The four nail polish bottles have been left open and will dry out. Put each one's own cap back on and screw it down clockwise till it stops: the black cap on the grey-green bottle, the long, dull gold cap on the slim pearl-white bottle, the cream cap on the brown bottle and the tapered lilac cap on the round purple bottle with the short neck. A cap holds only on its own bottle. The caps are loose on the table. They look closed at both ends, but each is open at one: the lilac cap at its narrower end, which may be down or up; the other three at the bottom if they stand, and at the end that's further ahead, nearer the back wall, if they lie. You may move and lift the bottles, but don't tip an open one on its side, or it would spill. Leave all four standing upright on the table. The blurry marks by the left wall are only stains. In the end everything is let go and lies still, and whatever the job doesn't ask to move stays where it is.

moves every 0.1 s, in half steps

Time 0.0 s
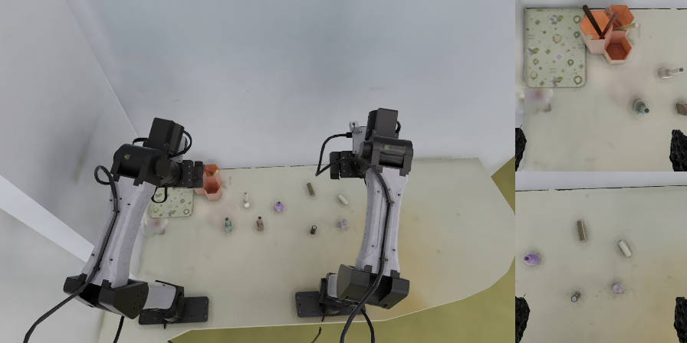C556 R560668366499588548600501500094 L445669360499589545600500501094

R496512498497514510460 L518496517515516491460
R492522495492528519460 L533492533531532483460
R485544491485550533463 L551510532548558474476
R481556488480566544483 L565514526565576468500
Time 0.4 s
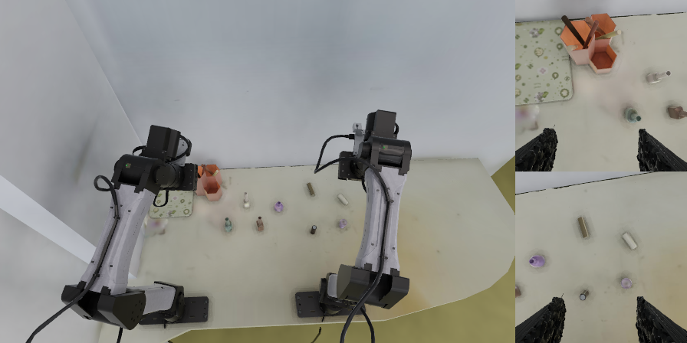C556 R559670365499589545599507490047 L448673362509586550599495491054

R477570486476578552491 L573532512577594467500
R473574486475584556500 L581536507587604466500
R471576486475588558500 L577556505587608466500
R471574486475588560500 L575566504587608466500
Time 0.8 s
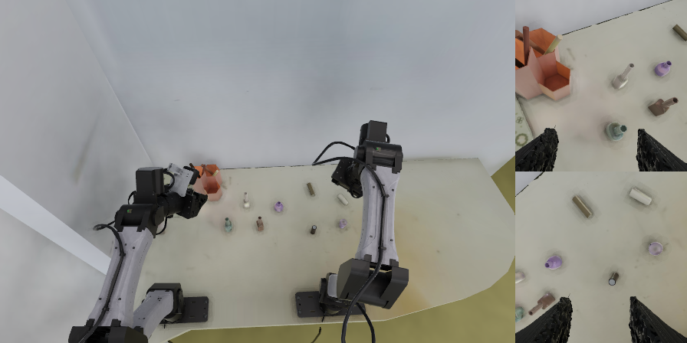C556 R557685362490594532581526447039 L454694359549565559584484448053

R471572486473590561500 L568566494590606468500
R471570485473590561500 L563560482595604466500
R471568485473590561500 L554560479589594466500
R470568483471590561500 L548562476583584467500
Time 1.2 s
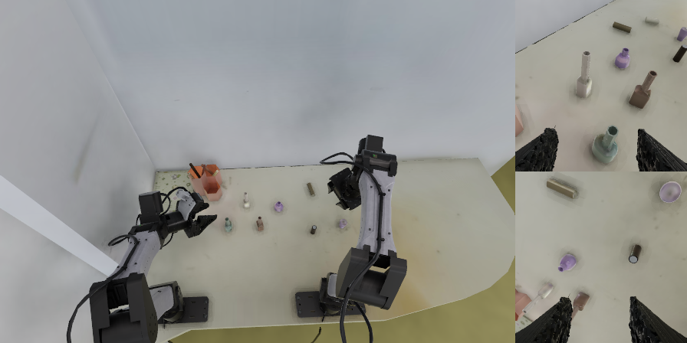C556 R553698359477594524543532416039 L461715357581539545552489415053

R469566485471590561500 L538562479564562470500
R469564485471590561500 L527564482548544476500
R469562485471588561500 L511554491529522487500
R469560487471588559500 L500548498514508499500
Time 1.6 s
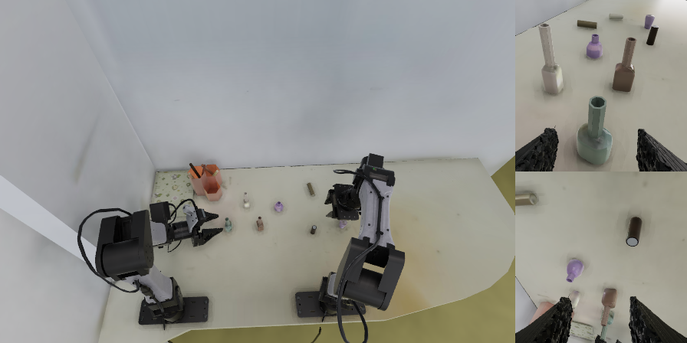C556 R550712356461590522496522402039 L464730355591526532534496406053

R469560487473582555500 L498522498510502501500
R469562487472576553500 L500508496506502499500
R475562484477560540500 L501502492
R479562486483546532500 L501504490
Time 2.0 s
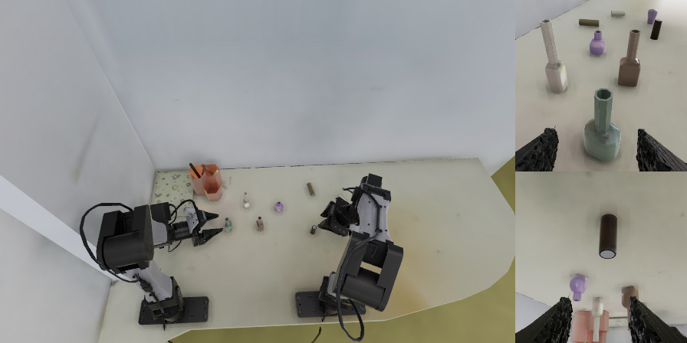C556 R547725352451584524461503408039 L464731356591526533534501406053

R488548495494528519500 L501504490
R496536502501516510500 L501504488
R501516506503508506500 L501504490
R498508502499506506500 L503504490
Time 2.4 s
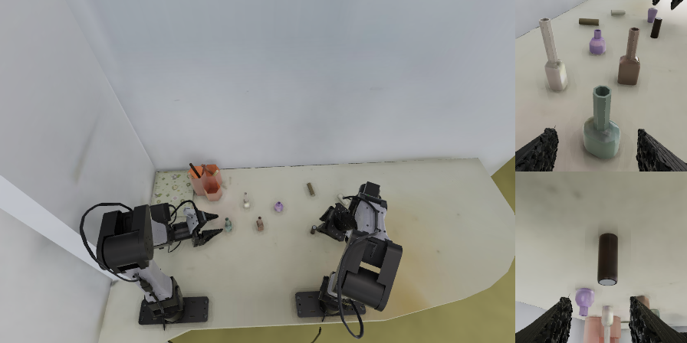C556 R547730352451583528455504411039 L464732356591526533534502406053

R494504495495506508500 L503502492
R491502491493506509500 L503500494
R489502487493504509500 L502496496
R489502485491504509500 L502496498
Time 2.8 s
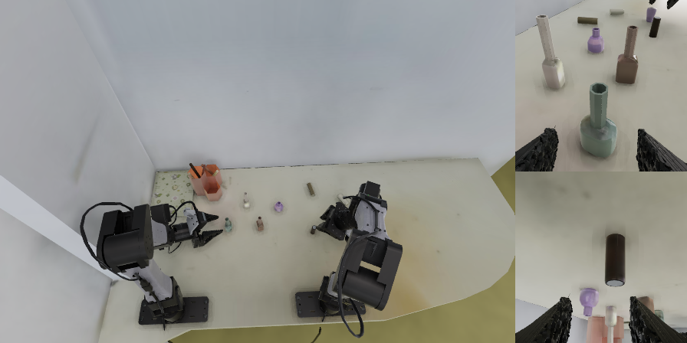C556 R547730353452582529454505411039 L464732355591526533534501406053

R489502485493504509500 L502496498
R491502487493504509500
R493502489493502507500
R495500490494500505500
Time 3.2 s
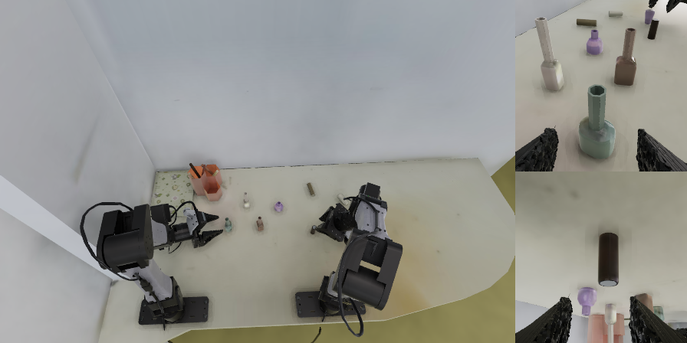C556 R546731352450581529452501412039 L464732355591525533534500406053

R495500492
R498498496
hold
hold
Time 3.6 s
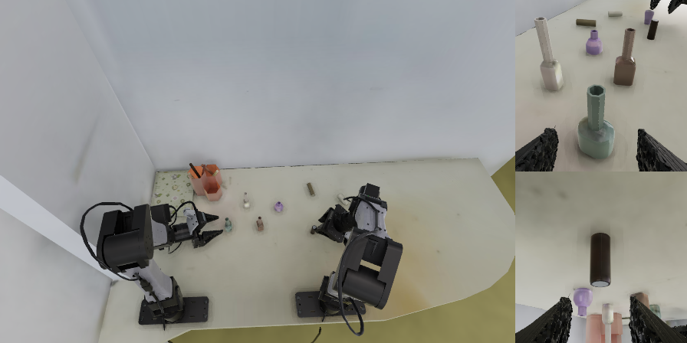C556 R546731351449581527452499412039 L464732355591525532533500406053

hold
hold
R502498504
R502498504
R502498504
R502498504
R502498504
R502498504
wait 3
R501504510504502498500 L501500512506498501500
R499510516506502497500 L502500524510496503500
R494522519506502497500 L515512529512496503500
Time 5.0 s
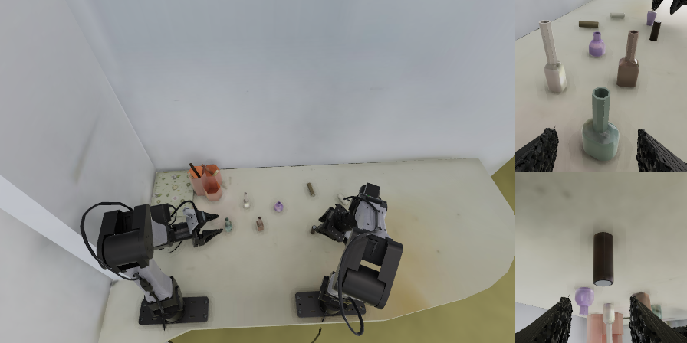C556 R546731352449581528452500412039 L464731356591524534534501406053

R488534519506504497500 L523524532512494501500
R481542510502502498500 L532536523506496501500
R478544502500500500500 L532536521506496503500
R486534501498500500500 L522528520506496505500
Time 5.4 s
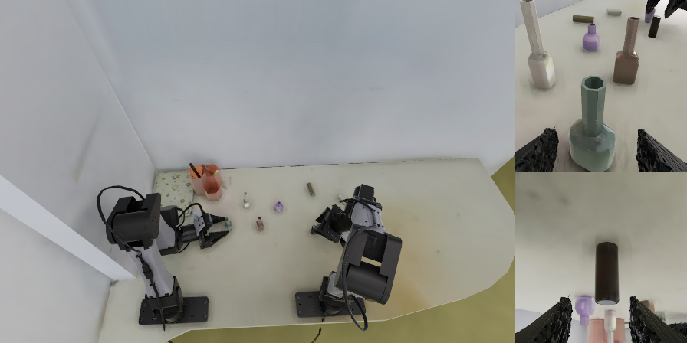C556 R544735353449581528452501412039 L469738356592523531533498405053

R490528497 L515526513503496506500
R492518497500500500485 L507516509503496506491
R490516495500500500485 L503512510503496506491
R492512497498500500492 L503508508505496508495
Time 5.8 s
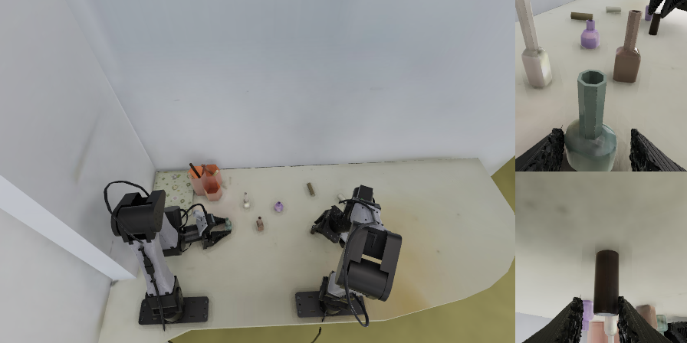C556 R544736353449581528452501412025 L470739357592522531532497405045

R490512497 L501510508503496508500
R490512495 L503510508503496506500
R492512497 L501508508503496506500
R494510497500502498494 L501508506503496506494
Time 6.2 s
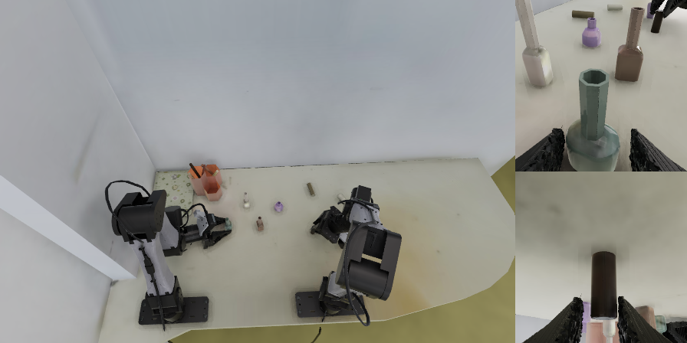C556 R543737353449581528452500412024 L470740357592524532533499406043

R498508498500502498494 L500506504502496504494
L500504502
hold
hold
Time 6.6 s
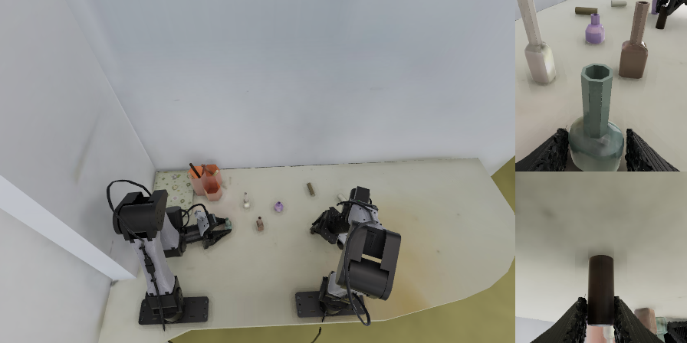C556 R543738353449581528452500412020 L470740358591525533534500406039

hold
R502500498500500498489 L500500500500502500470
R502500498500500498489 L500500498500502500470
R502500498500500498493 L500500498500502500478
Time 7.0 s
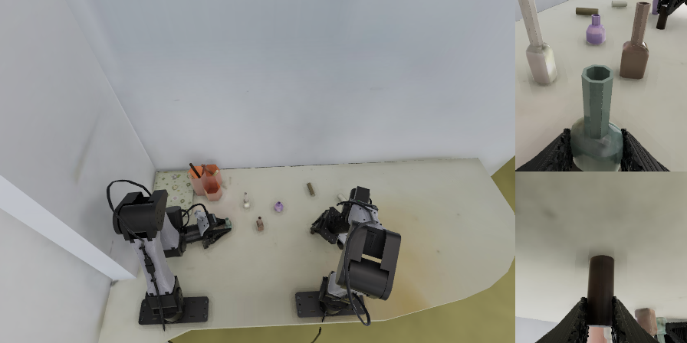C556 R543738353449581528452500412016 L470740358591525534535500406032

R502500498500500498493 L500500498498500500478
R502498498500500498493 L500500498498502500478
hold
hold
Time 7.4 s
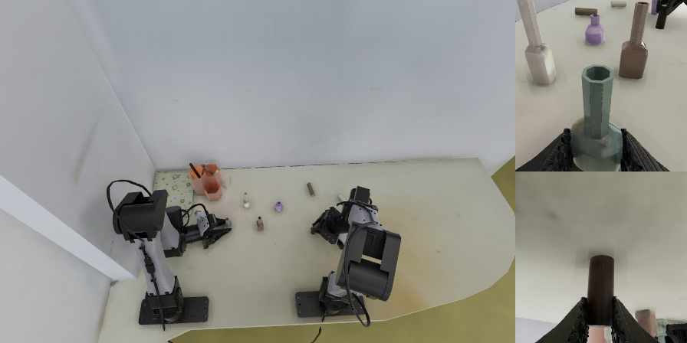C556 R543738353450582528452501412016 L471740358591525533534500406032

hold
hold
hold
hold
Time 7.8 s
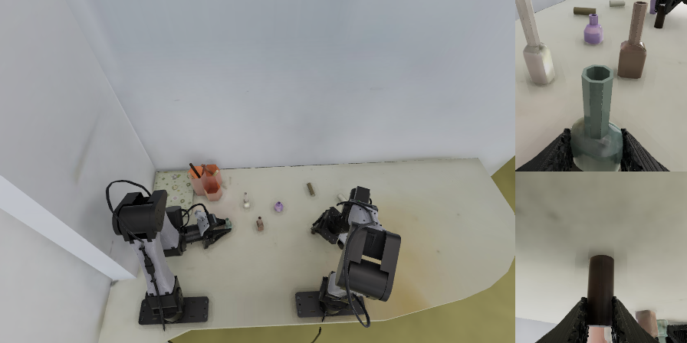C556 R543738353450582528452501412016 L471740358591525532534500406032

hold
hold
R489482489496496504490 L502492498494500499490
R482466479495492506490 L503484492490502499490
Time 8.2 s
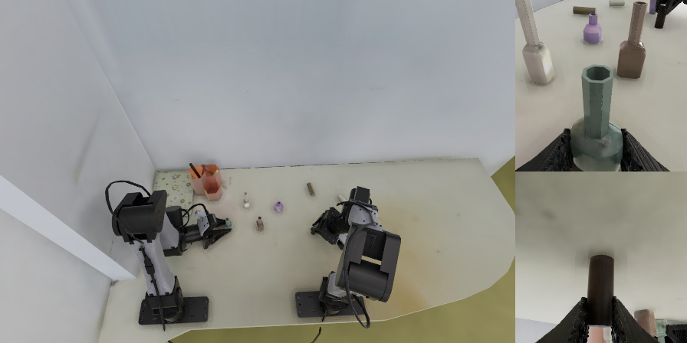C556 R543738352450582527452499412016 L471740357591526532533498406032

R468432483499478508490 L511464485488508501490
R459404494505468510490 L517448482490514503490
R436382508515446511490 L527440486498526504490
R418376507517428513490 L537444483501534508490
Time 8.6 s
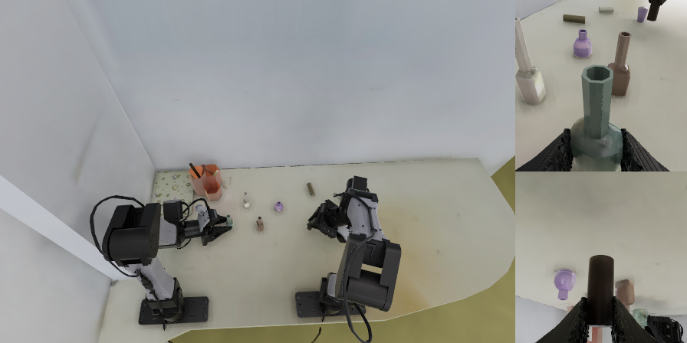C556 R537724353445581521468502405016 L473732356593529525527496404032

R402370507523414512490 L542462478497542508490
R398368507525408512490 L546472472493548511490
R398370505525408512490 L548468476495552512490
R400372507523408510490 L548462476497556514490
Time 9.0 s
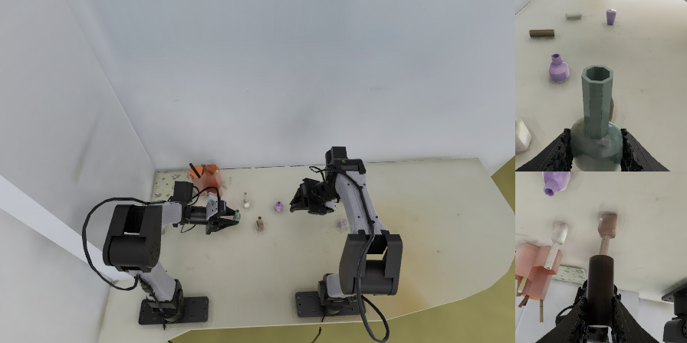C556 R521703357438578506513518403016 L480724358594535504504501400032

R402380505519416508490 L548458476497558514490
R402390505515424509490 L546452478495558514490
R409422498505446508490 L545448486497556512490
R417450495497466506490 L545448492499554512490
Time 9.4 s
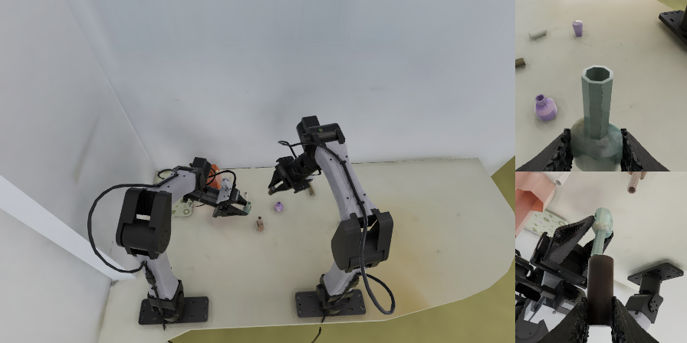C556 R505685360437577492546529416016 L489714361589542480475506403032

R439484491492482505490 L539466505507542509490
R456504498492492505490 L534484517513530507490
R476514504492498503490 L519502508506516505490
R487520509492500503490 L510512503502508504490
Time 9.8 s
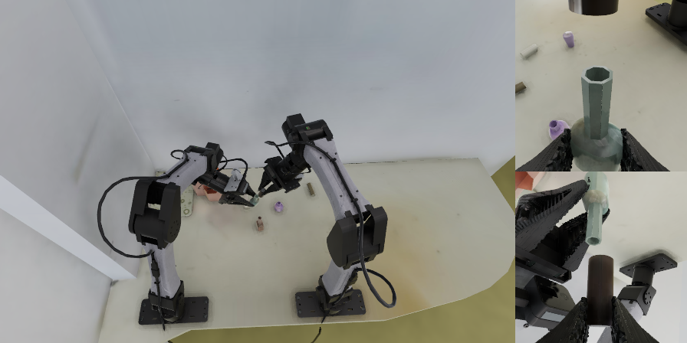C556 R499684357438577486552527419016 L494709364584546471462513409032

R489520511492500503490 L506514495496504502490
R489520513492500503490 L506514497
R489516513494500503490 L506512497494504501490
R489514513 L506512497494504501490
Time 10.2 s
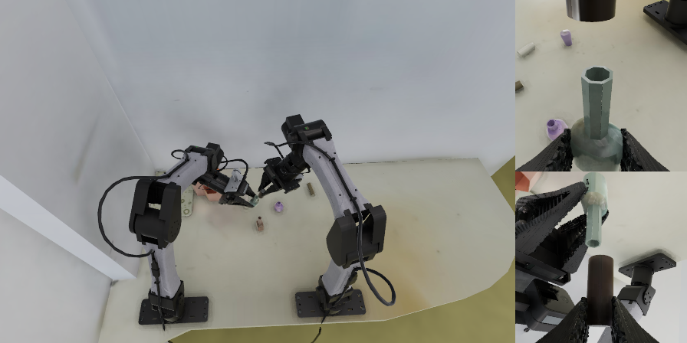C556 R499685357439578485552526419016 L494709363583547470461512409032

R489512513 L506510499
R491512513 L504504500
R491510511
R493502509
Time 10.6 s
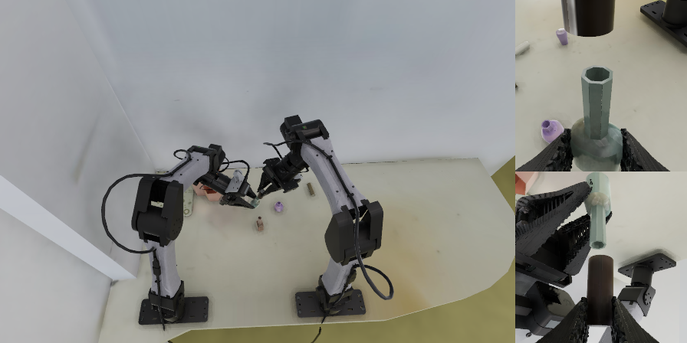C556 R499687358439577483552524418016 L494710363583547469459511409032

R495498506
R496498504
R498498502
hold
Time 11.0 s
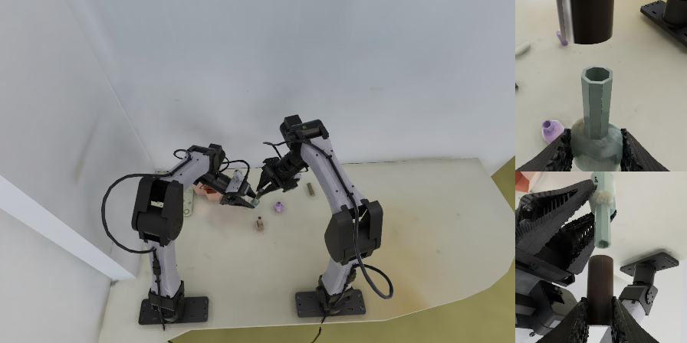C556 R498687359438576484552525418016 L494710363583547469459511409032

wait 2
R500492500502502502490
R502486496
R500488496504502502490
R499488494506500501490
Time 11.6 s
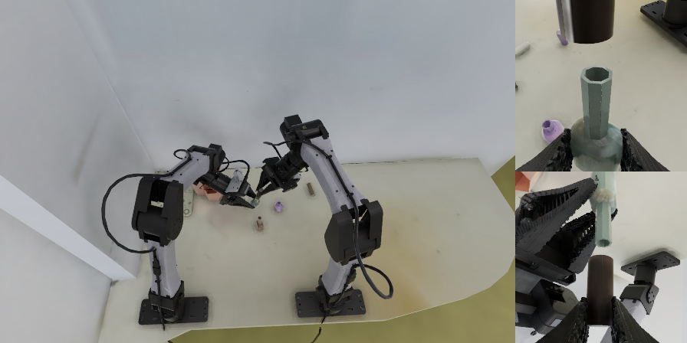C556 R498687359437576484551525418016 L494710363583547469459511409032

R499490494506500501490
R501490492
R501494492
R501496490
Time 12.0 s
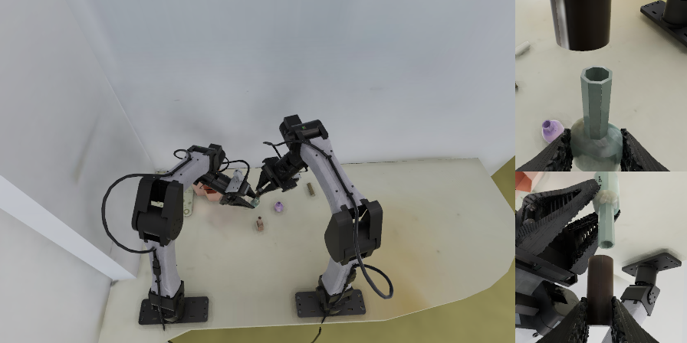C556 R498687359437576484551525418016 L494710363583547469459511409032

R501494490
R501490490
R503488492
R503488490
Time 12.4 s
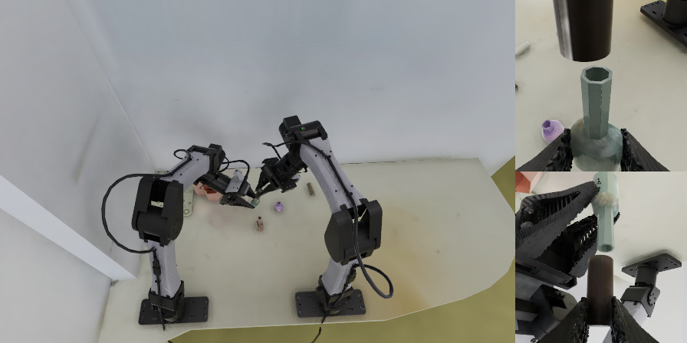C556 R498688359437576484551525418016 L494710363583547469459511409032

R503488490
R503488492
R501490494
R502496498
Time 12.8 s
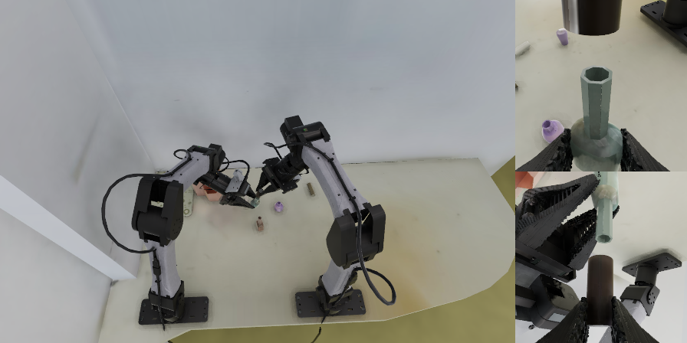C556 R498686358436576486551528419016 L494710363583547469459511409032

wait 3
R502506500498500498490
R502510500496500498490
R502514502
R500516504
R499520506
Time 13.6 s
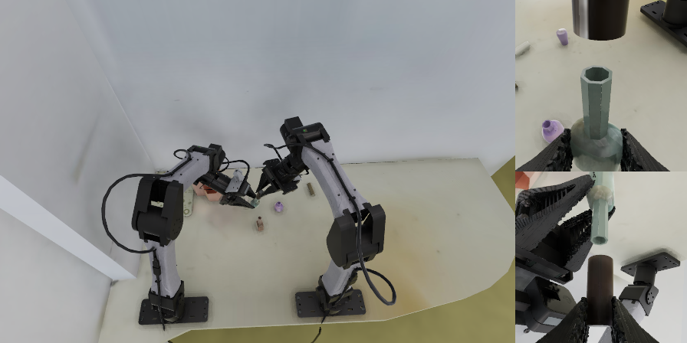C556 R498687358437576485551526418016 L494710363583547469459511409032

R497522510
R495526512
R495526514
R491532517502500502490
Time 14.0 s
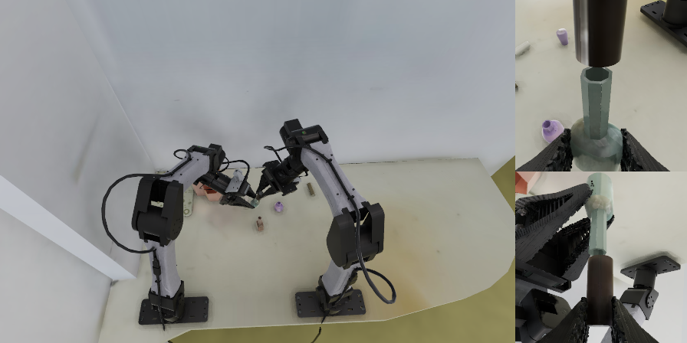C556 R498690358437576485551526418016 L494710363583547469459511409032

R488538519
R486544519
R490548519
R490550519
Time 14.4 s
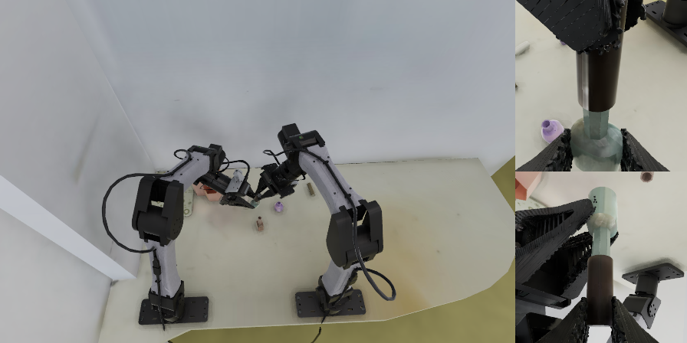C556 R497694359436575486551528419016 L494711363583547468459510409032

R490552519
R490550519498502498490
R490550519496502498490
R488534523496514502490 L509490531511478493490
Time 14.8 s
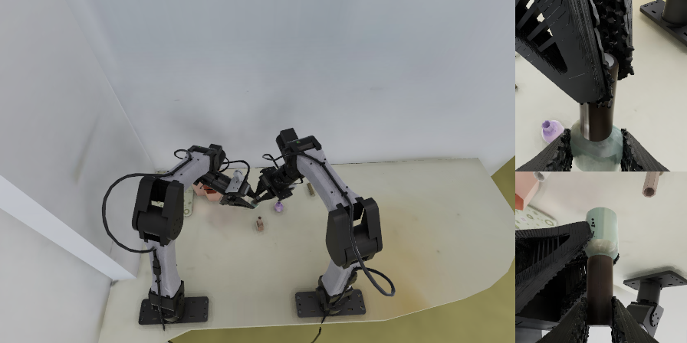C556 R496700360436575487550527418016 L494711363582547469459511409032

R486520527497526506490 L515482561521458486490
R486514525495538508490 L520460569530434477490
R486498525497546512490 L520428573536418471490
R488494523495546512490 L514412567533414469490
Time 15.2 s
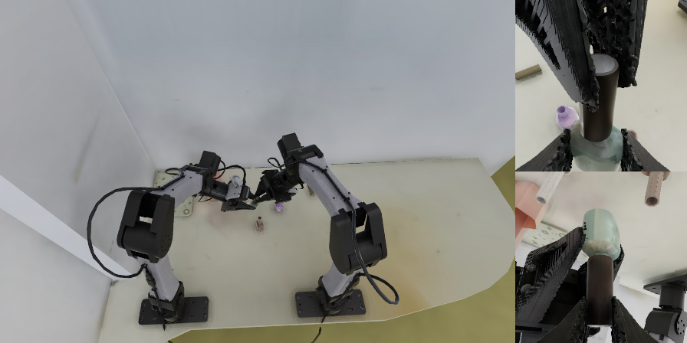C556 R495703362433574496533526409016 L494714365589546491482516403032

R488502523491544511490 L506408564529410469490
R490510519487540509490 L499418552523408470490
R493514511487540509490 L494420545519410470490
R496516502490534505490 L500448520520424474490
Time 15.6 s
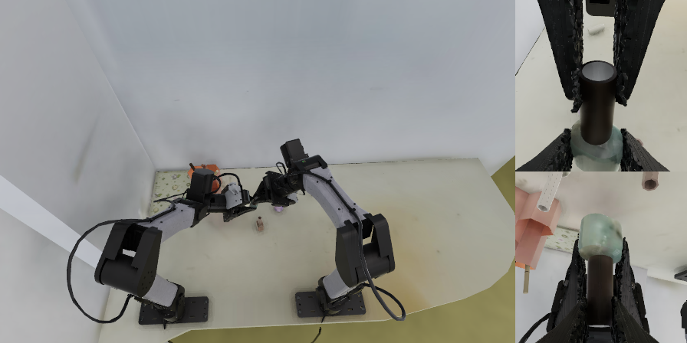C556 R495703362429570503515519403016 L493713364588543519513518402032

R500516498496528502490 L506474501520438478490
R501514506502518498490 L507472511523456482490
R498504518508512499490 L502460526523468484490
R494482529514506501490 L497446540527476488490
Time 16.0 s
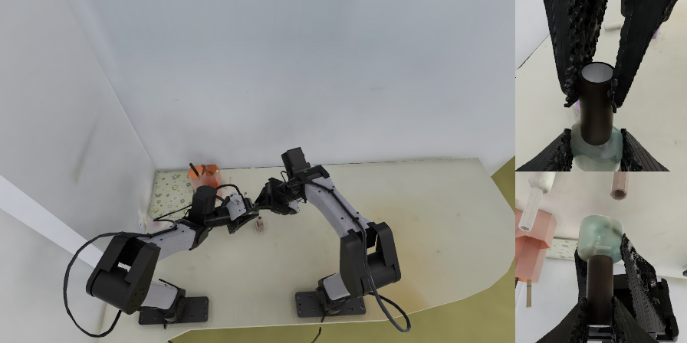C556 R495706359429570507503512401016 L494716360584540536532515407032

R496476522514502501490 L497446534527482488490
R497474516512500499490 L498450528525484490490
R499468514512500499490 L498452526523486490490
R499466514512500499490 L498454526523488492490
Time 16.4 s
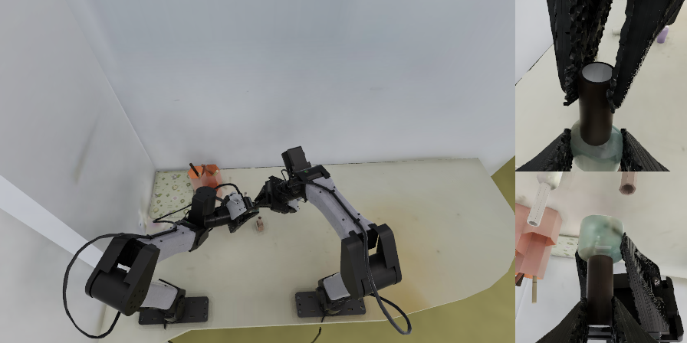C556 R495705360429570509502515401016 L494715361583538540536518408032

R499468512510500499490 L498458524521490492490
R501476510508500499490 L500466520517494492490
R501482508506500497490 L499474516514496495490
R501486506 L501478512512498495490
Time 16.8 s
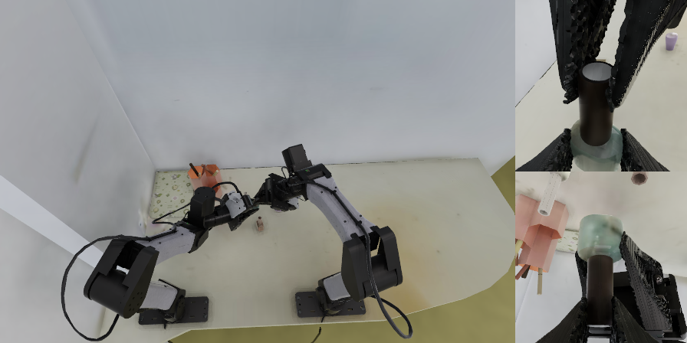C556 R495702361429569511502518402016 L494712363583535544539521410032

R500488504 L501480510510498497490
R502490502 L501484508508498497490
R500492502 L501486508508500497490
R502494500 L501488506
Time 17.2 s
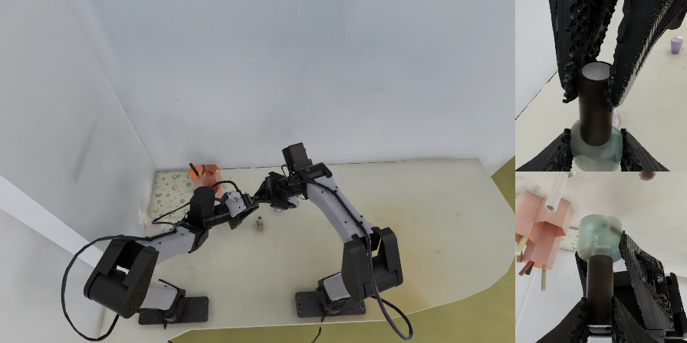C556 R495701361429569513502520402016 L494711364583533546540523411032

R502498498 L500492502
R502502496 L500496500
R502504496
R502504496
R502504496
R502504496
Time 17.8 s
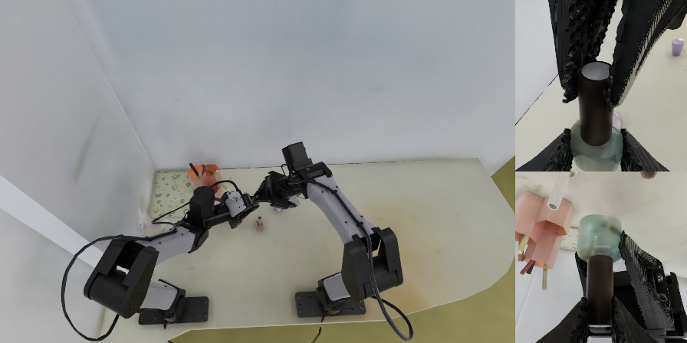C556 R495700362429569513502520402016 L494710364583532546540524412032

R502504496 L502498498
R500504498
R500504498
R500504498
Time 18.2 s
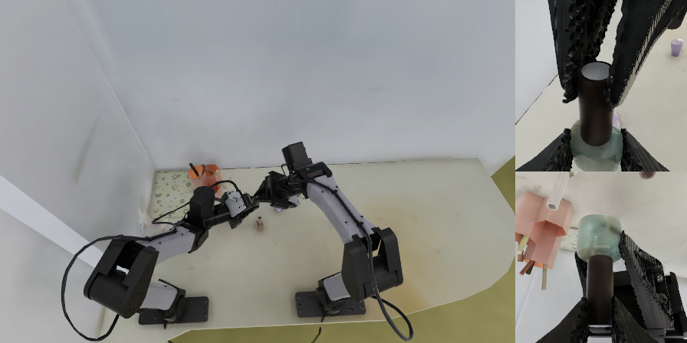C556 R495700361429570513502519402016 L494710364583532545539524411032

R500504498
R500504498
R500504498
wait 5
R502494500500500500516
R504486500500500500516
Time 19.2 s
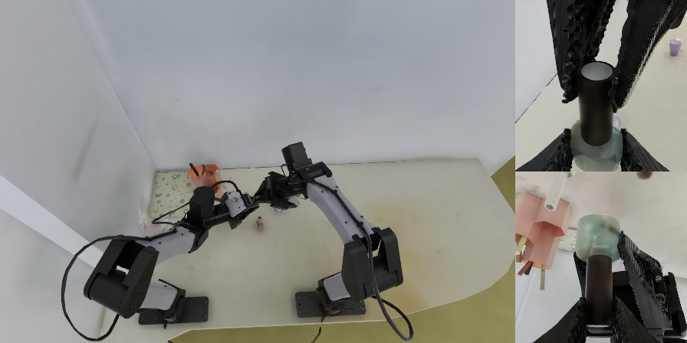C556 R495701360430570511502518402024 L495710364584531545539524411032

R504486500500500500513
R503482510
R501482514506502503500 L498504502
R501482514506502503500 L498506504
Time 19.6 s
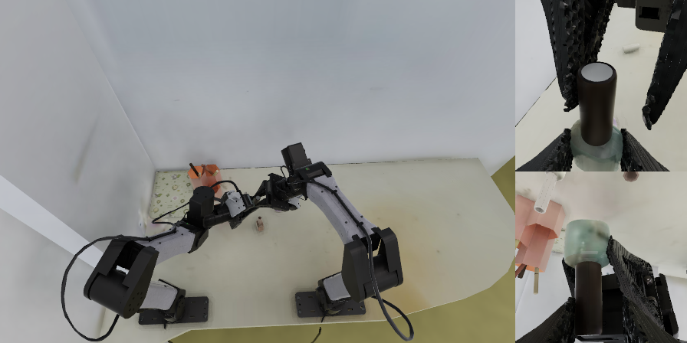C556 R496701359430571509503516401031 L495710363584530544538524411032

R501482514506502503500 L498504504
R501482514506502503500 L496504504
R501482514506502503500 L496504504
R501484514506502503500 L496506504
R502492502504488502514 L498528480487520509490
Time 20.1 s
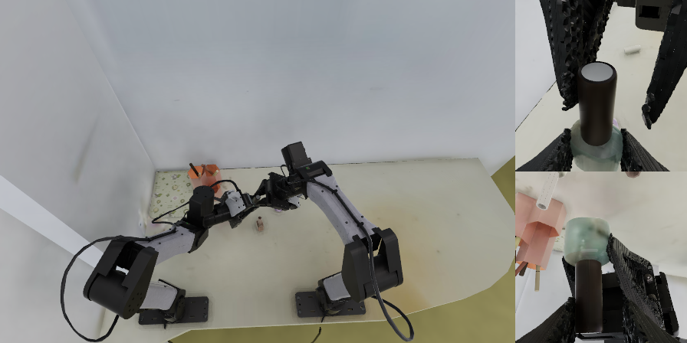C556 R495700359430571510504517402034 L495709364584530544538525411032

R503500490502474500514 L498550456477542516490
R503504486504458496508 L494548434465570515490
R505514484503448494500 L490550411455592512490
R505516484505442494500 L489536401449600510490
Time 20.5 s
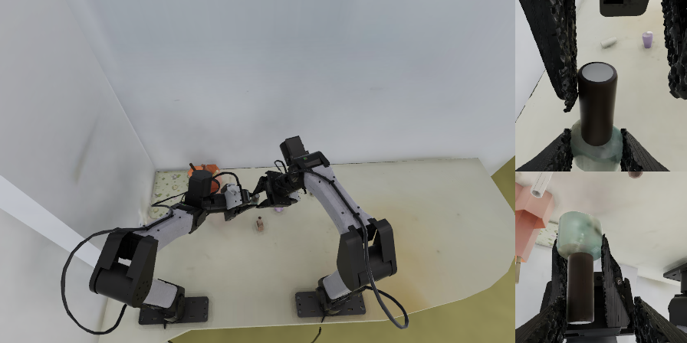C556 R496699359432573499523520405044 L494709365590539522513525404032

R509514483507442493500 L488516389446600507490
R507510489507444493500 L493500402446598507490
R505508494508448495500 L494484426446596507490
R502512504506466497493 L495494468462574507490
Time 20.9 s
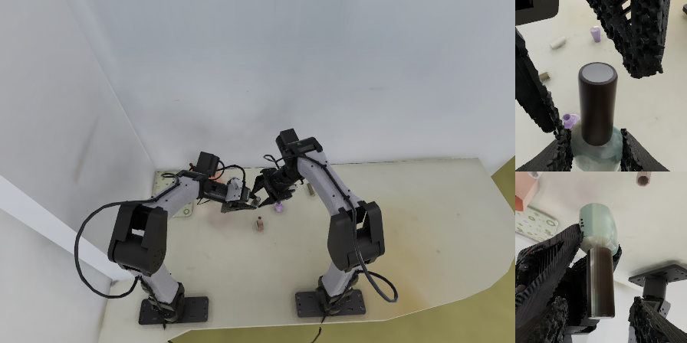C556 R495698359436575486547525416043 L495709363588547490478521405032

R501516510502484498493 L500508502478554506490
R501516508500494498495 L497510492478538502490
R501514508 L491516467472522500490
R504518500494500497500 L485516441466510503490
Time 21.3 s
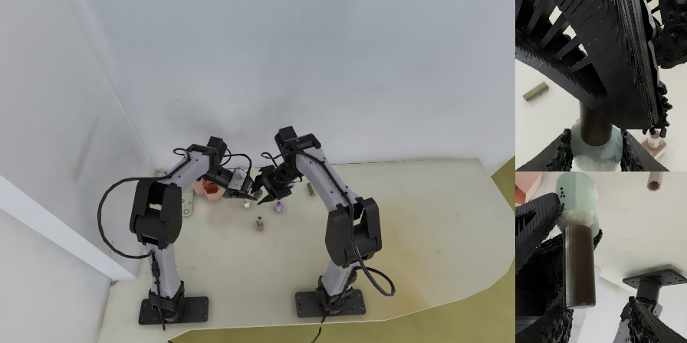C556 R495698360436575486551529419038 L496709369584550477461525412032

R504518500492500497500 L487514447464506503490
R504518500494500497500 L490514455464502503490
R502516502494500497500 L490514459464500503490
R502510502 L493512464466500503490
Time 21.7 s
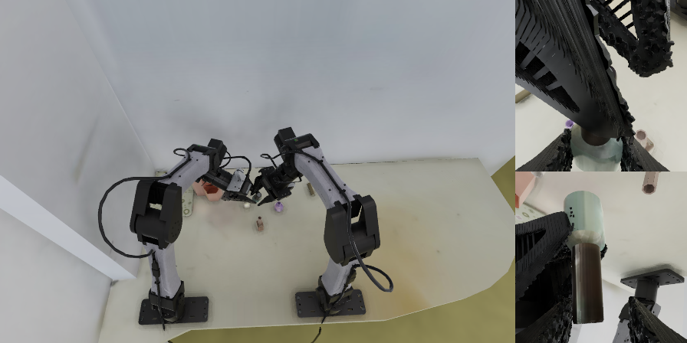C556 R495700360437576483552526419038 L496709367583550474459522411032

R502506502 L493510468470500501490
L496504474476500500490
L498496480484498497490
L499492486488498499490
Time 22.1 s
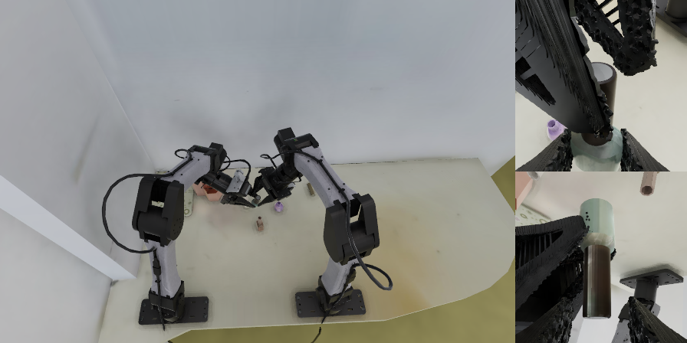C556 R495700360437576483552525418038 L495711364582548469459513410032

L499496490492498499490
L499498492
L500500496
hold
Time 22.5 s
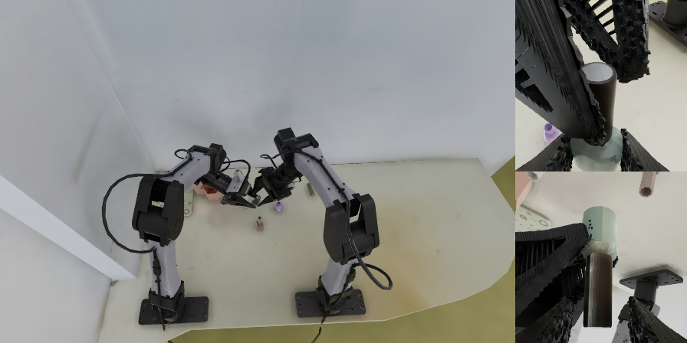C556 R495701360437576483552525418038 L495710363583546468459512410032

hold
hold
hold
hold
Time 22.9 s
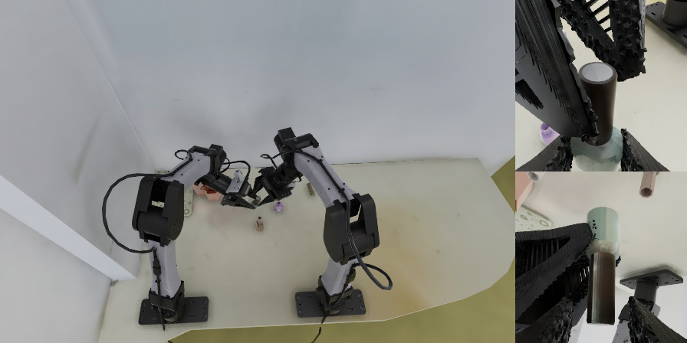C556 R495700360437576483552525418038 L495711363583546468459510409032

hold
hold
R502502502
R504506502
R504506502500500500490
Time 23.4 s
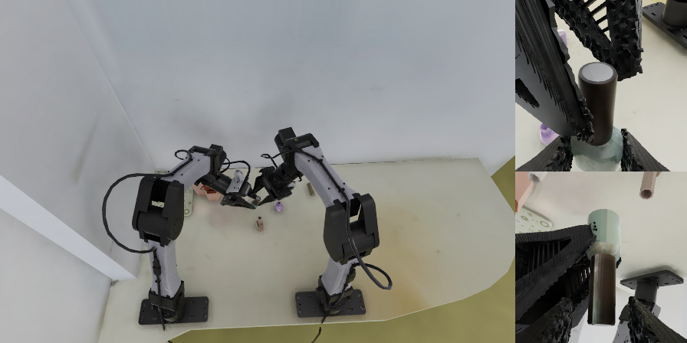C556 R496701361437576483552525418036 L495711363583546468459510409032

R504506500500500500490
R502504500500500500489
R500504498500500500494
R500504498
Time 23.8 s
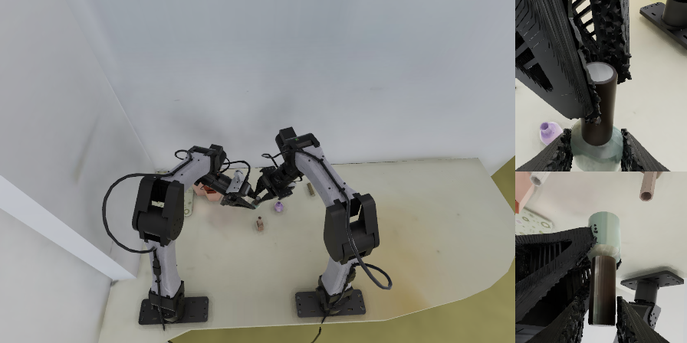C556 R496701361437576484552525418023 L495711363583546468459510409032

R500504498
R500504498
R500504498
R500504498500500500486
R500504498500500500486
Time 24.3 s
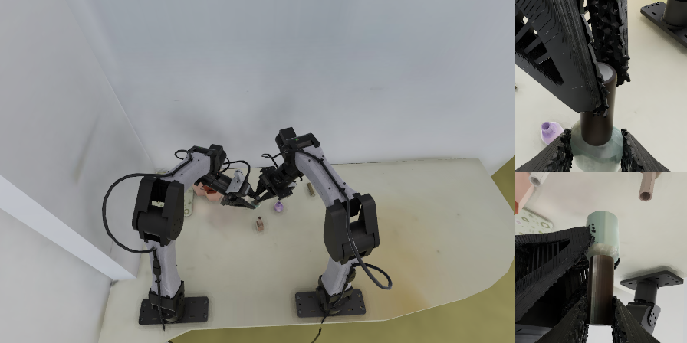C556 R496701361437576483552525418017 L495711363583546468459510409032

R500504498500500500492
R500504498500500500493
R500502498500500500493
L500496500
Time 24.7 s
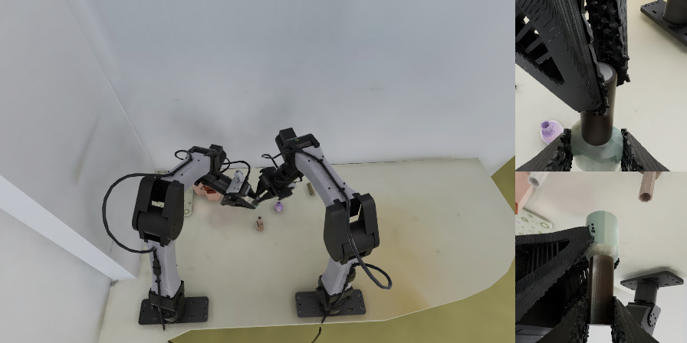C556 R496701361437576483552525418016 L495711363583547468459510409032

R491510515503514506490 L509486529511480493490
R483520530505526510490 L517478561523460486490
R483516532501542512490 L520458569530436477490
R487504533497552512490 L525430576537424469490
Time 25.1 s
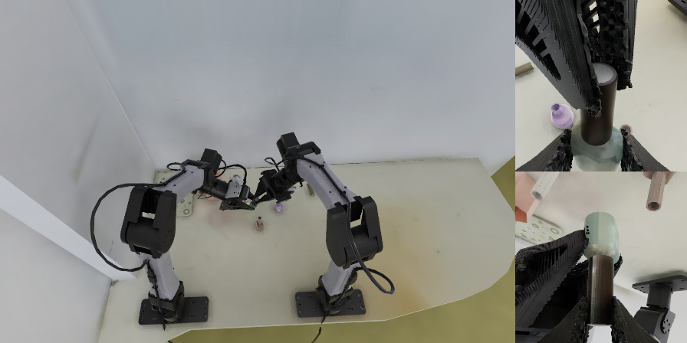C556 R495704362433574489544527415016 L494714364586549483473513405032

R490500529493554509490 L518414571533420465490
R494502529490552505490 L516406567529420463490
R498508522486548503490 L511412555525420464490
R502514518484546501490 L506416546521424466490
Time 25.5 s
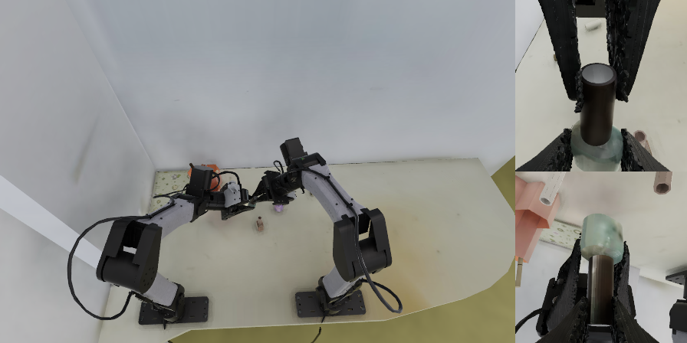C556 R494704362427568501520523405016 L492714364587545520513518403032

R507518507488542499490 L512444523521438470490
R510520503494538495490 L518472502522452476490
R500500500500500500490 L500500500500500500490
R500500500500500500490 L500500500500500500490
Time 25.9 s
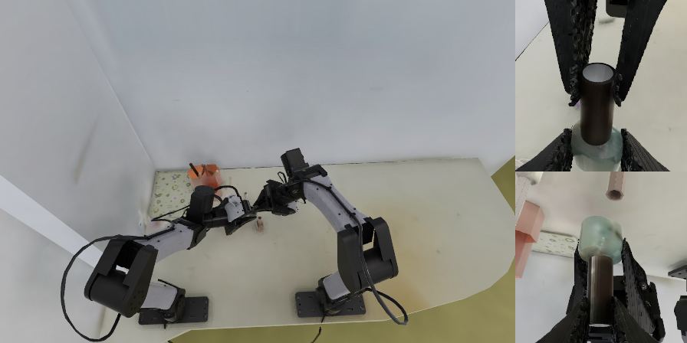C556 R494707357427568500513515402016 L492717359584544532528516405032

R495490510 L503490510
R501498506 L508496503
R501498506 L505496506
R503498506 L505496506
R497514506 L505496508
R493532509 L505496508
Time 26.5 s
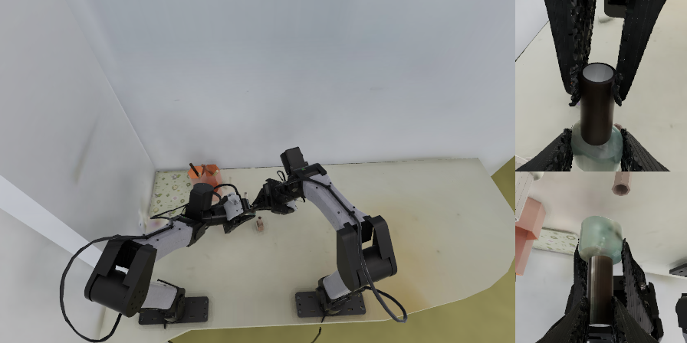C556 R494708357426567500513514402016 L492718359584545531527515405032

R493530511504504500490 L505494508506494495490
R495522514504508500490 L507486511508490495490
R498516518504510498490 L508480517511484493490
R500500500500500500490 L500500500500500500490
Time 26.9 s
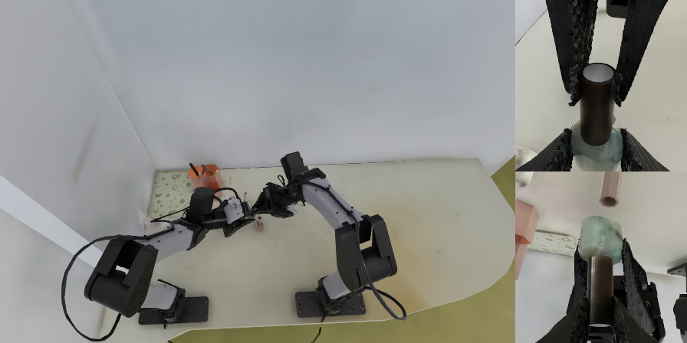C556 R494711356425566499513513402016 L491720357583546532529514405032

R500500500 L500500500500500500490
hold
L502496500
R499498506500516500490 L500496502
R497496512498530502490 L500496502
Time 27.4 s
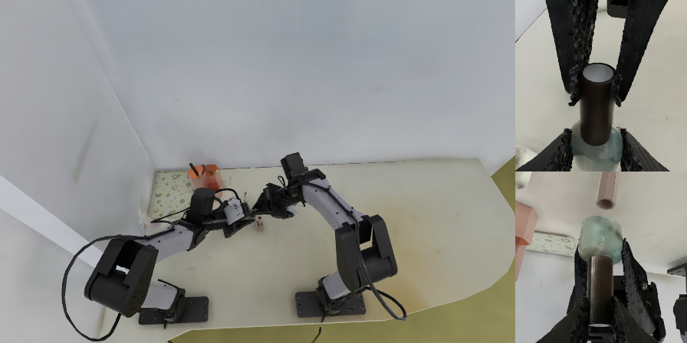C556 R494711355425566499511512401016 L491721357583547531528514405032

R501492506494528503516 L500496504
R502488502492520499516 L499494508
R514480499494510499518 L499494510
R523468492498502500507 L499494508
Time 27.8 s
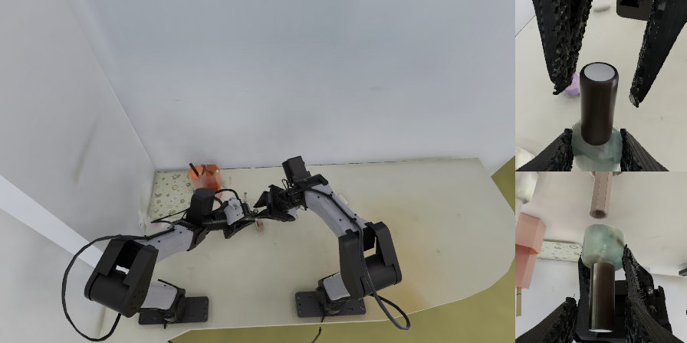C556 R495712355426567504504510401034 L491721356583547530528512405032

R548464494510490495500 L496496502504502502490
R570462500521480488500 L494498497502504502490
R585472513542462480500 L477500484500510502490
R594488516556446473500 L460502473500516500490
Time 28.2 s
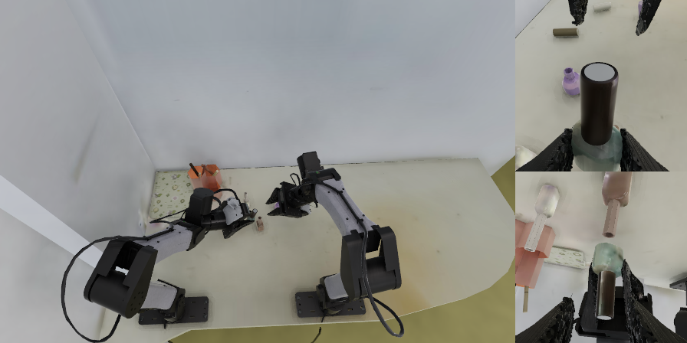C556 R507710358431572507512520403036 L490721356583546531528512405032

R598506520567434466500 L448508452493524491490
R599518528573428462500 L448514430486532483490
R598520540579426459500 L487512401485548469490
R599518550585426456500 L527504377488562459490
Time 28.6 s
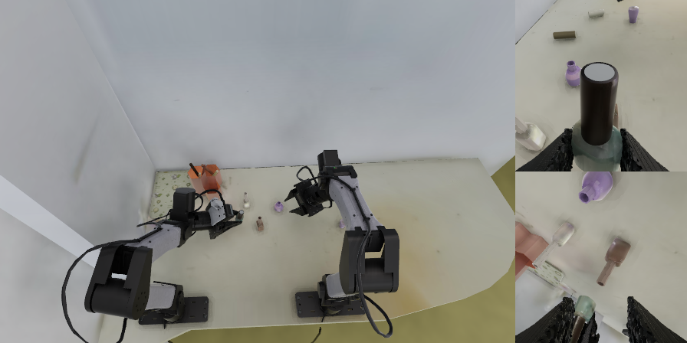C556 R523713362442580515544546423036 L482719353589539522520510403032

R599516552585426456500 L557514375484562459490
R599518552585426456500 L567520390483556463490
R595520552585426458500 L574522433492534477490
R589516554585424460500 L578520471499514486490
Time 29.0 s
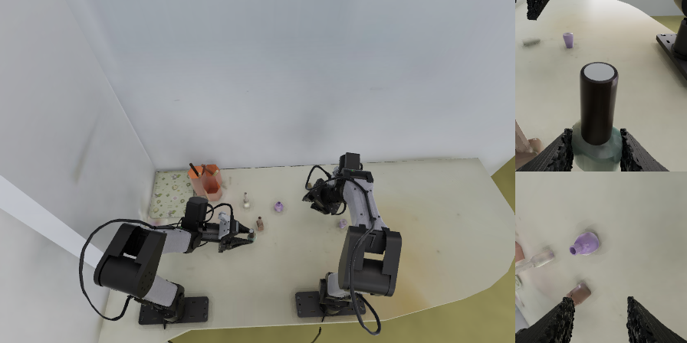C556 R539717368452583528573556460036 L493723339597525497496503400031

R587514555587424460500 L578524491505504490490
R587512557589424458500 L573534506507496493490
R585512555589424460500 L549554504506494495490
R583506557591424460500 L526568500502496500490
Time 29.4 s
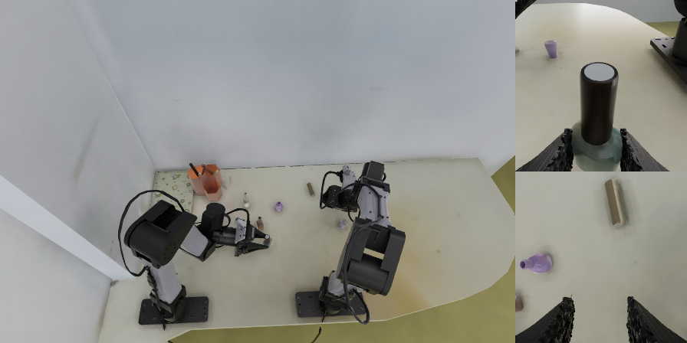C556 R555722372457580543589545504036 L504729338597522492491504400031

R585500559593424458500 L506566497500496502490
R587494559595426456500 L497560492496498504490
R581500553589432458500 L495548490497498506490
R574504546581438461500 L495544488493498507490
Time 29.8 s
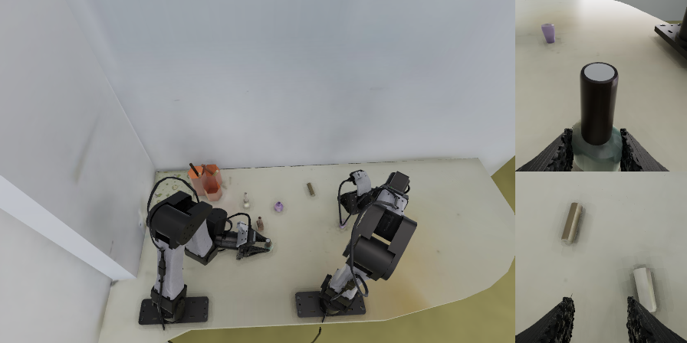C556 R570727377457571557588520542036 L505736338597522493492503400031

R555516537564450472500 L495534488495498506490
R543524534550464480500 L495530488495498506490
R527522528533478489500 L495524490495498506490
R516520521518490496500 L495524490495498506490
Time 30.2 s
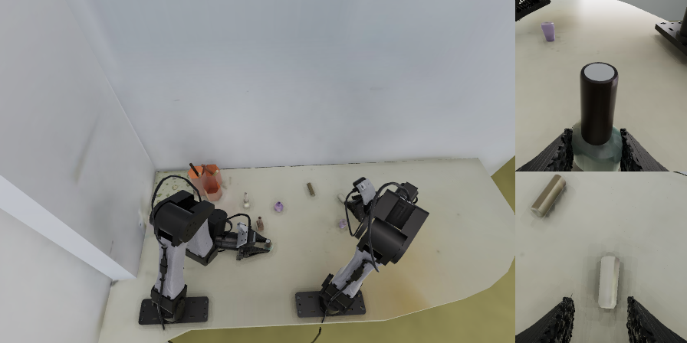C556 R577735378455566560582504557036 L505737338597522493492504400031

R508506517514494501500 L495526488493498507490
R503496516510496503500 L495526488493498507490
R501492514510498505500 L495522490493498507490
R501490512510498505500 L497514490495498506490
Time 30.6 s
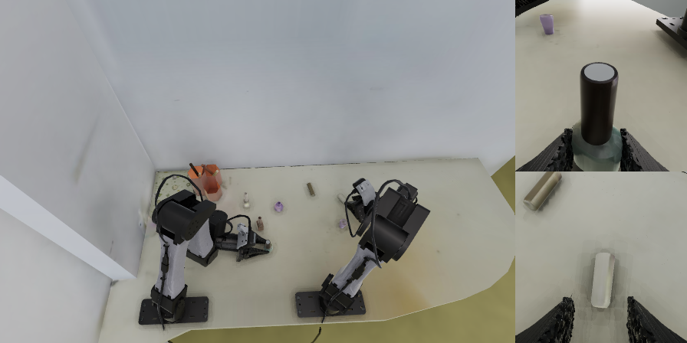C556 R577737379455566560581502558036 L504739337597523493493502400031

R501490512508498505500 L497508492
R499490510509498507500 L497508494
R499490510507498507500 L498504496
R499488510506498505500 L498502498
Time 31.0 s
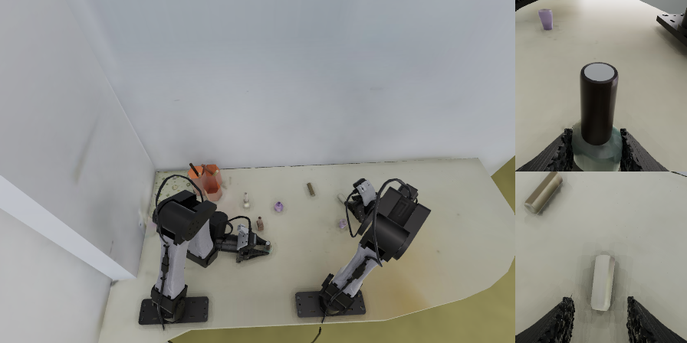C556 R577737379454564561581503558036 L504740337597525494493500400031

R501488510
R505490508
R505494506
R502498502
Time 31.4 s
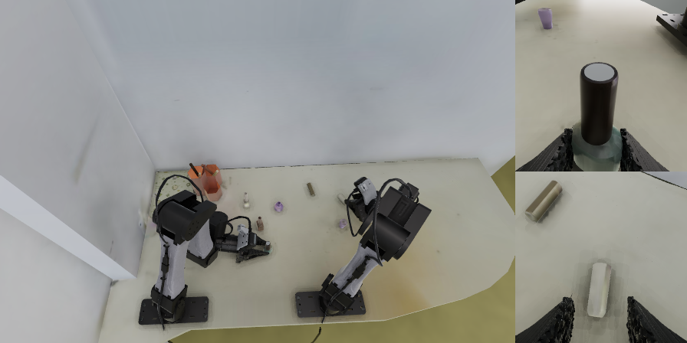C556 R577735380453562563581502559036 L504740336597525494493500400031

hold
hold
hold
hold
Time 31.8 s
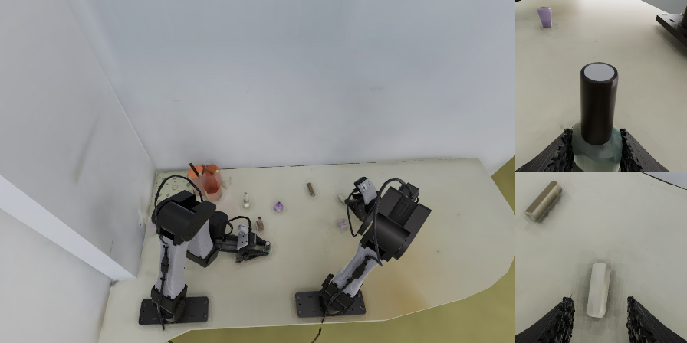C556 R577735380453562563581502559036 L504740336597525493493499400031

hold
L495502494498502500522
L491502491496504500522
L477496486490506503518
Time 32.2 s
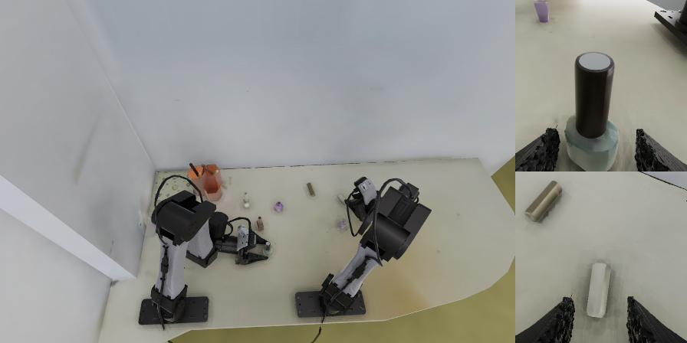C556 R577735380453562563581502559036 L503741335596527492493497400051

L468484483488508503500
L458456484484506501500
L454434484482506500500
L463408491482502500500
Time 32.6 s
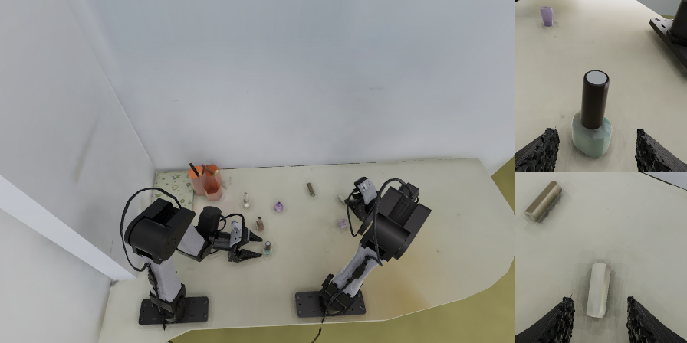C556 R577735380453562563581502559036 L497733336596528492494494400052

L472392500482496502500
L485374539498484498500
L491362579514474495500
L482408616515458493500
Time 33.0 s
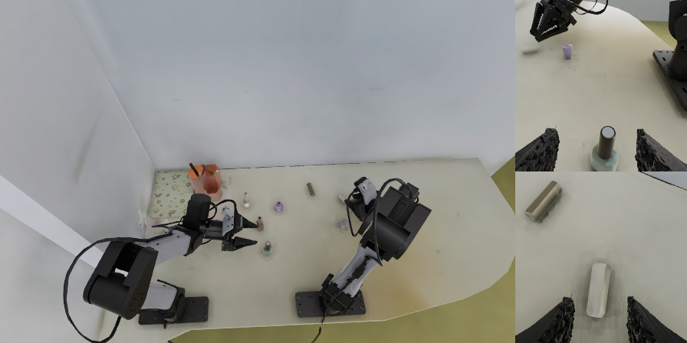C556 R577735380453562563581502559036 L495713341597526501501500400052

L472454641513444493500
L477512623515452493500
L487536602523464490500
L495564557521482492500
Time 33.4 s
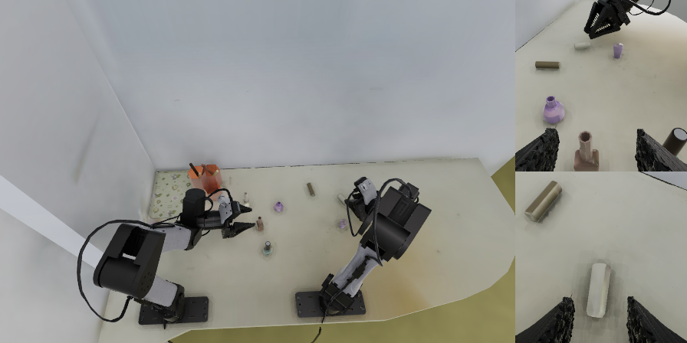C556 R577735380453562563581502559036 L492719354595526519520499402052

L499574530517490492500
L498556518512494495500
L497542512506496495500
L497510516512496495500
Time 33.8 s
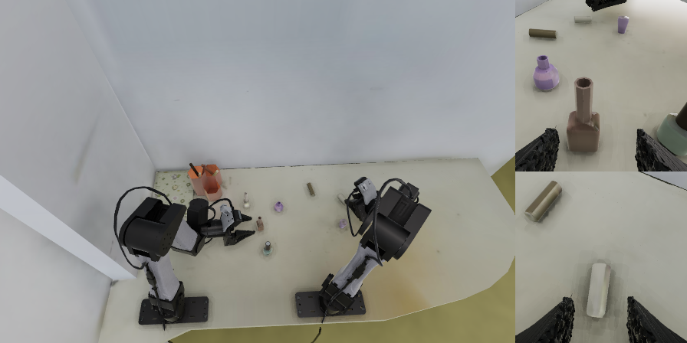C556 R577735380453562563581502559036 L491732354594528520522496402052

L498496518512496495500
L497490516512496495500
L497490516510496495500
L497492516508496497500
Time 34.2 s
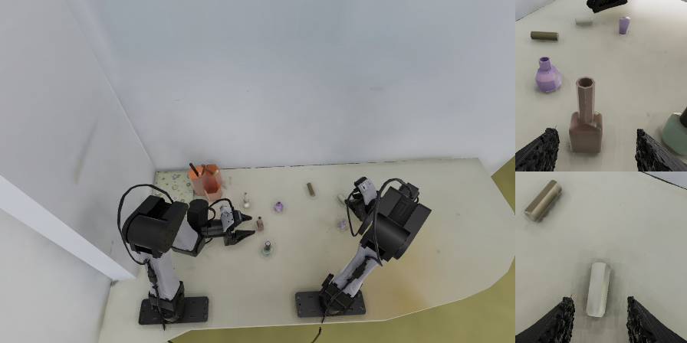C556 R577736380453562563581502559036 L491732354594526520522498402052

L497494514506496497500
L497494512506496497500
L499494510
L501496508
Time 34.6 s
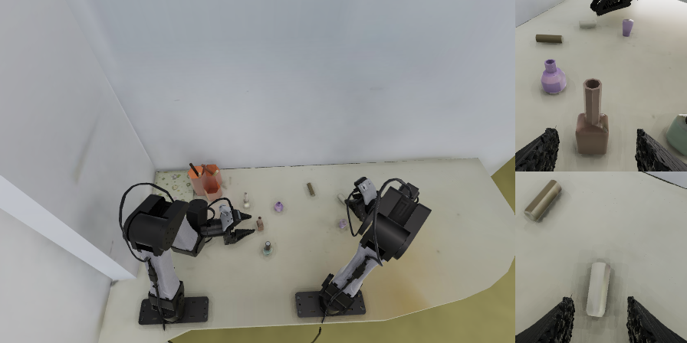C556 R577736380453562563581502559036 L491732355594525522523499403052

L501496506
hold
hold
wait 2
R507502509502508498500 L505502506502500500500
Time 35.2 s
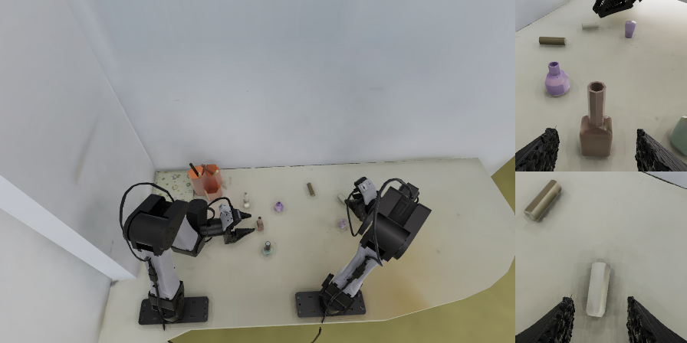C556 R577736380453562563581502559036 L491731356594525523524501403052

R512506519504514496500 L509502513506498497500
R506518522504520498500 L522514518506498497500
R491528515502524500500 L534522523506498497500
R479534508500518502500 L542524520506500497500
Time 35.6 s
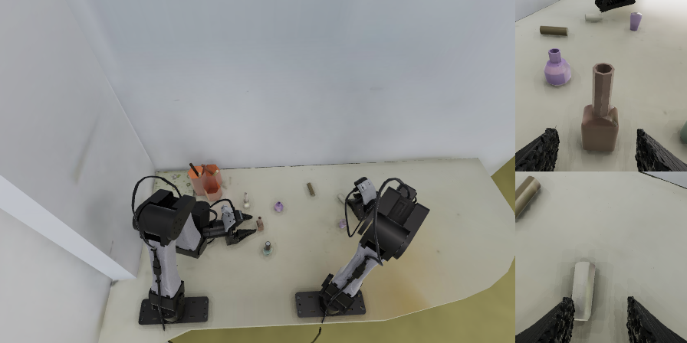C556 R578739382459562567585500552036 L493737357594526524525498403052

R478532506498514502500 L544522518508502497500
R486520505500508502500 L531514515508502497500
R488520499 L523508510506502497500
R488516495496502504488 L517496509506502497492
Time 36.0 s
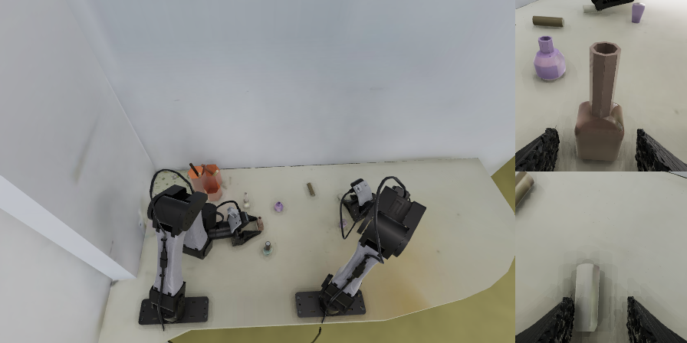C556 R577741383462562568587500549034 L496741358594526524525498403050

R485512493496502504488 L515492507506502497492
R488508495496502504493 L514492505506504499495
R488508495 L512494505506504499500
R488508495 L512494505506504499500
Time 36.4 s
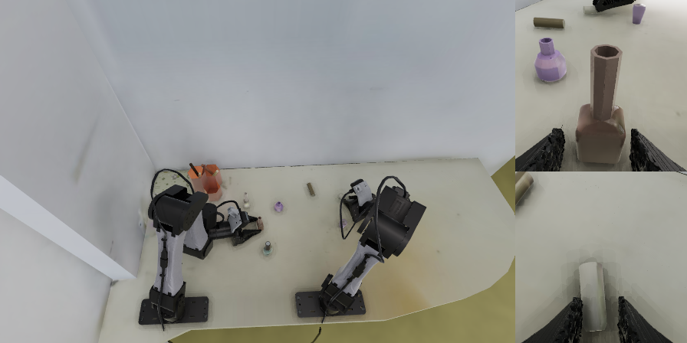C556 R577742383461562568587500549025 L496741358594526524525498403045

R488508495 L512494505
R488508495498500502494 L510496503504502500495
R494506495498500502494 L506498501502502500495
hold
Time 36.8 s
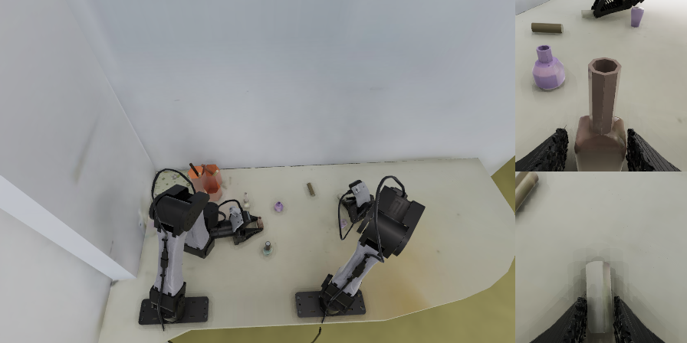C556 R575743382461562567587502549020 L498740359594525523524500403040

hold
hold
hold
R500500500500500500489 L500502498500500500469
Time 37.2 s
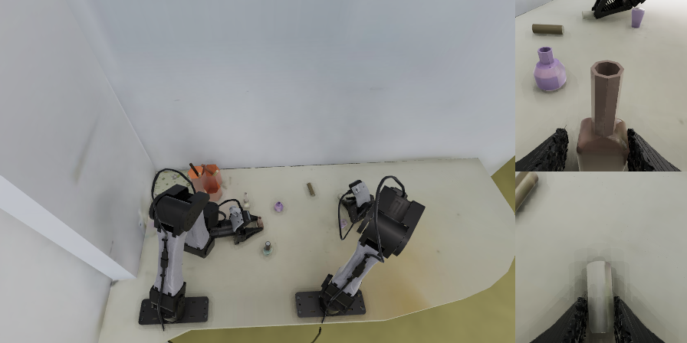C556 R575743382461562567587502549018 L498740359594525523524500403034

R500500500500500500489 L500502498500500500469
R500500500500500500493 L500502498500500500483
R500500500500500500494 L498502498500500500483
R500500500500500500494 L500502498500500500483
hold
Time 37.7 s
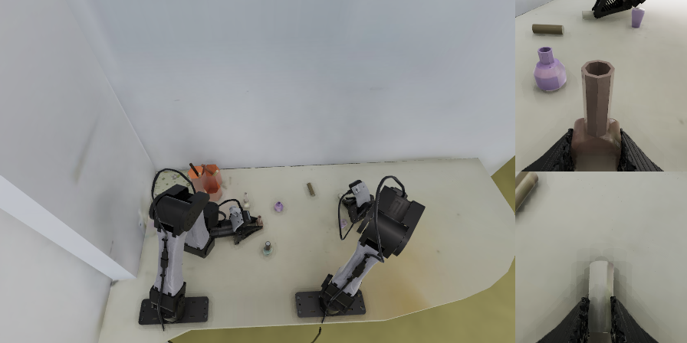C556 R575743382461562568587502549016 L498740359594525523524500403027

hold
hold
hold
R495490494494502503490 L495498490492502503490
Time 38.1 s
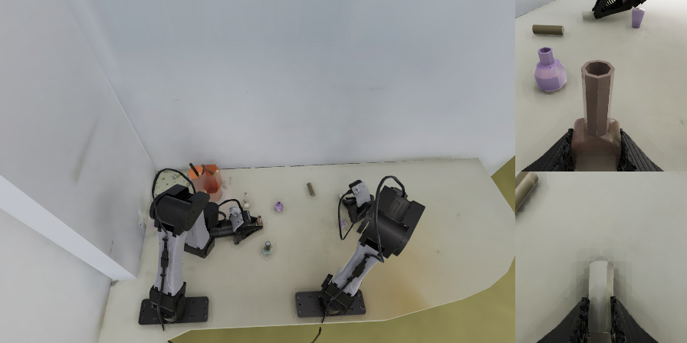C556 R575743382461562568587502549016 L498740359594524523524501403027

R489480489487504507490 L490494483484504505490
R478460478471514513490 L476474474482508506490
R467438469459522518490 L461452467480512506490
R448418458444534523490 L439432463486516501490
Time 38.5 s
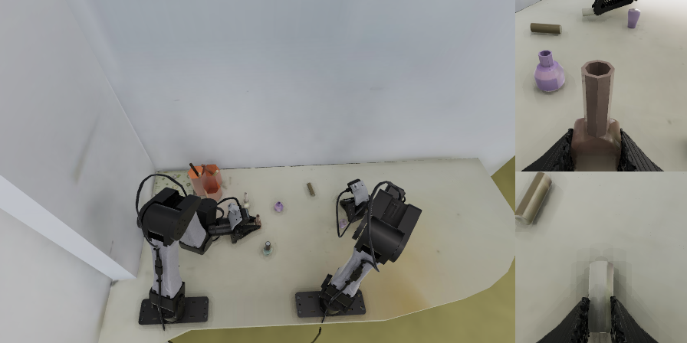C556 R572739379461568562589513543016 L495735358594528521523498403027

R438408451432544528490 L420426461490518499490
R423408441420552531490 L430446452488526499490
R414412429413558534490 L449458446488532499490
R407418422409560534490 L485470445488544501490
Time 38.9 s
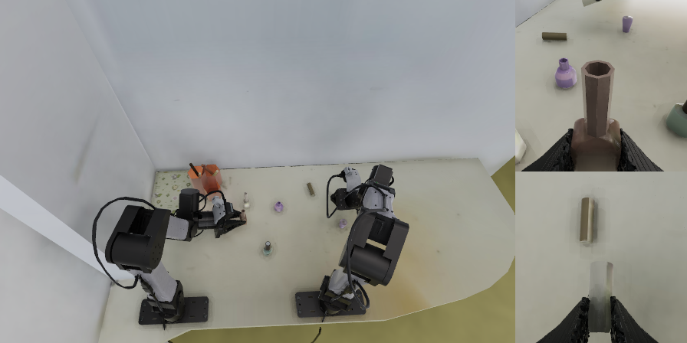C556 R559725376461580545592535517016 L484727358594531515516499401027

R407420418406560532490 L505476441488550501490
R403416418405560534490 L513474443490552505490
R399410419405560536490 L509476445489552507490
R397404421407560536490 L511470443487554509490
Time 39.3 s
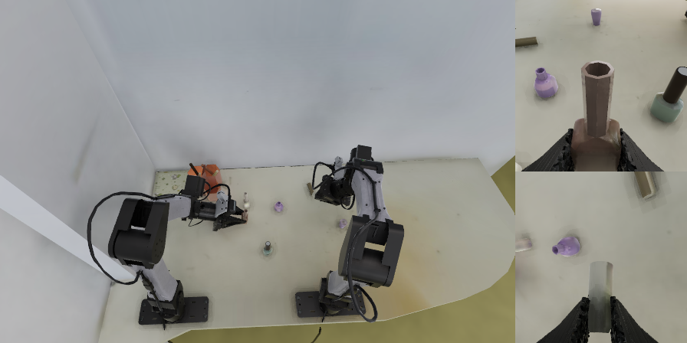C556 R543712369455586522584550479016 L486724357593537495493504400027

R397406419403558537490 L509462445487556509490
R395406421403558537490 L521458460489552509490
R393402425403558537490 L530458473491546511490
R395404429410554532490 L557464485493534507490
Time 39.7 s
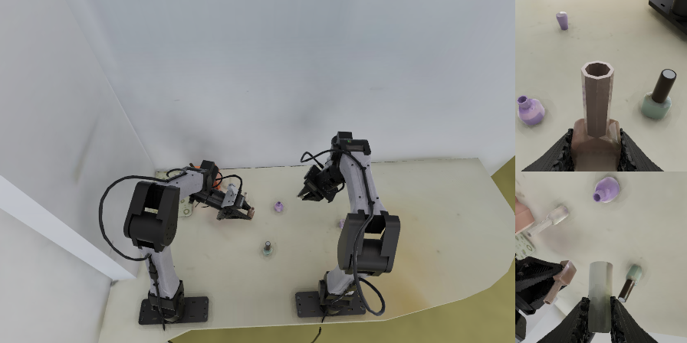C556 R528700363444583500567545441015 L492721359586544474468508406027

R396410435414548528490 L576468493492520505490
R410436438427536518490 L572476494498512502490
R423458441439524511490 L558482503504506502490
R447480450456514506490 L531486509
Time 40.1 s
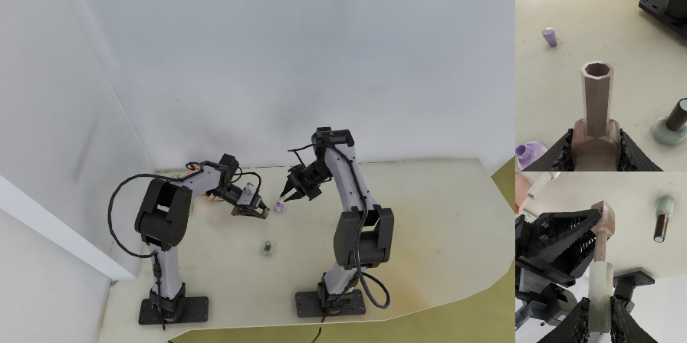C556 R514694357437576485554530421015 L503719358582547468457513410027

R467490465472506502490 L513486511
R480490480486504503490 L505486506494494501490
R485490489495502506490 L502486500492496501490
R489488491497502506490 L500484498490496499490
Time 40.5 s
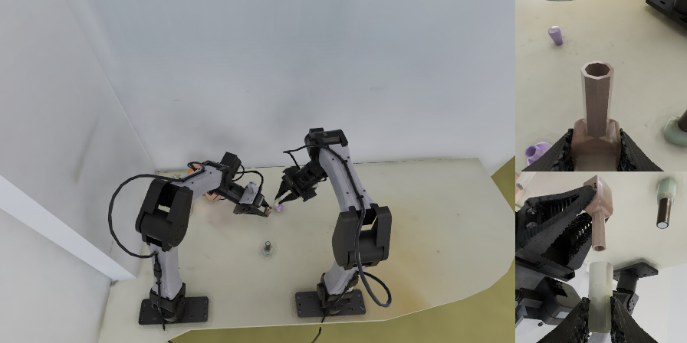C556 R511694356436575483552526419015 L505719360582548470459514410027

R491490491497502506490 L500484496492498499490
R493490487495500506490 L500486496494498499490
R493488485494500505490 L499488494494500499490
R493488485494500505490 L499490492494500499490
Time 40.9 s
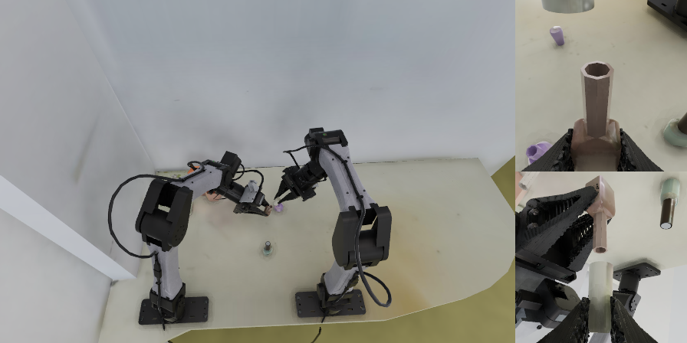C556 R511694356436575484552527419015 L505718360582548470459512410027

R495488484494500505490 L499490494
R495490486494500505490 L499492494
R497490486 L500492496
R499492486 L502492498
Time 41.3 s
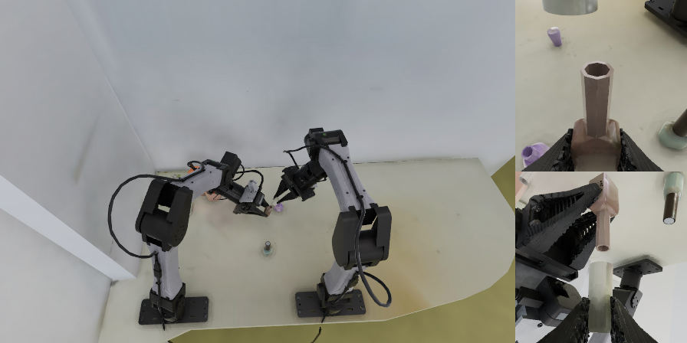C556 R510693356434573483551527418015 L504718359582547468459510409027

R501494488 L500494500
R501496492 L500496500
R502496496 L500496500
hold
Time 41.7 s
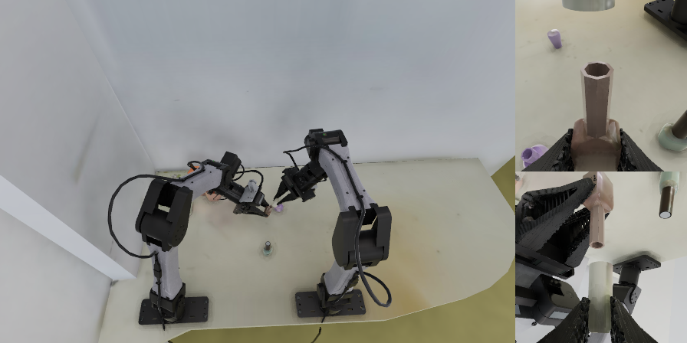C556 R510693354434573481551525418015 L505718359583547468459510409027

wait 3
R498496502
R494492503504500500490
R490492503
R488492503506500501490
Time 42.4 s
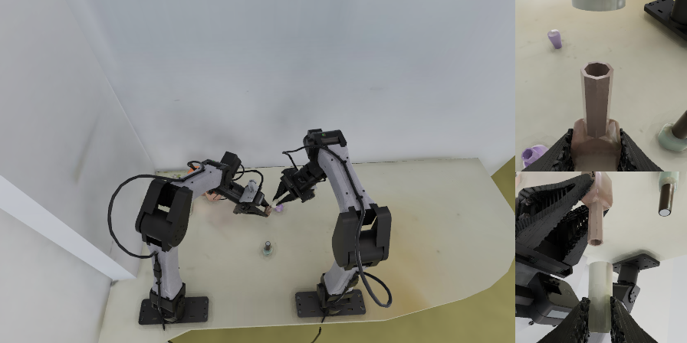C556 R510693354434573480552525418015 L505717359583547468459511409027

R493494507506502501490
R495496508506502501490
R497502510
R497506510
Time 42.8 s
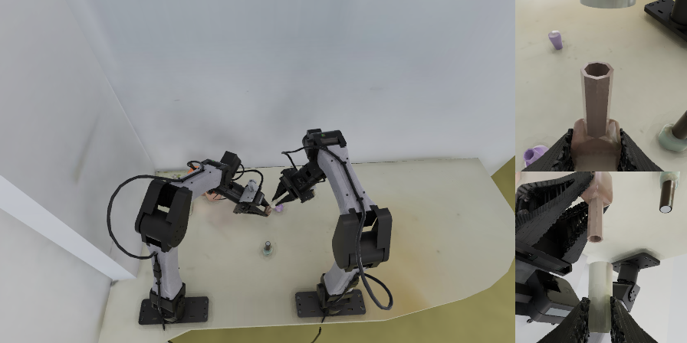C556 R509692353434573481552525418015 L505717359583546469459511409028

R497506510
R497506510
R495504510
R495504512
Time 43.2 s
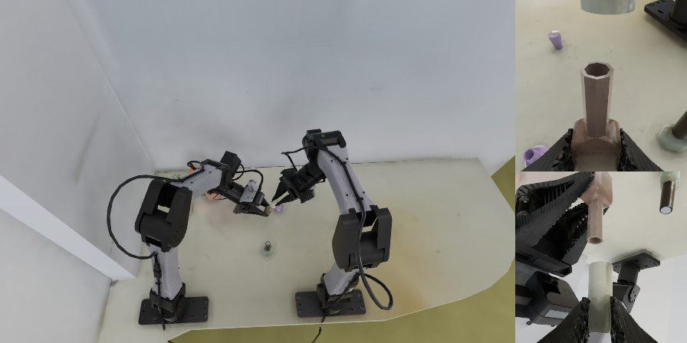C556 R509692353434573481552525418015 L505717359583546469459511409028

R497504510
R499502508
R500502504
hold
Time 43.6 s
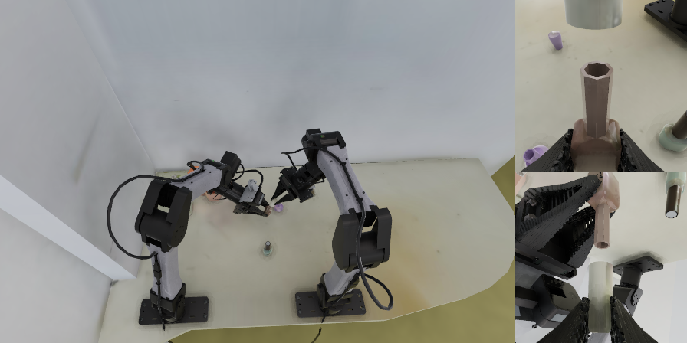C556 R509693354434573483551527419015 L505717359583546469459511409028

hold
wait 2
R500504500
R500508502498500502490
R498514504
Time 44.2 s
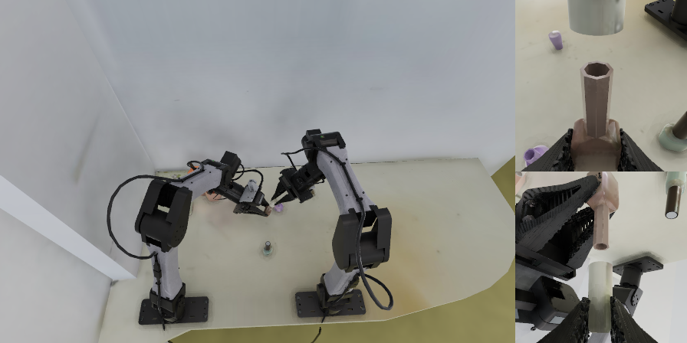C556 R509693354434573482551527418015 L505717359583546469459511409028

R499518508
R499522510
R497524512502500502490
R495530514502500500504
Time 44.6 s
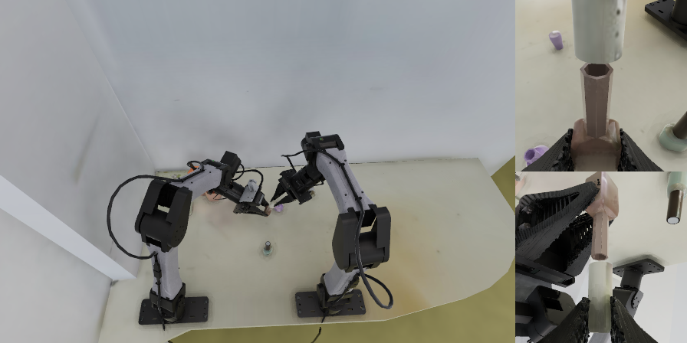C556 R508696355433572483551528418015 L505717359583546469459511409028

R491536517504500500490
R491540517502500500494
R492546519502500500494
R494548519502500500494
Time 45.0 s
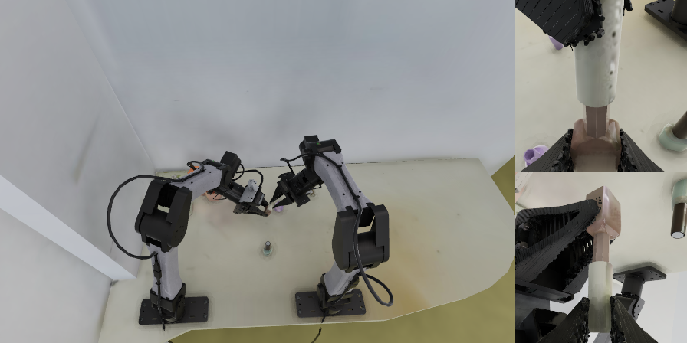C556 R507701356433572484550529419015 L505717359583546469459511409028

R491552517
R492550519498502498490
R492548521496502498490
R492534527496516504490 L513486531509478493490
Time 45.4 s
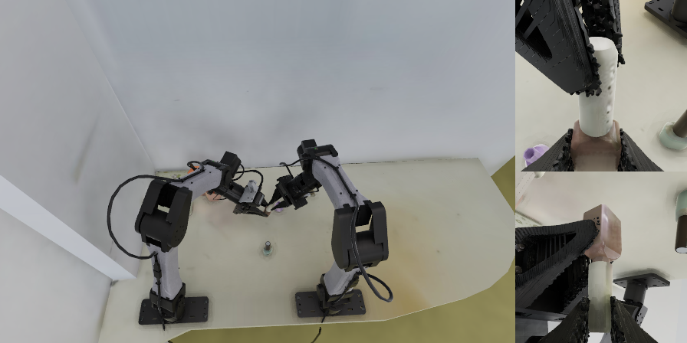C556 R506706357432572485549528417015 L505718359583547469460512409028

R491520531497530510490 L523476558521456488490
R491508533495548514490 L524456564528432477490
R493496539495558516490 L526426572533418467490
R495496539495562514490 L518420571529416467490
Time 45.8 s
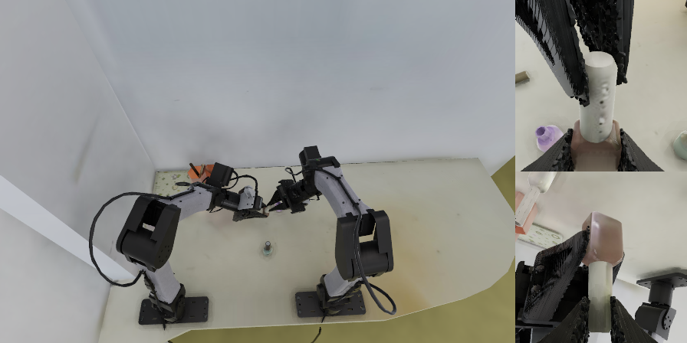C556 R505708357426568496529527408015 L503719360589546495486517403028

R499502536489560511490 L512420567523414468490
R501508532487558509490 L507428558517418470490
R505510532489556507490 L501430554516422473490
R510518517492548503490 L508462527514436477490
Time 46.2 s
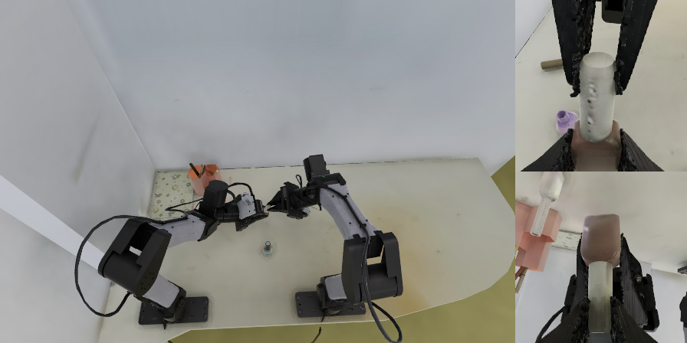C556 R505708357422562509504519402015 L502718359588542523516519403028

R500500500500500500490 L500500500500500500490
R500500500500500500490 L500500500500500500490
R499494510 L503492506
R501498510 L505496508
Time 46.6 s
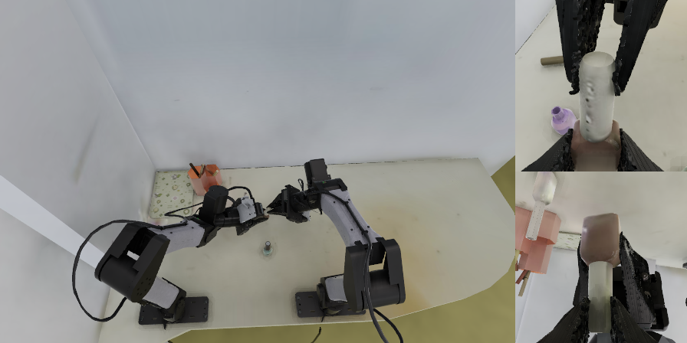C556 R505708355422561511498515401015 L502719357587542526520518404028

R501500510504500498504 L501498510
R497516512504500498490 L501498510
R493534515504500498494 L501498510
R493534515504504500494 L501496510506492499490
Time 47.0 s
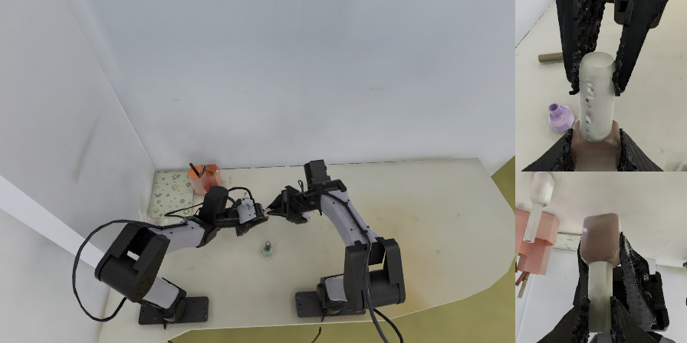C556 R504710355421561511497514401015 L502720356586543526520517404028

R495526516506506497494 L503490514508490497490
R498518520506506495490 L508482517510488495490
R500512522508508495490 L510476517511486493490
R502512520508510495490 L510474517511484491490
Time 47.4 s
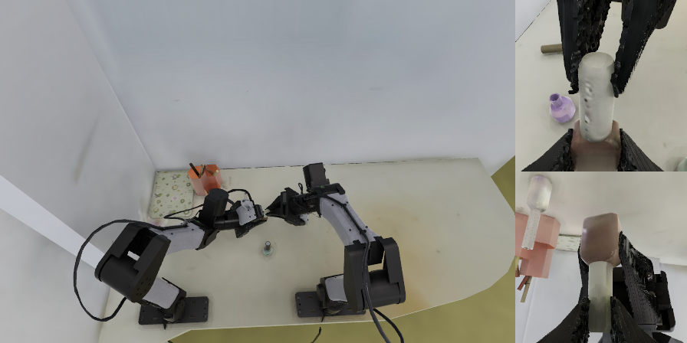C556 R504712355421560512494512401015 L501722357585545529524517404028

R501510516508510495490 L511474513511484491490
R505490516507510493490 L511470515513484491490
R507470515507510493490 L510468517513482491490
R507474515507508493490 L508470517511486491490
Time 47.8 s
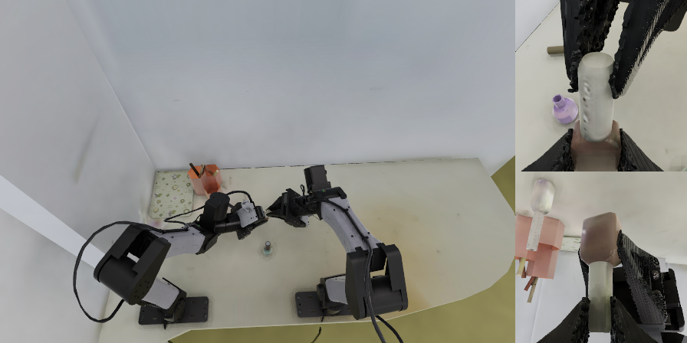C556 R504711354421560515489512401015 L502721356584543534528519406028

R503478516506504495490 L505474516509488493490
R501484516506502495490 L504480518508490495490
R501486516506502497504 L501484516506490495490
R501488516506502497490 L501486514506492495490
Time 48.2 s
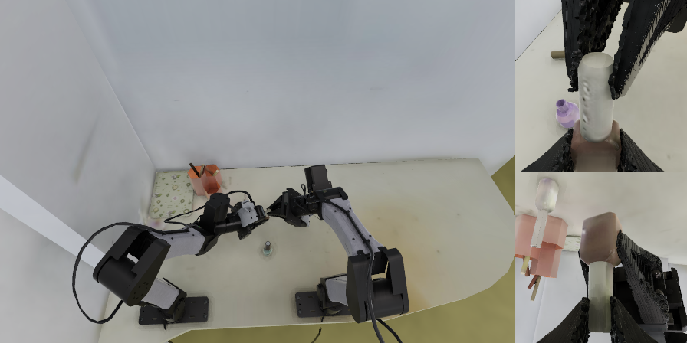C556 R505710355422560517488512401015 L502720357584541536530520407028

R501488516506502497494 L501484512506492495490
R501490514506500497494 L501486510504494496490
R501494508504500498494 L501492506
R500500504 L500498504
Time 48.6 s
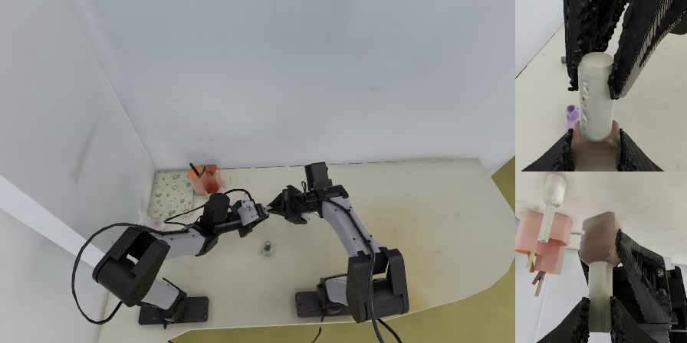C556 R505708356422560518488514402015 L502719358583539539533522408028

R500504502
R500504502
R500504502
R500504502
R500504502
R500504502
R500504502
R500504502
R500504502
R500504502
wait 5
R502492498500500500516
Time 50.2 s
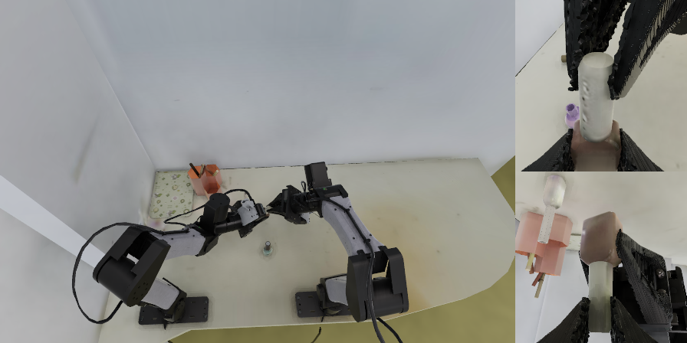C556 R505708356423561518488514402017 L502719358583539540534521408028

R504482498502500500516
R504482496500500500511
R501482494 L500502498504504504490
R501488492 L500504496504504504490
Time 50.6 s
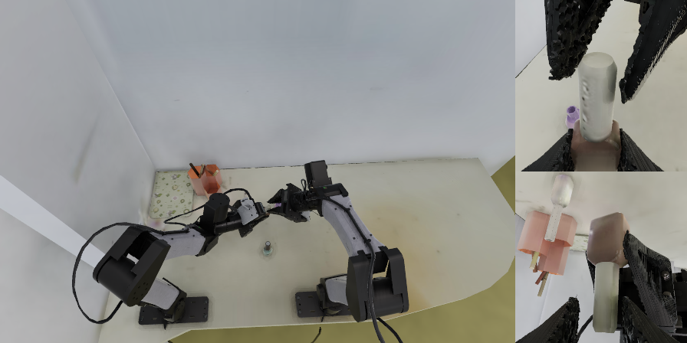C556 R505707357424561520488517402030 L502718359583538540535519408028

R501490490 L500504496502504504490
R501490490 L500504496502504504490
R501490490 L500504498
R501490490 L500504498
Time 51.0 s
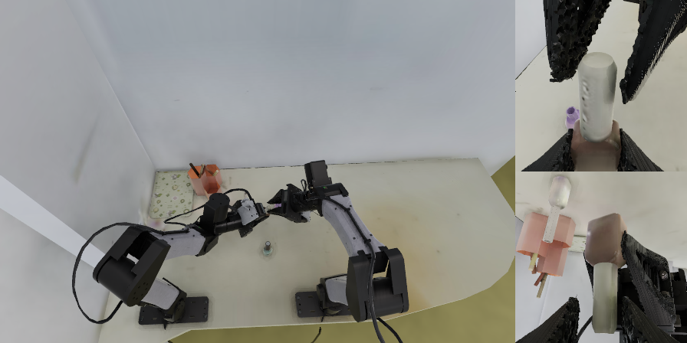C556 R505708357424562519488515402030 L503718358584538539534521408028

R499490494 L500504498
R503494484502484502514 L498518480491522507490
R506496475504468498515 L499532460483542512490
R508500471509446493508 L496526452477564508490
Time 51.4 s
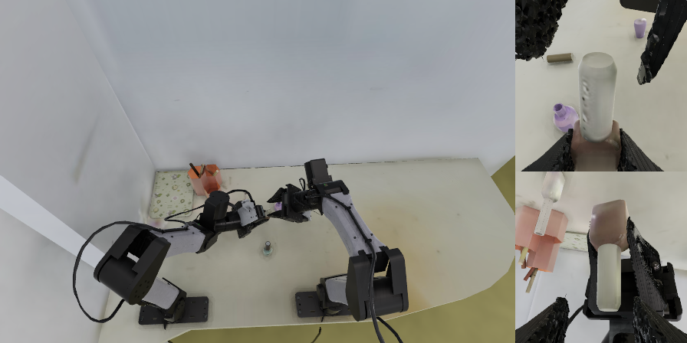C556 R505706355424563514498518402044 L502720356586542529522519404028

R514512473509434487500 L495514446472580504490
R516514473511428485500 L493496444472586500490
R515510471511424485500 L492486436470588499490
R514506479511430487500 L495478444472582498490
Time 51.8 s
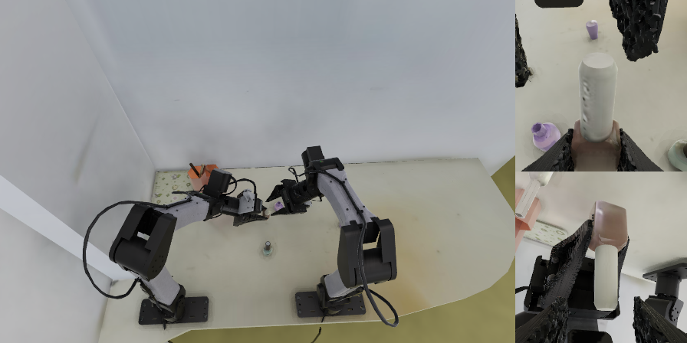C556 R506705355426567496527525407044 L503719357589545498490515402027

R515506487511434485500 L498474454470576499490
R512512495505458490493 L500488482484550501490
R506516503501478492493 L501500508496526504490
R504520496495490494495 L496506496494512505490
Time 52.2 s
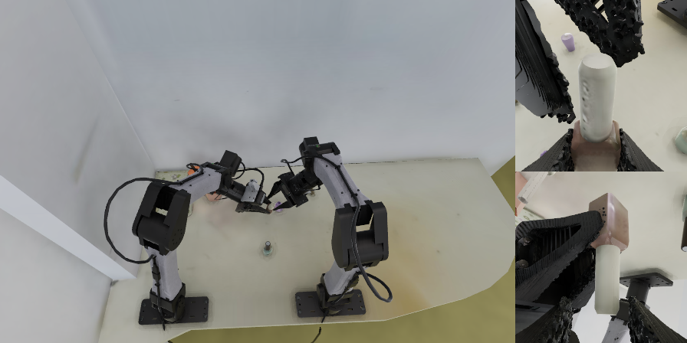C556 R507703358431571486549532419038 L506716361585546474462518409027

R504520496494496495500 L491506487490504503490
R503520492492496495500 L490508483486502505490
R503520492492498495500 L491508485484500505490
R501520492490498495500 L491508485484500505490
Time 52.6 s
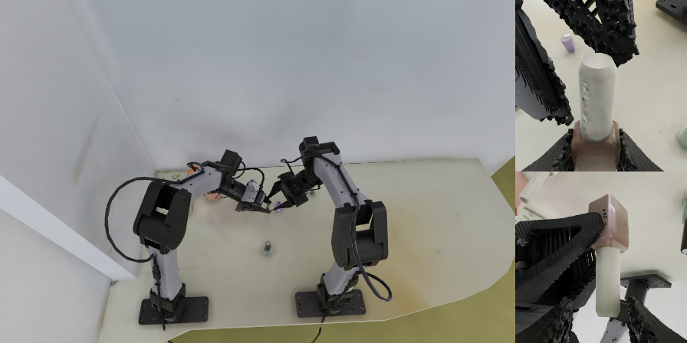C556 R507704358431571486550533420037 L506716361584546473461520410027

R501520492490498495500 L491508485484500505490
R501518492492498495500 L491506487484500505490
R501510494494498497500 L493504491488498503490
R501504494 L495500494492498501490
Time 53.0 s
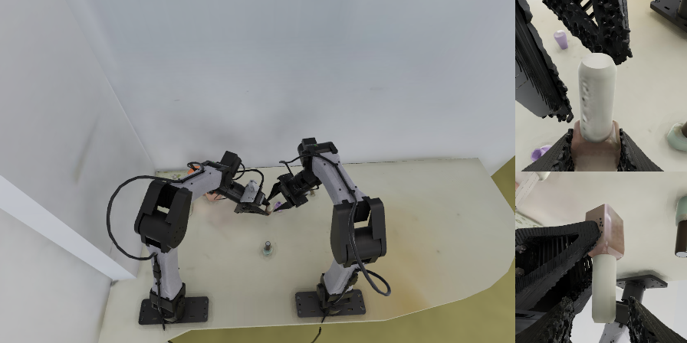C556 R507706358433572483551529419037 L505717360583547471460514409027

R502504496 L500498496
L500498496
L500498496
hold
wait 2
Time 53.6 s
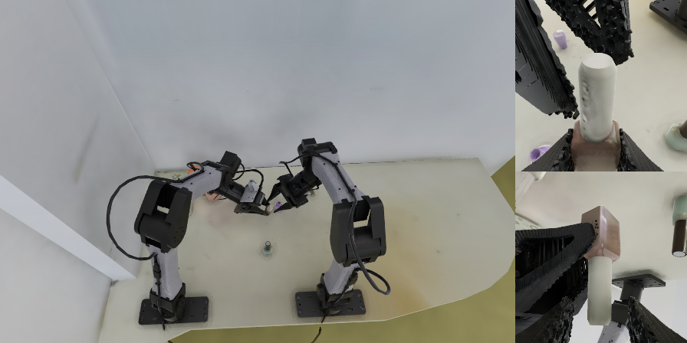C556 R507706357433572482551528419037 L505717360583547471460514409027

hold
hold
hold
hold
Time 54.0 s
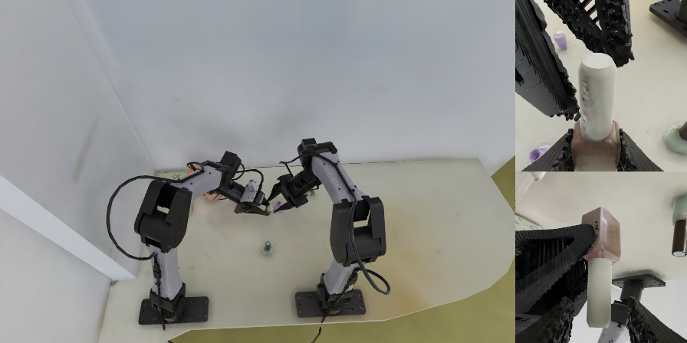C556 R507706357433572482551528419037 L505717360584546470461513409027

hold
hold
hold
hold
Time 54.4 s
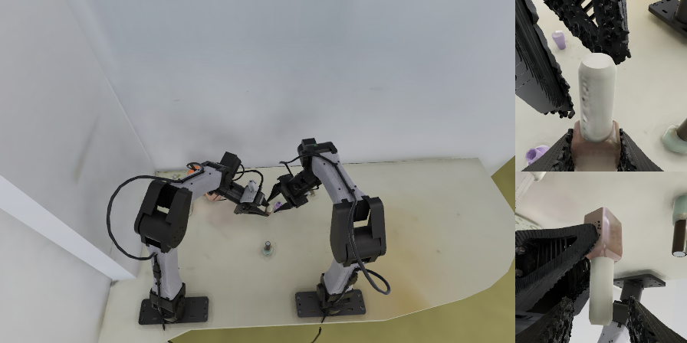C556 R507706357433572482551528419037 L505718359584546470461512409027

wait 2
R498502500500502500490
R498506502500500500490
R498506502500500500489
R498506502500500500494
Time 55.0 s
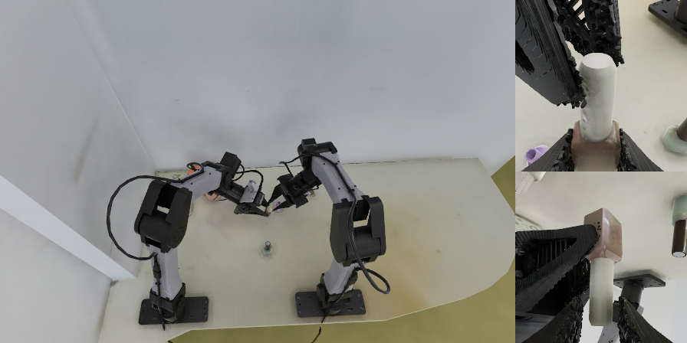C556 R507706357433572482551528419024 L505718359584546470461512409027

R498504502
R498504502
R498504502
R498502502
R498502502502502500486
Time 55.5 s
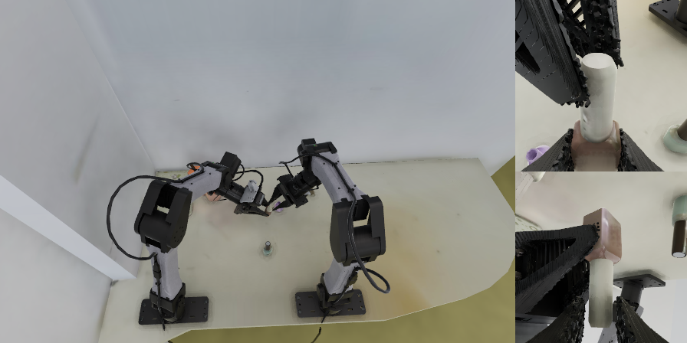C556 R507706357433572482552527419019 L505718359584546470461512409028

R498502502502502500486
R498502502502502500493
R498500502502502500494
R498500502502502500494 L502496500
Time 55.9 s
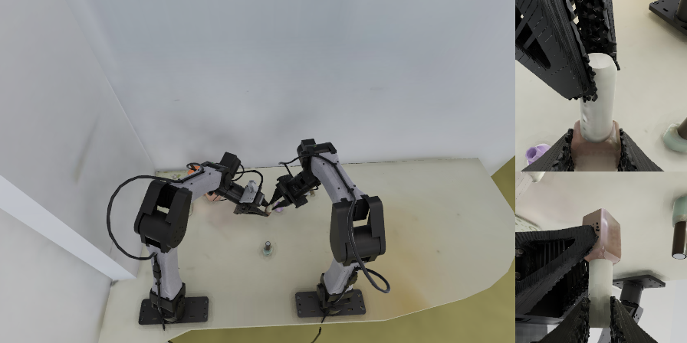C556 R507707357433572482552528419015 L505718359584546471461512409028

R500500502502502500494 L502496500
R492508521503518506490 L515484529512480495490
R485516539505536514490 L527472558523458488490
R485512539499554516504 L526450564528434477490
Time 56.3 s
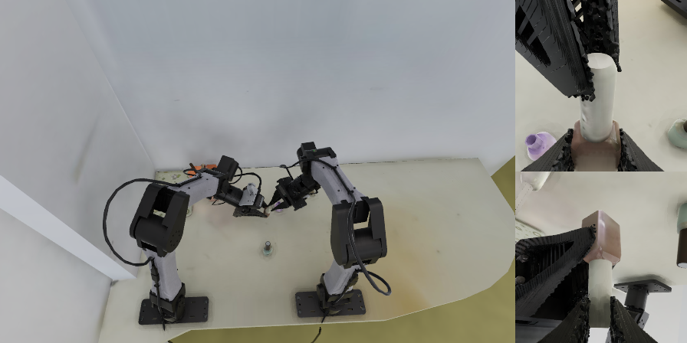C556 R506710358431571487546529416015 L504721360585549481471513405028

R500500500500500500500 L500500500500500500490
R500500500500500500490 L500500500500500500490
R502500502502494500490 L504500500500508500490
R501506494500496500504 L505506492
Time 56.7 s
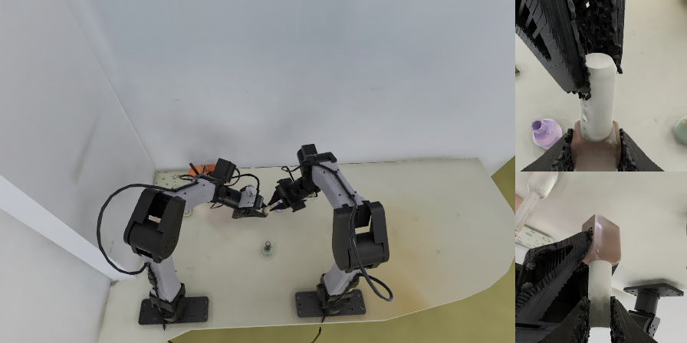C556 R506711358430571490542529414015 L503722361585551485475514404028

R502502496 L506502495
R504500500502496500490 L506500497
L506500497
R500518504502498500504 L506500497
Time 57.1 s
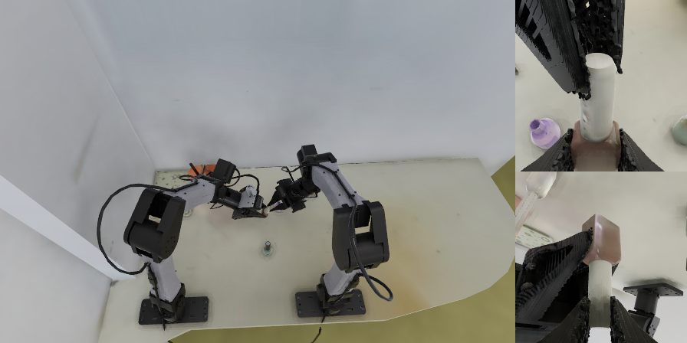C556 R506711358430571490542529414015 L503722360585551485475513404028

R497534506 L506500497500500496490
R497534508500504500490 L506498497502494496490
R499528510500508500490 L508494501503488494490
R499520512498514502504 L511486507507482491490
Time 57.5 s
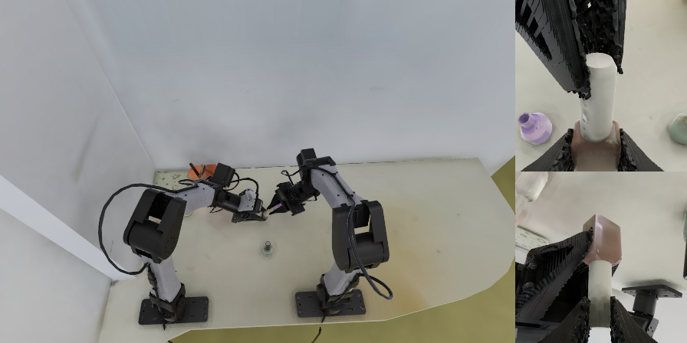C556 R505714357429570489542529414015 L502725359585551487478512403028

R499514516498520502500 L511478511509478491490
R500500500500500500490 L500500500500500500490
R500500500500500500490 L500500500500500500490
R500498504502500500504 L502496502
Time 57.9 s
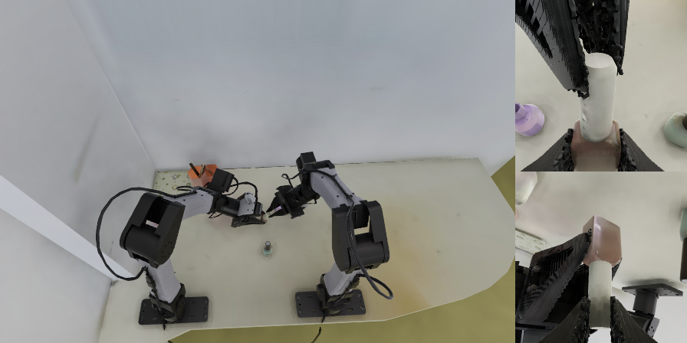C556 R505716355429569488541527413015 L501727357585552490482510402028

R501498506 L502496504
R501498506502500500490 L502496504
R499496510498516502490 L502496504
R497496514495534506504 L502496504
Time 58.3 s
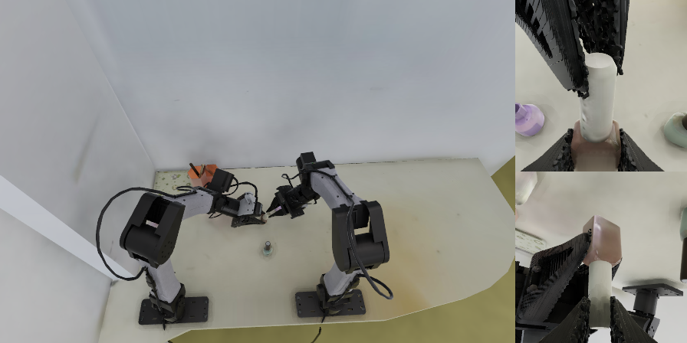C556 R505716355428569489539527412015 L501727357585552490482511402028

R502492504494528505516 L502496504
R506488497494520503516 L503496506
R518476498494510503517 L503496508
R530462497496506504507 L501502510
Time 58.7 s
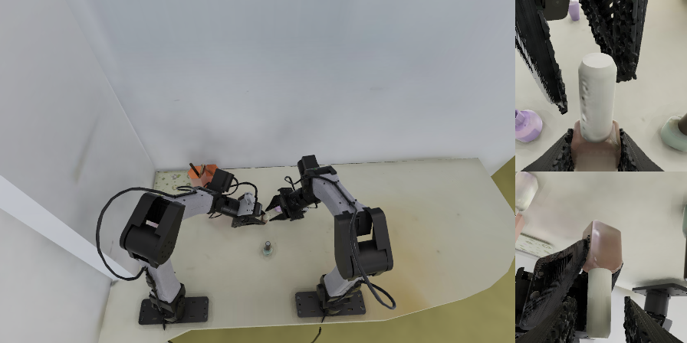C556 R506717355427568493532525409034 L502726356586550488480511403028

R558458495494516503500 L509502511502498500490
R580454495492524505500 L519502514500496496490
R611468504490548503510 L550496516499494486490
R631484511488566503510 L576492515494494478490
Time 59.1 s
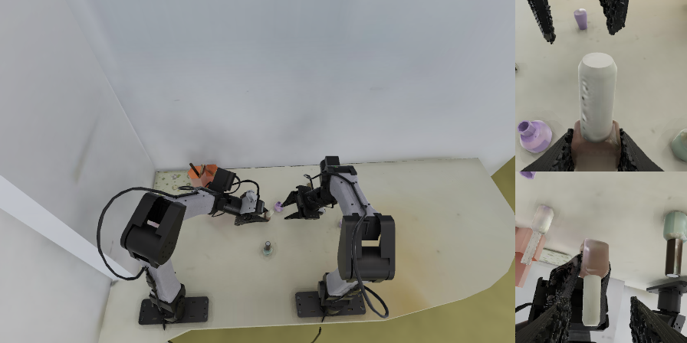C556 R520714357427568505514522403042 L506724358588546490482513402028

R649510507484582501506 L611488506489496469490
R655530501476588502500 L634488498485496463490
R658540498472592502500 L636500490485496463490
R663542504474594502500 L627510487487496463490
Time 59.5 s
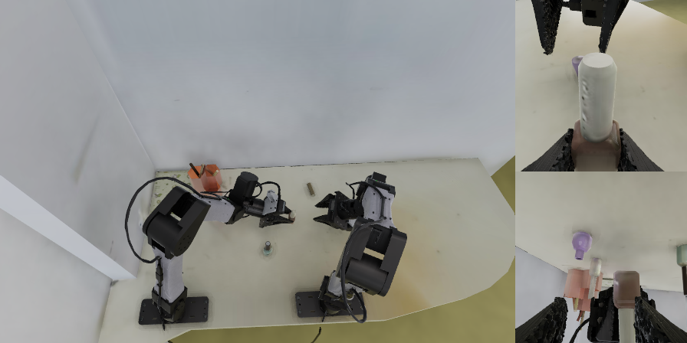C556 R546719357435570531468511406045 L527724355594530484481509402028

R657540504478590502500 L584536495490492475490
R651540503480586502500 L551556504494490482490
R619544502486566503500 L519556516501488492490
R593548502490552503500 L504558520504488498490
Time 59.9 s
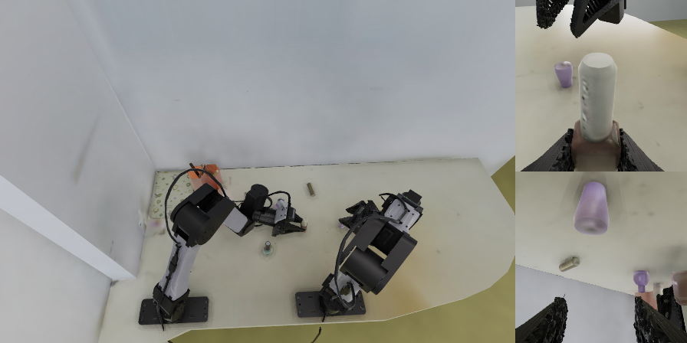C556 R568725357452573549433505426045 L535732352596522481480503402028

R548544498492530505500 L497552510500492504490
R522538496494516505500 L494554503495494508490
R512522497496510502500 L494544503495494508490
R510512499498508502500 L494536503497494506490
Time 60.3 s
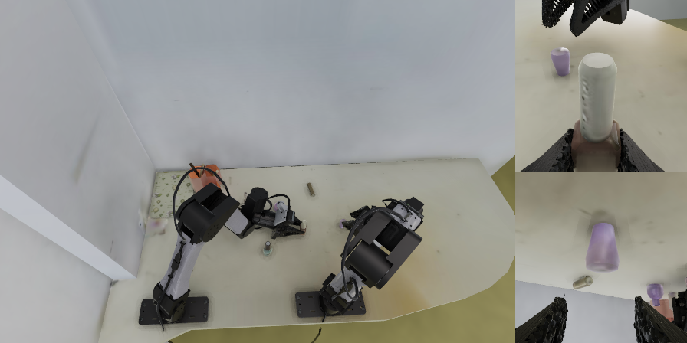C556 R571731357454573551428503431045 L534736352596522481480502402028

R510504499498508502500 L494528505498494504490
R510502497496508504500 L496528504498494504490
R508502495496506504500 L496528504498494504490
R508502495496506504500 L497526506498494504490
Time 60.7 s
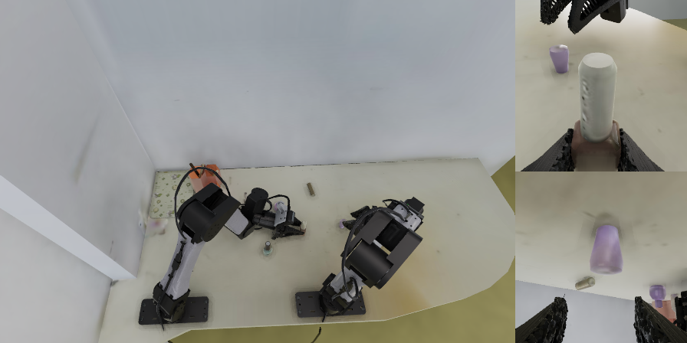C556 R571731357455573551427503432045 L534737352595523481480501402028

R506502495496506504500 L497522506500494504490
L497512506502494504490
L499506508502496502490
L499506506
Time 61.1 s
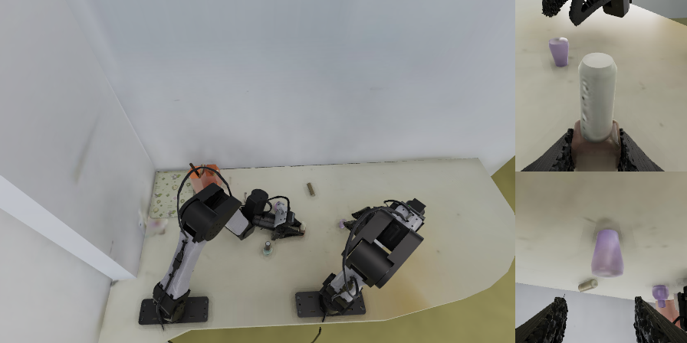C556 R572731356455573552426502433045 L534739352595523481481500402028

L498504504
L498504504
L498504502
L498504500
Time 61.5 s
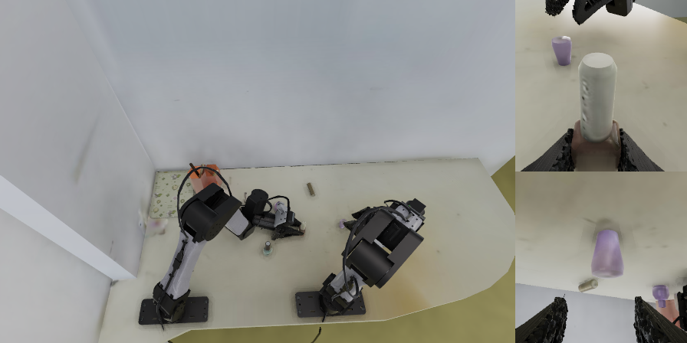C556 R572731356455573552426501433045 L534739353595524482482500402028

hold
hold
hold
hold
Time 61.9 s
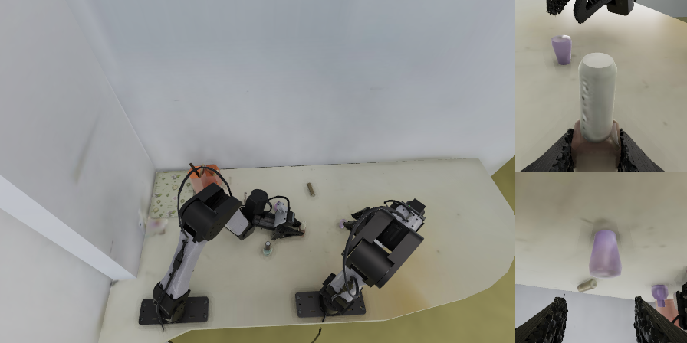C556 R572731356455573551426501433045 L534739353595524482482500402028

hold
L494500499500500502525
L490498497498502502525
L475490494494502505520
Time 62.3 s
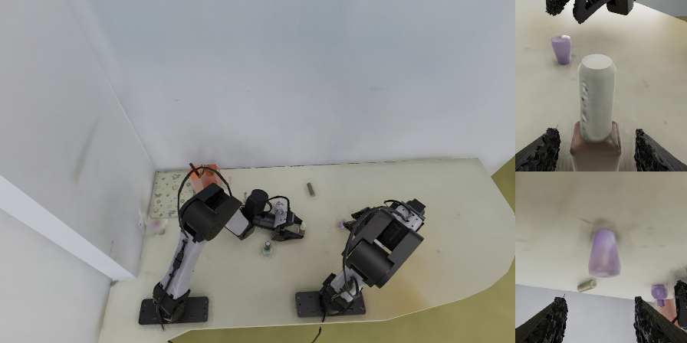C556 R572731356455573551426500433045 L534740352595524482482501402051

L463482491491504507500
L452456506489494507500
L450420520491488507500
L459392540502470500500
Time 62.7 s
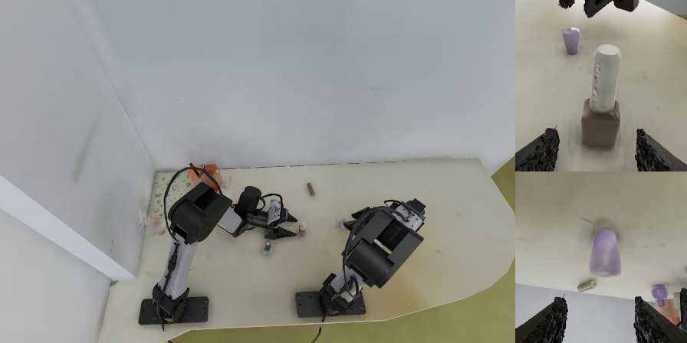C556 R572731356455573551426501433045 L527735355595527487487498401052

L469382555512454495500
L463410563509430493500
L457430578505410492500
L443450585503398492500
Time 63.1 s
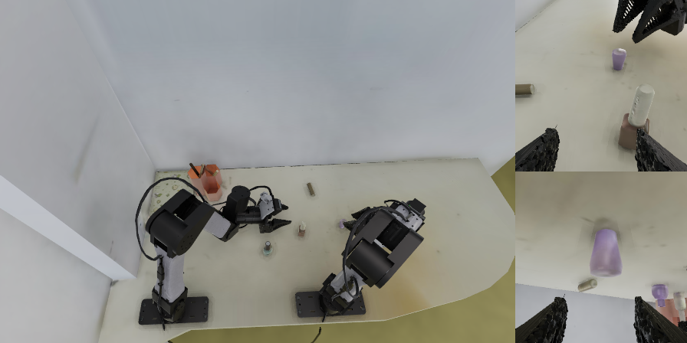C556 R572731356455573551426501433045 L520727362594529518518501402052

L436450592503392490500
L439456582507400489500
L442464575507408489500
L455476560509430487500
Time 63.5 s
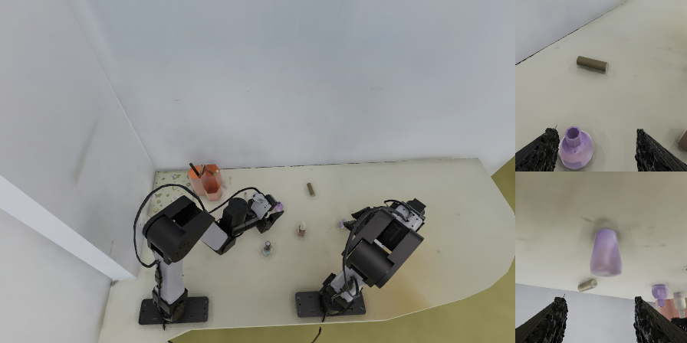C556 R572731356455573551426501433045 L512728370577531556558502419052

L470486545511450487500
L484516519503474492500
L494544497494490499500
L497526492494496499500
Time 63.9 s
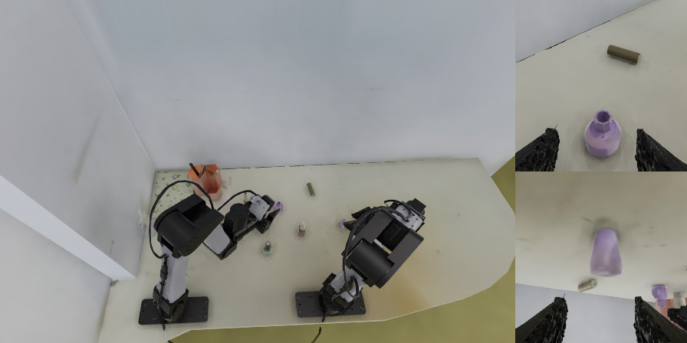C556 R572731356455573551426501433045 L509734373569532565568503427052

L503500494
L506480499503498492500
L506480499503498492500
L504480500503498492500
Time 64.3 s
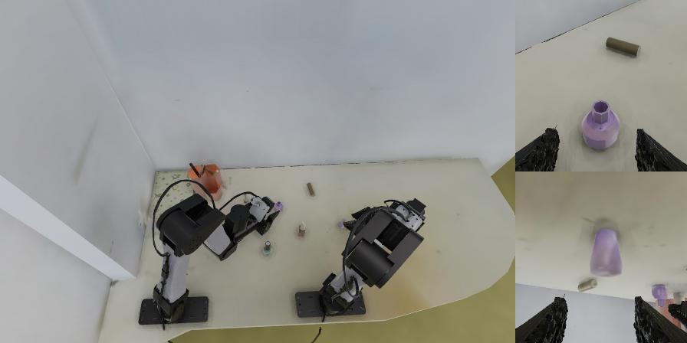C556 R572731356455573551426501433045 L509735372569533565568503427052

L504482500501498494500
L504486500501498494500
L502486500
L500488502
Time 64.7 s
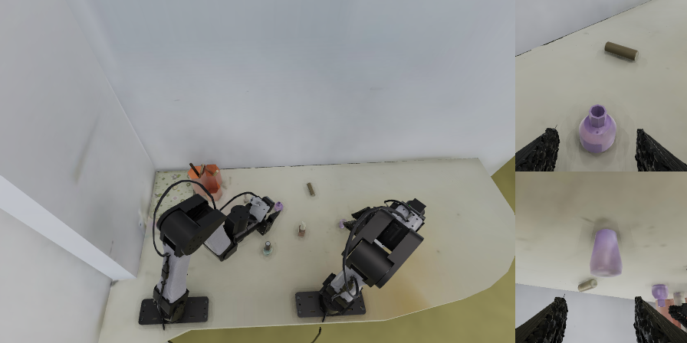C556 R572731356455573551426501433045 L510734372569531565568501427052

L500490502
L500492502
L500492502
L500492502
L500494502
L500494502
L500494502
L500494502
L500494502
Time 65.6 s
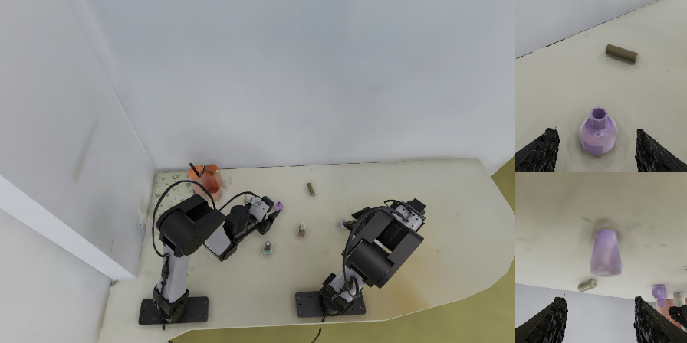C556 R572731356455573551426501433045 L509733372569530566569501427052

hold
hold
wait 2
R501506508502502498500 L504504504
R501512514 L509508507
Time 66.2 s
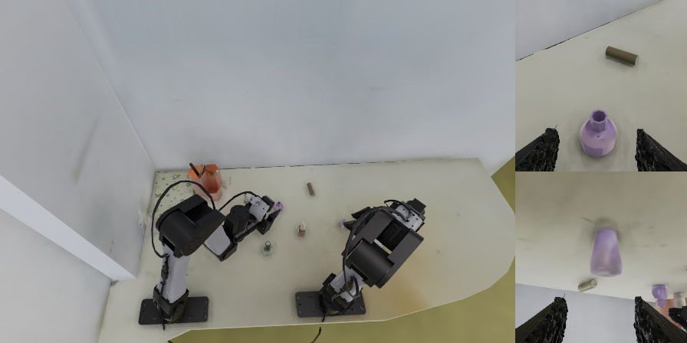C556 R572731356455573551425501433045 L510733372569530566569501427052

R496524518 L518522517
R488538521504502498500 L526536526
R479544516502500500500 L531548529
R473544510 L530558525
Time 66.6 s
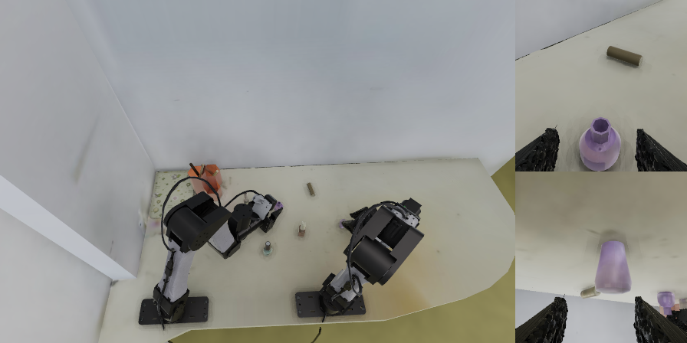C556 R572735358456573552425502434045 L512735375569529566569501427052

R480532506500500502500 L523548516
R482524504498500502500 L519536512498500502500
R484518501498500502489 L515524507498500502490
R484514499498498502489 L510518505498500500490
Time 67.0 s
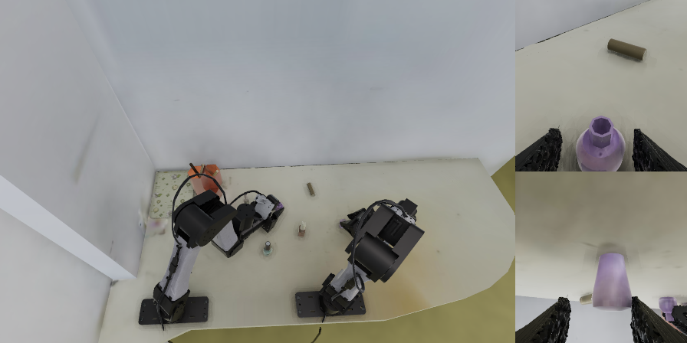C556 R571737359456573552425501434038 L514739377569530566569501427045

R484514497500498502493 L508522503498500502494
R486512497 L508522501
R486512497 L508522501
R486512497 L508522501
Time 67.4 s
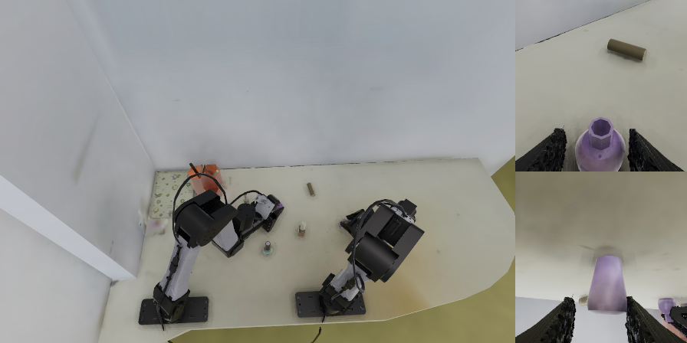C556 R570738359456573552425501434035 L514740377569530566569501427043

R488510499500498502494 L506520501498500502495
R492504501500500502494 L504512500498500500495
R496500502 L502504502
hold
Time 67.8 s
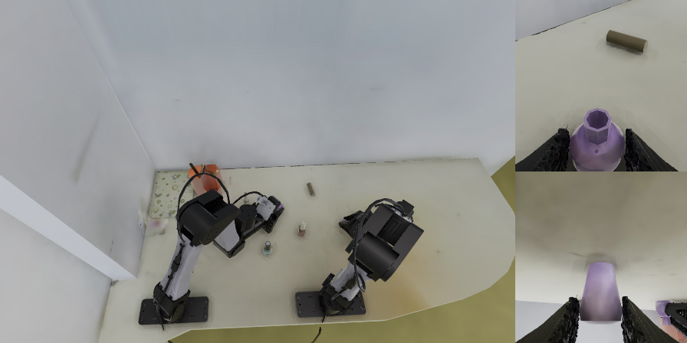C556 R569739359455573551425500434030 L515742377569531565569501427038

hold
hold
R500498500500500500488 L500502498500500500471
R500498500500500500488 L500502498500500500471
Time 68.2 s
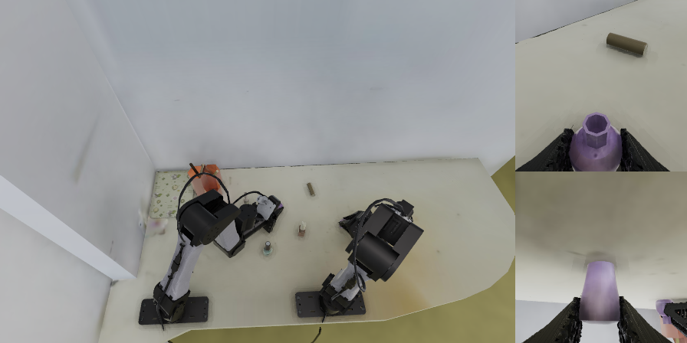C556 R569739359455573552425500434025 L515742377569531566569501427032

R500498500500500500493 L500502498500500500478
R500498500500500500494 L500502498500500500479
R500498500500500500494 L498502498500500502479
R500498500500500500504
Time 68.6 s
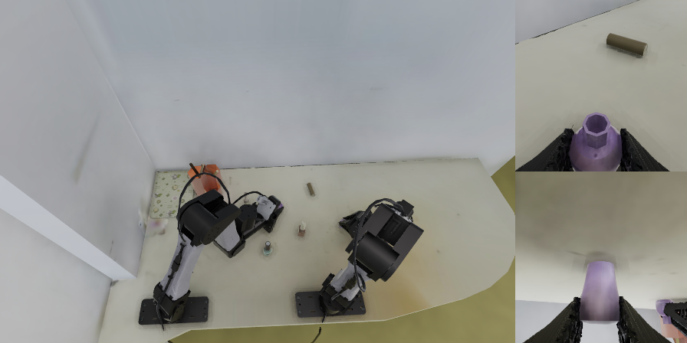C556 R569739359455573552425500434024 L515742377569530566569501427032

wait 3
R490482495498496502500 L496500496494500505490
R481464492498492504500 L493498493489500509490
R463436491502480504500 L493472493487500511490
R453412496508470503500 L493446493485500513490
R430400500518448498500 L495402490489506511490
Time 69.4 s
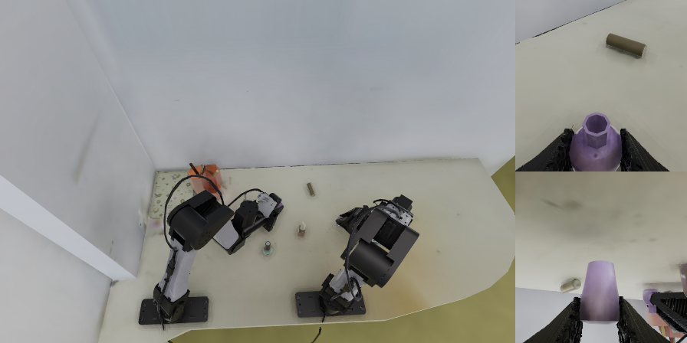C556 R564731359449571548431499428024 L515737377568536564569500427032

R405402498522432498500 L497376490493510509490
R385412494522420500500 L496376474497530510490
R379418491520414500500 L495388462499548510490
R381420490522410498500 L477432438499574516490
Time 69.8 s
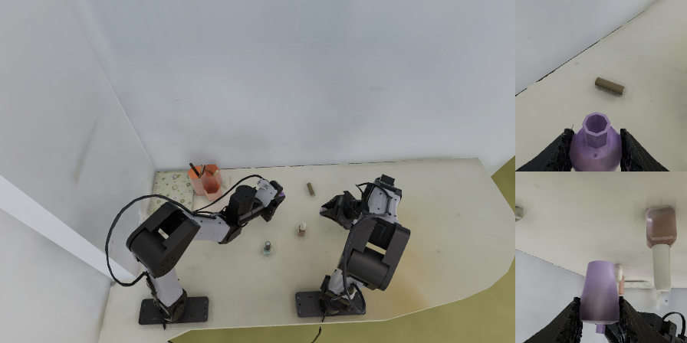C556 R546719360434568531466509407024 L514716375574536557560503420032

R383420490522410498500 L459466421500592518490
R387424488520410496500 L444498409496602518490
R388428486518410496500 L439508399491608513490
R390428487518410496500 L443492399490600505490
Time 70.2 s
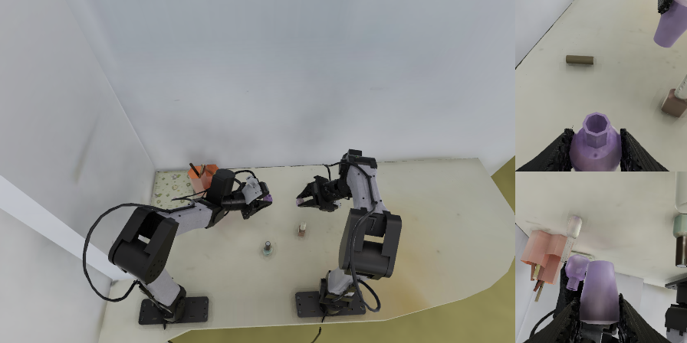C556 R526706362426567506513523404024 L504717370585546525525506403031

R394428487518410494500 L445476400490592497490
R396436485512420495500 L454472408492580495490
R400442481505428494500 L458474415489570493490
R416464475495450492500 L468484431489556493490
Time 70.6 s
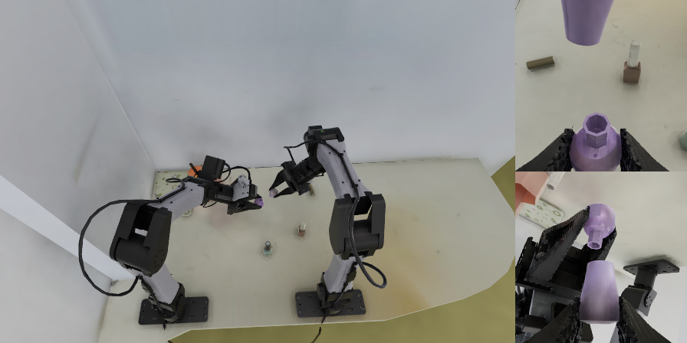C556 R508695363428568484547532418024 L498714365587549500494510401031

R430482476489468493500 L473490444489544493490
R462506477487486491500 L481496472499528494490
R481516488491494493500 L486498495508514495490
R498520498493500493500 L490492497503508494490
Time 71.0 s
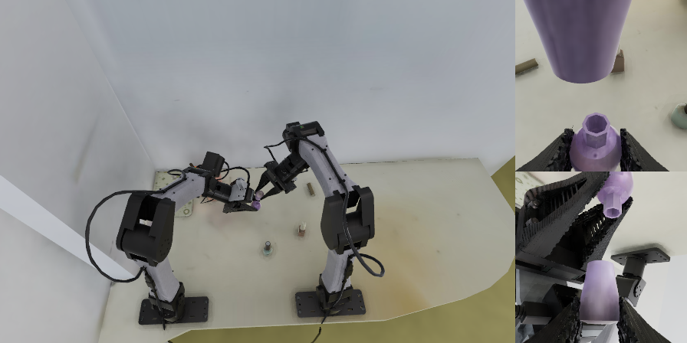C556 R497693360432568473559529425024 L496715364585551489478516404031

R502524502493500493500 L494488497499504494490
R504524504495500494500 L494488495495502494490
R504524504495500494500 L493488493494502495490
R504520504497500494500 L493488493492502495490
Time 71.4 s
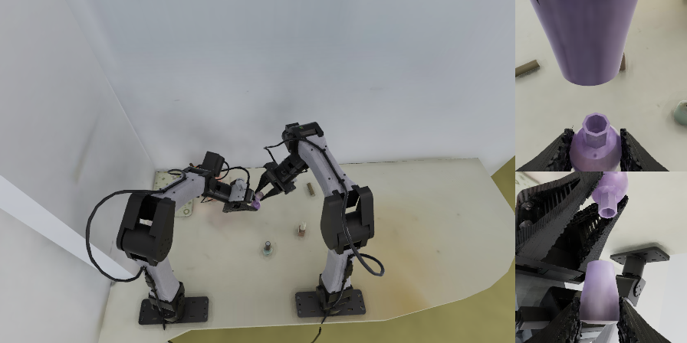C556 R497694359432568472559528424024 L496715364585551489477518404031

R503518506 L493488491492502495490
R503518506 L495488490492500495490
R505518506 L497490486490500495490
R505516506 L501490486492502495490
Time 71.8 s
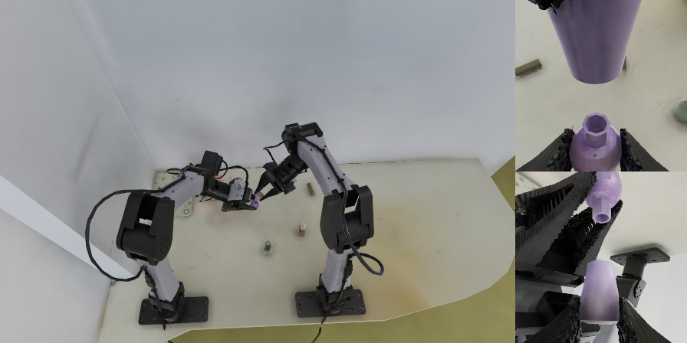C556 R497695359432568472559527424024 L495715364585551489477517404031

R504512504 L501492490494502495490
R504508502 L501492494
L502494498
hold
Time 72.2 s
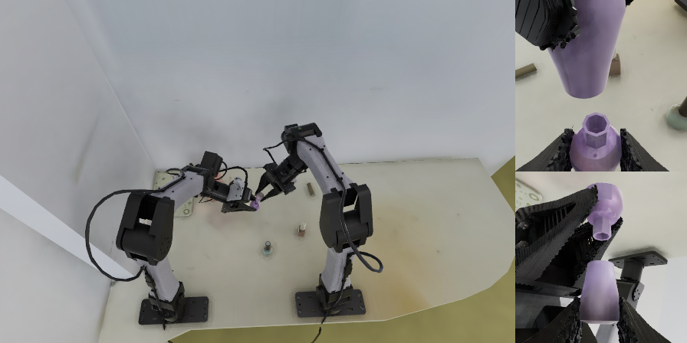C556 R497696360434569471560526424024 L495714363586549487477515404031

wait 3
R498498500
R496498500
R492498497502500500500
R490498495
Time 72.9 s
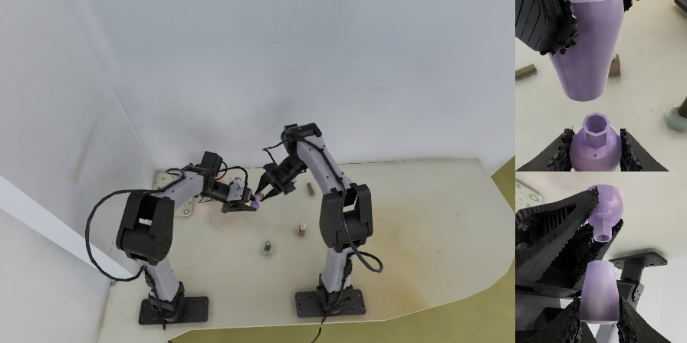C556 R497697360434569471560526424024 L495714363586549487477515404031

R492500495
R496498496
R498498498
R498498498
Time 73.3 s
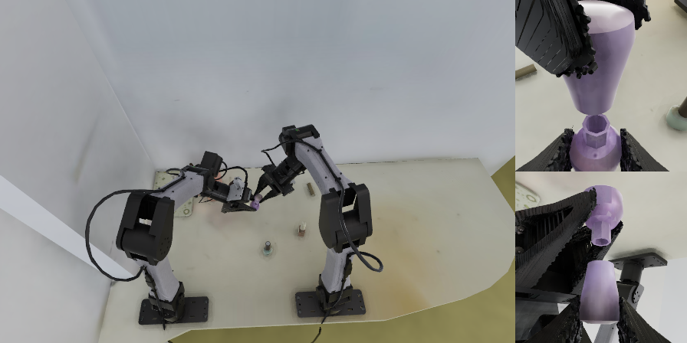C556 R496698359434569471560525424024 L495714363586549487477515404031

R498496498
R498494498
R498492498
R498492496
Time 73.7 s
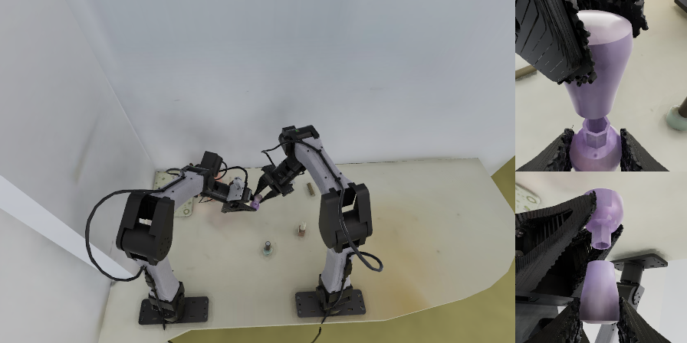C556 R496698360434569471560525424024 L495714363586549487477515404032

R500492496
R500492496
R500490498
R500490498
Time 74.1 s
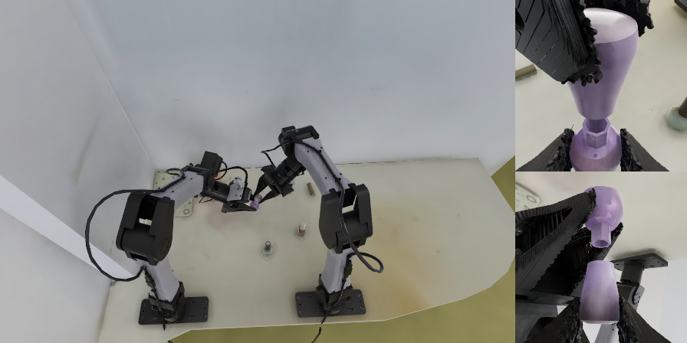C556 R496698359434569471560525424024 L495714363586549487477515404032

R500494498
hold
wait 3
R500508504
R501514508
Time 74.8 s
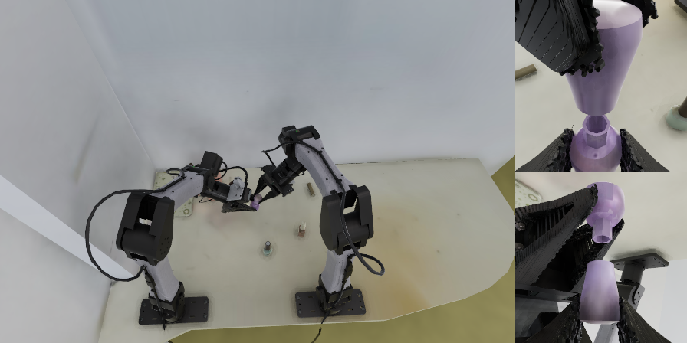C556 R496697359434569472560526424024 L495714363586549487477515404032

R499520508
R499524510
R497528512
R495528512500500500500
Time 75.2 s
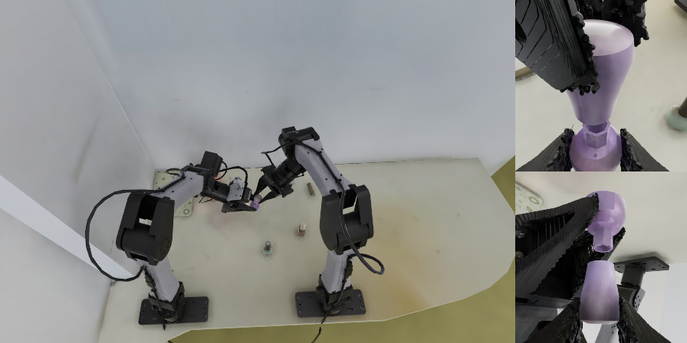C556 R496699360434570473560527424024 L495714363586549487477515404032

R493538515
R491548515
R489552517
R490554519496504500500
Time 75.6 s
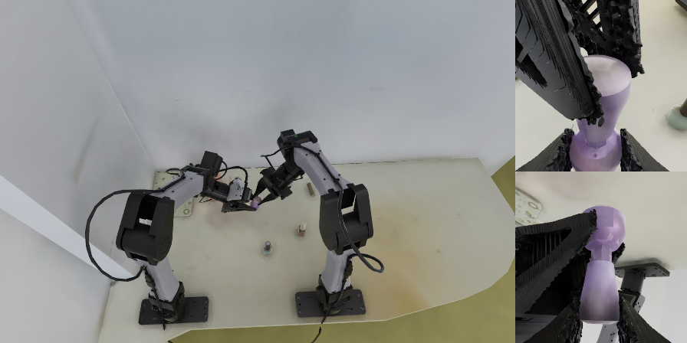C556 R495702360434570473560528425024 L495714363586549487477516404032

R486540529497518506500 L506488528510478495490
R485522535495532512500 L513474555519456492490
R487512535493546517500 L511454557524432480490
R489498533494556519500 L511426561533418467490
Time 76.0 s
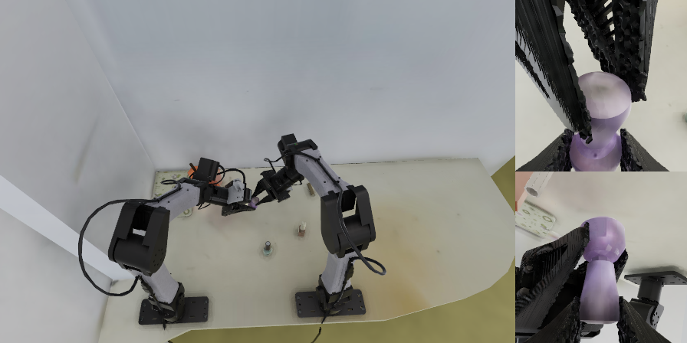C556 R494707363428567483548530417024 L493717365586551507497517402032

R492498529489558517500 L507420554531418465490
R495506531485556511500 L499422556527418466490
R497512530481554512500 L494430549523424468490
R502516524481554510500 L492436541522428472490
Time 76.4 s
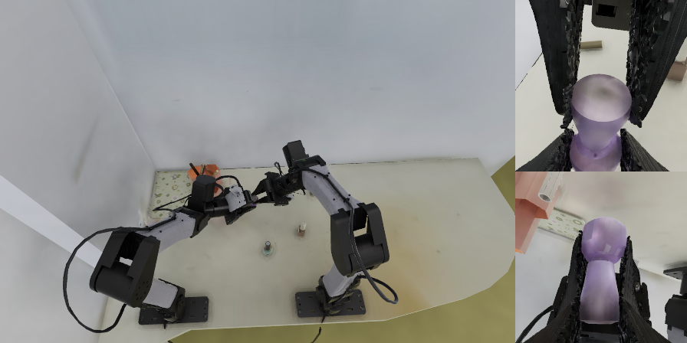C556 R493706363421561499522527406024 L492716366580546538532520408032

R508524505484546505500 L503464512518440476490
R513528489488538503500 L513486489518448480490
R510524495494526501500 L510482497518462480490
R503514510500516498500 L501470514519472482490
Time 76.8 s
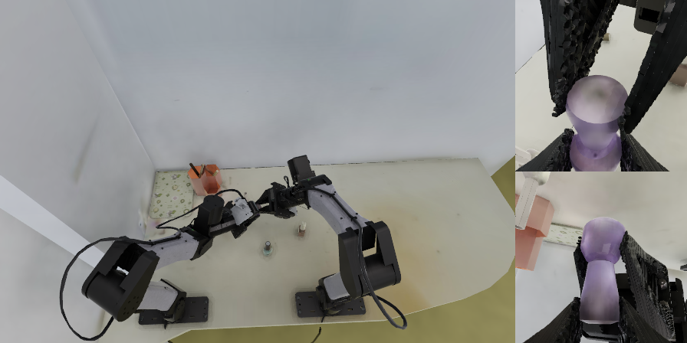C556 R495710358421560506506519402024 L494720360574544550547520414032

R496490526504510502500 L495454533521478484490
R498482524504508502500 L497452532519480484490
R502478518502508500500 L498456526519484484490
R501474516500508500500 L498456526519484484490
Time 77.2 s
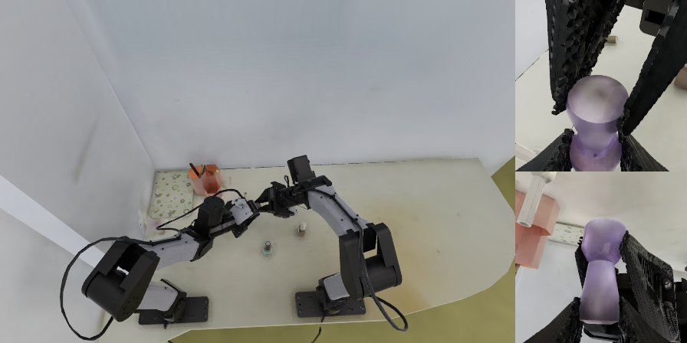C556 R495709359420560509505521402024 L494719361573542554550520416032

R501472516500506500500 L496458524517486486490
R501474514498506500500 L496464522515488489490
R503480510496506500500 L497472516513492493490
R505488506494506501500 L497478512510494495490
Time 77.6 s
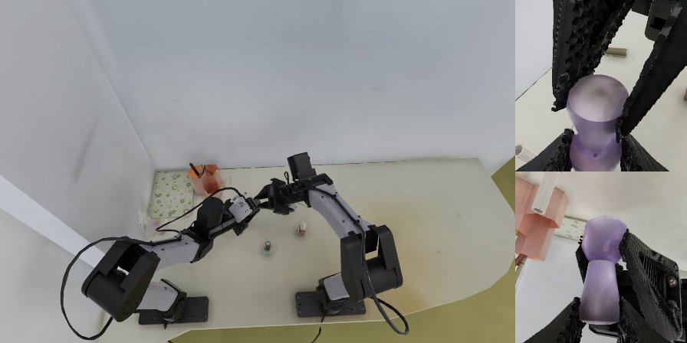C556 R494706361420559511505524403024 L494716363572537558555521419032

R504492504494506501500 L497484508508498497490
R504494504492506499500 L497486508506498499490
R504496504492506499500 L499488506506498499490
R504498504492506499500 L501490506
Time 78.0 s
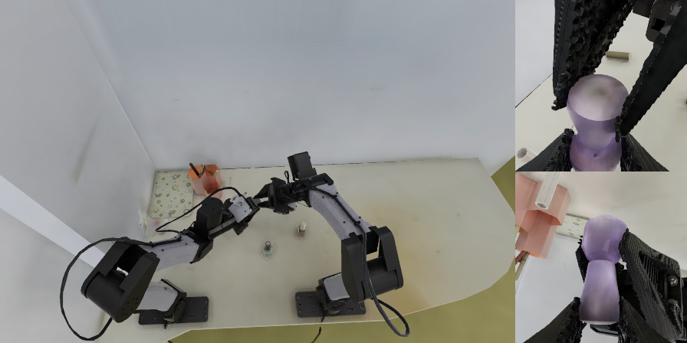C556 R494705361420559512504525403024 L494715363572535560556522420032

R504502502490506499500 L500494504
R506504499490504499500
R504506498492502499500
R502508496492502499500
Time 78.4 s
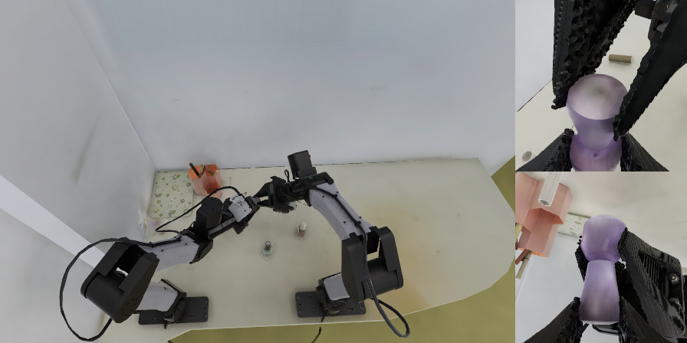C556 R494704361420559512503524403024 L494714364572534561556523420032

R502510496492502499500
R502510498494502499500
R502508496494502499500
R502510496494502499500
R502508496
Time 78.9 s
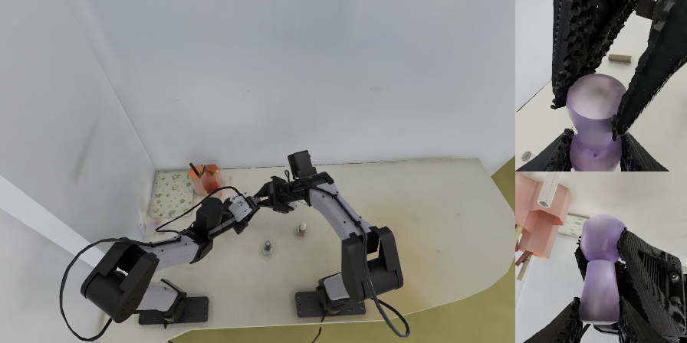C556 R494704361420559512502522403024 L494714364572534560556523420032

R502508496
R502508498
R502506498
R502506498
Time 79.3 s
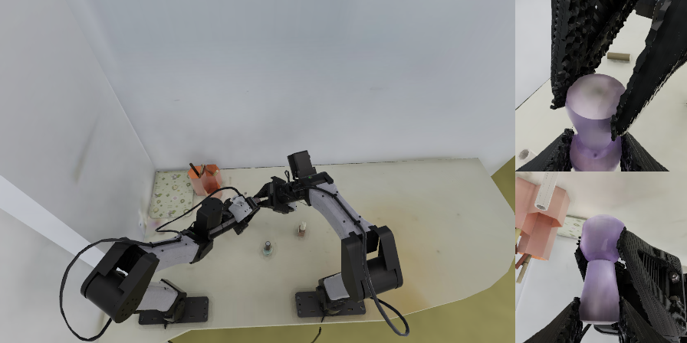C556 R494705361420559511502521402024 L494714363572535560556522420032

R502504498
R502504498
R502504498
R502504498
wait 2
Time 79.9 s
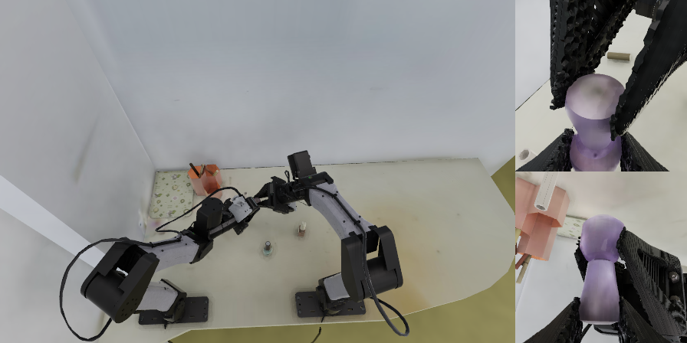C556 R494705361420559511502521402024 L494714363572535560556523420032

R500496500500498500516
R500490502500498500516
R500488504502498500511
R497478510508498501500
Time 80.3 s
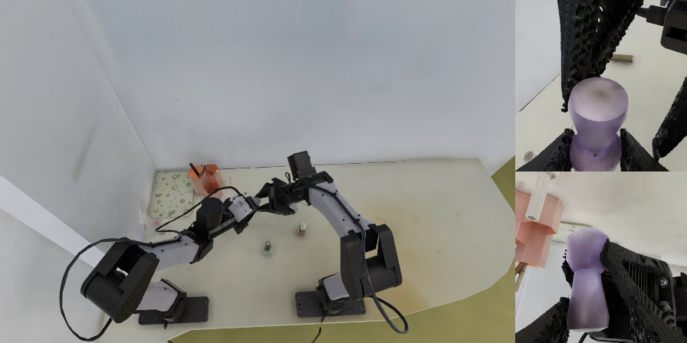C556 R495706360421561509502516401039 L494714364571534561556524421032

R495478510510496503500
R493478511510496503500 L502502498
R493478511512496505500 L502502498
R493478511512496505500 L502502498
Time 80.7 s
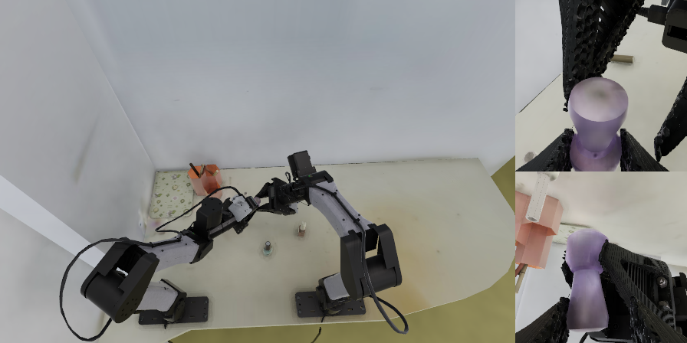C556 R495706360422562509502516401039 L494714364571534561556524421032

R493478511512496505500 L502502498
R493478511512496505500 L502504498
R495486494510482503514 L506522477489526507490
R500494480508466499514 L512544455481552514490
R502498474508446497508 L508550435471580517490
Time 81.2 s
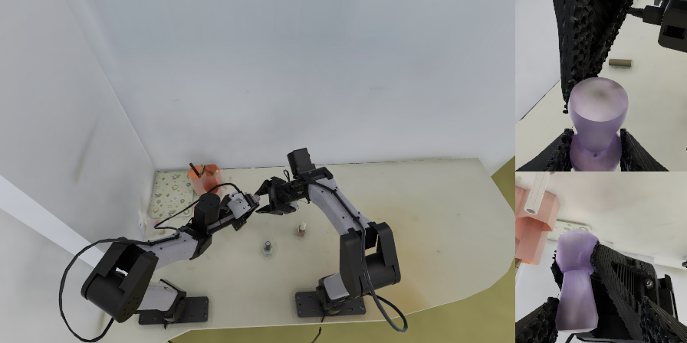C556 R495705359422563504510518402053 L494712365576534555549525417032

R505504467507432493500 L506556413463602517490
R507502467509426493500 L500546404461608513490
R509498463509424493500 L497534392459610508490
R508496471510430495500 L499516400458602504490
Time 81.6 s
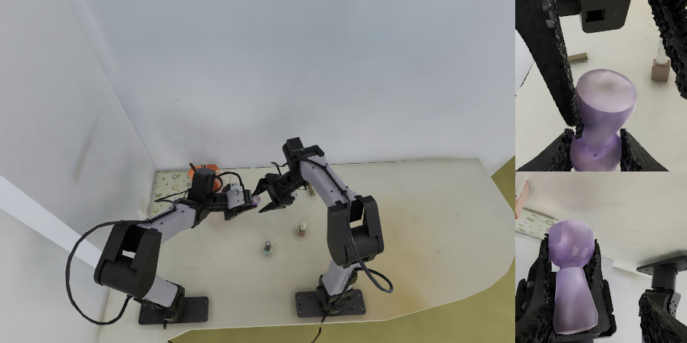C556 R496705359428567482541520411053 L494713366587545519509524403031

R506496481512434495500 L500502410456596502490
R502502500512456497493 L501508442468566503490
R495506510514474499493 L502514474480542504490
R494508505510486499495 L497516468480524502490
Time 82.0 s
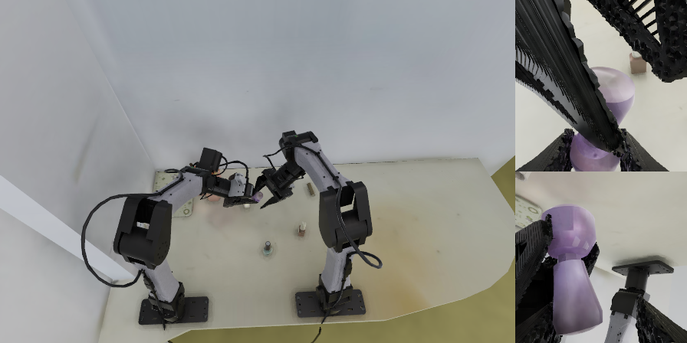C556 R496704361432568473557525422047 L496712369586550497482526405031

R494510501506492497500 L494518452476514500490
R496510496502494498500 L491518449472510498490
R496510498502494498500 L494518450470508499490
R496510498502494498500 L494518450470506499490
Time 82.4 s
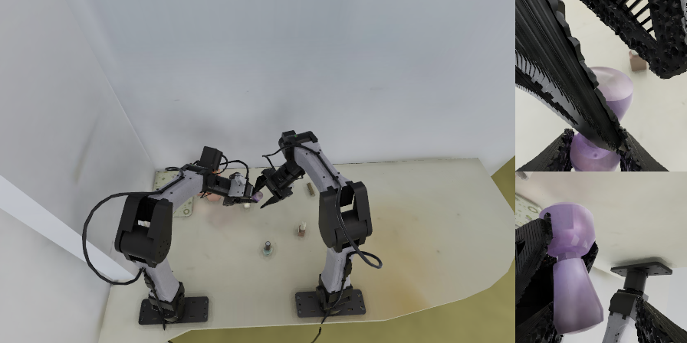C556 R496704361433569472558525423047 L496712369586551496479528407031

R496510498502494498500 L494518450468506499490
R496508500 L494516452470504499490
R498504500 L496514458472504498490
L497510464476504498490
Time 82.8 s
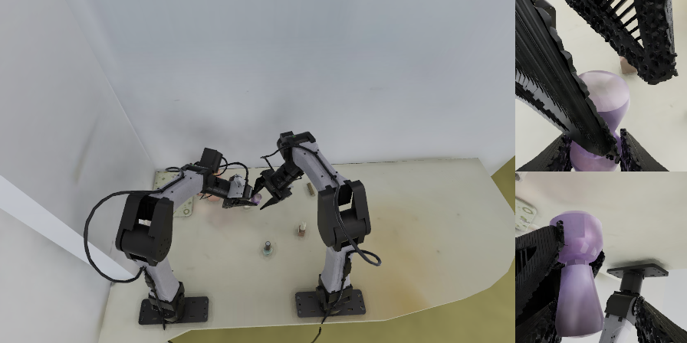C556 R496705360434570471560525424046 L495713367586550491478523405031

L497510470480502500490
L496508476486500501490
L497506484492500503490
L497504490
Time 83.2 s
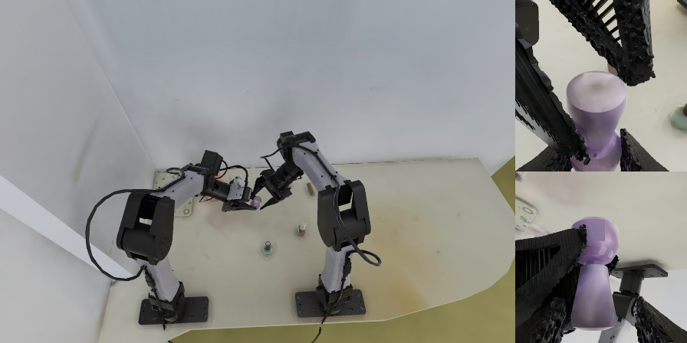C556 R496705360434570471560525424046 L495714364586549487477516404031

L497502494
hold
hold
hold
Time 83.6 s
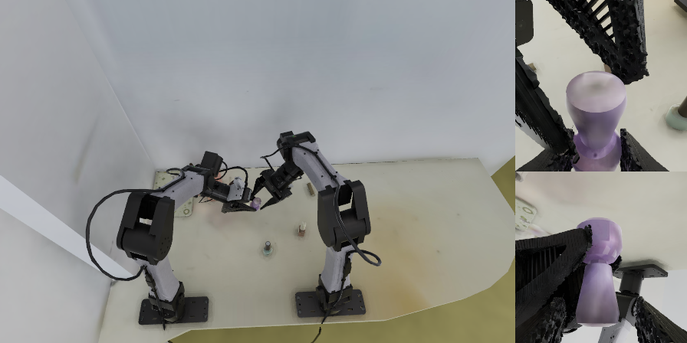C556 R496705360434570471560525424046 L495714363586549487477515404031

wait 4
L500498502
hold
hold
L500496502
R496500502500500500490 L500496502
R494498501500500500490
R494500501500500500489 L500496502
R496502500500502500493
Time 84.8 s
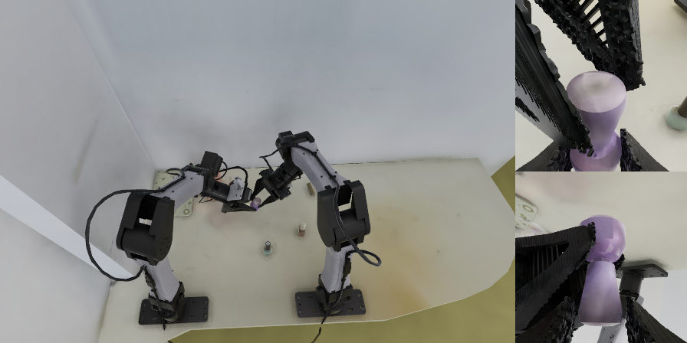C556 R495705360434570471561526425033 L495714363586549487477515404031

hold
hold
hold
hold
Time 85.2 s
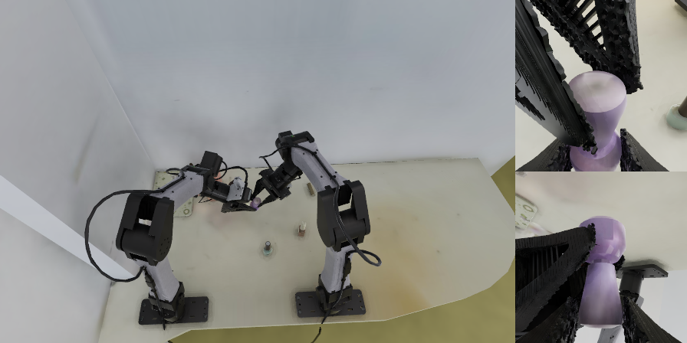C556 R495705360434570471561526425031 L495714363586549487477515404031

R500502502498502500487
R500502500498502500487
R500502498498502500493
R502502500498502500494
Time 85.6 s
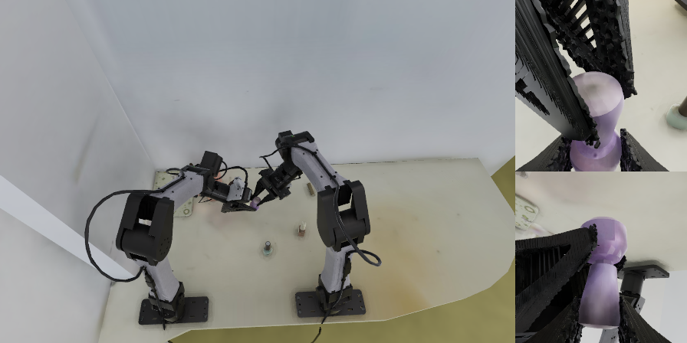C556 R495705361434570472560526424024 L495714363586549487477515404031

R502502498498500500494
R502502498498500500494
R492510519501516508504 L509486529512478495490
R481518538503532514500 L515474557521456490490
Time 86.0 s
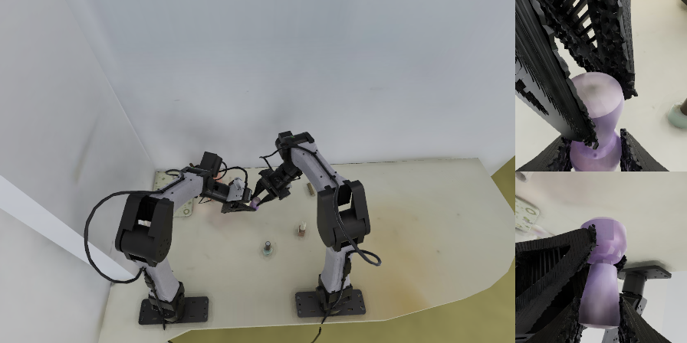C556 R494706361433569473558525422024 L494716363586551491481515403032

R481514540502548518500 L512456563526432480490
R486498541502558518500 L514426571533418467490
R491490539497560514500 L512412565533418463490
R495492539495558510500 L506408566531422463490
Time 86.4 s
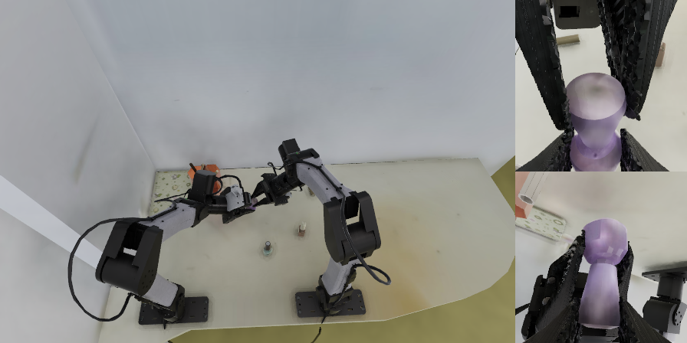C556 R492708363424564489535526410024 L492718365583549526519519404032

R497496534491556511500 L503414558527428468490
R502502528489554509500 L500422546525434470490
R509508507490548505500 L512450517524446476490
R513514493492540503500 L522474494524456480490
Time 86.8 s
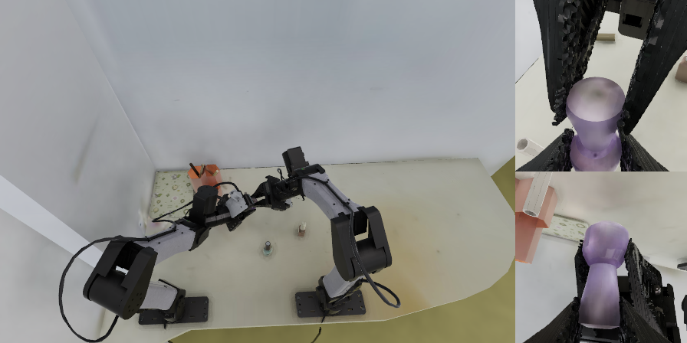C556 R492710362419559502512519403024 L492718363575545548545519413032

R514510499498528498500 L520472502523468482490
R507500513506518497500 L512460519523476482490
R500480526514510499500 L505448534521482484490
R504474520514508499500 L507450530521490486490
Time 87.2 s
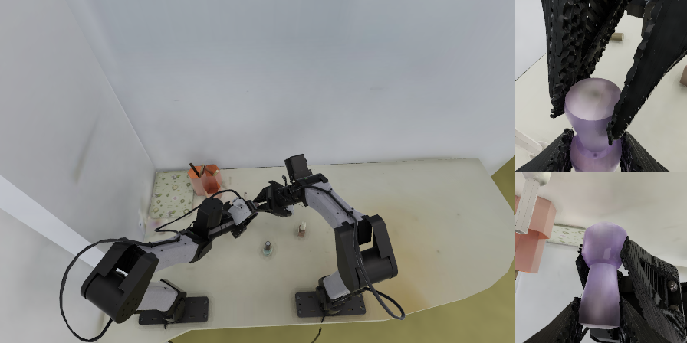C556 R493711360420559506504515401024 L493719362571543556553520418032

R505472514512506497500 L508454523519494488490
R507468511510504497500 L508458521517494488490
R507468509510504497500 L508462519515496491490
R507468509508504497500 L506466518513496491490
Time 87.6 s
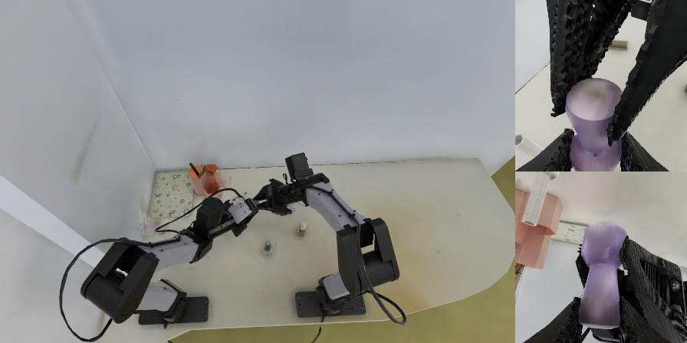C556 R493709361420559508503518402024 L493717363571539558555521419032

R506474505506502497500 L507472513511498493490
R506478503 L507476509509498493490
R506484501 L507482507508500495490
R506486497 L504486504506502495490
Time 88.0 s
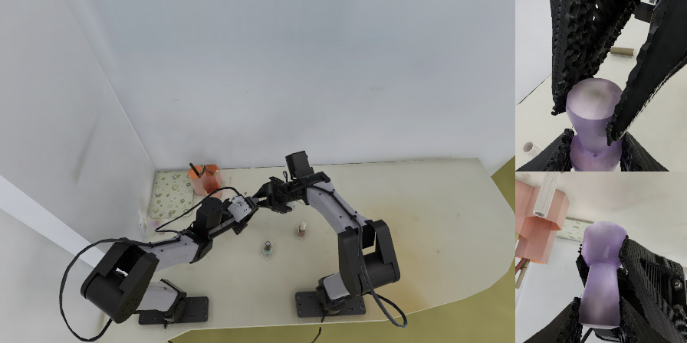C556 R493707362420559510503521402024 L493715364570537561557523421032

R506488497 L506488503504502498490
R508490495 L506490501
R506492495 L504492502
R506496495 L502496502
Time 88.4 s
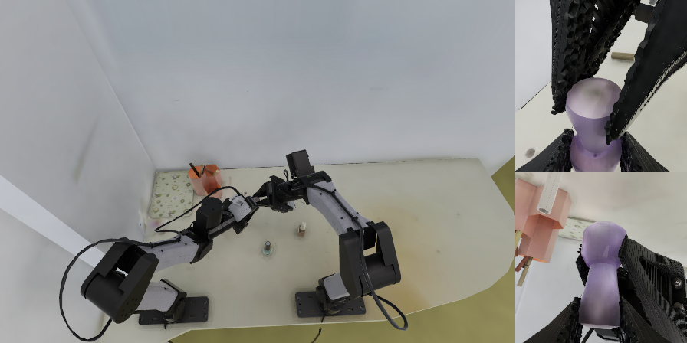C556 R494706362420559511502521402024 L494714364571535561557523421032

R504498496 L502500502
R502500496 L500502500
R500502496
hold
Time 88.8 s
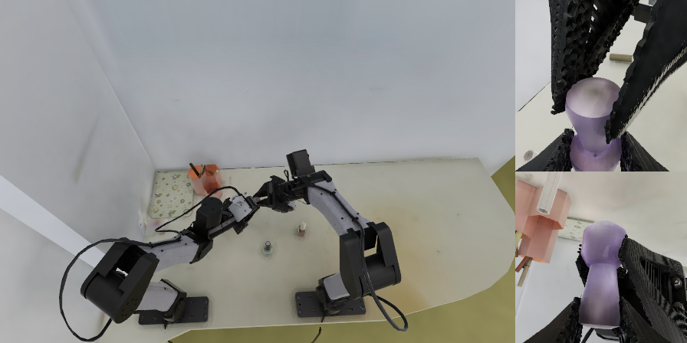C556 R494706362421560511502520402024 L494714364572534561556523421032

hold
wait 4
R500500500500500500516
R498498502500500500516
R499496506502500500511
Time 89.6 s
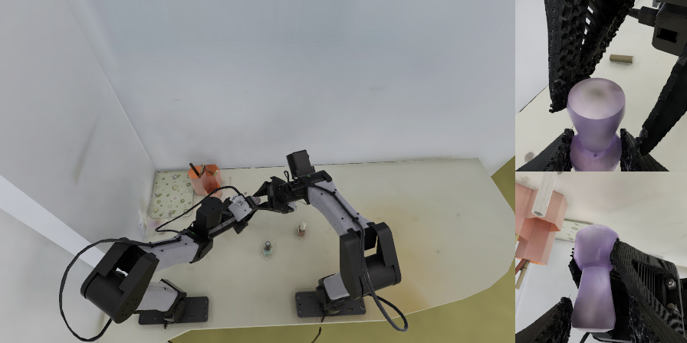C556 R494706361421560510502519402038 L494714364572534561556523421032

R497494508
R497494510
R497492510506500501500
R495492512506500501500
R495492512506500501500
R495492512506500501500
R497492512506500501500
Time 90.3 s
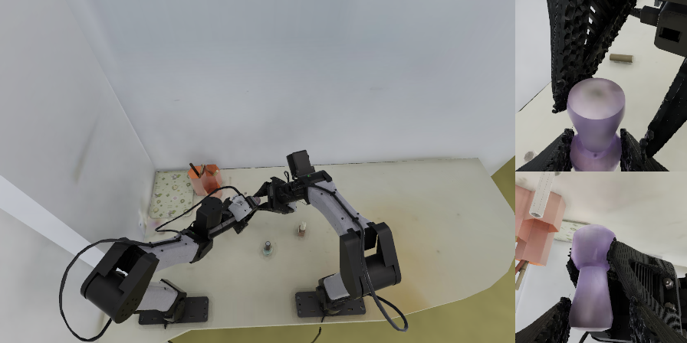C556 R494706361421561509502518402039 L494714364572534561556523421032

R500498496504486500515 L504520482493524507490
R502504480502472498515 L509538461483546514490
R508508471501452494508 L509540443477574514490
R509512463501440492500 L507542423471594513490
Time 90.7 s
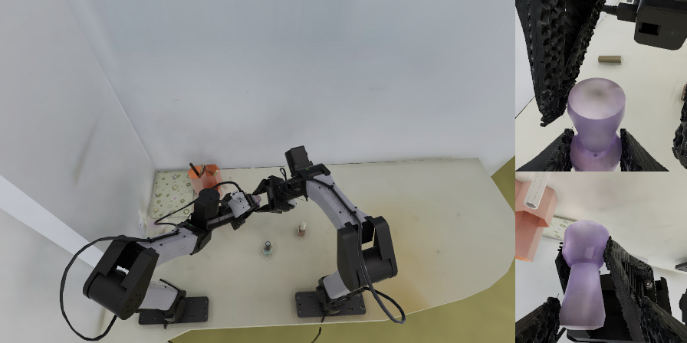C556 R494706360423563500517521404053 L494713365579538548541525412032

R508504471505436492500 L504532427469596511490
R508498477505440494500 L502520432468592507490
R505500494504460498492 L502514456478562506490
R502506504502480500492 L500514474486532503490
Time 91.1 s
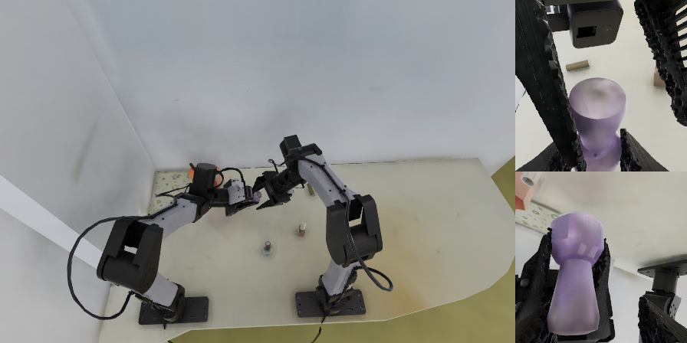C556 R494704361427566485541526413048 L495711368588543520509526404031

R504512500498492500495 L497526464484516503490
R504510498 L495528466482510502490
R504510500 L497526466482510502490
R504510500 L497526468480508500490
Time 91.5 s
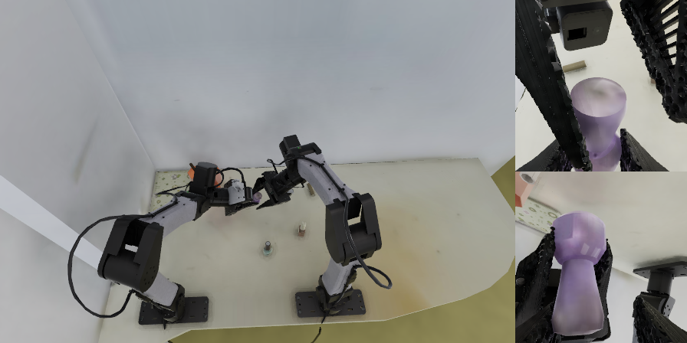C556 R494704361427566484544527414046 L495711367588544519507527404031

R504510502494502499500 L497524468480508500490
R504510502494502499500 L497524466480508500490
R504508502 L495522470482506500490
R504504502 L496516476486504499490
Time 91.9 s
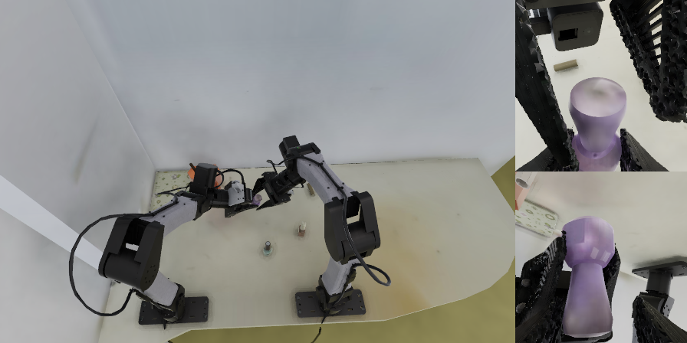C556 R494705360427566483544525414046 L495712365589544515505523403031

R502502502 L496514482488504501490
L497512486492502501490
L499510490
L500506496
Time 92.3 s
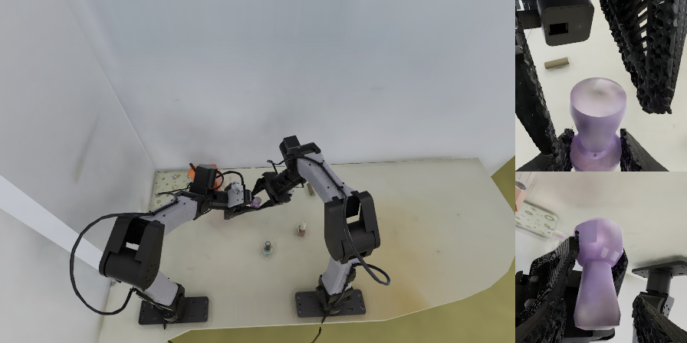C556 R494706360427566482544525413046 L495713364589545512503519402031

L500504496
L500504496
L500504496
L500504498
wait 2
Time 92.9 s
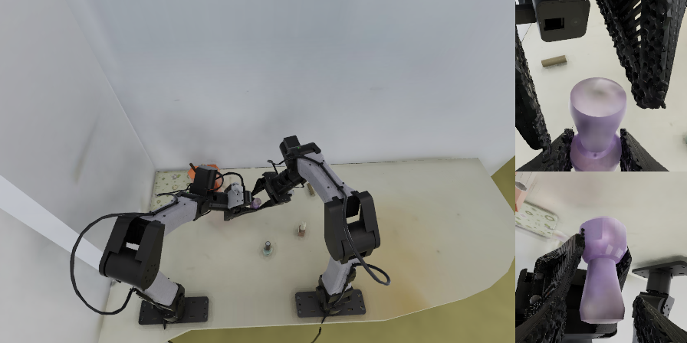C556 R494706360427566482544525413046 L495714363589545511503518402031

hold
hold
L500496502
L500496502
L500498502
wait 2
R502500502500500500491
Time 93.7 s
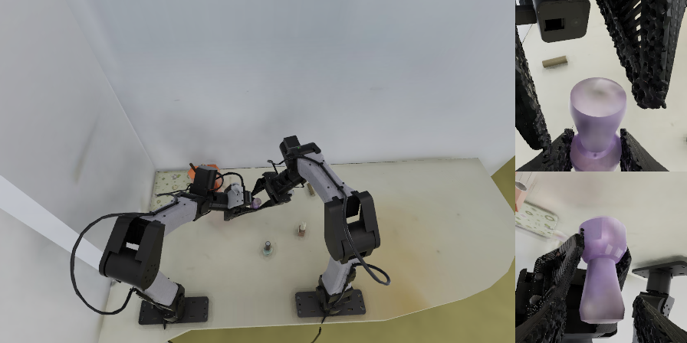C556 R494706360427566482544525413044 L495714363589545511503519402031

R504502502500500500491
R504500502500500500489
R502500500500500502493
R502498500
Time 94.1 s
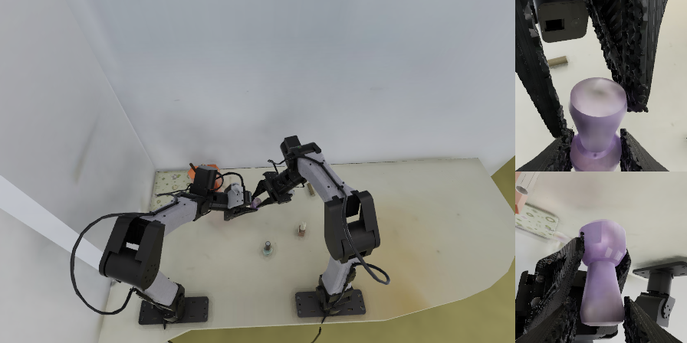C556 R495706361427566483543524413032 L495714363589545512503519402031

hold
hold
hold
R500500498500498500486
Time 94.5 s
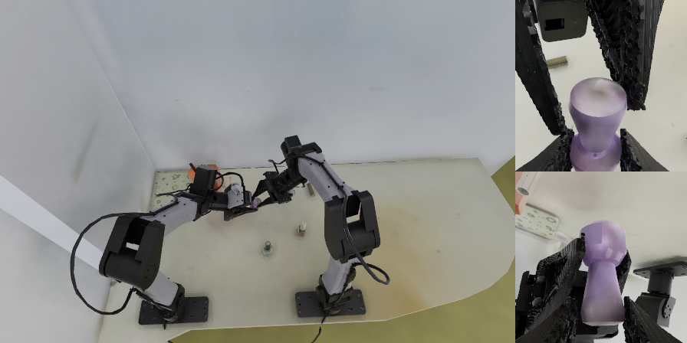C556 R495706361427566483543524413029 L495714363589545512503519402031

R500500498500498500486
R500500498502498500493
R500500498500498500494
R500500498500498500494
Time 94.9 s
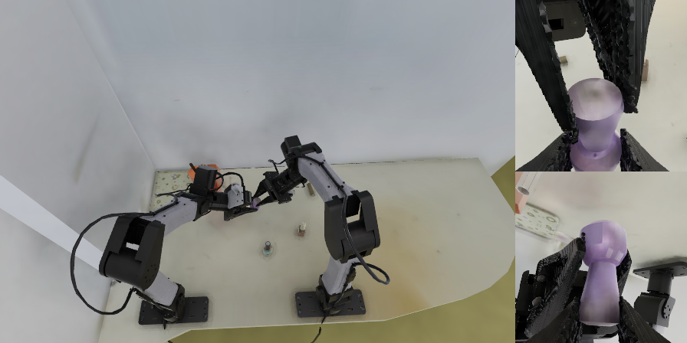C556 R495706361427566483543525413024 L495714363589545512503519402031

R500500498500498500494
R491508517503514506504 L502482522510478495490
R483516536505528512500 L504466542517456490490
R483518538499542512500 L494458549519438486490
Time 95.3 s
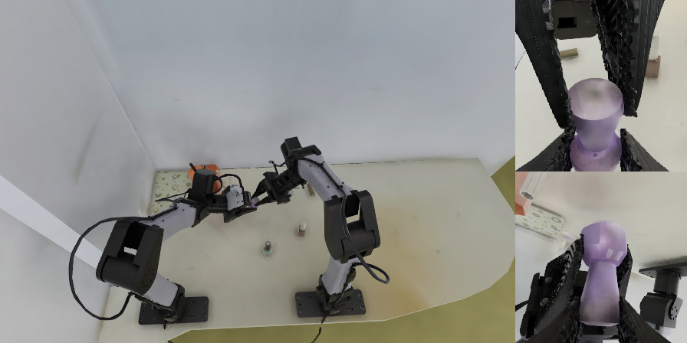C556 R494707362425564485540525412024 L493715364587545519512520403032

R491512535497550508500 L495444553518432480490
R497502530496552504500 L496436547522436478490
R500502526494552503500 L495438539522440478490
R505512510494546501500 L505458516521450482490
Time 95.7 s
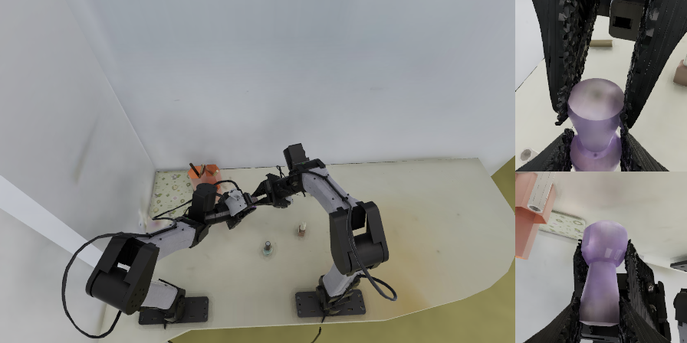C556 R492708363419558498517521404024 L492717365577543546542520412032

R510518495496540498500 L516480495517458484490
R510516499500530496500 L514478501517470486490
R505504512506520495500 L509466513517480486490
R500488524512514495500 L502456526517486488490
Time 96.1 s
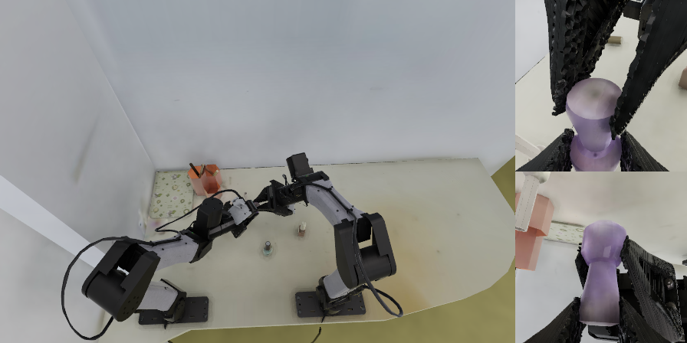C556 R494711360419558503507516401024 L493719362572541556553520417032

R502484518512512495500 L504458522517492490490
R505478514510512495500 L506460520515494491490
R505472512510510495500 L506462518515494493490
R507474509509510493500 L505466516513496493490
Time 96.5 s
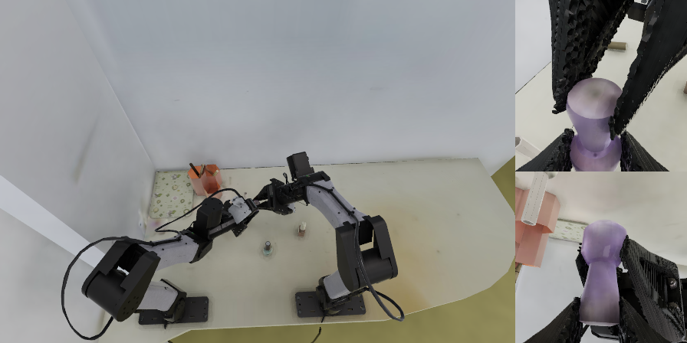C556 R494709361419558506505518402024 L493717363571539558555521419032

R505476508508508495500 L505470514512496495490
R505480506506508495500 L505478508508498495490
R504486504504508496500 L505484506506500495490
R504490502502508496500 L504486504
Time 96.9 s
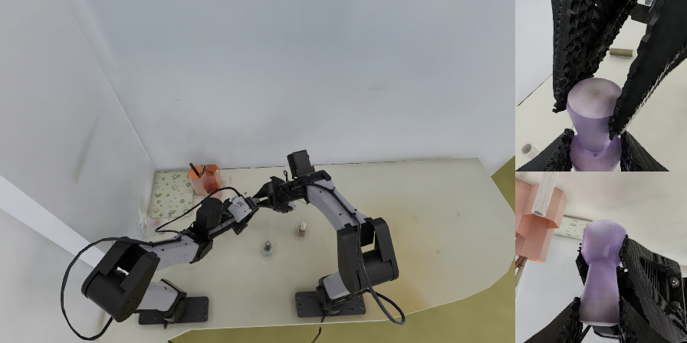C556 R494707362419558508505520402024 L493715364571536561556523421032

R506492501501508494500 L504488502
R504492502501508494500 L502490502
R504492502499508494500 L502490502
R504494502500506496500 L502494502
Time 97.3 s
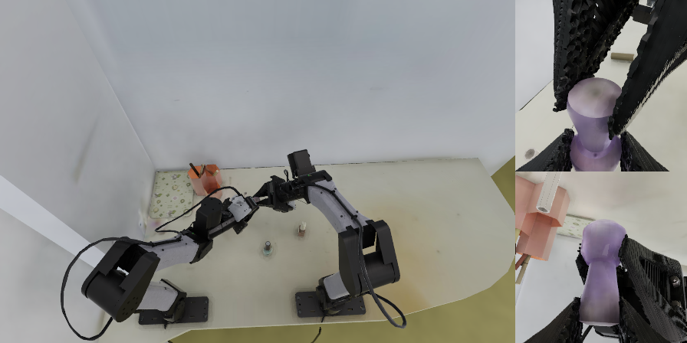C556 R494706362419558510504521402024 L494714364571534561557524421032

R504500500500504496500
R502504500
R502504498
hold
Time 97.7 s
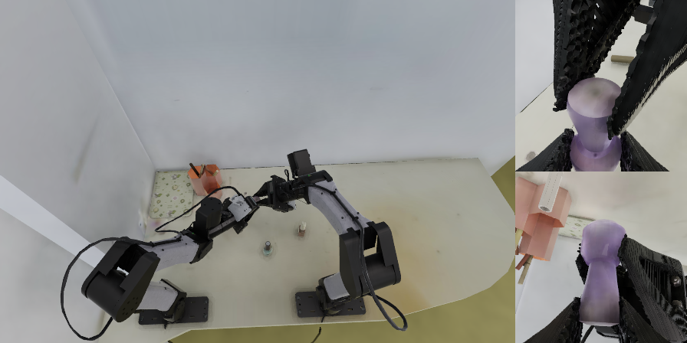C556 R494705362420559511502521402024 L494714364572533561556524421032

hold
hold
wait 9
R500500500500500500516
R502498500500500500516
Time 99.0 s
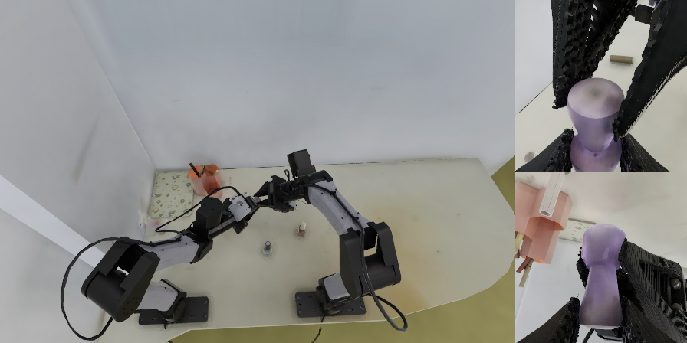C556 R495706362421560511502520402033 L494714364572533561556523421032

R500496500500500500511
R496492500
R494490501503498506500 L498504500
R492488501503496506500 L498504500
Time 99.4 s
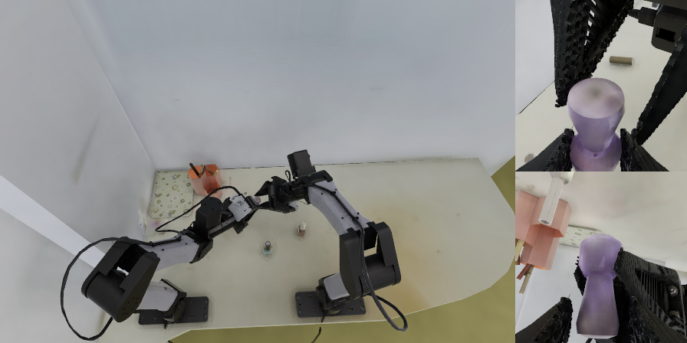C556 R495707362423562511501520402039 L494713364572533561556523421032

R492486501503496508500 L500504500
R492488501503496506500 L500504498
R492488501503496506500 L500504498
R494488501501496506500 L498506500
R497494484498482504515 L502522480491524509490
R501500470498468500515 L508540459483548516490
R507502465501448494508 L505540443477576514490
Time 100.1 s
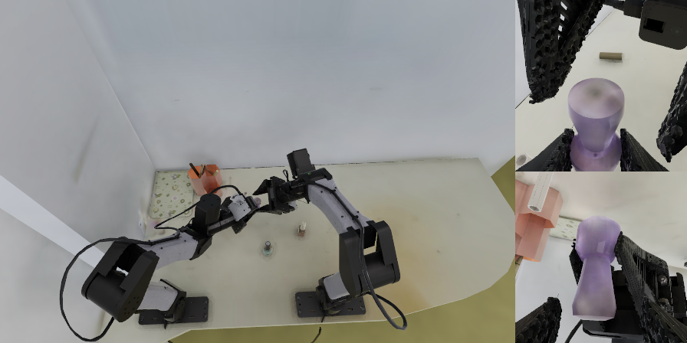C556 R494705360421561504510520403053 L494714363577537552546523414032

R511508463501434488500 L502536430471594513490
R515506469505428486500 L497528422469600509490
R519506466505428486500 L496520412466602507490
R519502470505432488500 L499508420468596503490
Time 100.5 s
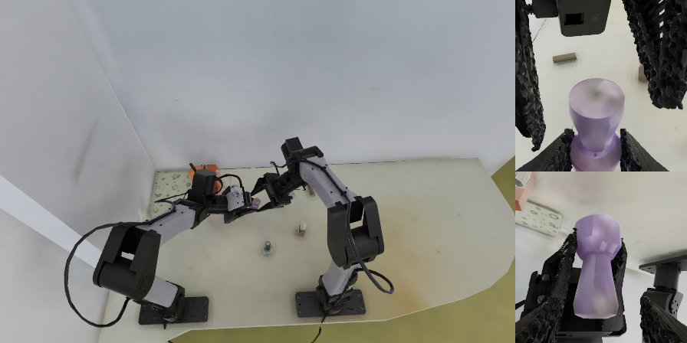C556 R494704359426565483541524412053 L494713363588546514506519402031

R518502478505436488500 L498498434468590501490
R514508495505458490493 L499506468480558504490
R508516505505476492493 L498516496492530505490
R508520499499488492495 L497520486492514503490
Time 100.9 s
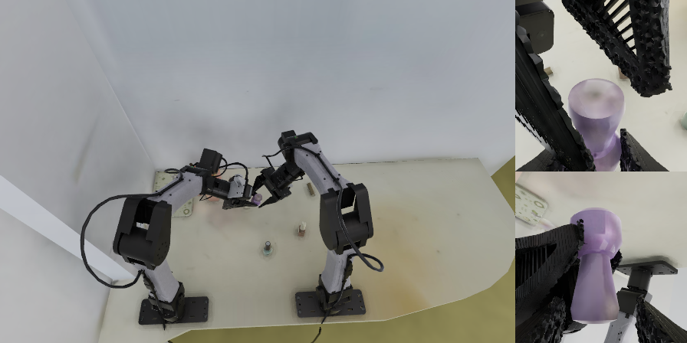C556 R494703361431567474557529423047 L496711366587549493480522405031

R506518499497494490500 L494522480488508501490
R506518497495494490500 L494524474482504502490
R508518495495496490500 L494524476482504502490
R505518494495496490500 L494524478482502502490
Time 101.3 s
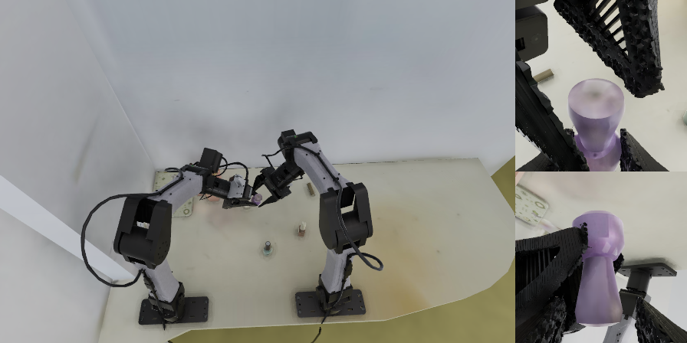C556 R495703361431568474557530424046 L496711366587549492478523405031

R505518494493496491500 L494524478480502502490
R505516494493496493500 L494520480482502502490
R506510495495498494500 L497512484486502499490
R504504496 L499502488492502499490
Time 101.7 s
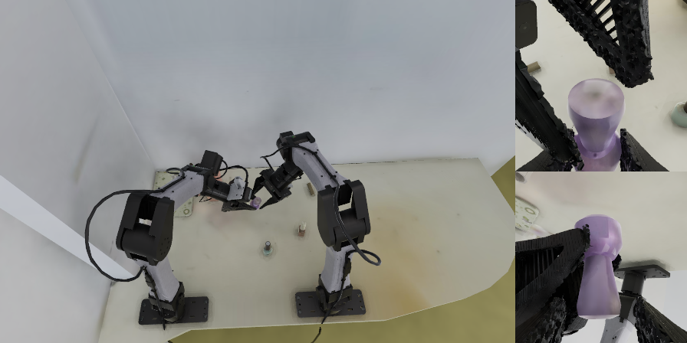C556 R495705361434570472560525424046 L495714364586550488477516404031

L501498494
L502498496
hold
hold
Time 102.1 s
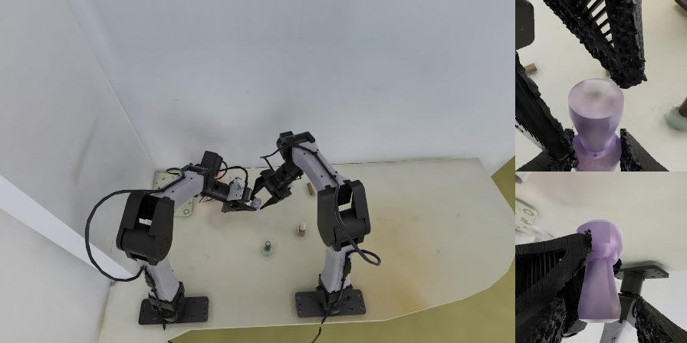C556 R495706361434570471560525424046 L495714363586549487477515404031

hold
hold
R498496500500500502490
R498496502500500502490
R498496502500500502489
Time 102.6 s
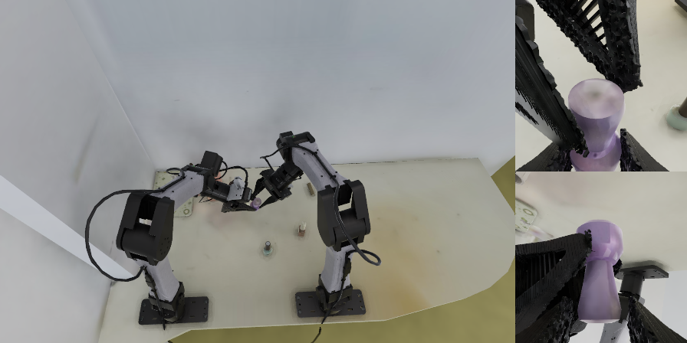C556 R495706361434570471560525424036 L495714363586549487477515404031

R498496502500500502493
R498496502
R498496502
hold
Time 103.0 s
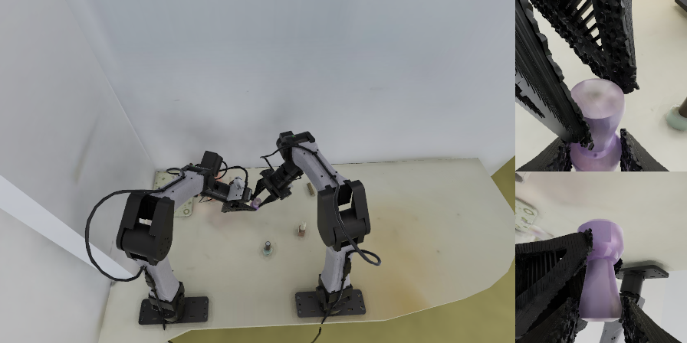C556 R495705361434570471560525424031 L495714363586549487477515404032

hold
R498500500500500502487
R500500500500500502487
R498500502500500502493
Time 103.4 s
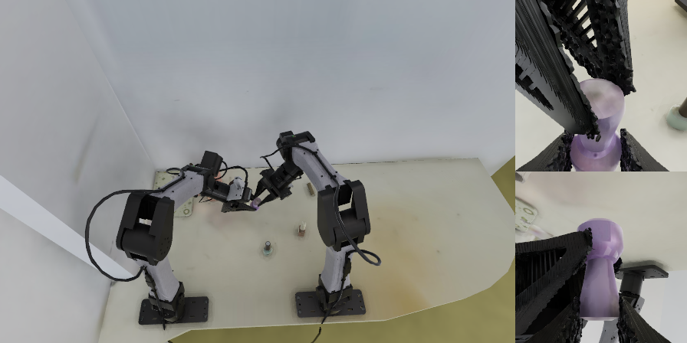C556 R495705361435570471560525424024 L495714363586549487477515404032

R498500502500500502494
R498500502500500502494
R498500502500500502494
R488508521503516508504 L507488530512478495490
R480518542505534516500 L513474557521456490490
R478516544500550520500 L509458561527430482490
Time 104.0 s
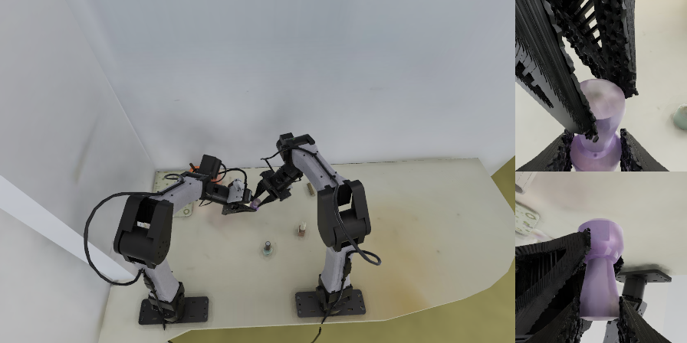C556 R495709361433569474557526422024 L494717364587549496487515402032

R500500500500500500500 L500500500500500500490
R500500500500500500500 L500500500500500500490
R504502502 L502500500498508500490
R501512492 L499510486
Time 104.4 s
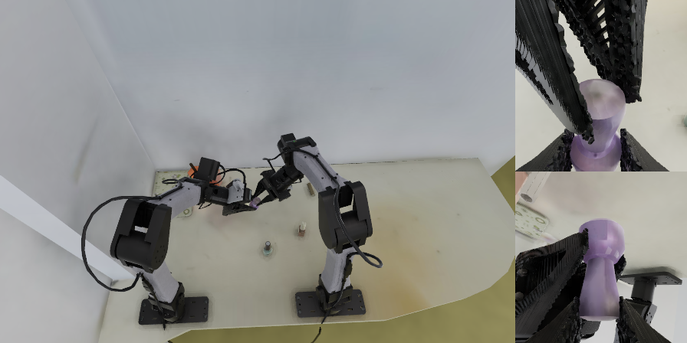C556 R495708363431569477554527420024 L494717365587549499490516402032

R501510494 L497508488
R502508496 L497508492
R501508494 L497508492
R498526498 L497508492
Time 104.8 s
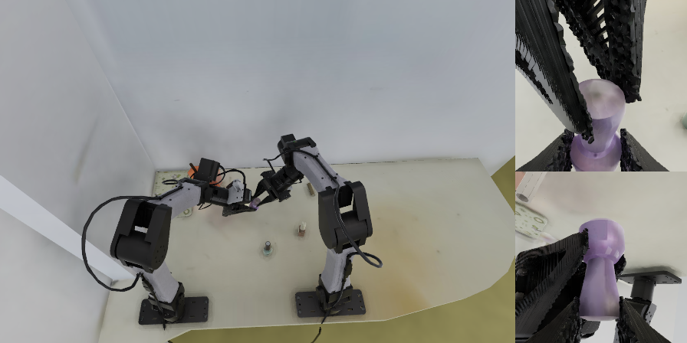C556 R495709362431568476554526420024 L494718365587549499490515402032

R494542505 L497506492
R495538508500506500500 L498502498502490500490
R497530514502512500500 L500494504506484497490
R499522516502518500500 L503486508508478495490
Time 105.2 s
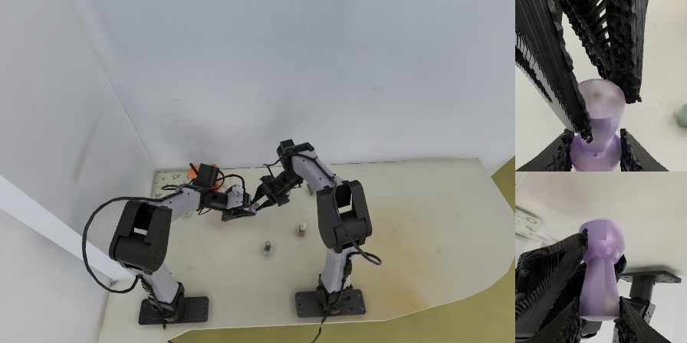C556 R494713360429566474553525419024 L493721362586550502494513401032

R500514522502522500500 L505476514510476495490
R500500500500500500500 L500500500500500500490
R500500500500500500500 L500500500500500500490
R500500504
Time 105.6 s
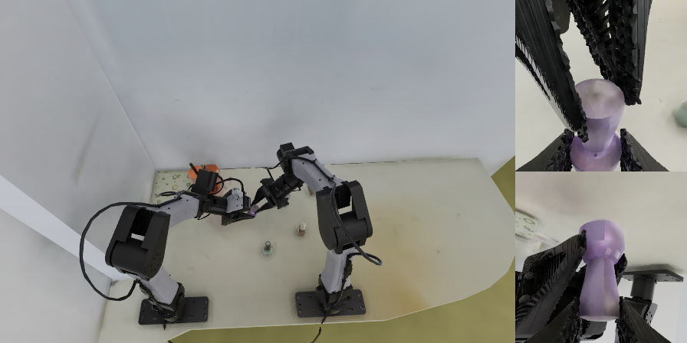C556 R493714359428565474552524418024 L492723361586551505498512401032

R503500506
R503500506
R503500508498516502500
R503500508496530504500
R501498508496528504516
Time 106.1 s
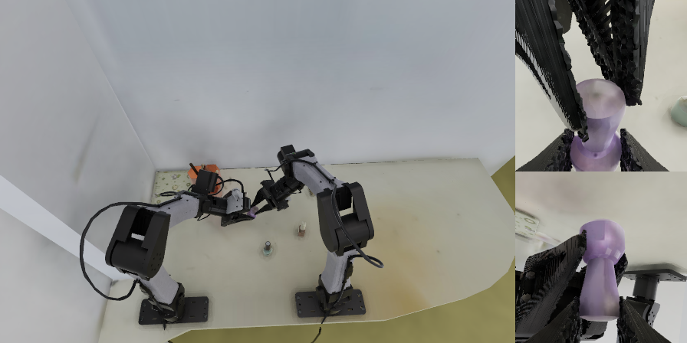C556 R493715358426563476548525416026 L492723360585552504498511401032

R501494512498524500516 L503492508
R501492514498516500511 L505492510
R503492512500512500500 L503492510
R503492510502510500500 L503494508
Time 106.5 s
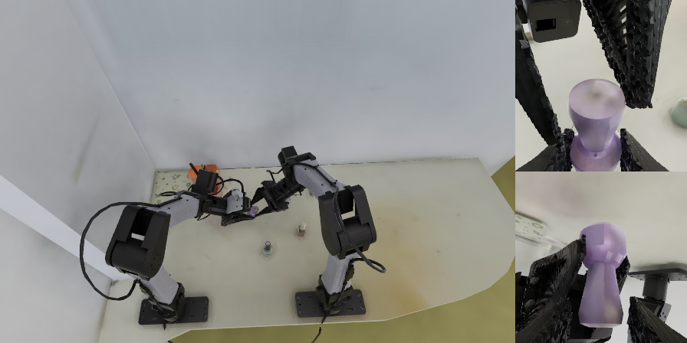C556 R493715359425563479544523413039 L492723360586551504498512401032

R505492508502508500500 L503496508
R523486506502504498507 L503496506
R540480503501500494507 L503498506
R563476509513492487500 L500494504
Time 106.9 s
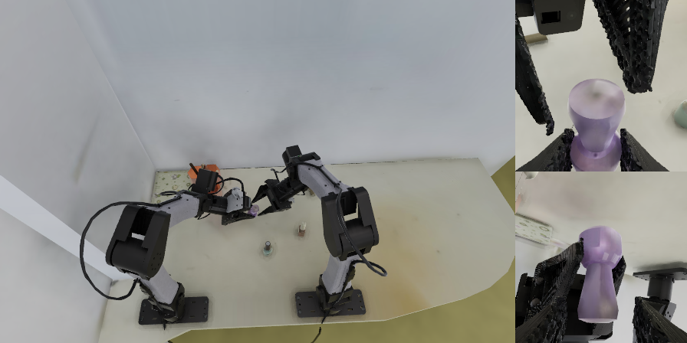C556 R496714360425563482540522411045 L493722361586551504498512401032

R576470515526482480500 L500492502498498500490
R586486539553472467492 L505480510500492500490
R593504556574462455492 L510468519504486500490
R598522566588456446495 L524452542509468493490
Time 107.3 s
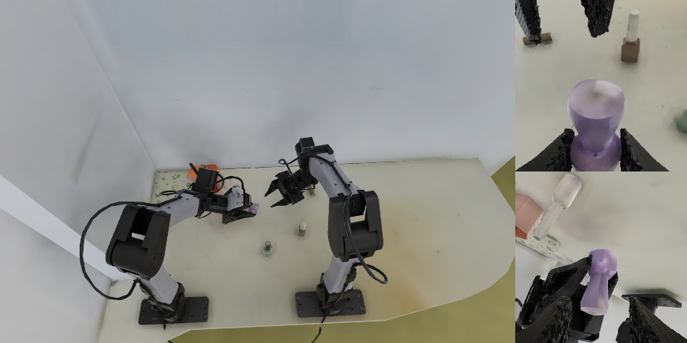C556 R507712366434574492551536422038 L493721363586550507502510401032

R599528578595454438500 L534434565515452489490
R600526590599454435500 L545438580516430479490
R602526591599456433500 L546454588509412469490
R605520595598456431500 L550460586506400459490
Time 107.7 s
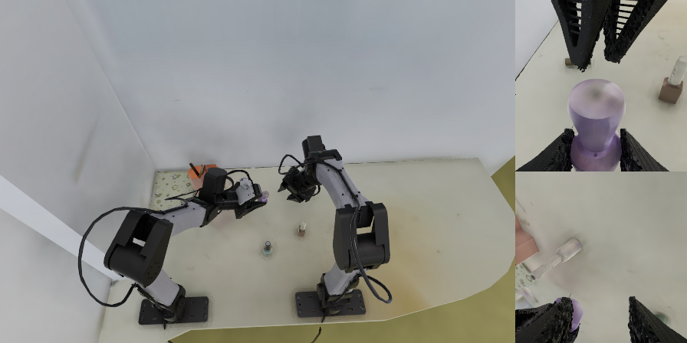C556 R519715375454587516574548453038 L502715370586542530528512405031

R605512601602458429500 L550444594510392449490
R601498604606458429500 L547456584511402447490
R598486606608460428500 L540470573511412447490
R594480606608460430500 L517516553511434461490
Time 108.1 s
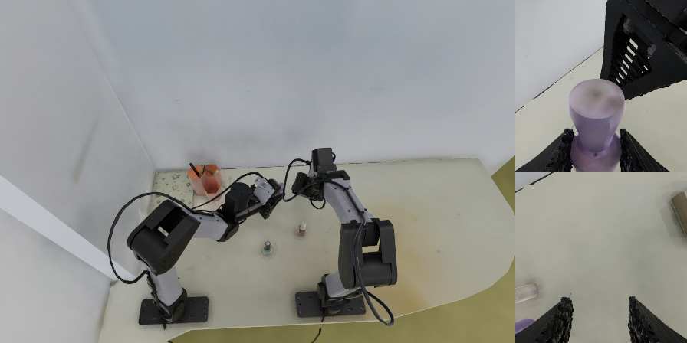C556 R532720382470584546591539488038 L516716376577528558559503419031

R590474607608460430500 L501550538512452473490
R583476597603462433500 L483562530513468485490
R576476590599464435500 L475564518513478493490
R562486571582474447500 L477540510512484495490
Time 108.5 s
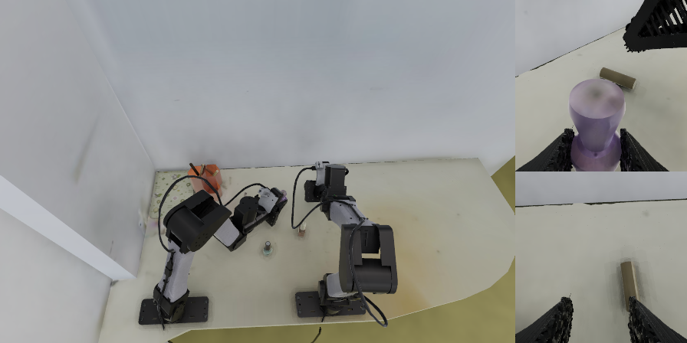C556 R544725389479567571598515514038 L518733379572527564567499425031

R551504556562482456500 L477526508512486497490
R526538522528488473500 L478530500504490502490
R510560495503490486500 L479546490495494508490
R504538498499494492500 L479536490495494508490
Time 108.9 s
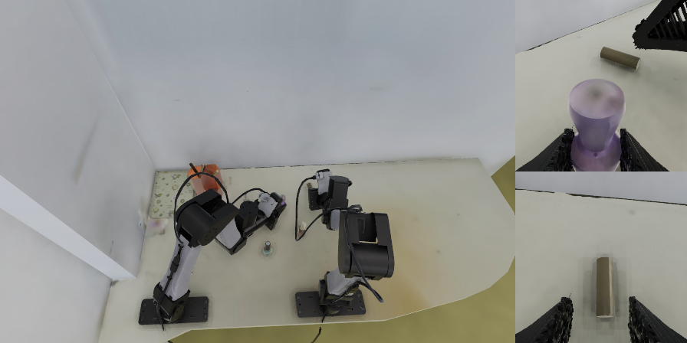C556 R547734388481564574598506520038 L517739378571529564567499426031

R505518506503496492500 L479522494499494506490
R507500515509498491500 L482514496500494504490
R507496515509498491500 L482514496500492504490
R507498513507498491500 L482512496500492504490
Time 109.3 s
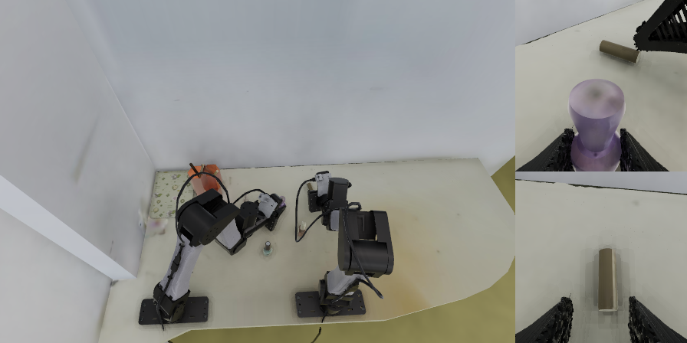C556 R547735388480564574598506521038 L517740378572530563566499425031

R507500513507498491500 L482508498500492504490
R507500511505498494500 L484504499502492504490
R507498509505500494500 L486504501502494504490
R507496507 L488504501502494504490
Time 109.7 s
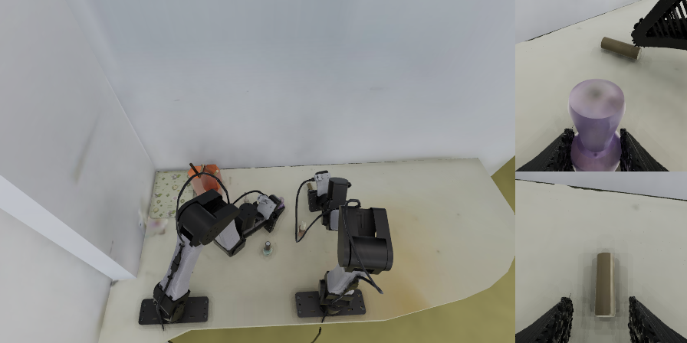C556 R547736389480563575597503523038 L516741377571530564567499426031

R506496505 L492504503
R506500501 L494504503
R504502500 L498504500
L500504498
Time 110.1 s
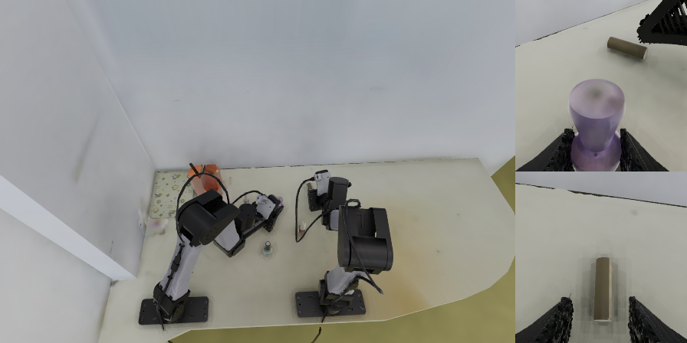C556 R547735390481562576597502523038 L515741378569530566569500428031

L502504498
L502504498
L502504498
L502504498
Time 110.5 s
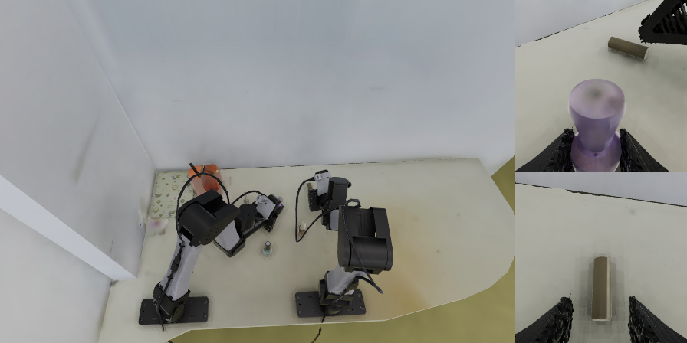C556 R547735390481562576597501523038 L515741378569530566569500428031

L502504498
L502504498
L502504498
L502504498
L502504498
L502504498
L502504498
hold
L498502496496500500522
L495502494496500502522
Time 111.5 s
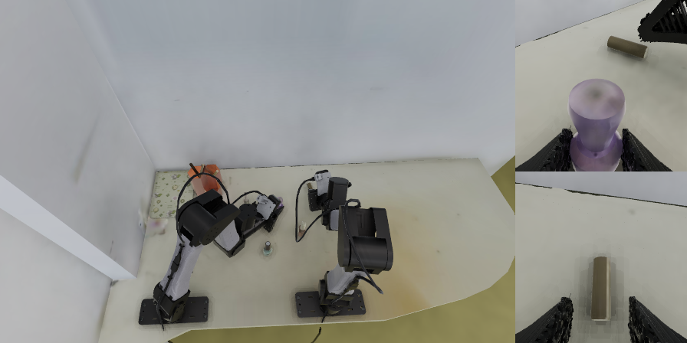C556 R547735390481562576597501523038 L515741377569531566569501428043

L487500485492502505518
L478488478492500505500
L467462469490500505500
L459442463489500507500
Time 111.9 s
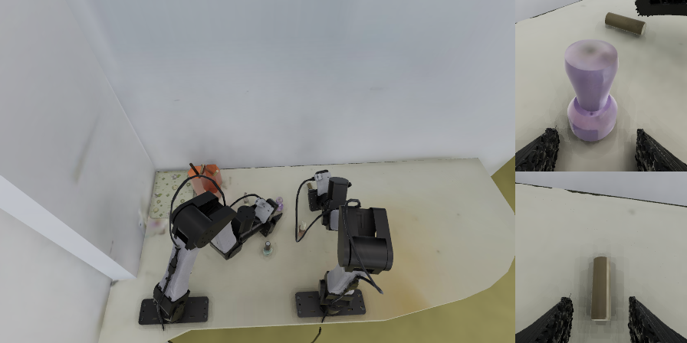C556 R547735390481562576597501523038 L511743372567539563568500427052

L472398476492500503500
L485362493496500498500
L492340501499506494500
L494336501501512494500
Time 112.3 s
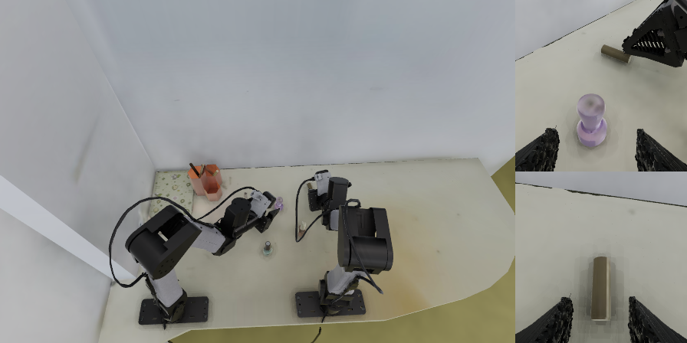C556 R547735390481562576597501523038 L509723369568540562567500426052

L476358496503526490500
L451382492505536486500
L411422498511542483500
L396440503516548479500
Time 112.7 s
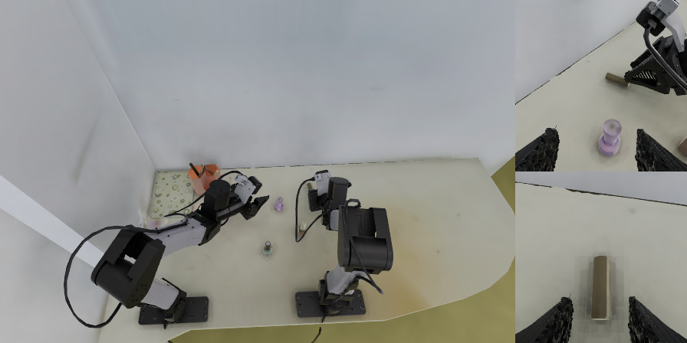C556 R547735390481562576597501523038 L497708373575535556560498420052

L394470505522540480500
L404488500528534481500
L448526497529526485500
L476552500527518488500
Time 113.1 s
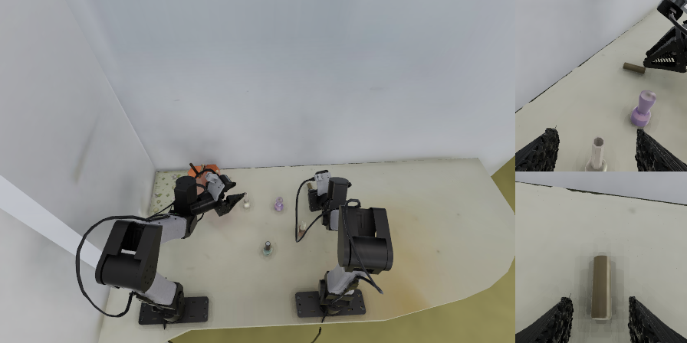C556 R547735390481563576597501523038 L480715377581529551555496416052

L498564496521512492500
L500558498521506492500
L500530502522504494500
L497510506520502494500
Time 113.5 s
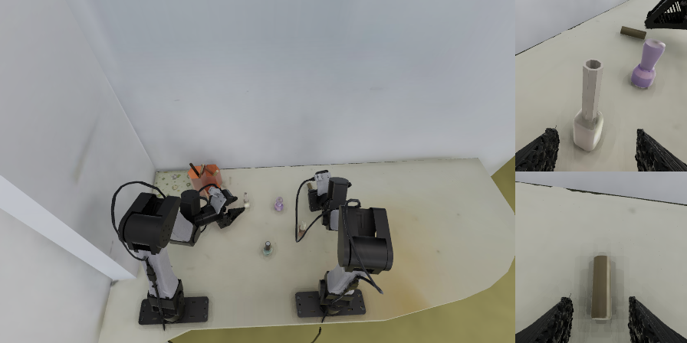C556 R547735390481563576597501523038 L480733374582531549553493415052

L497480510520502494500
L497468510520502494500
L499468506516502497500
L498472504514502497500
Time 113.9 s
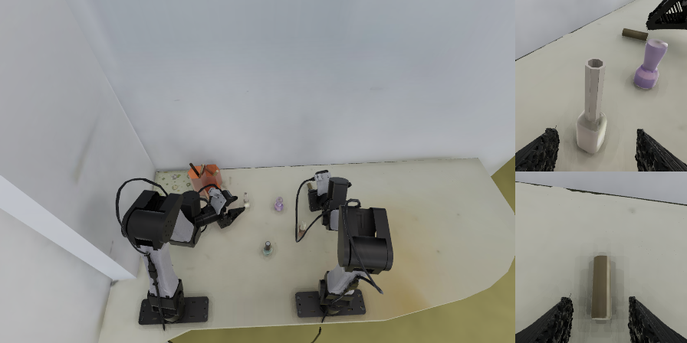C556 R547735390481563576597501523038 L480733375582529550553495415052

L496476504512502497500
L494476505512502497500
L498476502512502497500
L498480502510502497500
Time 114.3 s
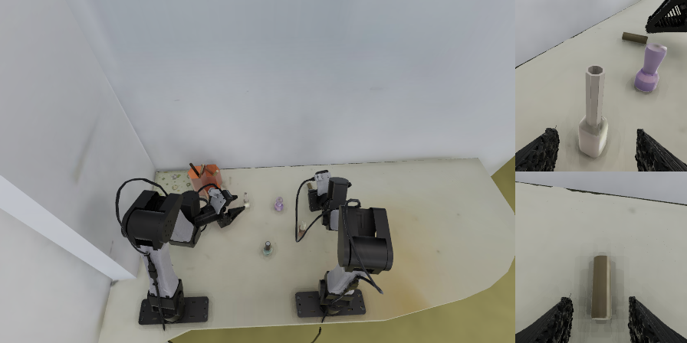C556 R547735390481563576597502523038 L480731375582527550552498415052

L498484500506502497500
L500488502
L500492500
L500492500
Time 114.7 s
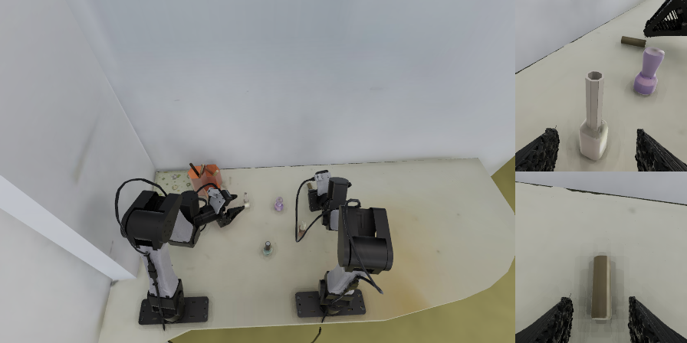C556 R547735390481563576597502523038 L480730375583525550552499414052

L500494502
hold
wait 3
R501502506 L503504506502498500500
R503504512504502500500 L505506514504496500500
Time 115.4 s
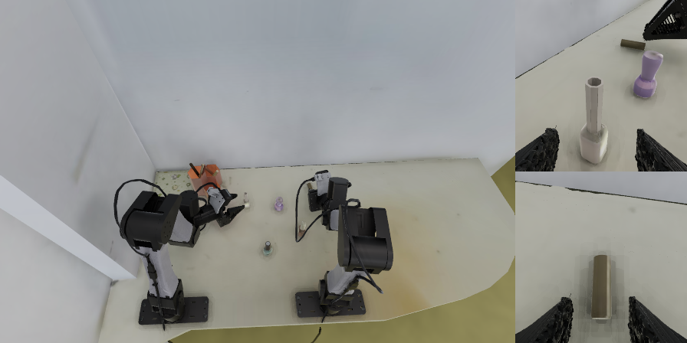C556 R547736389481563575597502522038 L480729376583524550552500414052

R502514518 L514520521
R502516524508502499500 L523538528500494500500
R500514526508502497500 L527552530496494500500
R498508524510502497500 L531548529498494500500
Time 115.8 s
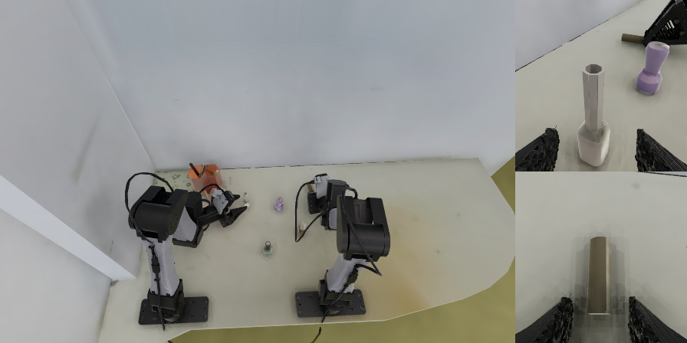C556 R548743390482566573598503521038 L483734377583524550551500414052

R500500522510502497500 L522536526498494500500
R498496520510500499500 L516528521498494500500
R497496514506500499487 L510518517498494500485
R497496510504500500487 L507514515498494500485
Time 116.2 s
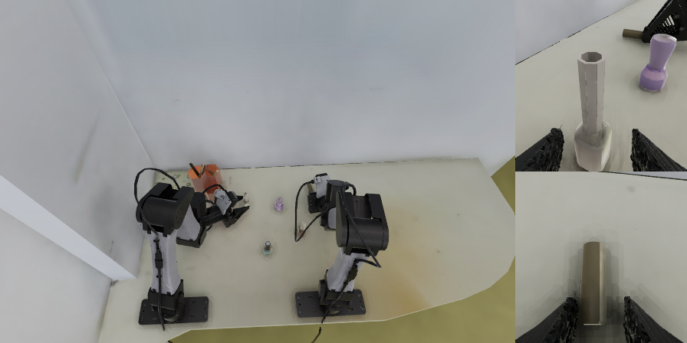C556 R548743391483564575598503520029 L484736378583524550551501414042

R495496508504498500493 L507516513496494500492
R495496506 L507516513496494500500
R495496506 L507516513496494500500
R497496506 L507516513496494500500
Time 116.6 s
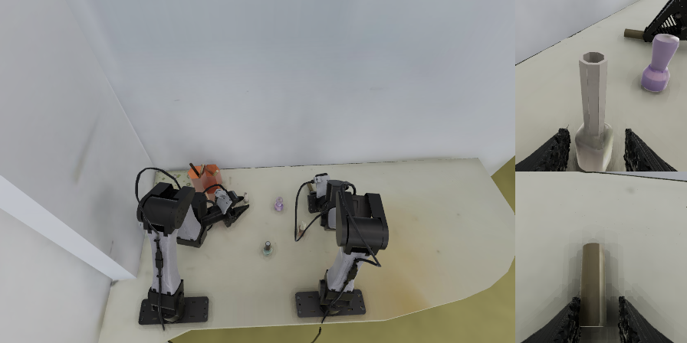C556 R548743392483564575598502520026 L485737379583524550552501414038

R494494505502498498494 L505514510496496500495
R496496504502498498494 L503508506498496500495
R496496504 L500502504
R498496504
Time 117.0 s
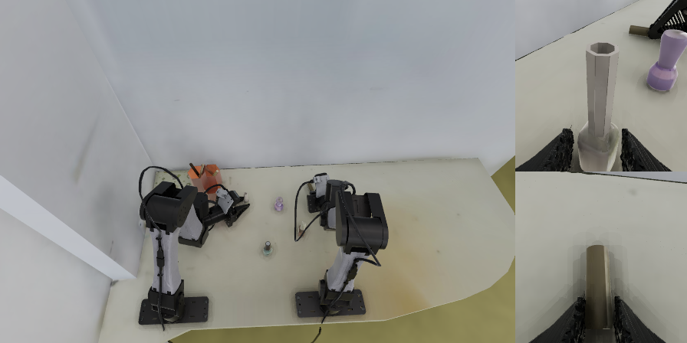C556 R548743392483563575598502521021 L485738380582525552554500416033

R500496502
hold
R502498500500500500489 L500500500500502500476
R502498500500500500489 L500500500500502500476
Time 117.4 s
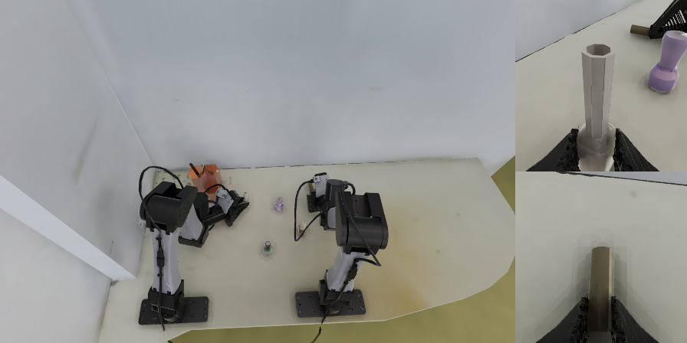C556 R548743392482563575598502521016 L485738380582525552554500416024

R500498500500500500494 L500502498498502500486
R500498500500500500494 L500502498498502500486
R500498500500500500494 L500502498498502500486
R500498500500500500504
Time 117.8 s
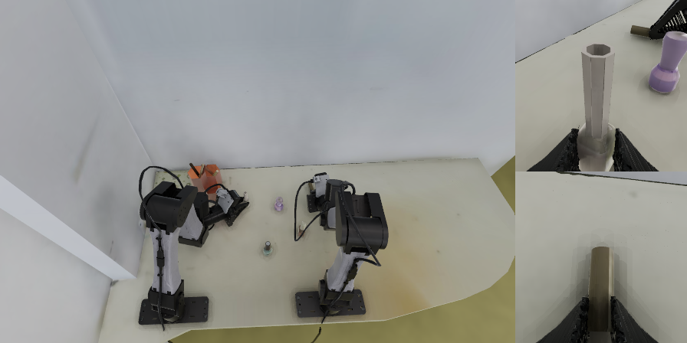C556 R548743392482563575598502521016 L485738380582525552554500416024

hold
hold
hold
hold
L500502496
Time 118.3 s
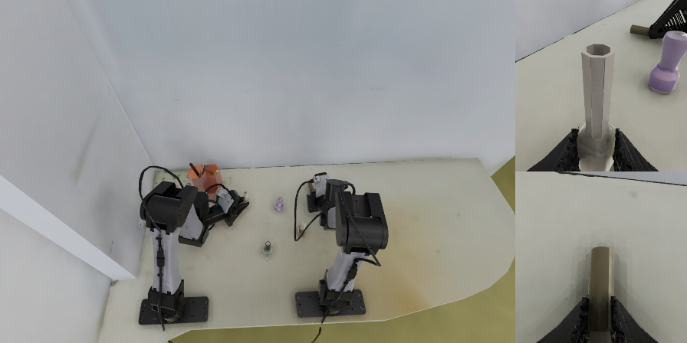C556 R548743392482563575598502521016 L485738380582525552553500415024

L500502496
hold
hold
hold
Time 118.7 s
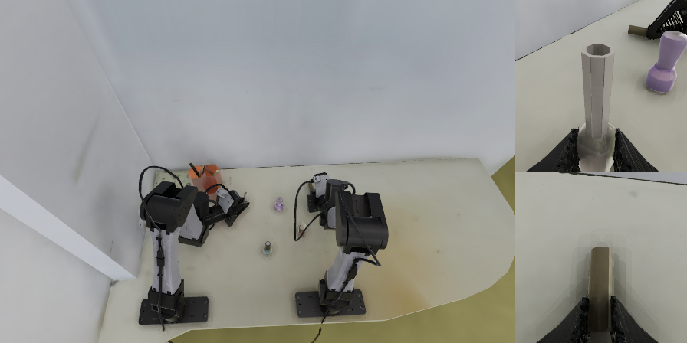C556 R548743392482563575598502521016 L486738380582525551553499415024

hold
R499494492494502501500 L501496492494504503490
R497490484486504503500 L505492486490506503490
R491476469473510510500 L512476473489518507490
R484468457463514517500 L517462462491528509490
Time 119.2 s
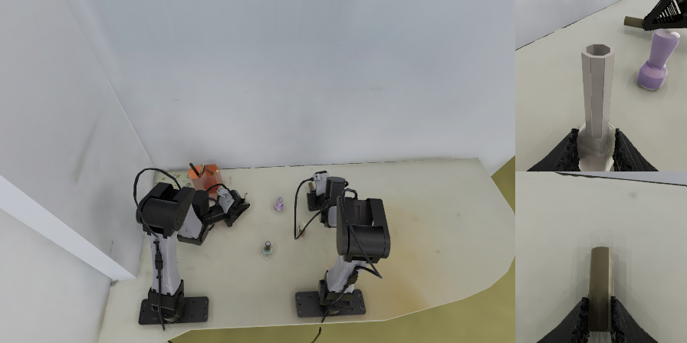C556 R547739391483567572598504519016 L486738377584530546549495413024

R472460434448522529500 L525450446497548510490
R462464411433530538500 L536444435503564510490
R450462392420536545500 L540454424503572508490
R445460380410542550500 L539466414499576506490
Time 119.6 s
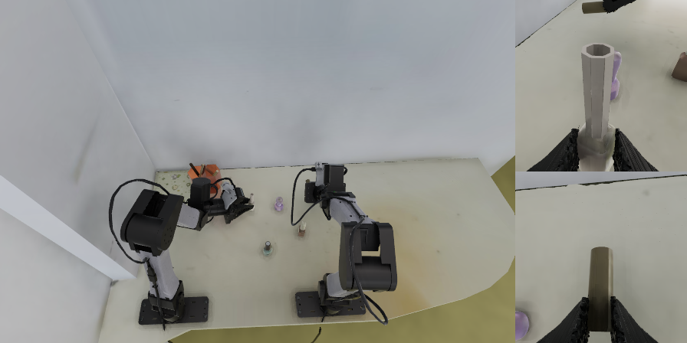C556 R541725385478578559597523506016 L491729372591534522524498403024

R445458374400546553500 L534478411495572506490
R444458368394550555500 L534480409492568505490
R438448369395550557500 L531476413492564505490
R432442369395550559500 L525472416493562507490
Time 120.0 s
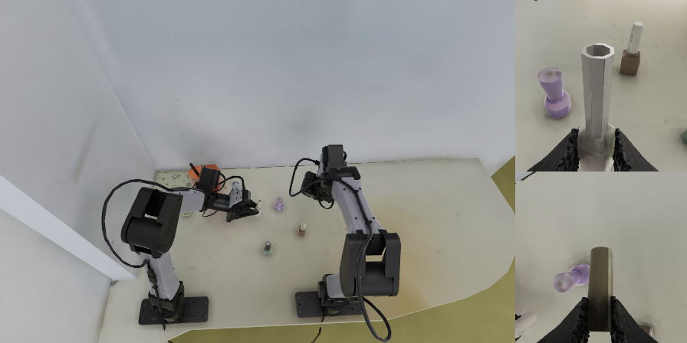C556 R535712375468588535587541474015 L497725365592538494493500400024

R429436376393550562500 L521472422493560509490
R429428380393550562500 L517476422491560511490
R426420386395550561500 L516474426489556509490
R424412390395550561500 L516470434491554507490
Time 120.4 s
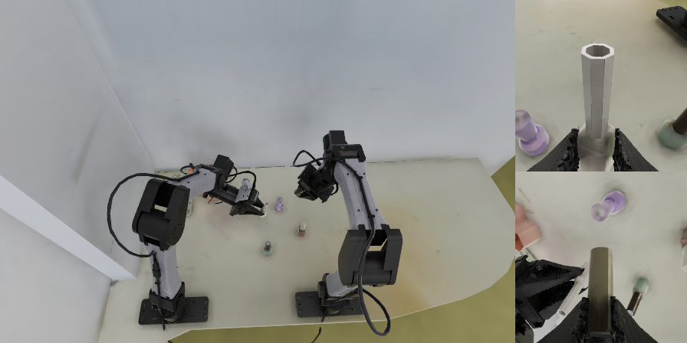C556 R526698364450586510566546441015 L502719360586543471466503406024

R422416406403546557500 L517482462503540506490
R421422423408542550500 L517494488515530507490
R424450434421532537500 L507506491511518507490
R429474440428524524500 L501512492503512508490
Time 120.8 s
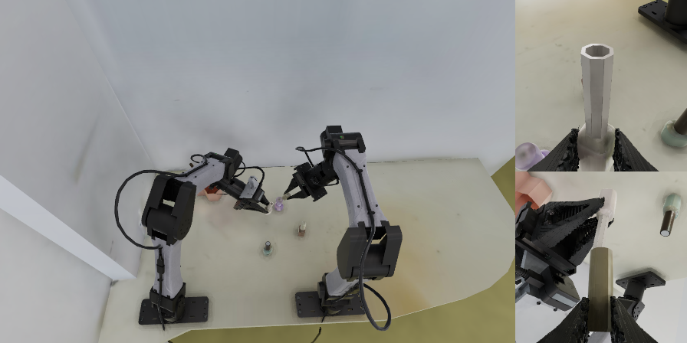C556 R516687355434575495547536419015 L505716361581546464454512412024

R445500451443516515500 L497514484497508508490
R463512465455510508500 L499514484493506507490
R479518486474506504500 L499510484493504507490
R484520501486504505500 L499508484493504507490
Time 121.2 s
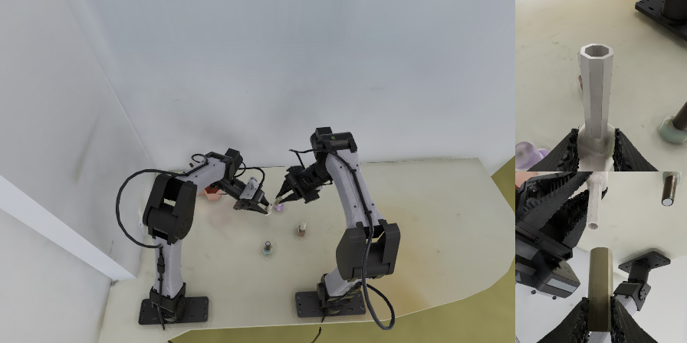C556 R512687353433573490544529415015 L505717360580547462452511413024

R488520503488504505500 L499508486492502505490
R490518499488504505500 L499504492494502503490
R491518493484504505500
R491516491482502504500
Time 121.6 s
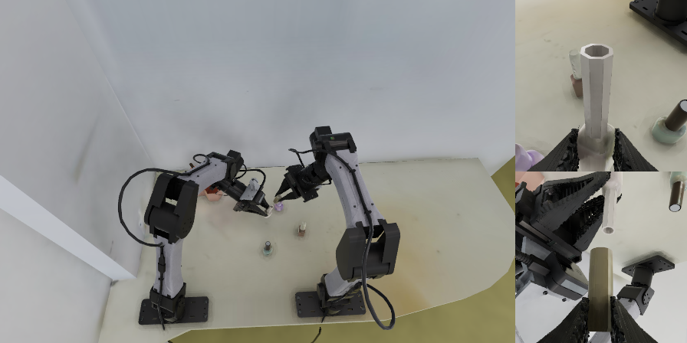C556 R511687354433573492544531415015 L505718359578547460451508413024

R493516489482502504500
R493514489482502504500
R493514489482502504500
R493510491486502505500
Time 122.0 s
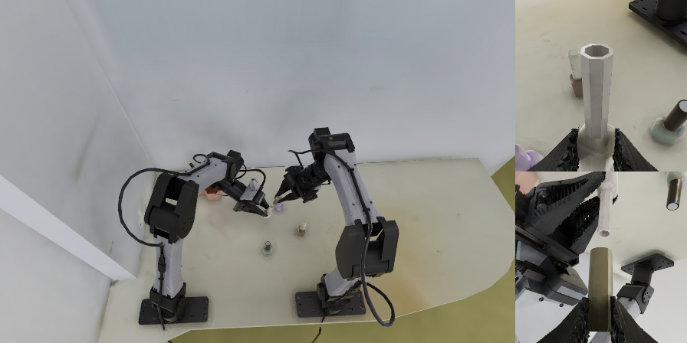C556 R511689354432573490543528414015 L504718359578547460451508413024

R495504490490502505500
R497500492494500503500
R500498496
R500498496
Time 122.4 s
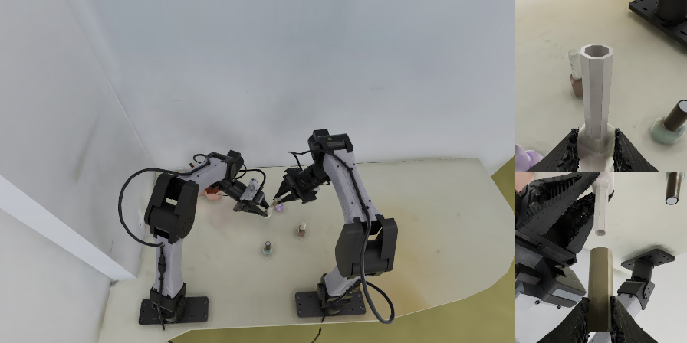C556 R510690353431571487542525413015 L504718359578547460451508413024

hold
hold
hold
hold
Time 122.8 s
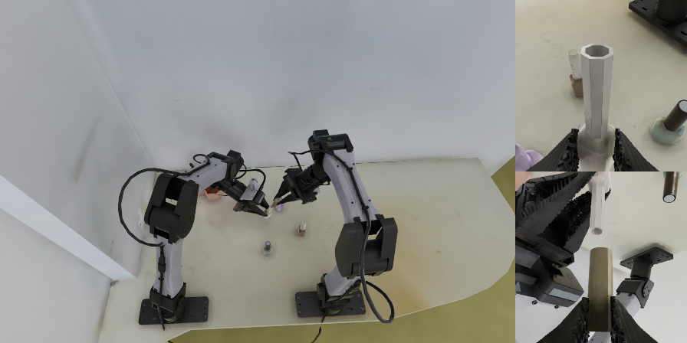C556 R510690352431571487542524413015 L504718359578547460451508413024

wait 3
R498496502
R498496504500500502500
R497496506
R497496508
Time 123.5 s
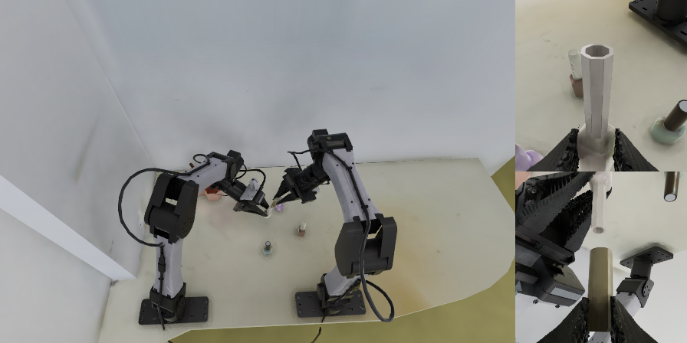C556 R510689353431571486542524413015 L504718359578547460451508413024

R497500506
R497504506
R496506504
R496508502
R498508502
R498508502
R498508504
R498508504
R498508504
R498508504
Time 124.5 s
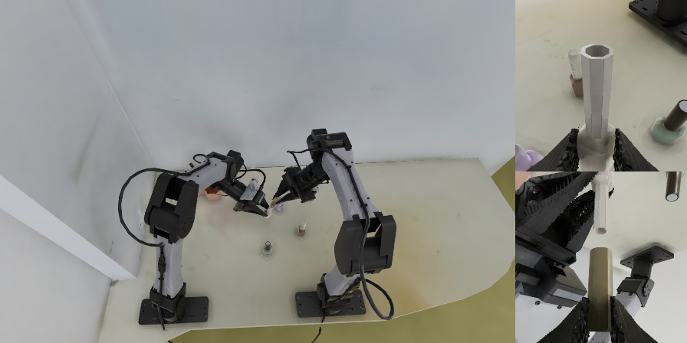C556 R510690353431571486543524413015 L504718359578547460451508413024

R498508502
R498506502
hold
hold
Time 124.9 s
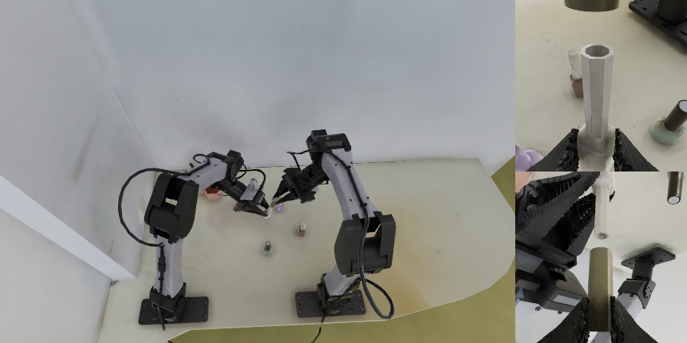C556 R509691354430571486542524413015 L504718359578547460451508413024

hold
hold
hold
R502498496498498504490
R502498496497496506490
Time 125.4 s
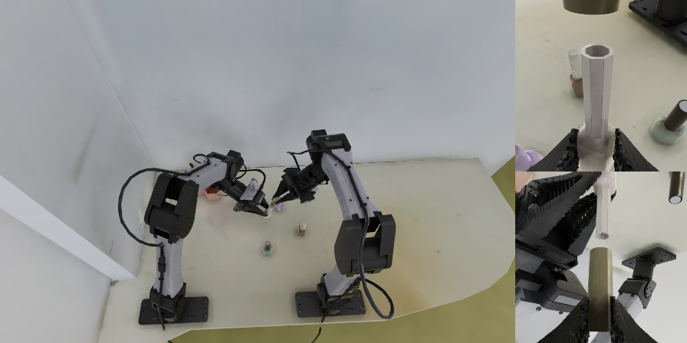C556 R509690354430570486542525413015 L504718359578547460451508413024

R502502498497496506504
R504506498497498506500
R504512500
R504518504
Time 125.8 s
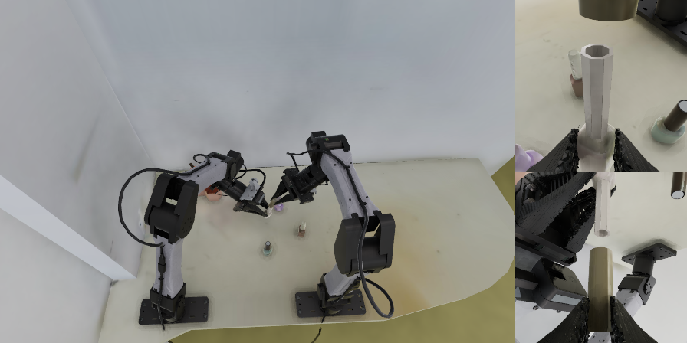C556 R508691353428568485542525413015 L504718359578547460451508413024

R503522510
R503524514
R499530516504500500500
R498534518
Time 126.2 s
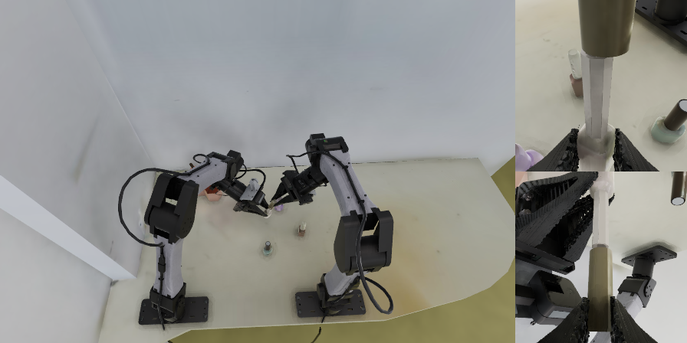C556 R508694354428568484542524412015 L504718359578548460451508413024

R498540518
R495544516 L504494500
R494548519 L506490499497498494490
R494546519 L502496500
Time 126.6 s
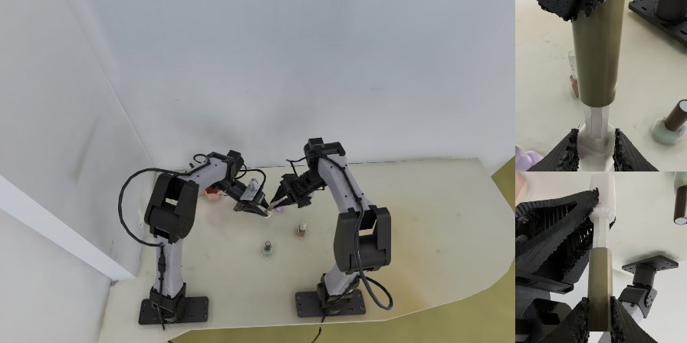C556 R508699355428568485542525413015 L505718359578547460451508414024

R493546517
R493546515
R493542515
R493538515500502502500
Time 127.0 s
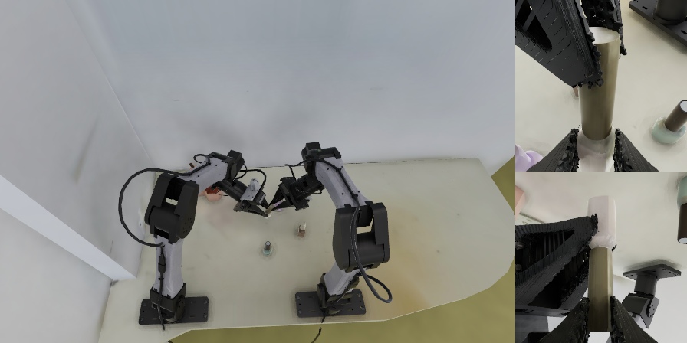C556 R507706356428568486541525412015 L505719359578548460451508413024

R492522521499514506500 L511492529511478493490
R490514527499526508500 L523480558521458484490
R490506529495540510500 L528454564528436473490
R489492533495550512500 L532426569535422467490
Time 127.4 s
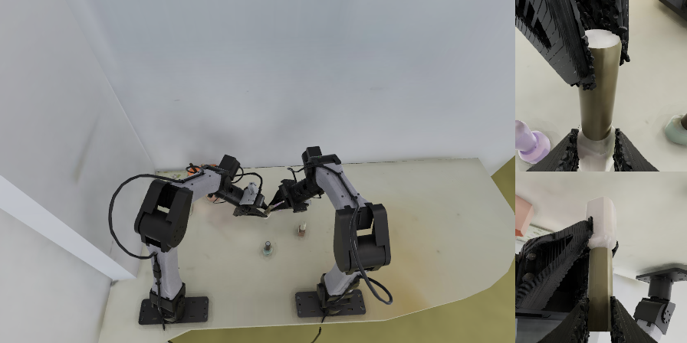C556 R506709357425566493529523407015 L504722360584549477468511406024

R491490531493552511500 L525414562531418467490
R493496533491552509500 L518410563527416468490
R496502528489548509500 L510418551521416470490
R498504524489548507500 L506422542520420472490
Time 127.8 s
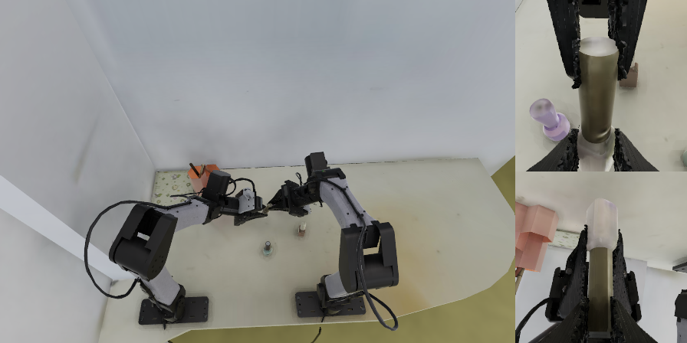C556 R505708358421561506504516401015 L502720360589546510503514401024

R501510512492540501500 L512452519520436476490
R504514502498534498500 L514480497520448478490
R505512508503522494500 L516478503520464480490
R504500520510514495500 L514464517523474484490
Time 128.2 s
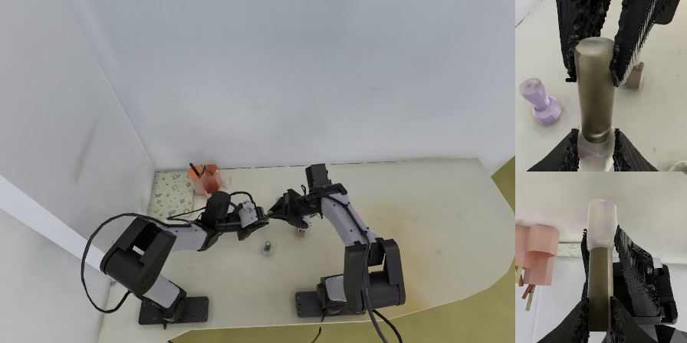C556 R506712354422561512490506401015 L503724355586543527524512404024

R501478534516508497500 L511450533525482486490
R503472530518506496500 L509450529525488488490
R504468524516504497500 L510452525523490488490
R506464522516502497500 L510454523523492490490
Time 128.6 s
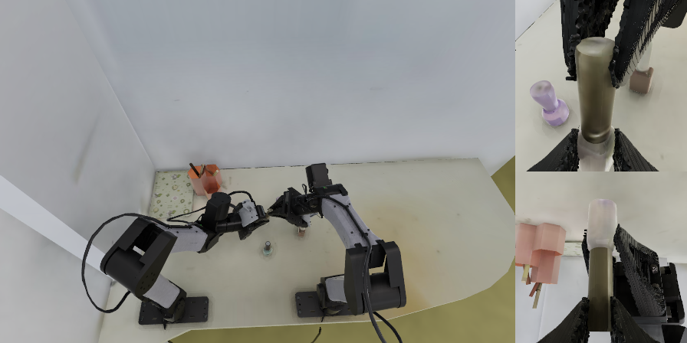C556 R506711355422561514488507401015 L503723357585542531528514405024

R506462520514502497500 L508456521521492490490
R506464518512502497500 L508462517519496490490
R505470514512502497490 L507470513515498493490
R505478512510500497490 L507476509511500493490
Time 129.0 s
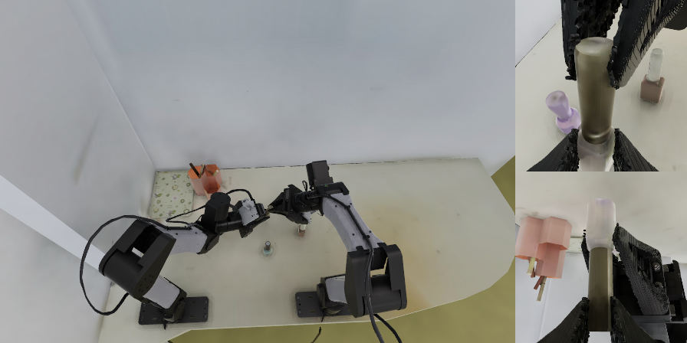C556 R506708356423561517487511401015 L503720358585538536531518407024

R505480512508500497504 L507480507510502495490
R505482510506500499500 L505482506508502495490
R505486508 L504484504506502495490
R503490508 L504490502
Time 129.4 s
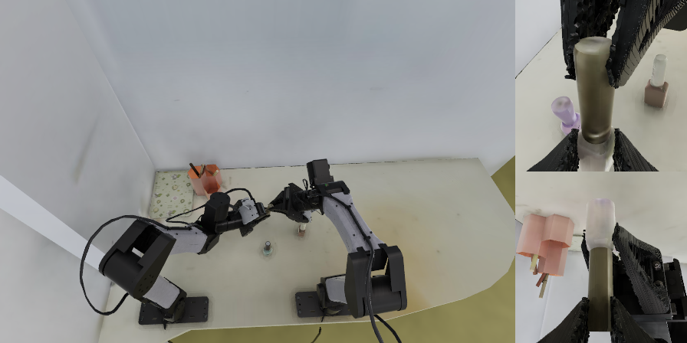C556 R506707357423561517487512402015 L504719359585536537532520407024

R503492506 L504492500
R503494506 L502494500
R500496504 L502496498
R500496502 L502496498
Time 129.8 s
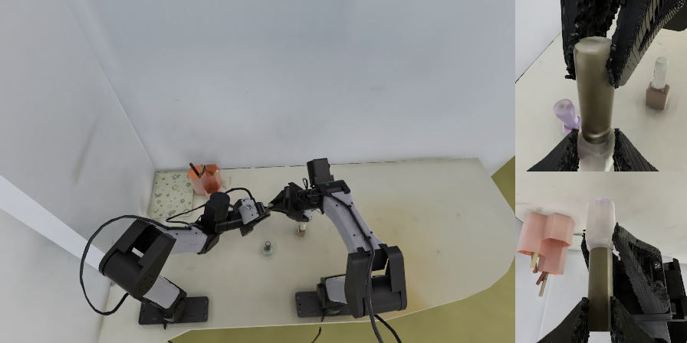C556 R506706357423561517488513402015 L504718359586536538532521408024

R500496502
R500498502
hold
R500498502502500500490
R500498502502500500504
hold
R502494500500500500516
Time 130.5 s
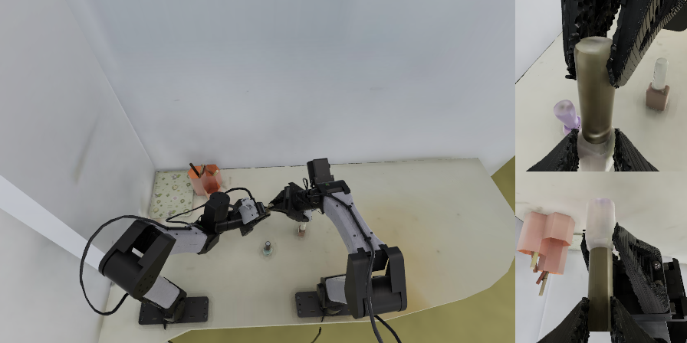C556 R506706357423561517488513402017 L504718359586535537532521407024

R504490498500500500516
R504492498500500500511
R504492498 L491522509495494506490
R504496498 L487530511493492511490
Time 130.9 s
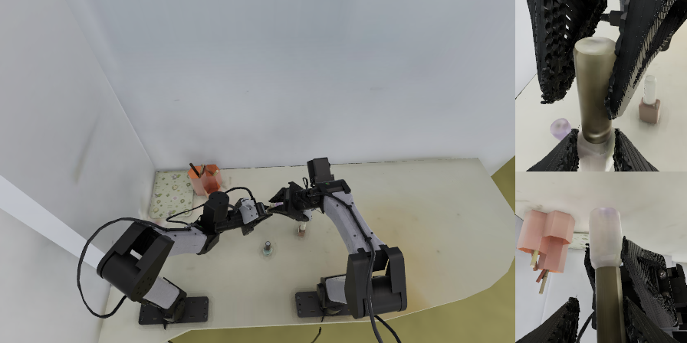C556 R506706357423561517488513402030 L506714358589530534528523407024

R504496498 L487530511493490511490
R504496498 L489530511493492511490
R504496498 L489530511493492509490
R502496500 L491524509493492509490
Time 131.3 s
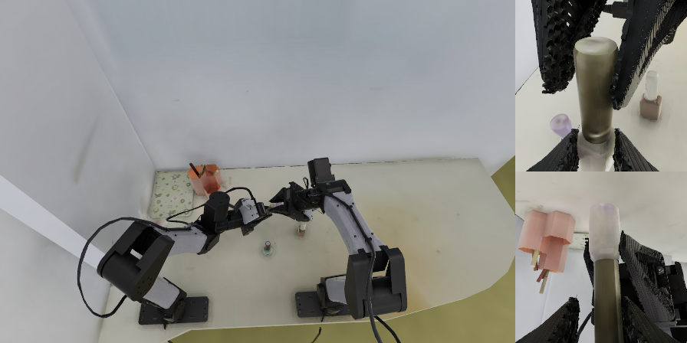C556 R506705357423561518488513402030 L505716358588532535529522407024

L492520505495494506490
R501500488502486498515 L492532481487520511490
R502506476502472498515 L492546457479544514490
R502508472503454494508 L488536437471572513490
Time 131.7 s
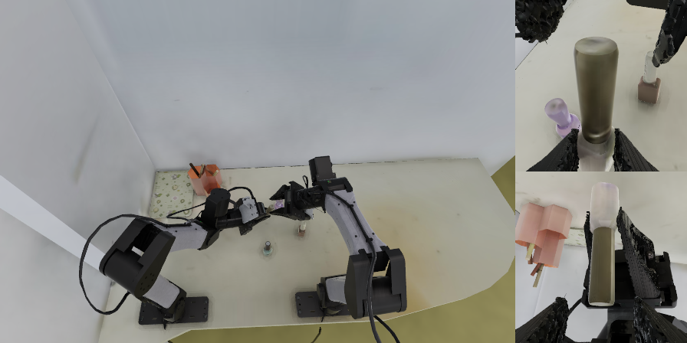C556 R507703356422561514495517401044 L504720359587540528521519404024

R503518470503442492500 L485522415464594507490
R503522470505436490500 L484494409462602501490
R507520467507436487500 L481478401460602497490
R506516471507438489500 L486470411458596500490
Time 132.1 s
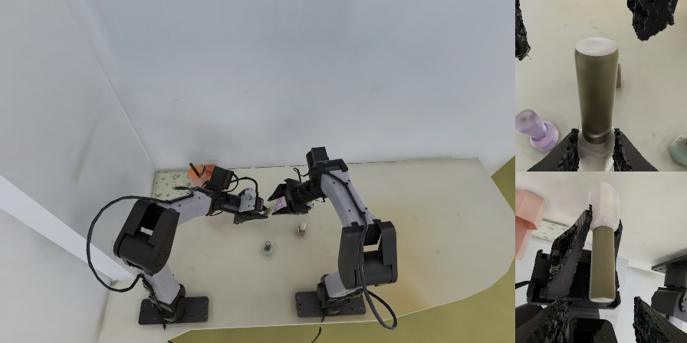C556 R507703356423564496523523405044 L504720358587548490481513403024

R504514478505442490500 L490460429458592500490
R503522490501460490493 L500472474476568500490
R502526498499478490493 L507486507492544499490
R501528492495490490495 L501490494492526495490
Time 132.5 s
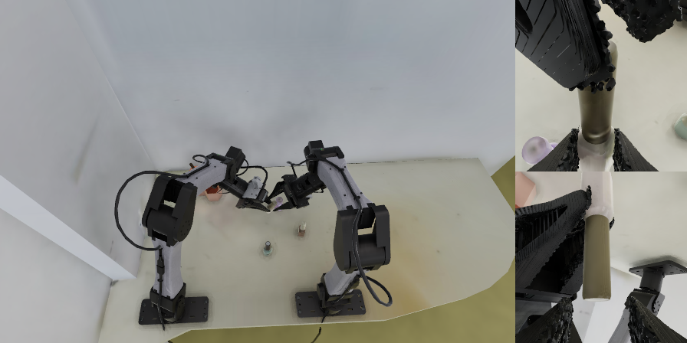C556 R507703357425565488539529412038 L507718363579551467454515413024

R501526492493494491500 L489498463484512497490
R501524492491494491500 L488498457478506500490
R501524490491494491500 L491498465478502500490
R501524490491496491500 L493498468478502500490
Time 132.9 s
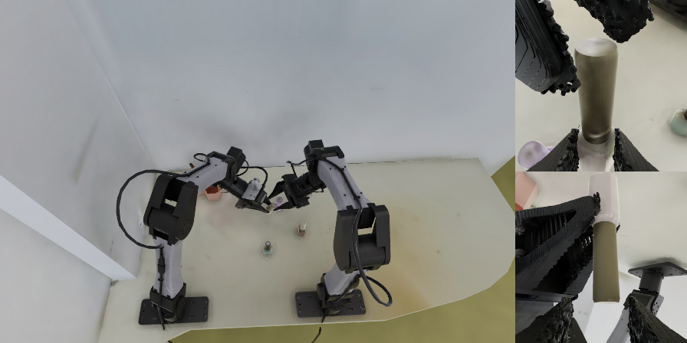C556 R507703357426566488540529413038 L506718362578551464451516415024

R501526488489496491500 L493498470478500500490
R501524490489496493500 L496498474480500500490
R501518490492498495500 L498498480482500498490
R501510492 L499498484486500497490
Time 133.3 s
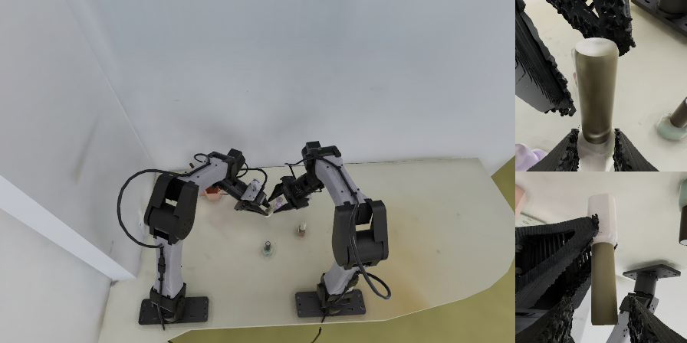C556 R507706357428568485542525413038 L505718359577550461450510414024

R499502494 L499498490492498497490
R499502494 L500496496
R500500496
hold
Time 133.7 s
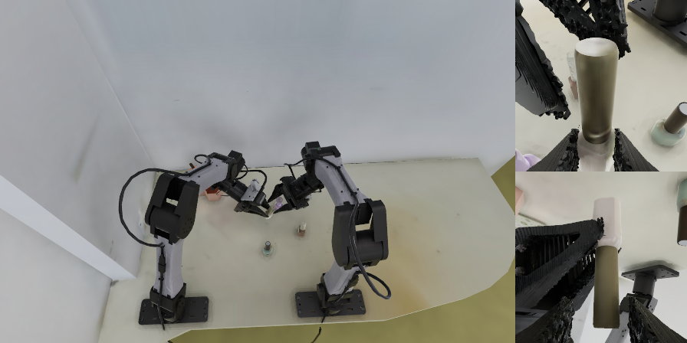C556 R507706356428568484542524413038 L505718358578547459450508414024

hold
hold
L500496504
L502496504
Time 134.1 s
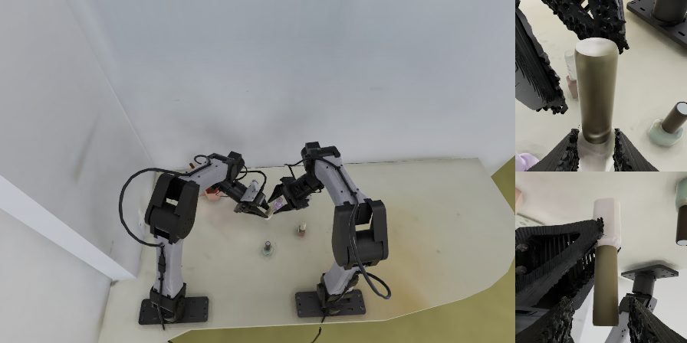C556 R507706356428568484542524413038 L505719358578547459450507413024

L502496504
L502496504
L500494504
L500494502
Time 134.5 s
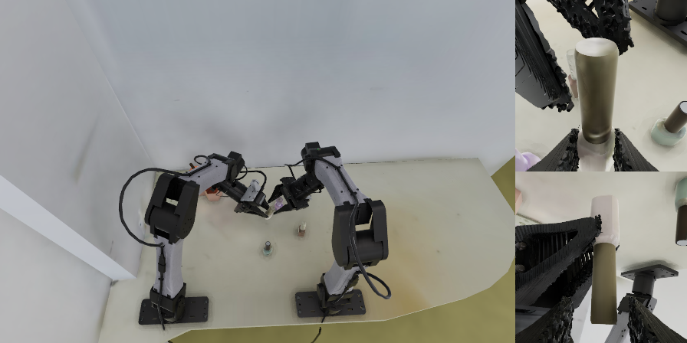C556 R507706356428568484542524413038 L505719358578547460451508413024

L500494502
L500494502
L500494500
L500494500
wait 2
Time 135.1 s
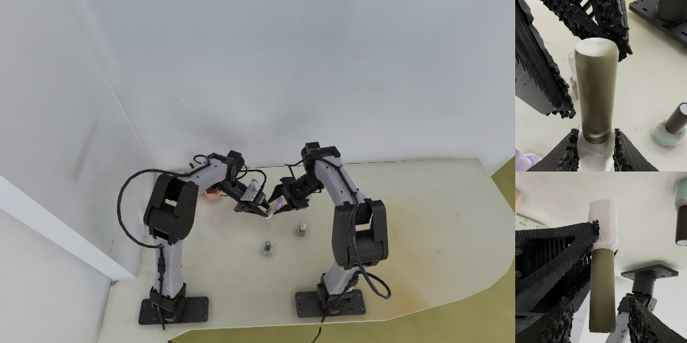C556 R507706356428568484542524413038 L505718358579547460451509413024

hold
hold
R500498498500500500490
R500498496500500502490
R500500496500500500489
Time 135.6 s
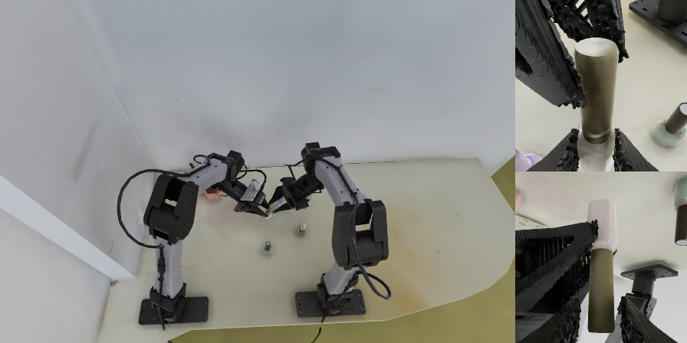C556 R507706356428568484542524413027 L505718358579547460451509413024

R500498498500500500493
R498498500
hold
hold
hold
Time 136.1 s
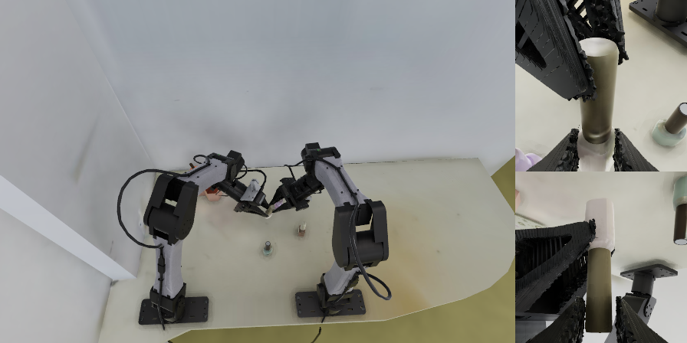C556 R507706355429568484542523412022 L505718358579547460451509413024

R498498500500500502487
R500498500500500502487
R500500500500500502493
R500500500500500500495
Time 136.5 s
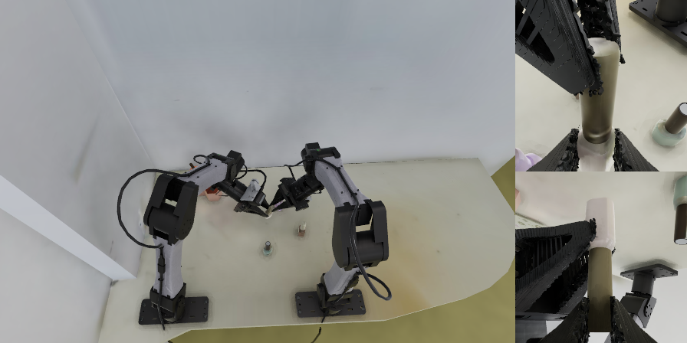C556 R507706356428568484542524413015 L505718358579547460451509413024

R500500500500500500495
R500500500500500500494
R491510517503514506504 L513494531510480495490
R483520536503530510500 L523486560521460488490
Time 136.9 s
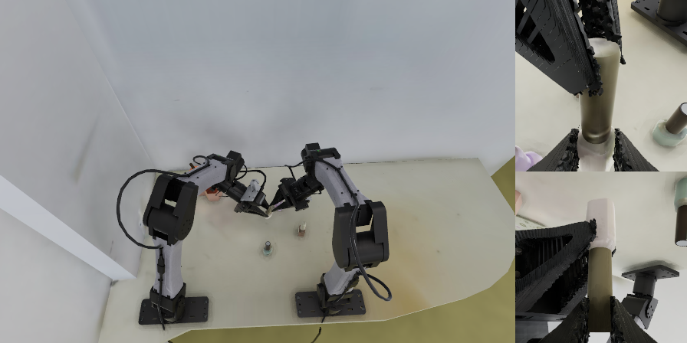C556 R507707356428568486540524411015 L505719358580548463454509412024

R483518536499544514500 L526468568528436479490
R485508539495554514500 L531442576531420469490
R489504539491554513500 L524426572527414468490
R493506539489554509500 L518418571525412464490
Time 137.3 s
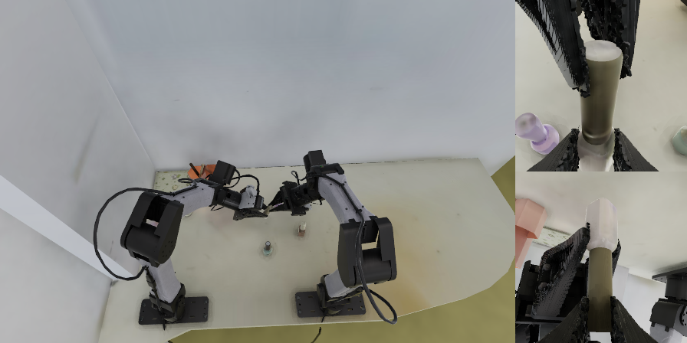C556 R506709357424564501518523404015 L503721360587548491482515403024

R500500500500500500490 L500500500500500500490
R500500500500500500490 L500500500500500500490
R500500504502496498504 L502500502500506500490
R498504504 L502502500
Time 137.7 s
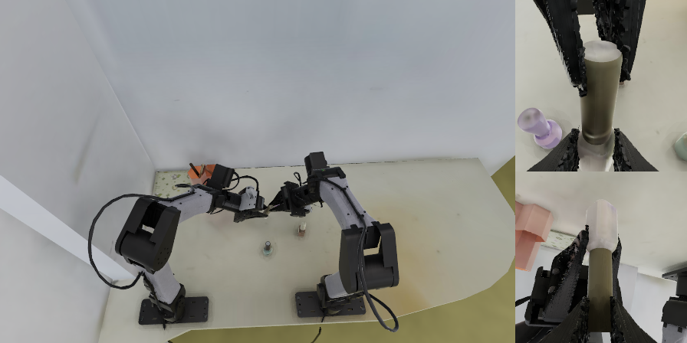C556 R506709357423564503514522403015 L504720360587549494485514402024

R498504504
R498504504 L502504502
R498504504 L502502502
R495520508 L502502502
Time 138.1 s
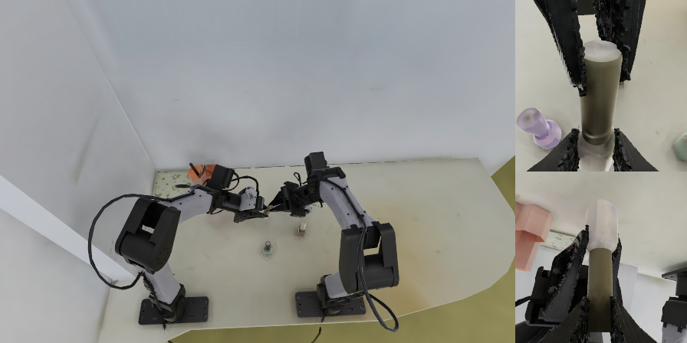C556 R506709357424564503514522403015 L504720359587549494486514402024

R491538511 L500502504
R491538513500504502500 L500502504504492498490
R493530515500510502500 L503494510508484495490
R496522518502514500500 L507484513511478491490
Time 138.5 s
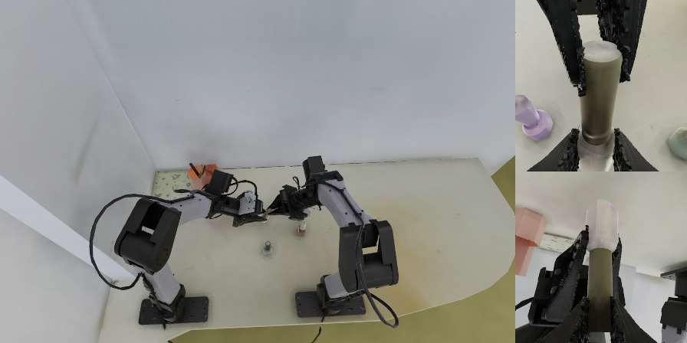C556 R505712356422563502513519403015 L502724358587550497490512401024

R498514522502518500500 L508476519513474491490
R500500500500500500500 L500500500500500500490
R500500500500500500500 L500500500500500500490
R500498504
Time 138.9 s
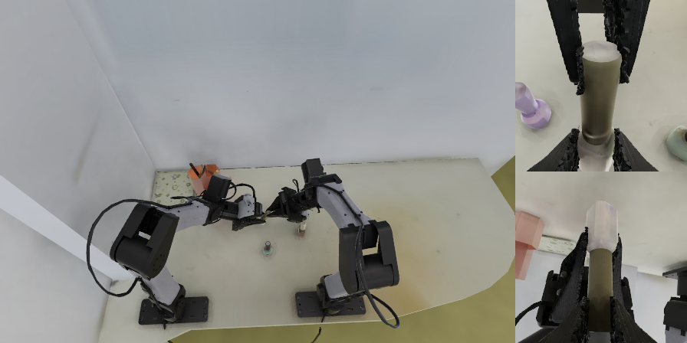C556 R504714355422563502511517402015 L501725357586550502495511401024

R501498506 L504498502
R501498506 L502498502
R501498506500514502500
R501498506496528504500
R501498506496526502516 L502498502
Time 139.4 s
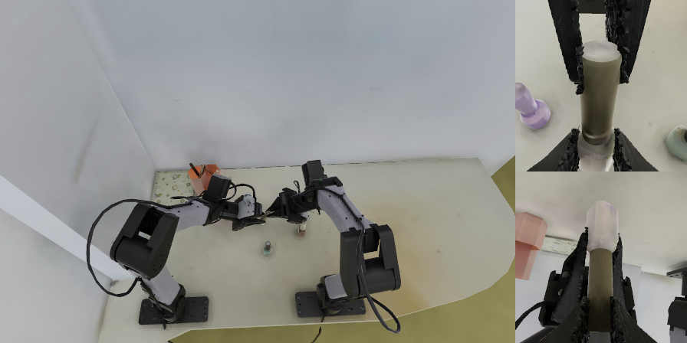C556 R504713354422562505507517402017 L501725357586550501495512401024

R501498508496520502516 L504498502
R499500512498512500511 L502498504
R501502512500510500500 L502498504
R501502510502508500500 L503498506
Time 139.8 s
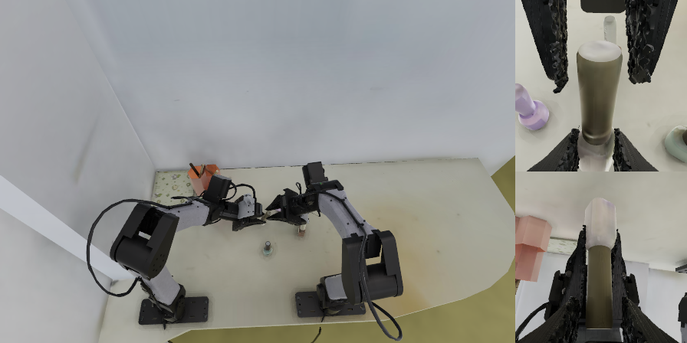C556 R504713354421561507501513401029 L501725356587550501495511401024

R501502510504506500500 L502498504
R516494499504502496507 L502498504
R529486491501498494507 L503498506
R551480488507490485500 L501496512502498498490
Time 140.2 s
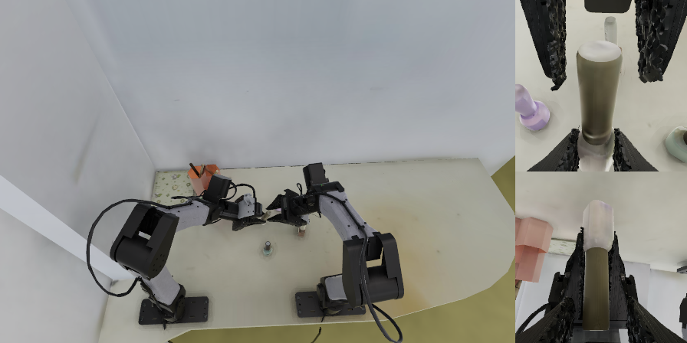C556 R505713354422562508501513401036 L501725357587550501495512401024

R569476490510484477500 L500494518504494496490
R568474498527468464500 L493494535503484490490
R560484497536454453500 L487494553505472484490
R552492501545444442500 L465490579504454476490
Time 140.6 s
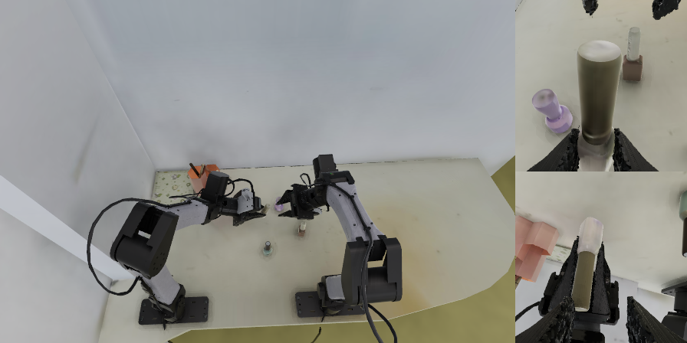C556 R514708356432572510515528405036 L501722363589545510503515401024

R553496511552442433500 L450490591503440468490
R550494526558440431500 L434486598503430462490
R551488538564440430500 L427478605506424457490
R554484541566442428500 L434486592509432461490
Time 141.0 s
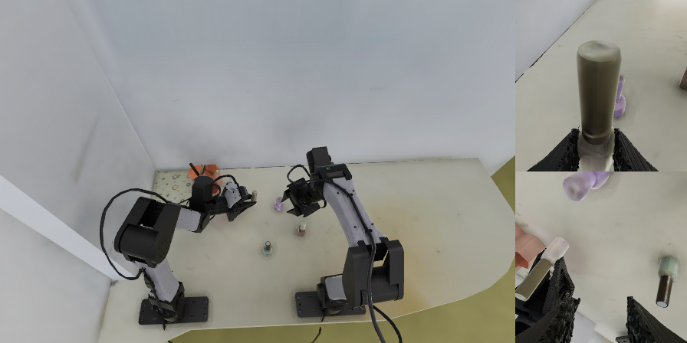C556 R519708359452586516549541423036 L491724375588531536535509407024

R554482545568444428500 L439496580511440465490
R550476548568444428500 L462518549510460477490
R551472554568444428500 L476534526511476485490
R551472554568446426500 L487536509507486493490
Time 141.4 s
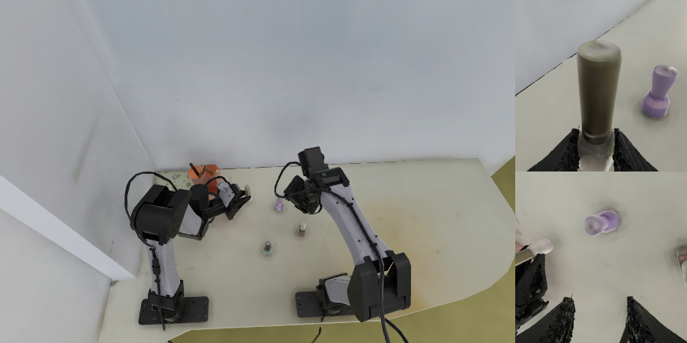C556 R523705363473591533579540453036 L487730382584523549550503413024

R549474552566448424500 L488536501506490499490
R548476548564450426500 L489530493500492500490
R546472548562452428500 L491536487494496503490
R544474542555456435500 L491528487494496503490
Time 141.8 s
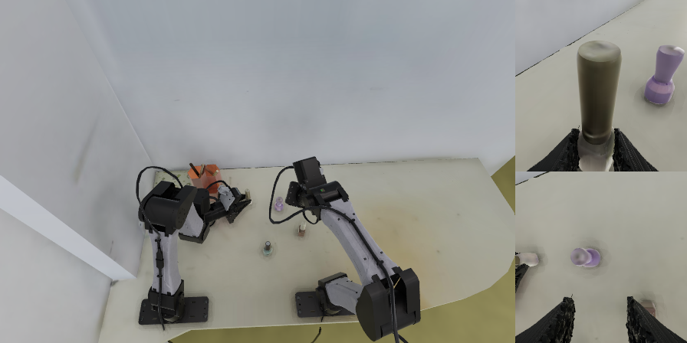C556 R528704366489585552596522484036 L487736381584524549550502413024

R538474539551460439500 L491518489496496502490
R526488520532468457500 L491512491
R514502501517474470500 L491510491
R508498503510484481500 L491510491
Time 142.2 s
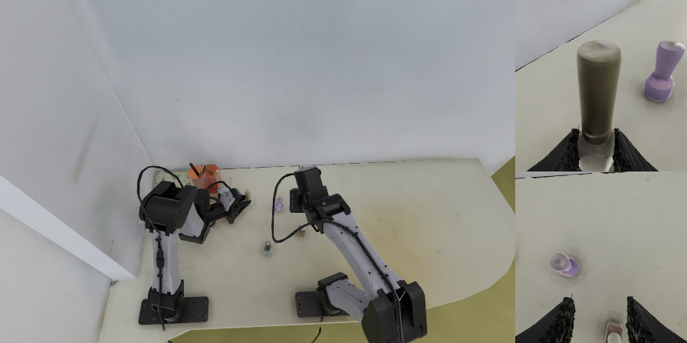C556 R531705365494580560600506501036 L487736381584524549550501413024

R507494507509490487500 L491510491
R507488513509496489500 L493510491
R507488513509498491500 L494506497
R507488513509498491500 L494502503
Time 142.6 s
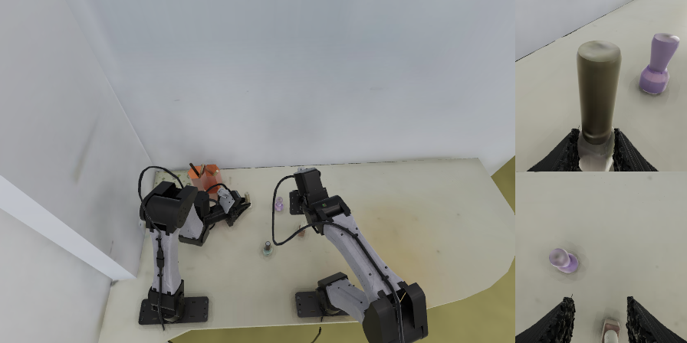C556 R531706365495580560600504504036 L487738379584525548550500413024

R507488513509498493500 L496500504
R505488514507498493500 L496500504
R505490510506500495500 L496500504
R503494506
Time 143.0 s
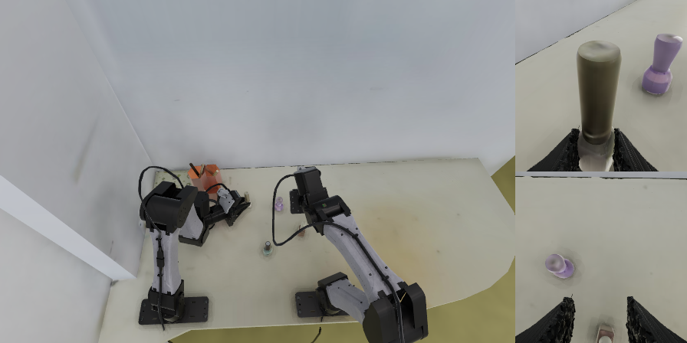C556 R532704366497578562600501505036 L487738380583525550551501414024

R500496504
hold
hold
hold
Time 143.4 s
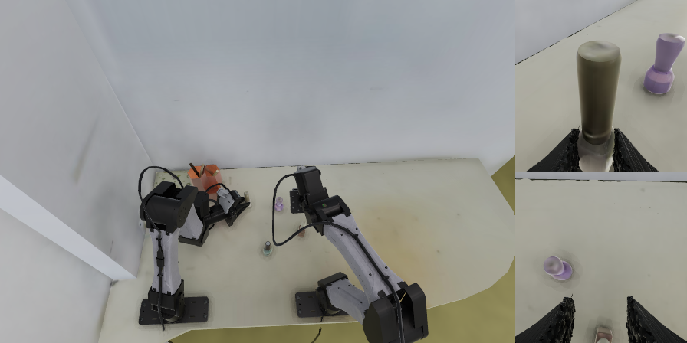C556 R532704367497578563600500505036 L486738380583525550551501414024

L497502494496500500529
L493504489492502501529
L482498475488504501521
L475490462484508501500
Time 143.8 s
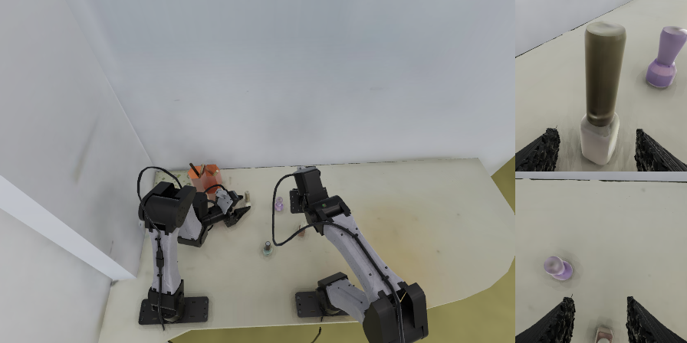C556 R532704367497578563600500505036 L484739379582527551553498415051

L465456449482510500500
L461426439484514497500
L459400439488514497500
L461396439490512497500
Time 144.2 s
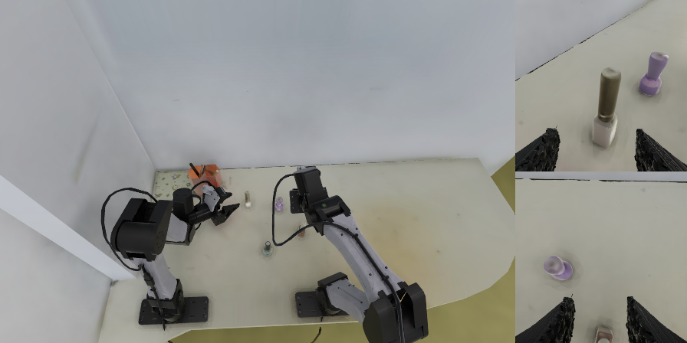C556 R532704367497578563600500505036 L475724375581527552555499416051

L472408452496510498500
L481424464504508498500
L494466472498508498500
L502488478494510499500
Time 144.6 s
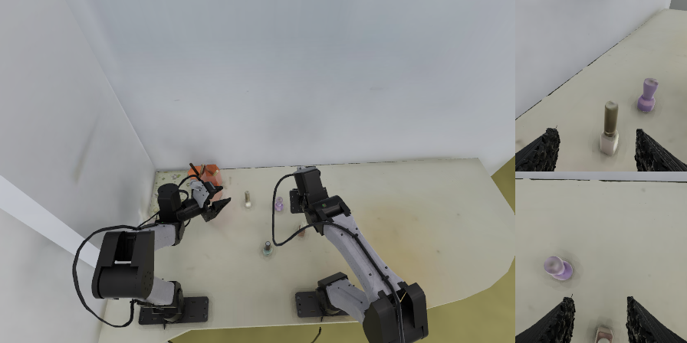C556 R532704367497578563600500505036 L470712373580524554556503417051

L508496481494510499500
L511492483496510498500
L509488487500510498500
L509486487500510498500
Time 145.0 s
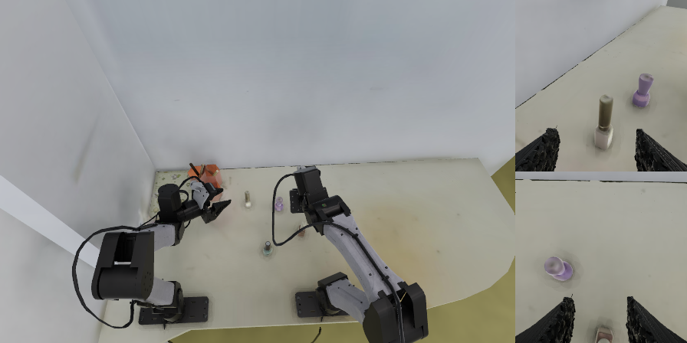C556 R532704367497578563600500505036 L470713372581525553555500416051

L507486489502508498500
L506486495502506500500
L504490500
L502494504
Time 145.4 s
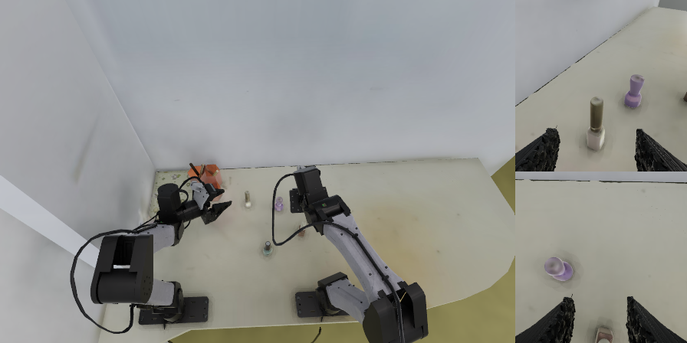C556 R532704367497578563600500505036 L471712370583525550552500414051

L500494504
L500496504
hold
hold
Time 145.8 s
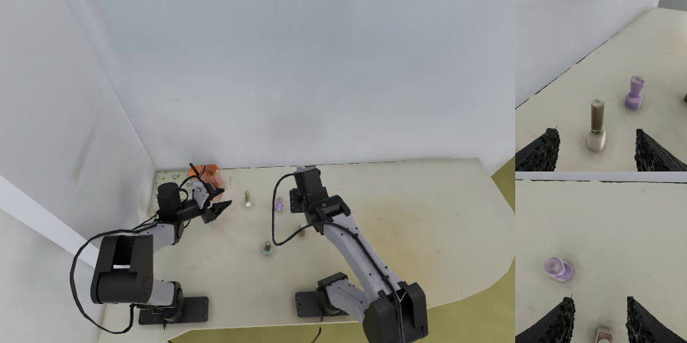C556 R532704367497578563600500505036 L471711370583525550551500414051

hold
hold
L487504511490480503481
L472510523480460506481
L441502541475428510489
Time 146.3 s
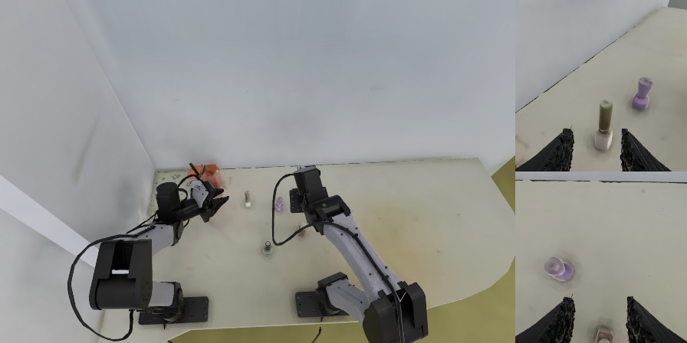C556 R532704367497578563600500505036 L469710372578527556559500419033

L418502551467406513500
L398494551467388515500
L384490550467378515500
L384486550471380515500
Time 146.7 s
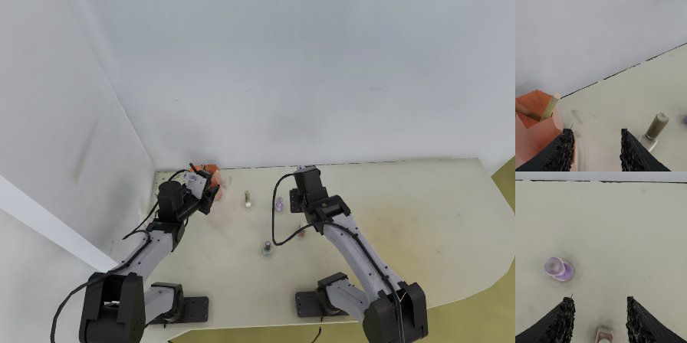C556 R532704367497578563600500505036 L460704378545538581588499452033

L388488548475386514500
L410492548483410510500
L434490548493432507500
L461516536490460505500
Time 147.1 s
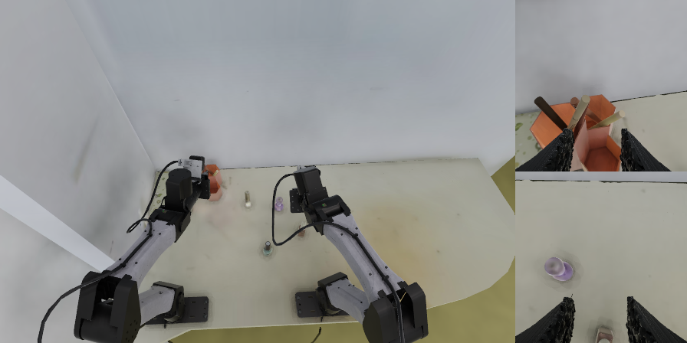C556 R532704367497578563600500505036 L451699386512544589599501486033

L484530523490480503500
L493528513492488501500
L495518508496490500500
L495508508500490500500
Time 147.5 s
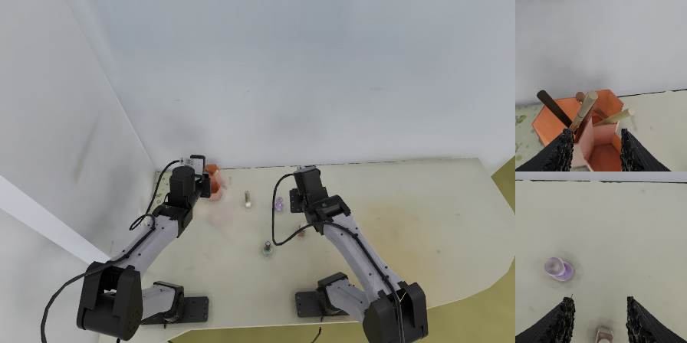C556 R532704367497578563600500505036 L451702387510548587599501488033

L493504509500490500500
L493506509500490500500
L493504509500490500500
L495504508500492500500
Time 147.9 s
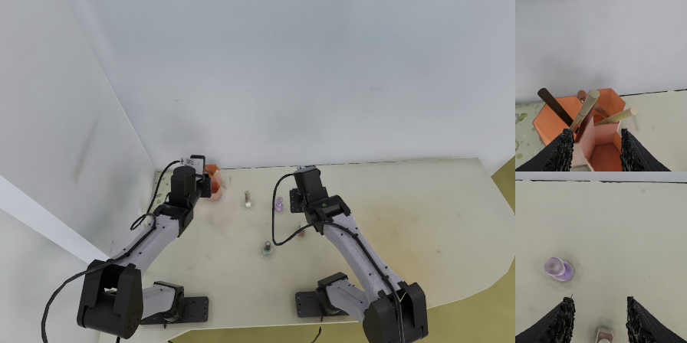C556 R532704367497578563600500505036 L450703387508549587600501490033

L495498506502494500500
L496496504
L498494504
L500494504
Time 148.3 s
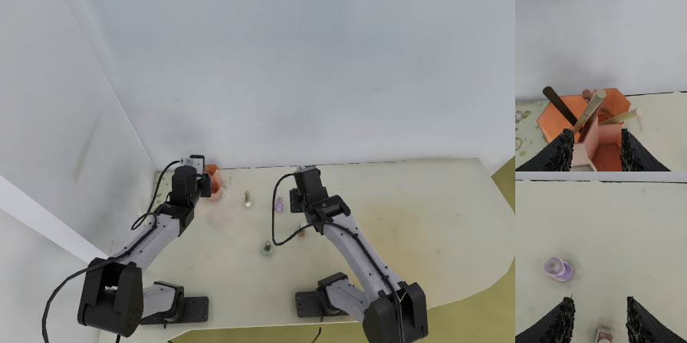C556 R532704367497578563600500505036 L449703387505549587600502493033

L502494504
L502496504
L502496502
hold
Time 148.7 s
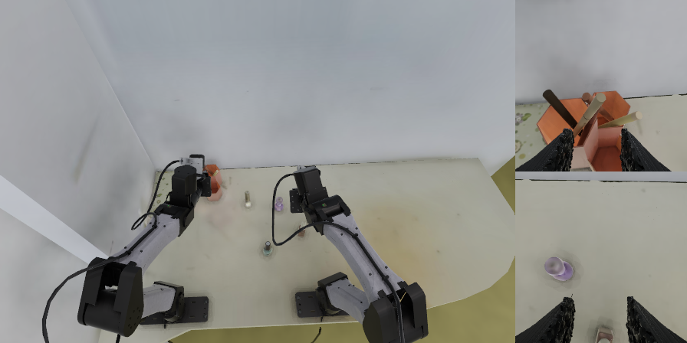C556 R532704367497578563600500505036 L449702388505548588600501493033

hold
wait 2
L503500508502502498500
L504498518504504498500
L505498530504504498500
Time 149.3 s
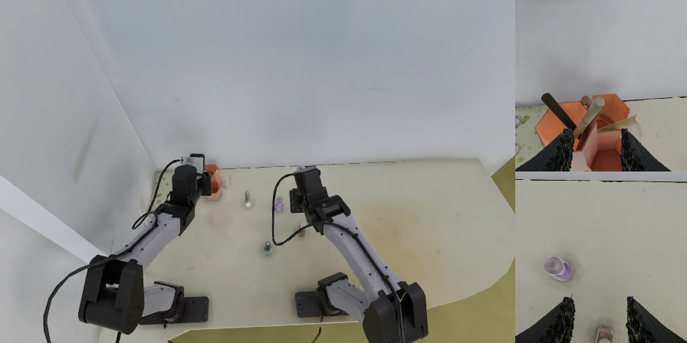C556 R531704367497578563600500505036 L450703389506547588600501493033

L503498536504504498500
L503500538504504496500
L501506538504506496500
L494514529500506498500
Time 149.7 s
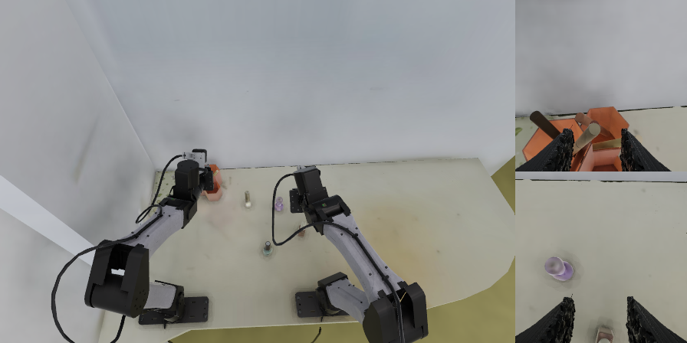C556 R531704367497578563600500505036 L451704395506547588600500493033

L492516521498506498500
L488506505498506500491
L486500495498506500491
L479498488498506502494
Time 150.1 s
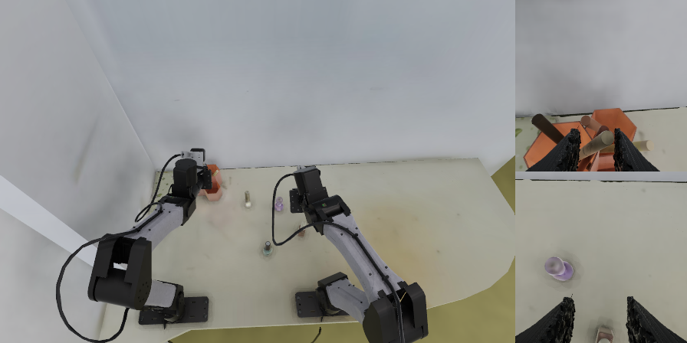C556 R531704367497578563600500505036 L449706396507548588600499493024

L475498484498508502500
L472498480498508502500
L474500476498508500500
L478506474496508500500
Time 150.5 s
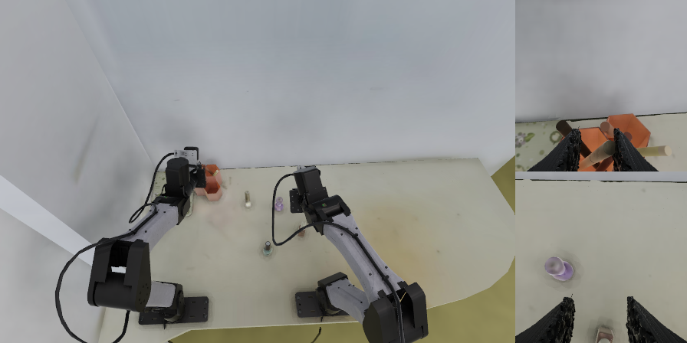C556 R531704367497578563600500505036 L444703396506545589600499493024

L479514470494508501500
L481522468492508503500
L483526467490508503500
L483528467490506503500
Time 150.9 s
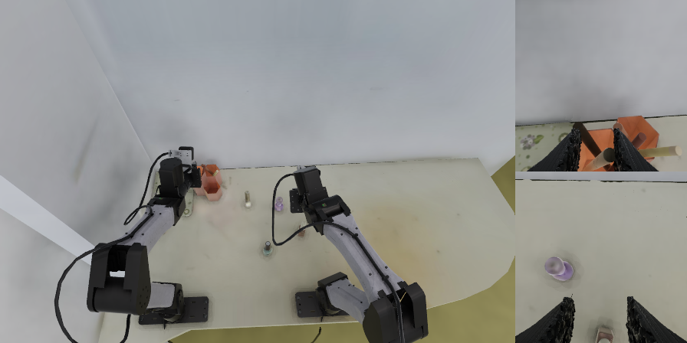C556 R531704367497578563600500505036 L441702396507544589600499493024

L483530469490506501500
L485530467490504501500
L487530469490504501500
L493528470490504503500
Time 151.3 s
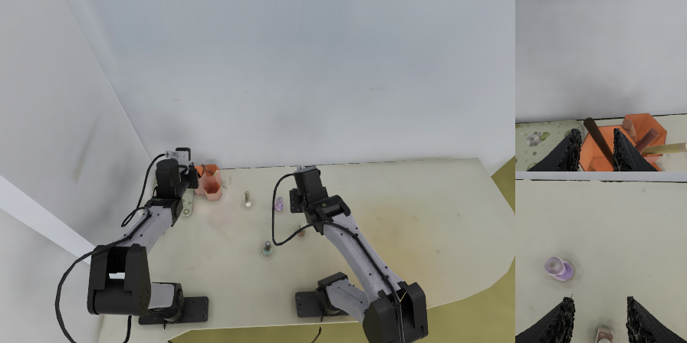C556 R531704367497578563600500505036 L439702395506545589600499494024

L496526472490504503500
L496528472490504501500
L496528472490504501500
L496528472490504501500
L496526472490504501500
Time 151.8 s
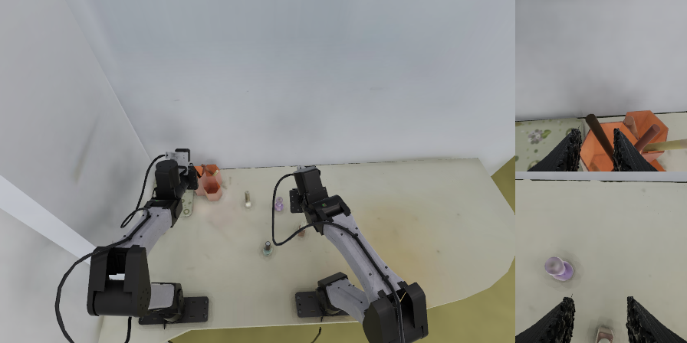C556 R531704367497578563600500505036 L438703394506545589600499494024

L498524478492504501500
L501516486494504501500
L501510494
L502504498
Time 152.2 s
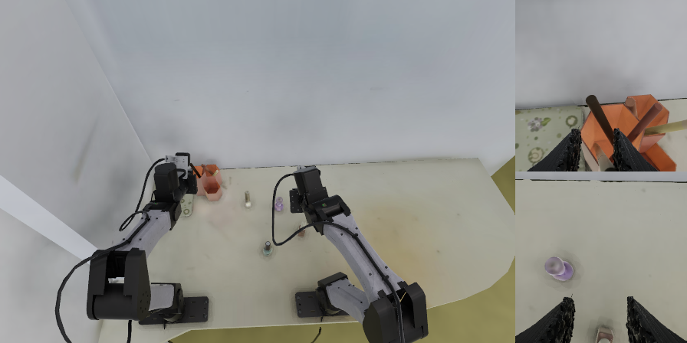C556 R531704367497578563600500505036 L438706392507548587600500492024

hold
hold
hold
L500498500500500500527
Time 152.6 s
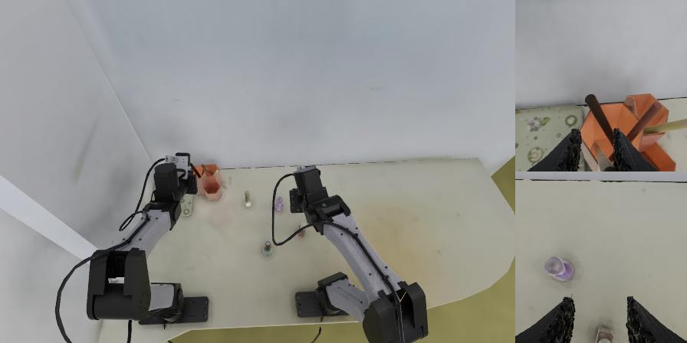C556 R531704367497578563600500505036 L438706392508549587600500492029

L500498500500500500527
L500498500500500500515
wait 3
L500498496
L499498492498500500500
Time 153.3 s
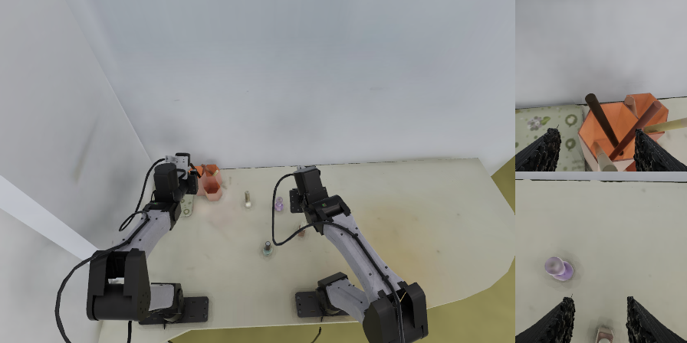C556 R531704367497578563600500505036 L438706391508549587600500492050

L499496484
L498498478494500501500
L497492468492500501500
L497488462490500501500
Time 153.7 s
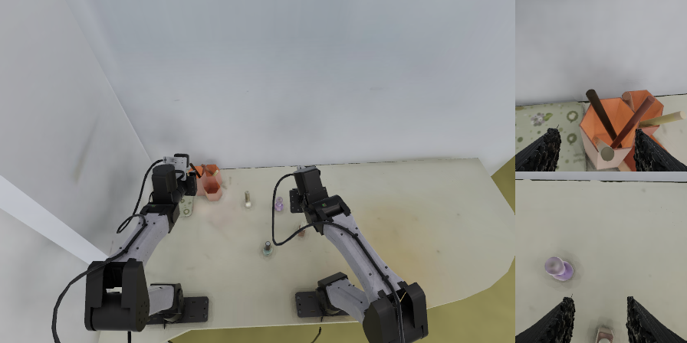C556 R531704367497578563600500505036 L438703388508549587600500491050

L496480452490500501500
L495474448490500501500
L497466444494500501500
L497458446
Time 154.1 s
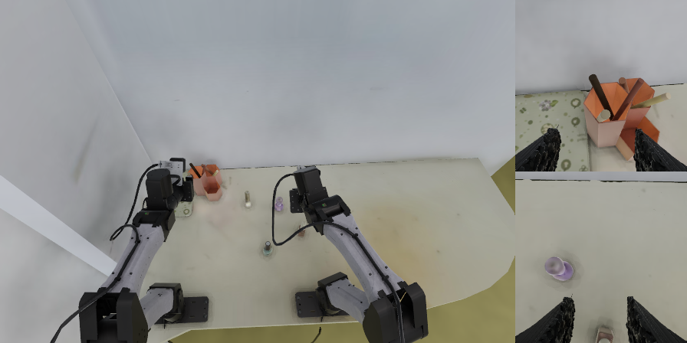C556 R531704367497578563600500505036 L438698380507551586600500491050

L497452460502500500500
L496448476506500499500
L497458494506500499500
L498466504
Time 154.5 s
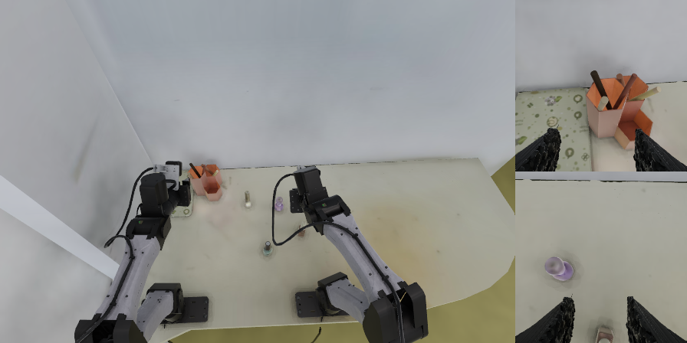C556 R531704367497578563600500505036 L437693374507550587600500492050

L499474508
L499476508
L499474510
L499472510
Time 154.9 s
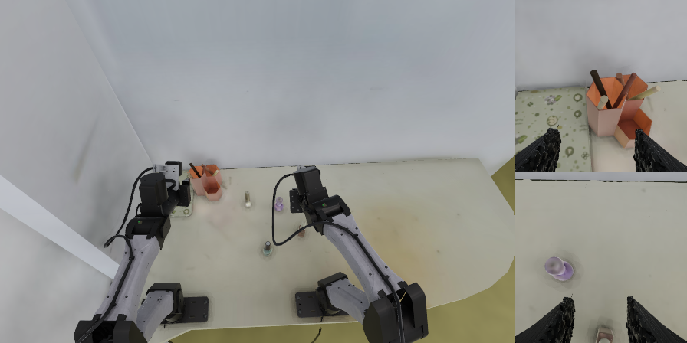C556 R531704367497578563600500505036 L437693374508550587600500491050

L499476510
L501488506
hold
L500504502
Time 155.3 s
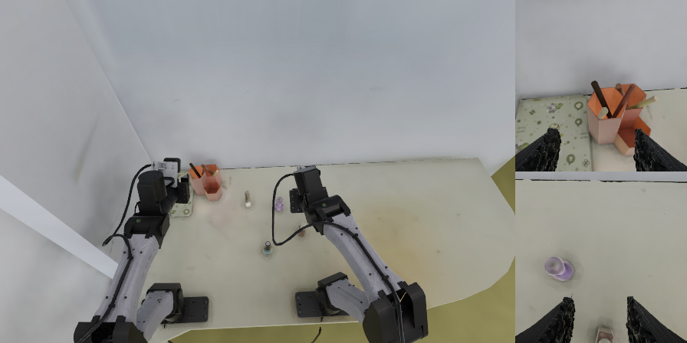C556 R531704367497578563600500505036 L437690375508548588600500491050

L500504502
L500504502
hold
hold
hold
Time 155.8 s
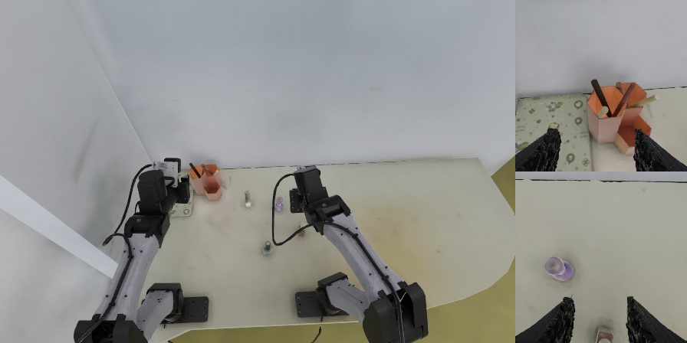C556 R531704367497578563600500505036 L437690375508548587600500491050

hold
hold
hold
hold
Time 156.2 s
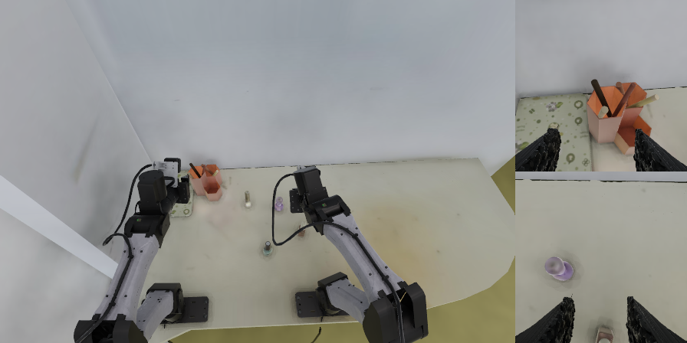C556 R531704367497578563600500505036 L437690375508548587600500491050

hold
hold
hold
hold
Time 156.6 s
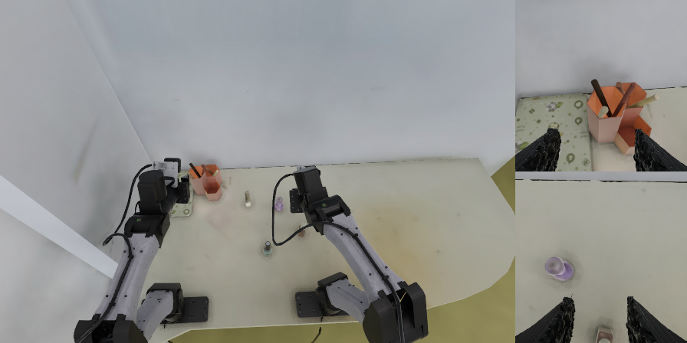C556 R531704367497578563600500505036 L437690375508548587600500491050

hold
hold
hold
hold
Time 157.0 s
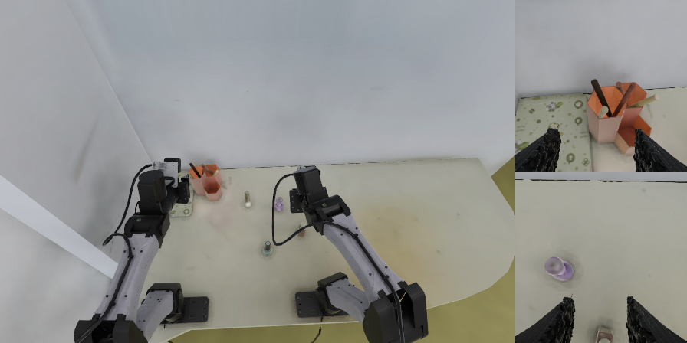C556 R531704367497578563600500505036 L437690375508548587600500491050

done
